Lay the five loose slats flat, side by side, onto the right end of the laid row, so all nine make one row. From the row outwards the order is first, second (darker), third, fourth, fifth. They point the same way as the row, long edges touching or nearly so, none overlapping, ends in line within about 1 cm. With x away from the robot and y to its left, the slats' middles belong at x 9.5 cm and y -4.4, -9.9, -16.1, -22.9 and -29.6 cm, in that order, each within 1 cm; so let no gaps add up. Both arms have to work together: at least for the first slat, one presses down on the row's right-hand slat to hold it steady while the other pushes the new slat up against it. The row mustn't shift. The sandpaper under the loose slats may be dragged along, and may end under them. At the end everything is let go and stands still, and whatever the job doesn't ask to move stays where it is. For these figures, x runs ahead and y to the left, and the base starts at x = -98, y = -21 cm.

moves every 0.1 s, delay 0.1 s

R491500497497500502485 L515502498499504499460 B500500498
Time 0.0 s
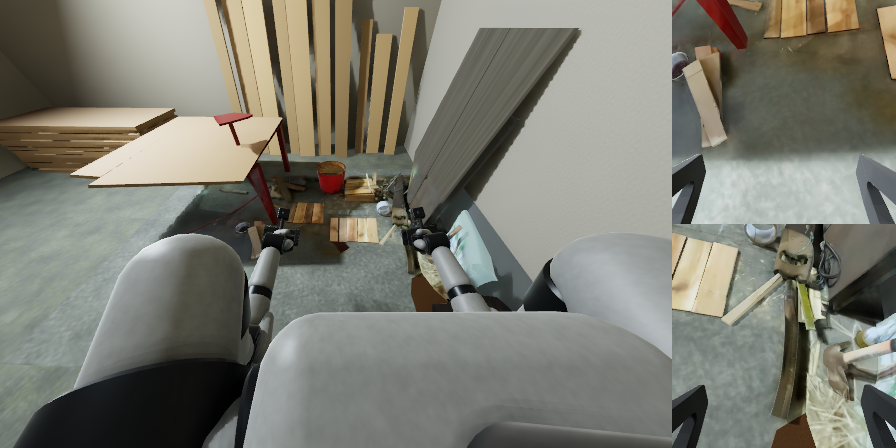C546 R587656385515565575597476502089e577603268 L445656384485566573598522500089e456603267

R482501493493500505484 L531504496498508498460
R480500494494500505492 L532504495498509497460
R480500496494500505500 L529505494498508498460
R479500495493500505500 L531505493497509498461
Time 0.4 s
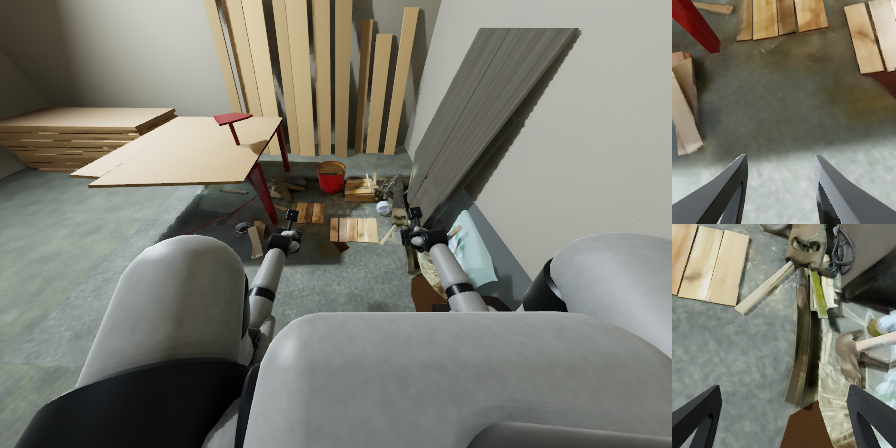C546 R583656383512571569598480503073e576603268 L455657383494568573598519490030e456603266

R477498495494500506500e486502504 L537505493497510497478
R477498495494500506500e485503504 L537504494497510497500
R478500494493500505500 L535504494497510498500
R483502493492500504500 L535504494498510498500
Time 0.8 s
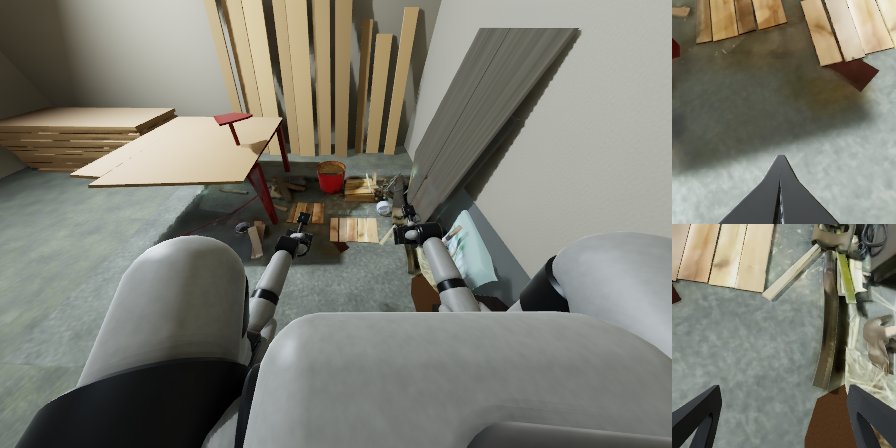C546 R574656381506578562599489505073e572604270 L469660380506571570596515477000e456603266

R481500494493500505500 L535502495498510498500
R477497496494500506500 L535501496498511498500
R476499495493500506500 L535501496498510498500
R477499495493500506500 L533503495498510498500
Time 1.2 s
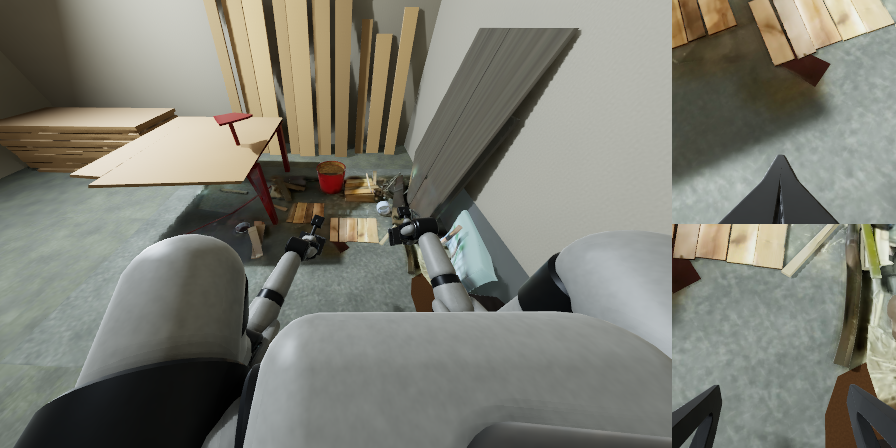C546 R567656378501584554600495505073e568603273 L483662378519572566592510462000e457603266

R477498495493500505500 L535505494498510498500
R479500494493500505500 L535504495498510498500
R478501493493500505500 L536503497498510498500
R479500494493500505500 L537501498498510498500
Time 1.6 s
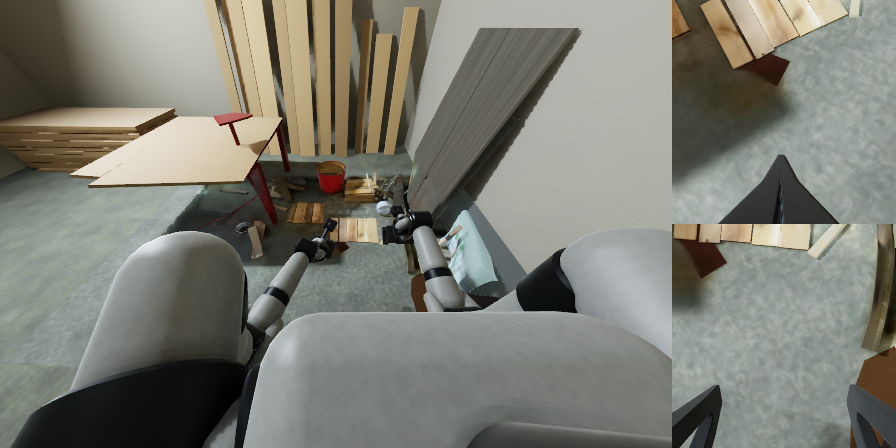C546 R559656375495589545600503505073e565603276 L496665375530574560586506450000e457602268

R481500494493500505500 L534500497499509498500
R487499497496500503500 L523499499500506498500
R489500497497500503500 L518500499499505498500
R490501496496501503500 L517501499499505499500
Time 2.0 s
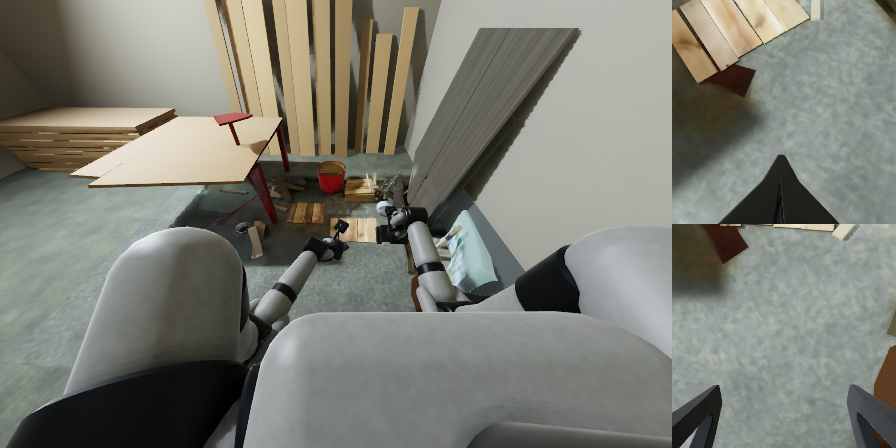C546 R552656374490591539599509505073e561602278 L507666373538575555581503441000e459601271

R491501496496501502500e489498504 L519499499500505499500
R493500498497501502500 L516498499500504499500
R495500498497500502500 L513499499
R497501497497500501500 L511500500499502499500
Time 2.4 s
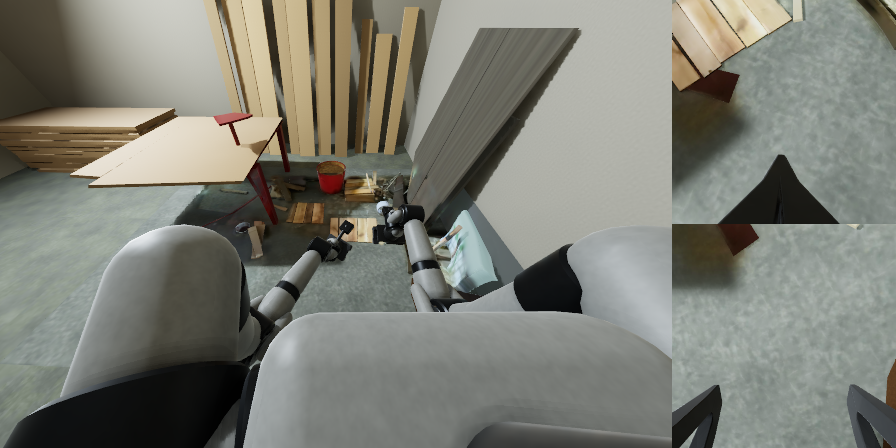C546 R549656372487593535599512505073e558601279 L512666372541575552577501437000e461601273

R496501498 L512500499499503499500
R496501498498501501500 L511498500500503499500
R496502497497501501500 L511498500500503499500
R499502497 L509499500
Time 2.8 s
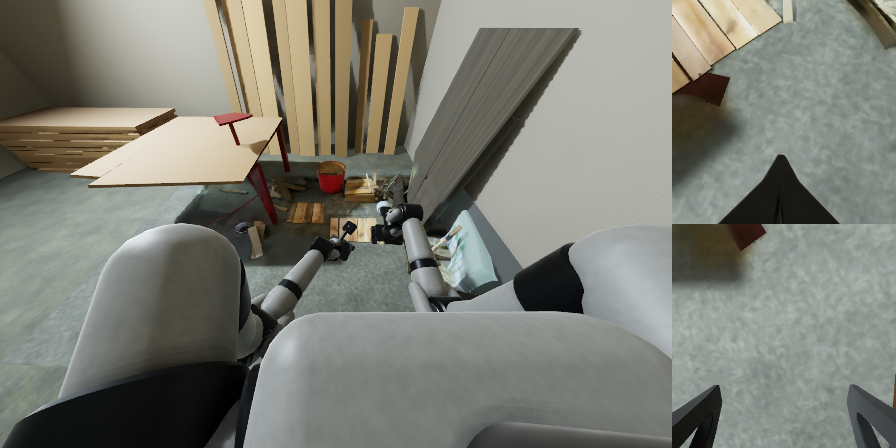C546 R546656372485593533599514505073e557601280 L515667372544575550575500434000e462600274

L506498500
L505498501
L504498501
L503498501
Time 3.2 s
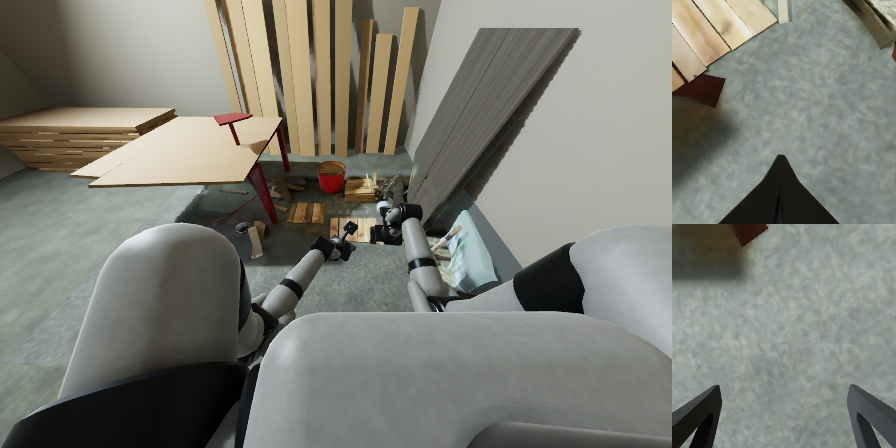C546 R546656371485594532599515504073e557601280 L516667372544575549575499434000e462600274

L503498501
L503498501
L503498500
L503498501
L503498501
L503498501
L503498501
L503498501
L503498500
L502500499
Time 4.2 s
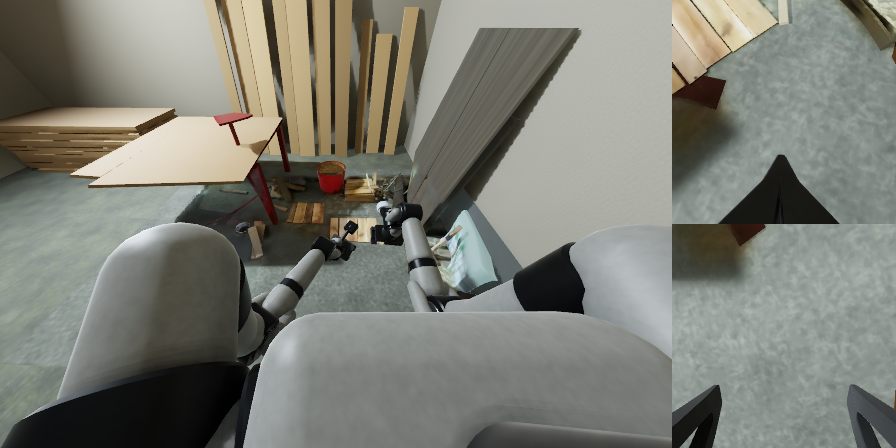C546 R546656371485594532599514504073e556601280 L517667372544575549575499434000e462600275

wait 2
B504502500
B509504500
B513506500
B516508500
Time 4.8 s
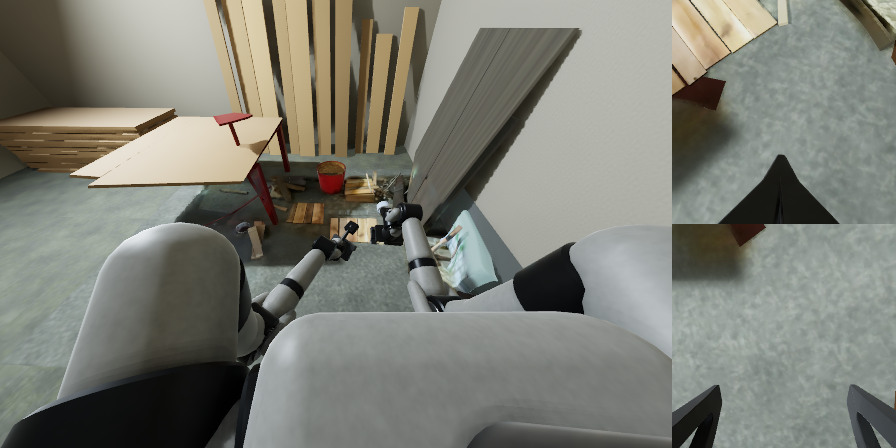C546 R546656372485594532599514504073e556601281 L517667372545575549575499433000e462600275

B517509500
B517509500
B517509500
B517509500
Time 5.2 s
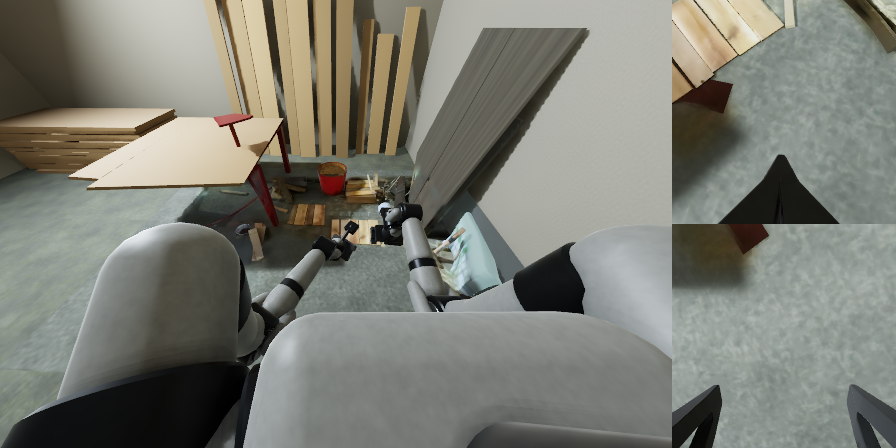C546 R539654370485594532599514503073e548599279 L509665371545575549574499433000e454599274

B517509500
B517509500
B518509500
B518509499
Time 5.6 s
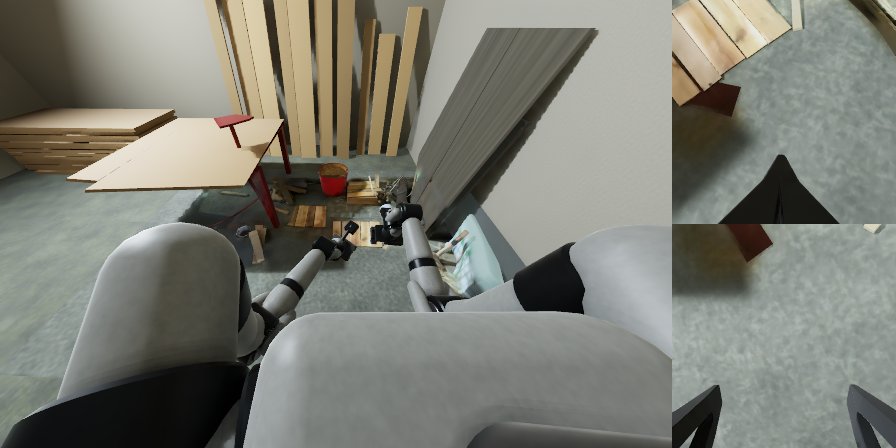C546 R540654370485594532599514503073e549599279 L510665371545575549574499433000e455599274

B518509499
B517510500
B517510500
B517509500
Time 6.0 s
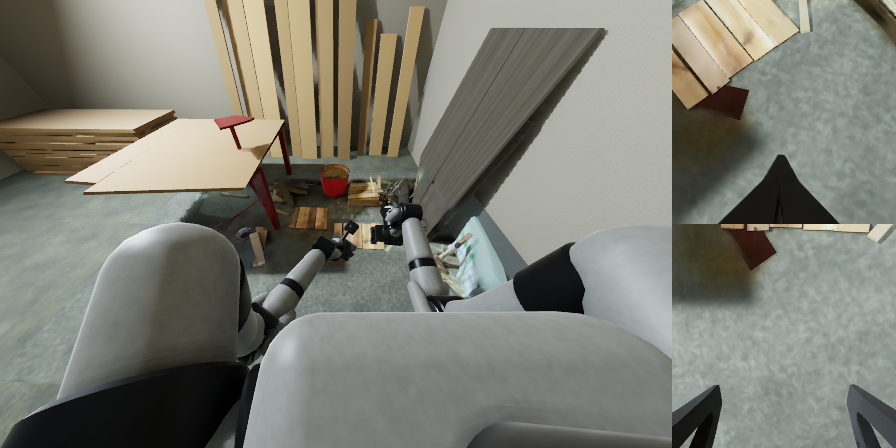C546 R543654373485594531599514506073e555598282 L514664373543575550576499435000e461598274

B517509500
B517509499
B517509499
B517509500
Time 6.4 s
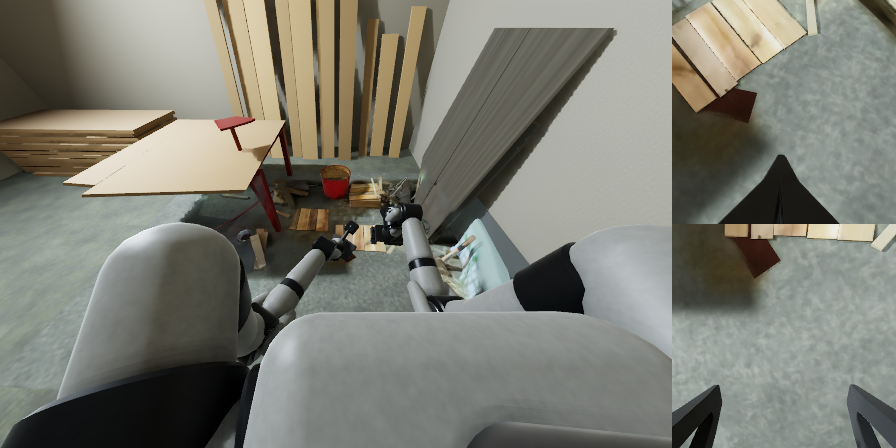C546 R543653374485594531599514504073e554598283 L514664375544575549575499434000e459598277

B517509500
B518509499
B518509499
B518509499
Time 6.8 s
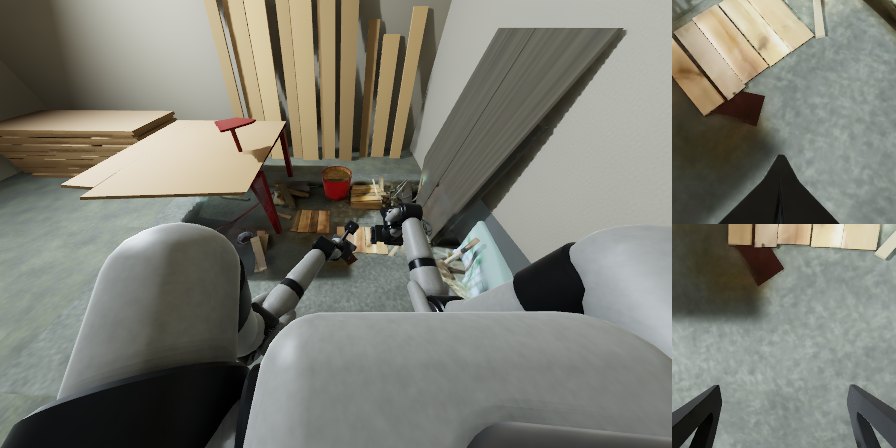C546 R544653372485594532599514503073e554597281 L515663373545575549574499433000e459597275

B517509500
B517509500
B517509499
B517509499
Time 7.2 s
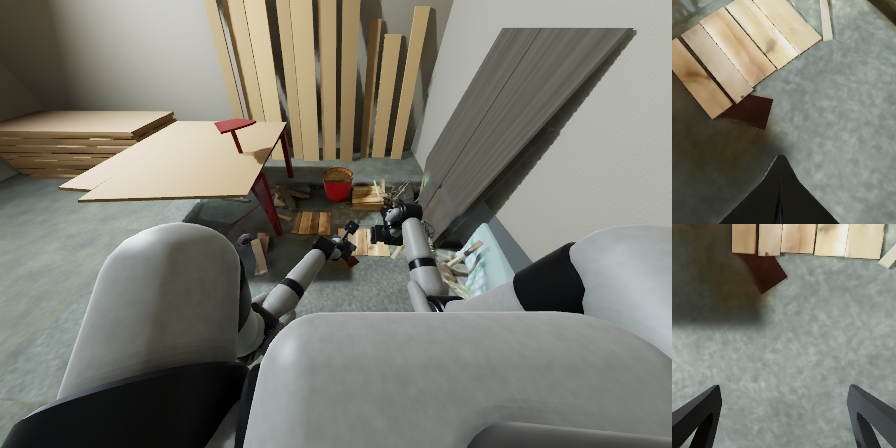C547 R546659374485594532599514503073e556604283 L517670375545575549574499433000e462603278

B517509500
B517510500
B517510499
B517509499
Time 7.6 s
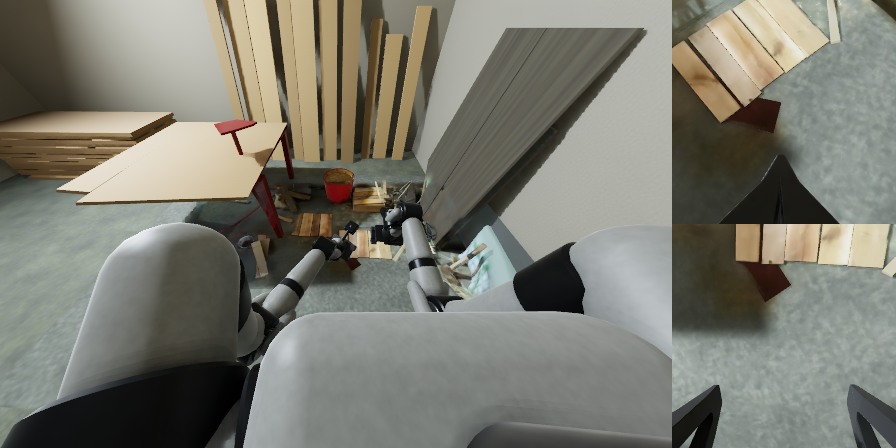C547 R543653372486594532599514503073e553598281 L514664373545575549574499433000e458597276

B517509500
B517509500
B517509499
B518509499
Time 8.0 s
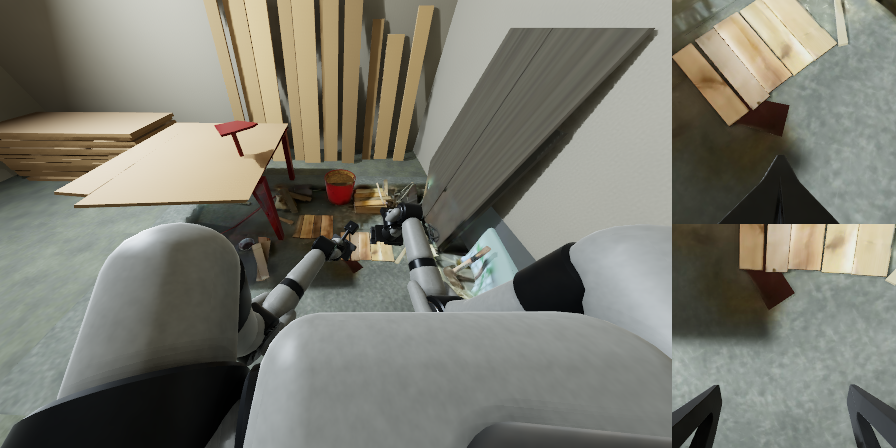C546 R546652375485594531599514505073e558597284 L517663375544575550576499435000e464597277

B518509500
B518509500
B517509499
B517509499
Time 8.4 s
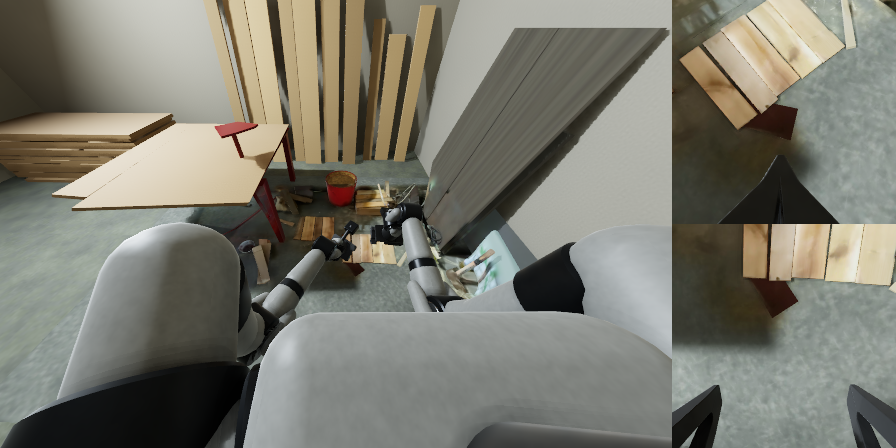C545 R547651373486594532599514503073e556596282 L517662374545575549574499433000e462596277

B517509500
B517509500
B517509499
B517509499
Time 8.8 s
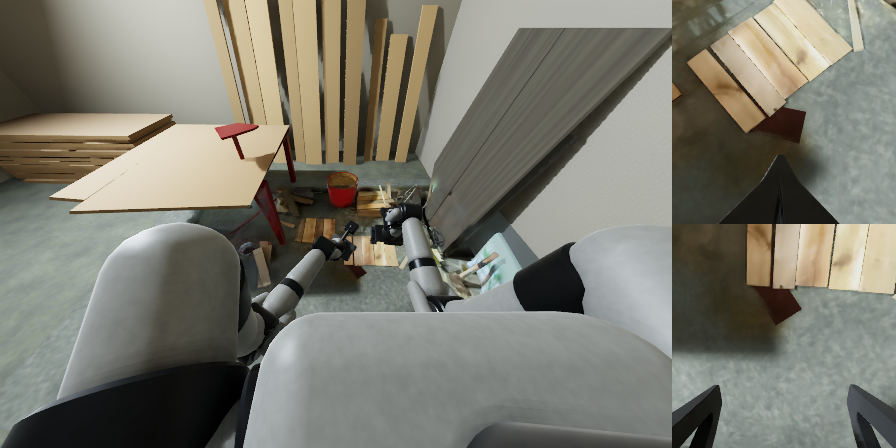C546 R546655372485594531599514504073e557600281 L517666373544575549575499434000e462600275

B517509500
B517509500
B517509499
B517510499
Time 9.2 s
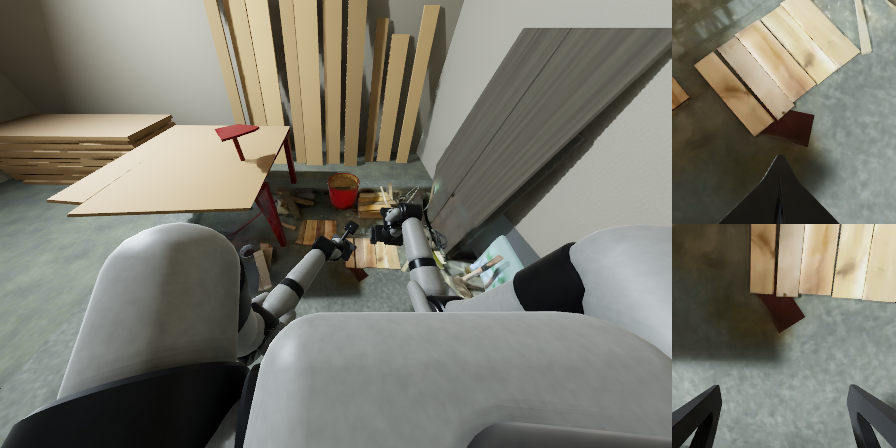C547 R544655371486594532599514503073e553599280 L514665372545575549574499433000e459599275

B517510499
B518509500
B518509500
B517509499
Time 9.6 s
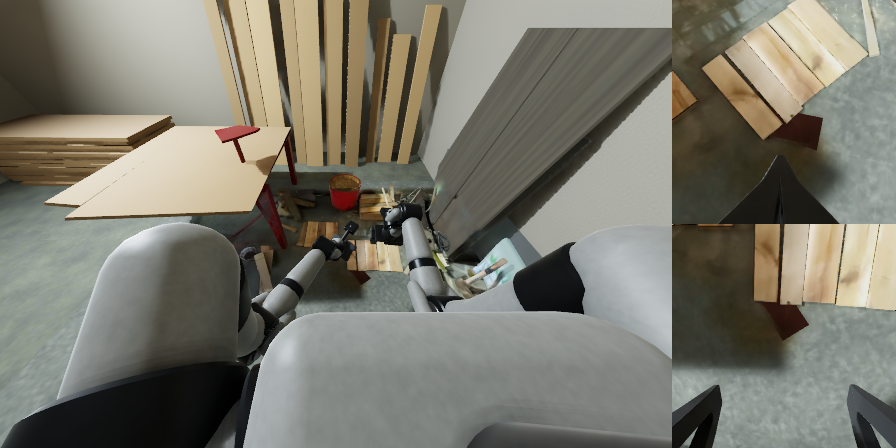C546 R544656370486594532599514503073e553600279 L515667372545575549574499433000e459600275

B517509499
B517509500
B517509500
B517509499
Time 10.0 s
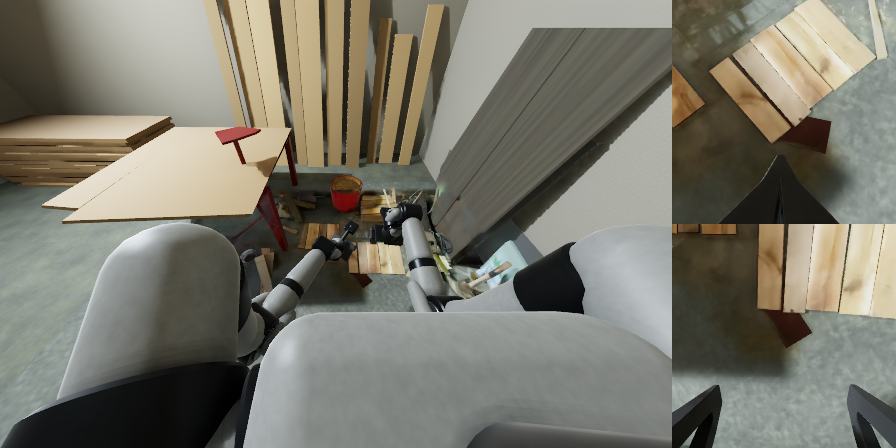C547 R540654371485594531599514505073e551598281 L511665372544575550575499434000e457598274

B517509499
B517509500
B517509500
B517509499
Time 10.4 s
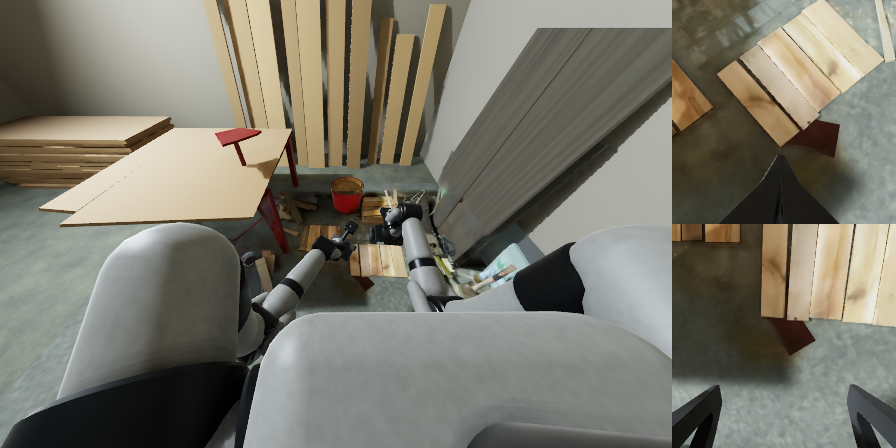C546 R541650374485594532599514503073e551595283 L511661374545575549574499433000e457594277

B517509499
B518509500
B518509500
B518509499
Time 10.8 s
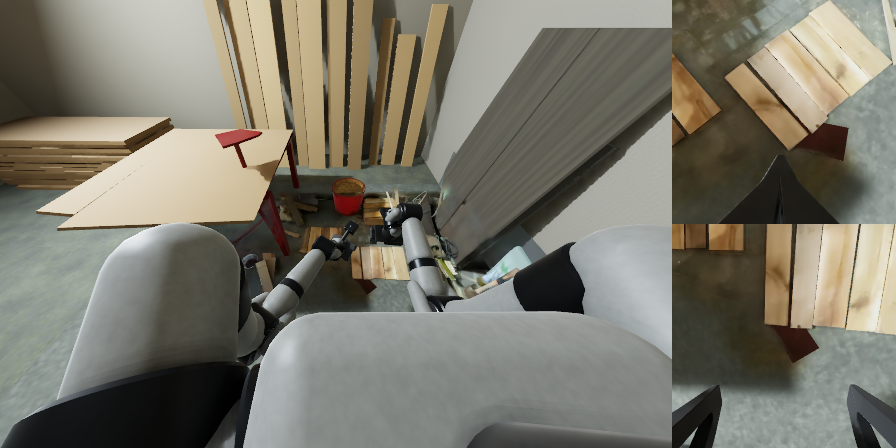C546 R545654374485594531599514504073e555598283 L515664375544575549575499434000e461598277

B517509499
B517510499
B517510500
B517509500
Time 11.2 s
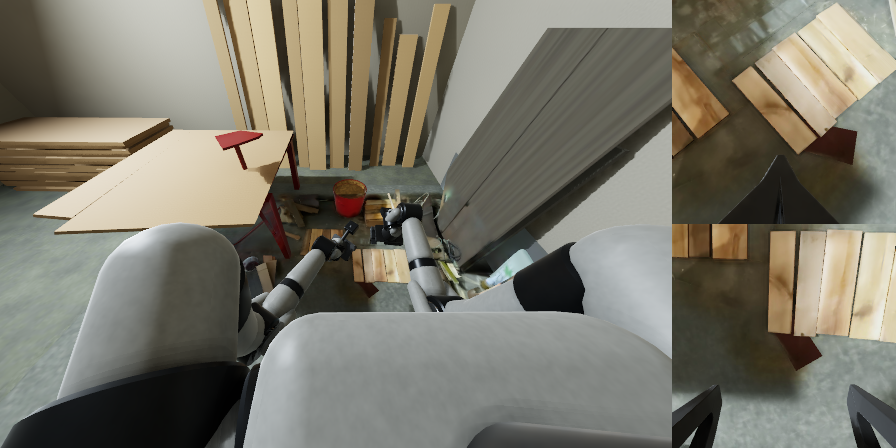C547 R549658370485594531599514504073e559603279 L519669371544575549575499434000e465602273

B517509499
B517509499
B517509500
B517509500
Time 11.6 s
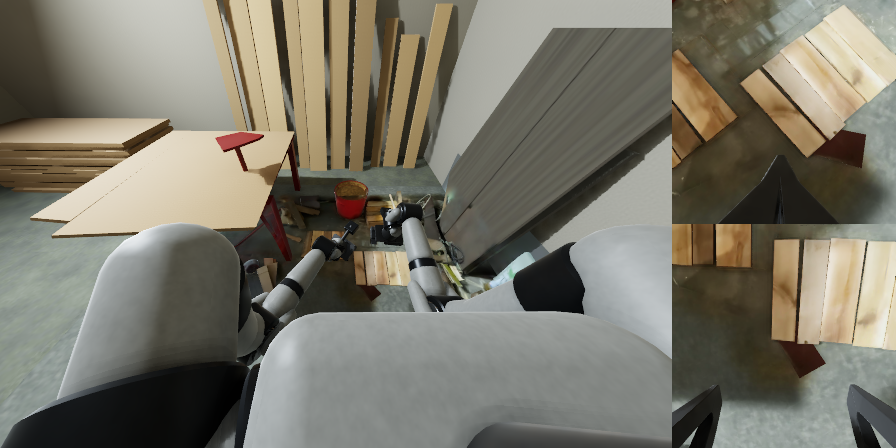C546 R543655371485594531599514504073e553600280 L513666372544575549575499434000e459599274

B517509499
B517509499
B517509500
B518509500
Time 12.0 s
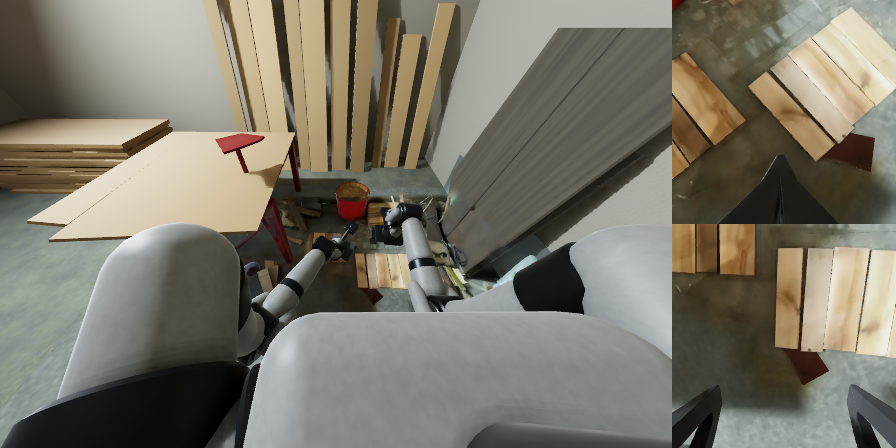C546 R543655369486594532599514503073e552599278 L513665370545575549574499433000e458599273

B518509499
B518509499
B517509500
B517510500
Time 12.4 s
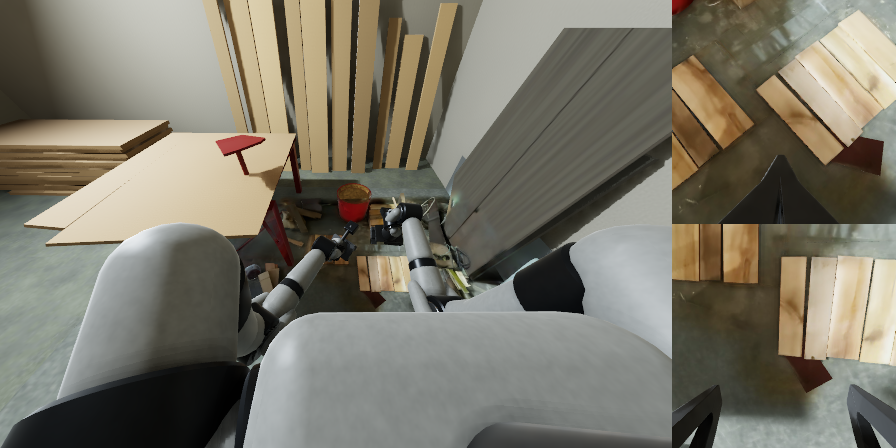C546 R543654371486594532599514502073e552599280 L514665372546575548573499432000e457598276

B517509499
B517509499
B517509499
B517509500
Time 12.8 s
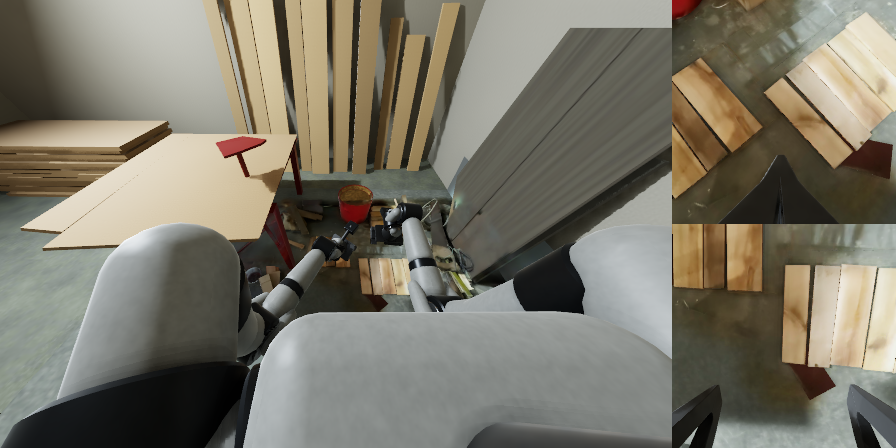C546 R547654372485594531599514504073e558599281 L518665372544575550575499434000e464598274

B517509500
B517509500
B517509499
B518510499
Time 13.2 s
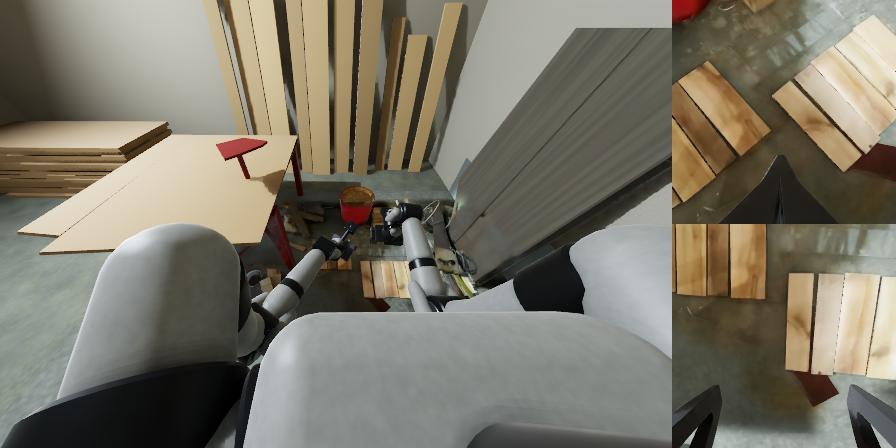C546 R544655373485594532599514503073e554599282 L515665374545575549574499433000e459599276

B518510500
B518510500
B517509499
B517509499
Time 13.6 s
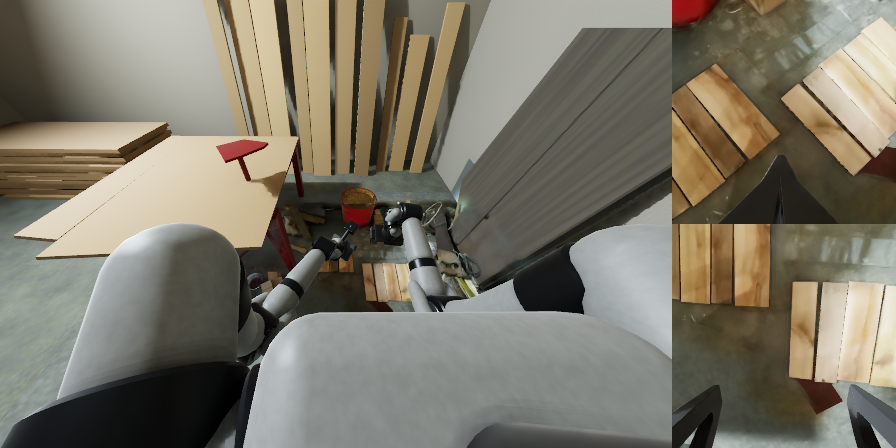C546 R545657371485594531599514504073e555601280 L516667371544575549575499434000e461601274

B517509499
B517509500
B517509500
B517509499
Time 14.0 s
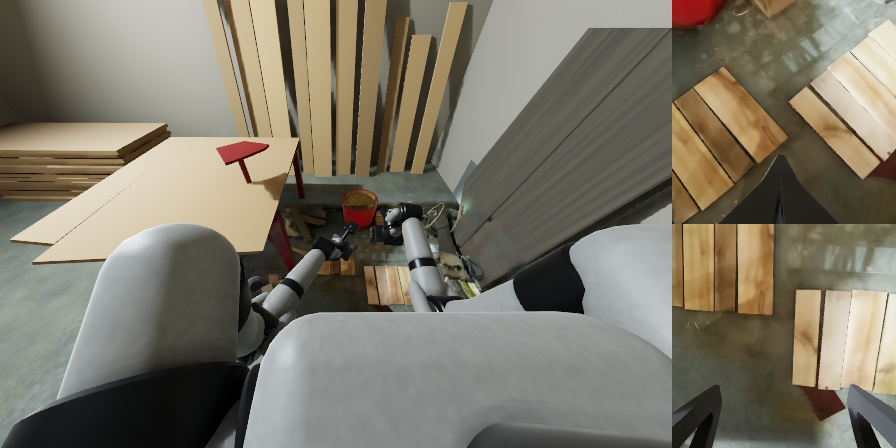C546 R544654373486594532599514503073e553598281 L515664374545575549574499433000e459598277

B517509499
B517509500
B517509500
B518509499
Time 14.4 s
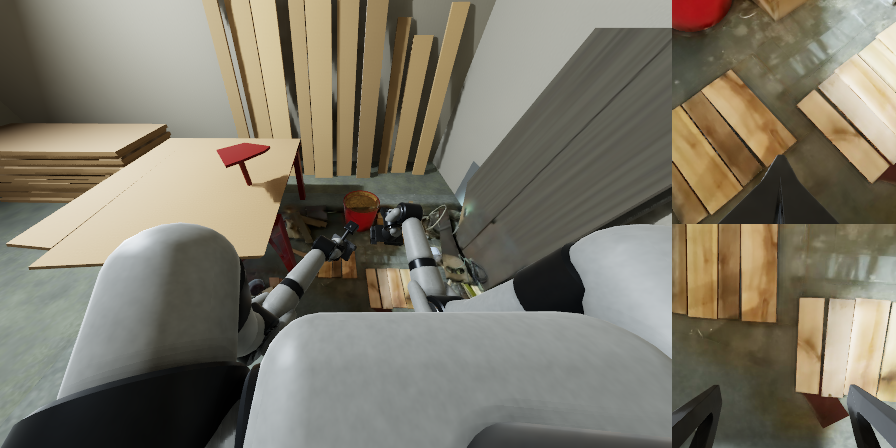C546 R545653372485594531599514505073e556598281 L516664372544575550575499434000e462598274

B518509499
B518509500
B517509500
B517509499
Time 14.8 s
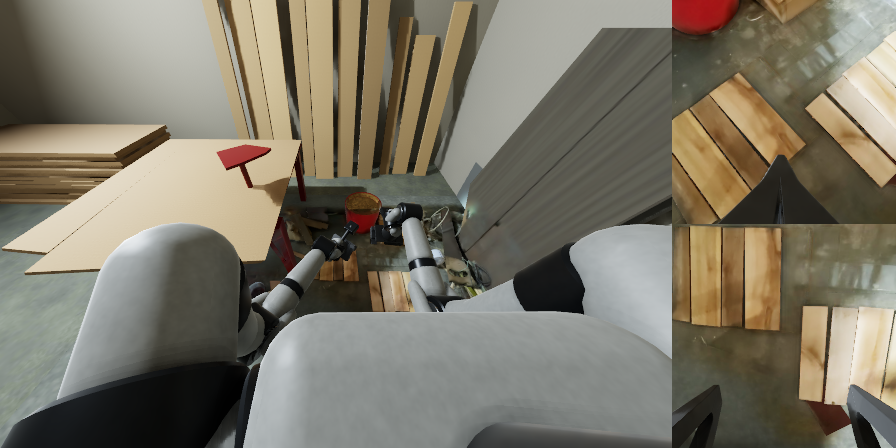C546 R544655369486594532599514503073e553599277 L514665370545575549574499433000e459599273

B517509499
B517509499
B517509500
B517509500
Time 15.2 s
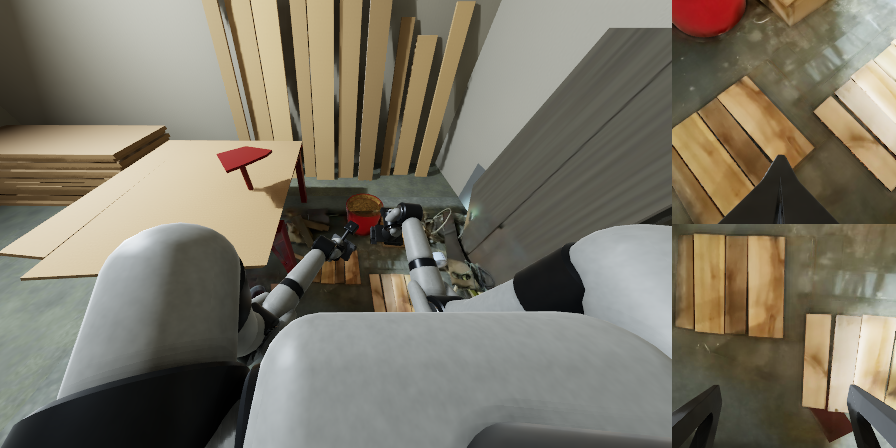C546 R547657373485594532599514503073e556601282 L517668374545575549574499433000e462601276

B517509500
B517510499
B513507499
B508505500
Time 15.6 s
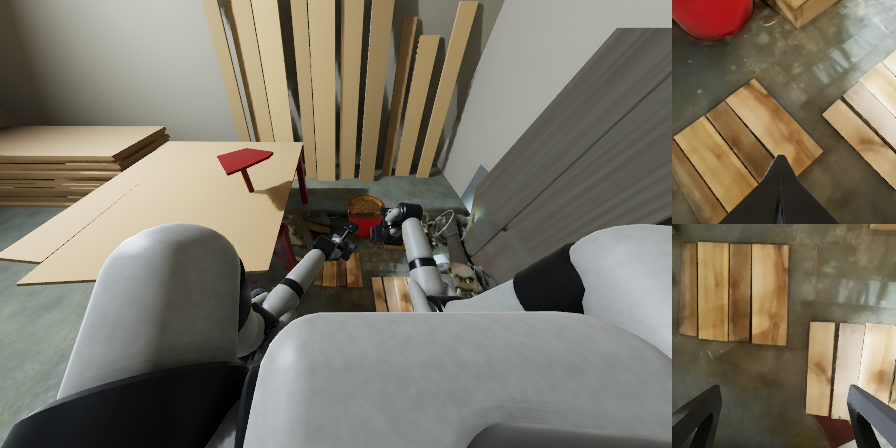C546 R549658370485594532599514504073e559603278 L519669370545575549575499433000e464602273

B504503500
hold
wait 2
R499507500e501507501 L500507500e500507500
R499514500e501514501 L500514500e500514500
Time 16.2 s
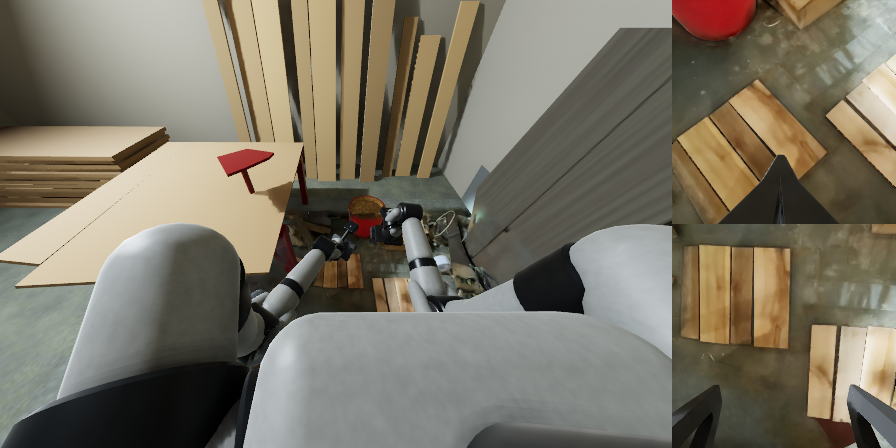C546 R545651372485594532599514504073e556596281 L515662373544575549575499434000e461596275

R499520500e501520500 L500519500e500520500
R499523499e500522500 L500521500e500522500
R499523499e500522500 L501521501e500522500
R499523500e500522500 L500522501e500522500
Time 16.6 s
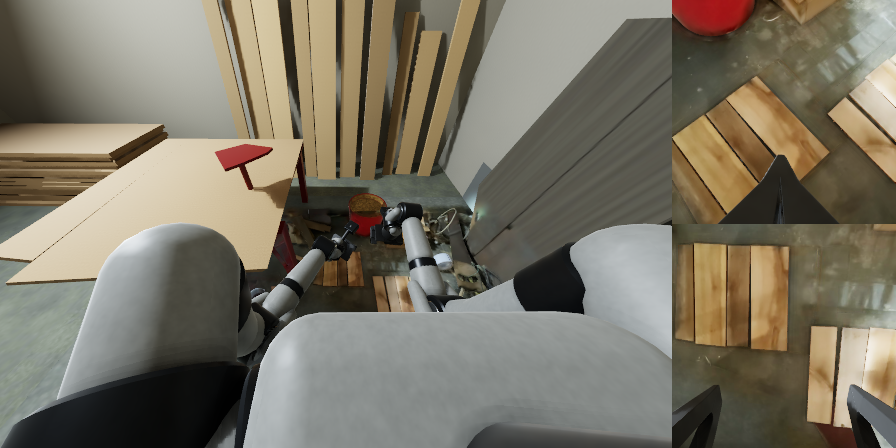C546 R546650371485594532599514504073e557595280 L517661371544575550575499434000e463595273

R499523500e500522500 L500522500e500522500
R500523499e500522500 L500522500e500522500
R500523499e501522500 L500522500e500522500
R500523500e501522500 L500522500e500522500
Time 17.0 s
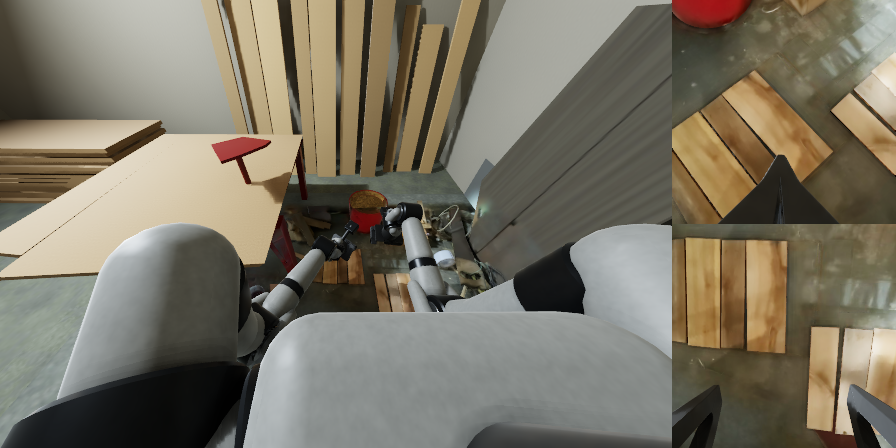C546 R545653373486594532599514503073e554598282 L516664374545575549574499433000e460597277

R499523500e500523500 L500522500e500523500
R499523499e500523500 L500522500e500523500
R499523500e500522500 L500523500e500522500
R500522500e500522500 L500522500e500522500
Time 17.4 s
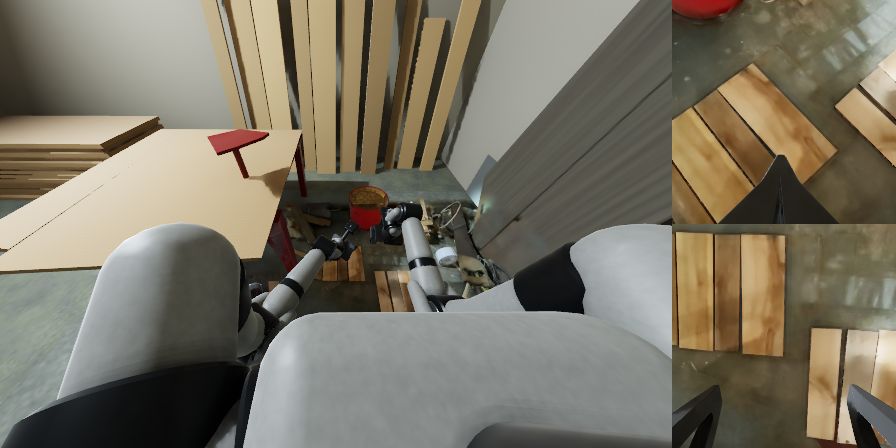C546 R545655373486594531599514503073e555600282 L516666374545575549574499433000e460599276

R499522500e500522500 L500522500e500522500
R500523500e501522500 L500522500e500522500
R500523500e501522500 L500522500e500522500
R499523499e500522500 L500522500e500522500
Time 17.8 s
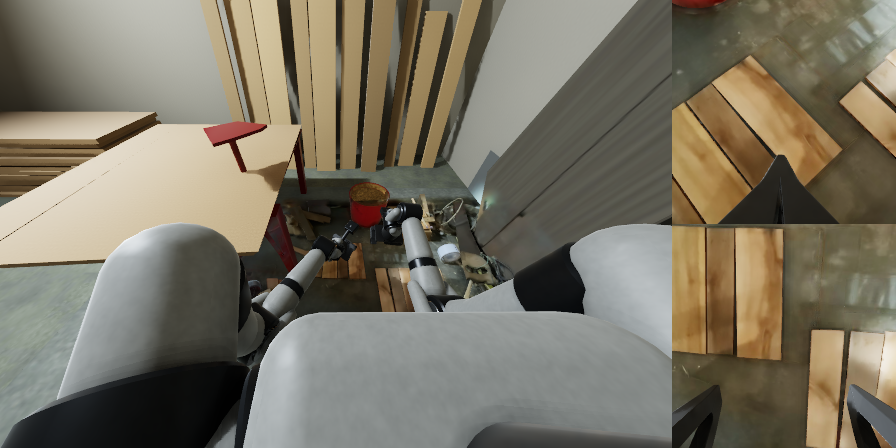C548 R546658368486594531599514503073e556602277 L517668369545575549574499433000e461602272

R499522500e500523500 L500522500e500523500
R499522500e500523500 L500522500e500523500
R499522500e500523500 L500522500e500522500
R500522500e500522500 L500522500e500522500
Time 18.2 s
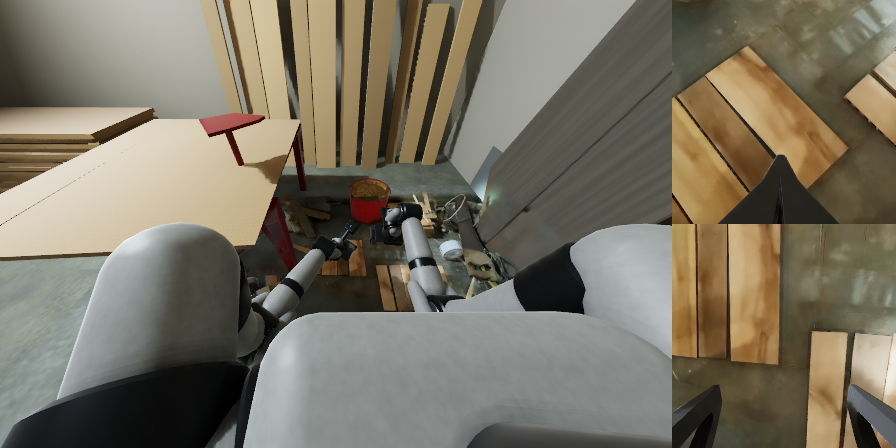C547 R546657368486594531599514503073e555601278 L516667369545575549574499433000e461601272

R500522500e501522500 L500522500e500522500
R500523500e501522500 L500522500e500522500
R500523500e500522500 L500522500e500522500
R499522500e500522500 L500522500e500522500
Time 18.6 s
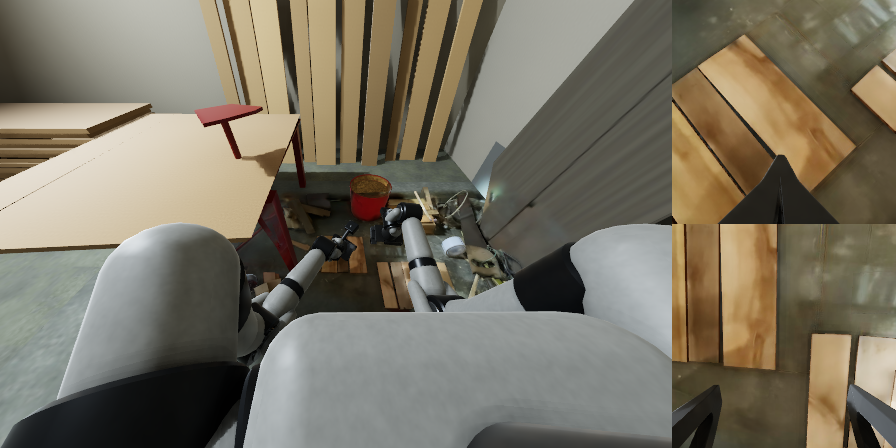C546 R546653368486594531599514503073e556597277 L516663368545575549575499433000e462597271

R499522499e500523500 L500522500e500522500
R500523500e500523500 L500522500e500523500
R500523500e500523500 L500523500e500523500
R500523500e501523500 L500522500e500522500
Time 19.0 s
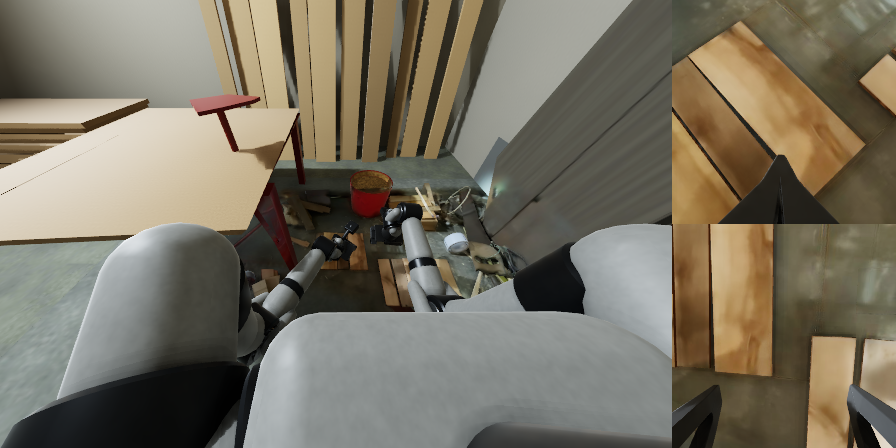C546 R543656372486594531599514504073e553600281 L513667373544575549575499434000e459600275

R500516500e501516500 L500516500e500516500
R499510500e500510500 L500510500e500510500
R499505500e500506500 L500506500e500506500
R500505499e500506500 L501504500e500505500
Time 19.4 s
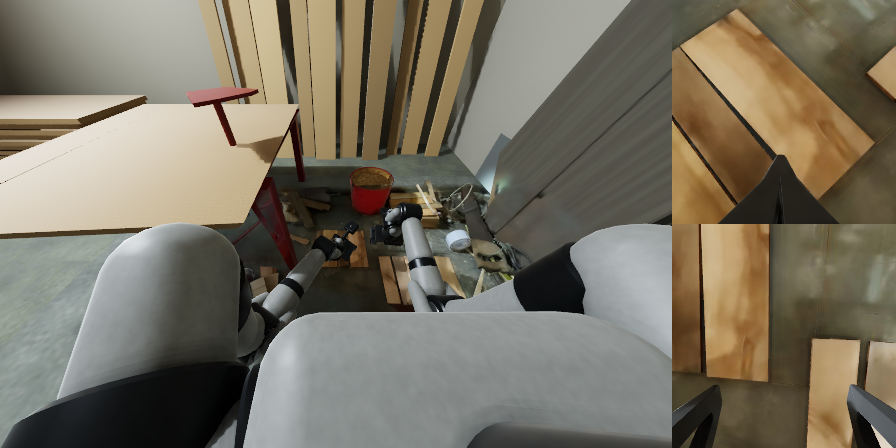C547 R545656369486594531599514503073e554600278 L515666370545575549574500433000e460600272

R500505500e501506500 L501505500e499506500
R500505500e501507500 L500506499e498507500
R499506500e500507500 L499506500e498507500
R499505500e500505500 L499504500e499505500
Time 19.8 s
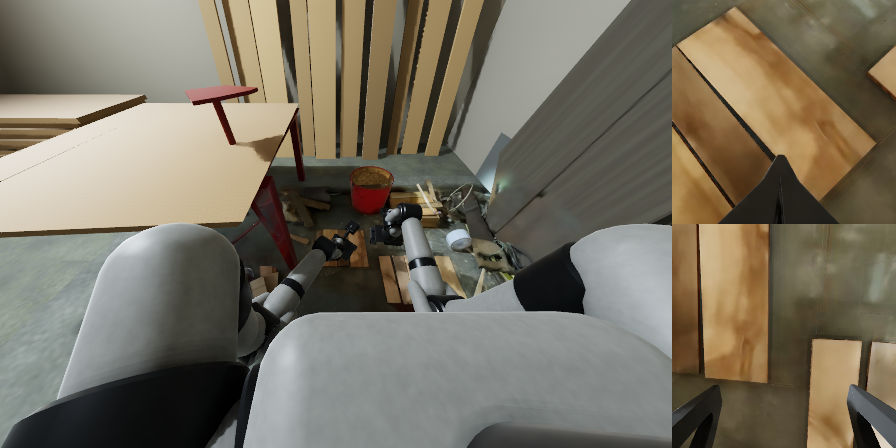C547 R544656369486594531599514503073e554600278 L515666370545575549574500433000e460600272

R499504500e500506500 L499504500e499505500
R500505499e501507500 L499505500e498506500
R500505500e501506500 L499505501e499506500
R499504500e500505500 L499505500e499505500
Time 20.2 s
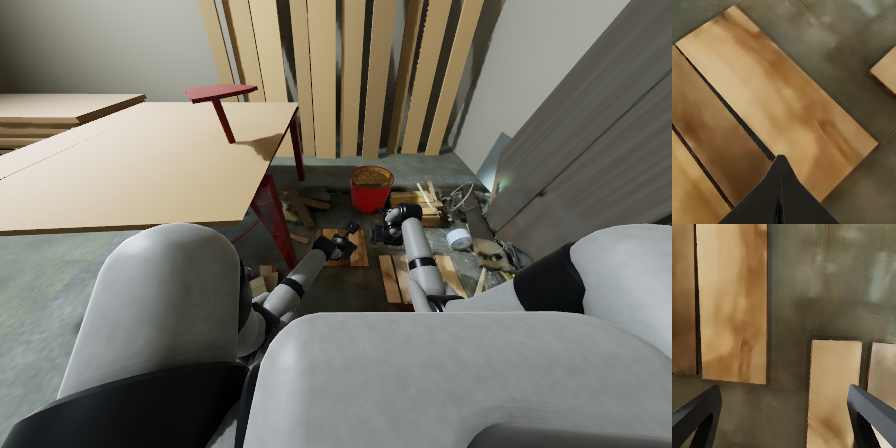C547 R545656369486594531599514503073e554600278 L516666370545575549574500433000e460600272

R499504500e500506500 L500505499e498505500
R499505500e500507500 L500505499e498506500
R500506500e500506500 L499505500e499506499
R500504500e501505500 L500504500e499505500
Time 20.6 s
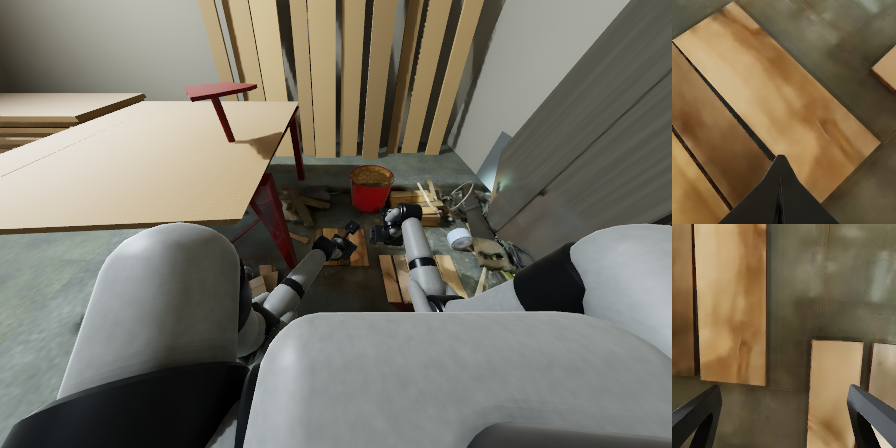C545 R546653374486594531599514503073e556597284 L517663376545575549574500433000e462597278

R500503500e501504500 L500503500e499504500
R499502499e500504500 L499503500e498504500
R499502500e500504500 L499502500e498503500
R499502500e500504500 L500502499e498503500
Re501504500 L500502499e498504500
R500502499 L499502500
R499502500 L499502500
R499502500 L499502500
R499502500 L499502500
R499502500
R498502500 L500502500
R498502500 L500502500
R499502500 L500502500
R499502500 L500502499
R499502500 L500502499
L499502500
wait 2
R501515507502500501500 L500502499
R502527515503500501500 L500502499
R502523509
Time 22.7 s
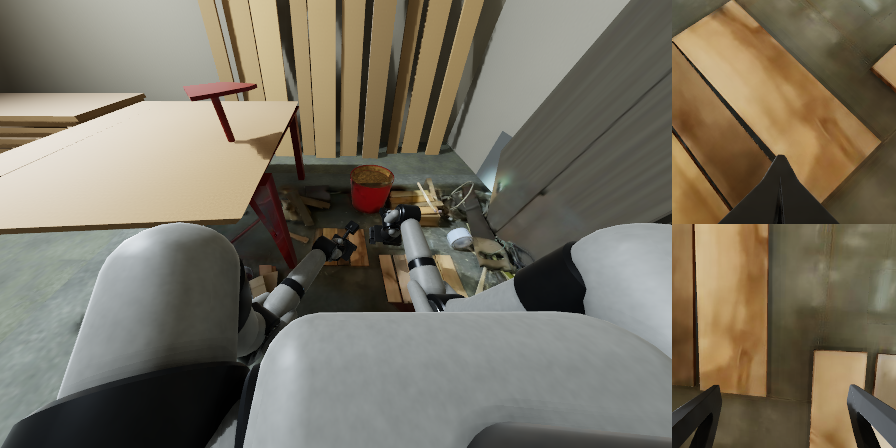C545 R545656377485593533599515503073e556596285 L517663375545575549574500433000e462597278

R504521510502500499500
R504524518505500499500
R505528514
R503527508502500500500
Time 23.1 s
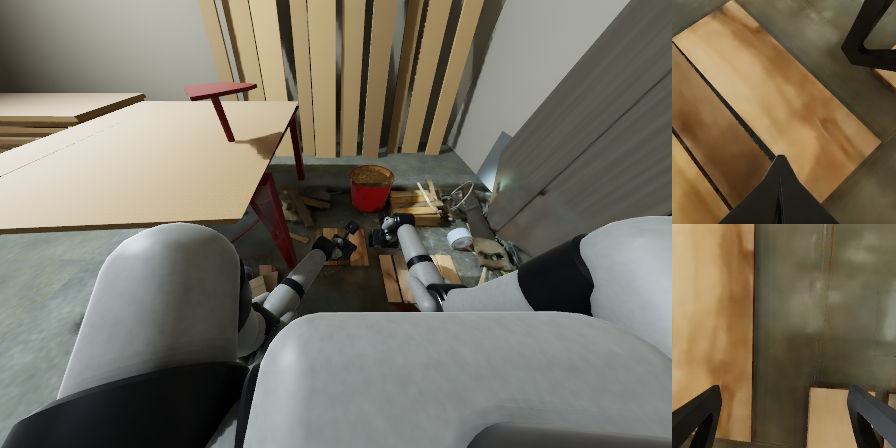C545 R547669381485592536599514504073e557592289 L517663375545575549574500433000e462597278

R500522511503500501500
R499517505
R500512500
R499510497
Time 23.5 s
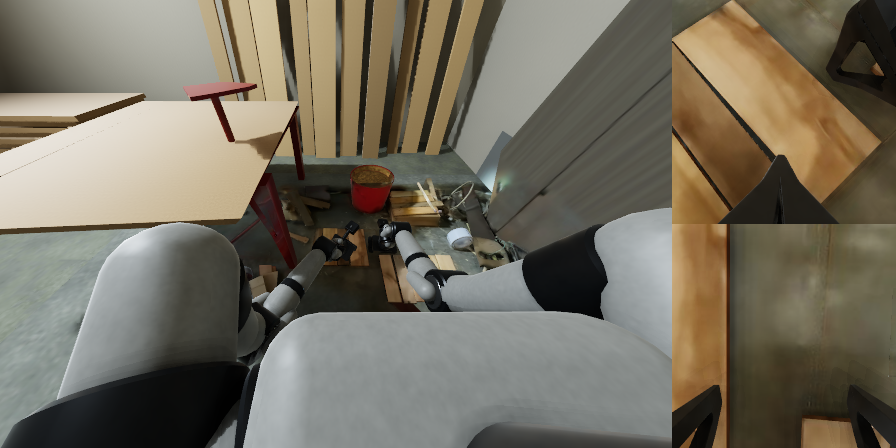C545 R547676383485591538599515504073e557589293 L517663375545575549574500433000e462597278

R500512492
R501512488
R501513485
R500510482
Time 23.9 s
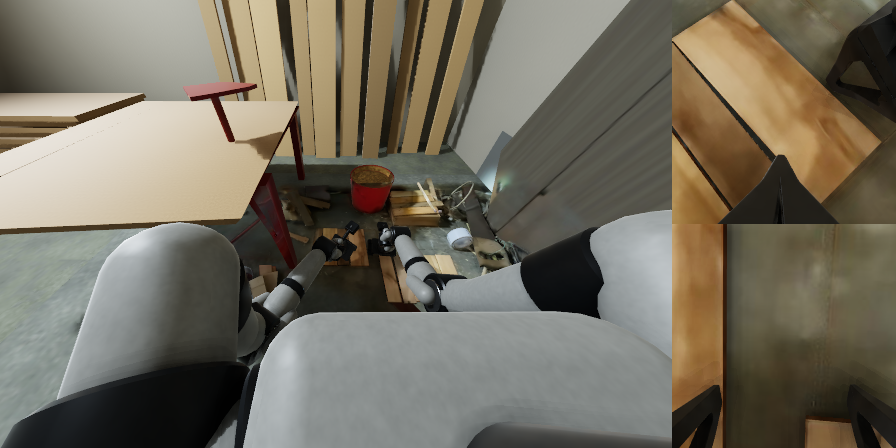C545 R547678381484590540599516504073e556591291 L517663375545575549574500433000e462597278

R500509476
R500510472
R501510471
R501509471
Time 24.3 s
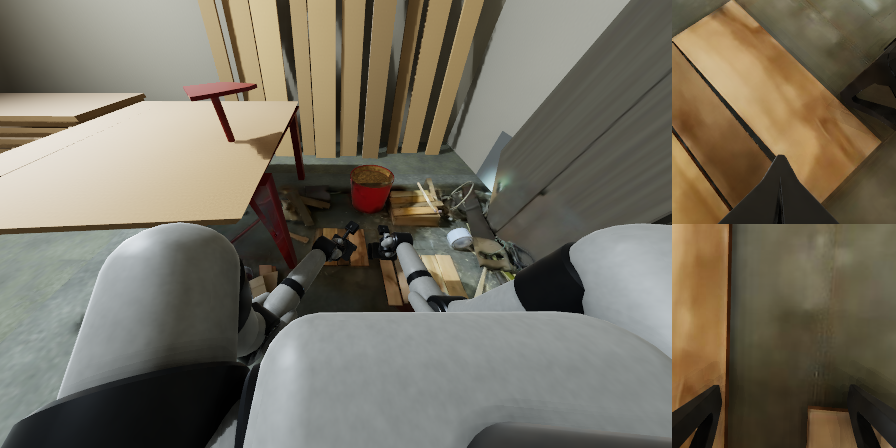C545 R547678376484590542599516504073e557597282 L517663375545575549574500433000e462597278

R501510470
R500504477
R500498485
R499492493
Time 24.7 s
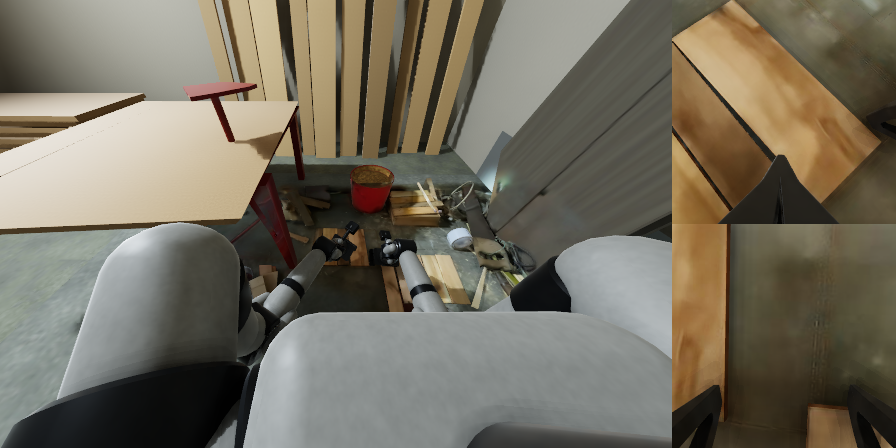C545 R547678369484590540599516504073e558602274 L517663375545575549574500433000e462597278

R499487497
R501486490
R503489480
R505496467497500497500
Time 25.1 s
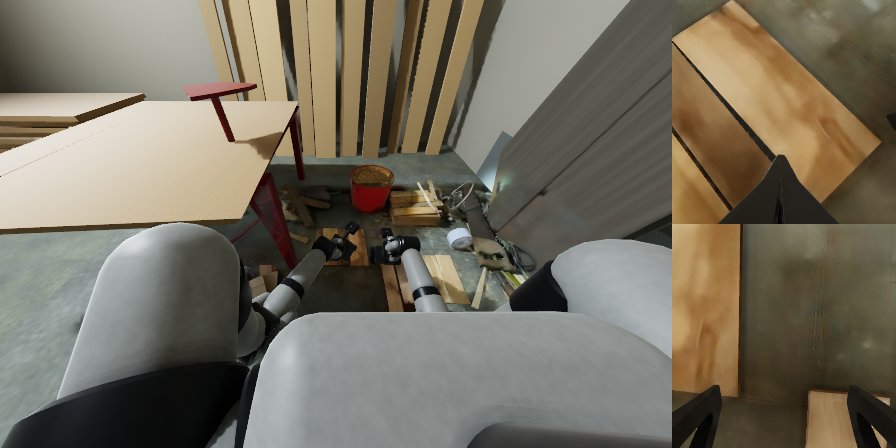C545 R547671367484590540599516504073e559603270 L517663375545575549574500433000e462597278

R506499460494500496500
R504499468495500497500
R505499469496500497500
R505500465496500497500
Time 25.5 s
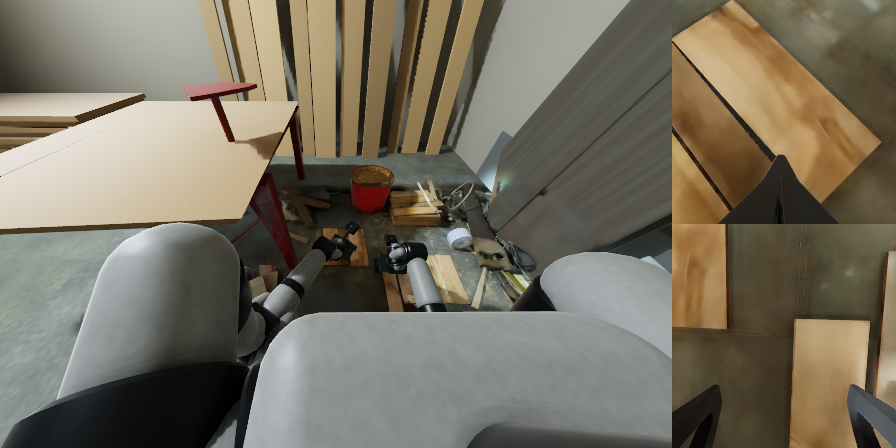C545 R550669354489593536599511502073e559607260 L517663375545575549574500433000e462597278

R505502464495500497500
R505505462495500496500e494505473
R505505462495500496500e493505472
R505506464495500497500
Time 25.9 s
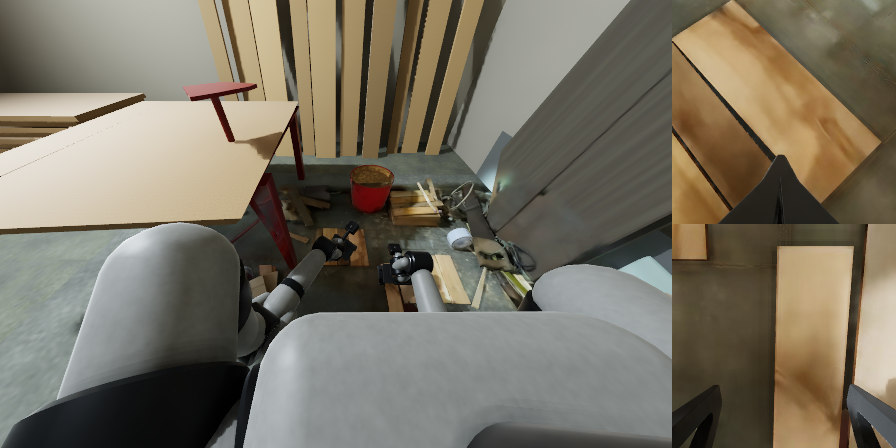C545 R553669341494595531600506501073e559608251 L517663375545575549574500433000e462597278

R505509465495500497500
R506509468496500497500
R506509470496500497500
R504507480497500497500
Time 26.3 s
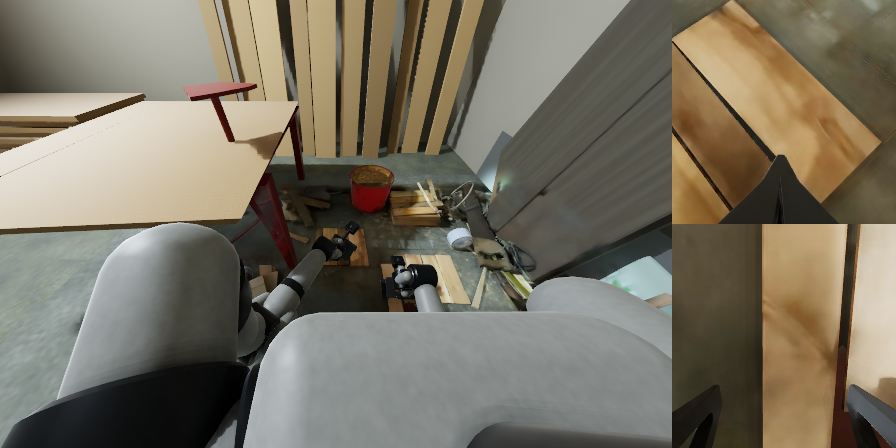C545 R555671328497597526600503500073e558609242 L517663375545575549574500433000e462597278

R504506485
R503507487
R503508487e495501488
R503507489e495501490
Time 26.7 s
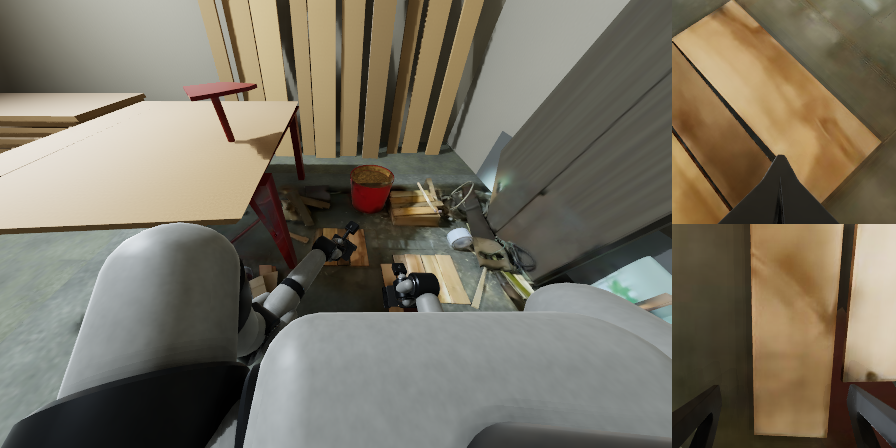C545 R556674322499597523600501501073e558608237 L517663375545575549574500433000e462597278

R501504493
R499504495
R500505495
R499507494
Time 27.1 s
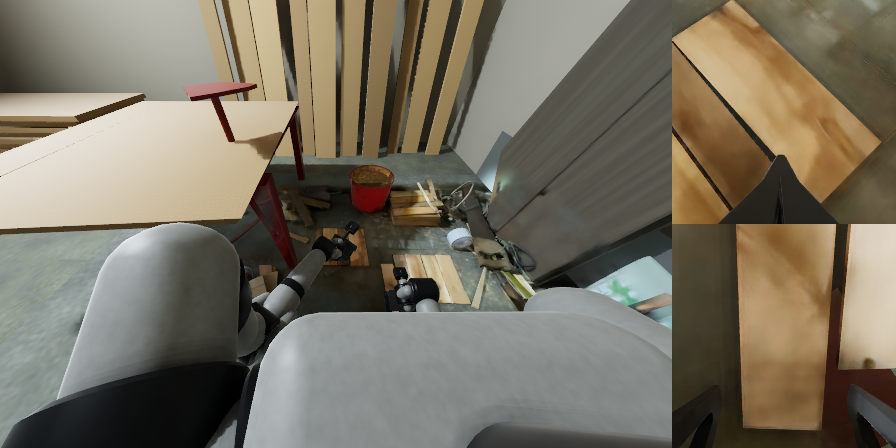C545 R557676320500597523600500500073e557608234 L517663375545575549574500433000e462597278

R499507494
R500505496
R500504497
R500503498
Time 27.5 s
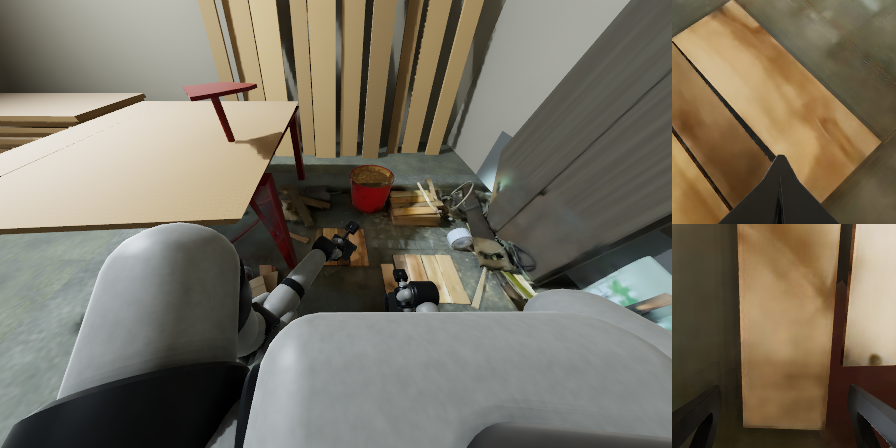C545 R557676319500597524600500501073e557608233 L517663375545575549574500433000e462597278

R500503498
R500502498
R500502498
R500502498
R500502498
R500502498
R501503498
R501502499
hold
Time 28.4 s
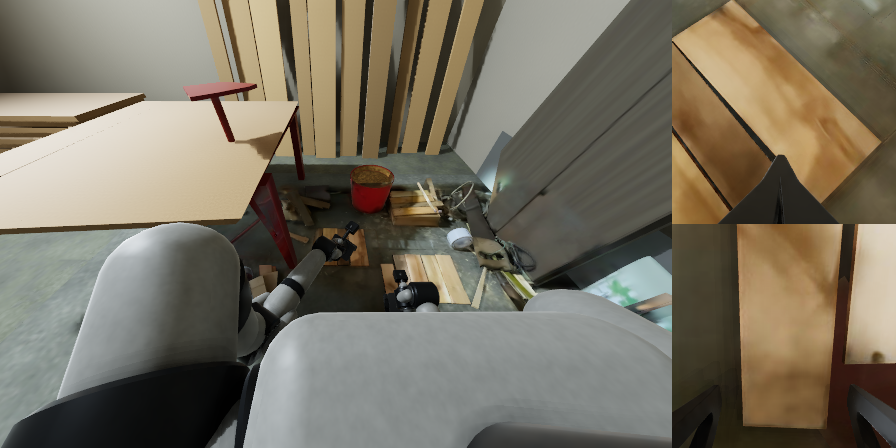C545 R557677318499597523600500501073e557608233 L517663375545575549574500433000e462597278

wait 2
R499504498500500500495 L500502500500500500507
R499507495500501500495
R500507495500501500494
R501507497499500499494
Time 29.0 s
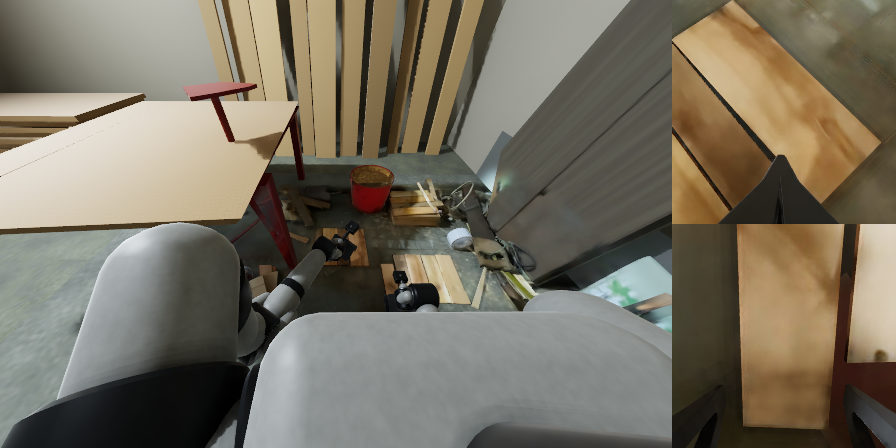C545 R556678317499597524600501500068e557608232 L517663375545575549574500433000e462597278

R501504500500500499494 L504506503
R500502501500500499494 L508512507
R500500502501500500494 L513516510
R501500502500500500494 L515515514
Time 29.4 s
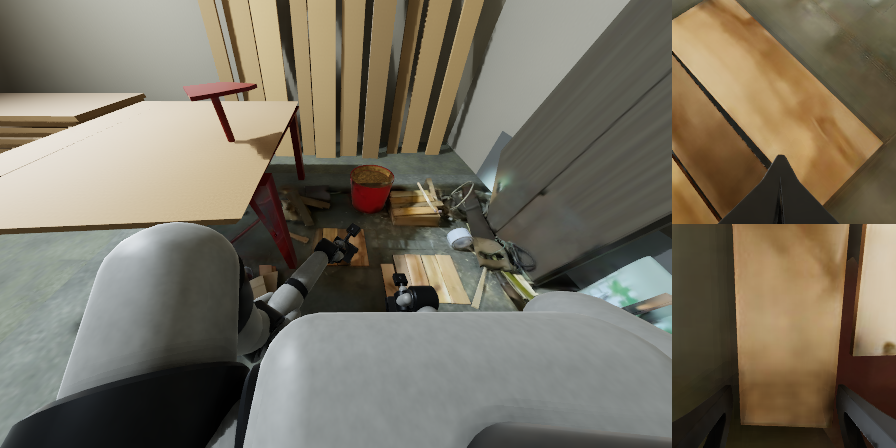C545 R556679316499597523600501500059e557608232 L519668375545575548574499433000e465596280

R501501502500500499494 L514513514
R500501502500500499494 L513512511
R501497502501500499494 L509509508
R500493502501500500495 L507508506
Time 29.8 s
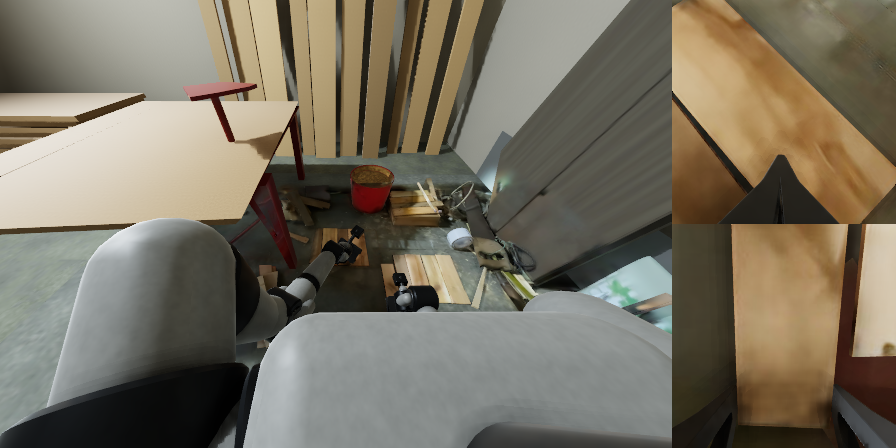C545 R556679316499597523600501500053e557608232 L524674379545575548574499433000e473594285

R500488509500500500495 L502507502
R498486515500500500507 L500508496
R497486529 L498508494
R494488538 L497510494
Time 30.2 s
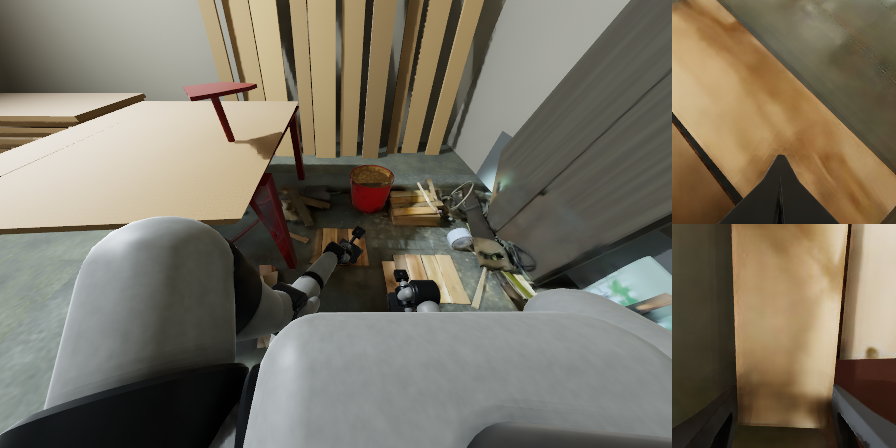C545 R557675320500598522600500500053e557608235 L525676380546574549574499433000e475593287

R494491533501499501500 L496508496
R495493533501498502500 L495506497
R494496535500498503500 L495506497
R493496540500498504500 L495506497
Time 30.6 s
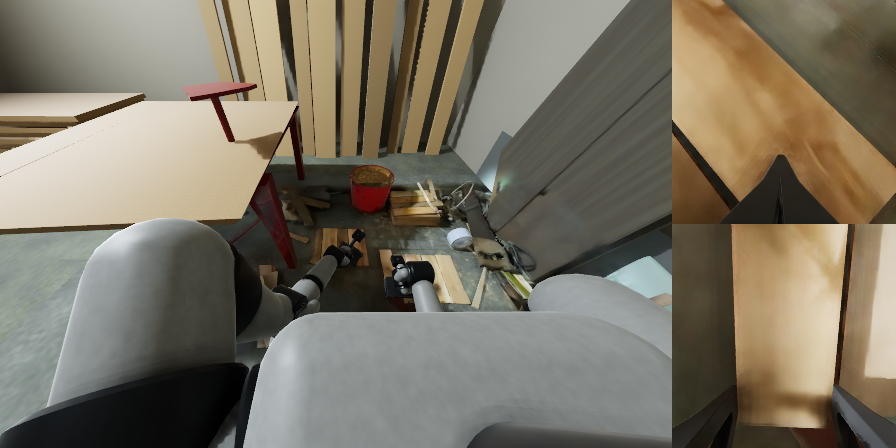C545 R555673332498597522600502501053e557609246 L525678378546574549574498432000e475594286

R496495528501499502500 L496506497
R497497528502499502500 L495508496
R495502531500498503500 L495509495
R495500540501498504500 L494510494
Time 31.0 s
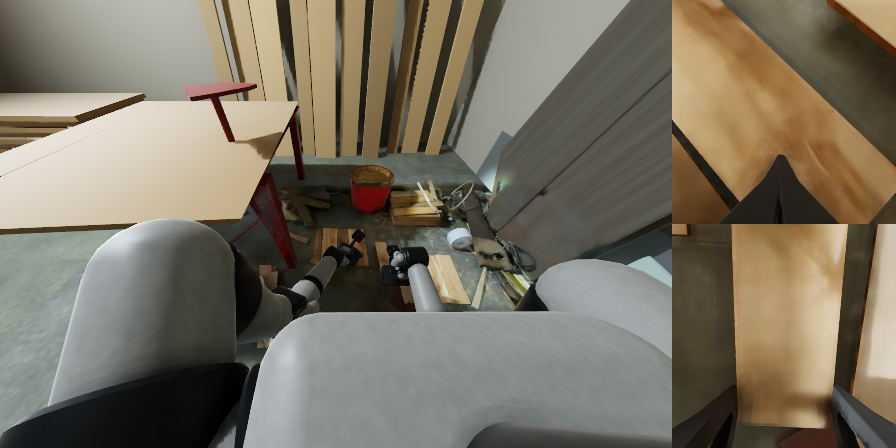C545 R553673342493598521600506504053e558607258 L525678378547574549573499432000e475594286

R497494531503499502500 L494510494
R496497529502499502500 L494511493
R494504528500498503500 L494512492
R495503531501498503500 L494513491
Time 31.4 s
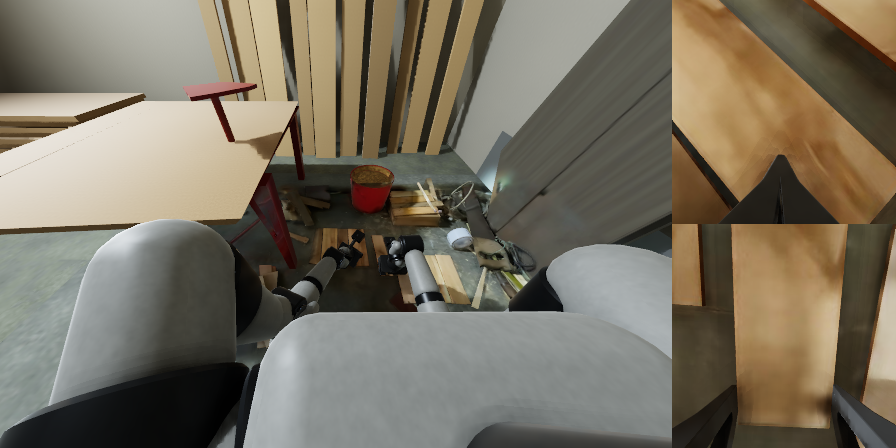C545 R552674353489597521599510506053e559604269 L525678378547573550573499432000e475594285

R496497527502499502500 L494513491
R495499522 L493513491
R495503517 L493513491
R497504514 L493513491
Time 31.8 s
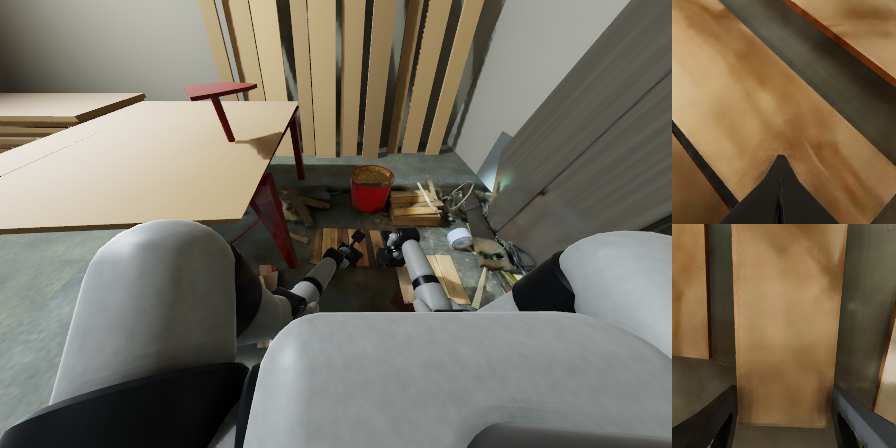C545 R551675362487597521599512507053e559600278 L525678378547572550573499432000e475595285

R499501514 L494513491
R500500512 L493513491498499502500
R498501510 L493513491498499502500
R499503509 L493513491498499502500
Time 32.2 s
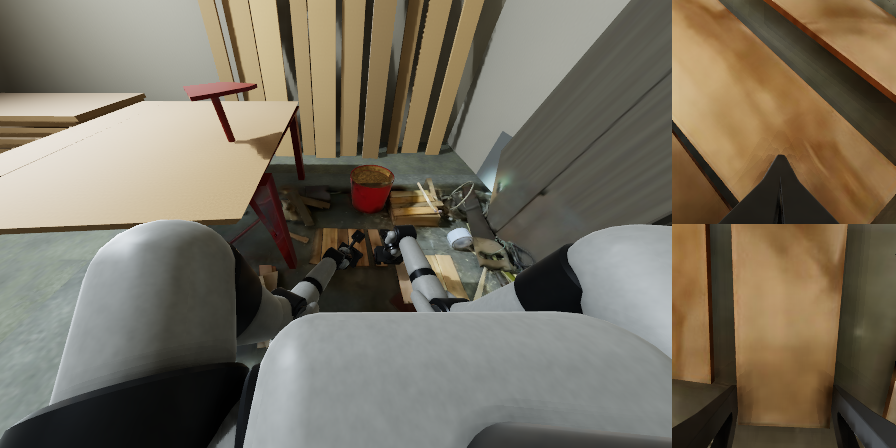C545 R550676366486597521599513507053e558597283 L525678378547572551573500432000e475595285

R499504508 L493513491498500502500
R499503508 L493513491498500503500
R499501506 L493513491498499503500
R500499505 L493513491497499502500
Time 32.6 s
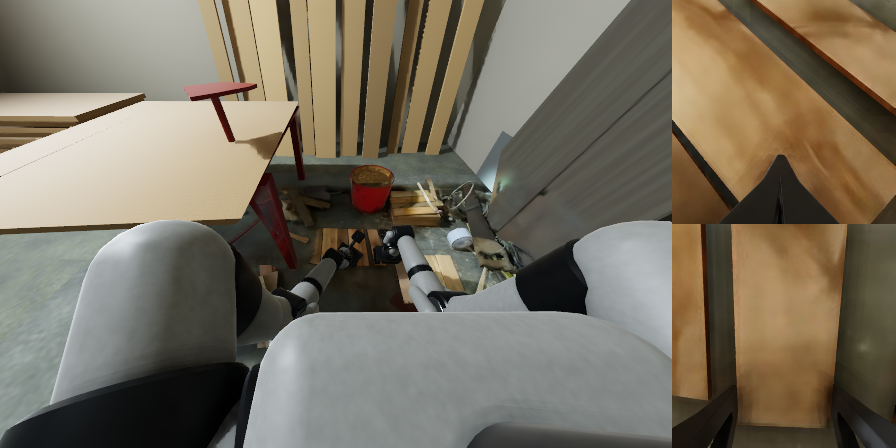C545 R550678367486597521599513507053e557596285 L525678378547572551573500432000e475595285

R501499504 L492513492497499502500
R501499504 L493513491497499503500
R501499503 L493513491497499503500
R501499503 L493513491497499502500
R500500502 L492513492498499502500
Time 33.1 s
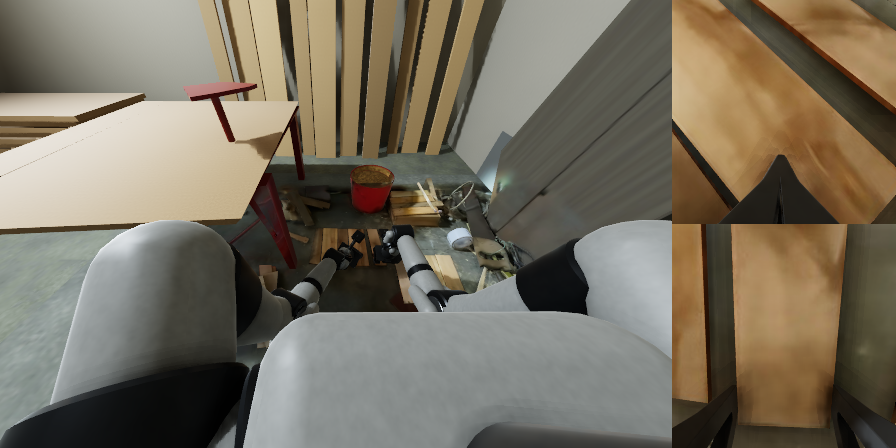C545 R550678368486597521599512507053e557595286 L525678378547572551574500432000e475595285

R500500502 L493513491498500502500
R500500503 L493513491498500502500
R500500503 L493513491497499503500
R500500502 L493513491497499503500
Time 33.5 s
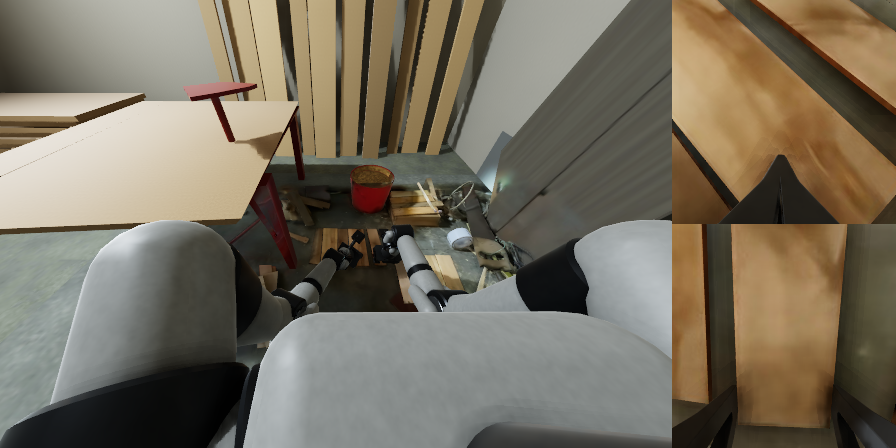C545 R550678368486597521599512507053e557595286 L525678378547572551573500432000e475595285

L493513491497499502500
L492513492497499502500
L493513491497500502500
R500500501501500500514 L493513491497500502500
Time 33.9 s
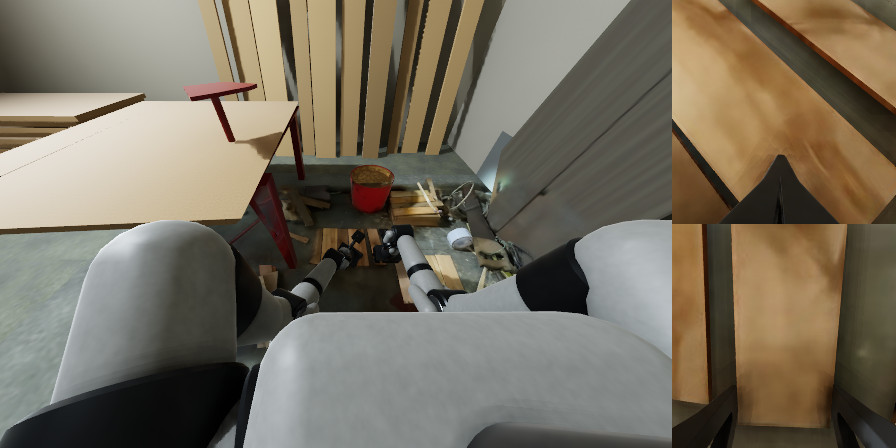C545 R550678368486597522599512507053e557595286 L525678378547572551574500432000e475595285

R500501501500500500513 L493513491497500503500
R500501501500499500508 L493513491497499503500
L492513492497499502500
L492513492497499502500
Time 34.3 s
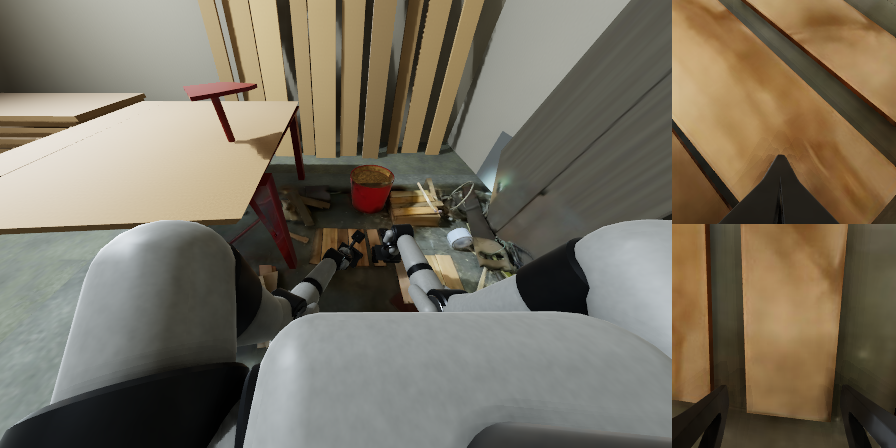C545 R549677368486597522599513507065e557595286 L525678378547572551574500432000e475595285

L493513491497500502500
R501499511506501500500 L493513491497500502500
R501498522512503500500 L493513491498500502500
R501500524514504501500 L493513491497500502500
R500502523513503501500 L493513491497499503500
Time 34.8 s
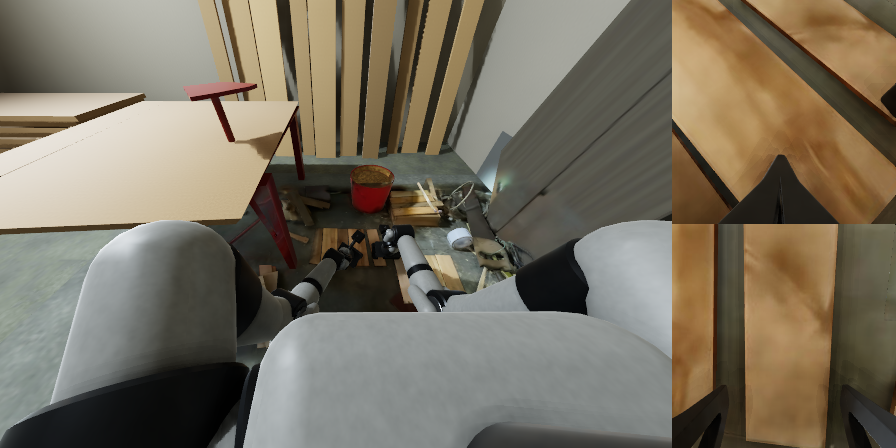C545 R550676375486593533599513507065e557595286 L525678378547572551573500432000e475595285

R499502523513503501500 L493513491497499503500
R499503523514504501500 L493513491497499502500
R499502524514504501500 L492513492497499502500
R499504522512503501500 L493513491497500502500
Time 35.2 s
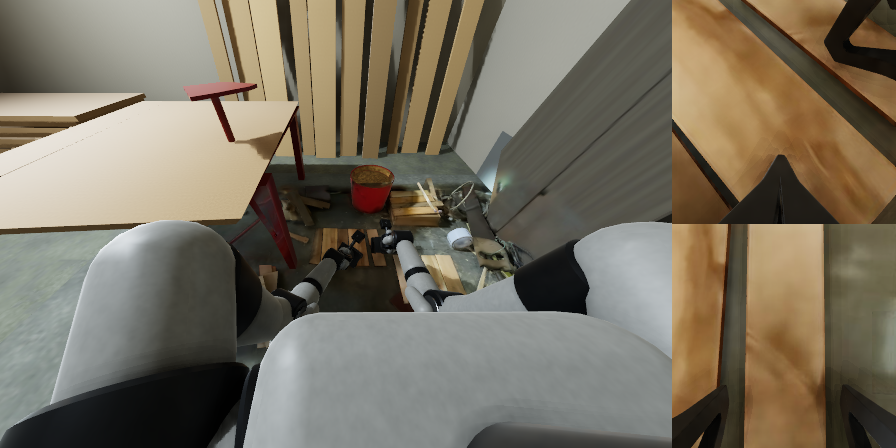C545 R549675386486583553599514506065e555595286 L525678378547572551574500432000e475595285

R499507509506502500500 L493513491497500502500
R499506501 L493513491497500502500
R498506496 L493513491497500502500
R497506494 L493513491497500502500
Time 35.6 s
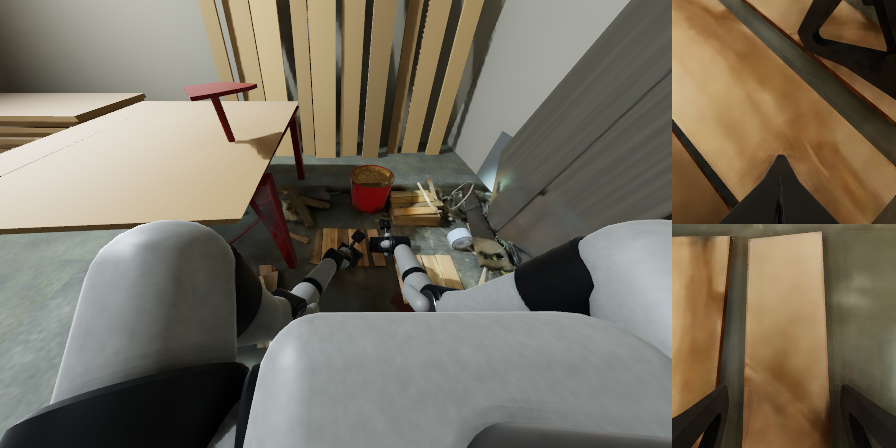C545 R549677390486579560599514505065e554594287 L525678378547572551574500432000e475595285

R493505494 L493513491497500502500
R488503495 L493513491497500502500
R486500498 L493513492498500502500
R488501499 L493513492498500502500
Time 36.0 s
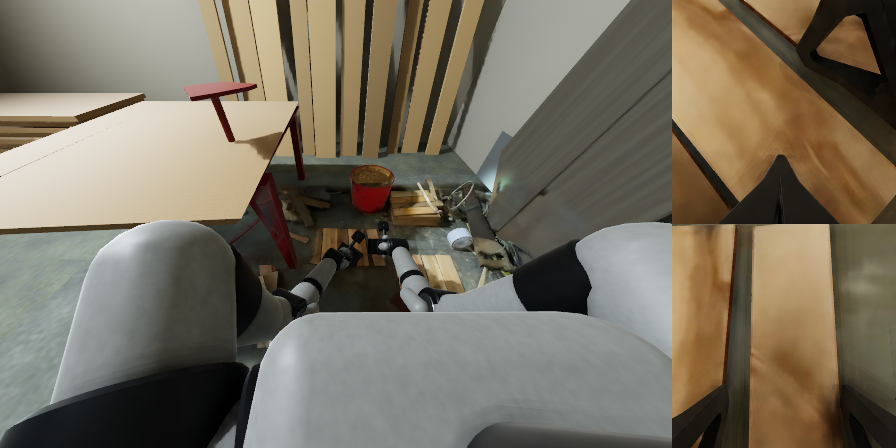C545 R546677389486578561599514504065e552595286 L525678378547572551573500432000e475595285

R491503497 L493513491497499502500
R490503497 L493513491497499502500
R492504497 L494512492497499502500
R494504498 L495512491497499502500
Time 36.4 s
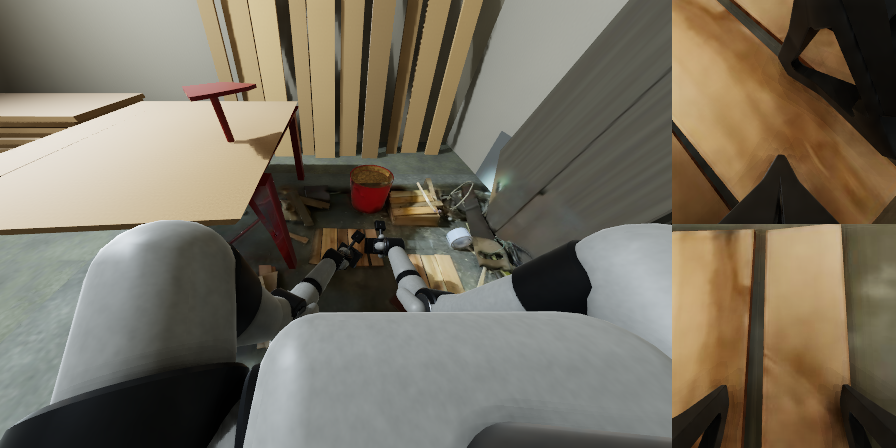C545 R543677389487578561599514504065e551595286 L525678378547572551573501432000e475595285

R497504498 L495512491497499502500
R498504497 L496512491497500502500
R502501497 L496512491497499502500
R505499497 L495512492497499502500
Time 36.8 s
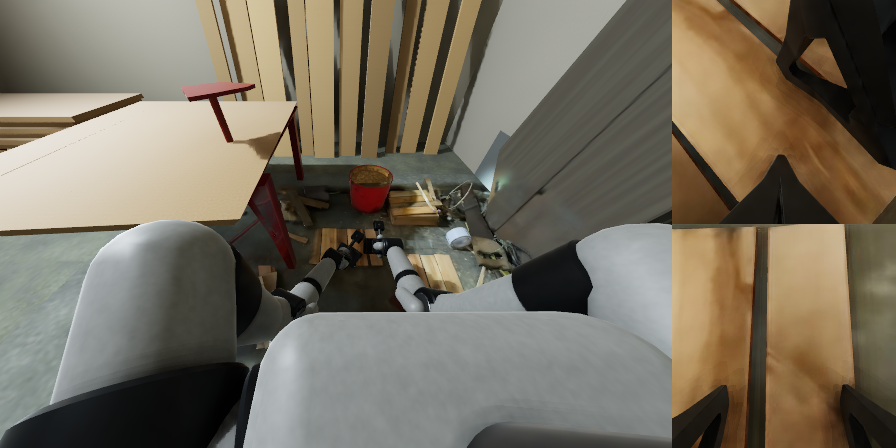C545 R542677389487578561599514504065e550595286 L524678378547572551574501432000e475595285

R505493497 L497507497497499501500
R506489497 L498502502498499501500
R504485496497500501500 L499500503
R504484494495500501500 L499498505
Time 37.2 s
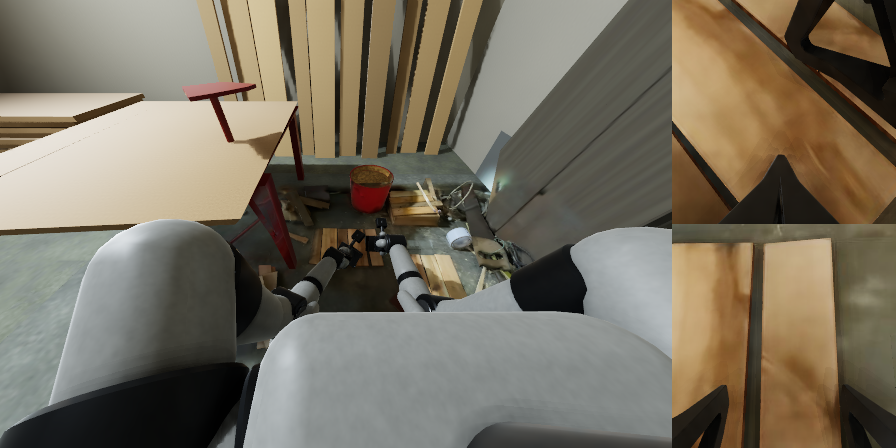C545 R545672389488579560599513504065e551597283 L525678378546573550574500432000e475594285

R512481492493500501500 L499498504
R519480488491500501500 L499499503
R514489492495500501500 L499499503
R515492492495500501500 L499499503
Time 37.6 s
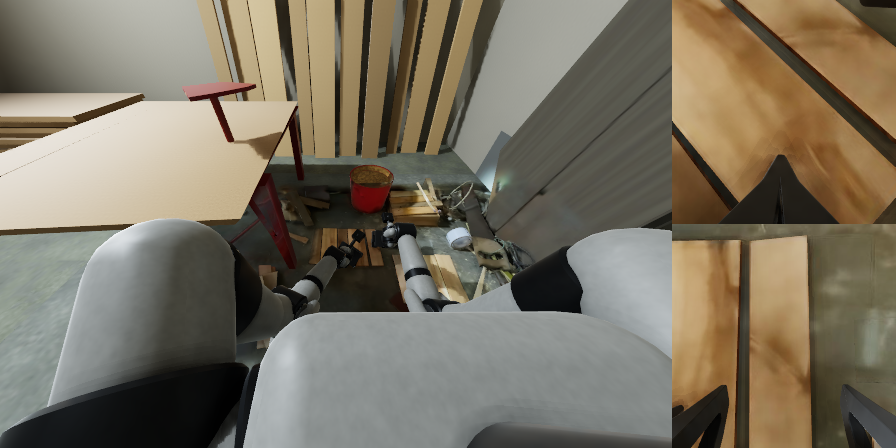C545 R550664385487584552599513503065e554598282 L525678378546574550574500432000e475594286

R517492489493499501500 L499499503
R522489491494500500500 L499499503
R516491496497501500500 L499500502
R511495495497500501500 L499500502
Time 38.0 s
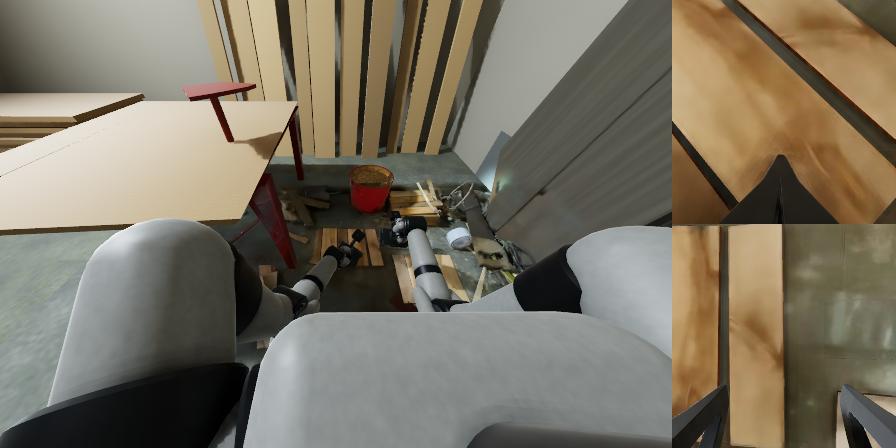C545 R557660382487588546599513502065e559598282 L525678378546574549574500433000e475594286

R509497494496500501500
R511496495496500500500
R508495498
R507496498498500501500
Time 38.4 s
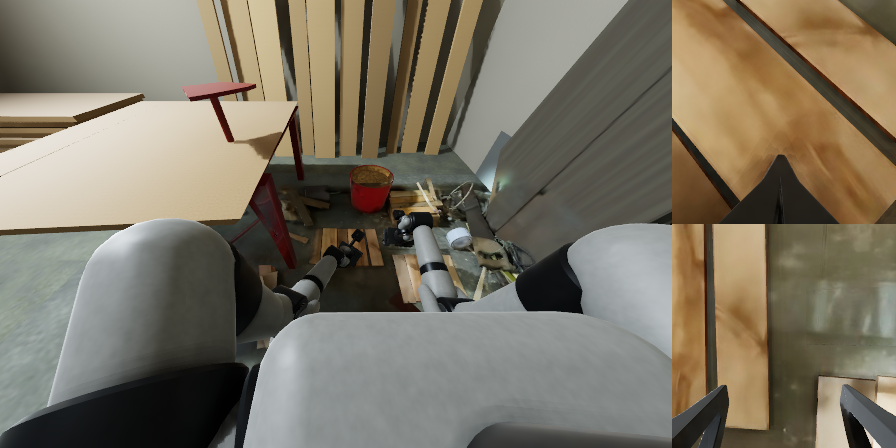C545 R560659380487590541599514502065e561597282 L524678378546574549574500433000e475594286

R507498496
R507498496498501501500
R506498496
R504499497498500501500
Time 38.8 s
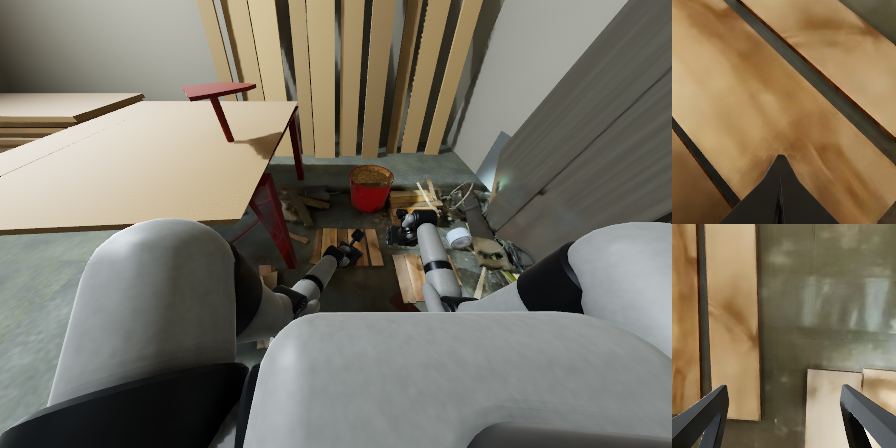C545 R563657379487591539599514501065e563597283 L524678378546574550574500433000e475594286

R502500499
R500501499
R499502498
R499503498
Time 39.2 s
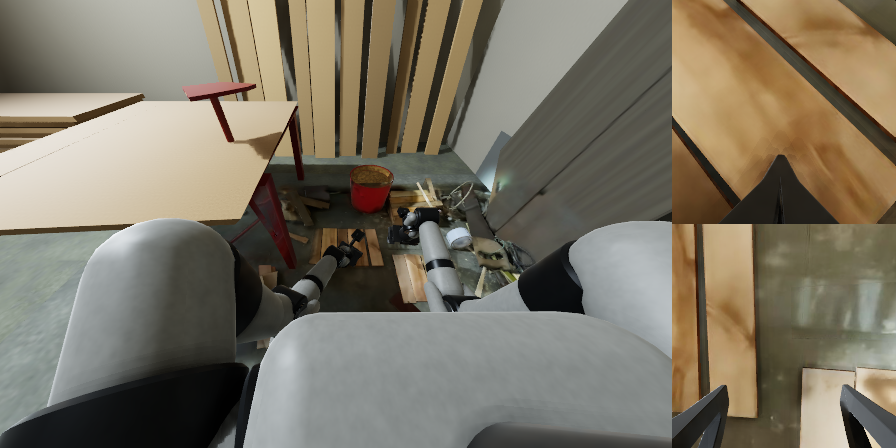C545 R564656379487591539599514501065e564596283 L524678378546574550574500433000e475594286

R499503498
R499503497
R499503498
R499503498
R499503498
R499503498
R499503497
R500503498
R501502499
hold
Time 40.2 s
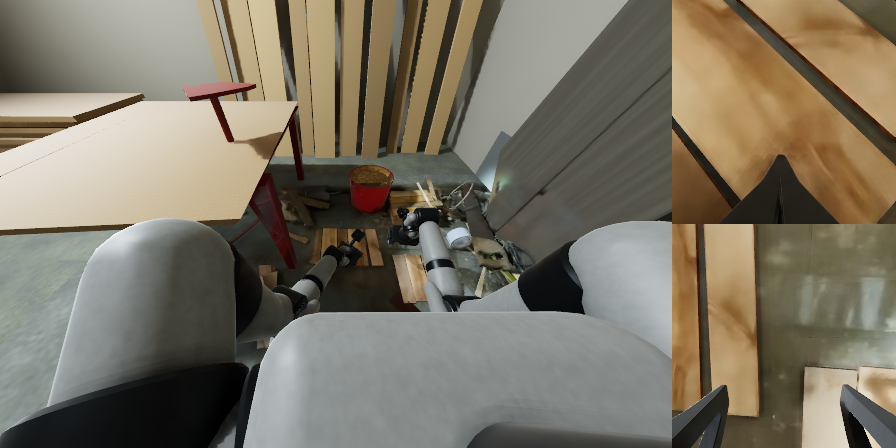C545 R564656379486591539599514501065e563596283 L524678378545574550574500433000e475594286

R500502499
R499502499
R500502499
hold
R490508507504500500500
R479516514507500500500
R473523515508500500500
R473525514509500499500
R474523515509500499500
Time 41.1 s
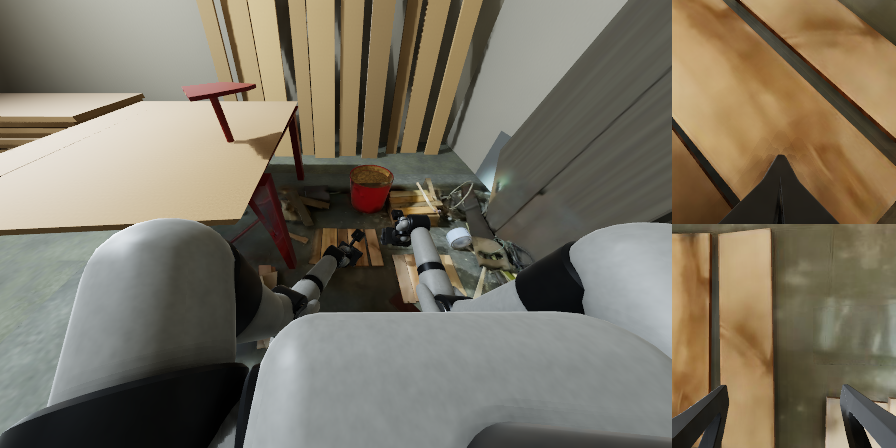C545 R557662385486587548599515502065e559597284 L524678378545574550574500433000e475594286

R475524512508500499500
R478524512508500499500
R486521509507500499500
R494517507505500499500
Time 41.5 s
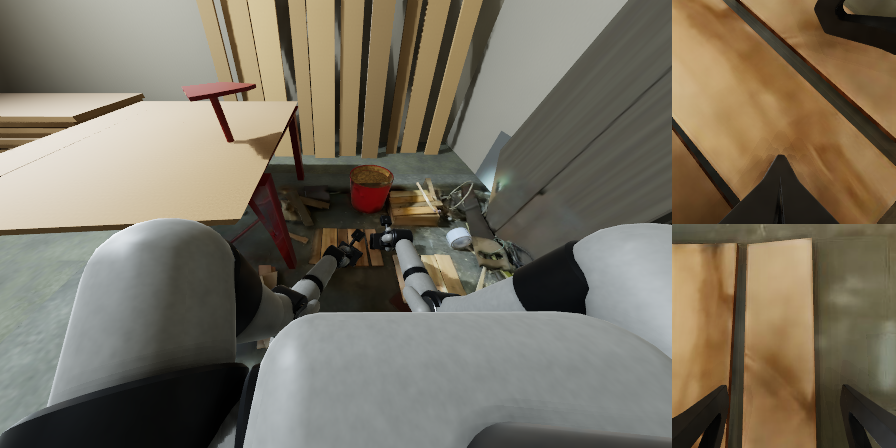C545 R548673389485581557599515504065e554596285 L524678378545574550574500433000e475594286

R499510503503500498500 L499504496
R499506499 L498507491
R497504498 L497508492
R496504496 L498511490
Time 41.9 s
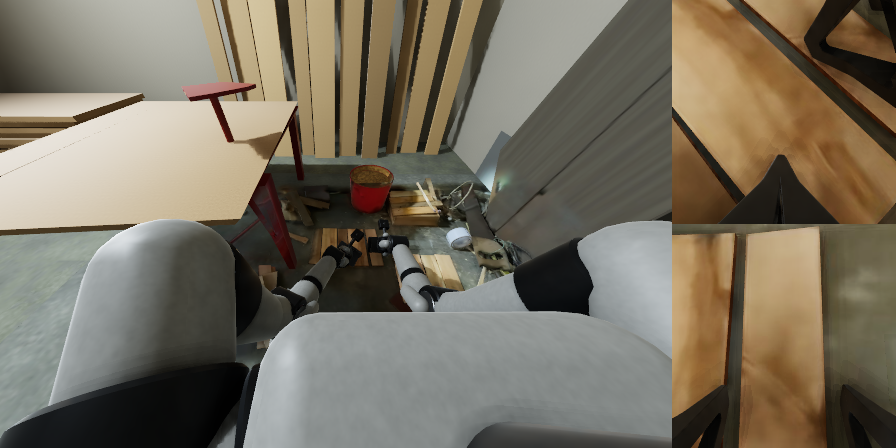C545 R547677389486579560599515504065e553595287 L523678378545573551574501433000e475594285

R492503497 L499508493
R488500499 L499508493
R488499500 L500508493
R489500500 L499508493
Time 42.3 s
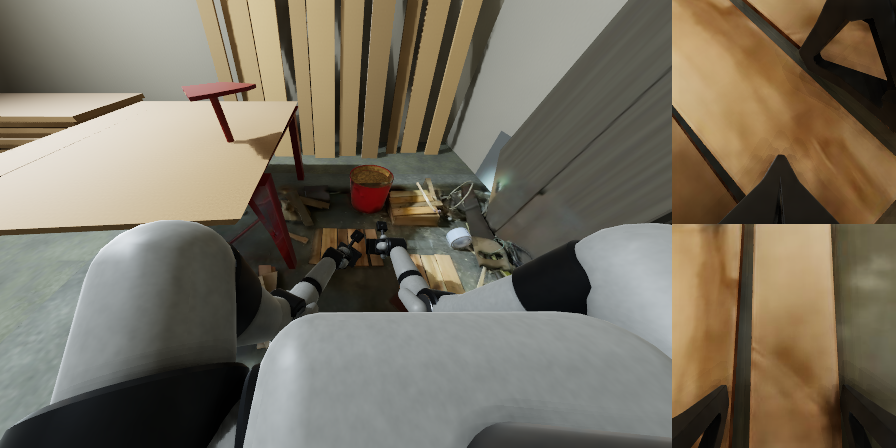C545 R544677388486579560599514503065e552595286 L523678378545573551574501433000e474595285

R493501500 L499508494
R494501500 L499507494
R496500501 L500507493
R498501500 L499507494
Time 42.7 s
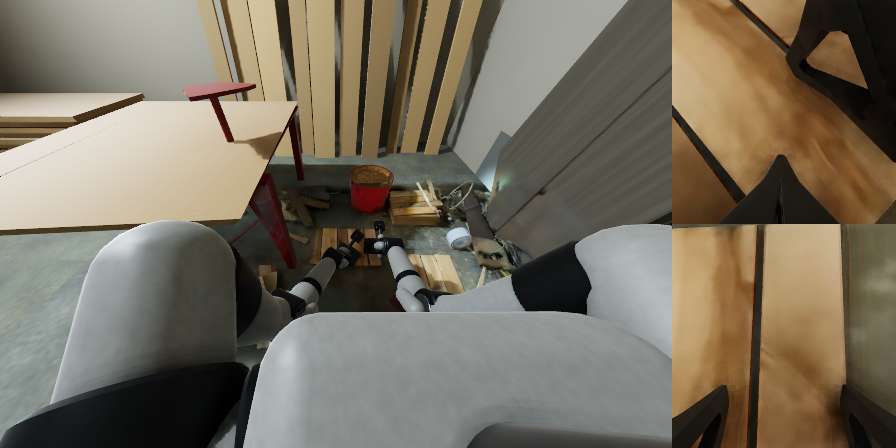C545 R542677388486579560599515503065e550595285 L523678378545573551574501433000e474595285

R501499500 L499508494
R504497499 L499508494
R505490500 L500505496
R507486500 L501503497
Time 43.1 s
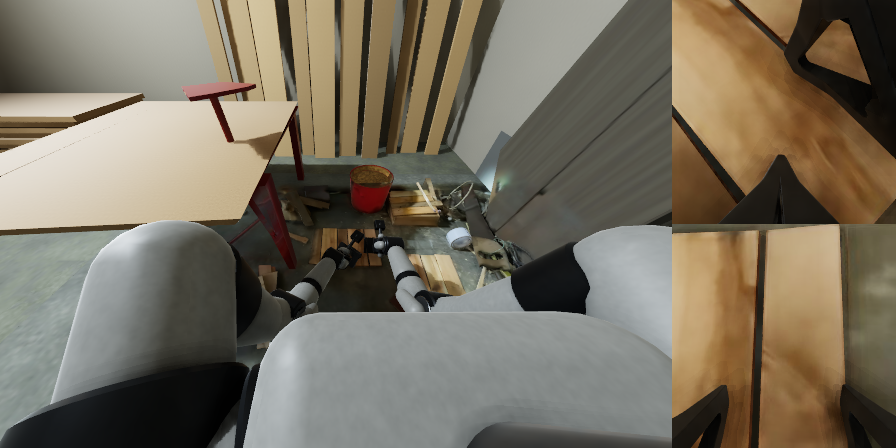C545 R543675388487579560599514504065e551596285 L523678378545573552574501433000e474595285

R507480497497500500500 L501501499
R508477494493500501500 L502499502
R516477492492499500500 L501499502
R522480489491499500500
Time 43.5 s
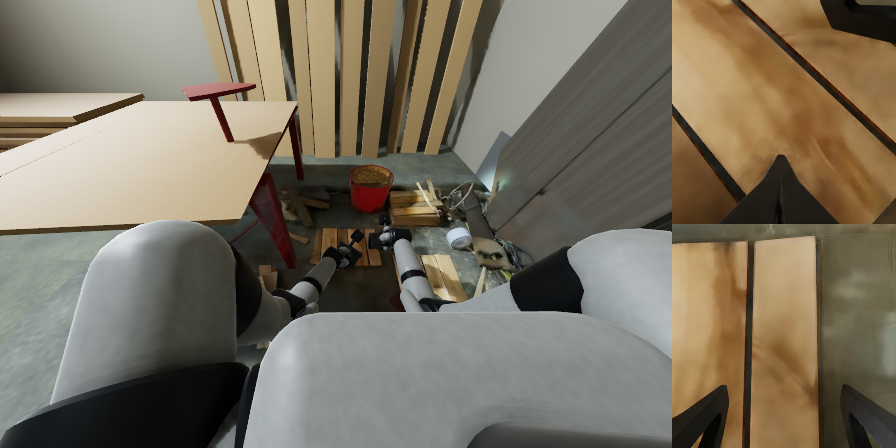C545 R547667386487583554599515502065e553598282 L523678378544574551574501433000e474595285

R524482490492499499500
R516487495495499500500
R515491496496500500500
R514493494496500500500
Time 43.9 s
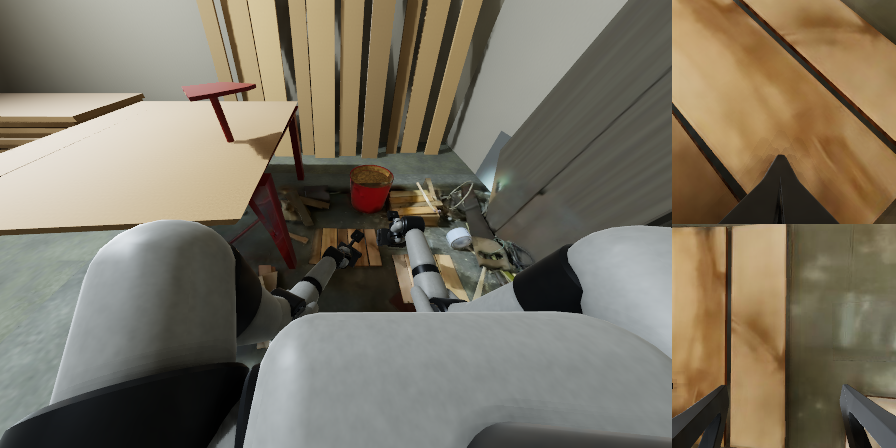C545 R555661381486589544599515502065e558597282 L523678378544574550574501433000e474595285

R515493495497500500500
R512493497498500500500
R510495497498500500500
R507496498498500500500
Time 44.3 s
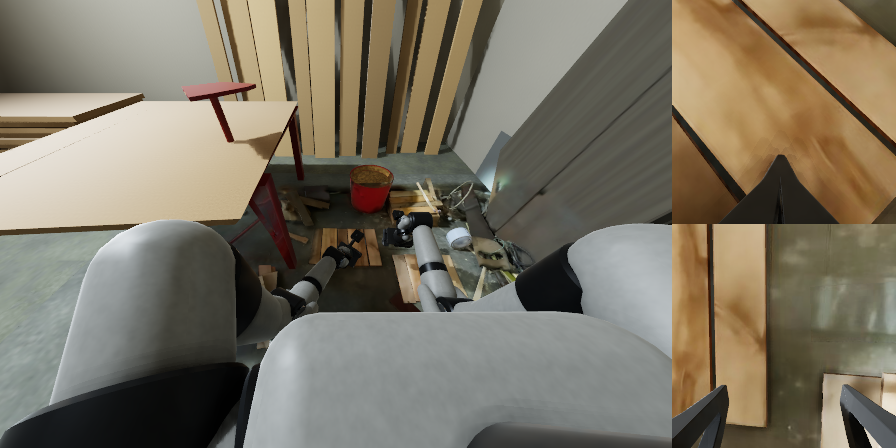C545 R559659379486590540599515501065e561597283 L523678378545574550574501433000e474595285

R507496499
R507496500499500500500
R507497498498500500500
R507497499
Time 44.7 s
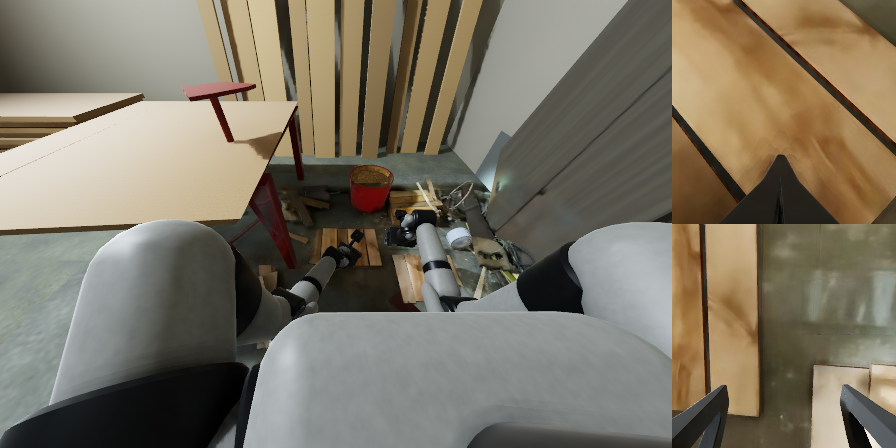C545 R562658378486592538599515501065e562597283 L523678378545574550574501433000e474595285

R503498500
hold
hold
hold
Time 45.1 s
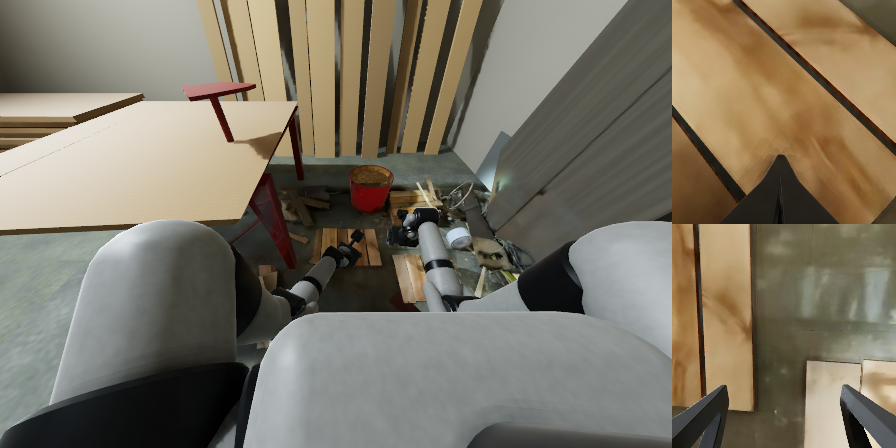C545 R563657378486592537599515500065e563596283 L523678378545574550574501433000e474595285

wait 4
R489508508504500500500
R479515516507500500500
R472522518508500499500
R473525515508500499500
R472525515509499499500
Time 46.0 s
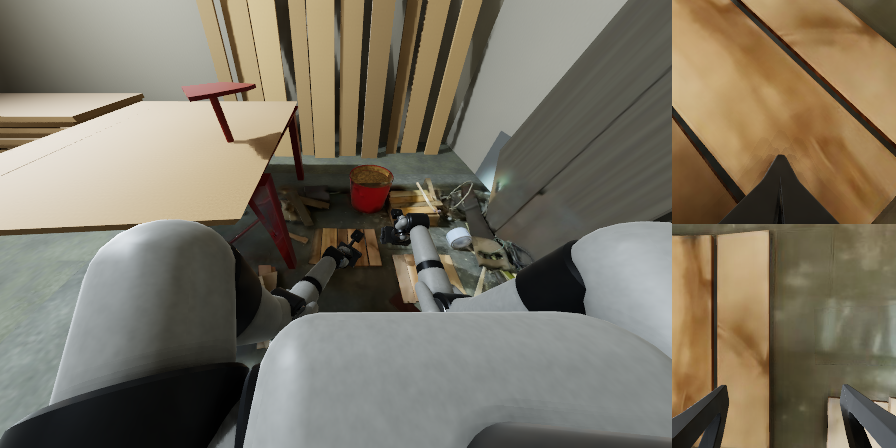C545 R557661385486587547599515501065e559596284 L523678378545574550574501433000e474595285

R482516508505499499500
R484517506504500499500
R486517511507500498500
R485518508505500499500
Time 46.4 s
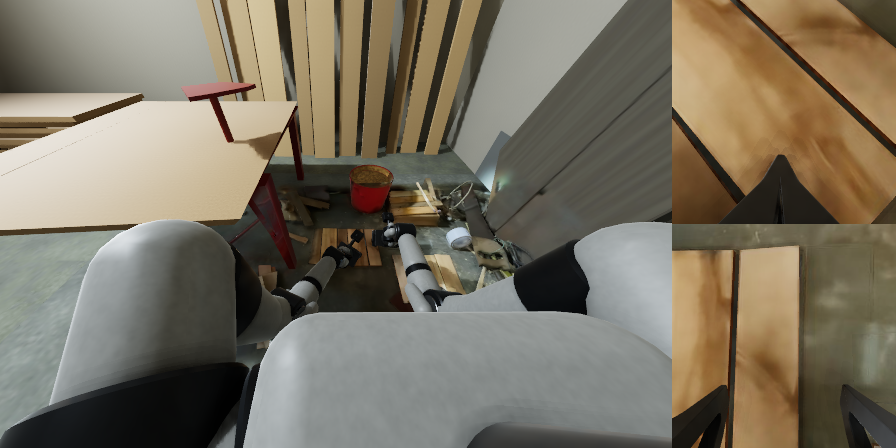C545 R548669390485581556599515504065e554595286 L523678378545574550574501433000e474595285

R493517504504500499500 L500504498
R497514506505500498500 L499506496
R497509504503500499500 L499507496
R497508499 L498507496
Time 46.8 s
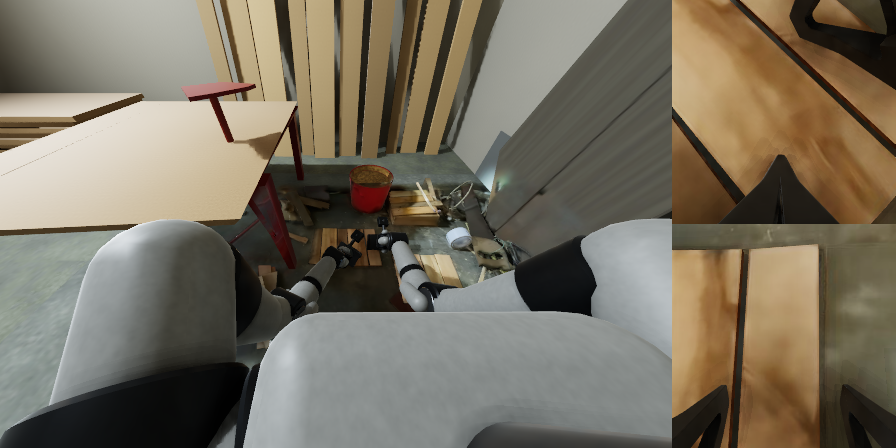C545 R545676391486579559599515504065e552593288 L523678378545574550574501433000e474595285

R499507497 L498509494
R499506497 L499509493
R497506496 L499508494
R495506494 L498508494
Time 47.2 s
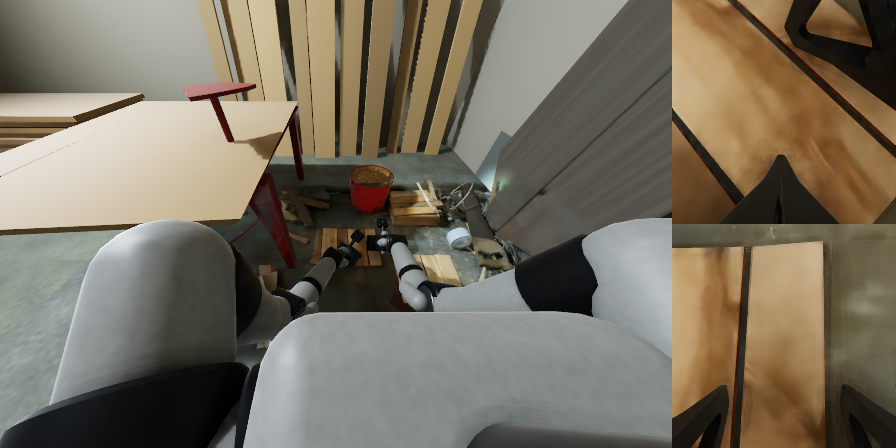C545 R546676391486578560599515504065e552593289 L524678378546573551574501433000e474595285

R493505495 L498508494
R491503496 L498507495
R491501498 L498507495
R493501499 L498508495
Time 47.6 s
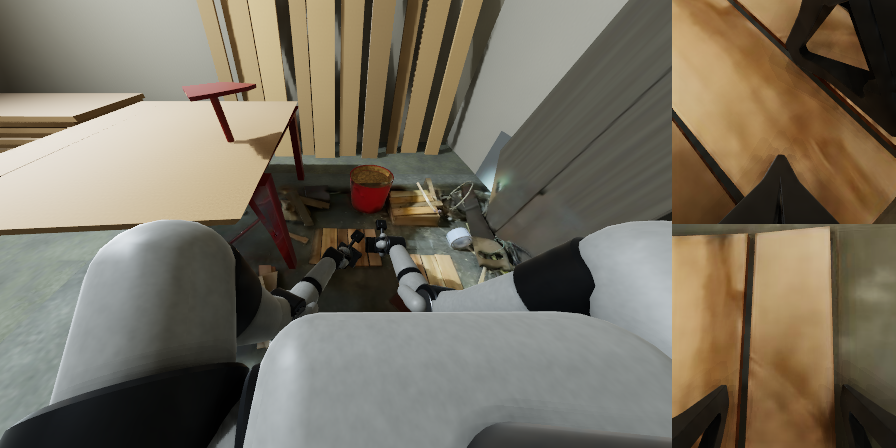C545 R543676390486578561599515504065e551594287 L524678378546573551574501433000e474595285

R496503498 L498508495
R496504498 L499508494
R496504498 L499508494
R498503499 L499508494
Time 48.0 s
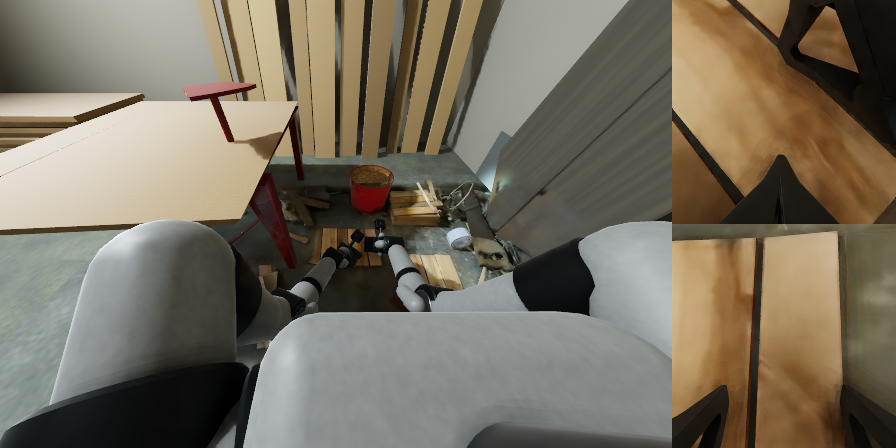C545 R543676390486578561599515504065e551594287 L524678378546573551574501433000e474595285

R498503499 L499508494
R498503498 L498507495
R498503498 L498508494
R499502499 L499507495
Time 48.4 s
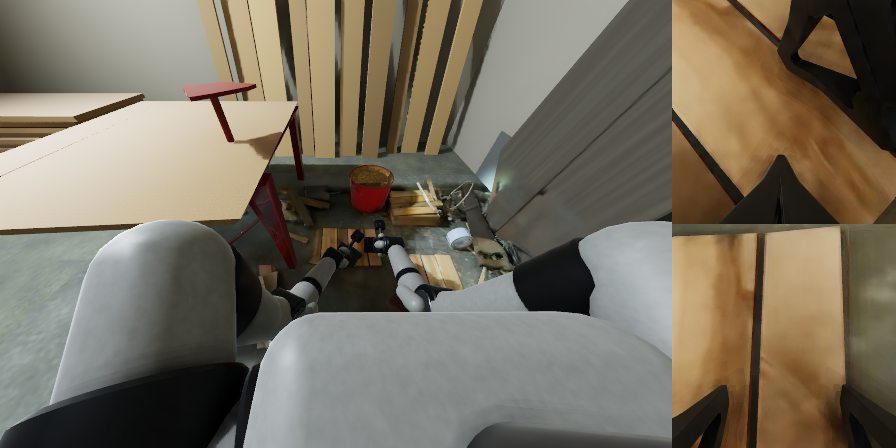C545 R543677390486578560599515504065e551594287 L524678378546573551574501433000e474595285

R498502499 L498507495
R498502499 L499507495
R498502499 L499507495
R498502499 L499507495
R498502499 L499507495
R498502499 L498507494
R498502499 L499507495
R499502500 L498507495
L498507495
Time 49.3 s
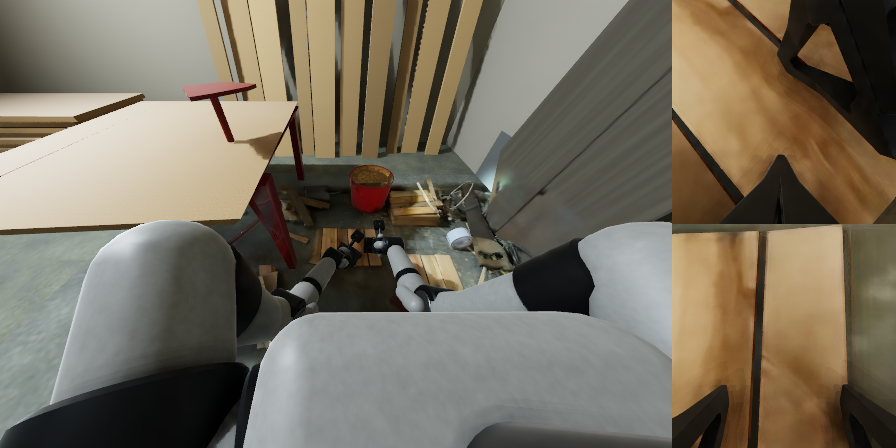C545 R542677389486579560599514504065e551594287 L524678378546573551574501433000e474595285

L498507495
R502499500 L498507495
R504497500 L498507495
R508499501 L498507496
R511503501 L498507496
R509504500 L499507495
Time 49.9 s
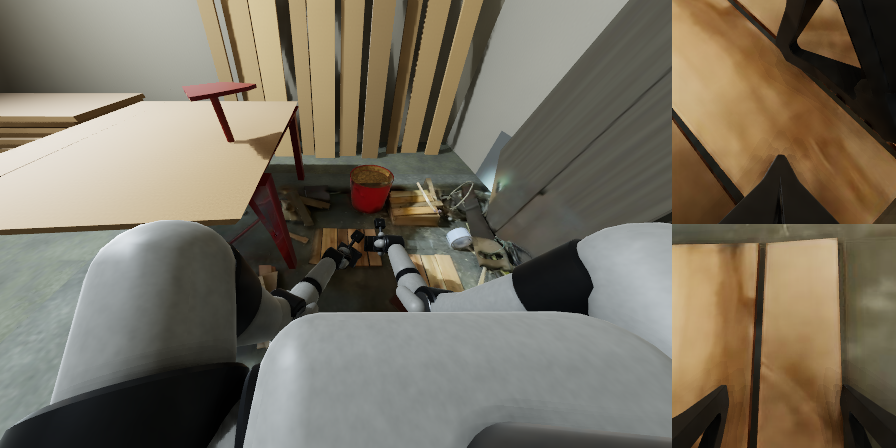C545 R543675390486578561599514504065e551595287 L524678378546573551574501433000e474595285

R505505500 L499507495
R502506500 L498507495
R500506499 L498507495
R499505499 L498507495
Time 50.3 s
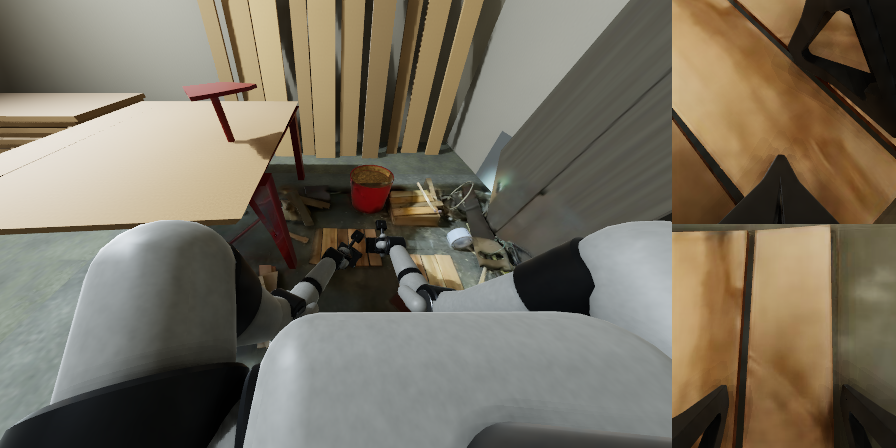C545 R545677389487579560599514504065e552594287 L524678378546573551574500433000e475595285

R497502501 L498507495
R494501500 L498506496
R494500501 L497507495
R496501500 L498507495
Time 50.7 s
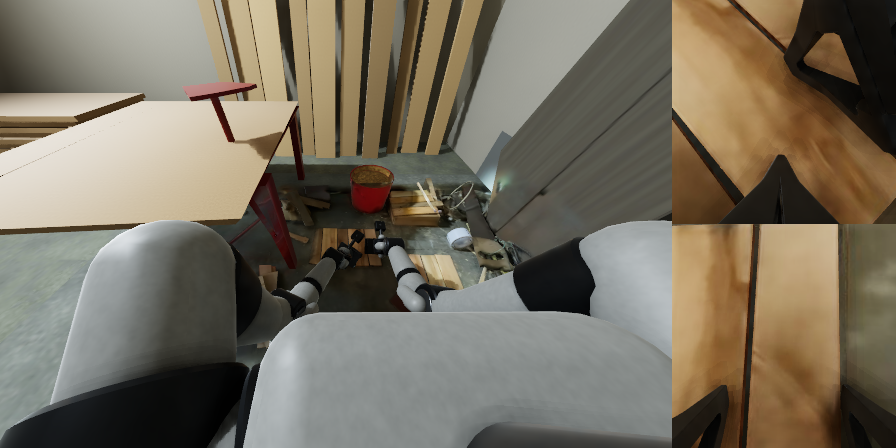C545 R543678389486579560599514504065e551594288 L524678378546573551574500433000e475595285

R496502500 L497507496
R497502500 L497507496
R498502500 L498507495
R499502500 L498507495
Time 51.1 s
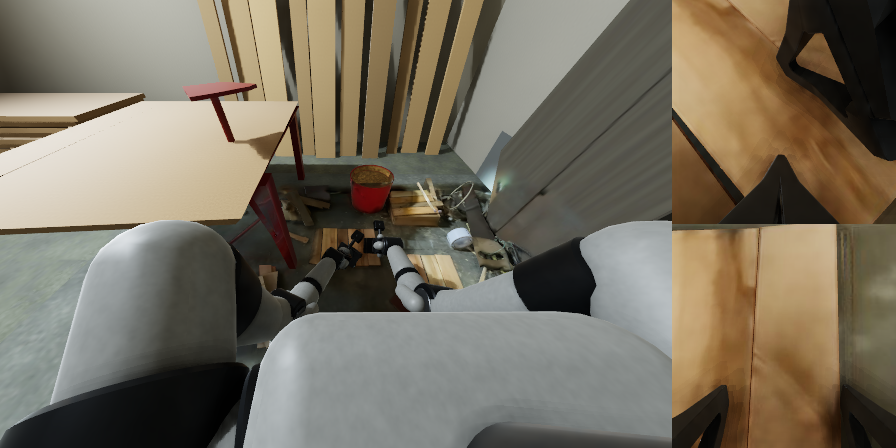C545 R542678389487579560599514504065e550594288 L524678378546573551574500433000e475595285

R499502500 L498507495
R499503499 L498507495
R499503499 L498507495
R499503499 L498506496
R499502499 L497507496
R498501499 L497507495
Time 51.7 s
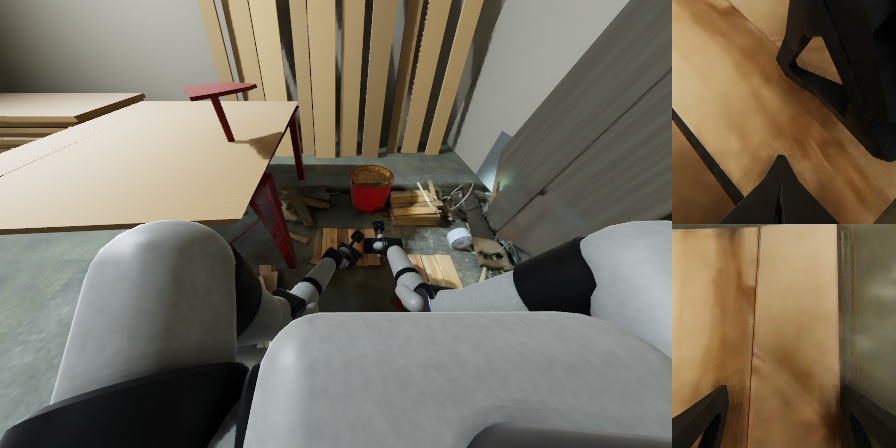C545 R542678389487579560599514504065e551594287 L524678378546573551574500433000e475595285

R499501500 L498507495
L498506496
L498507496
L498507495
R502498500500500500507 L500502499
R505496500500500500507 L500497503498501501500
R508490499 L500498503
R508487499 L499498503
R515482496496500500500 L500498503
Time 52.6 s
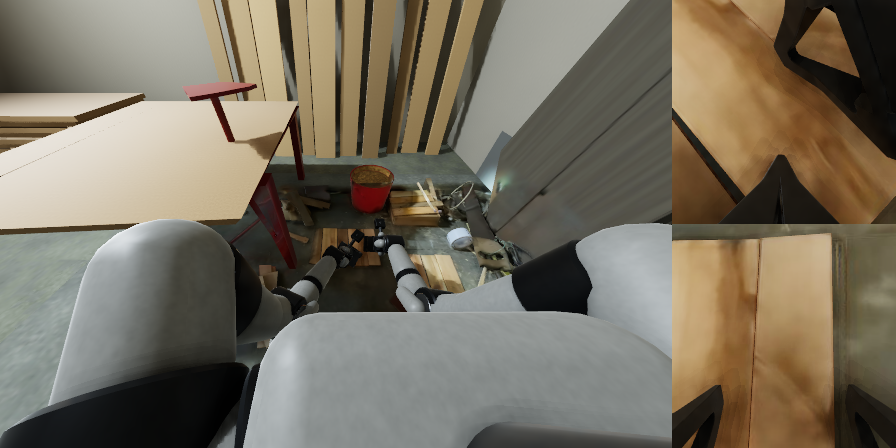C545 R544673390487578561599513504071e551596285 L524678378545574549574500433000e475594285

R521479493492500501500 L500498503
R518484497495500500500 L500498503
R523495497495500500500 L500498503
R531504493492501501500 L500498503
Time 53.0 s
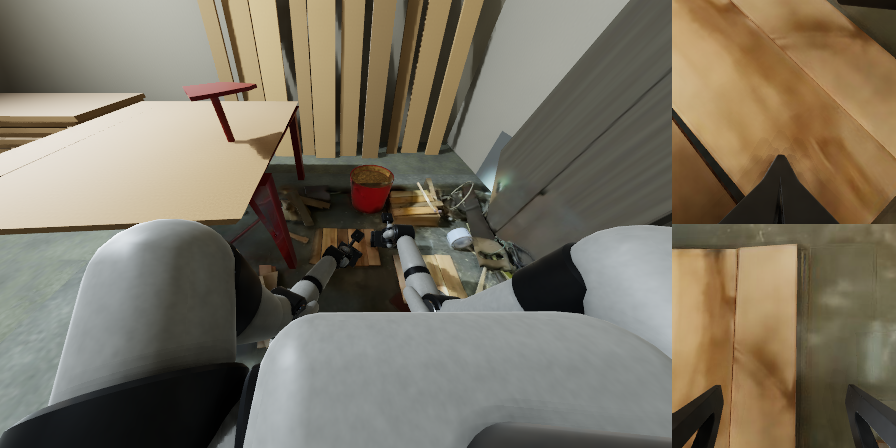C545 R550667388487583554599514503071e554596284 L524678378545574549574500433000e475594286

R539506492491501500500 L500498503
R531512496492501499500 L500499502
R519519498493501500500
R509518498496500501500
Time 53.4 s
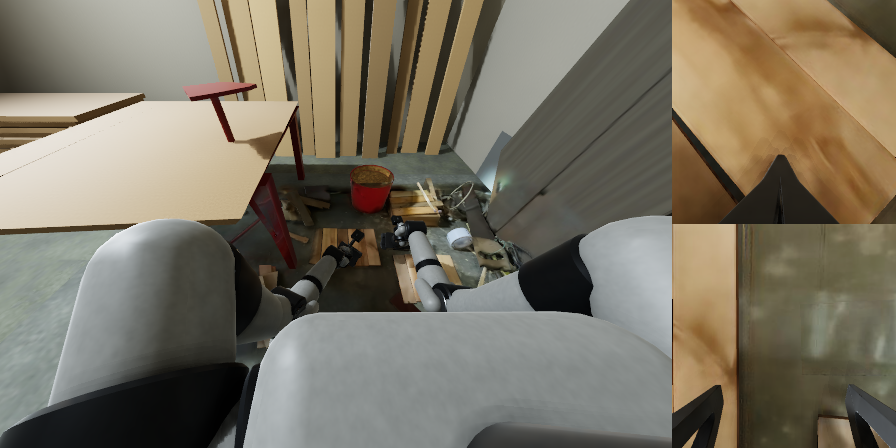C545 R561672384487589543599514500071e560593288 L524678378545574549574500433000e475594286

R505512500
R503508498
R503509494
R502511489
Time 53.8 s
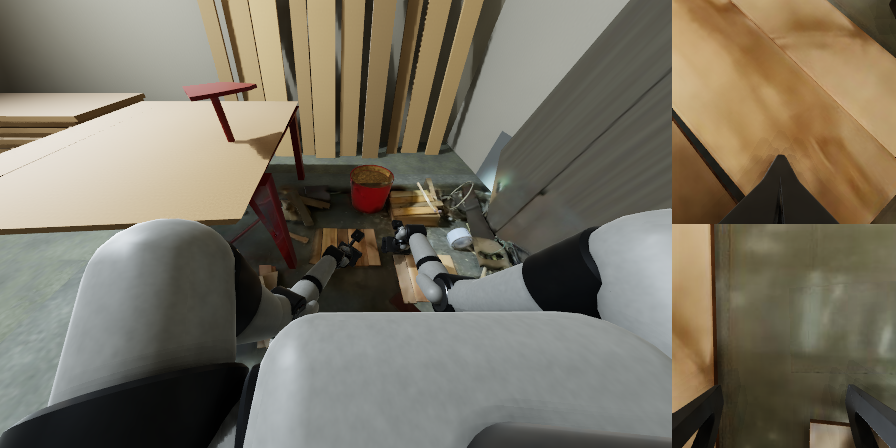C545 R562677383486590541599515500071e560591291 L524678378545574549574500432000e475594286

R502512486
R501509482
R502508477
R501509473
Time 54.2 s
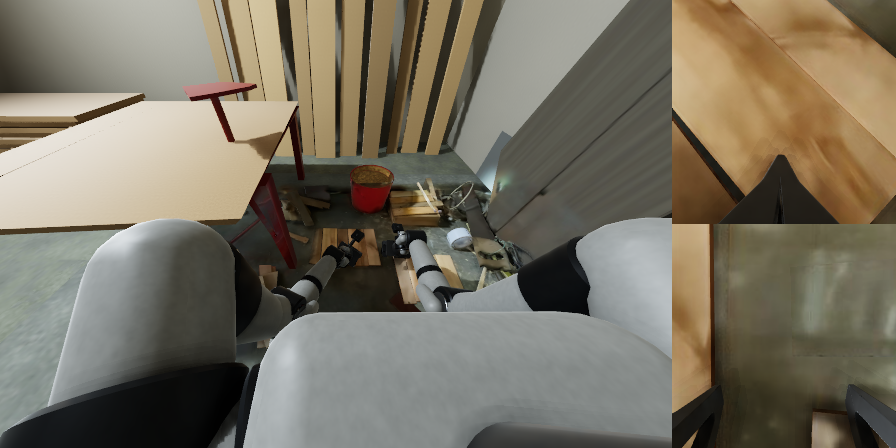C545 R562678379486589543599515500071e560595285 L524678378545575549574500432000e475594286

R502508473
R501501481
R501494489
R501489496
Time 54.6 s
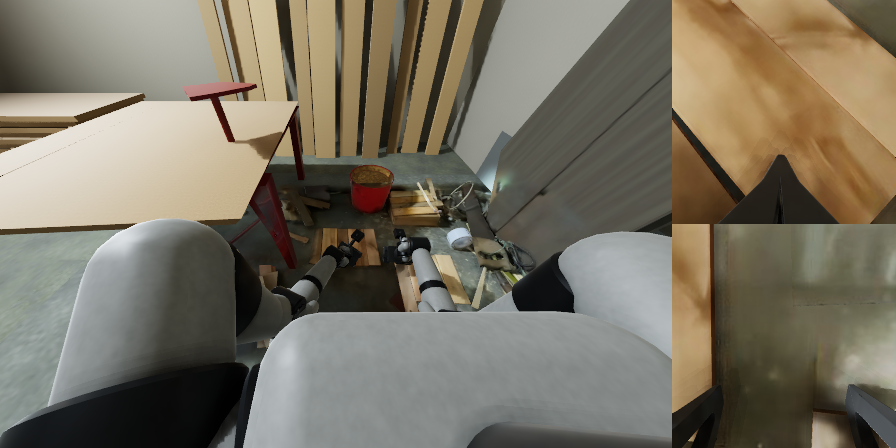C545 R562678372486590542599515500071e560601277 L524678378545575549574500432000e475594286

R501485500
R503486491
R504489480499500499500
R506495467496500497500
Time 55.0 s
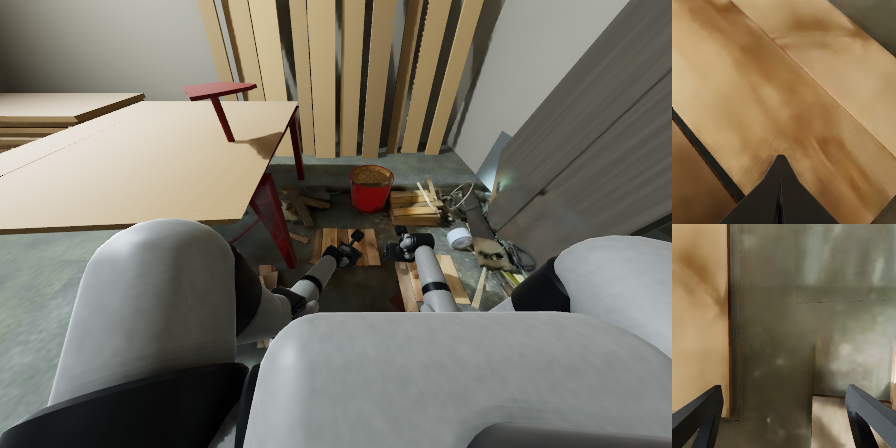C545 R563671370486590542599515500071e561602273 L524678378545575549574500432000e475594286

R506497462495500497500
R505498468496500497500
R506500468496500497500
R504500465495500497500
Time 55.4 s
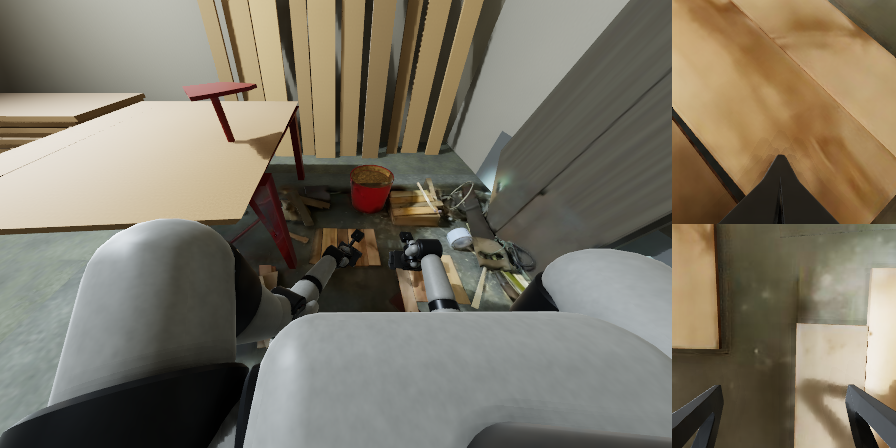C545 R565669357490592538599511499071e562606262 L524678378545575549574500432000e475594286

R505501465495500497500
R505504464495500497500
R506505462495500496500
R505505464495499496500
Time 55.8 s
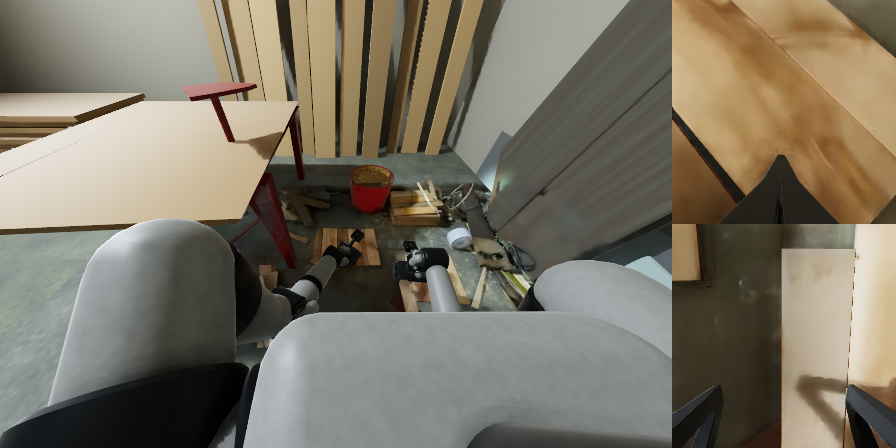C545 R567669344495595532600507497071e563608253 L524678378545574549574500432000e475594286

R504508465494499496500
R506508468495500496500
R506508471496500497500
R505506480497500498500e507500486
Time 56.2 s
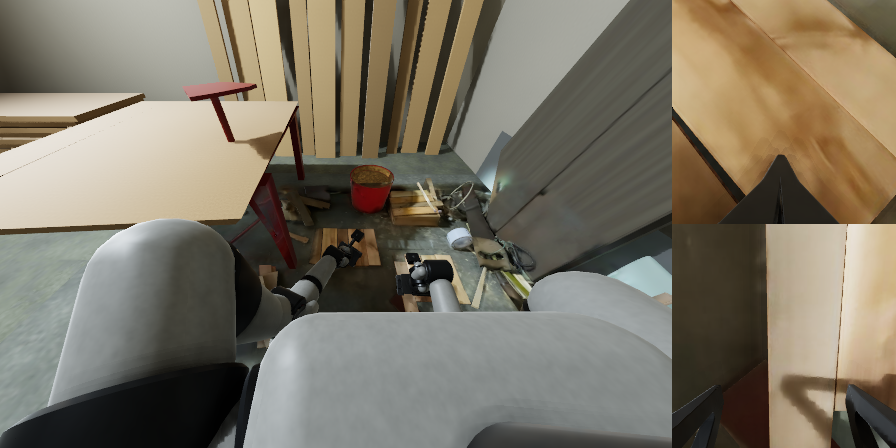C545 R569671331498597525600502497071e563608244 L524678378545574549574500432000e475594286

R505507485
R503507488
R505507487
R504506490
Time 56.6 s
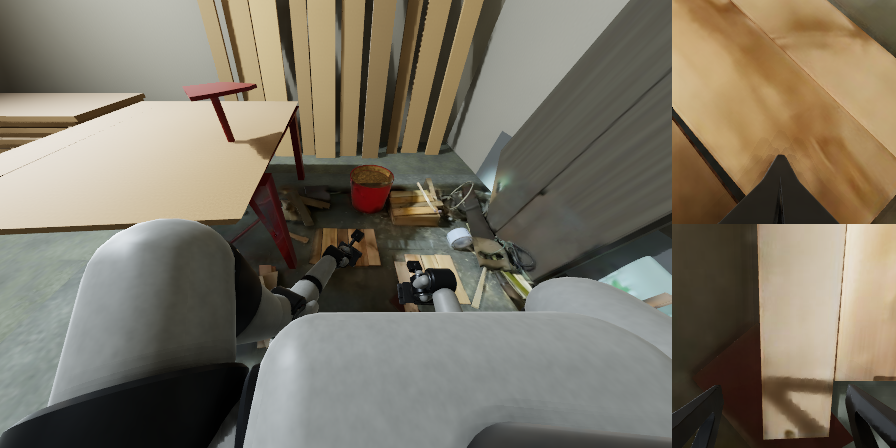C545 R569674325500597523600501497071e565608240 L524678378545574549574500432000e475594286

R504504494
R503504495
R502505495
R503506495
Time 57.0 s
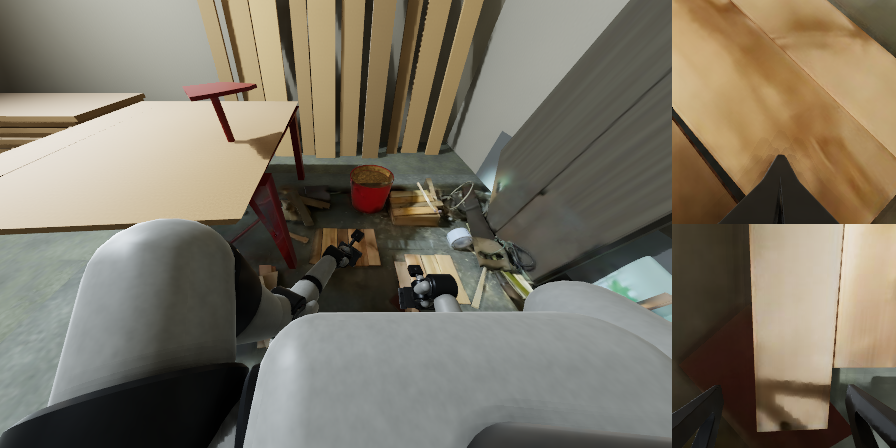C545 R570675322500597523600501497071e565608237 L524678378545574549574500432000e475594286

R503507495
R503504497
R501503498
R502502499
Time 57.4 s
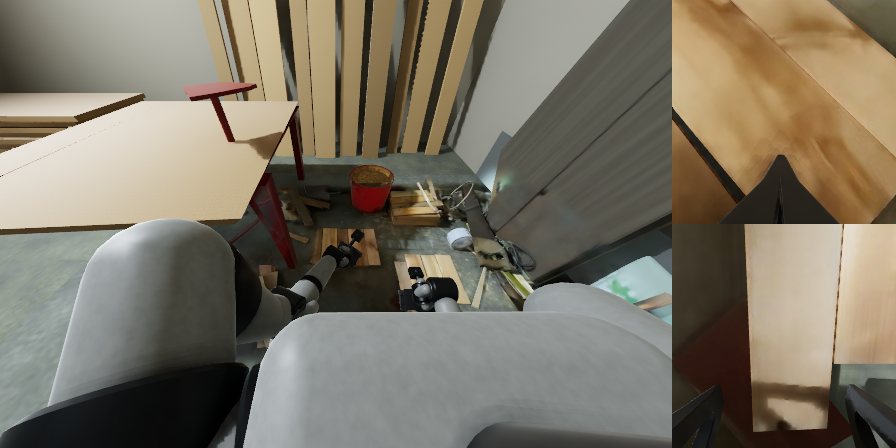C545 R570677321500597523600500497071e565608236 L524678378545574549574500432000e475594286

R502502499
R501502499
R501502500
R502502499
R502502499
R501501500
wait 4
R502504498500499499495
R502507495500499499495
R501508495500500500494
R500507496499500500494
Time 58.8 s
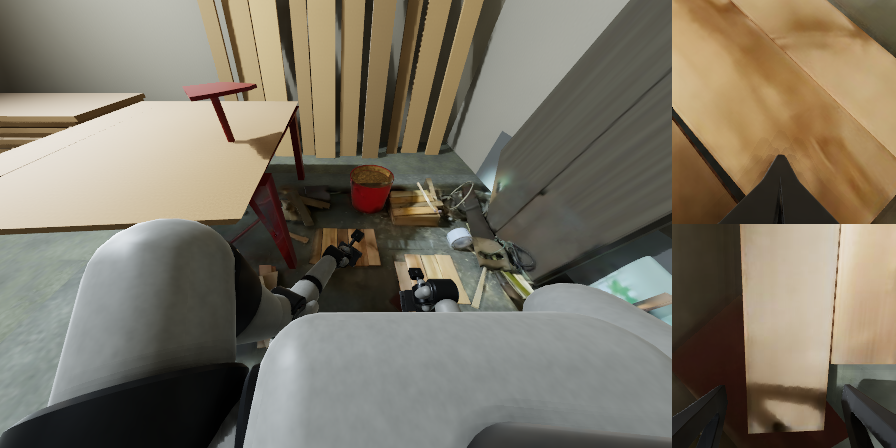C545 R571678320501597524600500497066e565608235 L524678378545574549574500432000e475594286

R501504499500500500494
R501502500500500500494
R501501501500500500494
R501501500500500500494
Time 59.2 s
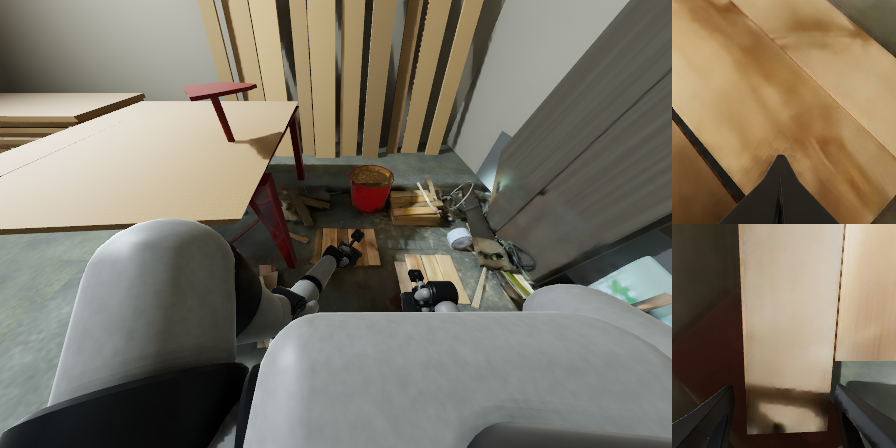C545 R571679320500597524600500497057e565608234 L524678378545574549574500432000e475594286

R501502500500500500494
R501501500500500500494
R501498500500500500494
R501494500500500500494
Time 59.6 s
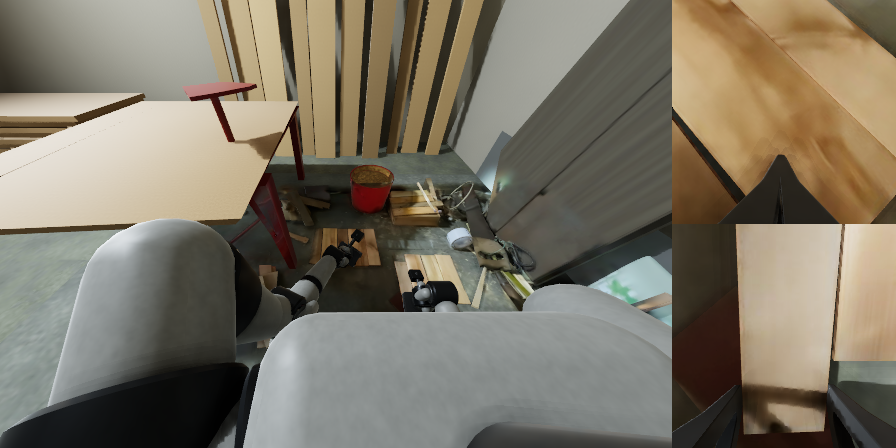C545 R571679320500597524600500497049e565608235 L524678378545574549574500432000e475594286

R499489507500500500495
R498486513500500500495
R496486527501499500507
R493487537
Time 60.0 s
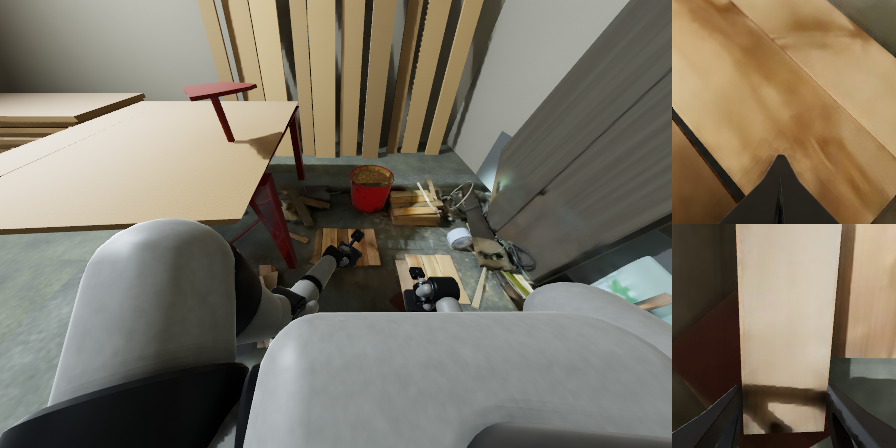C545 R571675322501597522600500497048e566608237 L524678378545574549574500432000e475594286

R493491531501499501500
R494494529500498502500
R494497533499497503500
R490497538500497505500
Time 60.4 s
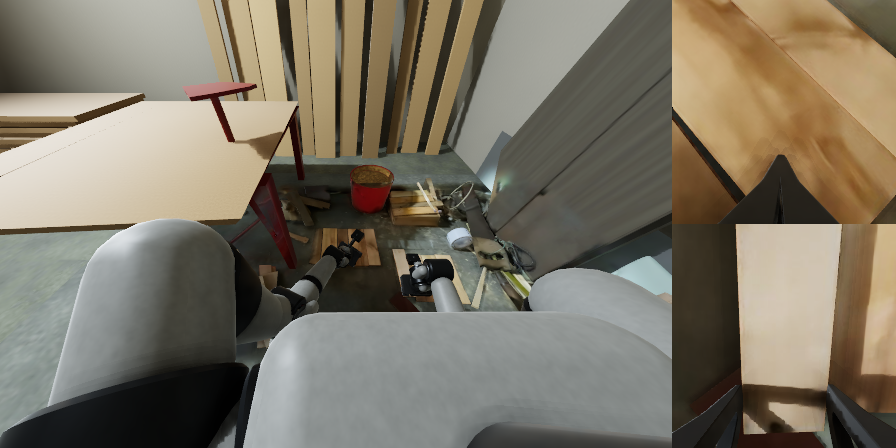C545 R570673335499598522600501499048e567607250 L524678378545574549574500432000e475594286

R489495541502497505500 L500503499
R489498540501496504500 L499505497
R489500538501496504500 L498507495500499500500
R490499539501496504500 L498508495
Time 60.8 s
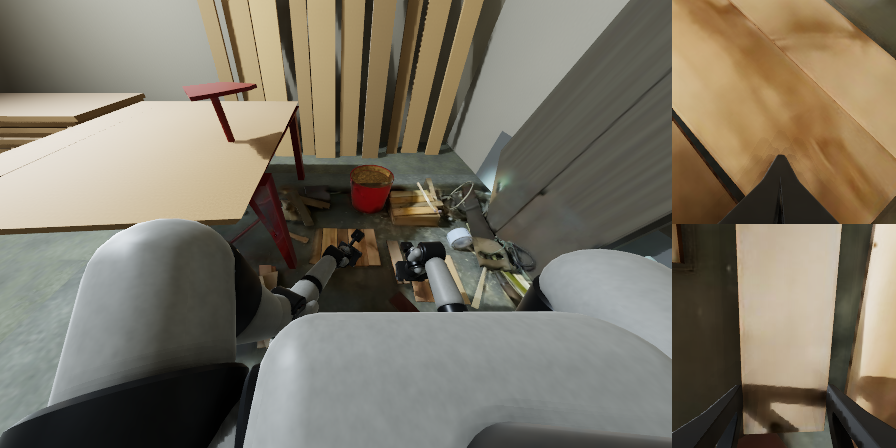C545 R568673348493597521600506503048e569605263 L524678378545574549574500432000e475594286

R491500536501497504500e508486535 L497508495
R491501531501497504500 L497508494
R495500522502498501500 L497509494
R497502517 L497509494
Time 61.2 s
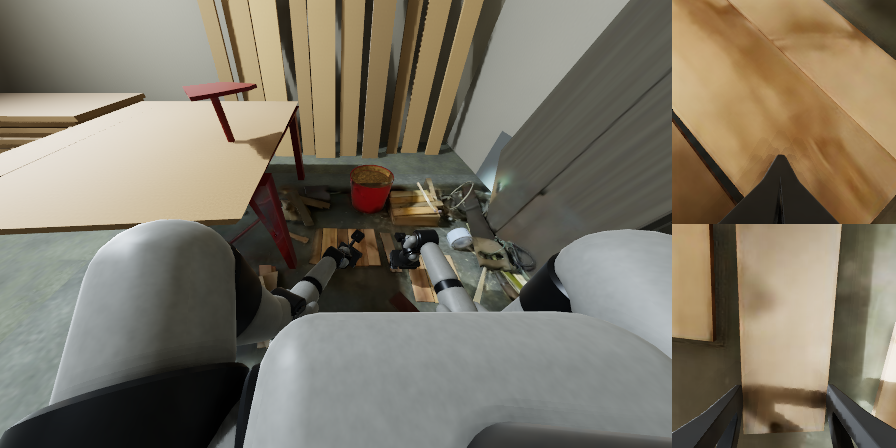C545 R564673360487597522599512506048e570599275 L524678378546573550574500432000e475595285

R496505513 L497508495
R496504512 L497508494
R496501513 L497508494
R496500511 L497508495
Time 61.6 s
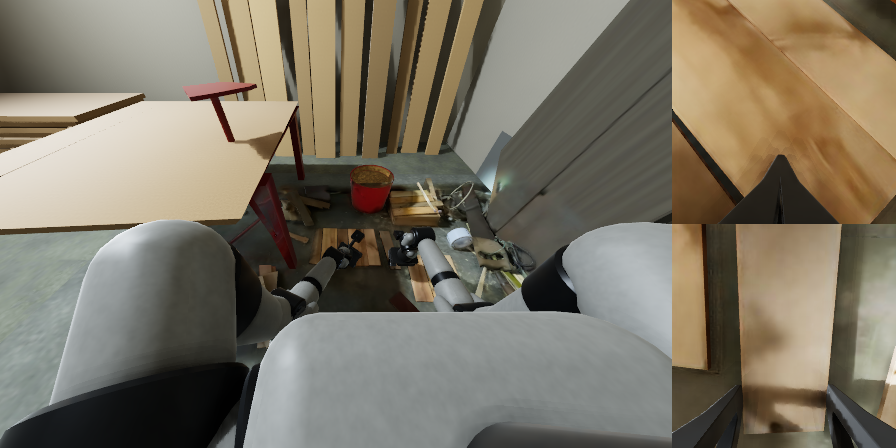C545 R564675364487597522599512506048e570597280 L524678378546573550574500433000e474595285

R496502509 L497508495
R497504508 L497508495
R497505507 L497508495
R498503507 L497508495
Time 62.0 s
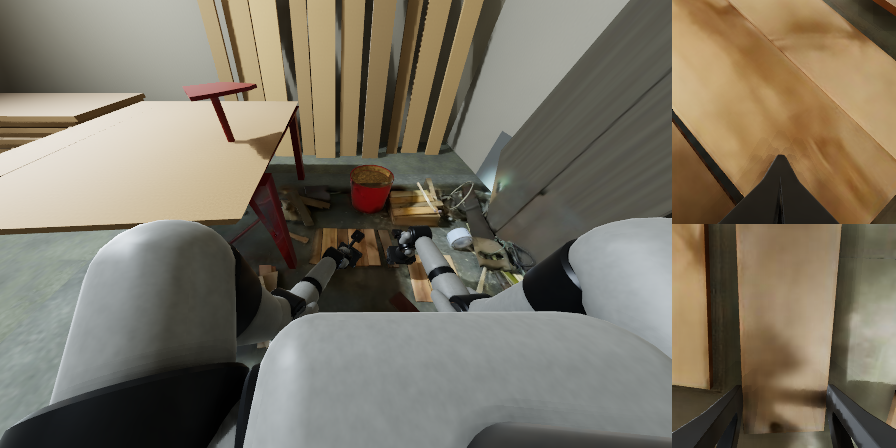C545 R563677367487597522599512506048e568595284 L524678378546573550574500433000e474595285

R498500505 L497508495
R499499504 L498508495
R499500503 L498507495
R499499503 L498507495
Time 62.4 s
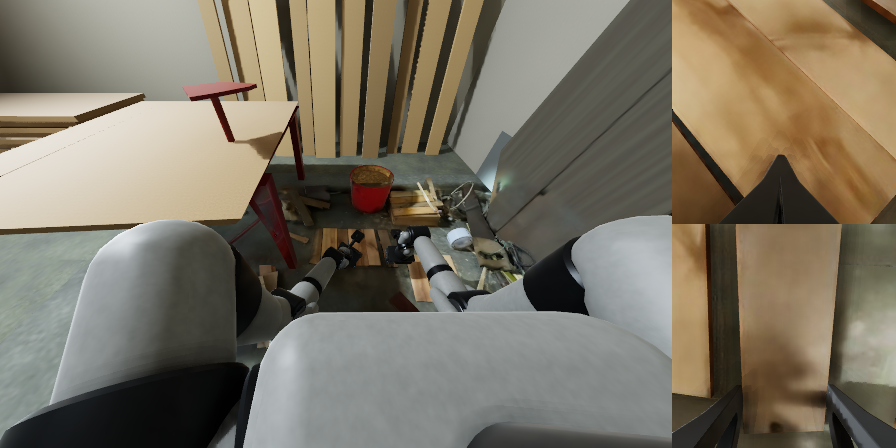C545 R563678367487597522599512507048e568594285 L524678378546573550574500432000e474595285

R500499502 L497507495
R500499502 L497507495
L497507496
L497507496
L498507495
L498507495
L497507495
L497507495
L497507495
L497507496
L497507496
L498507495
R499499503 L498507495
R499497505 L498507496
R499500505 L498507496
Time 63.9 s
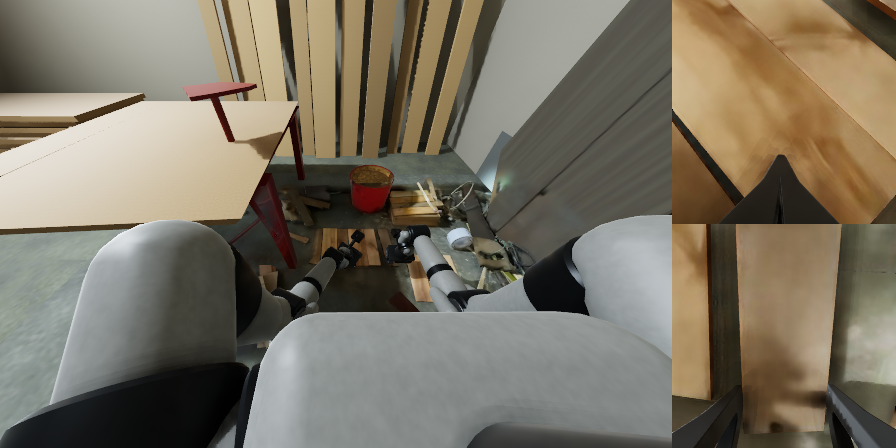C545 R563677369487596523599511507048e568594285 L524678378546573551574500433000e474595285

R499506502 L498507495
R499507499 L498507495
R499504499 L498507495
L498507495
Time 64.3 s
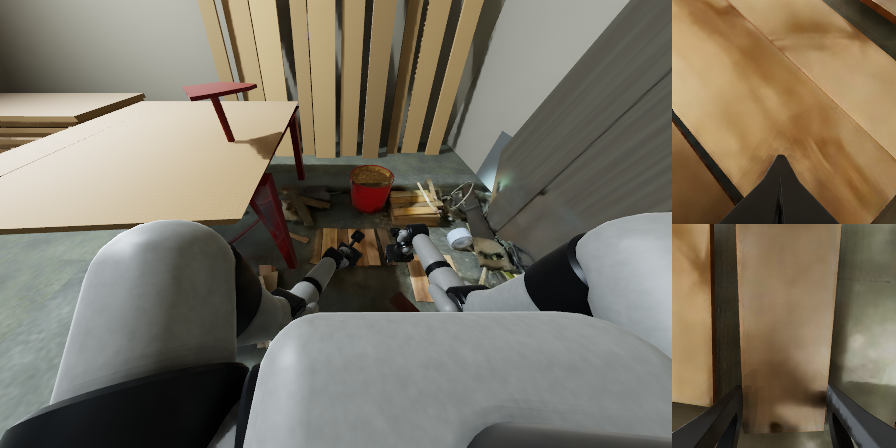C545 R562677369487597522599511507048e567593287 L524678378546573551574500432000e474595285

L498507496
L498507496
L498507495
L498507495
R501502500 L498507495
R500502499 L498507495
L498507495
R500502499 L497507496
R500502499 L497507496
R500502499 L498507495
L498507495
R500502499500499500517 L498507495
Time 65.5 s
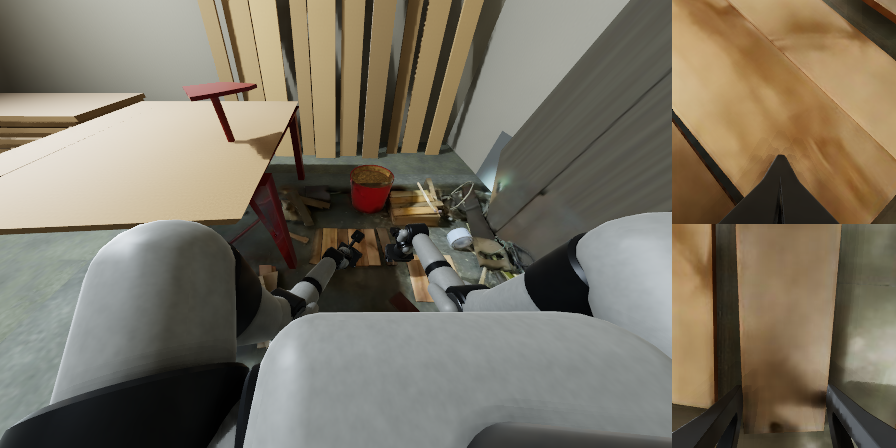C545 R562677370487597523599511507048e567593287 L524678378546573551574500432000e474595285

R500502499500499500517 L498507495
R501502499500499500511 L498507496
R500502499 L497507496
R501502499 L498507495
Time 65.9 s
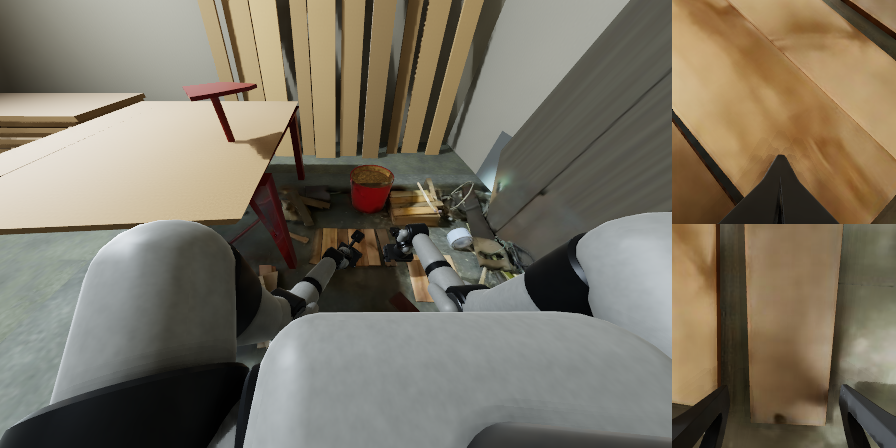C545 R562677370486596523599512507064e567593287 L524678378546573551574500432000e474595285

R501502499 L499507495
R501502499 L498507495
R501501509505502500500 L498507495
R501500519511504500500 L498507495
R502500522514505500500 L497507496
R498503520513505501500 L497507496
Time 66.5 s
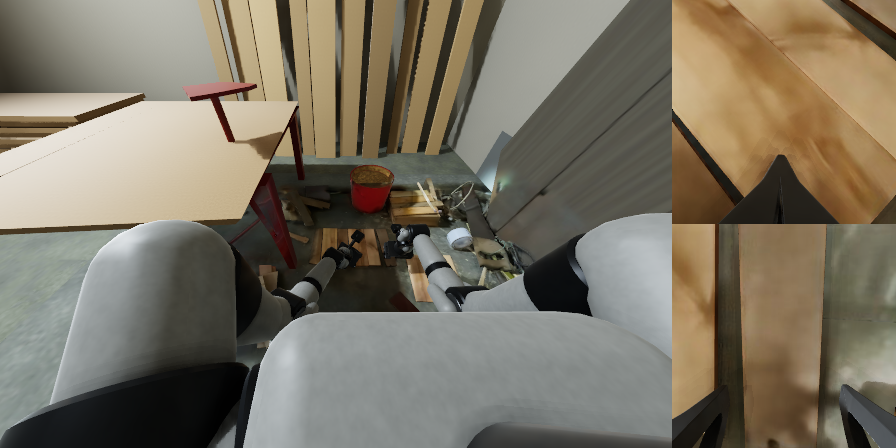C545 R563676376487593534599512506064e567593286 L524678378546573551574500432000e474595285

R498503520513505501500 L498507495
R499503520513505501500 L498507495
R499505519513505501500 L498507495
R499507517512506501500 L498507495
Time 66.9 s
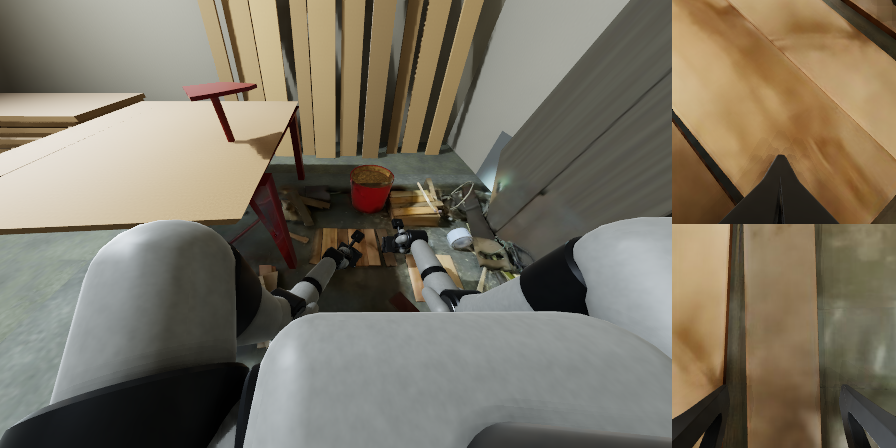C545 R562674387488583554599513502064e563595286 L524678378546573551574500432000e474595285

R498506509506504501500 L498507496
R498507499 L497507496
R500506496 L498507495
R501507496 L498507495
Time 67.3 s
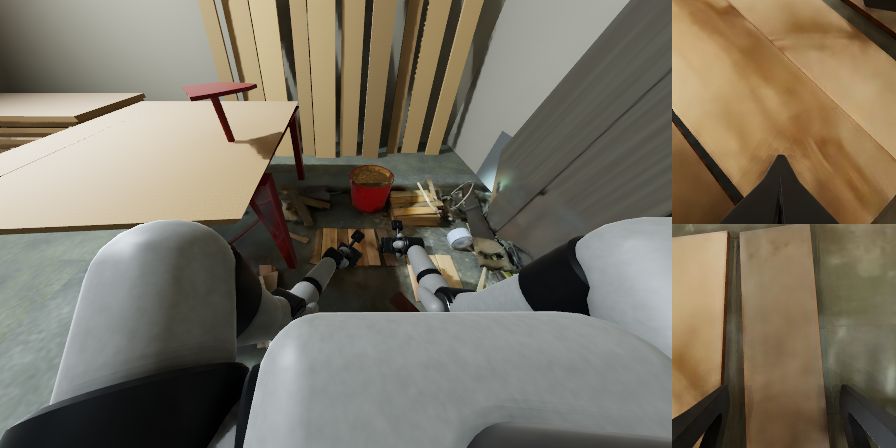C545 R561677389489579561599514499064e561594286 L524678378546573551574500432000e474595285

R500507495 L498507495
R498506495 L498507495
R496506494 L498507495
R493504496 L497507495
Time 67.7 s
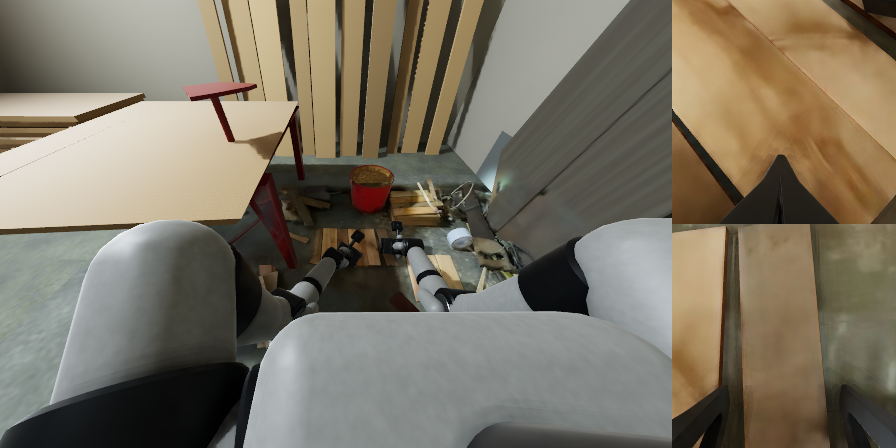C545 R561678388489579561599514499064e561595286 L524678378546573551574500432000e474595285

R491502497 L497507496
R489501498 L497507496
R492503497 L498507495
R493504496 L498507495
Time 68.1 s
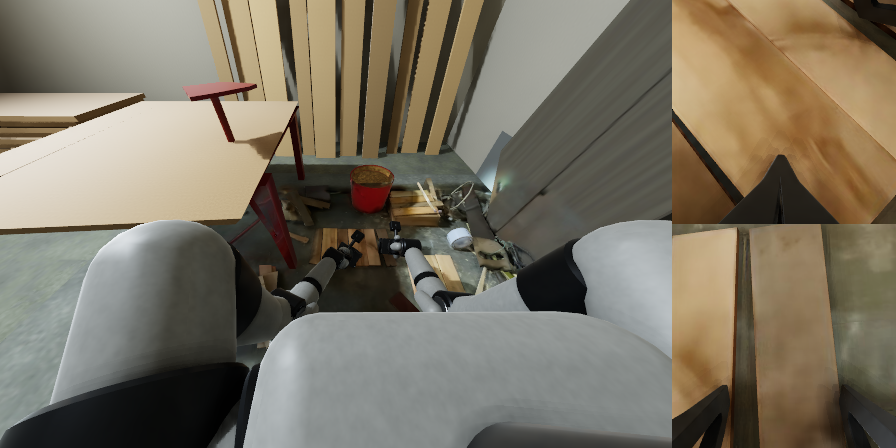C545 R559677388490578562599514499064e560596285 L524678378546573551574500433000e474595285

R492504496 L498507495
R491504497 L498507496
R492504497 L498507495
R495504497 L498507495
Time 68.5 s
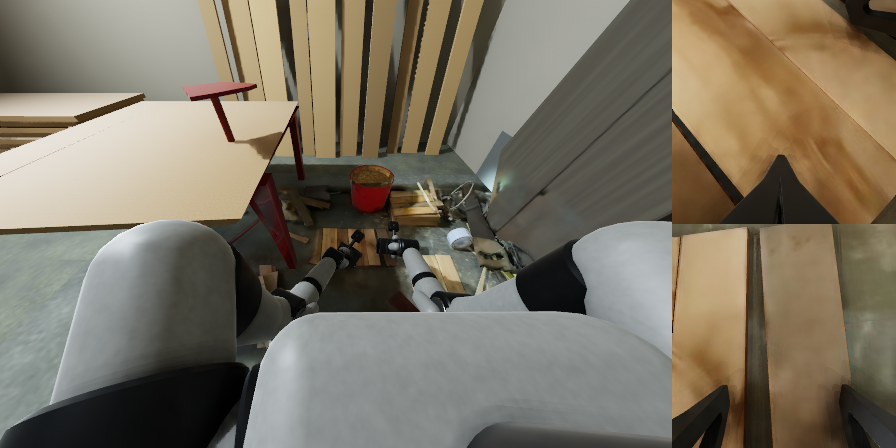C545 R557677388490578562599514499064e559596285 L524678378546573551574500433000e474595285

R497504497 L498507495
R498504496 L498507495
R498504497 L498507495
R498505496 L497507496
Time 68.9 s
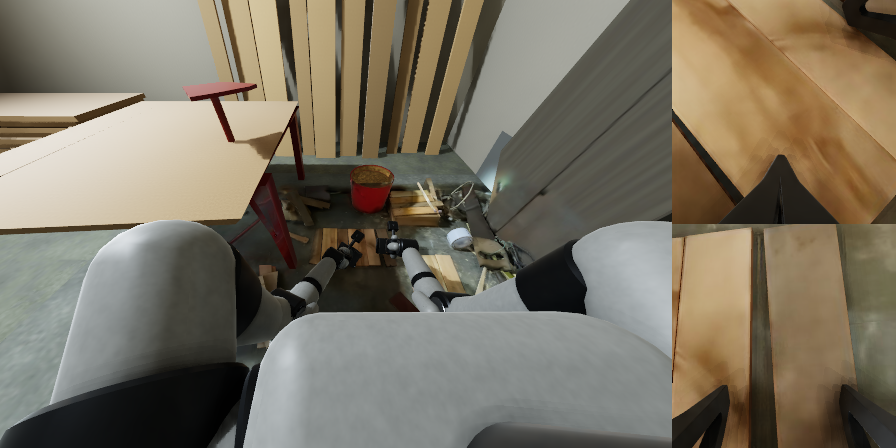C545 R556677388490578562599514499064e559596285 L524678378546573551574500433000e475595285

R498504497 L497507496
R498503497 L498507495
R498503497 L498507495
R498504497 L498507495
R498504497 L498507495
R498504497 L498507496
R498503498 L497507495
R498503498 L498507495
R498503498 L498507496
R499503498 L497507495
R499503498 L498507495
R499503498 L498507496
R501499499 L498506499
R505495500 L499505502
R511498501 L499505501
R500500500 L500500500500500500500 B500500500
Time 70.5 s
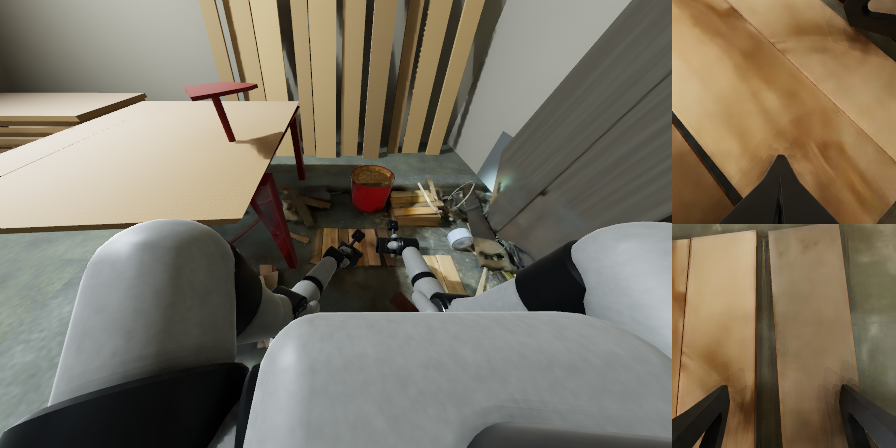C545 R557675388490578561599514499064e559596284 L524678378546573551574500432000e475594286

R500500500500500500500 L500500500
R502499501
hold
R499502499
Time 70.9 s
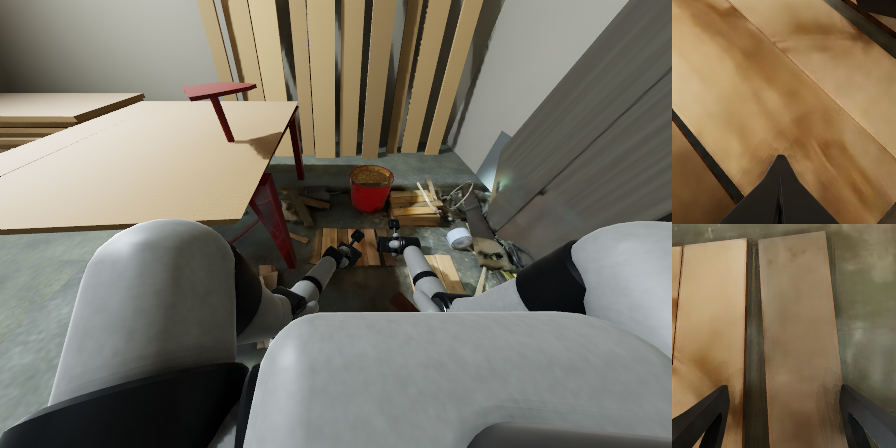C545 R558675389490578562599513499064e560596284 L524678378545573551574501432000e475594286

R499502499
R505504498
R511507498499500502500
R509511497
R505511497
R498508498
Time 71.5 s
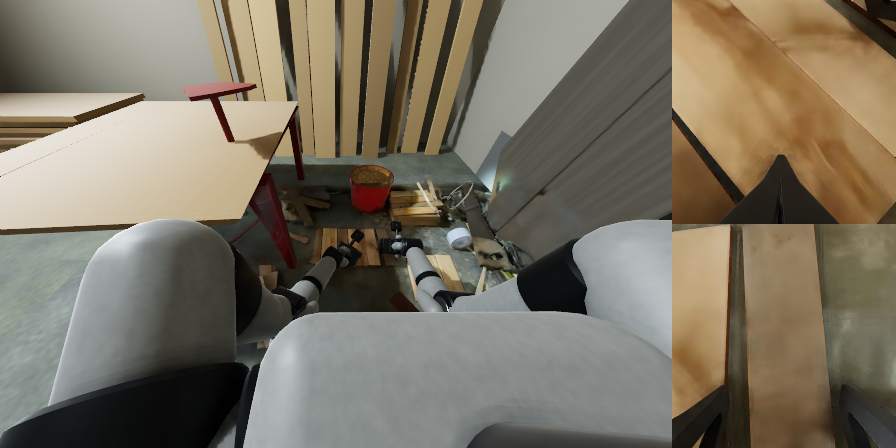C545 R560678388490579561599514499064e561596285 L524678378545573550574501433000e475594286

R497505498
R494504498
R492502499
R491503498
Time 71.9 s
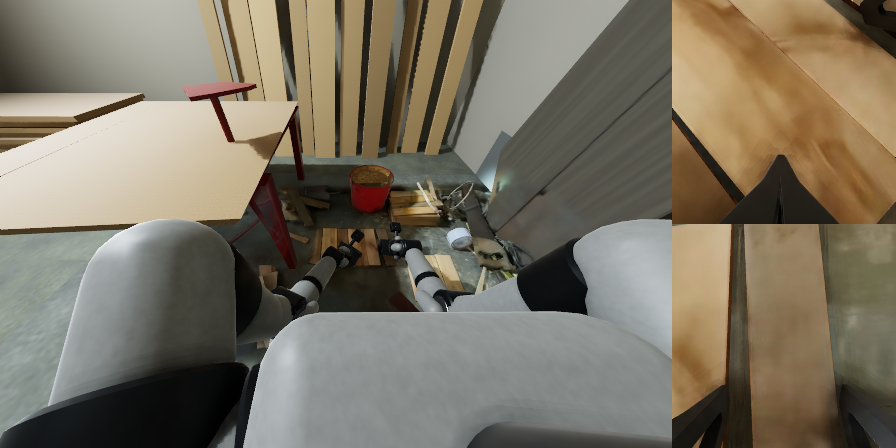C545 R559678388489579561599514499064e560595285 L524678378545573550574501433000e475594286

R491504497
R490504497
R491503497
R492503497
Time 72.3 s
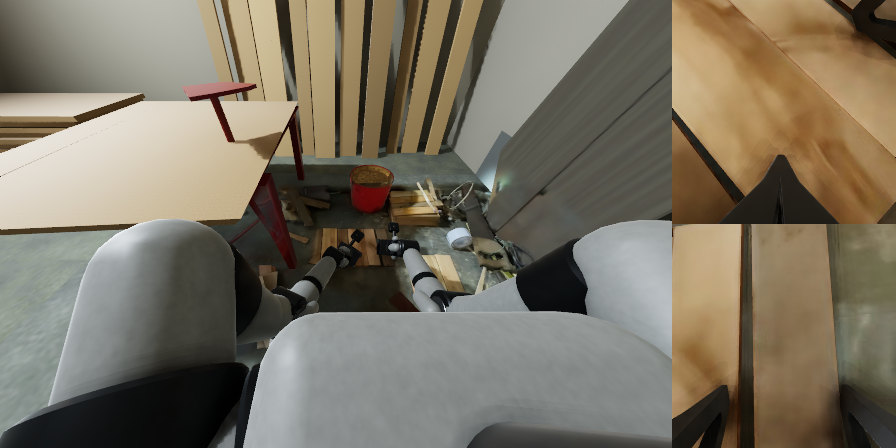C545 R557678387489578561599514499064e559596285 L524678378545573550574501433000e475594286

R494503498
R496503498
R497503498
R498503498
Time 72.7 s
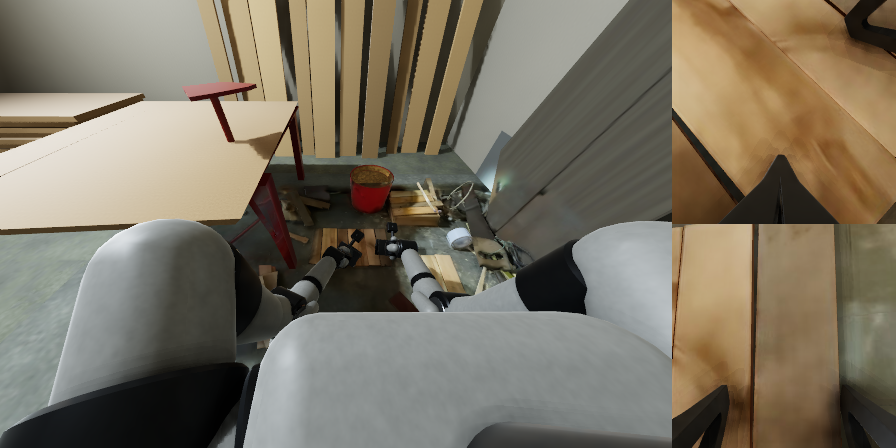C545 R556678387489578561599515499064e558596285 L524678378545573550574501433000e475594286

R498503498
R498503498
R498503498
R499503499
R499503499
R499502500
hold
R500502499
R500502499
R500502499
R500503499
R503499498 L500500503
R506494498 L500498506499499501500
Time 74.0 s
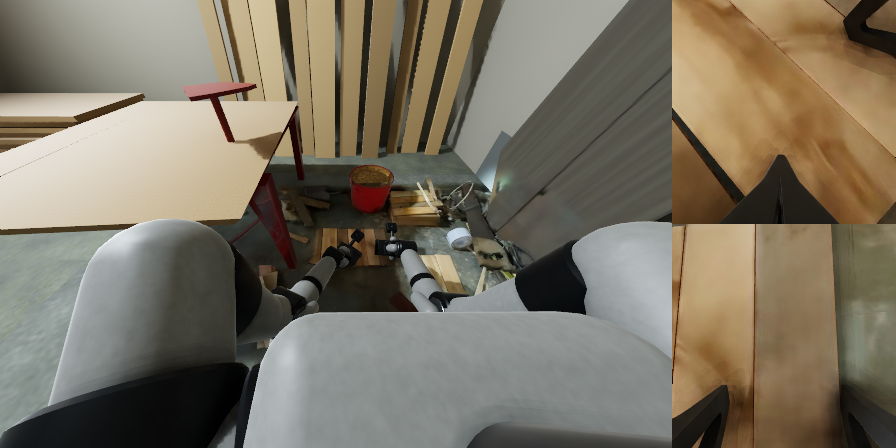C545 R555678387489578561599514499064e558596284 L524678378545573550574501433000e475594286

R506488499 L504491511
R508486499 L505485515
R505483498496500500500 L509475523
R501481496493499500500 L514468527
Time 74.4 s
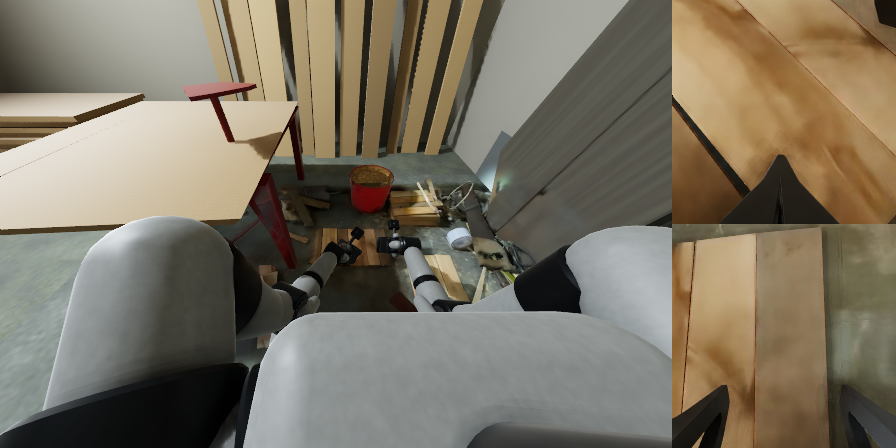C545 R557673387489579560599514499064e559598281 L523676381543576549575501433000e476592288

R493477495491498501500 L512476520
R491477493491499501500 L508489509
R492479495493499501500 L504500501
R495488498497499501500 L503502500
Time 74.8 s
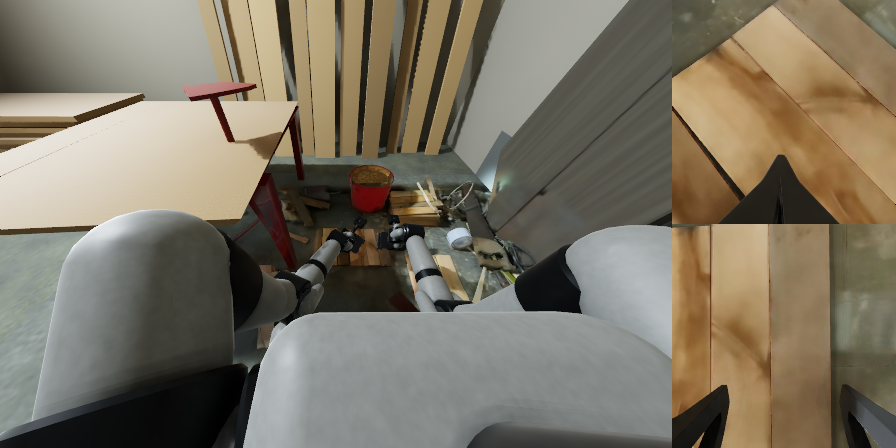C545 R555665383488587549599514499064e560598282 L526668387544575550574501433000e477589292

R494491498497499501500 L502500501
R494491495496499501500 L503498502
R493489498496499501500 L503497502
R494489500 L503497502
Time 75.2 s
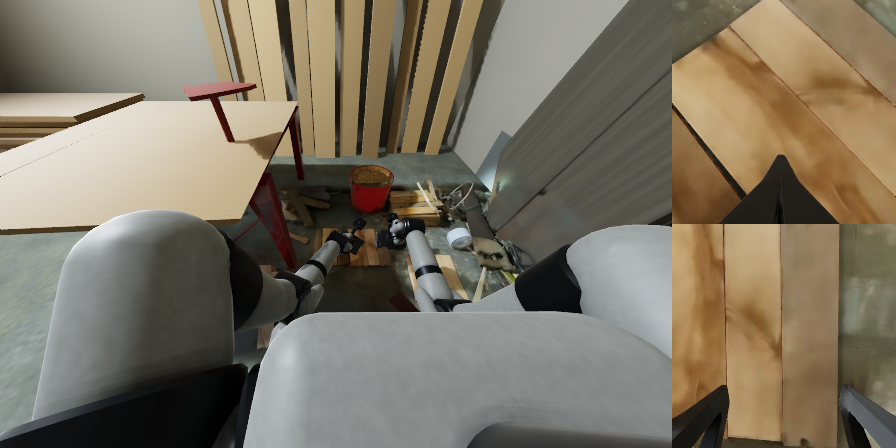C545 R553661380487590542599514500064e559597282 L525669387543575550575501433000e477589292

R495492500498499500500 L504497503
R495493499498499501500 L504498502
R495494498497500501500 L504497502
R495493498497500501500e493500503 L503498502
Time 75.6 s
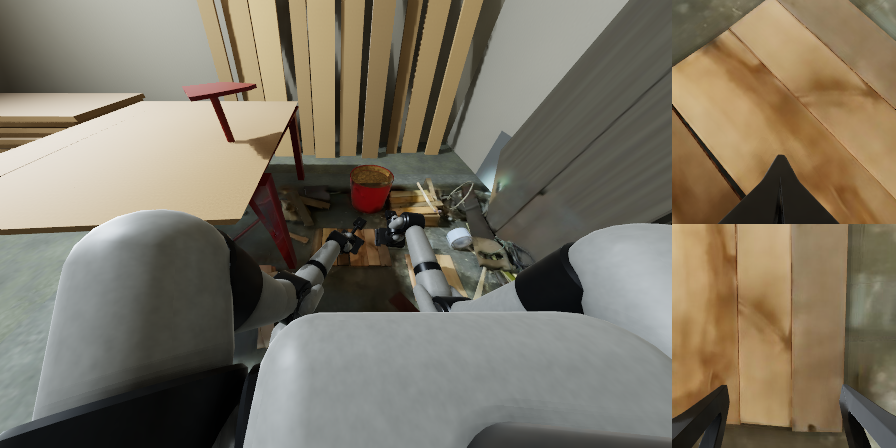C545 R551659379487591539599514500064e559597283 L526669387544575550575501433000e477589292

R496493501 L503498502
R500496503 L504498502
R503500501 L504498502
R504501500 L503498502
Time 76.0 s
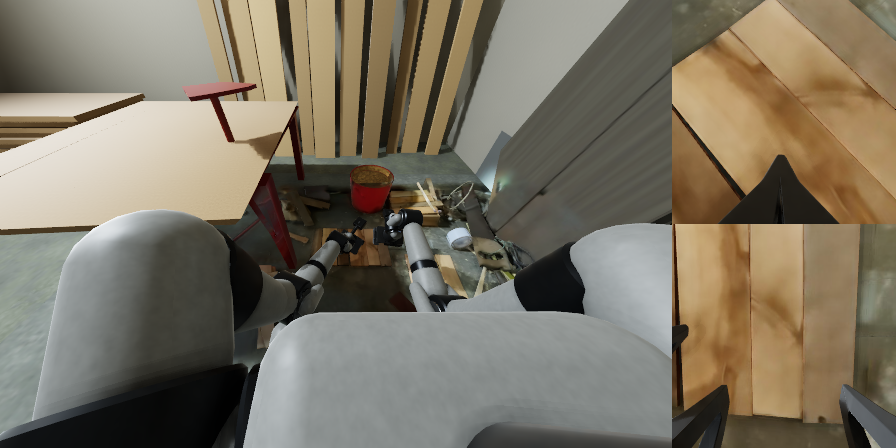C545 R549657379486591538599515501064e557597284 L526669387543575550575501433000e477589292

R504501500 L503498502
R503500501 L503498502
R503500501 L504497503
R504500501 L504497503
R504500501 L503498502
R503500501 L503499502
R503500501 L503498502
R504500501 L503498502
R503500501 L503497503
L503497503
L503497503
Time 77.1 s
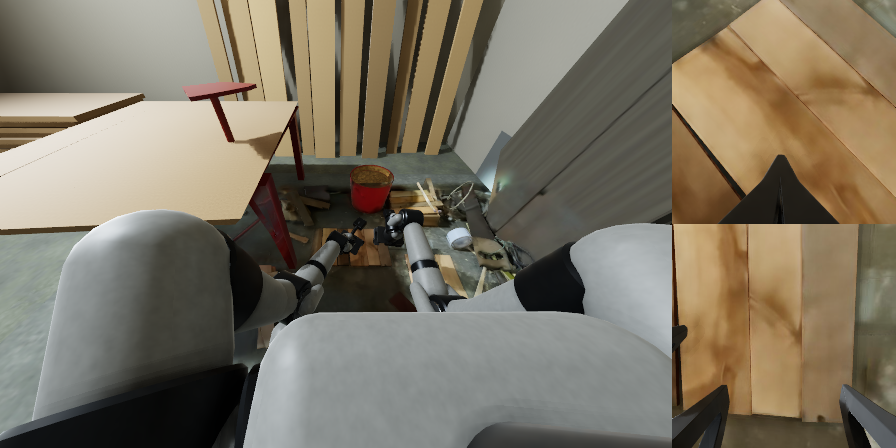C545 R549657379486592538599516500064e557597284 L525669387543575549575501433000e477589292

L503497503
L503498502
L502499501
L502499501
L502499502
L502499502
L502499501
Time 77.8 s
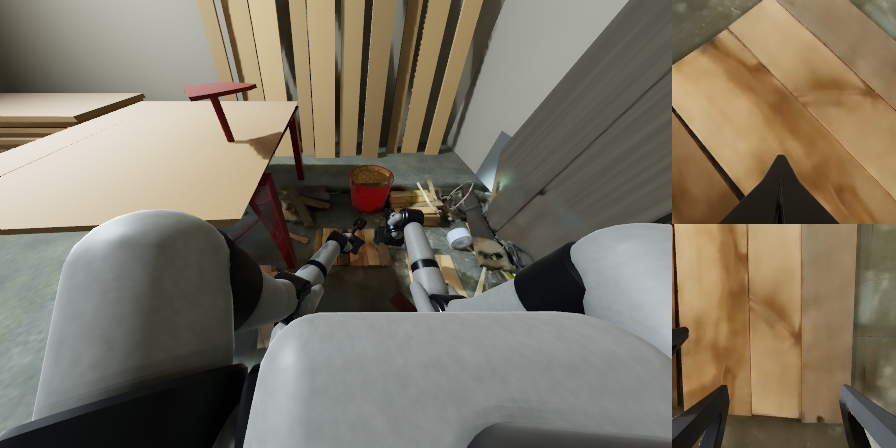C545 R549657379486591538599516500064e557597284 L526669387544575549574501433000e477589292

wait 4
B500495500
B500490500
B500485500
B500482500
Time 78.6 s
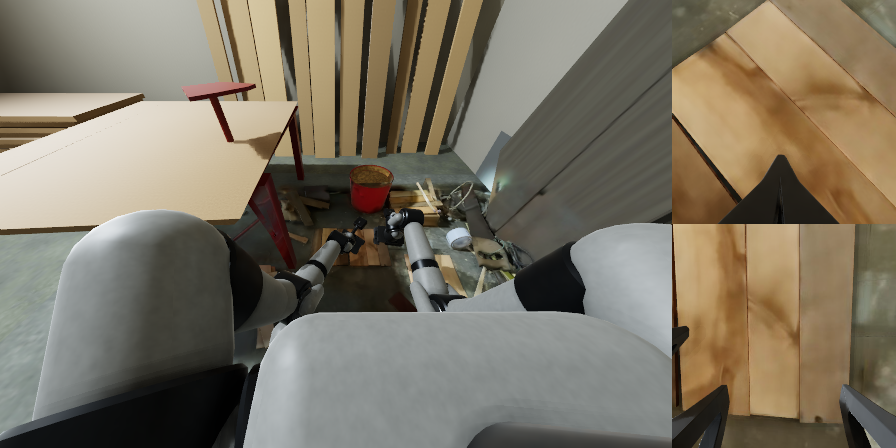C546 R547660376486591538599516500064e555600281 L524672384544575550574501433000e475593289

R500502500 B500481500
B500481500
B500481500
R500502500 B500481500
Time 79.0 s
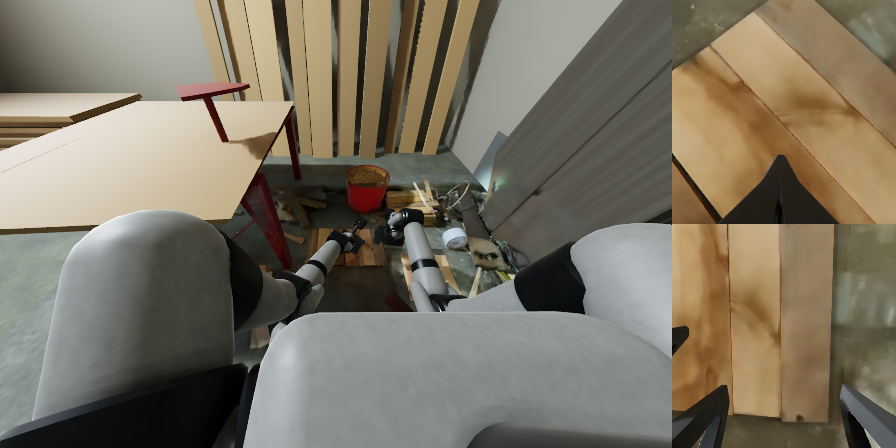C546 R551659375486591538599516500064e558599280 L528671383544575550574501433000e479592288

R499502500 B500481500
B500481500
B500481500
B499481500
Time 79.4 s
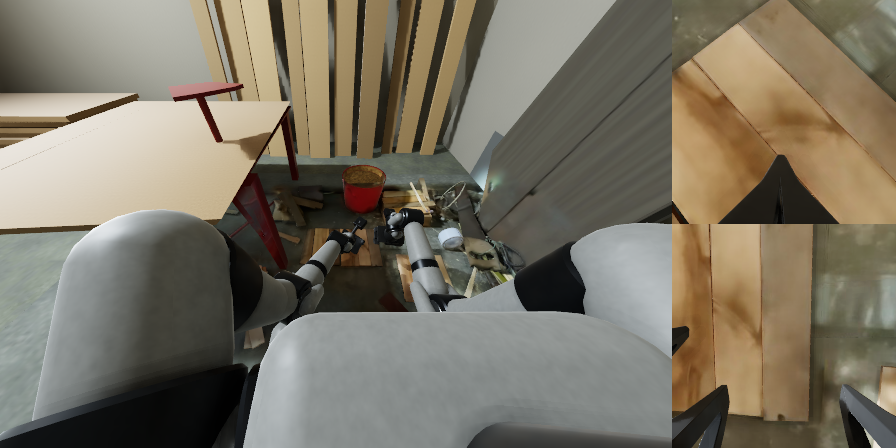C546 R551659377486591538599516499064e557599282 L527671385544575549574501433000e478592290

B499481500
B499481500
B499480500
B499480500
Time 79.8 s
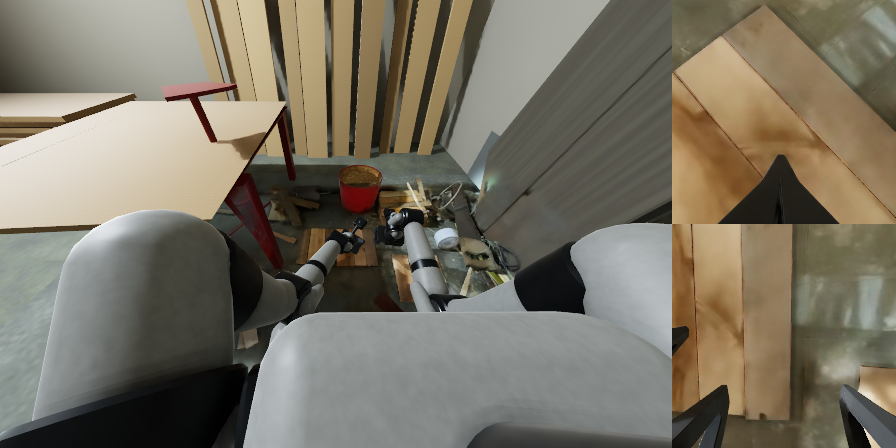C546 R551657371485591538599516501064e559597276 L527669379544575550575501434000e479589284

B499480500
B499481500
B499481500
B499481500
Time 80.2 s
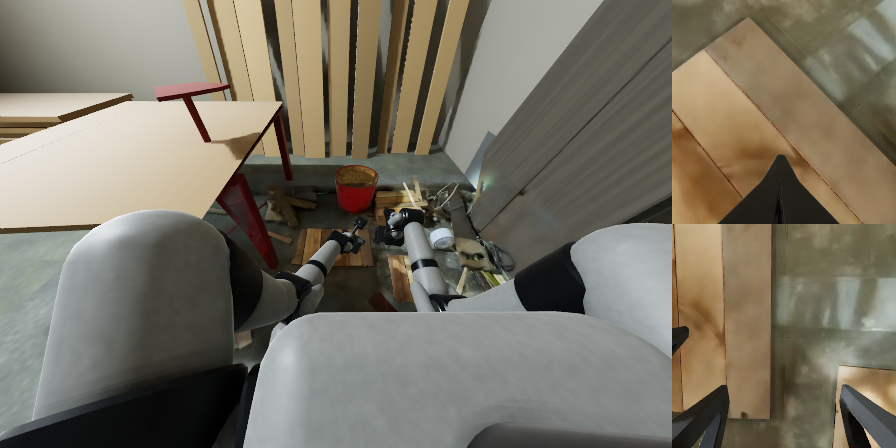C546 R551659375486591538599516499064e558599280 L528671383544575549574501433000e478592288

B499481500
B499481500
B499481500
B499481500
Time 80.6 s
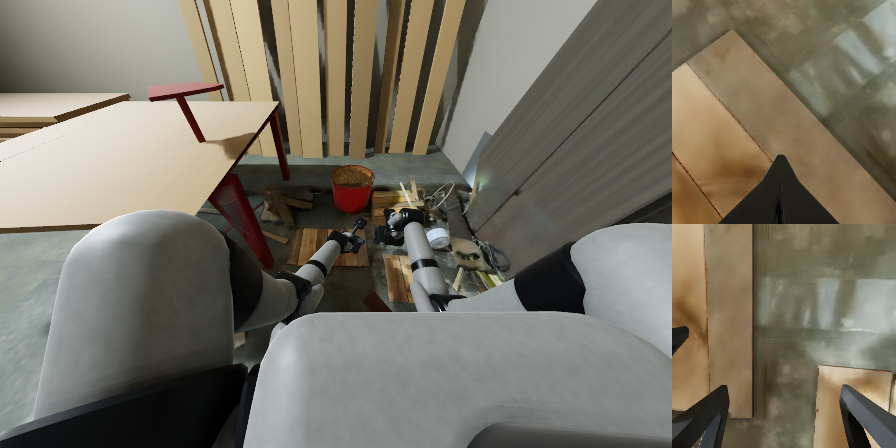C546 R548659376486591538599516500064e555598281 L525671384544575550574501433000e476591289

B499486500
B498490500
B498495500
hold
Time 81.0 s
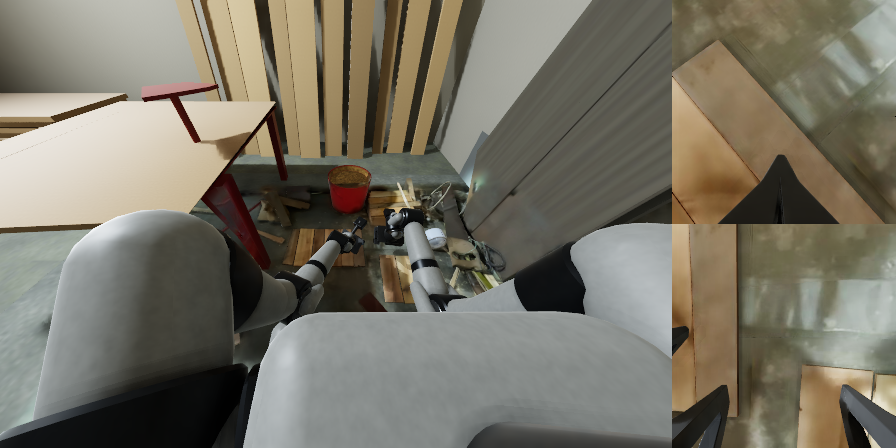C547 R549656373486591538599516499064e556596278 L526668381544575549574501433000e476589287

hold
hold
R499512504500500500525
R497523509500500500525
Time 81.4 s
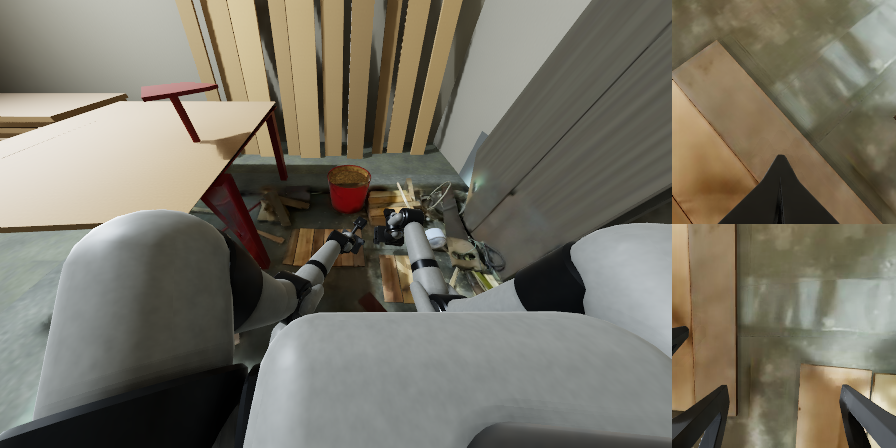C547 R550658374487591538599515499075e556595279 L526668381544575549574501433000e476589287

R496532511500500500513
R495531513
R495524510
R496518508
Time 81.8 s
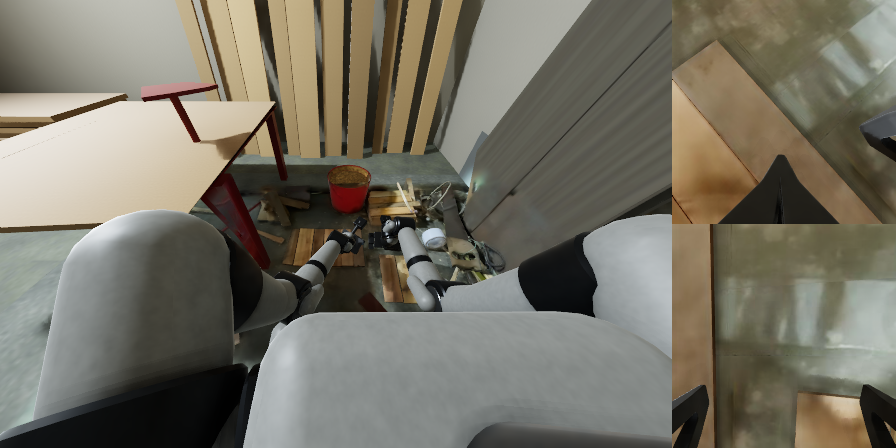C547 R549670376487592537599514499088e555592284 L526668381544575549574501433000e476589287

R497514505
R498511501
R498510496
R498511492
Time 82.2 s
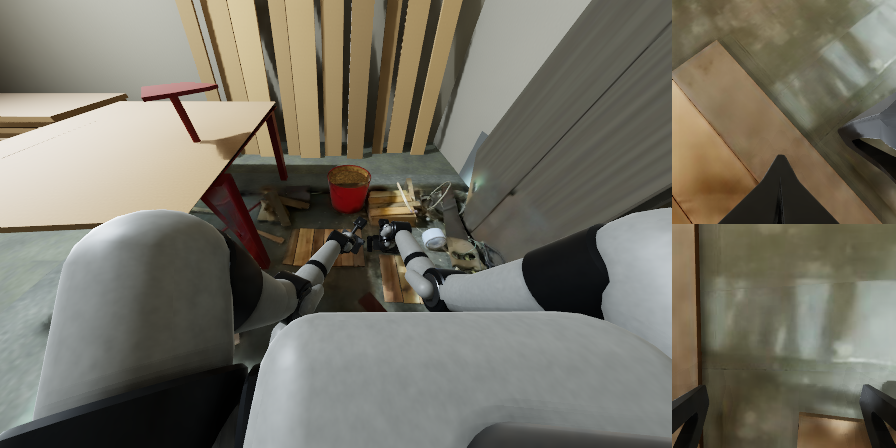C547 R548676377487592538599514499088e555589287 L526668381544575549574501433000e476589287

R498512488
R498513485
R498509484
R498508481
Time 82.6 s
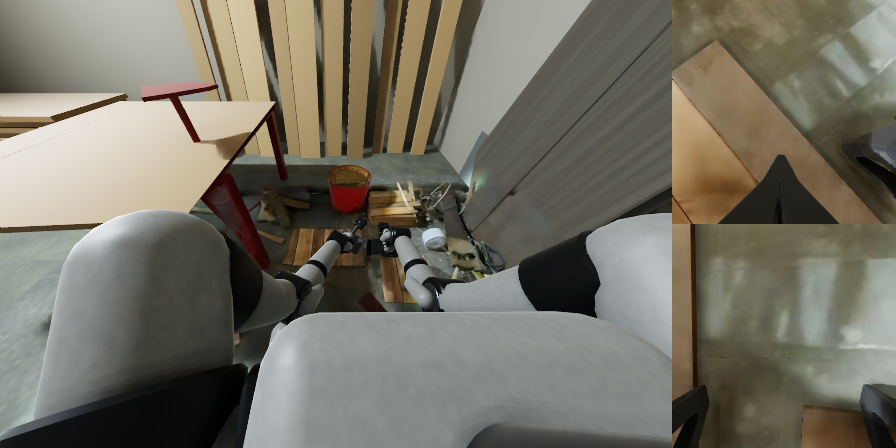C547 R548678375487591540599515499088e554592284 L526668381544575549574501433000e476589287

R498509477
R498508477
R497509475
R497509475
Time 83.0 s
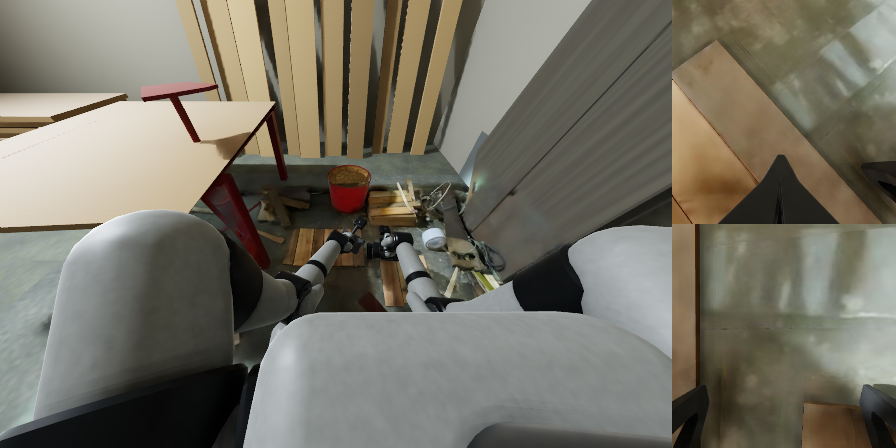C547 R547677370487590541599515499088e555597276 L526668382544575549574501433000e476589287

R497503481497500501500
R498498486497500501500
R498492492
R498489496
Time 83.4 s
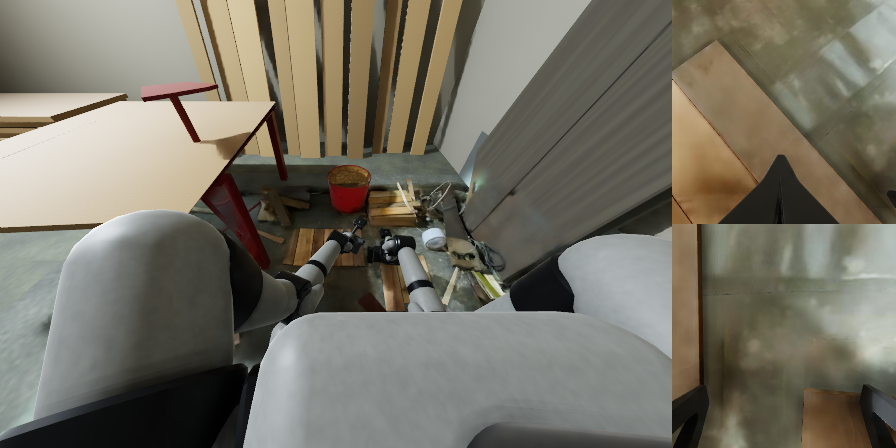C547 R547676364487591539599515499088e555601270 L526668382544575549574501433000e476589287

R499487491
R500488481499500500500
R503494468496500499500
R503498461495500498500
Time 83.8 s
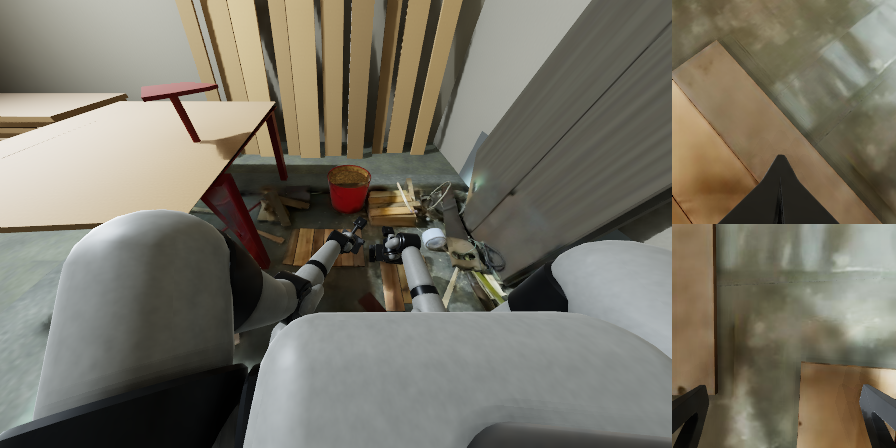C547 R548669360488591539599514499088e555603265 L526668382544575549574501433000e476589287

R503499468496500498500e494510474
R501501468496500498500e493509475
R503501465496500497500
R502501465496500497500
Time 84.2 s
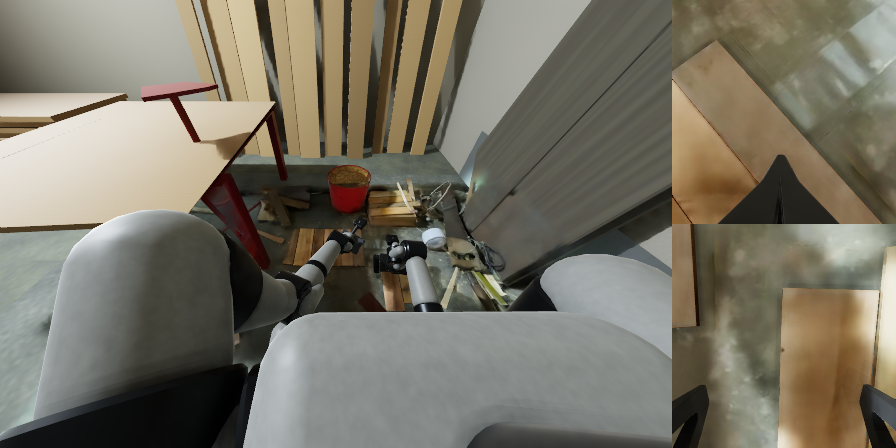C547 R550668347492594534599510497088e554606255 L526668382544575549574501433000e476589287

R505505463495500497500
R505506462496500497500
R504506464496500497500
R504509464495500496500
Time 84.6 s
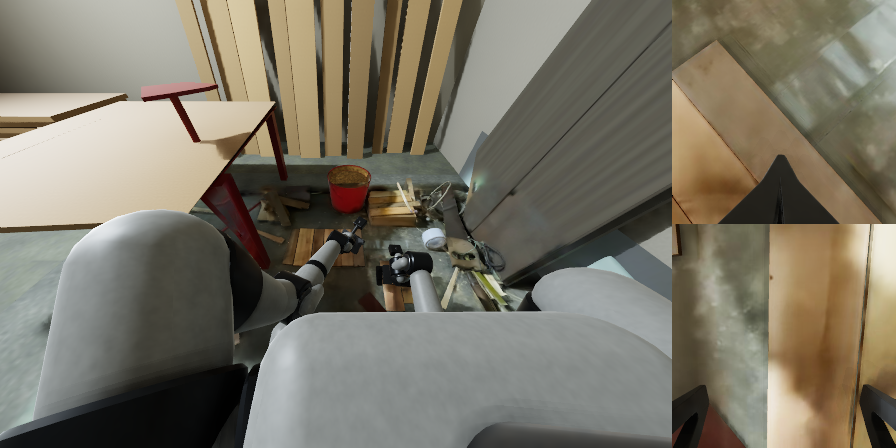C547 R552668333496596529600506496088e554608244 L526668382544575549574501433000e476589287

R504509467496500496500
R504509471496500497500
R502507480497499498500
R501507486e494501488
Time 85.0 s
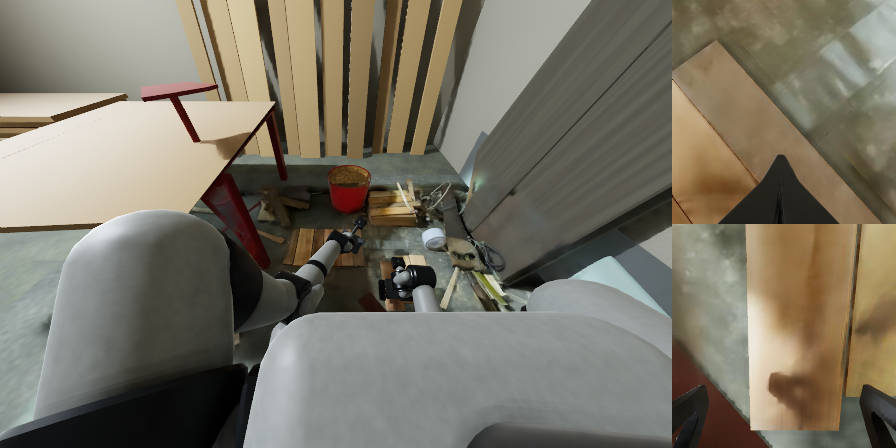C547 R554671321500597524600501496088e553608235 L526668382544575549574501433000e476589287

R501507488e493501488
R498508487
R497506490
R499504495
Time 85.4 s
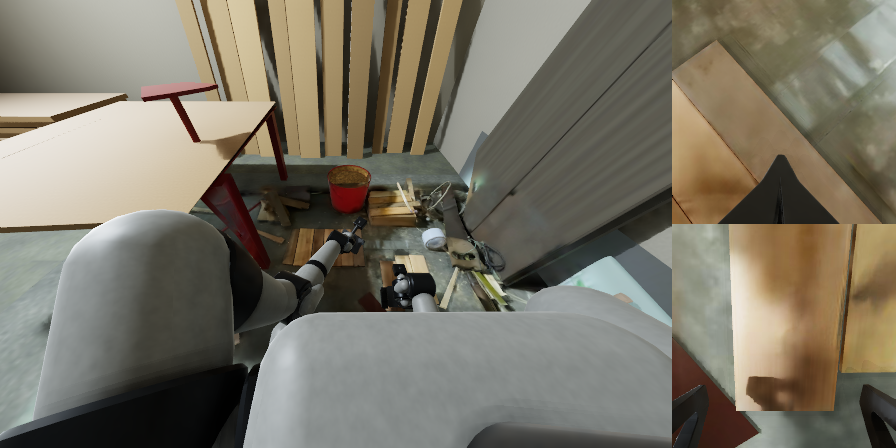C547 R555674316501597522600499496088e552608231 L526668382544575549574501433000e476589287

R499506495
R498507495
R499507494
R500507494
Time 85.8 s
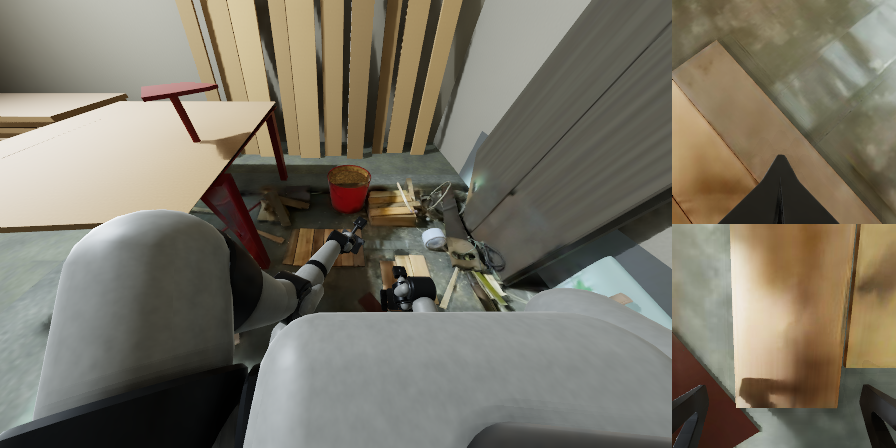C547 R555675315501597523600500496088e552608229 L526668382544575549574501433000e476589287

R500506496
R500504498
R499503499
R499503499
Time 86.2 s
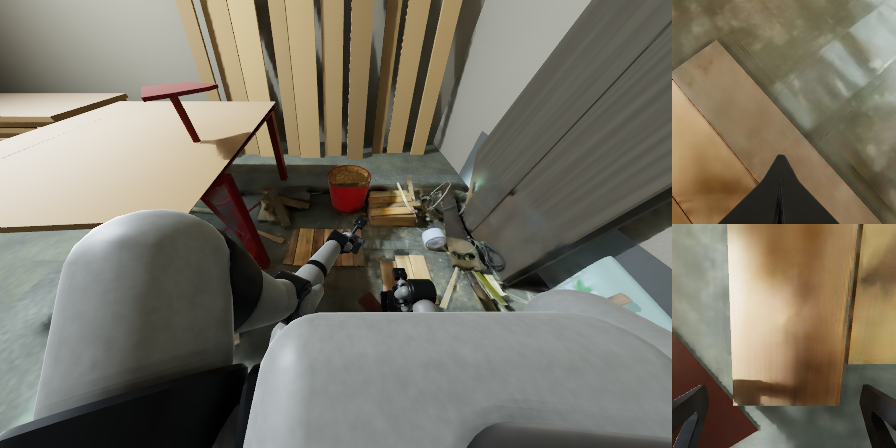C547 R555676314501597523600500497088e552608228 L526668382544575549574501433000e476589287

R499503499
R499503499
R500502499
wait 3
R500506501500501501495
R500511503500501501495
R499510502500500500494
R498504503500500500494
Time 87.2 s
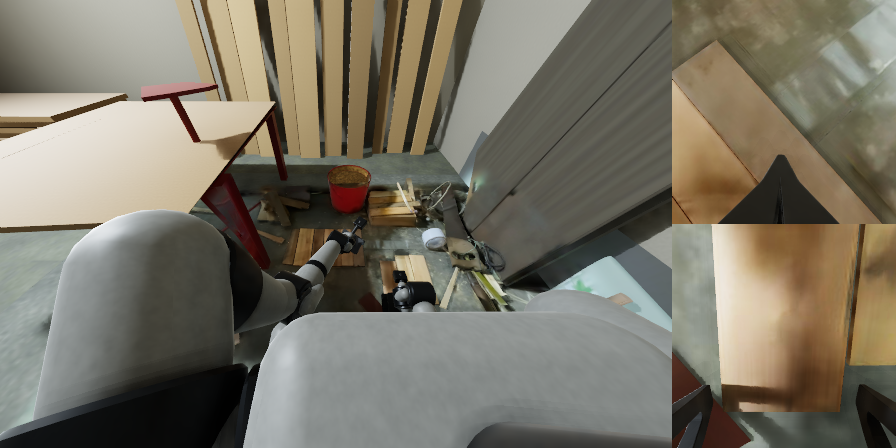C547 R556679313501597522600500496083e552608228 L526668382544575549574501433000e476589287

R499501504501500500494
R499500503501500500494
R499500502500500500494
R499500502500500500494
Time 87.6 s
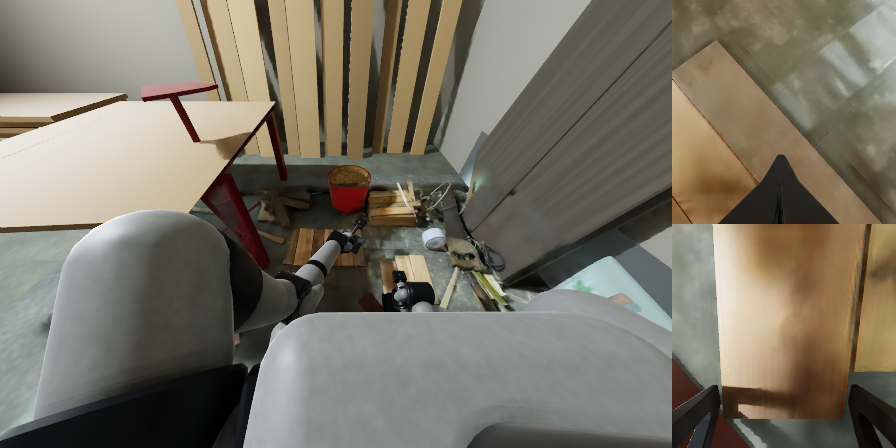C547 R556679314501597523600500496074e552608229 L526668382544575549574501433000e476589287

R499500502500500500494 L492505496
R499500502500500500494 L484508492
R499497502500500500494 L476515487
R499493503501500500495 L475521482
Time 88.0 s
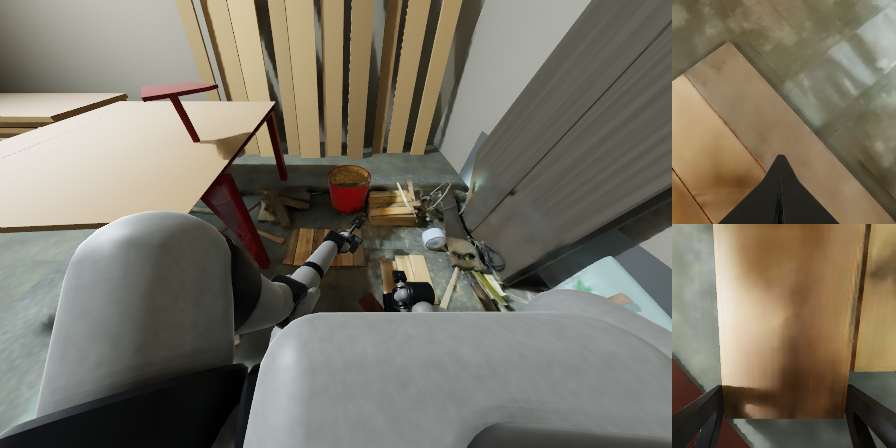C547 R556679314501597523600500496069e552608229 L522668381544574551574501433000e474590285

R498488508500500500507 L482519486
R497485514 L489515491
R494484527501499501500 L496512492
R493484538 L498512491
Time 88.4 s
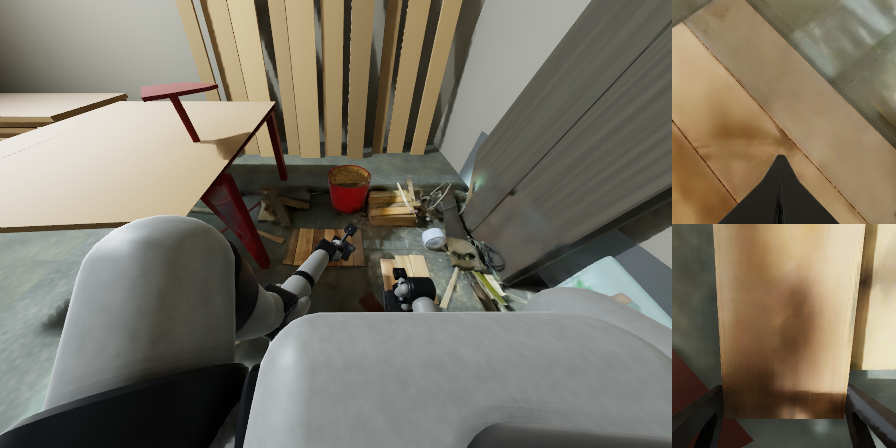C547 R556675317501598522600500496069e552608233 L517673377545574550574501432000e470593281

R494489530 L497511492
R492493529501498503500 L496511493
R491497531500497504500 L496510493
R491495537501496504500 L496510493
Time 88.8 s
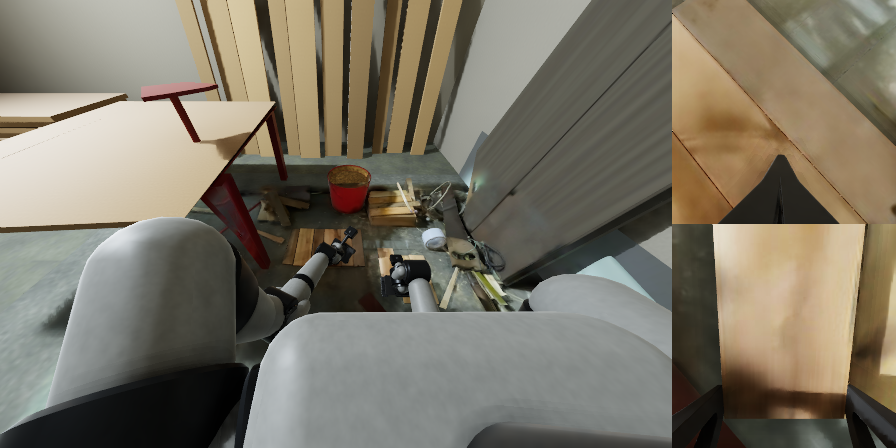C547 R554673327498598522600502498069e553608242 L517675375546574550574500432000e469594280

R493493541502497504500 L496510494
R493496541501497504500 L497508495
R492498538501497504500 L497507495
R492498538502497504500 L496508495
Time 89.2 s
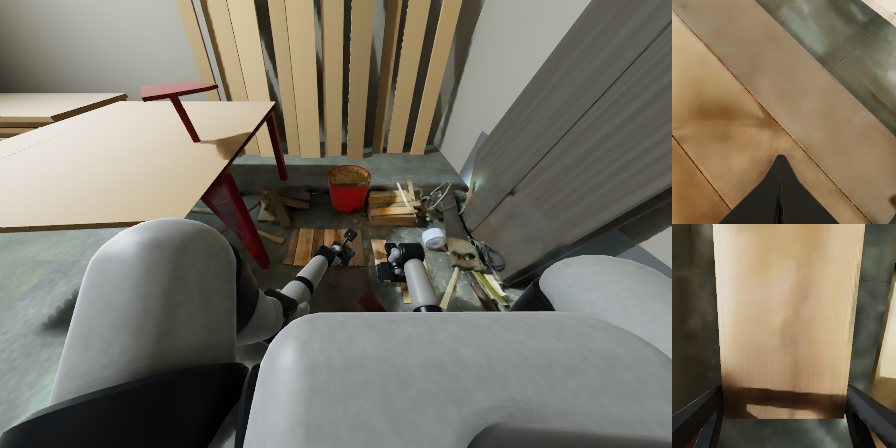C547 R551672341492597521600507503069e555606256 L516677373546574549573500432000e469594279

R493499534502498503500 L495508496
R494500529501498503500 L496508495
R494499521501499503500 L496508495
R496500518 L496508495
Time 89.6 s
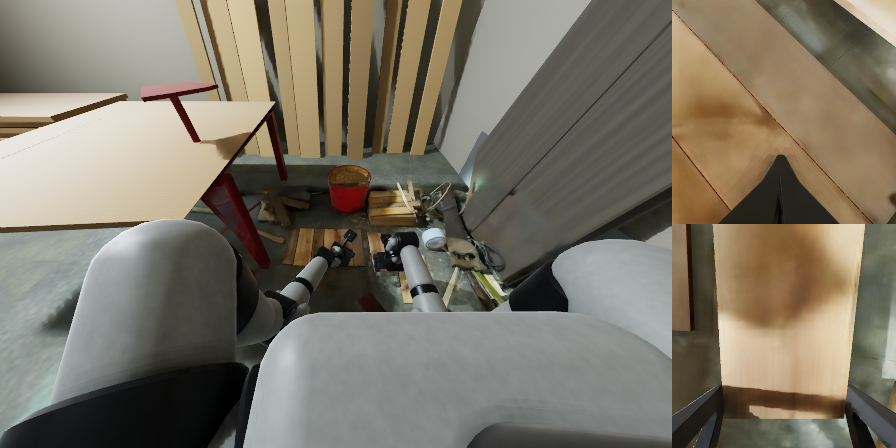C547 R549673352488597521599511506069e556602267 L516678373546573550573500432000e469594279

R495502516 L496508495
R495502514 L496508495
R496500513 L496507496
R498499511 L496507496
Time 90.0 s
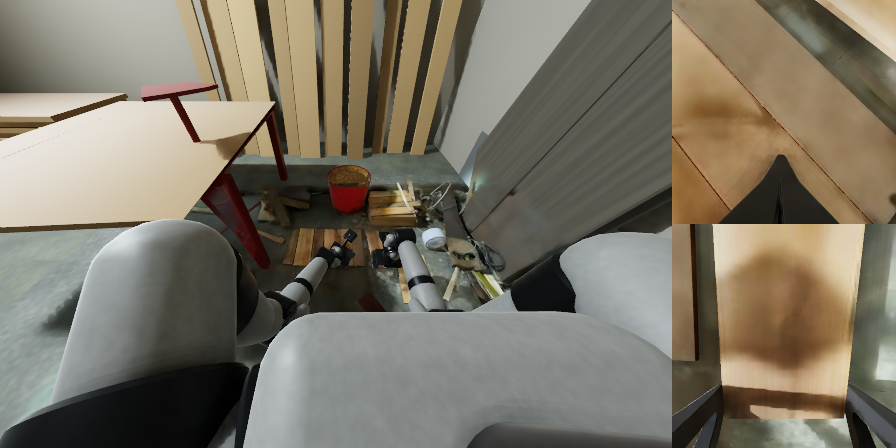C547 R548675356486597522599513505069e555600272 L516678373546573550573500432000e469595279

R499501509 L497507496
R499503508 L497507496
R498504508 L497507496
R498502507 L497507496
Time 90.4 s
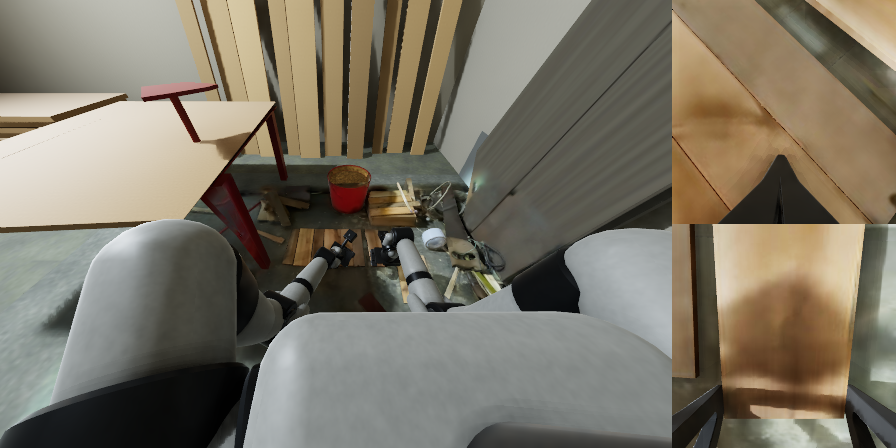C547 R547676359486597522599513505069e555598275 L516678373546573550573500432000e469595279

R500499506 L497507496
R500498505 L497506496
R500499504 L497506496
R500499503 L497506496
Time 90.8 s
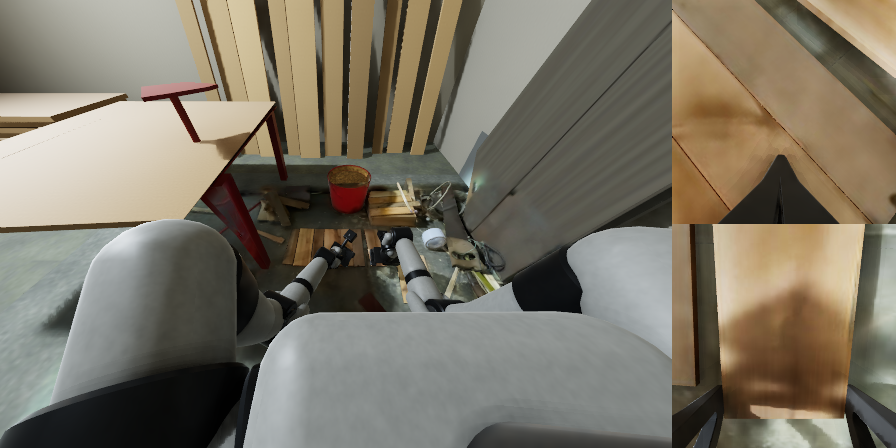C547 R547677359486597522599513505069e555597276 L516678373546573550573500432000e469595279

R500499503 L497507496
R500499503 L497506496
R501499503 L497506496
R501499503 L497506496
R500499503 L497506497
R501499503 L496506497
R501499503 L497507496
R500499503 L497506496
R500499503 L497506496
R501499503501499499514 L497506496
R501499503501499499514 L497506496
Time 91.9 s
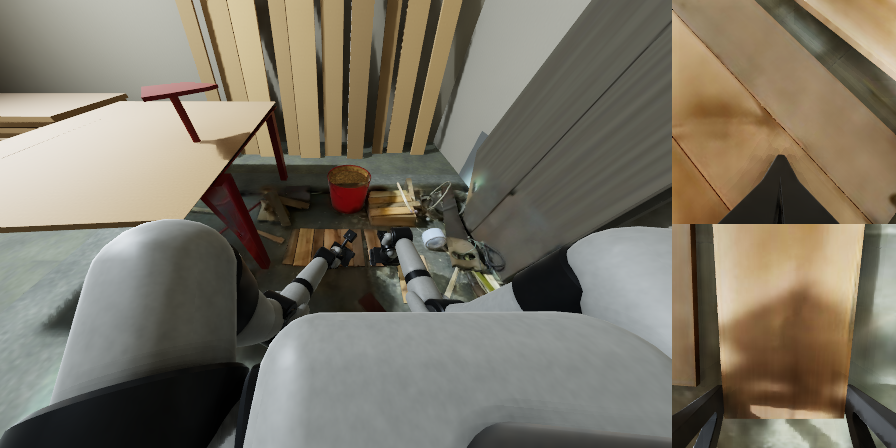C547 R547677359486597522599513505071e554597276 L516678373546573550573500432000e469595279

R500499503501500499509 L497506496
R500499503 L496506497
R500499503 L496507496
R501499503 L497506496
R501498517507502500500 L497506496
R501496531513504500500 L497506496
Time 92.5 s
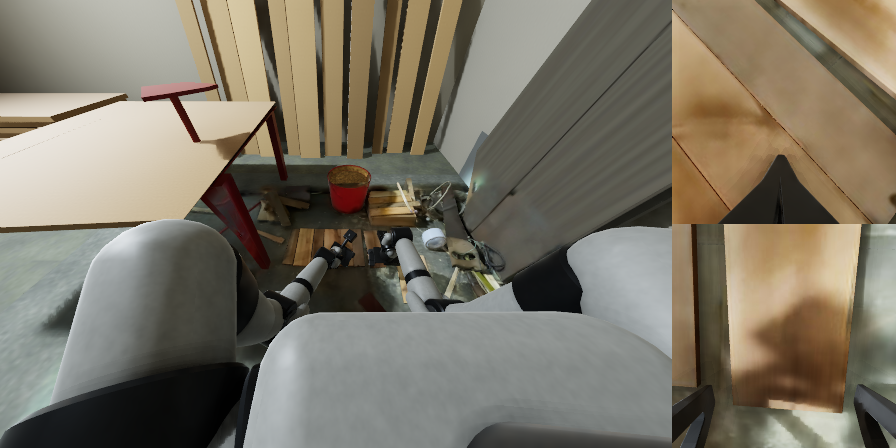C547 R547677361486596524599513505081e554597276 L516678373546573550573500432000e469595279

R501497536515506500500 L497506496
R498498537516506500500 L497506497
R499497524510503500500 L496507496
R498497523509503500500 L497506496
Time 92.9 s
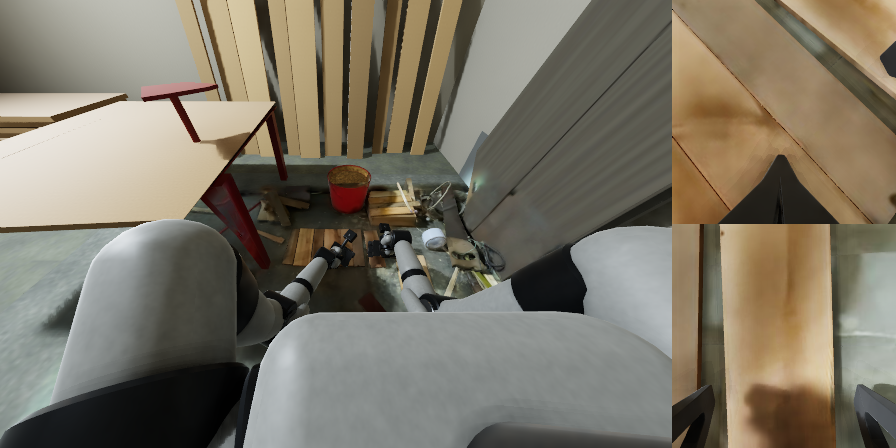C547 R548676374487589544599514501081e551596278 L516678373546573550573500432000e469595279

R500499528511505500500 L497506496
R498498522509503499500 L497506496
R497501508504501499500 L497506496
R499506500 L497506497
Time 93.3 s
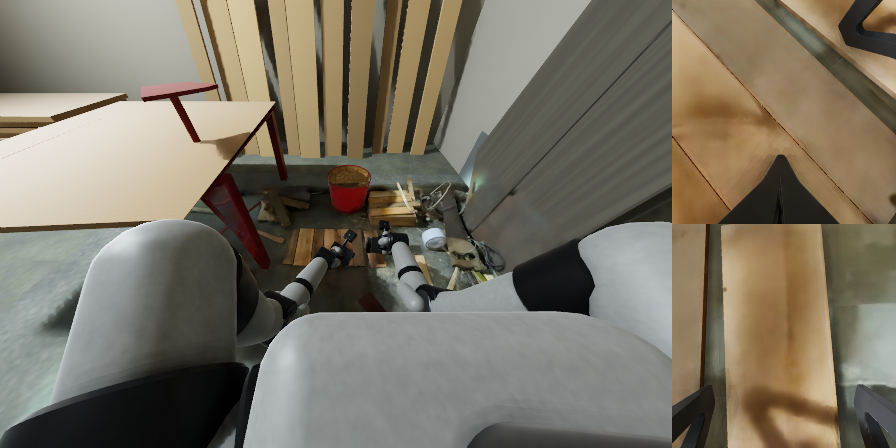C547 R547676381489583555599515498081e550594281 L516678373546573550573500432000e469595279

R499508497 L497506497
R500506498 L497506496
R498502499 L497506496
R496502498 L497506496
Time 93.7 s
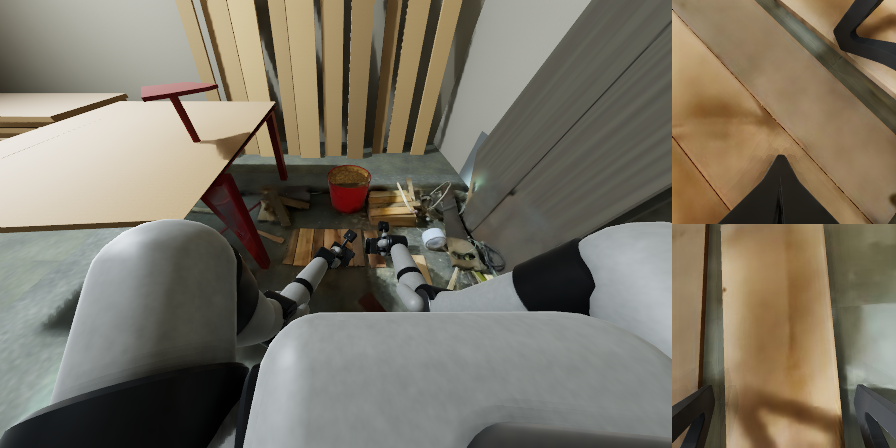C547 R547678381489582556599515497081e549594281 L516678373546573550573500432000e469595279

R491502497 L497506496
R489502497 L497506496
R488501498 L496506497
R490501500 L496506497
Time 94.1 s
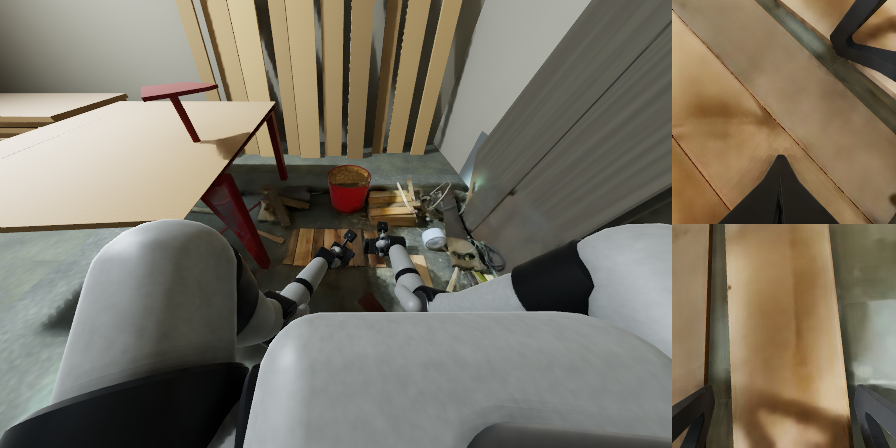C547 R545678381490582556599514496082e548594281 L516678373546573550573500432000e469595279

R491501500 L497506496
R490501499 L497507496
R488501499 L497506496
R490501499 L497506496
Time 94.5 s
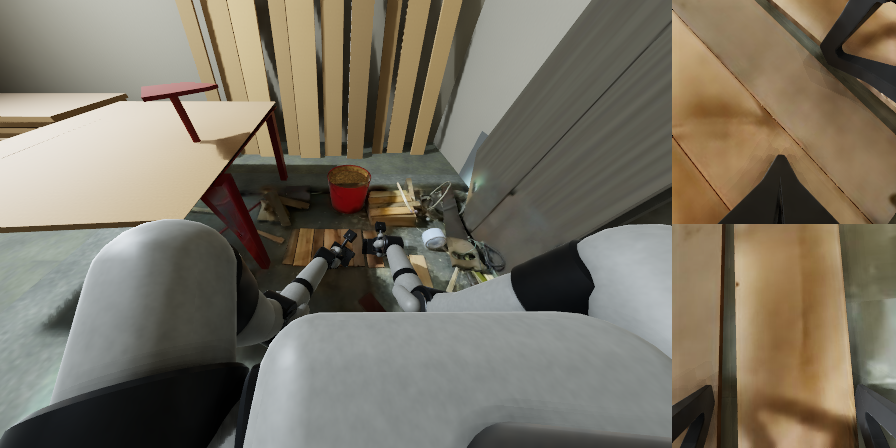C547 R543678380490582556599515496082e547594281 L516678373546573550573500432000e469595279

R492501500 L497506496
R495501500 L497506496
R496501500 L497506497
R496501500 L497506497
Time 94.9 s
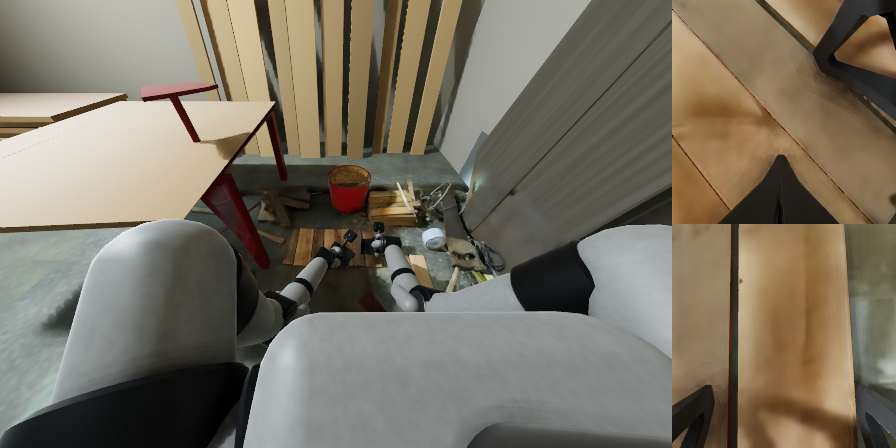C547 R542678380490582556599514496082e546594281 L516678373546573550573500432000e469595279

R496501500 L497506496
R496501500 L497506496
R496501500 L497506496
R497501500 L497506497
L497506497
L497506496
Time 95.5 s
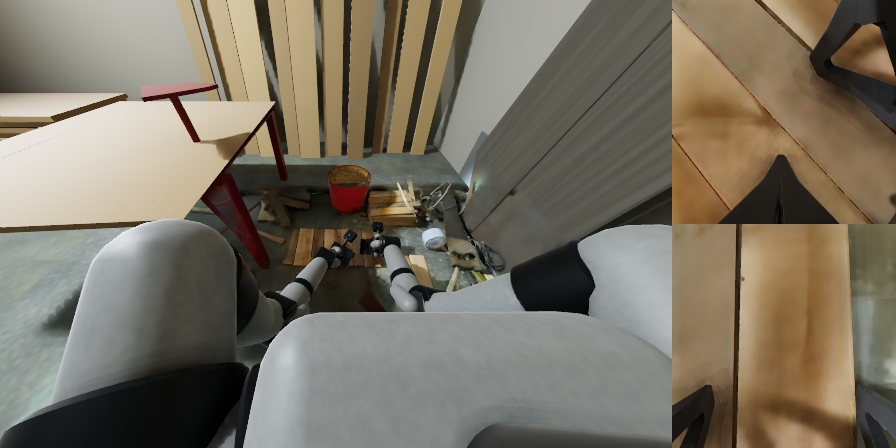C547 R541678380490583555599514497082e546594281 L516678373546573550573500432000e469595279

L497506496
L497507496
L497506496
L497506496
R503497500 L498502500
R506493499 L499497505498501501500
R509488500 L499497504
R510486500 L498499503
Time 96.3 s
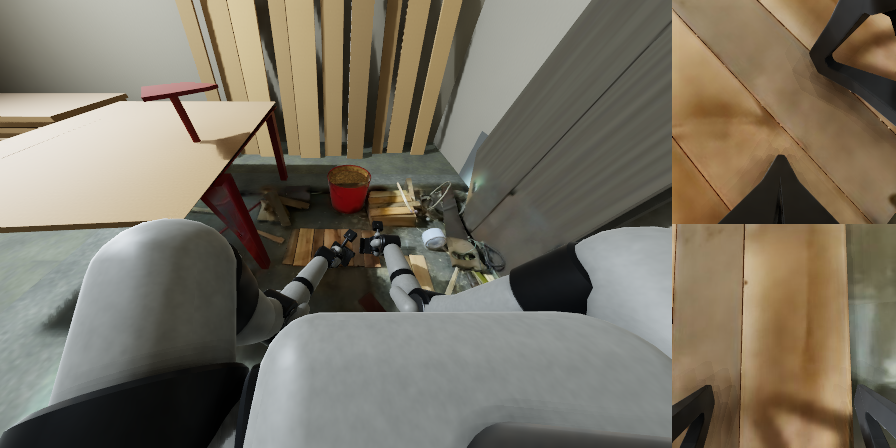C547 R541675380490583556599514497082e546595279 L516678373546574549573500432000e469594279

R514482498498500501500 L500498503
R518479498496499501500 L501498503
R529484500495499500500 L501498503
R535491499495499500500 L501498503
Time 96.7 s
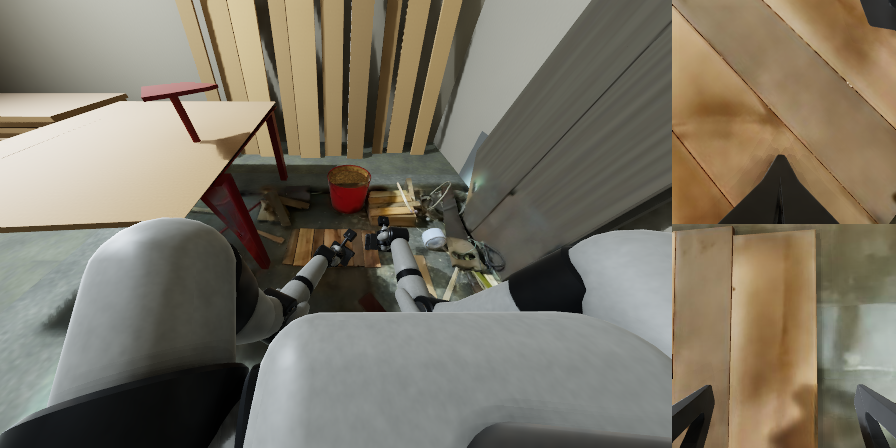C547 R546668379489585552599514498082e549597277 L516678373545575549573500432000e469594280

R533494501497499501500 L501498503
R536502500496500500500 L501498503
R536508499495500500500 L501499502
R527506500497500501500
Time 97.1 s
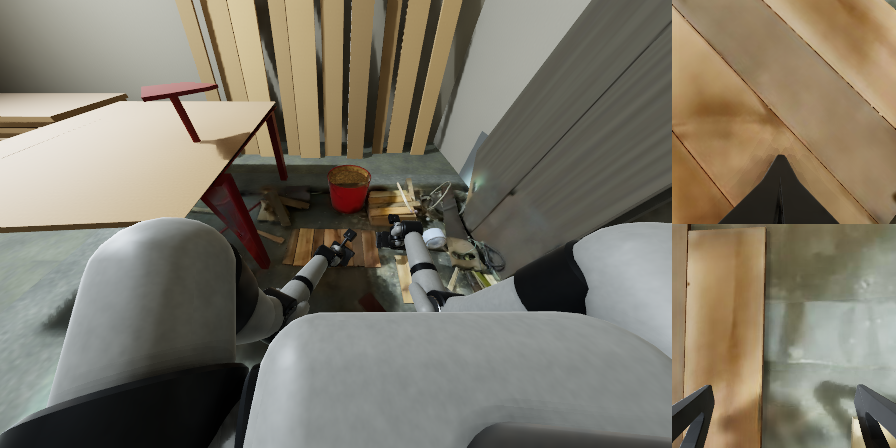C547 R558668378488588546599514499082e556595280 L516678373545575548573500432000e469594280

R518509501498500501500
R512515502498500501500
R508515501
R506510501
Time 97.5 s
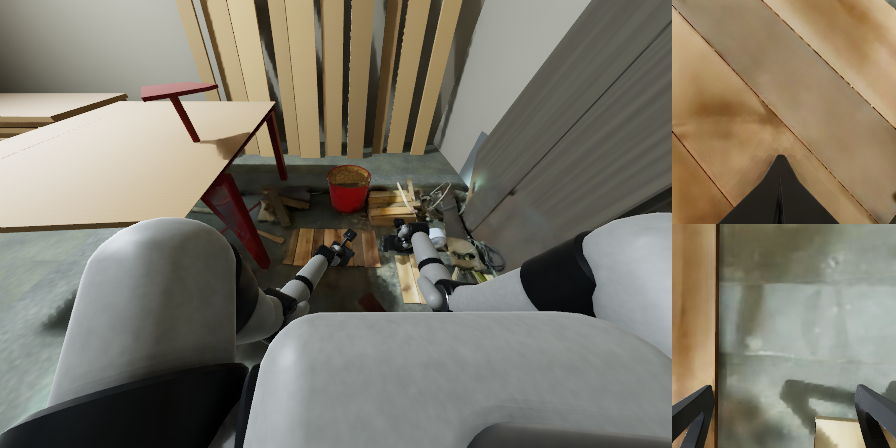C547 R564674377486590541599515499082e560592284 L516678373545575548573500432000e469594280

R505508498
R505508494
R504510490
R503511486
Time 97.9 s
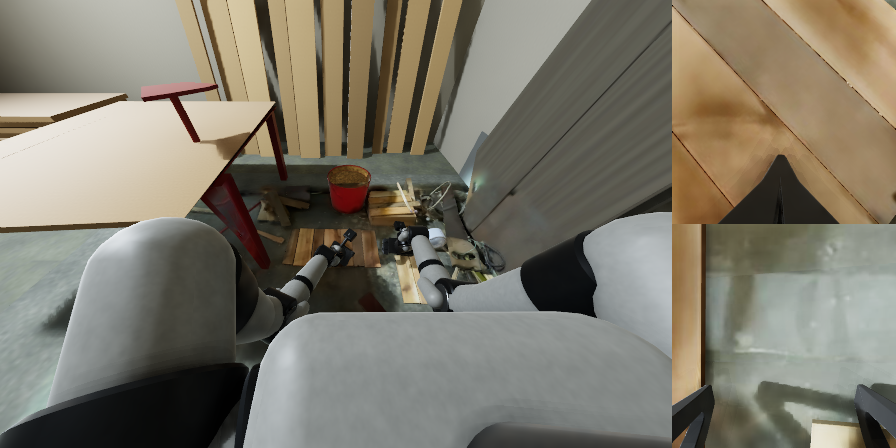C547 R564677375486590541599515499082e560592283 L516678373545575548573500432000e469594280

R503508483
R502508478
R502508475
R501508473
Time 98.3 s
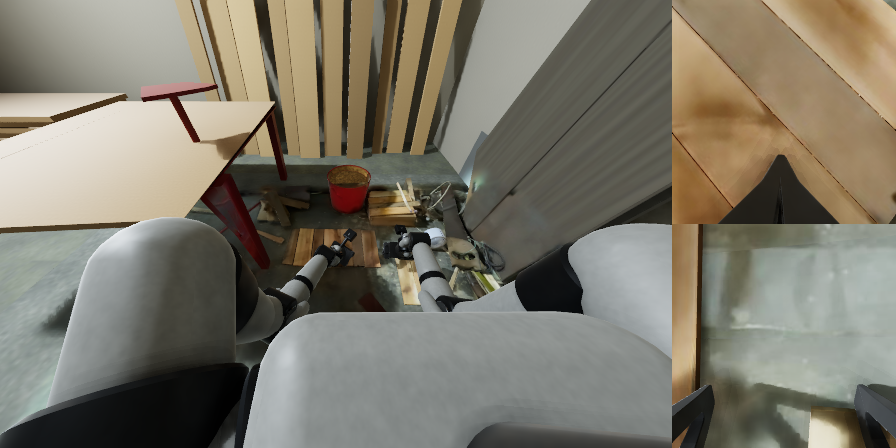C547 R565677370487589544599515500082e560598275 L516678373546575548573500432000e469594280

R501509472
R501509472
R501503479497501500500
R501498485497501500500
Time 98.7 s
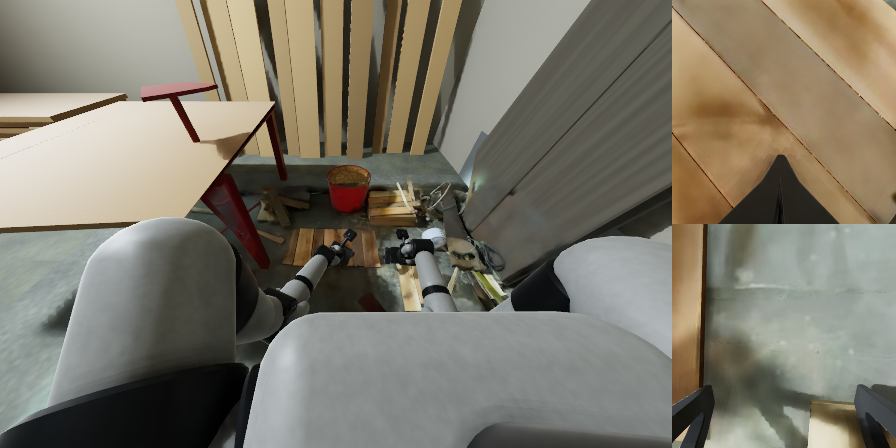C547 R564677364487589544599515500082e560602267 L516678373546575548573500432000e469594280

R502492492
R502488497
R504486492
R504486484500500500500
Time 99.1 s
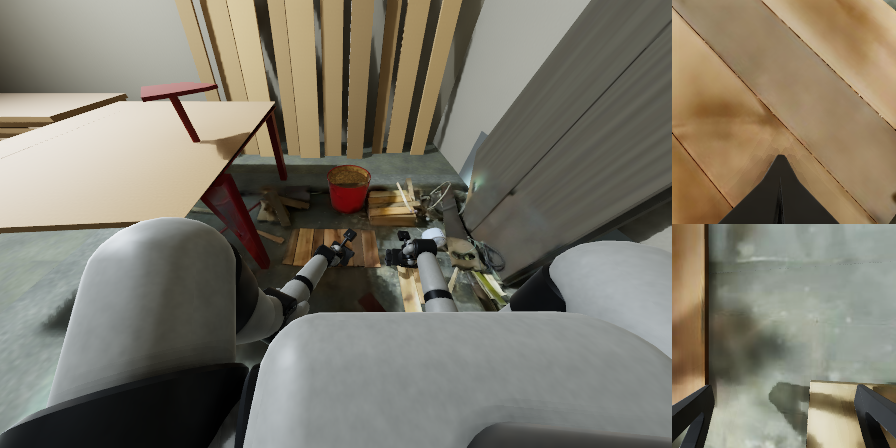C547 R564672361487590542599515499082e560604262 L516678373546575548573500432000e469594280

R507492469496500498500
R508496463494500497500
R507496471496501497500
R507498471497501497500
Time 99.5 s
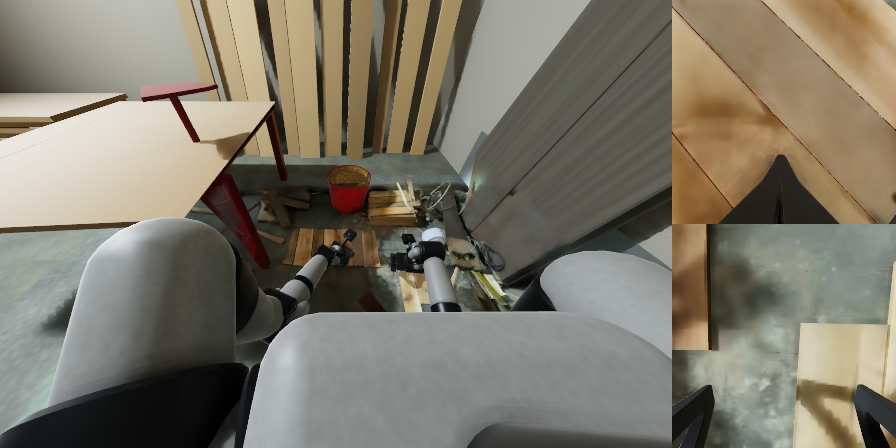C547 R567669349490592537599512498082e562606254 L516678373546575548573500432000e469594280

R507499466496500497500
R507501465495500497500
R507503465495501496500
R507503465495501496500
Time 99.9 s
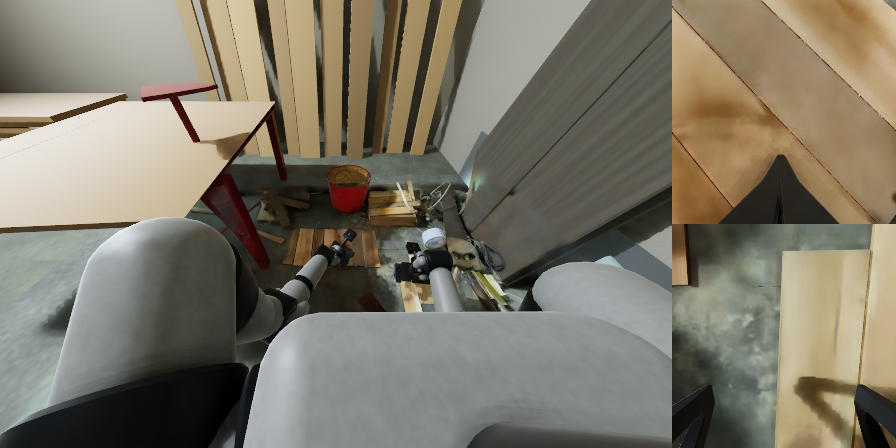C547 R569668337494594533600508497082e562607246 L516678373546575548573500432000e469594280

R507504466495500497500
R509507466495500496500
R509507470496501496500
R508508473496501496500
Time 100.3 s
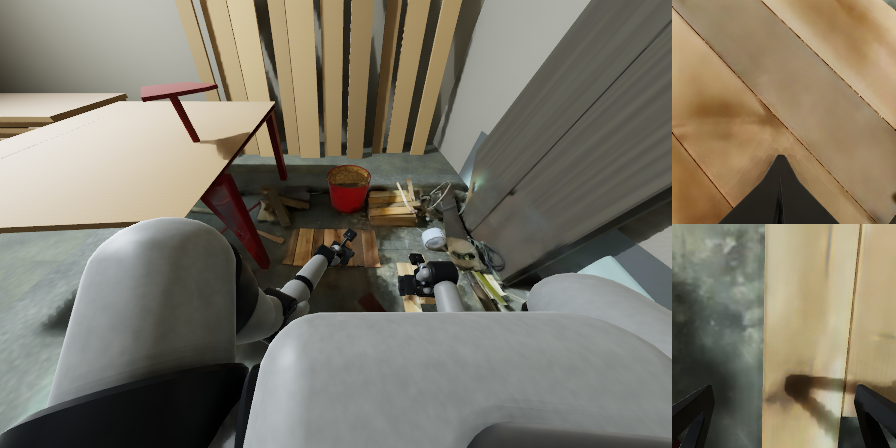C547 R570670324497596526600504496082e563608237 L516678373546575548573500432000e469594280

R507505482497501497500
R507505487e508499489
R507505489e508499489
R507506489
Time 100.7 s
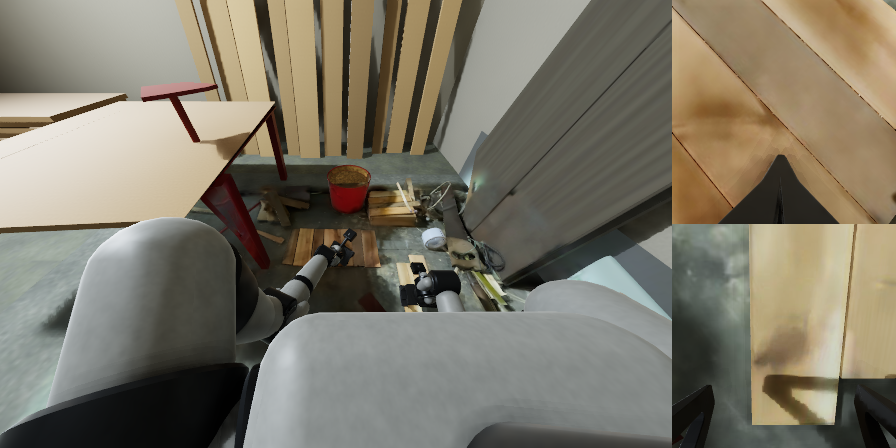C547 R571673317500597522600502495082e563608232 L516678373546575548573500432000e469594280

R507505491
R506502495
R505503496
R505505497
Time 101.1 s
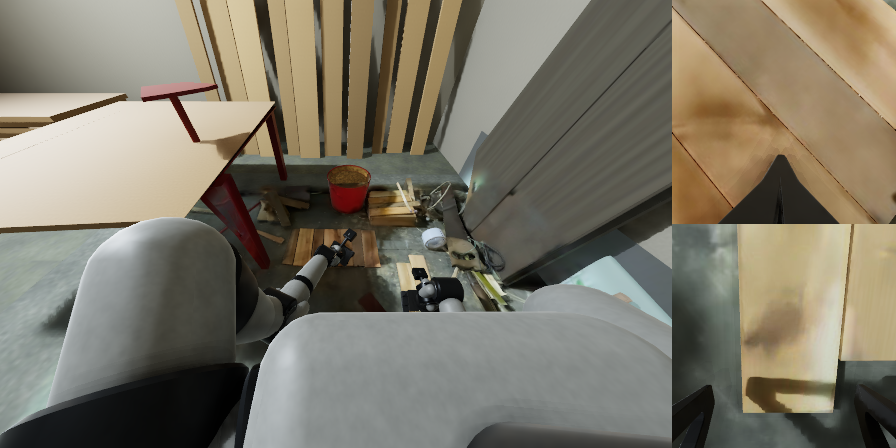C547 R572675313500598522600501495082e564607228 L516678373546575548573500432000e469594280

R505506496
R506505496
R505504497
R505502499
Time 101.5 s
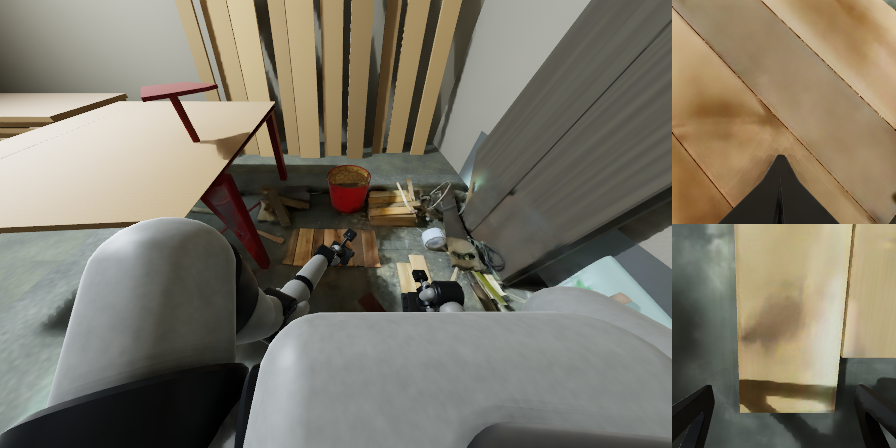C547 R572676312500597523600502495082e564607227 L516678373546575548573500432000e469594280

R505501500
R505500501
R505500500
R505500500
R505501500
R505501501
R505500501
R504500501
R504500501
R505500501
R505500501
R505504501501500498495
R505508501501500498495
R504507500501500499494
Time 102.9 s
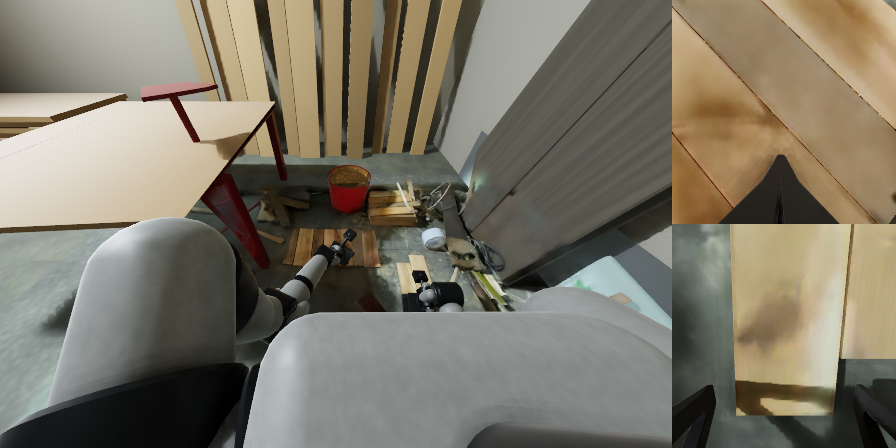C547 R572677312500597523600501495079e564607227 L516678373546575548573500432000e469594280

R504504499500500499494
R504502500500500499494
R504501501500500499494
R504500501501500499494
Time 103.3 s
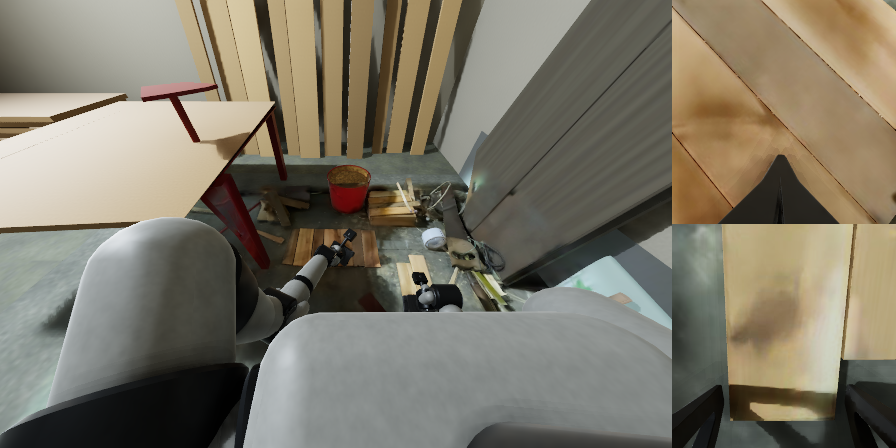C547 R572679311500597523600501495070e564607227 L516678373546575548573500432000e469594280

R504500501501500499494
R504500502501500499494
R504500501500500499494
R504496501500500499494
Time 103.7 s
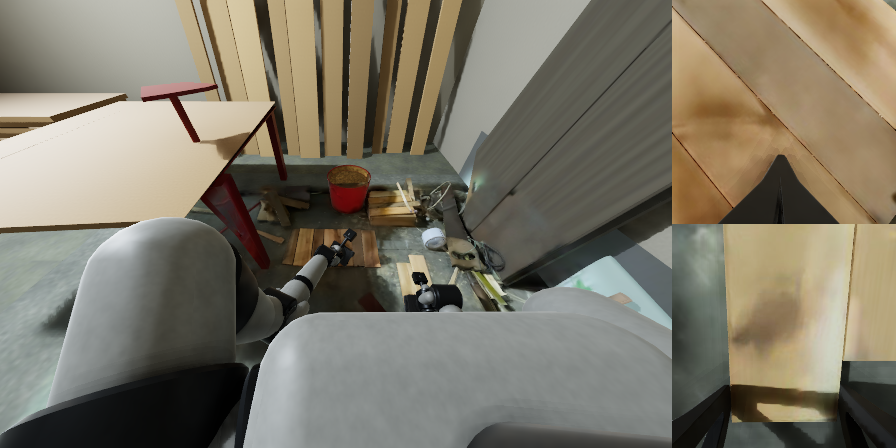C547 R572679312500597523600501495062e564607227 L516678373546575548573500432000e469594280

R504493501500500499495
R502488508501500499495
R501484515501500499507
R499484528
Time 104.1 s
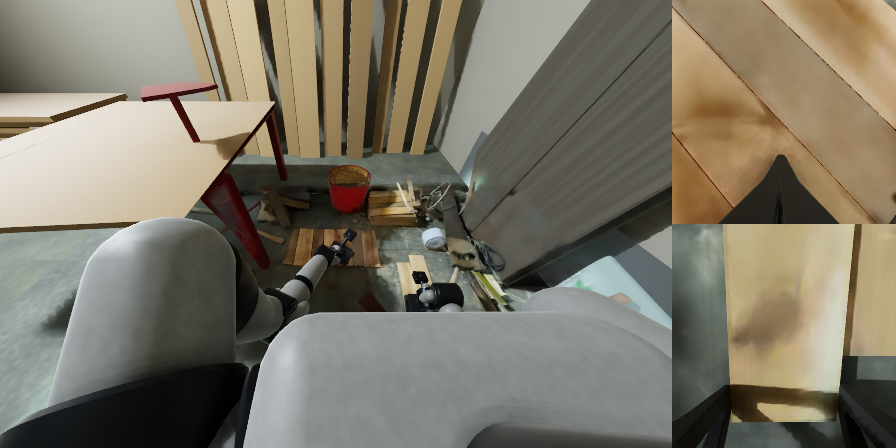C547 R572677312501598522600500495061e564607228 L516678373546575548573500432000e469594280

R497485538502499500500
R498489533
R499493530501499501500
R495496533500498503500
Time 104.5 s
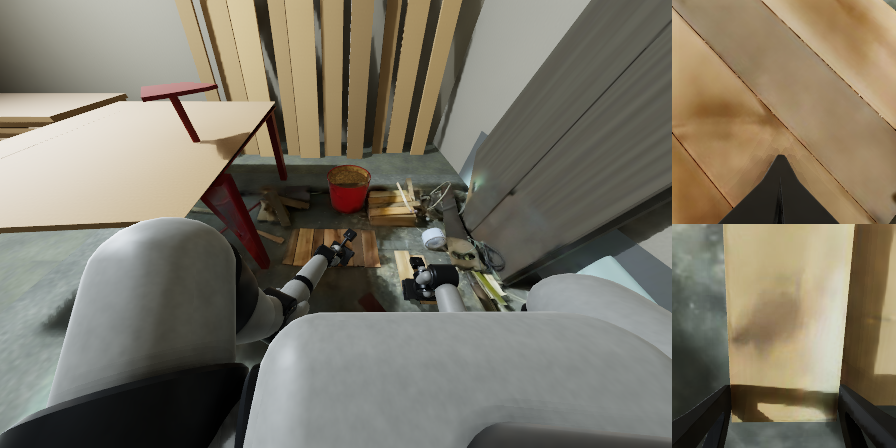C547 R571672324500597524600501496061e565607238 L516678373546575548573500432000e469594280

R494495539501498504500
R494493543502497504500 L499503498
R492496542502497504500e511492539 L499505497
R492498541502497504500 L499506496
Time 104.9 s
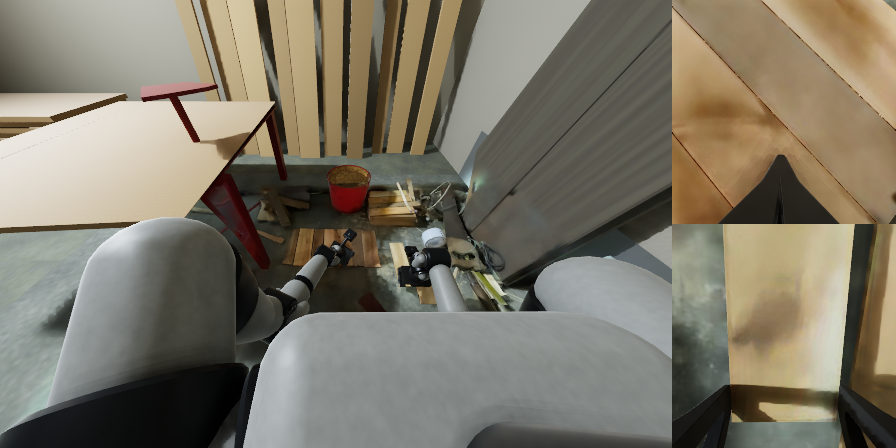C547 R569672336495597522600506499061e567606251 L516678373546575548573500432000e469594280

R496498540502497503500 L498506496
R498499536501498503500 L498507495
R496500531501498503500 L497508494
R495499524502499502500 L497508494
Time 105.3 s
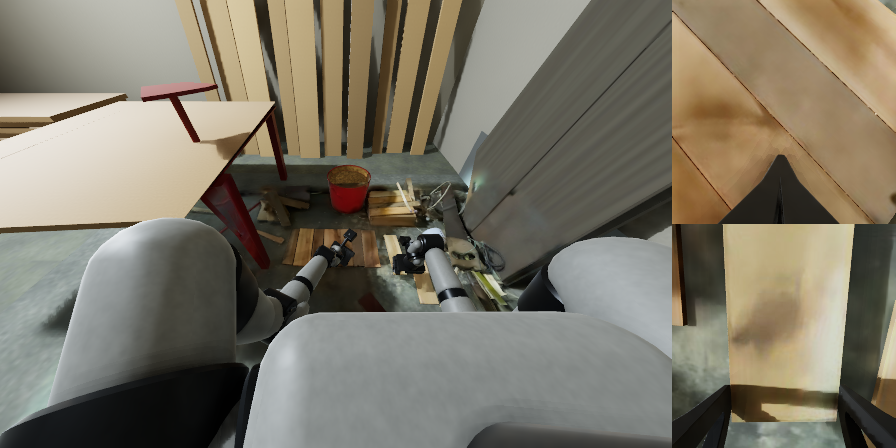C547 R567673349489597522599510503061e569601265 L516678373546574549573500431000e469594280

R497499520 L497508494
R498502517 L497507495
R499502515 L497508495
R499500514 L498507495
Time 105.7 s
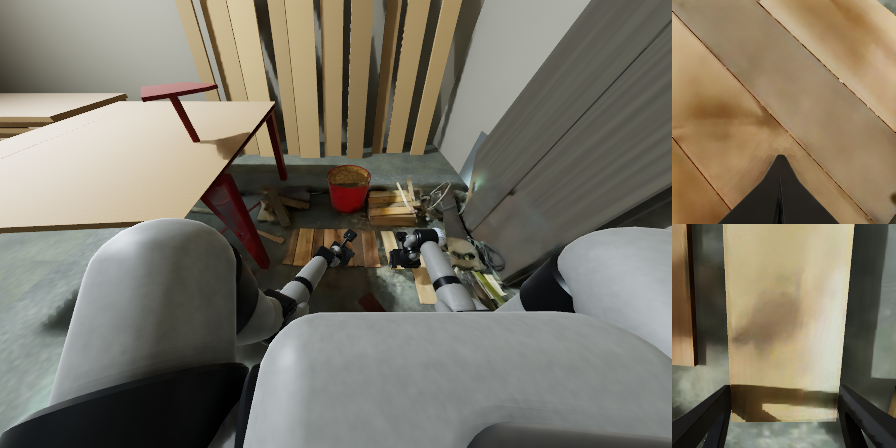C547 R566674355488597522599511503061e569598271 L516678373546574549573500431000e469594280

R500499512 L498507495
R500501510 L498507495
R500503509 L498507495
R500503509 L497507495
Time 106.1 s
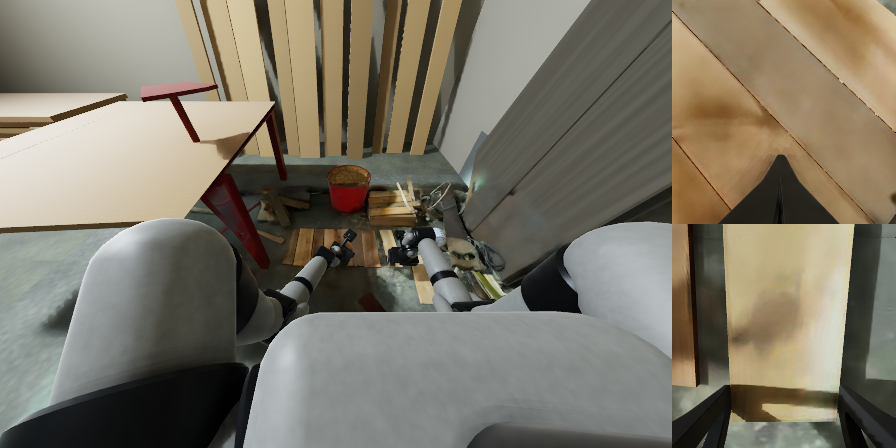C547 R565676358488597522599511503061e568596275 L516678373547574549573500431000e469594279

R500502509 L498507495
R501499507 L498507496
R501498505 L497507496
R502498504e505499502 L497507495
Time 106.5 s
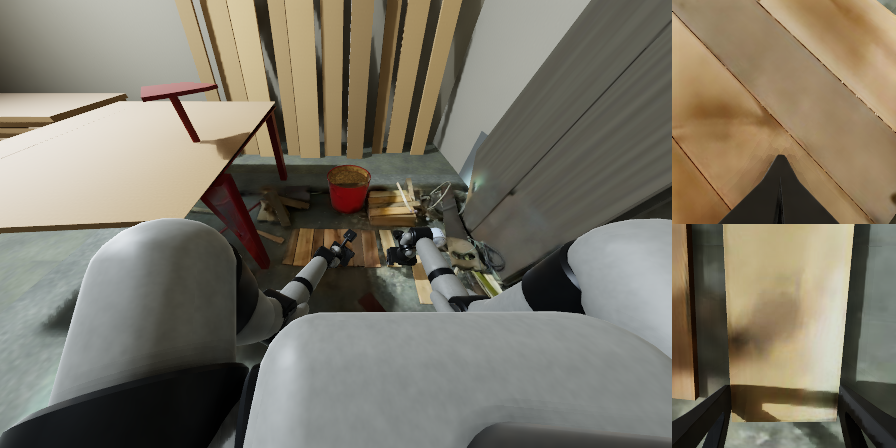C547 R564677360488597522599511503061e567595277 L516678373546573549573500431000e469594279

R502498503e505499502 L498506496
R502498504 L498506496
R505499504 L498506496
R503498504 L497506496
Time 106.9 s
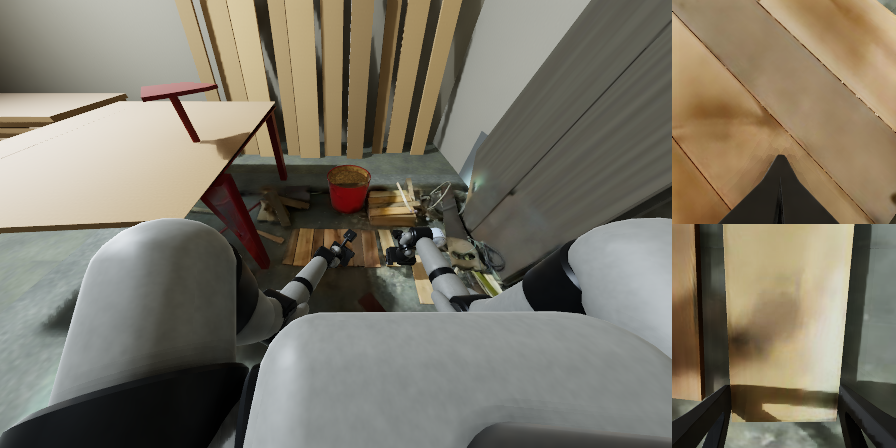C547 R563677360487597522599512503061e568595277 L516678373546573549573500431000e469594279

R503498504 L497506496
R503498503 L498506496
R503498503 L498506496
R503498503 L497506496
R502499503 L497506496
R502499503 L498506496
R502498503 L498506496
R502498504501500500514 L498506496
R502498503501500500514 L498506496
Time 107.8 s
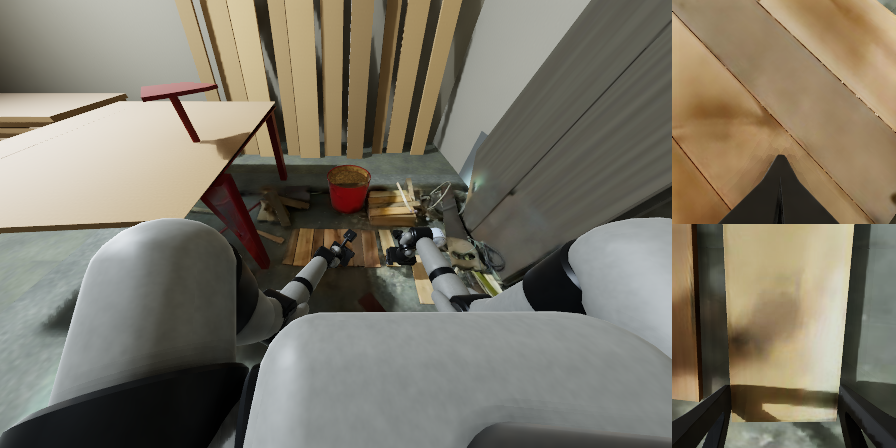C547 R564677360488597522599512503063e568595277 L516678373546573549573500431000e469594279

R502498504501500500509 L498506496
R502499502 L497506496
R502498503 L498506496
R502499503 L497506496
R502499502 L497506497
R502497516508502500500 L498506497
R503496529514504501500 L498506496
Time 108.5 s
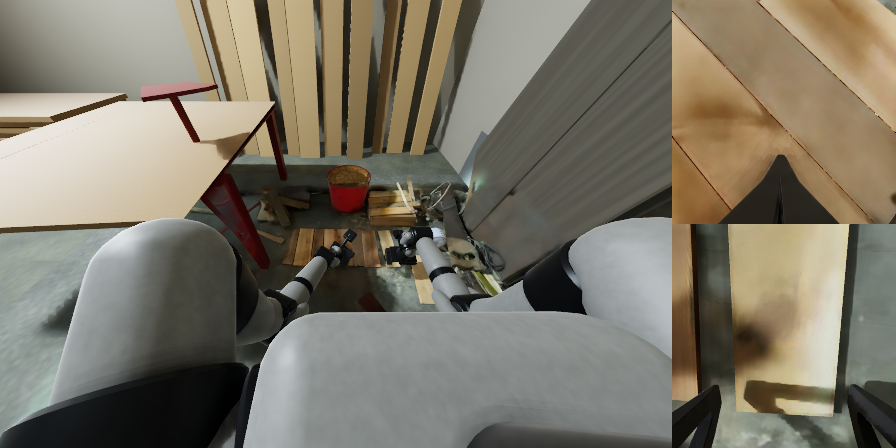C547 R564676361488596524599512504074e568595277 L516678373546573550573500431000e469594279

R505497534517506501500 L498506496
R504498534517506501500 L498506496
R503501531516506501500 L498506496
R503501529515506501500 L498506496
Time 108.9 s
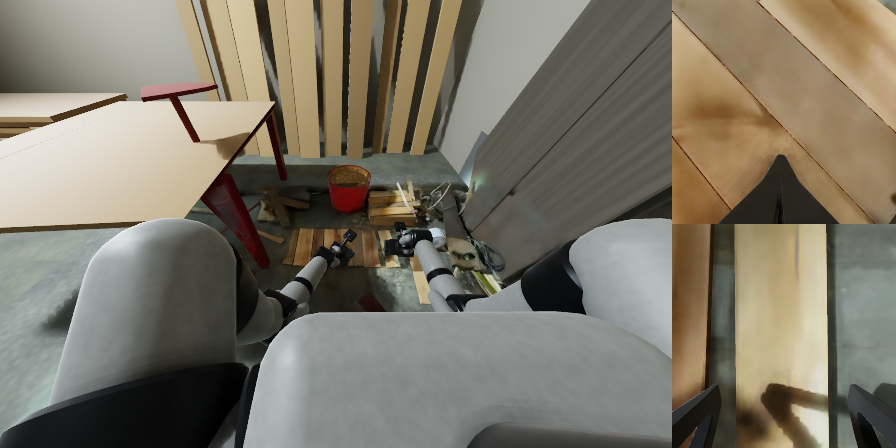C547 R564675375488587547599513500074e565595278 L516678373546573550573500431000e469594279

R504500519509504500500 L498506496
R503501508504502499500 L498506496
R504505501 L498506496
R504506498 L498506496
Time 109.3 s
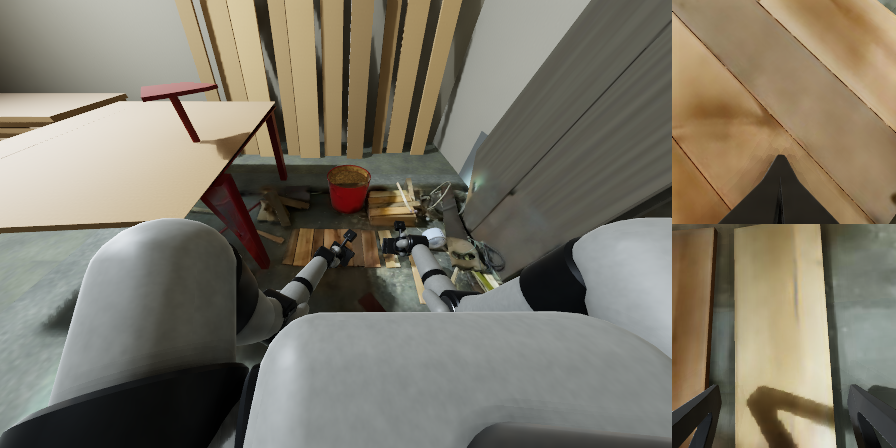C547 R564676381490581557599514498074e563595279 L516678373546573550573500431000e469594279

R504506497 L498506496
R502503499 L498506497
R500501500 L497506496
R497500499 L498506496
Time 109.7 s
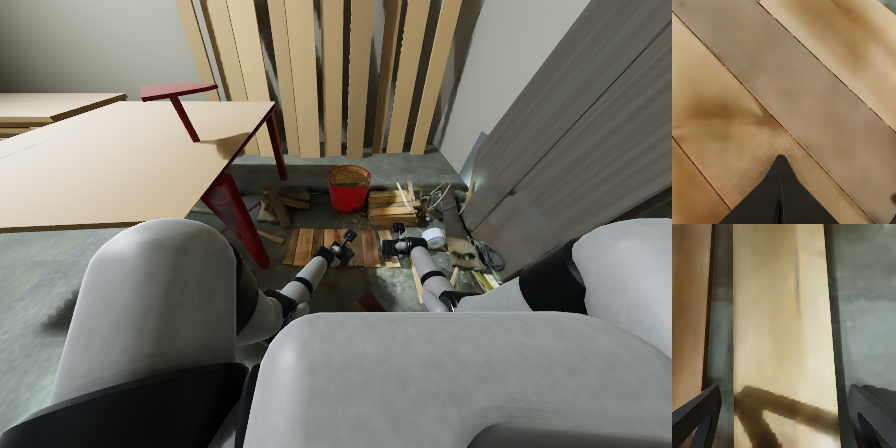C547 R563678380490582557599514498074e562595279 L516678373546573550573500431000e469594279

R494500499 L498506496
R495500499 L498506496
R494500501 L498506496
R494500501 L498506496
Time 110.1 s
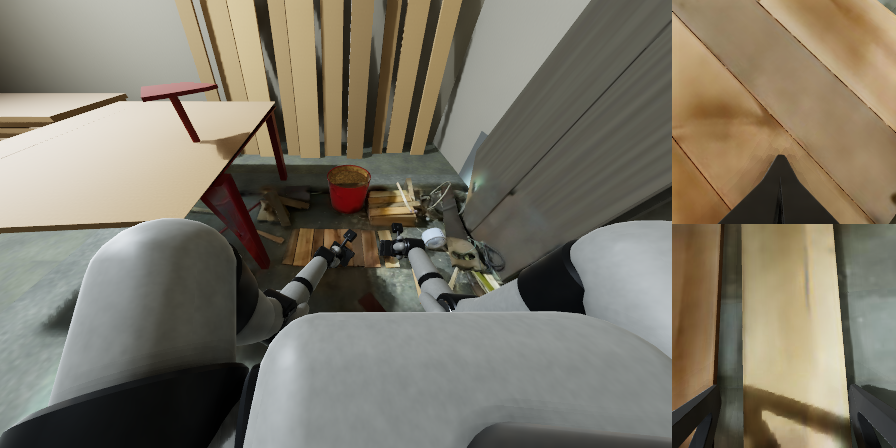C547 R561678379491581557599513497074e561596278 L516678373546573550573500431000e469594279

R496500501 L498506496
R496500501 L498506496
R496501500 L498506496
R496501500 L498506496
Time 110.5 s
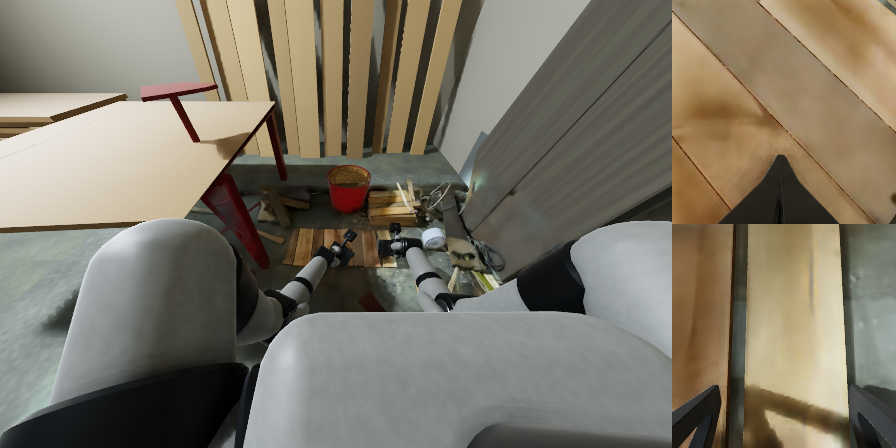C547 R559677380491581558599513497074e560596278 L516678373546573550573500431000e469594279

R497500500 L498506496
R499500500 L498506496
L498506496
L497506496
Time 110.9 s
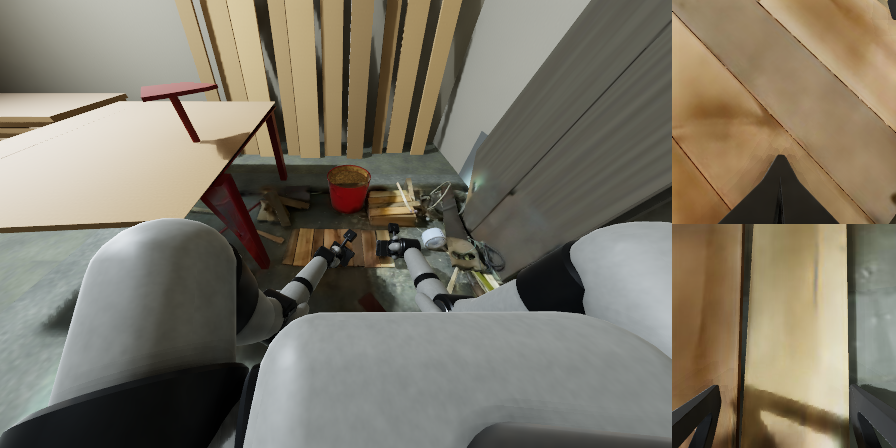C547 R557678379491581557599514497074e559596278 L516678373546573550573500431000e469594279

L498505497
L498506497
L498506496
L498506496
L498506496
L498506496
L498506496
L498506496
L498506496
L498506496
L498506496
R500501500 L498505497
R499500500 L498506496
L498506496
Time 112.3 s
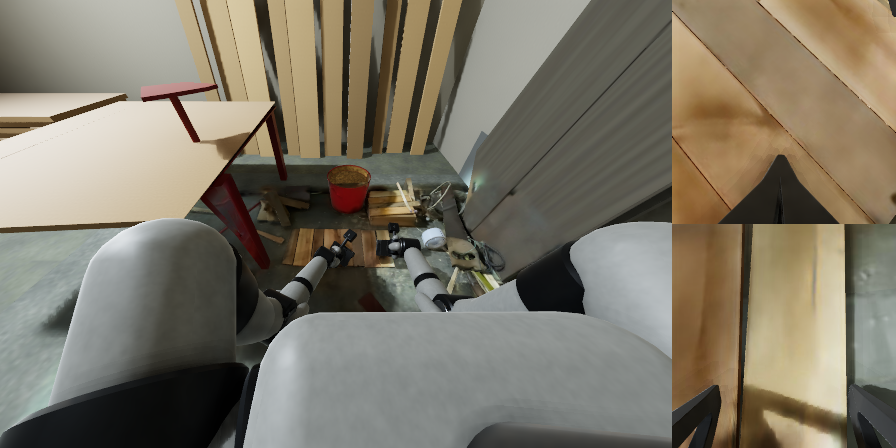C547 R558677379491581557599513497074e559596278 L516678373546573550573500431000e469594279

L498506496
L498505497
L497506497
L498506496
L498506496
L498506496
L498506496
L498506496
L498506496
L498506496
L497506496
L498506496
R498501500 L498506496
R496502500 L498506496
R497502501 L498503498499499500500
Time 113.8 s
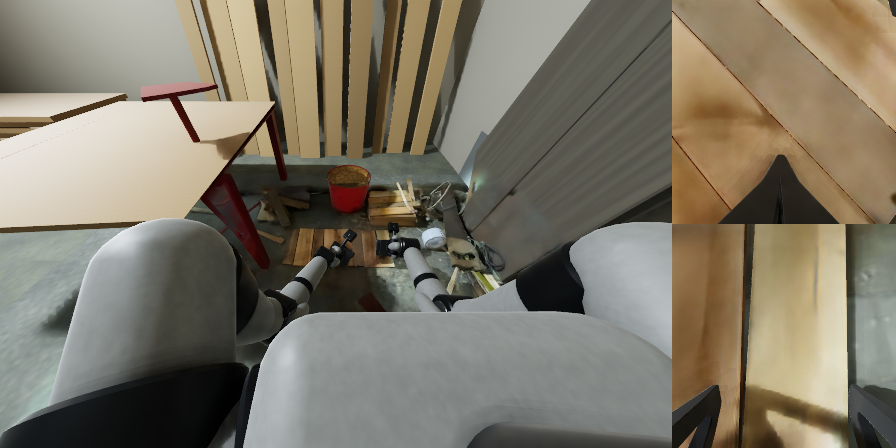C547 R557677379491581558599513497074e559596278 L516678373546573550573500431000e469594279

R498502501 L499501500
R500502500 L499499502
L500497504
L500497504
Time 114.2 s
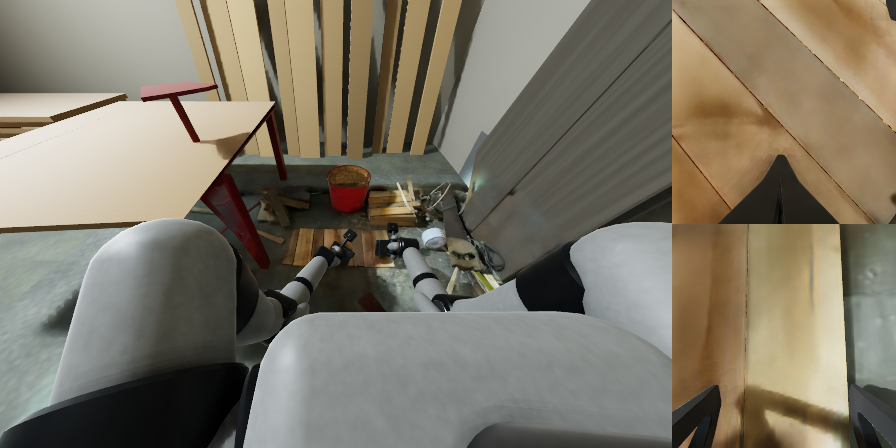C547 R556677379491582557599513497074e559596278 L516678373546574549573500432000e469594279

L500497504
L500497504
L500497504
L500498504
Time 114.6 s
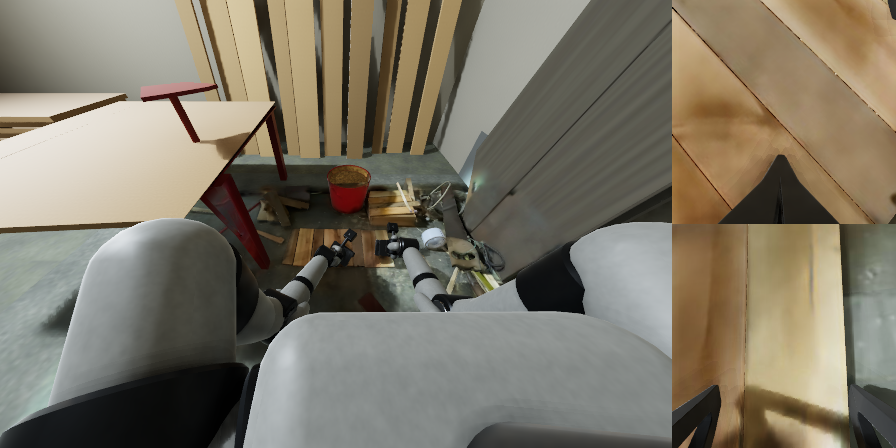C547 R556677379491582557599513497074e559596278 L516678373545575549573500432000e469594280

L500498503
L501498503
L501498503
L501498503
L501498503
L501498503
L500498503
L501499502
L501499502
L500499502
L500499502
R503498499500500500514 L501499502
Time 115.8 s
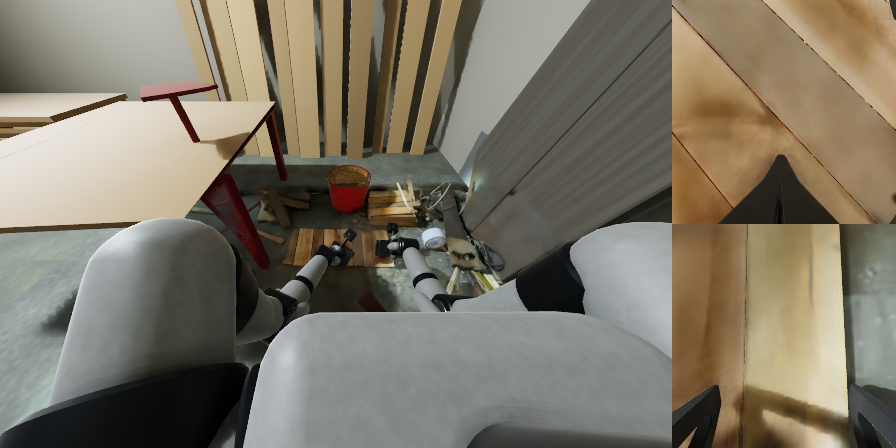C547 R557677379491582557599513497074e559596278 L516678373545575549573500432000e469594280

R506495499500500500514 L501499502
R506489500500500501508 L500499502
R506488498 L501499502
R508489489 L501499502
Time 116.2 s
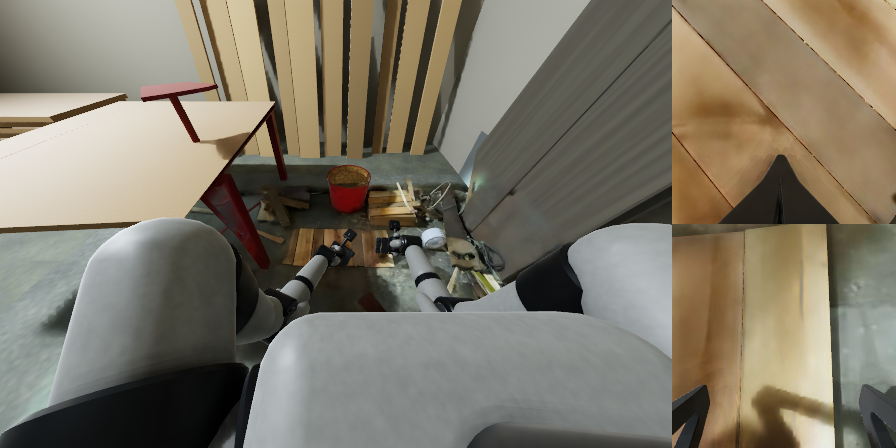C547 R558673380492581558599513497087e560597276 L516678373545575549573500432000e469594280

R510491481 L500499502
R515497470496500499500 L500499502
R518500464493500498500 L501499502
R515500470495500498500 L501499502
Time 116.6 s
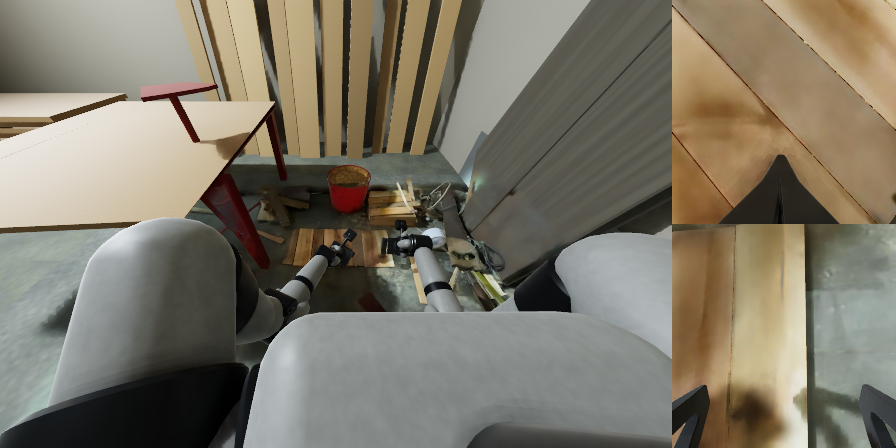C547 R563668373492583556599512497087e563601268 L516678373545575549573500432000e469594280

R516499472495501498500 L500499502
R518501468494501498500 L501499502
R519502469494501498500 L501498503
R521504467494501498500 L500499502
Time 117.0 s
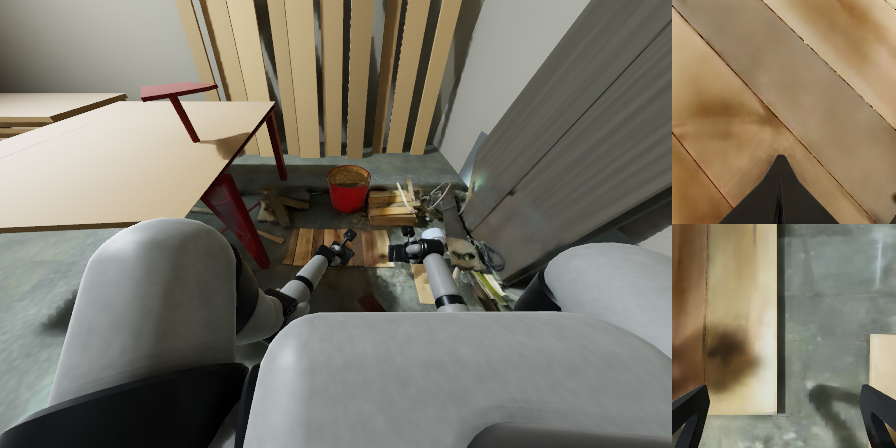C547 R569667361494587550600509496087e567604259 L516678373545575549573500432000e469594280

R520503466494501498500 L500499502
R519504468494501498500 L501499502
R519506468494501498500 L500499502
R519506467494501498500 L501499502
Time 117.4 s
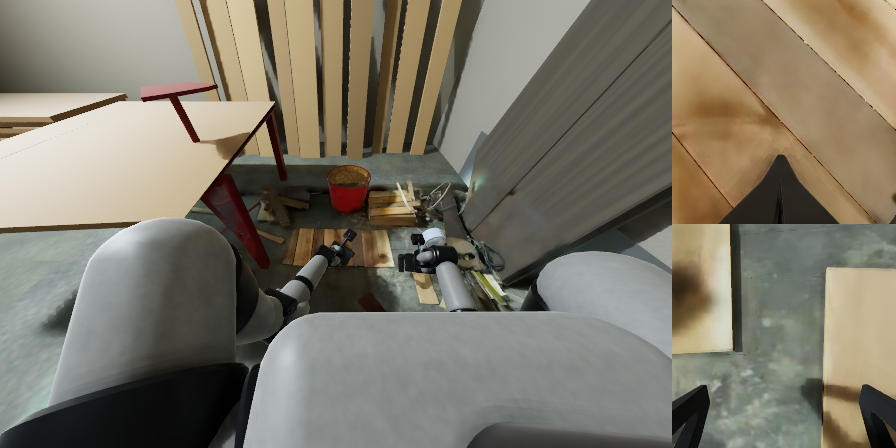C547 R576668349498590543600505495087e571605252 L516678373545575549573500432000e469594280

R519506468494501498500 L500499502
R518509469494501499500 L500499502
R515509471495500499500 L501499502
R513509474495500499500 L500499502
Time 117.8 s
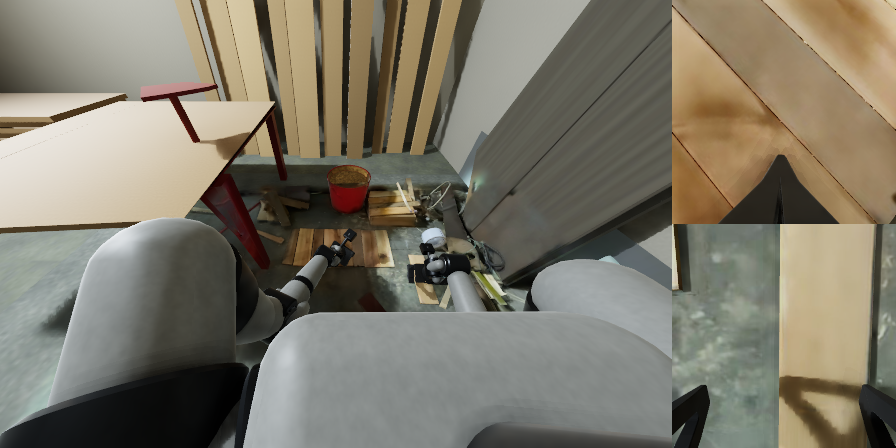C547 R584670338502593536600500493087e574605245 L516678373545575549573500432000e469594280

R507507482497500500500 L500499502
R506506487 L501498502
R506506489 L501498503
R506507488 L500499502
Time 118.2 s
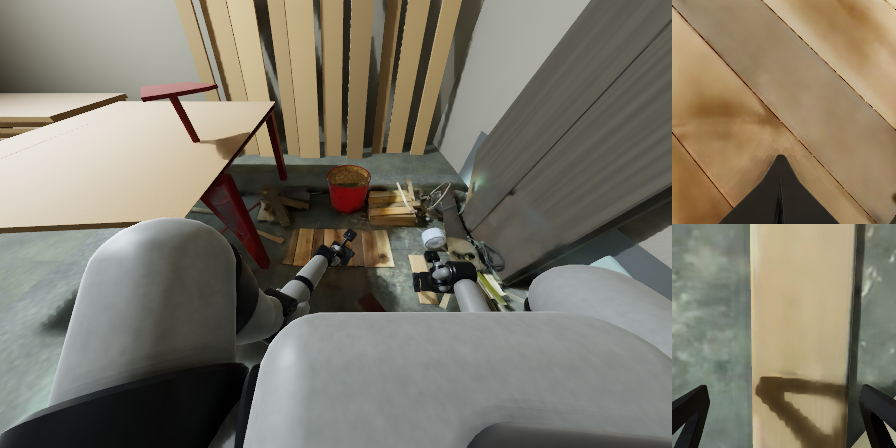C547 R588673331503595532600499493087e576605240 L516678373545575549573500432000e469594280

R504505491 L501499502
R502503494 L501499502
R502504495 L501499502
R502505496 L501499502
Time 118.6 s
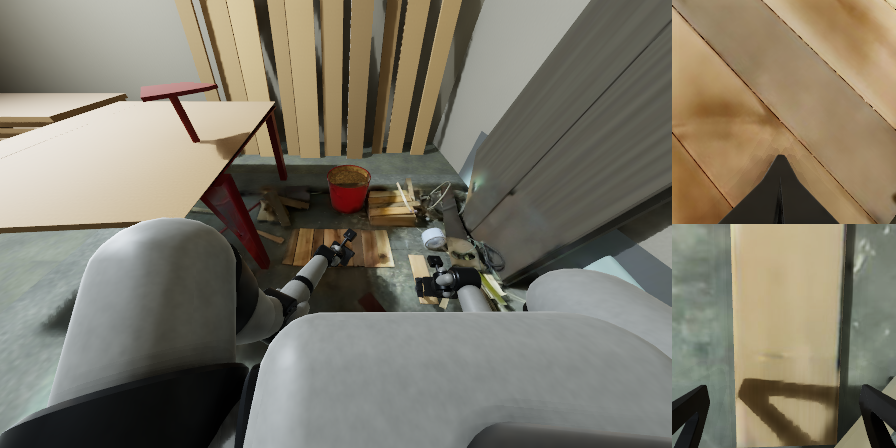C547 R589674327503595531600499493087e577605237 L516678373545575549573500432000e469594280

R502506495 L500499502
R503506494 L500499502
R502506495
R501504496
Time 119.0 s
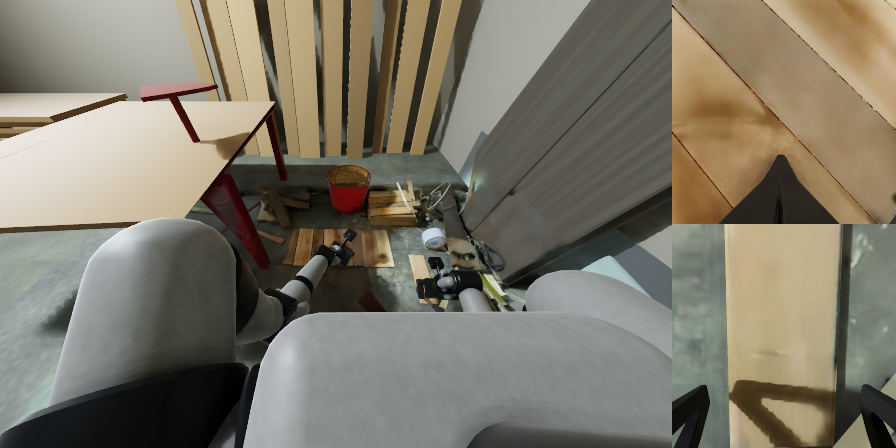C547 R590676326503595532600499494087e577604236 L516678373545575549573500432000e469594280

R500502499
hold
hold
hold
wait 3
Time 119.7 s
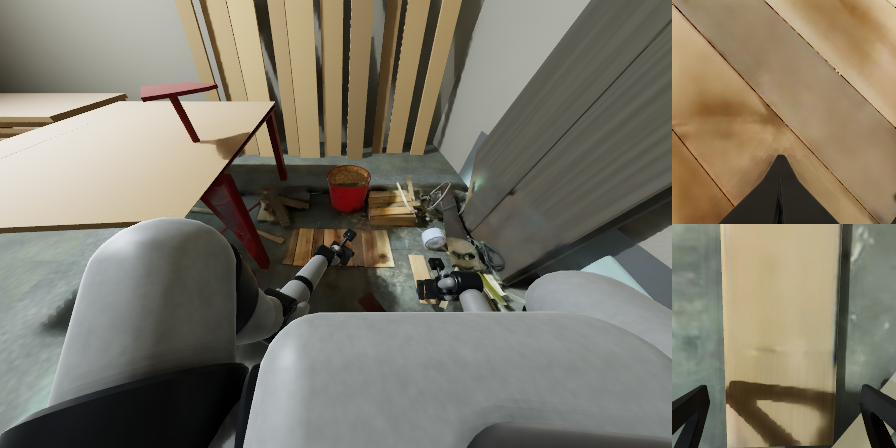C547 R590676326503595532600499494087e577604236 L515678373545575549573500432000e469594280

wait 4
R499505500500500500495
R499509501500500500495
R498509500499500500494
R498505501499500500494
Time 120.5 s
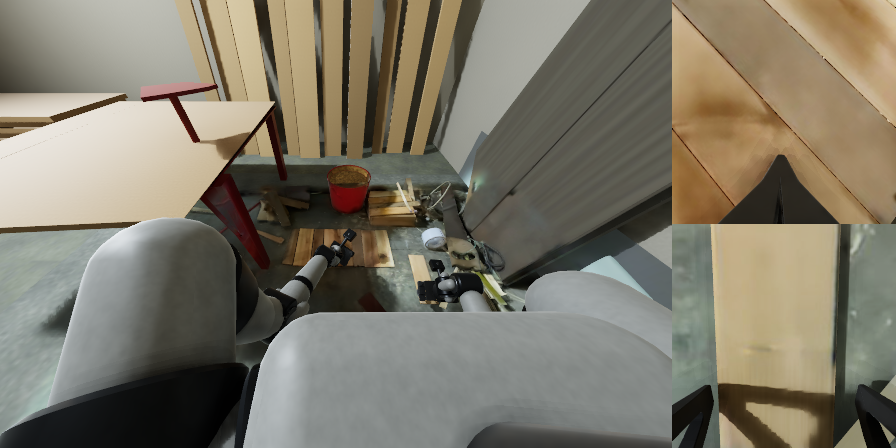C547 R591678325503595532600500493082e577604236 L515678373545575549573500432000e469594280

R498501503500499500494
R498501503500499500494
R498501502500500500494
R498501502500500500494
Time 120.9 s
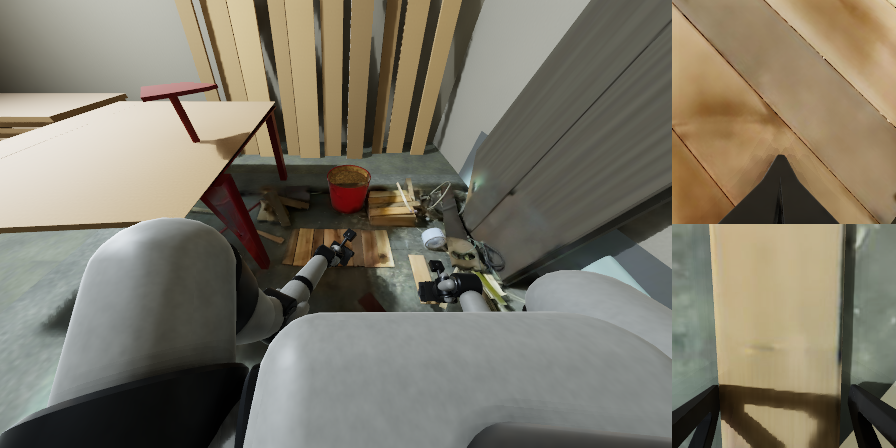C547 R591679325502595531600500493072e577604236 L515678373545575549573500432000e469594280

R498501501500499499494
R499501501500499499494
R498497501500500499495
R498493502501500500495
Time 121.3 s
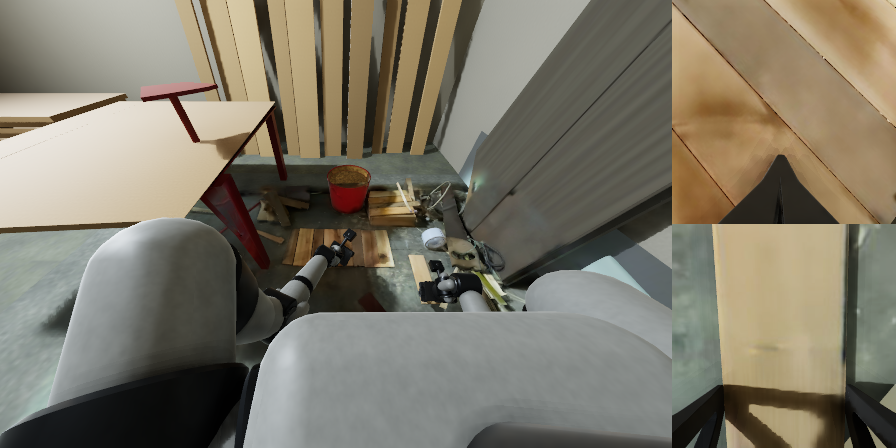C547 R591679325502595531600500493069e577604237 L515678373545575549573500432000e469594280

R497487509501499500507
R497485513
R494485526
R490485537501498501500
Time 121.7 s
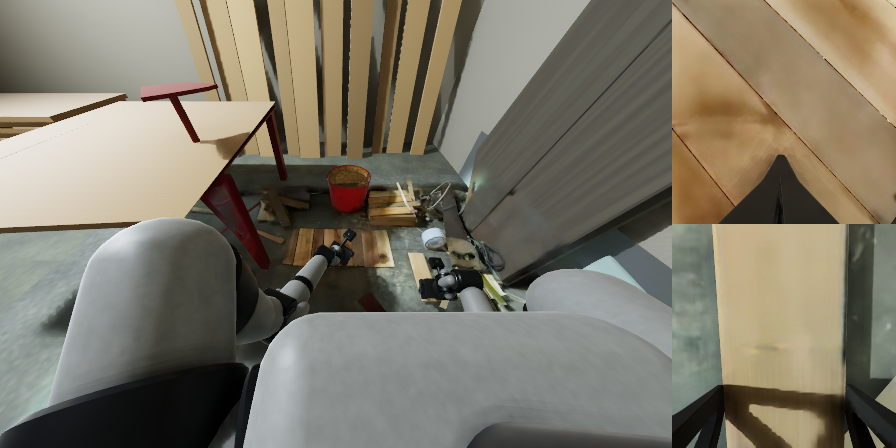C547 R590675328502595531600500493069e578604239 L515678373545575549573500432000e469594280

R490489534501498502500
R492494531500497503500 L500503498
R489498534500496504500 L500505497
R487497539500495504500 L499505496
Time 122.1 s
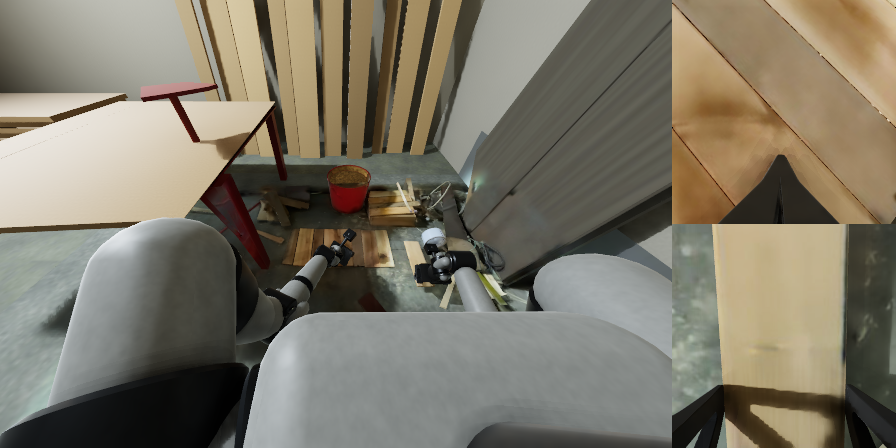C547 R587672340498595531600504496069e579602250 L515678374545575549573500432000e469594280

R492494528502497502500 L499505496
R493496529502497502500 L498507496
R491503528500496503500 L498508495
R491503530500496502500 L498508495
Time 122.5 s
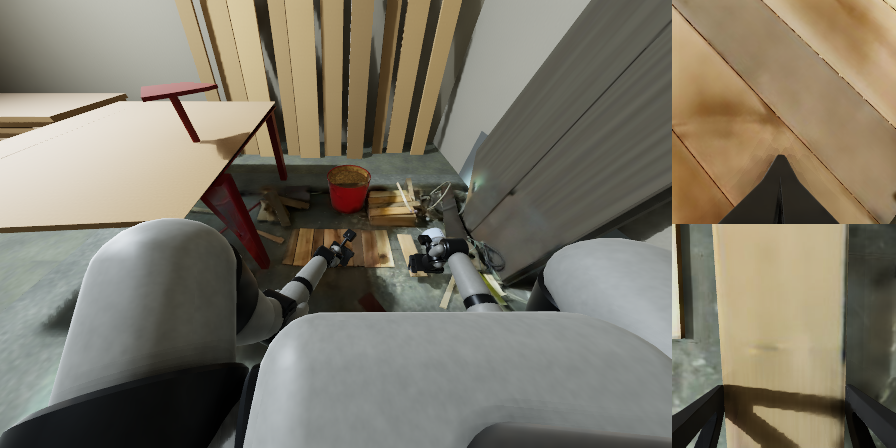C547 R584672350491595530600509500069e580599261 L516678373546574549573500432000e469594279

R494497527502497501500 L498508494
R494499521 L498508494
R494504515 L498508495
R493505513 L498508495
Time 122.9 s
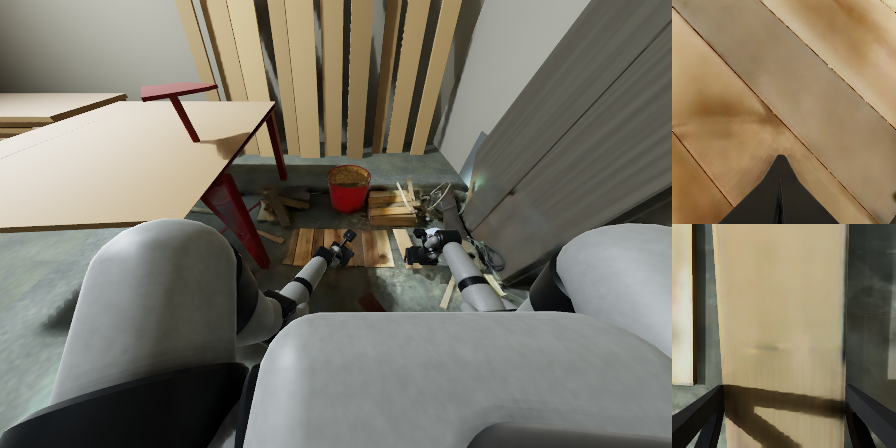C547 R583673359488594531599512503069e579595270 L516678373546573550573500432000e469594279

R493502513 L498508495
R496500513 L498508495
R496501510 L498508495
R495504507 L498508495
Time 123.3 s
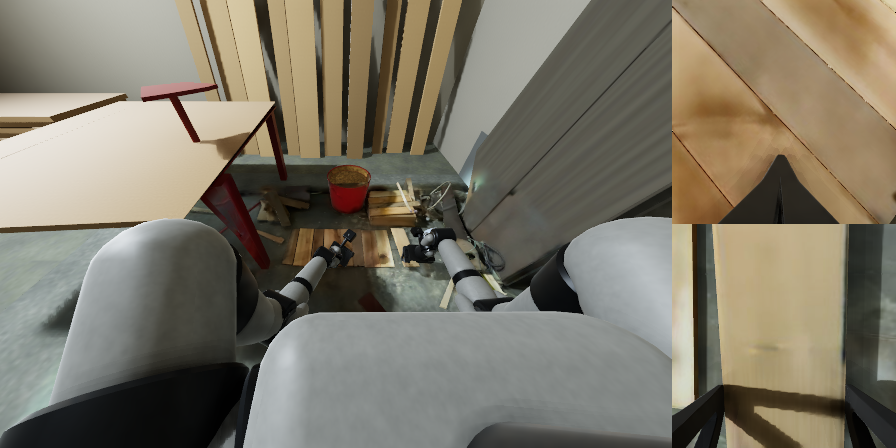C547 R581674363488594531599512503069e578593275 L516678373546573550573500432000e469594279

R495505507 L498508495
R495505507 L499507495
R496501506 L499507495
R497499505 L499507495
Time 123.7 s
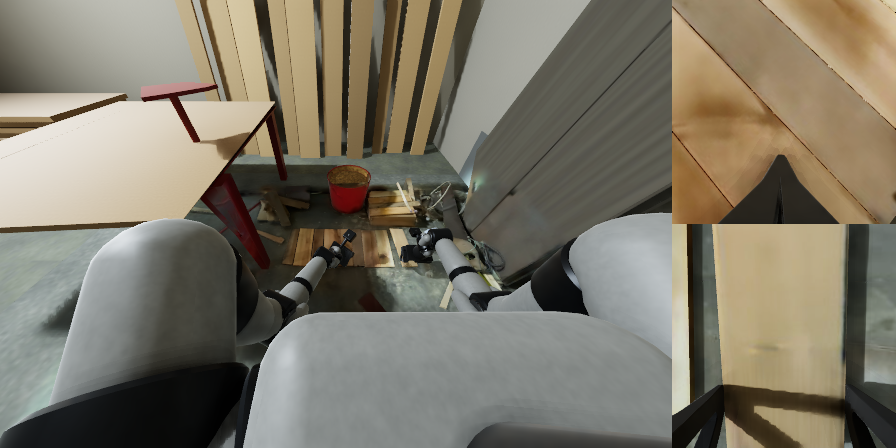C547 R581677364488594531599512502069e576592277 L516678373546573550573500432000e469594279

R498499503 L499507495
R498499503 L499507495
R498499502 L499507496
R498500502 L499507496
R498500502 L499507495
R498500502 L498507495
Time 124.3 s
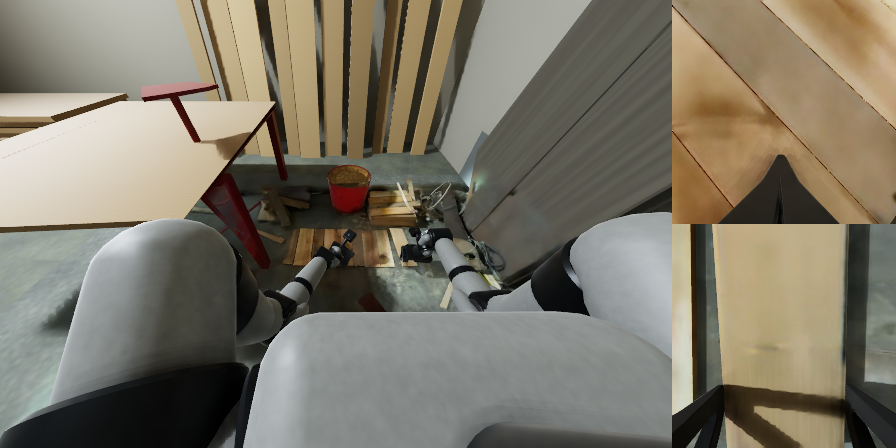C547 R581677365488594531599512503069e576591278 L516678373546573550573500432000e469594279

R498499502 L498507495
R498499503 L498507495
R498500502 L498506496
R498500502 L497507496
R498499502 L497506496
R498499502 L498506495
R498500501 L497507495
R498500502 L497507496
R498500502500498499514 L497507496
R499500501500499500513 L497507495
R499500502501499500508 L498507495
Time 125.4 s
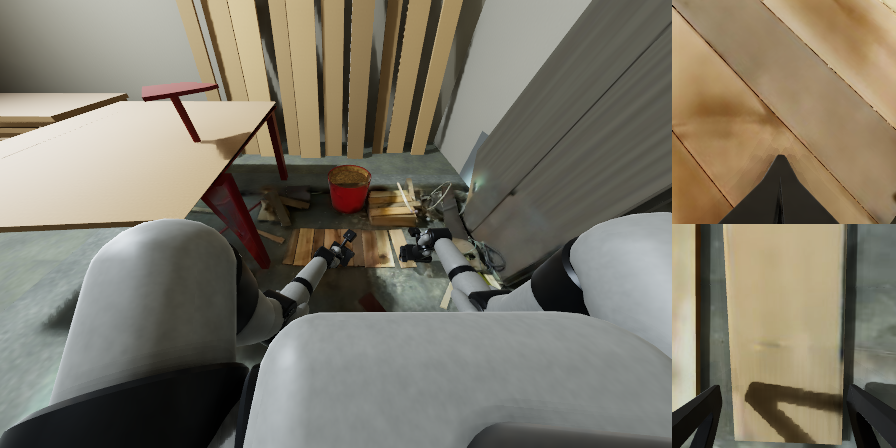C547 R580676365487594531599512503076e576591278 L516678373546573550573500432000e469594279

L498507496
L497506496
L498506495
R500499512506501500500 L498507495
R501497522512503500500 L497507496
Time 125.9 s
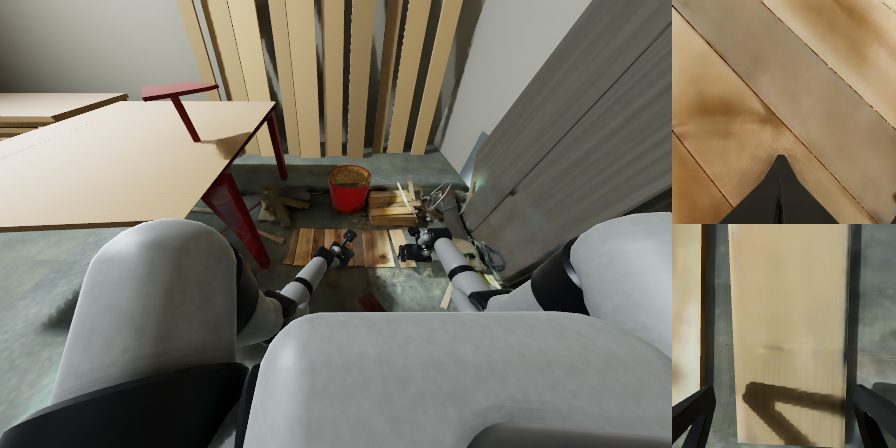C547 R580676366487593533599512504080e576592278 L516678373546573550573500432000e469594279

R502499524514505500500 L497506496
R501502522514506501500 L498506496
R499504522514506501500 L497507496
R500505521514506500500 L497507496
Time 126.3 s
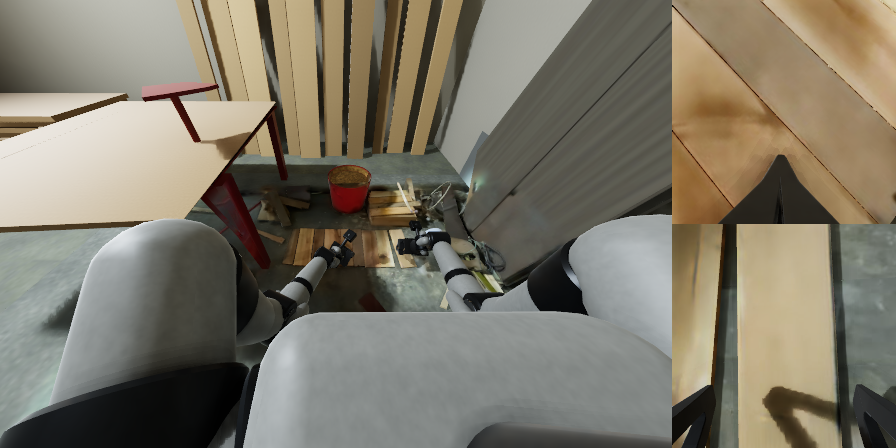C547 R580674377488584553599513501080e573593278 L516678373546573550573500432000e469594279

R499509508507503500500 L498507495
R499512497 L498506495
R501510495 L498507495
R501508497 L497507496
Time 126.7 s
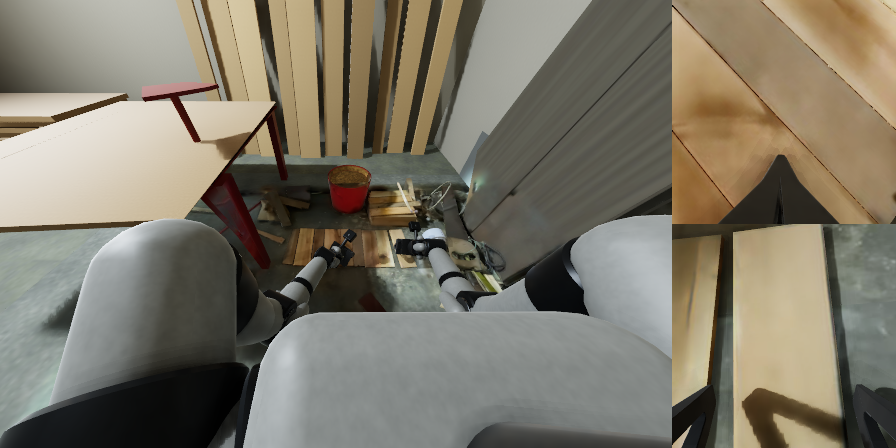C547 R579676380490578561599513499080e570593278 L516678373546573550573500432000e469594279

R499504498 L497506496
R497504497 L498507495
R493502498 L497507496
R490502497 L497506496
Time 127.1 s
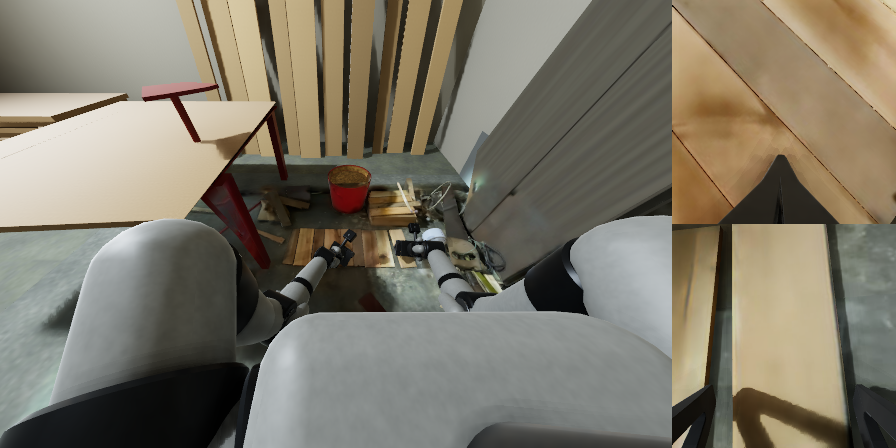C547 R579677380490578562599513499080e570594278 L516678373546573550573500432000e469594279

R490502497 L498507495
R492503498 L498507495
R493503498 L497507496
R492503498 L497507496
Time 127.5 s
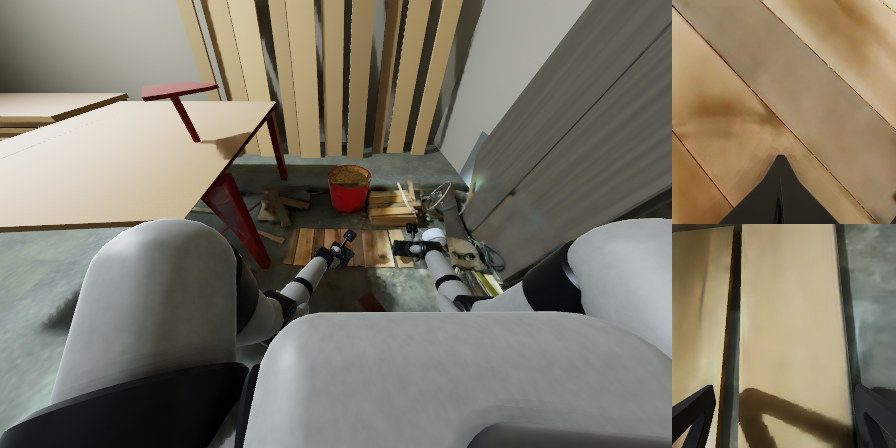C547 R576677380490578562599513499080e569595277 L516678373546573550573500432000e469594279

R489504498 L498507495
R492504498 L498507495
R495503498 L498507495
R497502498 L497506496
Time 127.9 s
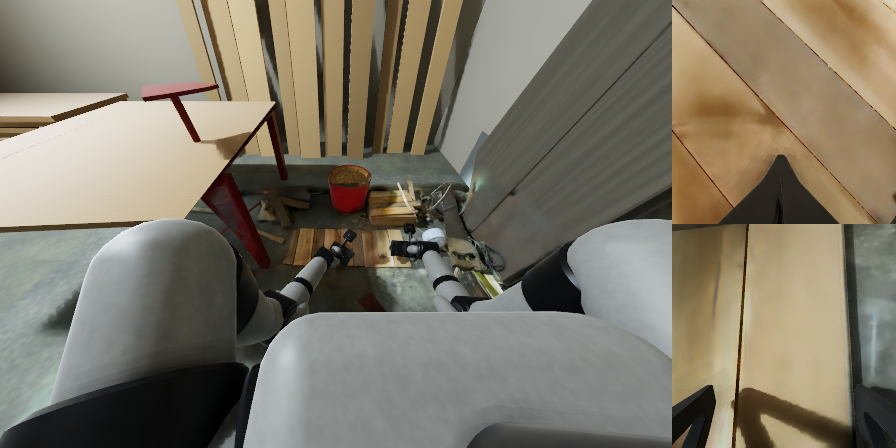C547 R574677380490578562599513499080e568595277 L516678373546573550573500432000e469594279

R497502498 L497506496
R498503498 L497507495
R498503499 L497507496
R498503498 L497507496
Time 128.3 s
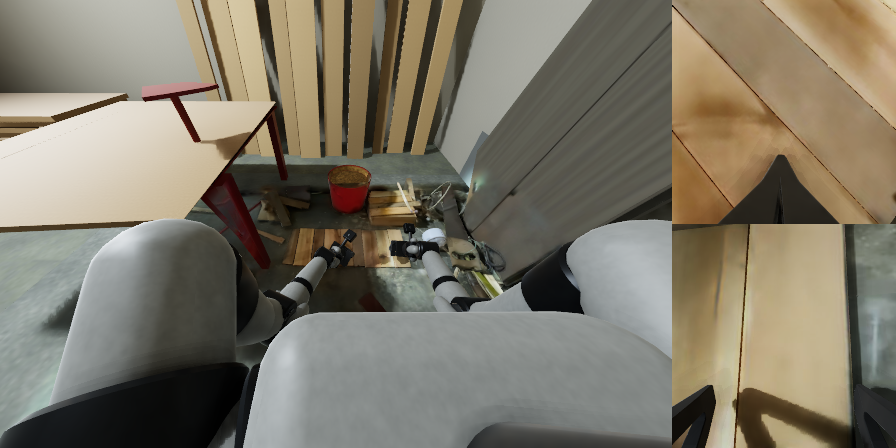C547 R573677379490578562599513499080e568596276 L516678373546573550573500432000e469594279

R498502499 L498507495
R498503498 L498507495
R498503499 L498507495
R498503499 L498507496
R498503499 L497507496
R499502499 L498507495
R499502499 L498507495
R499502499 L498506495
R499503499 L498506496
R499503499 L496507496
R498502499 L497507496
R499503498 L498507495
R499502499 L498507495
R499503499 L497507495
R502499498 L498502499
R505494498 L499498503
R505489499 L500491509
R507488498 L502484516
R504484494498501499500 L505475523
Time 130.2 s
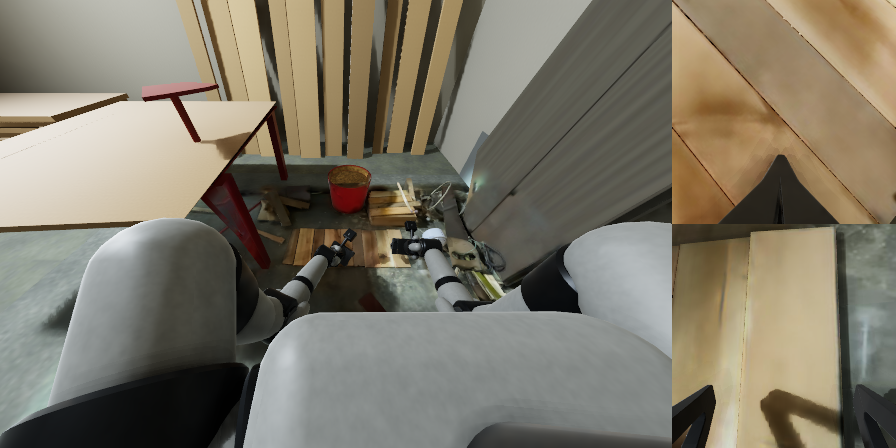C547 R575673380490578562599514499080e569597274 L515677374545575548574500432000e469594280

R502480490497500498500 L509467529
R501475481497499497500 L506462517
R504472471496500496500 L499461501
R507474462495500495500 L487468483
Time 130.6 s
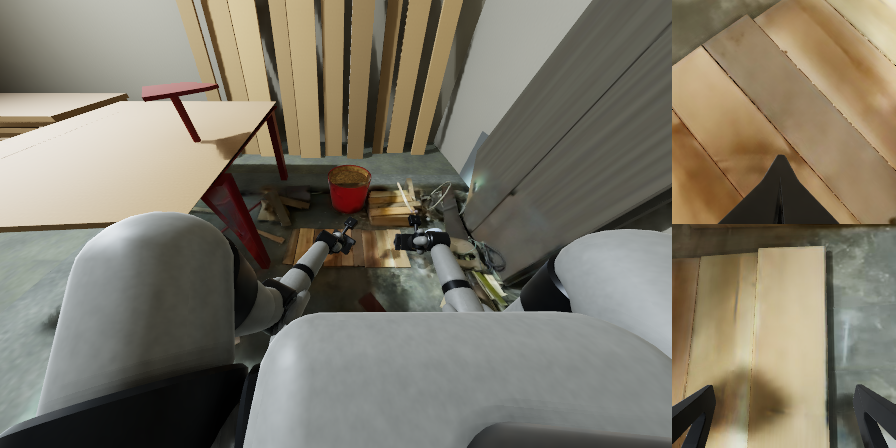C547 R575661375492580560599511499080e571599267 L517665380545574549574499433000e467592282

R506477457494500496500 L477479471
R507482459494500496500 L477486471
R508486466495500496500 L483488478
R507489472497500497500 L489489483
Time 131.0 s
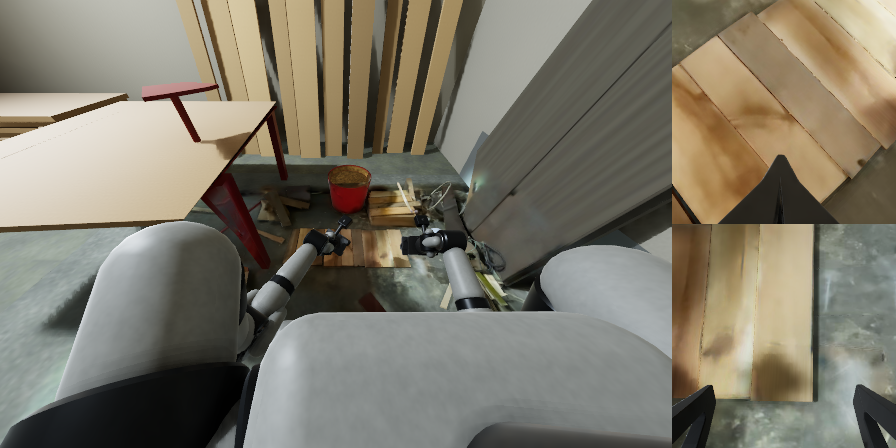C547 R577650359496584554600504500080e574603255 L509656370545575549574499433000e454595272

R505494481 L494490490
R505496484497501498500 L497495497
R504497484497501498500 L500496501
R504494486 L502495503
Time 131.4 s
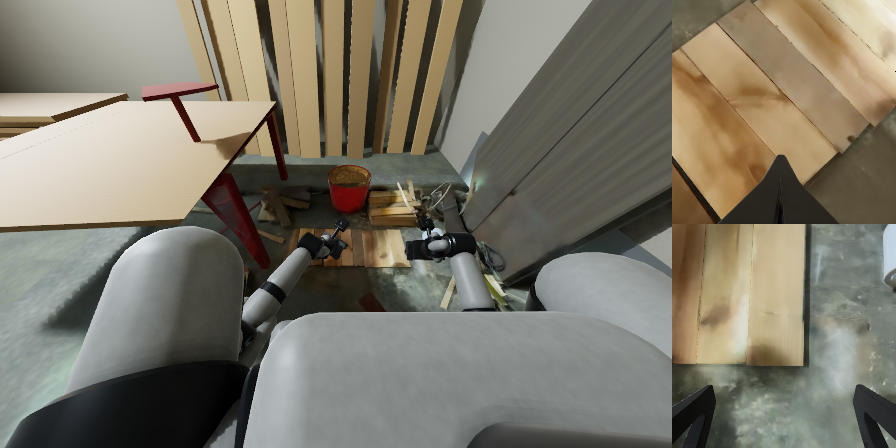C547 R577647353498585552600503500080e575604250 L507655366545575548574500432000e451595268

R504497488498500499500 L502495503
R504500489 L501495503
R503498492 L502495503
R503499491498501499500 L502495503
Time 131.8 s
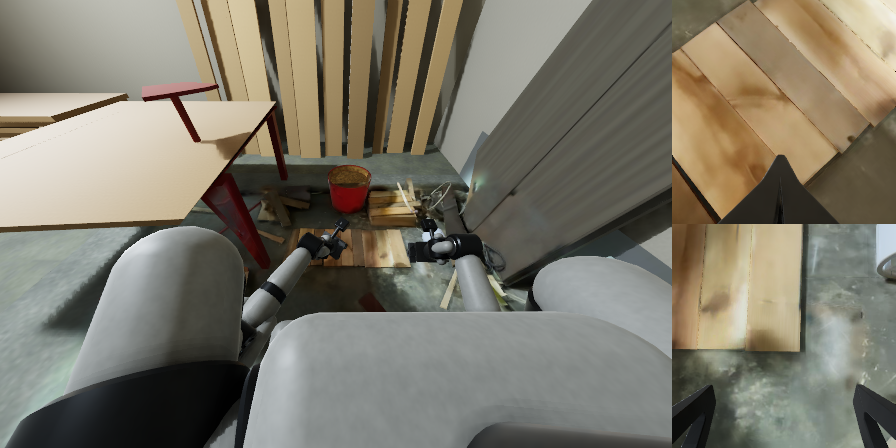C547 R578645349498586551600502501080e576604247 L507655366545575549574500432000e451595268

R503499491 L501495503
R504499492499500499500 L502495503
R503500494 L502495503
R502502496 L502495503
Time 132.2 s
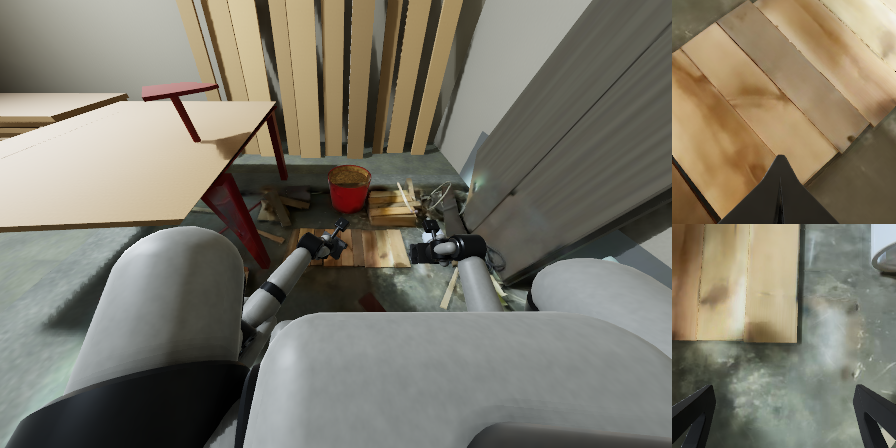C547 R579643347499586550600500501080e576604246 L507655366545575549574500432000e451595268

R501502498 L502495503
R501502498 L502495503
R501502498 L501497503
R502501499
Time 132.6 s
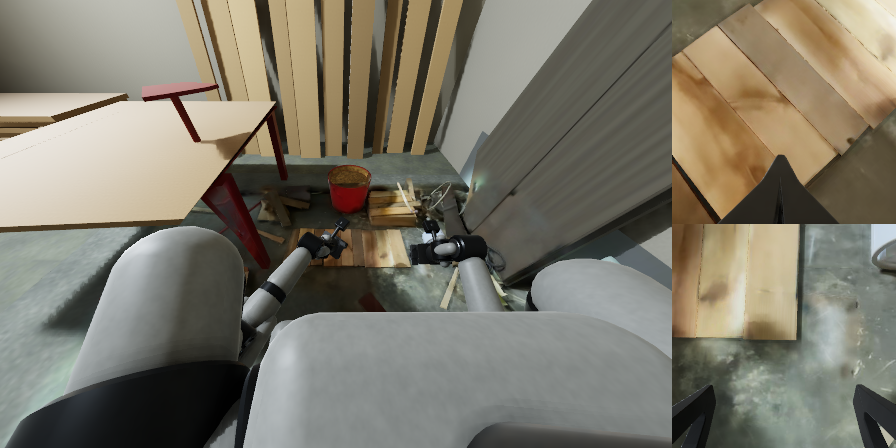C547 R579644346499587550600500501080e576604245 L507654367545575549574500433000e451595268

R502501499
R502501499
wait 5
R491512502495500501500
R482522505491501502500
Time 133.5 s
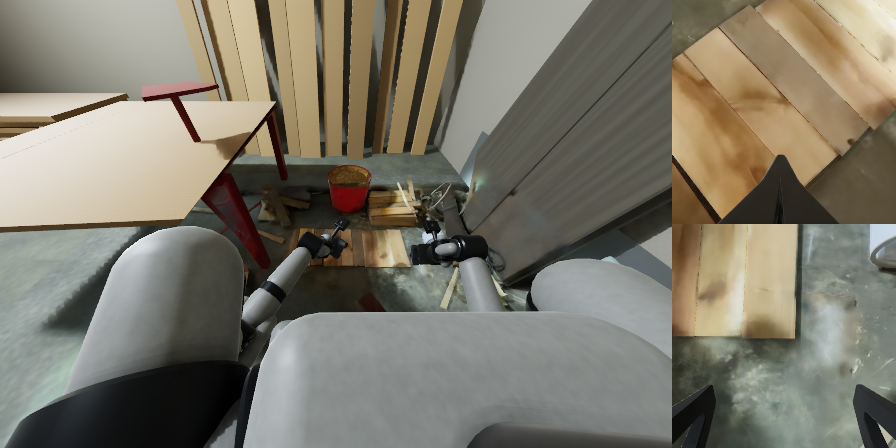C547 R579645345500588548600500500080e575604247 L507654367545575549574500433000e451595268

R475528508489500504500
R476526510489500504500
R481522510490500502500
R479522510490500502500
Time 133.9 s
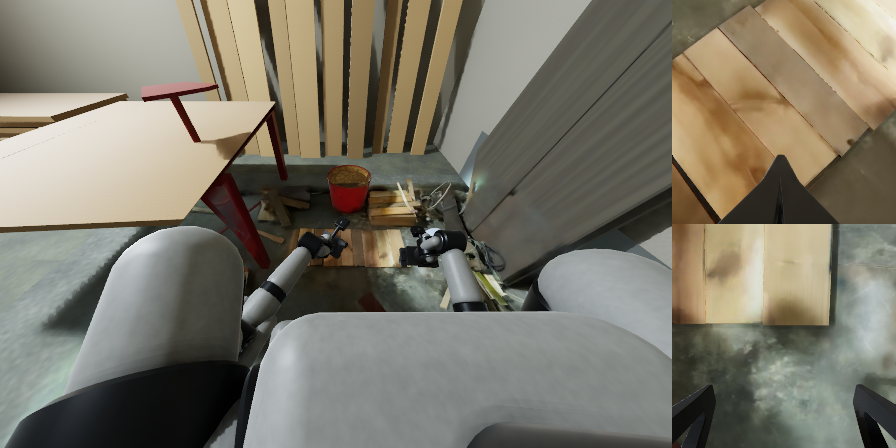C547 R571655347495594534600506499080e571604255 L507653367545575549574500433000e451595268

R478525509490500503500
R479524508490500503500
R481522509491499502500
R483518510493499502500
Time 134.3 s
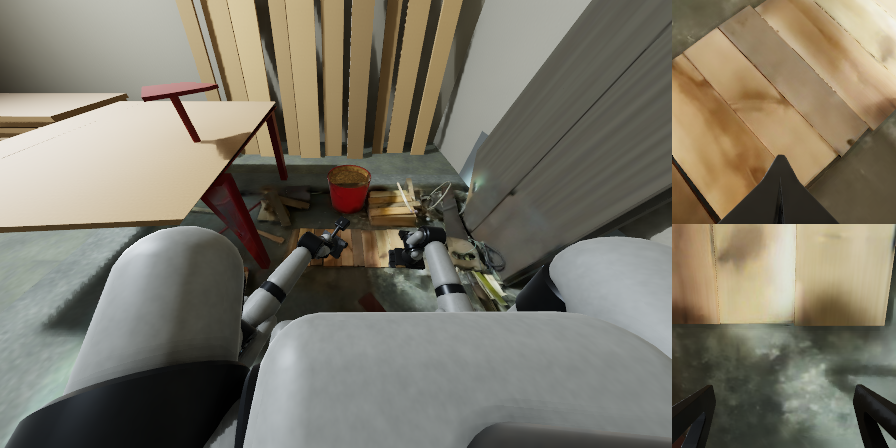C547 R564666349490598518599510497080e567601266 L507653367545575549574500433000e451595268

R485515509494499502500
R489509507497500501500
R492508506498500500500
R494510505498499501500
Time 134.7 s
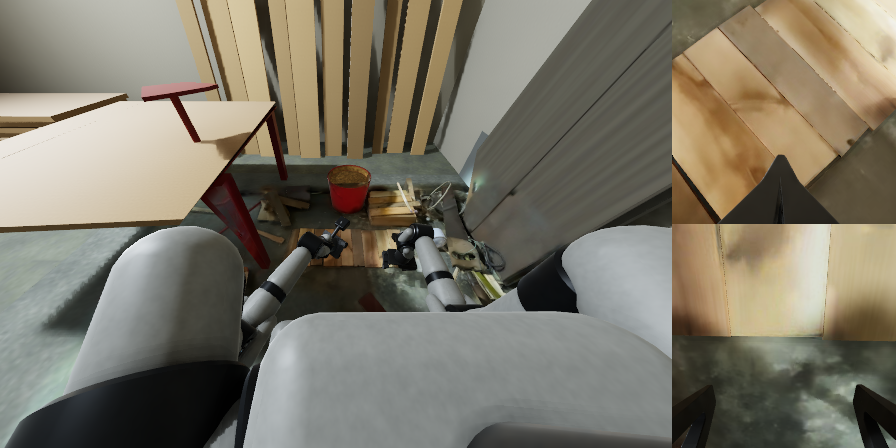C547 R559672350488599510599513496080e564598274 L507653367545575549574500433000e451595268

R496511504497499500500
R497506505498499500500
R498504506
R501504507
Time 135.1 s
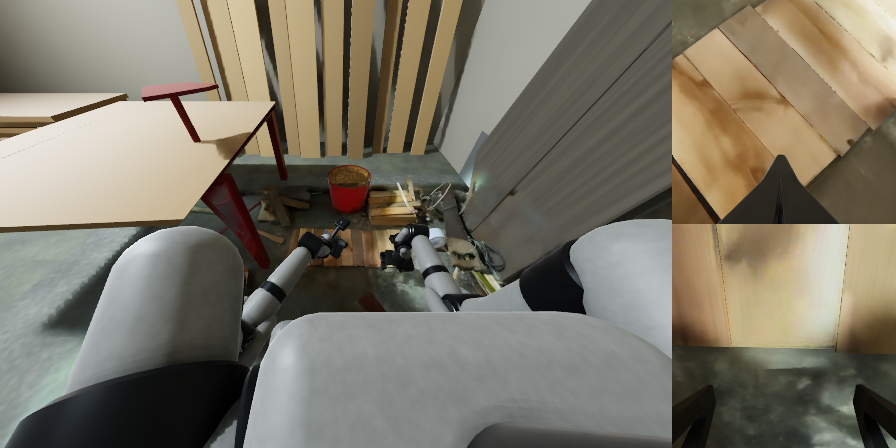C547 R558675351487599506599514496080e564595278 L507653367545575549574500433000e451595268

R503506504
R503505504
R503504505
R503502504
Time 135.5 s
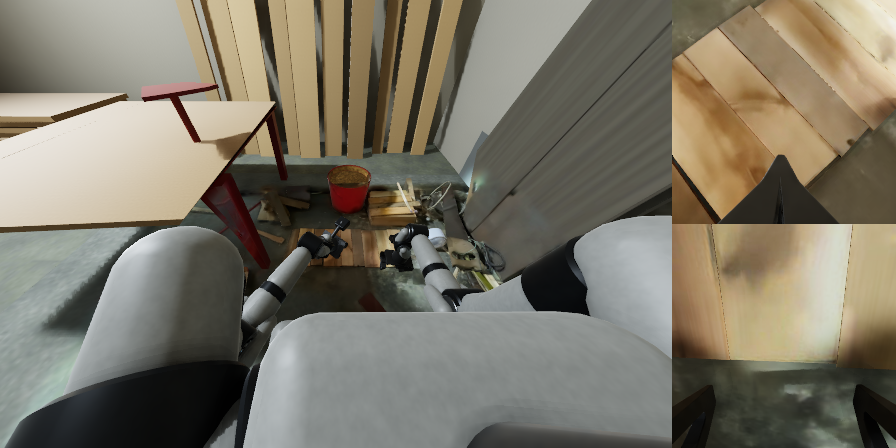C547 R558677352486599506599515496080e564594280 L507653367545575549574500433000e451595268

R502501503
R501501502
R500501502
R500501502
R500501502
R500501502
R500501502
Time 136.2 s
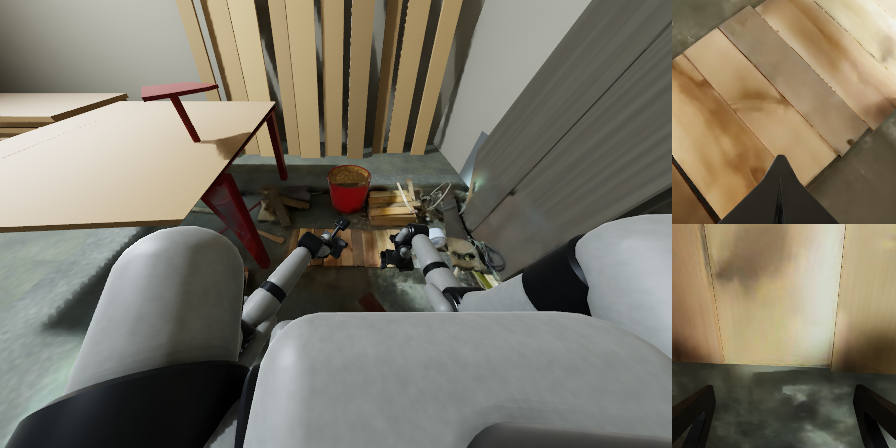C547 R559677352486599506599514496080e564593281 L507653367545575549574500433000e451595268

R500501502
hold
hold
hold
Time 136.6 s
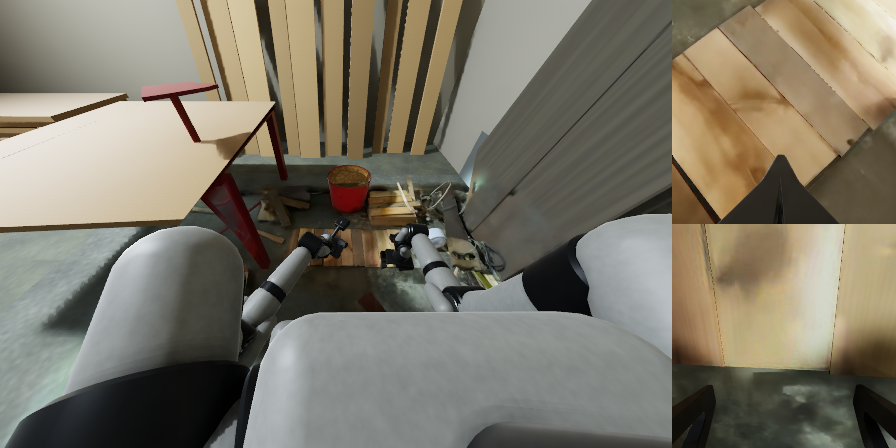C547 R559677353486599506599514496080e564593281 L507653367545575549574500433000e451595268

hold
R500503501
R502505502
R503504503
R503502505
R506501505
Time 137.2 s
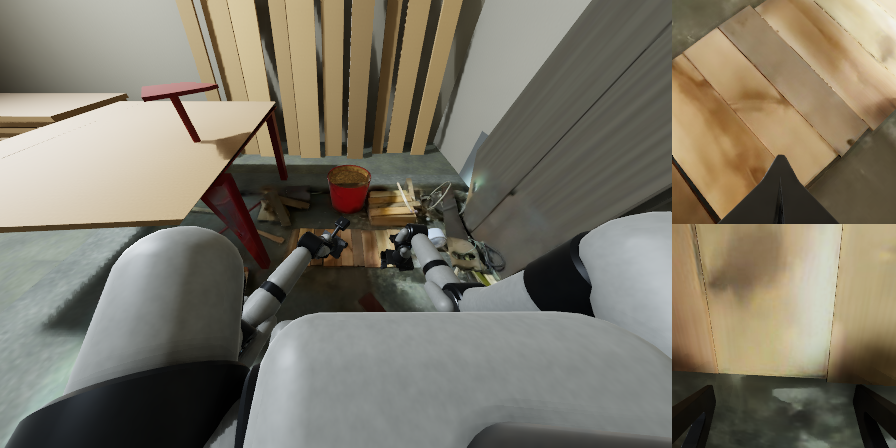C547 R559678353486599506599514496080e565592283 L507653367545575549574500433000e451595268

R507500505
R507501503
R505501502
R502501501
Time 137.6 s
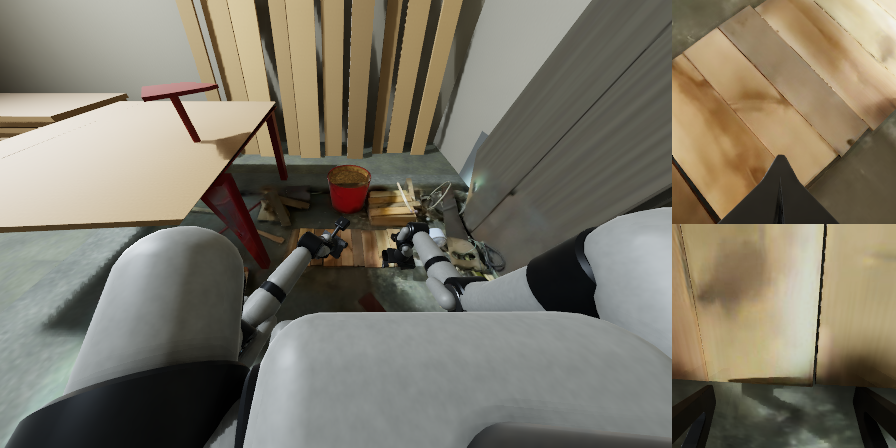C547 R561678355486599506599514497080e566590284 L507653367545575549574500433000e451595268

hold
hold
R498500496
R494499492
R481501492
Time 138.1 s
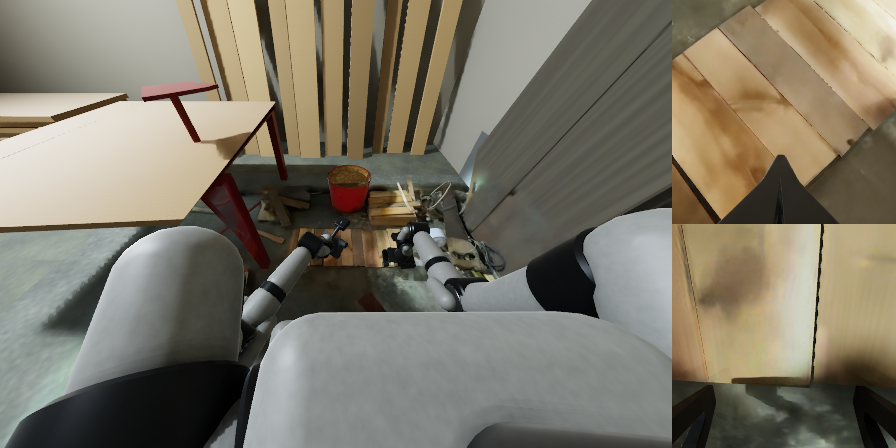C547 R561677355487599508599513497080e565590284 L507653367545575549574500433000e451595268

R471505493
R467504497
R475501499
R488502498
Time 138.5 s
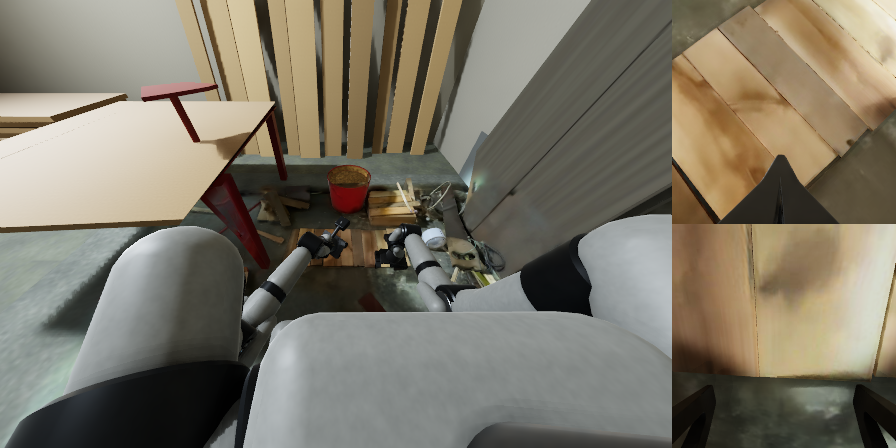C547 R551677354487599507599514497080e560593282 L507653367545575549574500433000e451595268

R497503500
R502504503
R504502505
R506500508
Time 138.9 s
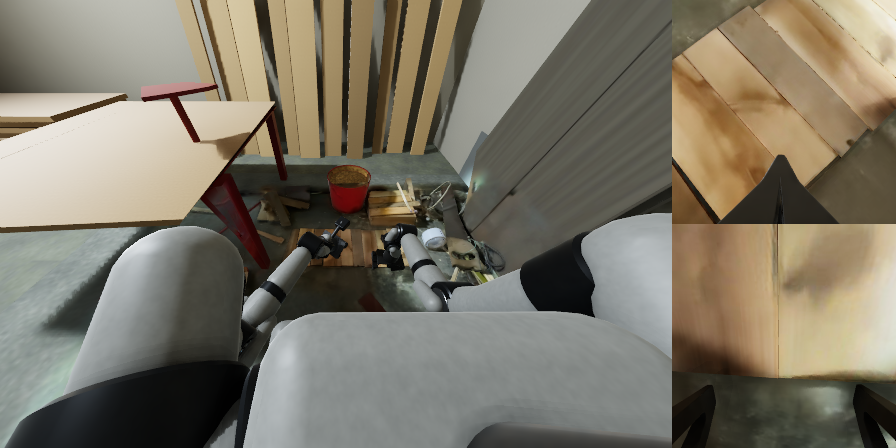C547 R550679354487599506599513497080e559592283 L507653367545575549574500433000e451595268

R508501505
R508501505
R508501503
R509500502
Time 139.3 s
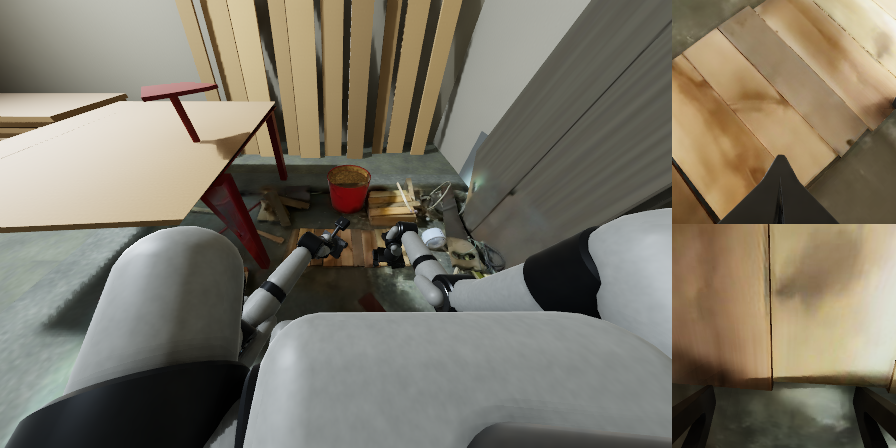C547 R552678356487599506599514497080e560590286 L507653367545575549574500433000e451595268

R509501500
R509501500
R505501500
R502500501
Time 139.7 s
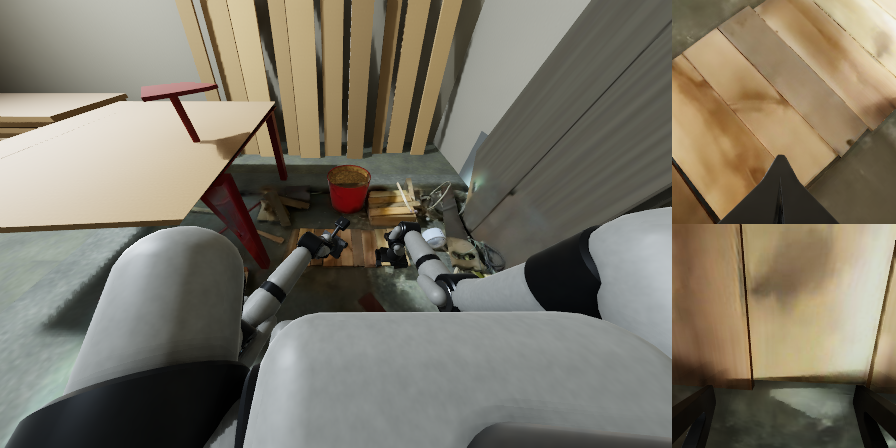C547 R554678356487599506599513497080e561590286 L507653367545575549574500433000e451595268

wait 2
R498500497
R495500494
R481501490
R467504486
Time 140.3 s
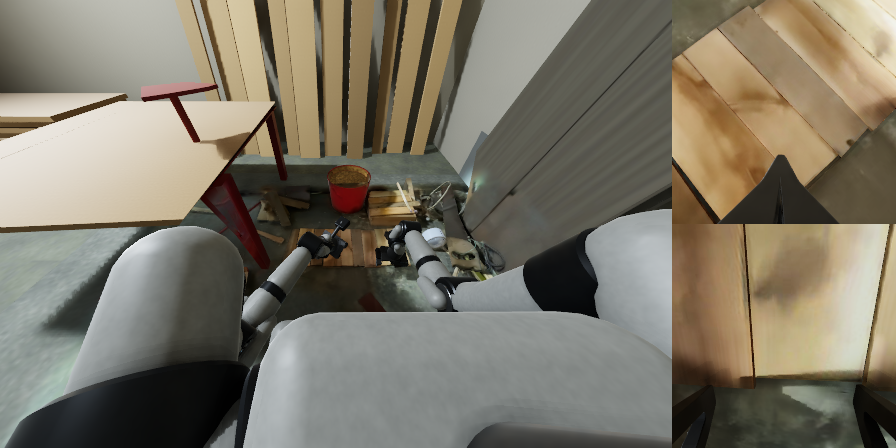C547 R554677356488599508599512497080e560591284 L507653367545575549574500433000e451595268

R466504489
R466503495
R464502499
R462501500
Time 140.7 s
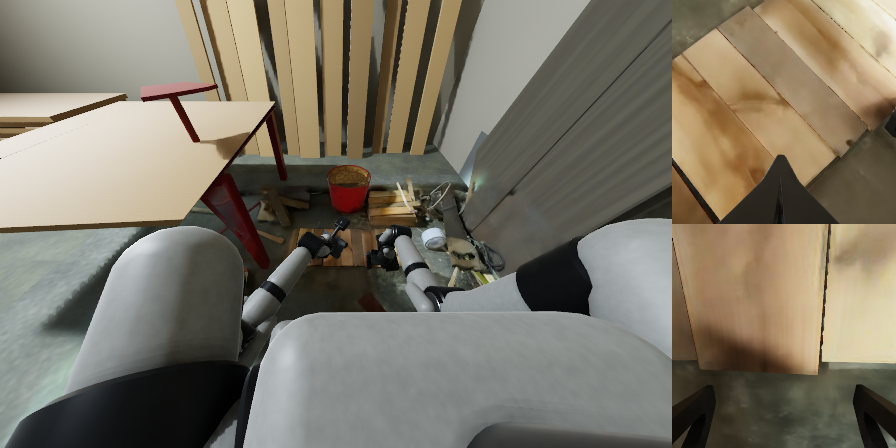C547 R543678353487599507599513496080e554594282 L507653367545575549574500433000e451595268

R476502502e477497504
R491504504e485495507
R496503505
R495502505
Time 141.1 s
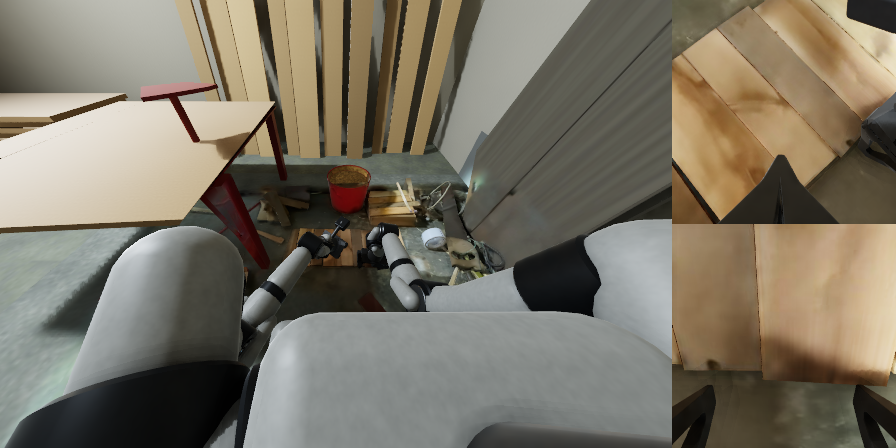C547 R535678355488599506599512497080e547592284 L507653367545575549574500433000e451595268

R497502504
R497503502
R501502496
R504502492
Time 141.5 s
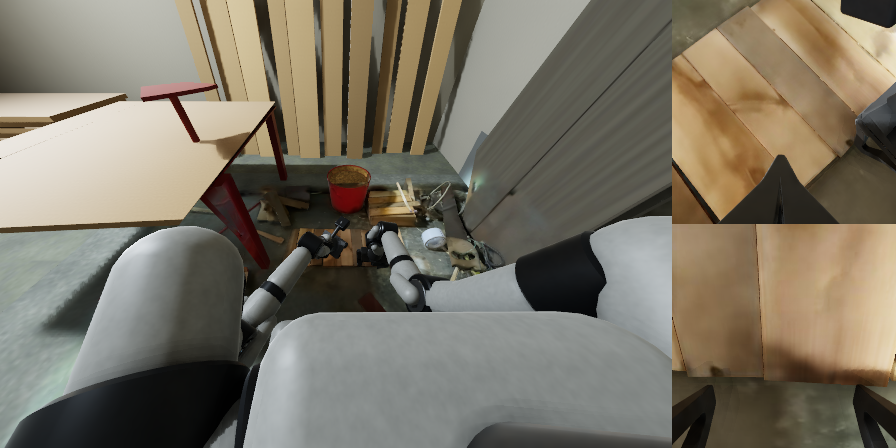C547 R535677356488599507599513497080e547591285 L507653367545575549574500433000e451595268

R517502491
R529503492499500500500
R538502496499500498500e517506494
R536502496499500497500
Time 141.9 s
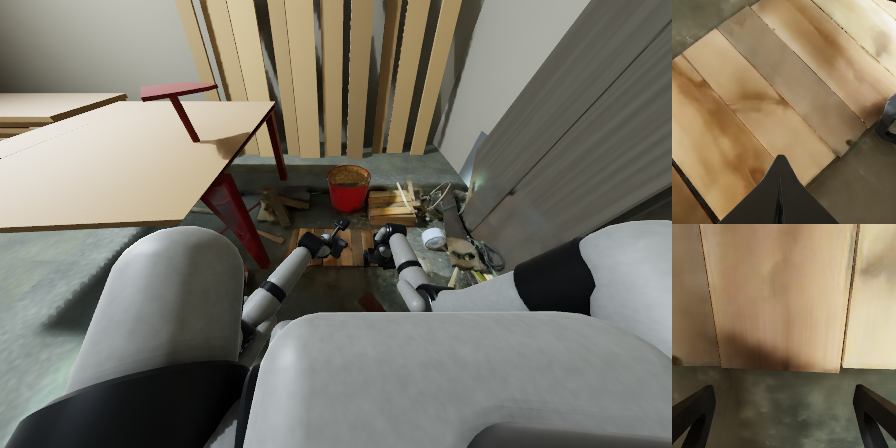C547 R544678354488599507599512497080e551594282 L507653367545575549574500433000e451595268

R536503497500500496500
R537502499500500496500
R538503499500500496500
R533501501501500496500
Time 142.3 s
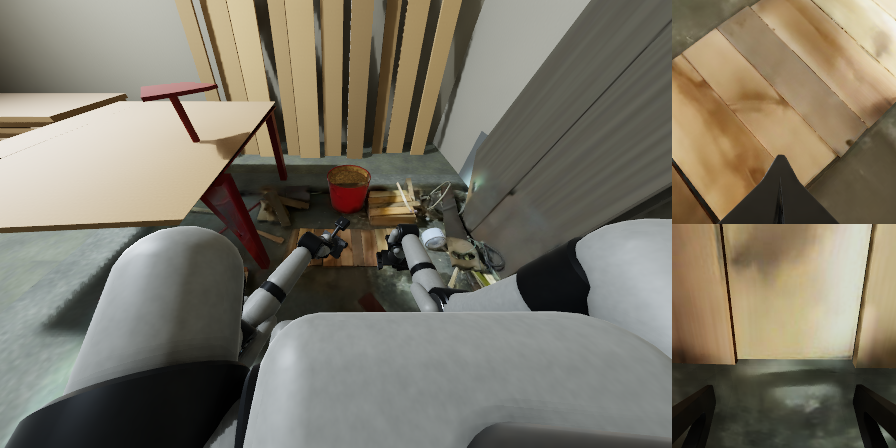C547 R558678353493600507600507497080e558594280 L507653367545575549574500433000e451595268

R527502499501500497500
R521503499501500498500
R511502500
R508502501
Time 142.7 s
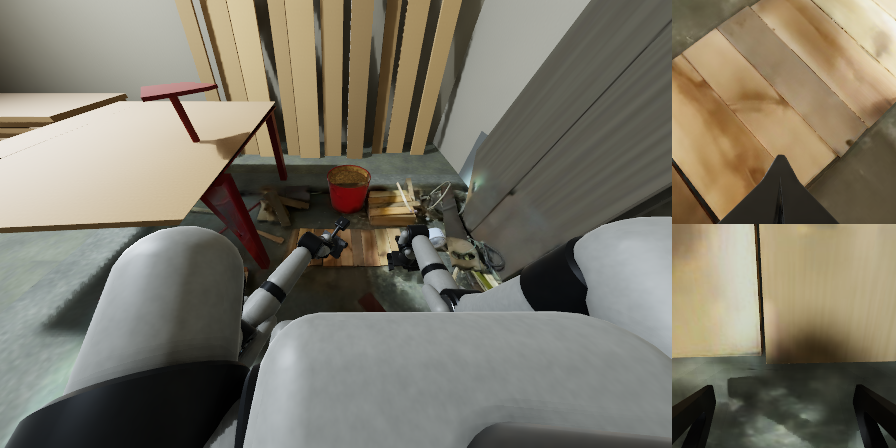C547 R569679352498600507600503497080e563594280 L507653367545575549574500433000e451595268

R509502502500500499500
R511502502
R509502501
R509502500
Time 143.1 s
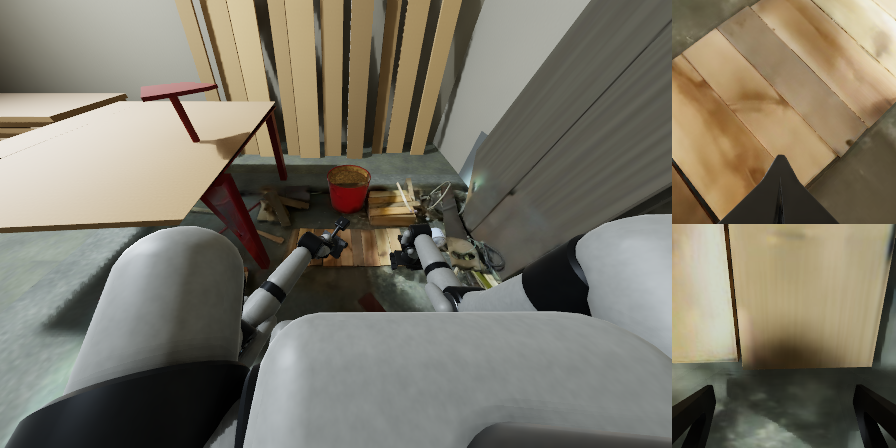C547 R572679353499600507600502497080e565593281 L507653367545575549574500433000e451595268

R507502500500501499500
R505503502
R504503505e507493508
R504501505e507494507
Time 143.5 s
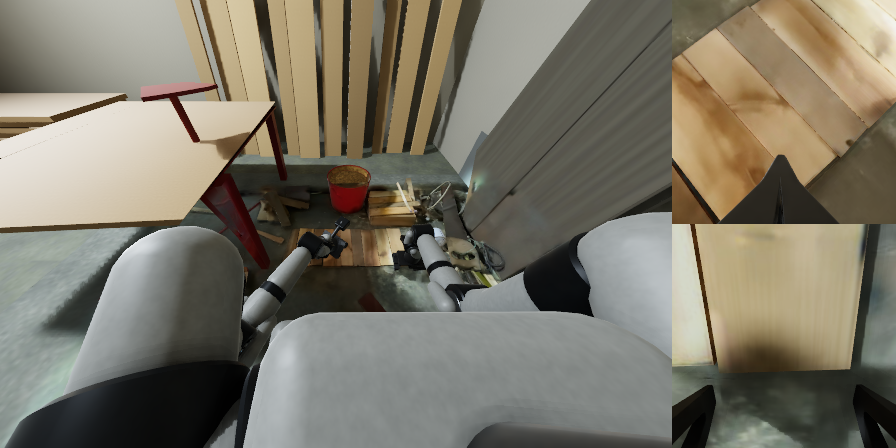C547 R574679353499600507600501496080e566592282 L507653367545575549574500433000e451595268

R503499504
hold
hold
hold
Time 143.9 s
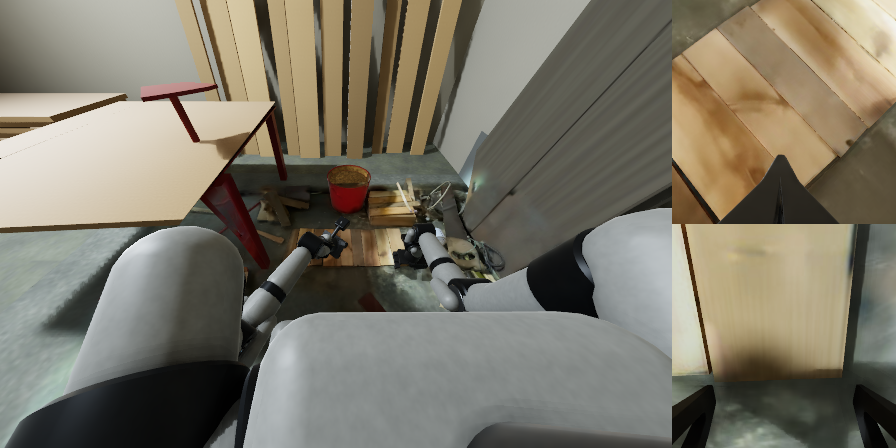C547 R575679355499600507600501496080e567590284 L507653367545575549574500433000e451595268

hold
R498502501500499500500
R497502501500498500500
R498502503
R499502506500498500500
R500501505
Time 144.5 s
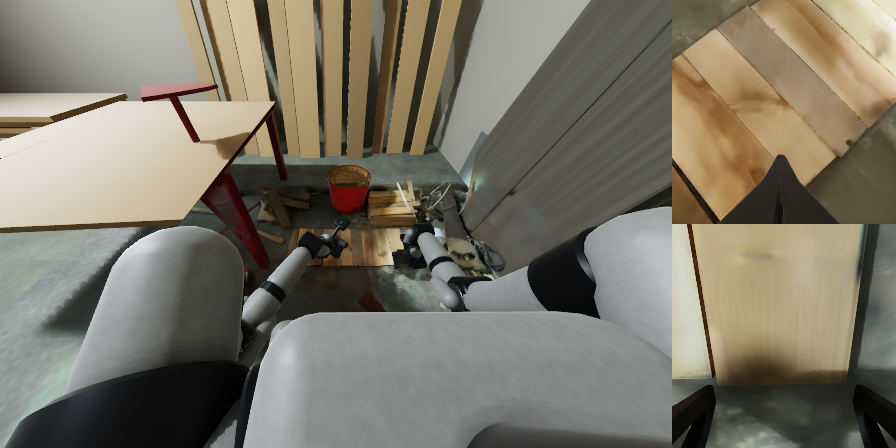C547 R575680355500600507600500498080e567589285 L507653367545575549574500433000e451595268

R500499503
R498501500
R498502500
R498502499
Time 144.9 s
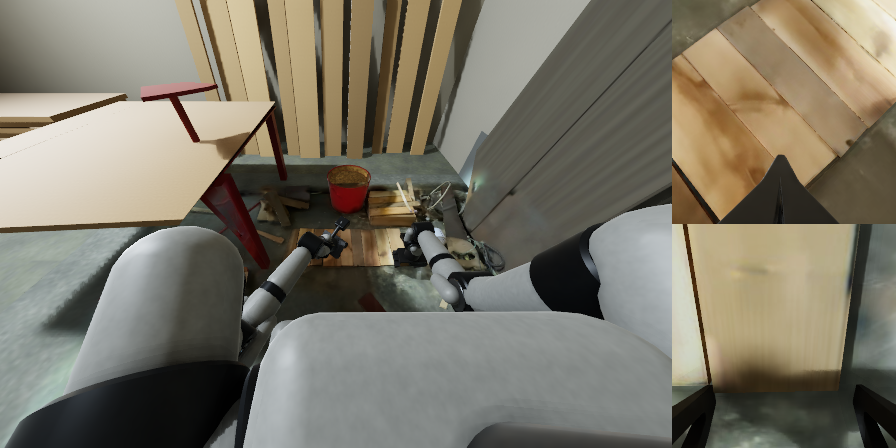C547 R576679356500600507600500499080e567588286 L507653367545575549574500433000e451595268

R498502499
R498501499
R499502499
R499502500
R499502499
R499501499
hold
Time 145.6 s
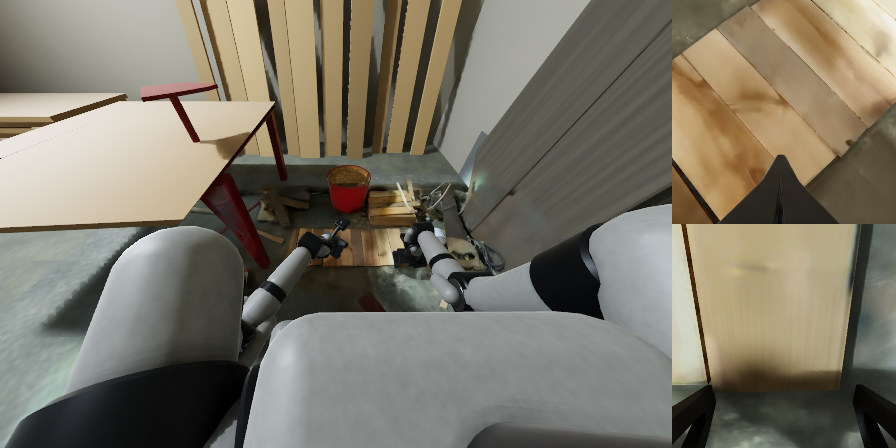C547 R576679356500600507600500499080e567588286 L507653367545575549574500433000e451595268

R498501500
R498502500
R498502499
R498502499500500500495
R498502499500500500495
R498502499500500500495
R498502499500500501495
R498502498500500501495
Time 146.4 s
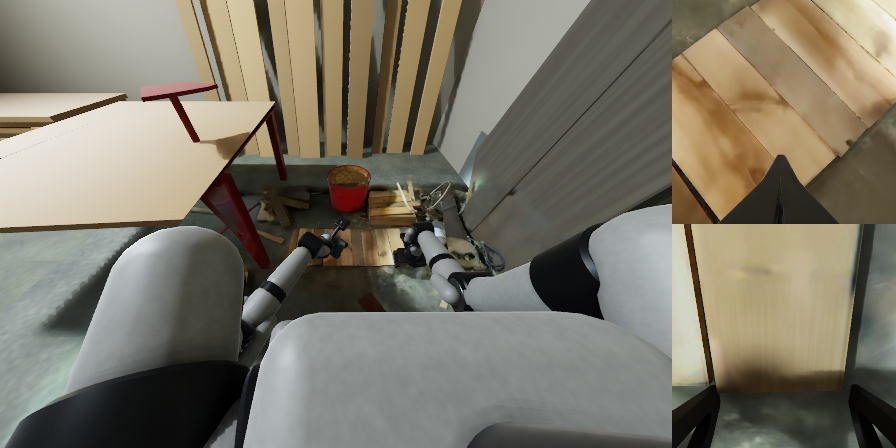C547 R575679356500600508600500499074e567588286 L507653367545575549574500433000e451595268

R497502499500500500495
R496503497499500500495
R497503494499500501495
R498502494500501500495
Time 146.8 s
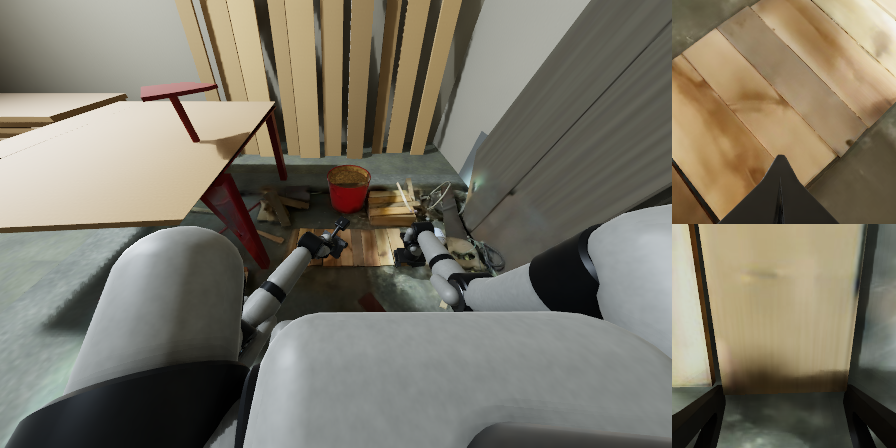C547 R575679357500600509600500499069e567588285 L507653367545575549574500433000e451595268

R497503492499501501495
R499503493499501501507
R499503496
R499503497
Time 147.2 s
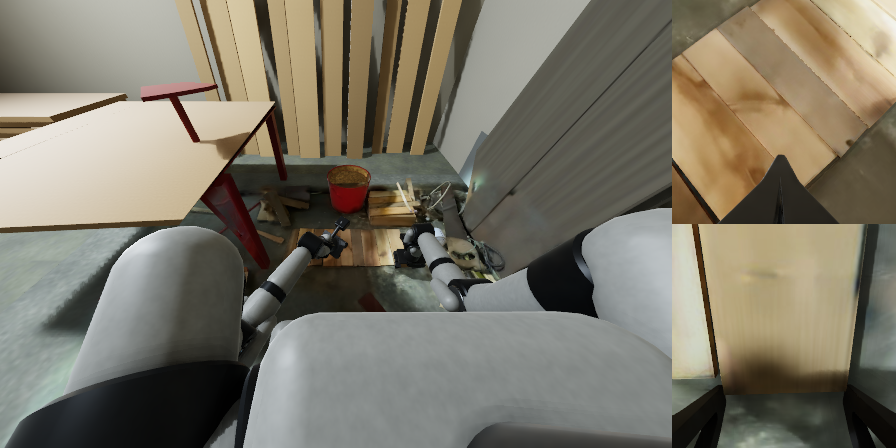C547 R575679355500600509600500498068e567590283 L507653367545575549574500433000e451595268

R498502497
R498502498
R498503497
R499503498
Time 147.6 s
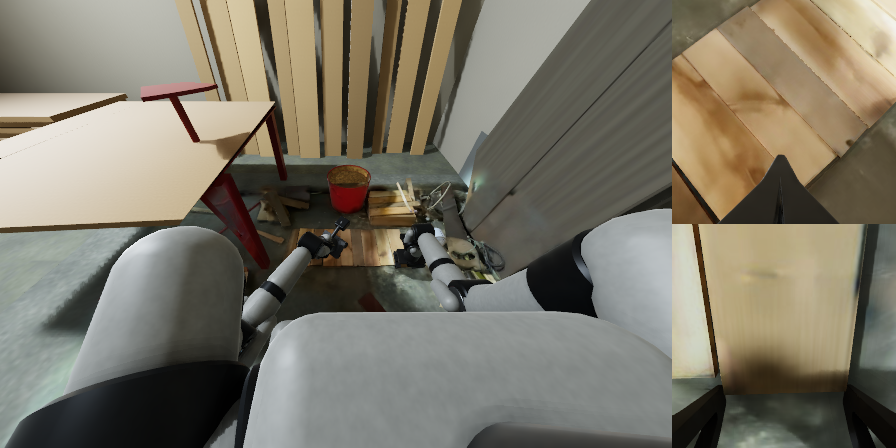C547 R575679355500600509600501498068e567590283 L507653367545575549574500433000e451595268

R498502498
R498502498
R499502498
R499502498
R498502498
R499502498
R500503498499501500514
R501503498499501500514
R506503498499500500509
R512501500
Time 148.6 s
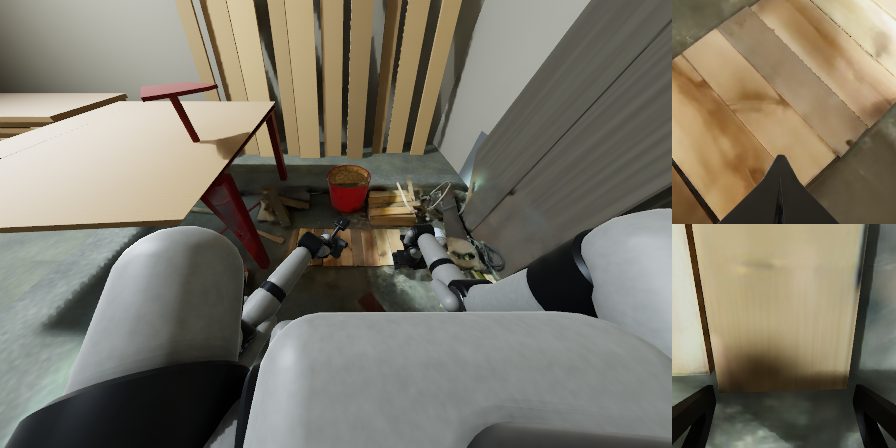C547 R575680354500600507600500498081e568590283 L507653367545575549574500433000e451595268

R514501500
R514501500
R505497499
R499491499
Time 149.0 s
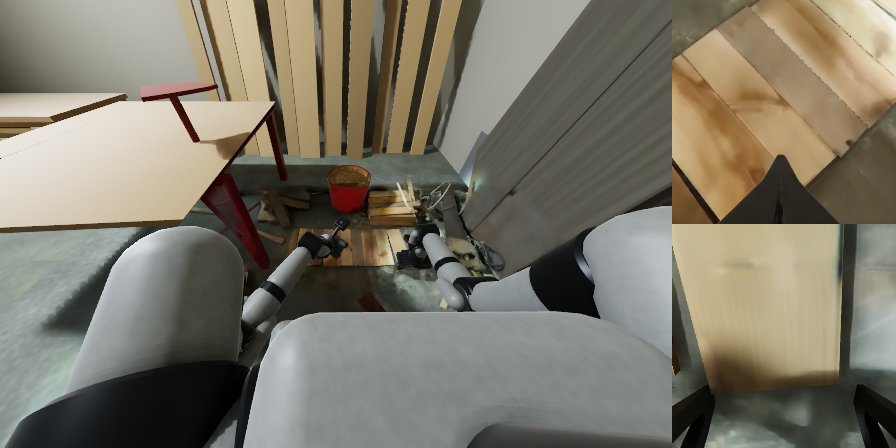C547 R580679354500600508600500498081e570589284 L507653367545575549574500433000e451595268

R484490505503500503500
R475494507504501504500
R467499506504501505500 L504510504
R461500509505501506500 L508519509
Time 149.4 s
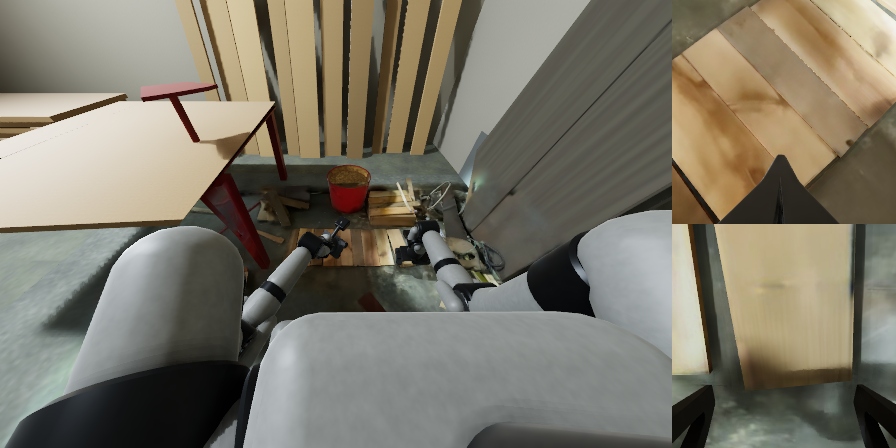C547 R575675357498599512600502498081e569591282 L507654367545575549574500433000e451595269

R472499508505501505500 L509518508
R477501507504501504500 L513519510
R479502507504501504500 L515524515
R481502505503501503500 L514524512
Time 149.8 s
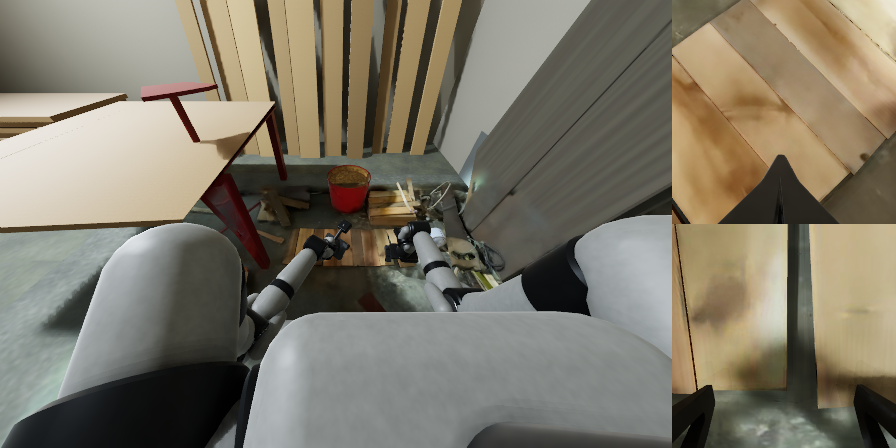C547 R564674361493598519600508498081e564594280 L510663371545575549574500433000e457595272

R483504503502501503500 L512519511
R486505503502501503500 L508515512
R489504503502501502500 L507512510
R493507498 L508511506
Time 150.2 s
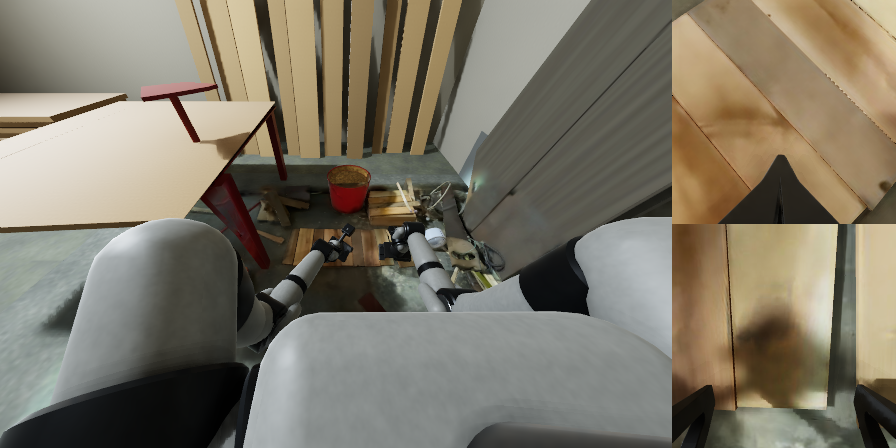C547 R558674364490597523599511499081e561594280 L514671374545575549574500433000e465594278

R496509496 L505510505
R498509495 L503509505
R499506496 L502507501
R500504496 L501505498
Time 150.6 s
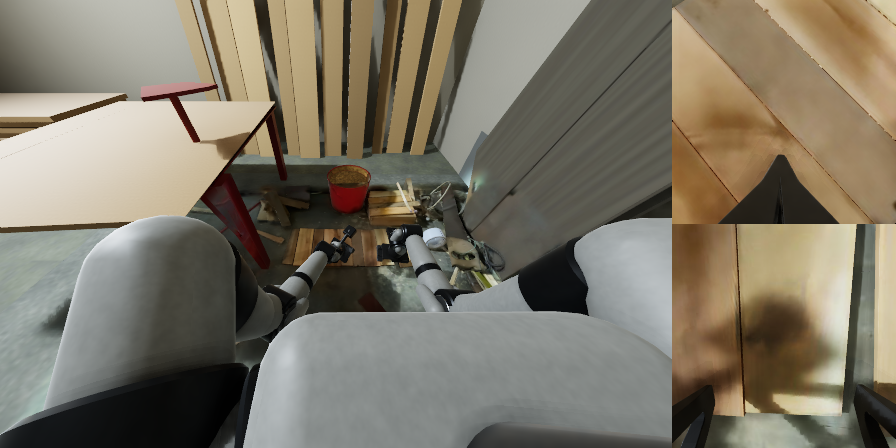C547 R557676363489597523599512498081e560595280 L516675376545575549574500432000e469593281

R500504496 L500506496
R499505496 L498507495
R499504498 L498508494
R500502499 L498506496
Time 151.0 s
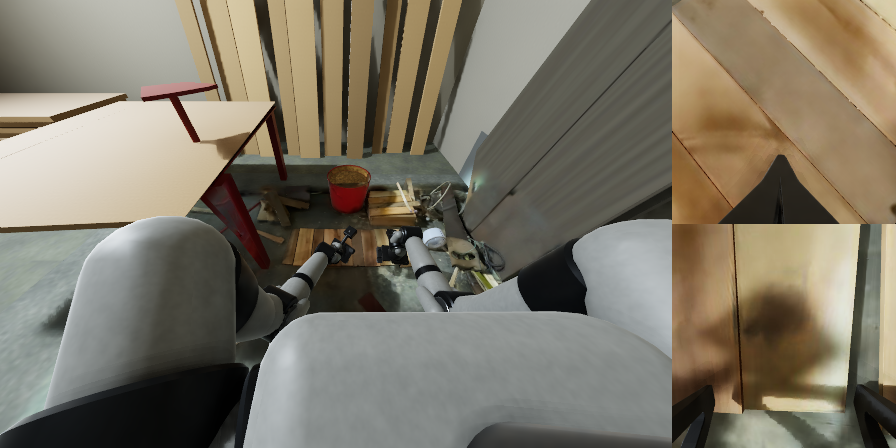C547 R556678362489597523599512498081e560595279 L516676375546574549574499432000e469593281

L498504498
R500502498 L498503499
R500502498 L498503499
R500502499 L498503499
R500502499 L499503499
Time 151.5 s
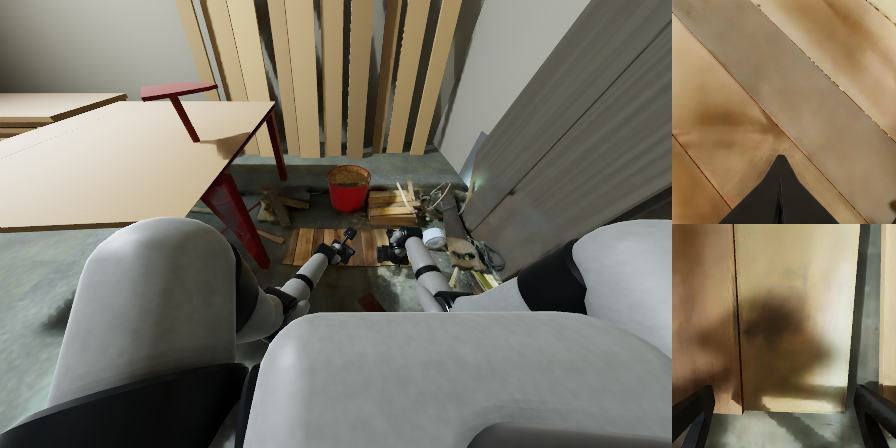C547 R556678362489597523599512498081e560595279 L516676374546574549573499432000e469594280

R500502499 L499502500
hold
L499502500
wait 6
R499502499 L499505497
R498503499 L499509493
R497503499 L498510492
R497502500 L497510492
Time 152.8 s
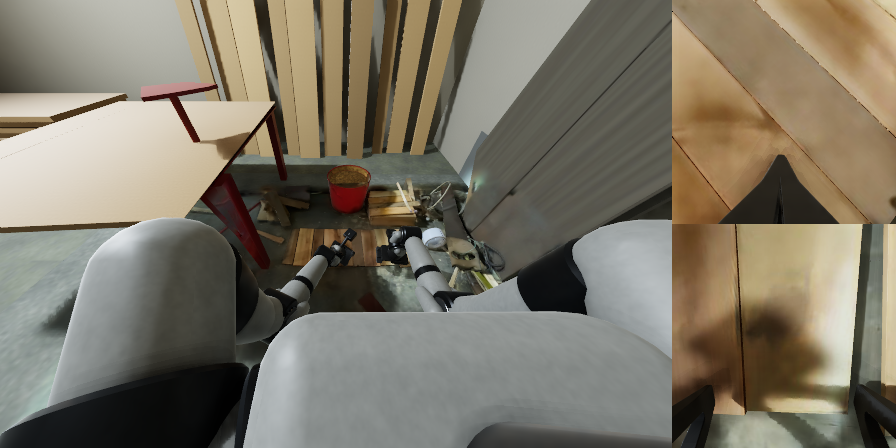C547 R556677362489597523599512498081e559595279 L516677373546574549573499432000e469594280

R497502499 L497508495
R496502499 L496508495
R497503497 L497507495
R498503495 L497507495
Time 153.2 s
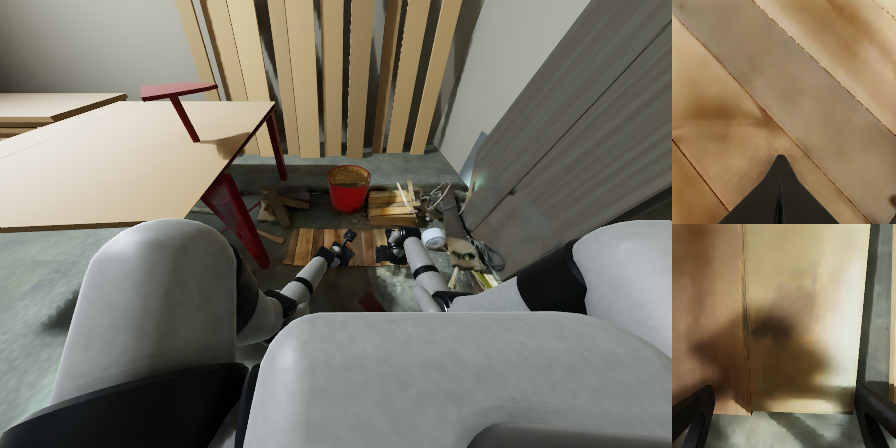C547 R555678362489597523599512497081e559595279 L516678373547573550573500432000e469594279

R499503494 L497507495
R499503494 L497507495
R498503495 L497505496
R498503496 L498503499
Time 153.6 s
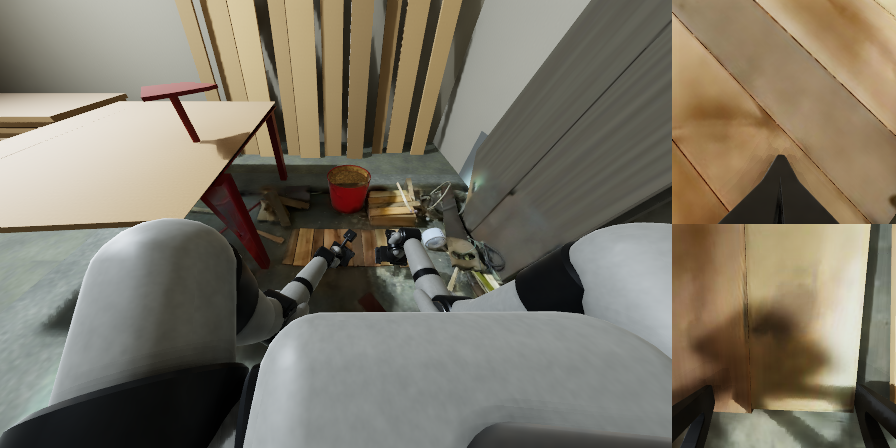C547 R555678361489596524599512497082e558596278 L516678373547573550573500432000e469594279

R499502497 L498501501
R501501498 L499499502
R502501499 L499497504
R501502499 L500497503
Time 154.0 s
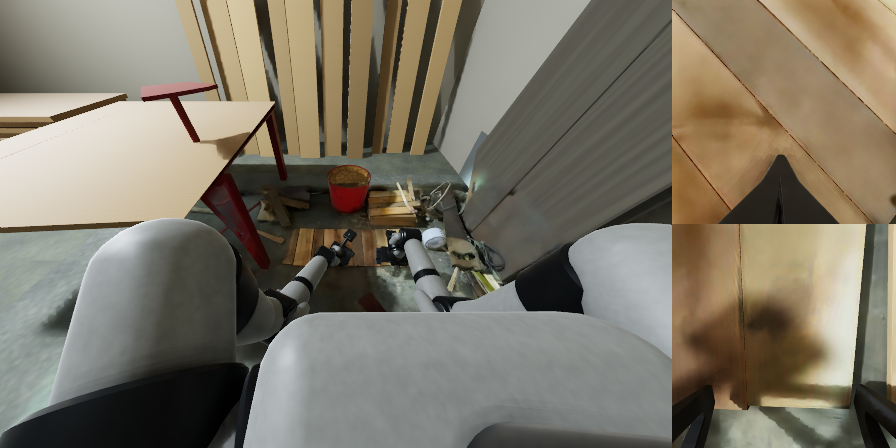C547 R556678361490597524599511497082e559596277 L516678373546574549573500432000e469594280

R498501499 L501498503
R497501499 L501498502
R498501499 L502498502
R497501500 L502498502
R497501500 L501498503
R497501499 L501498503
R497501499 L502498502
R497501500 L502499502
R497501500 L502498502
R497501499 L502498502
R497501499 L502498502
R497502499 L502498502
R497501503 L502498502
R496501506 L501499502
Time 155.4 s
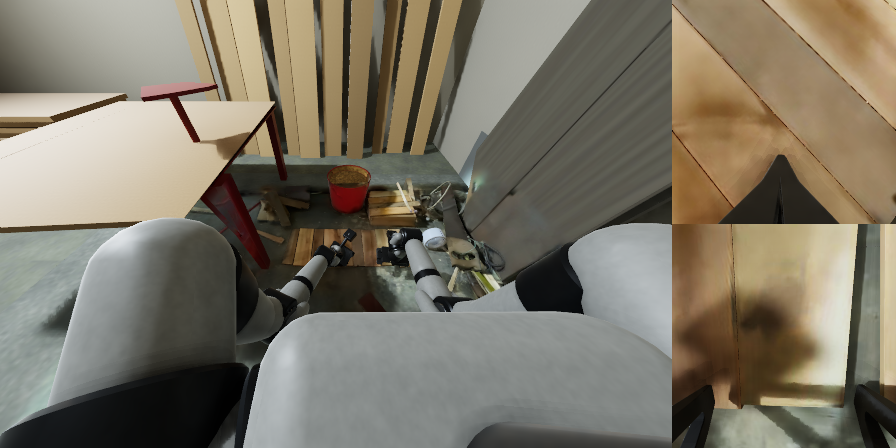C547 R556678360490597524599511497082e559596277 L516678373545575549574500432000e469594280

R495501508 L500502499
R494500511 L500504497
R495500507 L500505496
R495500503 L499507494
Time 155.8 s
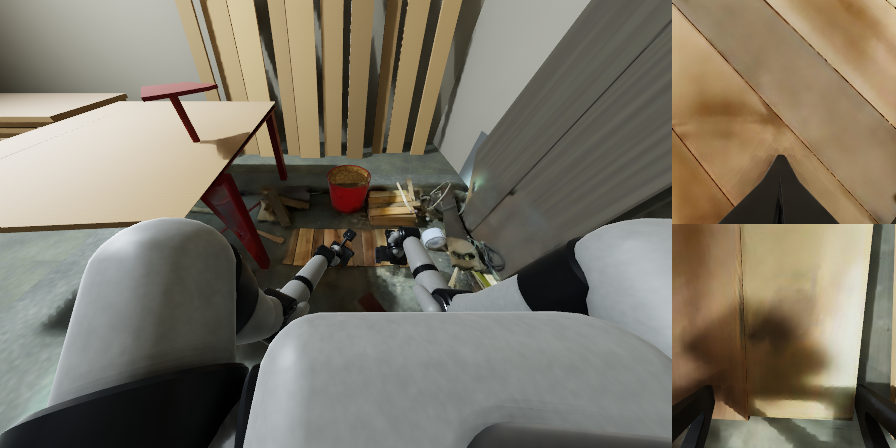C547 R555678363490597523599511497082e558594280 L515678373545574549573500432000e469594280

R495501500 L499507495
R493501499 L499506496
R493501497 L500506495
R494501495 L500506495
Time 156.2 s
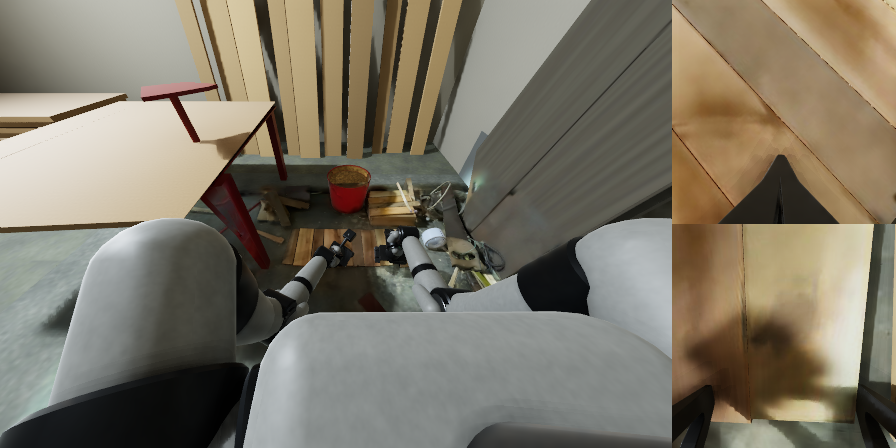C547 R555678363491597523599510497082e558594280 L515678373546574550573500432000e469594279

R495502494 L500506496
R494503493 L500506496
R494503494 L501504497
R494503496 L501502499
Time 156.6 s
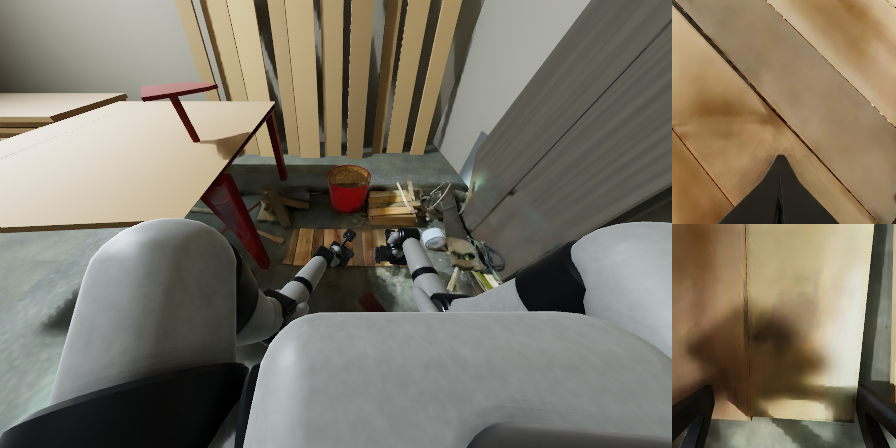C547 R555678362491597524599510496082e558596278 L515678373546574550573500432000e469594279

R496502497 L501500500
R497502498 L502498502
R498502498 L501496504
R498501499 L502496505
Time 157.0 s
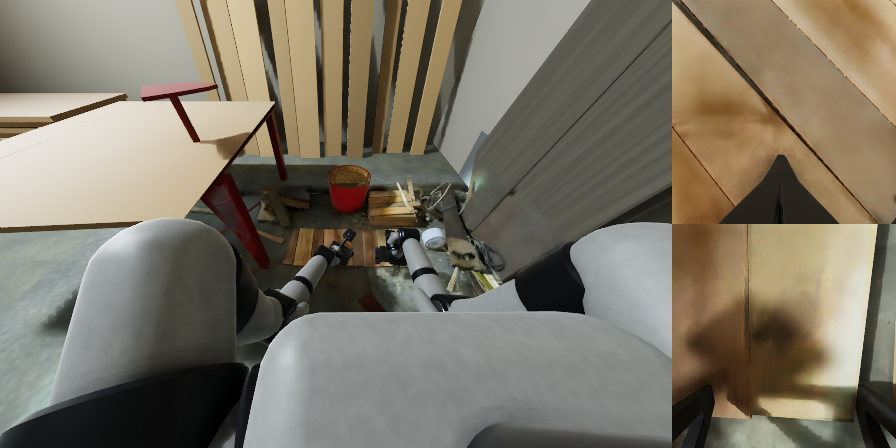C547 R555678361491597524599511496082e558596278 L515678373545575549574500432000e469594280

R498501499 L502497504
R497501499 L503497503
R497501499 L503499501
R497501499 L503499501
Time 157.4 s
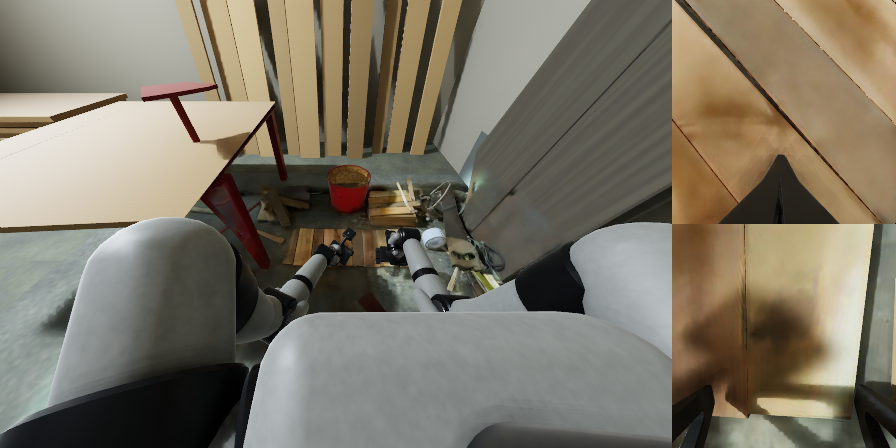C547 R555678361490597524599511497082e558596278 L515677374545575549574500432000e469594280

R496501499 L503499501
R496501499 L503499501
R496501499 L503500501
R496501499 L502500501
R496501499 L502500501
R498502499
R498502499
R498502499
R499502499
R500500499
R503498499
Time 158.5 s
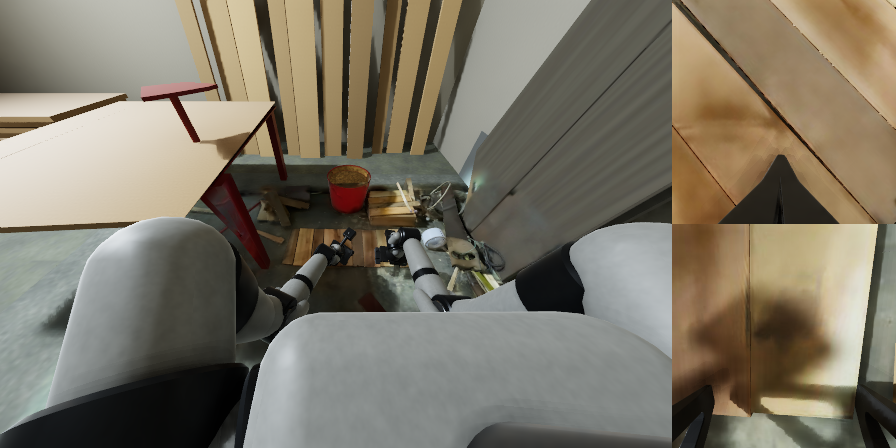C547 R555678361490597524599511497082e558596278 L515677374545575549574500432000e469594280

R504492501
R505487502
R513489510504501500500
R523493515508501500500
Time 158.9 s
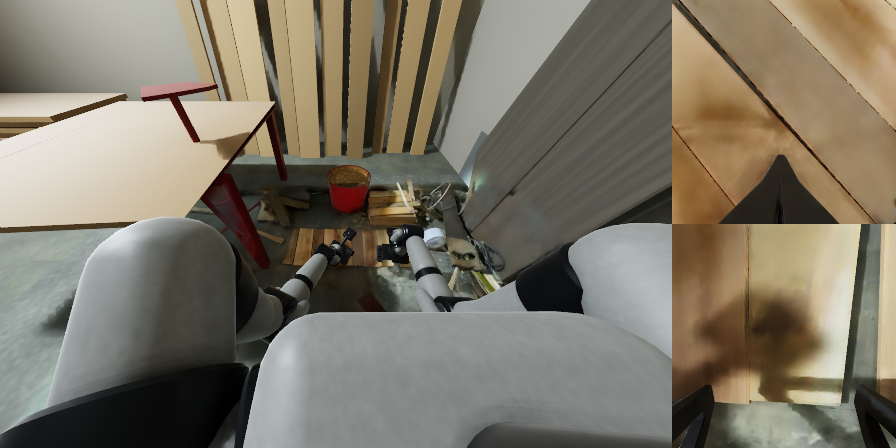C547 R556674362489596524599512497082e560596277 L515677374545575549573500432000e469594280

R532498518510502500500
R537500520511503500500
R531501517509502500500
R528503517508502500500
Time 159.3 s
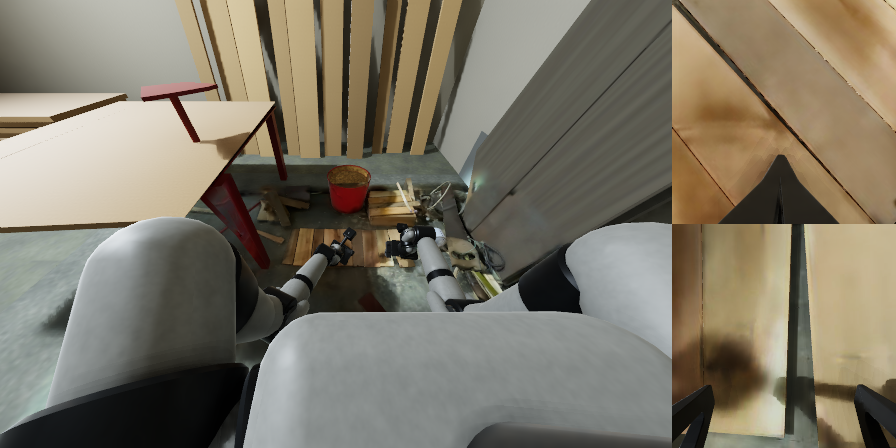C547 R567673368489592537599513497082e565596276 L515677374545575549573500432000e469594280

R529503518509502500500
R522502512506502500500
R516505508504502500500
R514507510505501500500
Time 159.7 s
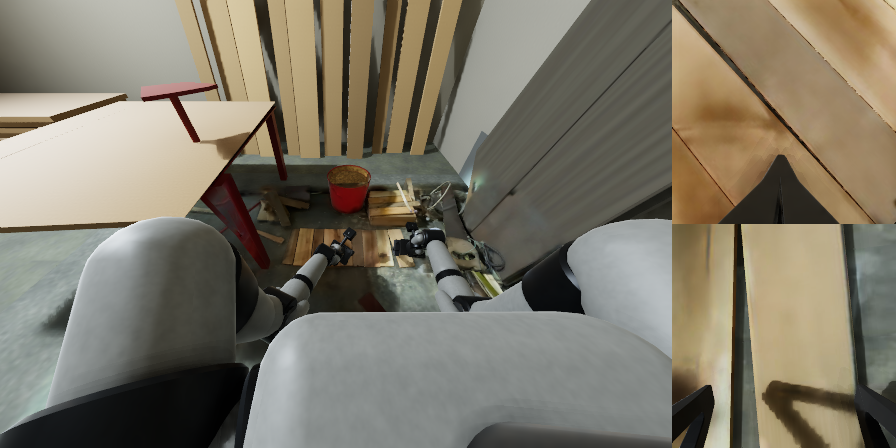C547 R576674373489588546599514496082e568595277 L515677374545575549573500432000e469594280

R510509505504501499500
R505509500
R502507498
R501507496
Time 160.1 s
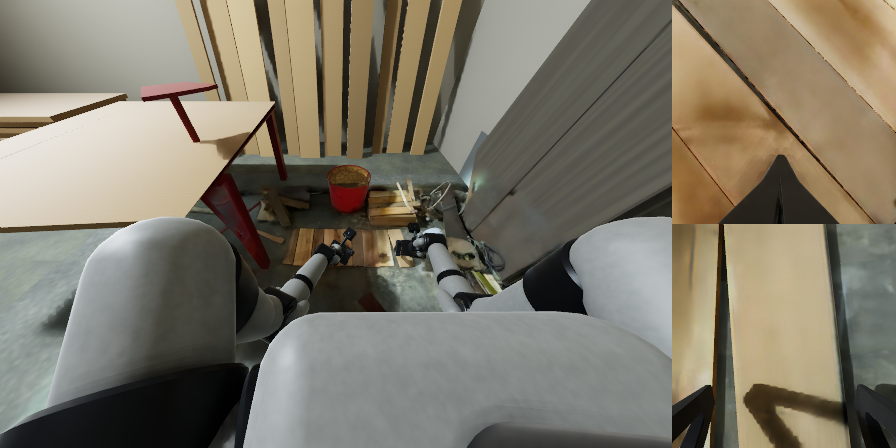C547 R578676375489586550599514496082e569594278 L515677374545575549573500432000e469594280

R498505497
R496503498
R495502498
R494502498
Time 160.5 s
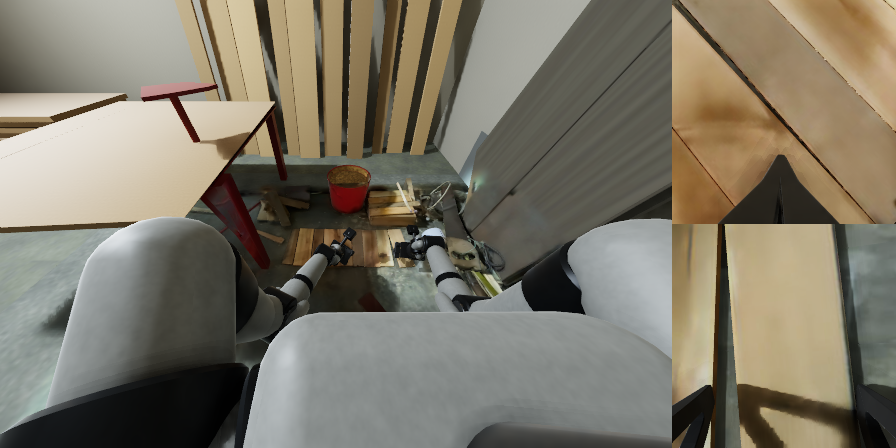C547 R577678374490586550599514496082e568595277 L515677374545575549573500432000e469594280

R493501499
R493501500
R494501500
R496502500
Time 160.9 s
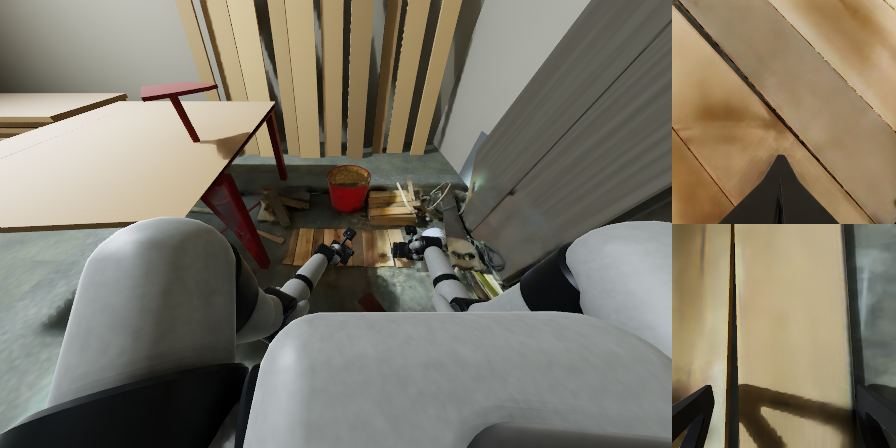C547 R575678373490586550599514496082e567596276 L515677374545575549573500432000e469594280

R498502500
hold
hold
hold
R504498500 L501497503
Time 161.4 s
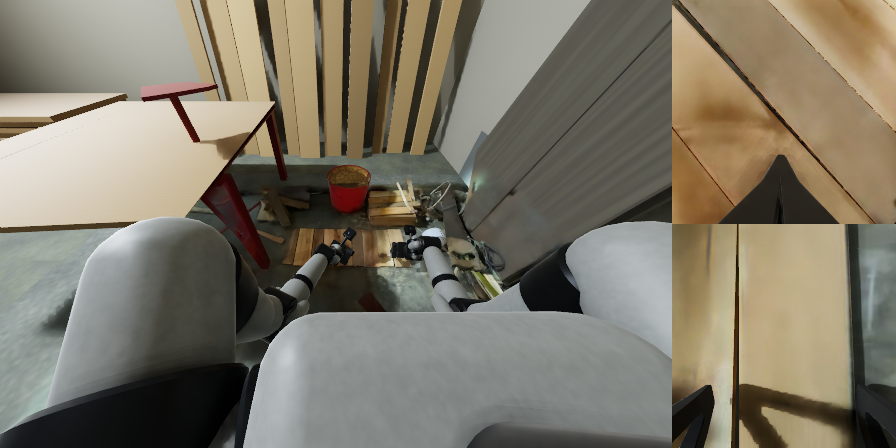C547 R574677374490586550599514496082e566596276 L515677374545575549573500432000e469593281

R506495499 L502492507
R507490499 L505482516
R508487499 L507474524
R504492499 L507477520
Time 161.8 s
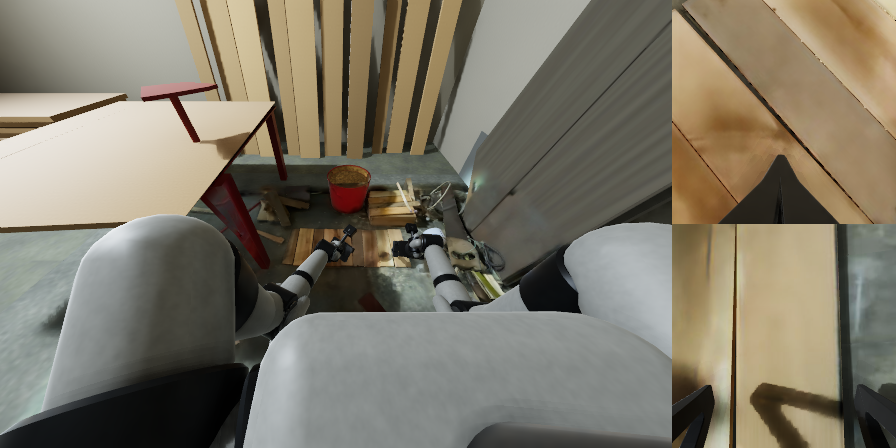C547 R575674373491586550599513496082e567597274 L516673378545575548573500432000e469592282

R502488496 L499477504
R500482492499499500500 L491478488
R503473483500499497500 L481480475
R505470473500499496500 L474483468
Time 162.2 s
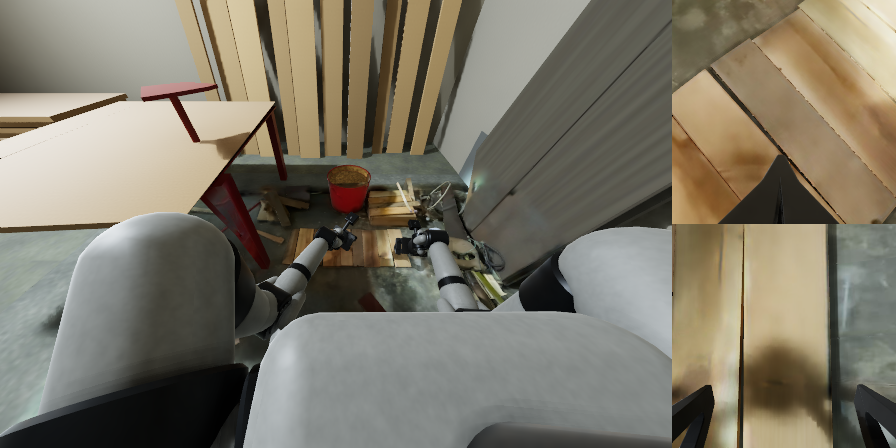C547 R576666372491586550599512497082e569599270 L517660380547573550573500432000e465592281

R505476467499499497500 L475490468
R505484466498499497500 L478495472
R504486470 L484496476
R505485471500500497500 L490499486
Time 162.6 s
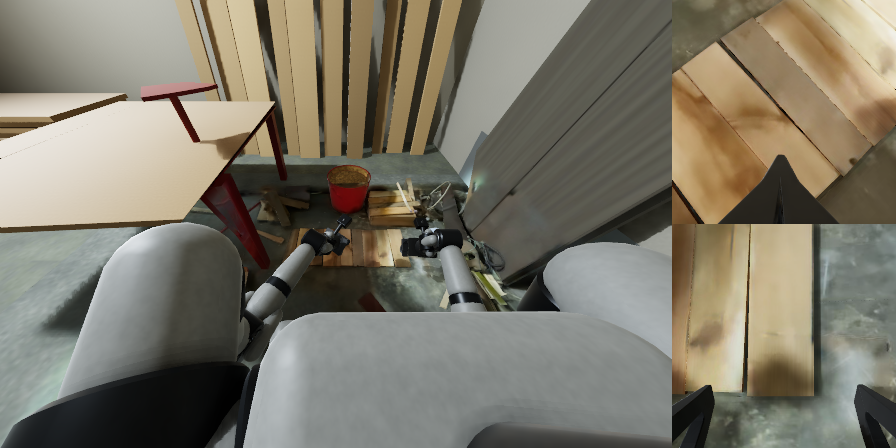C547 R577655360495587549600507498082e571603258 L509653369546574549573500432000e453595271

R506485471500500497500 L495502495
R507488472499500497500 L497503498
R506494481 L497503499
R504495485 L497503499
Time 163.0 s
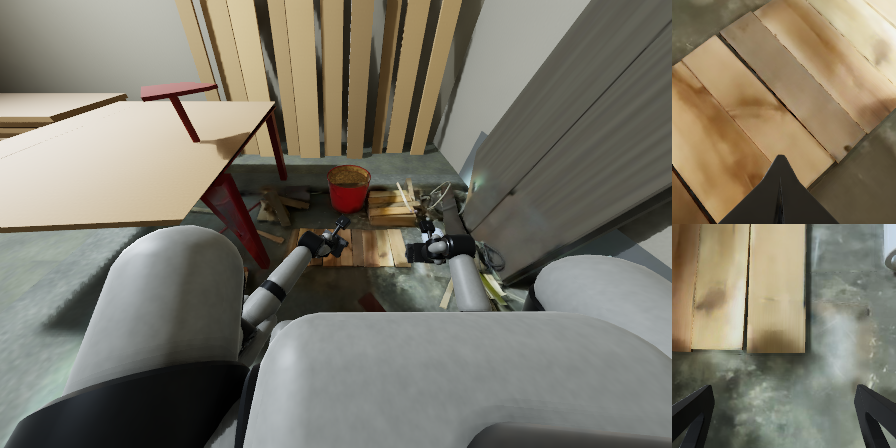C547 R578649350498587550600503499082e572605249 L508653367546574549573500432000e451595269

R504494486500500499500 L498503499
R504495487 L498502499
R504497488 L498502499
R504498490499500499500e509499492 L497502499
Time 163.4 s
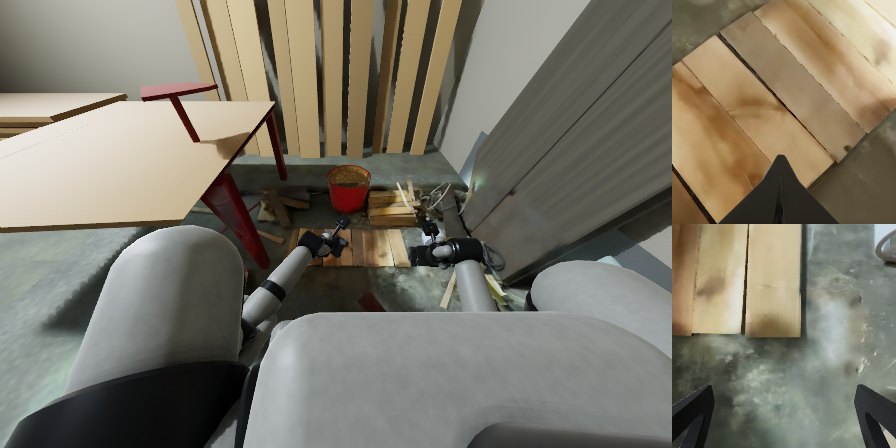C547 R579646345499587550600502499082e573605244 L508653367546574549573500432000e451595269

R502497492e509499494 L497503499
R504497493 L497503499
R504497492 L498503499
R502498492500500499500 L498502499
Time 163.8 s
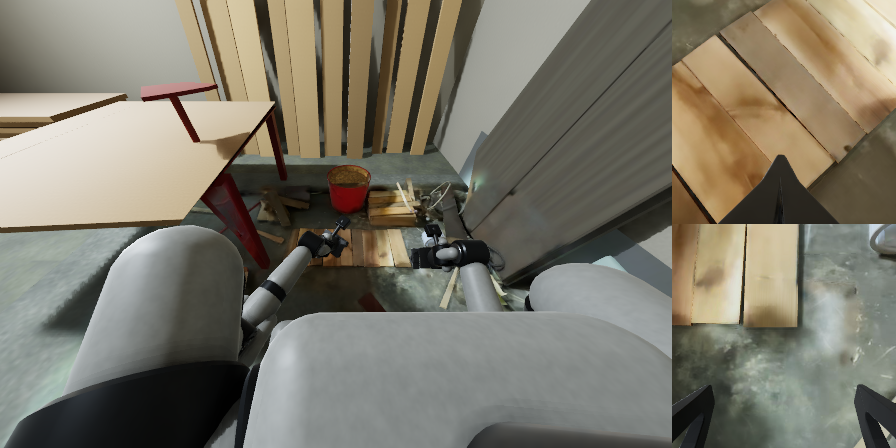C547 R579645343499587549600501500082e575605242 L508653367546574549573500432000e451595269

R502500494 L497502499
R503501497 L497502499
R503501499 L497503498
R502500500 L497503498
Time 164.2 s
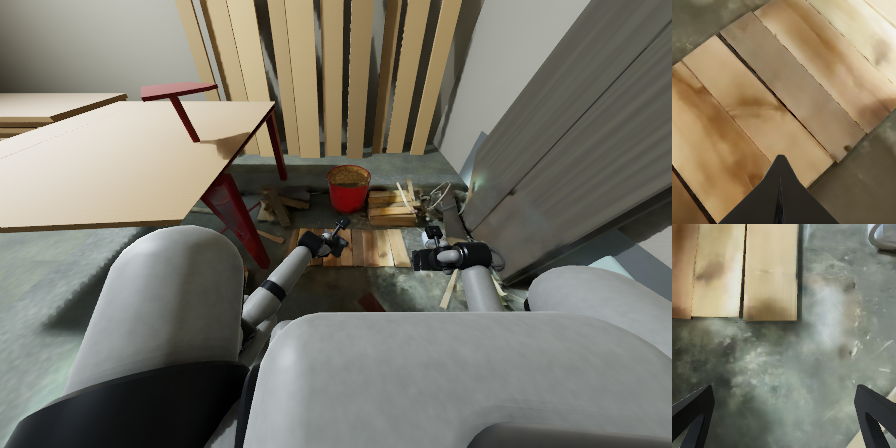C547 R579644341500587549600500500082e575605240 L508653367546574549573500432000e451595269

R502500500 L498503499
R502500500 L498503499
R502500500 L498502499
R502500500 L497502499
L498502499
L498503499
L497503499
L498502499
L498502499
L498502499
L498502499
L498503499
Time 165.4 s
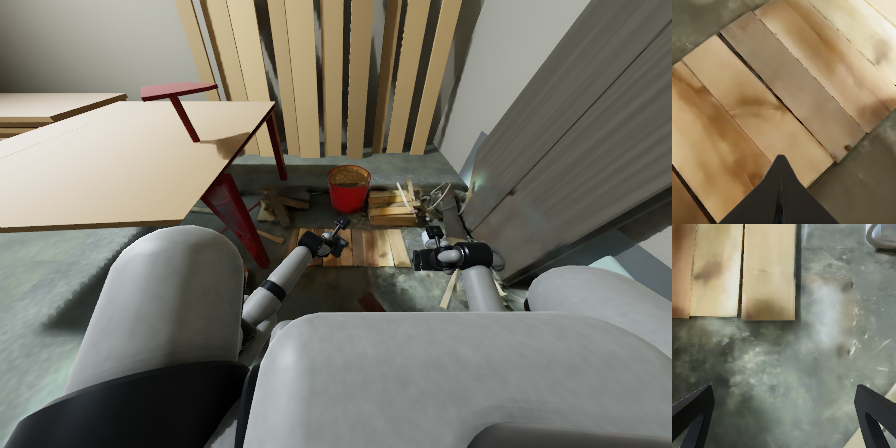C547 R580644341500587549600500500082e575605240 L508653367546574549573500432000e451595269

L498502499
L499502499
L499502499
L499502499
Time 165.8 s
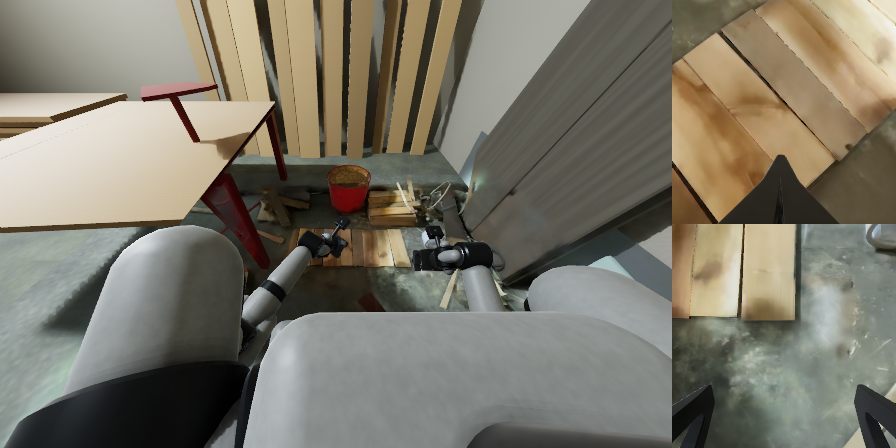C547 R580644341500587549600500500082e575605240 L508653367545574549574500432000e451595269

L499502499
L499502499
L499502499
hold
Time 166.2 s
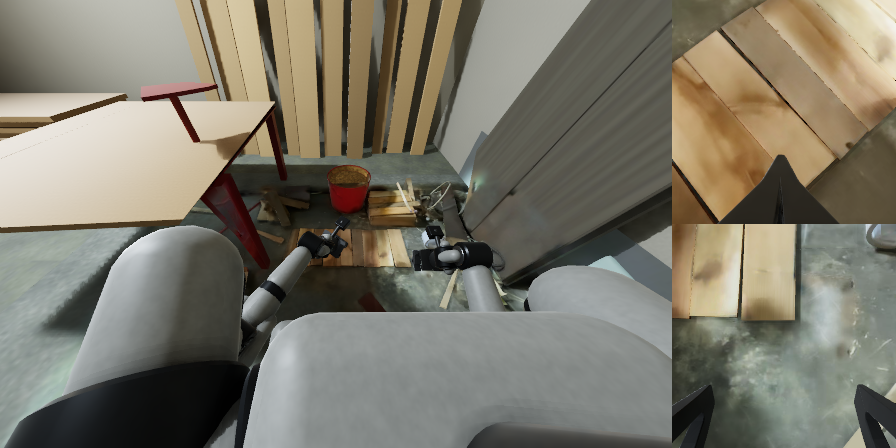C547 R580644341500587549600500500082e575605240 L507653367545574549574500432000e451595268

done
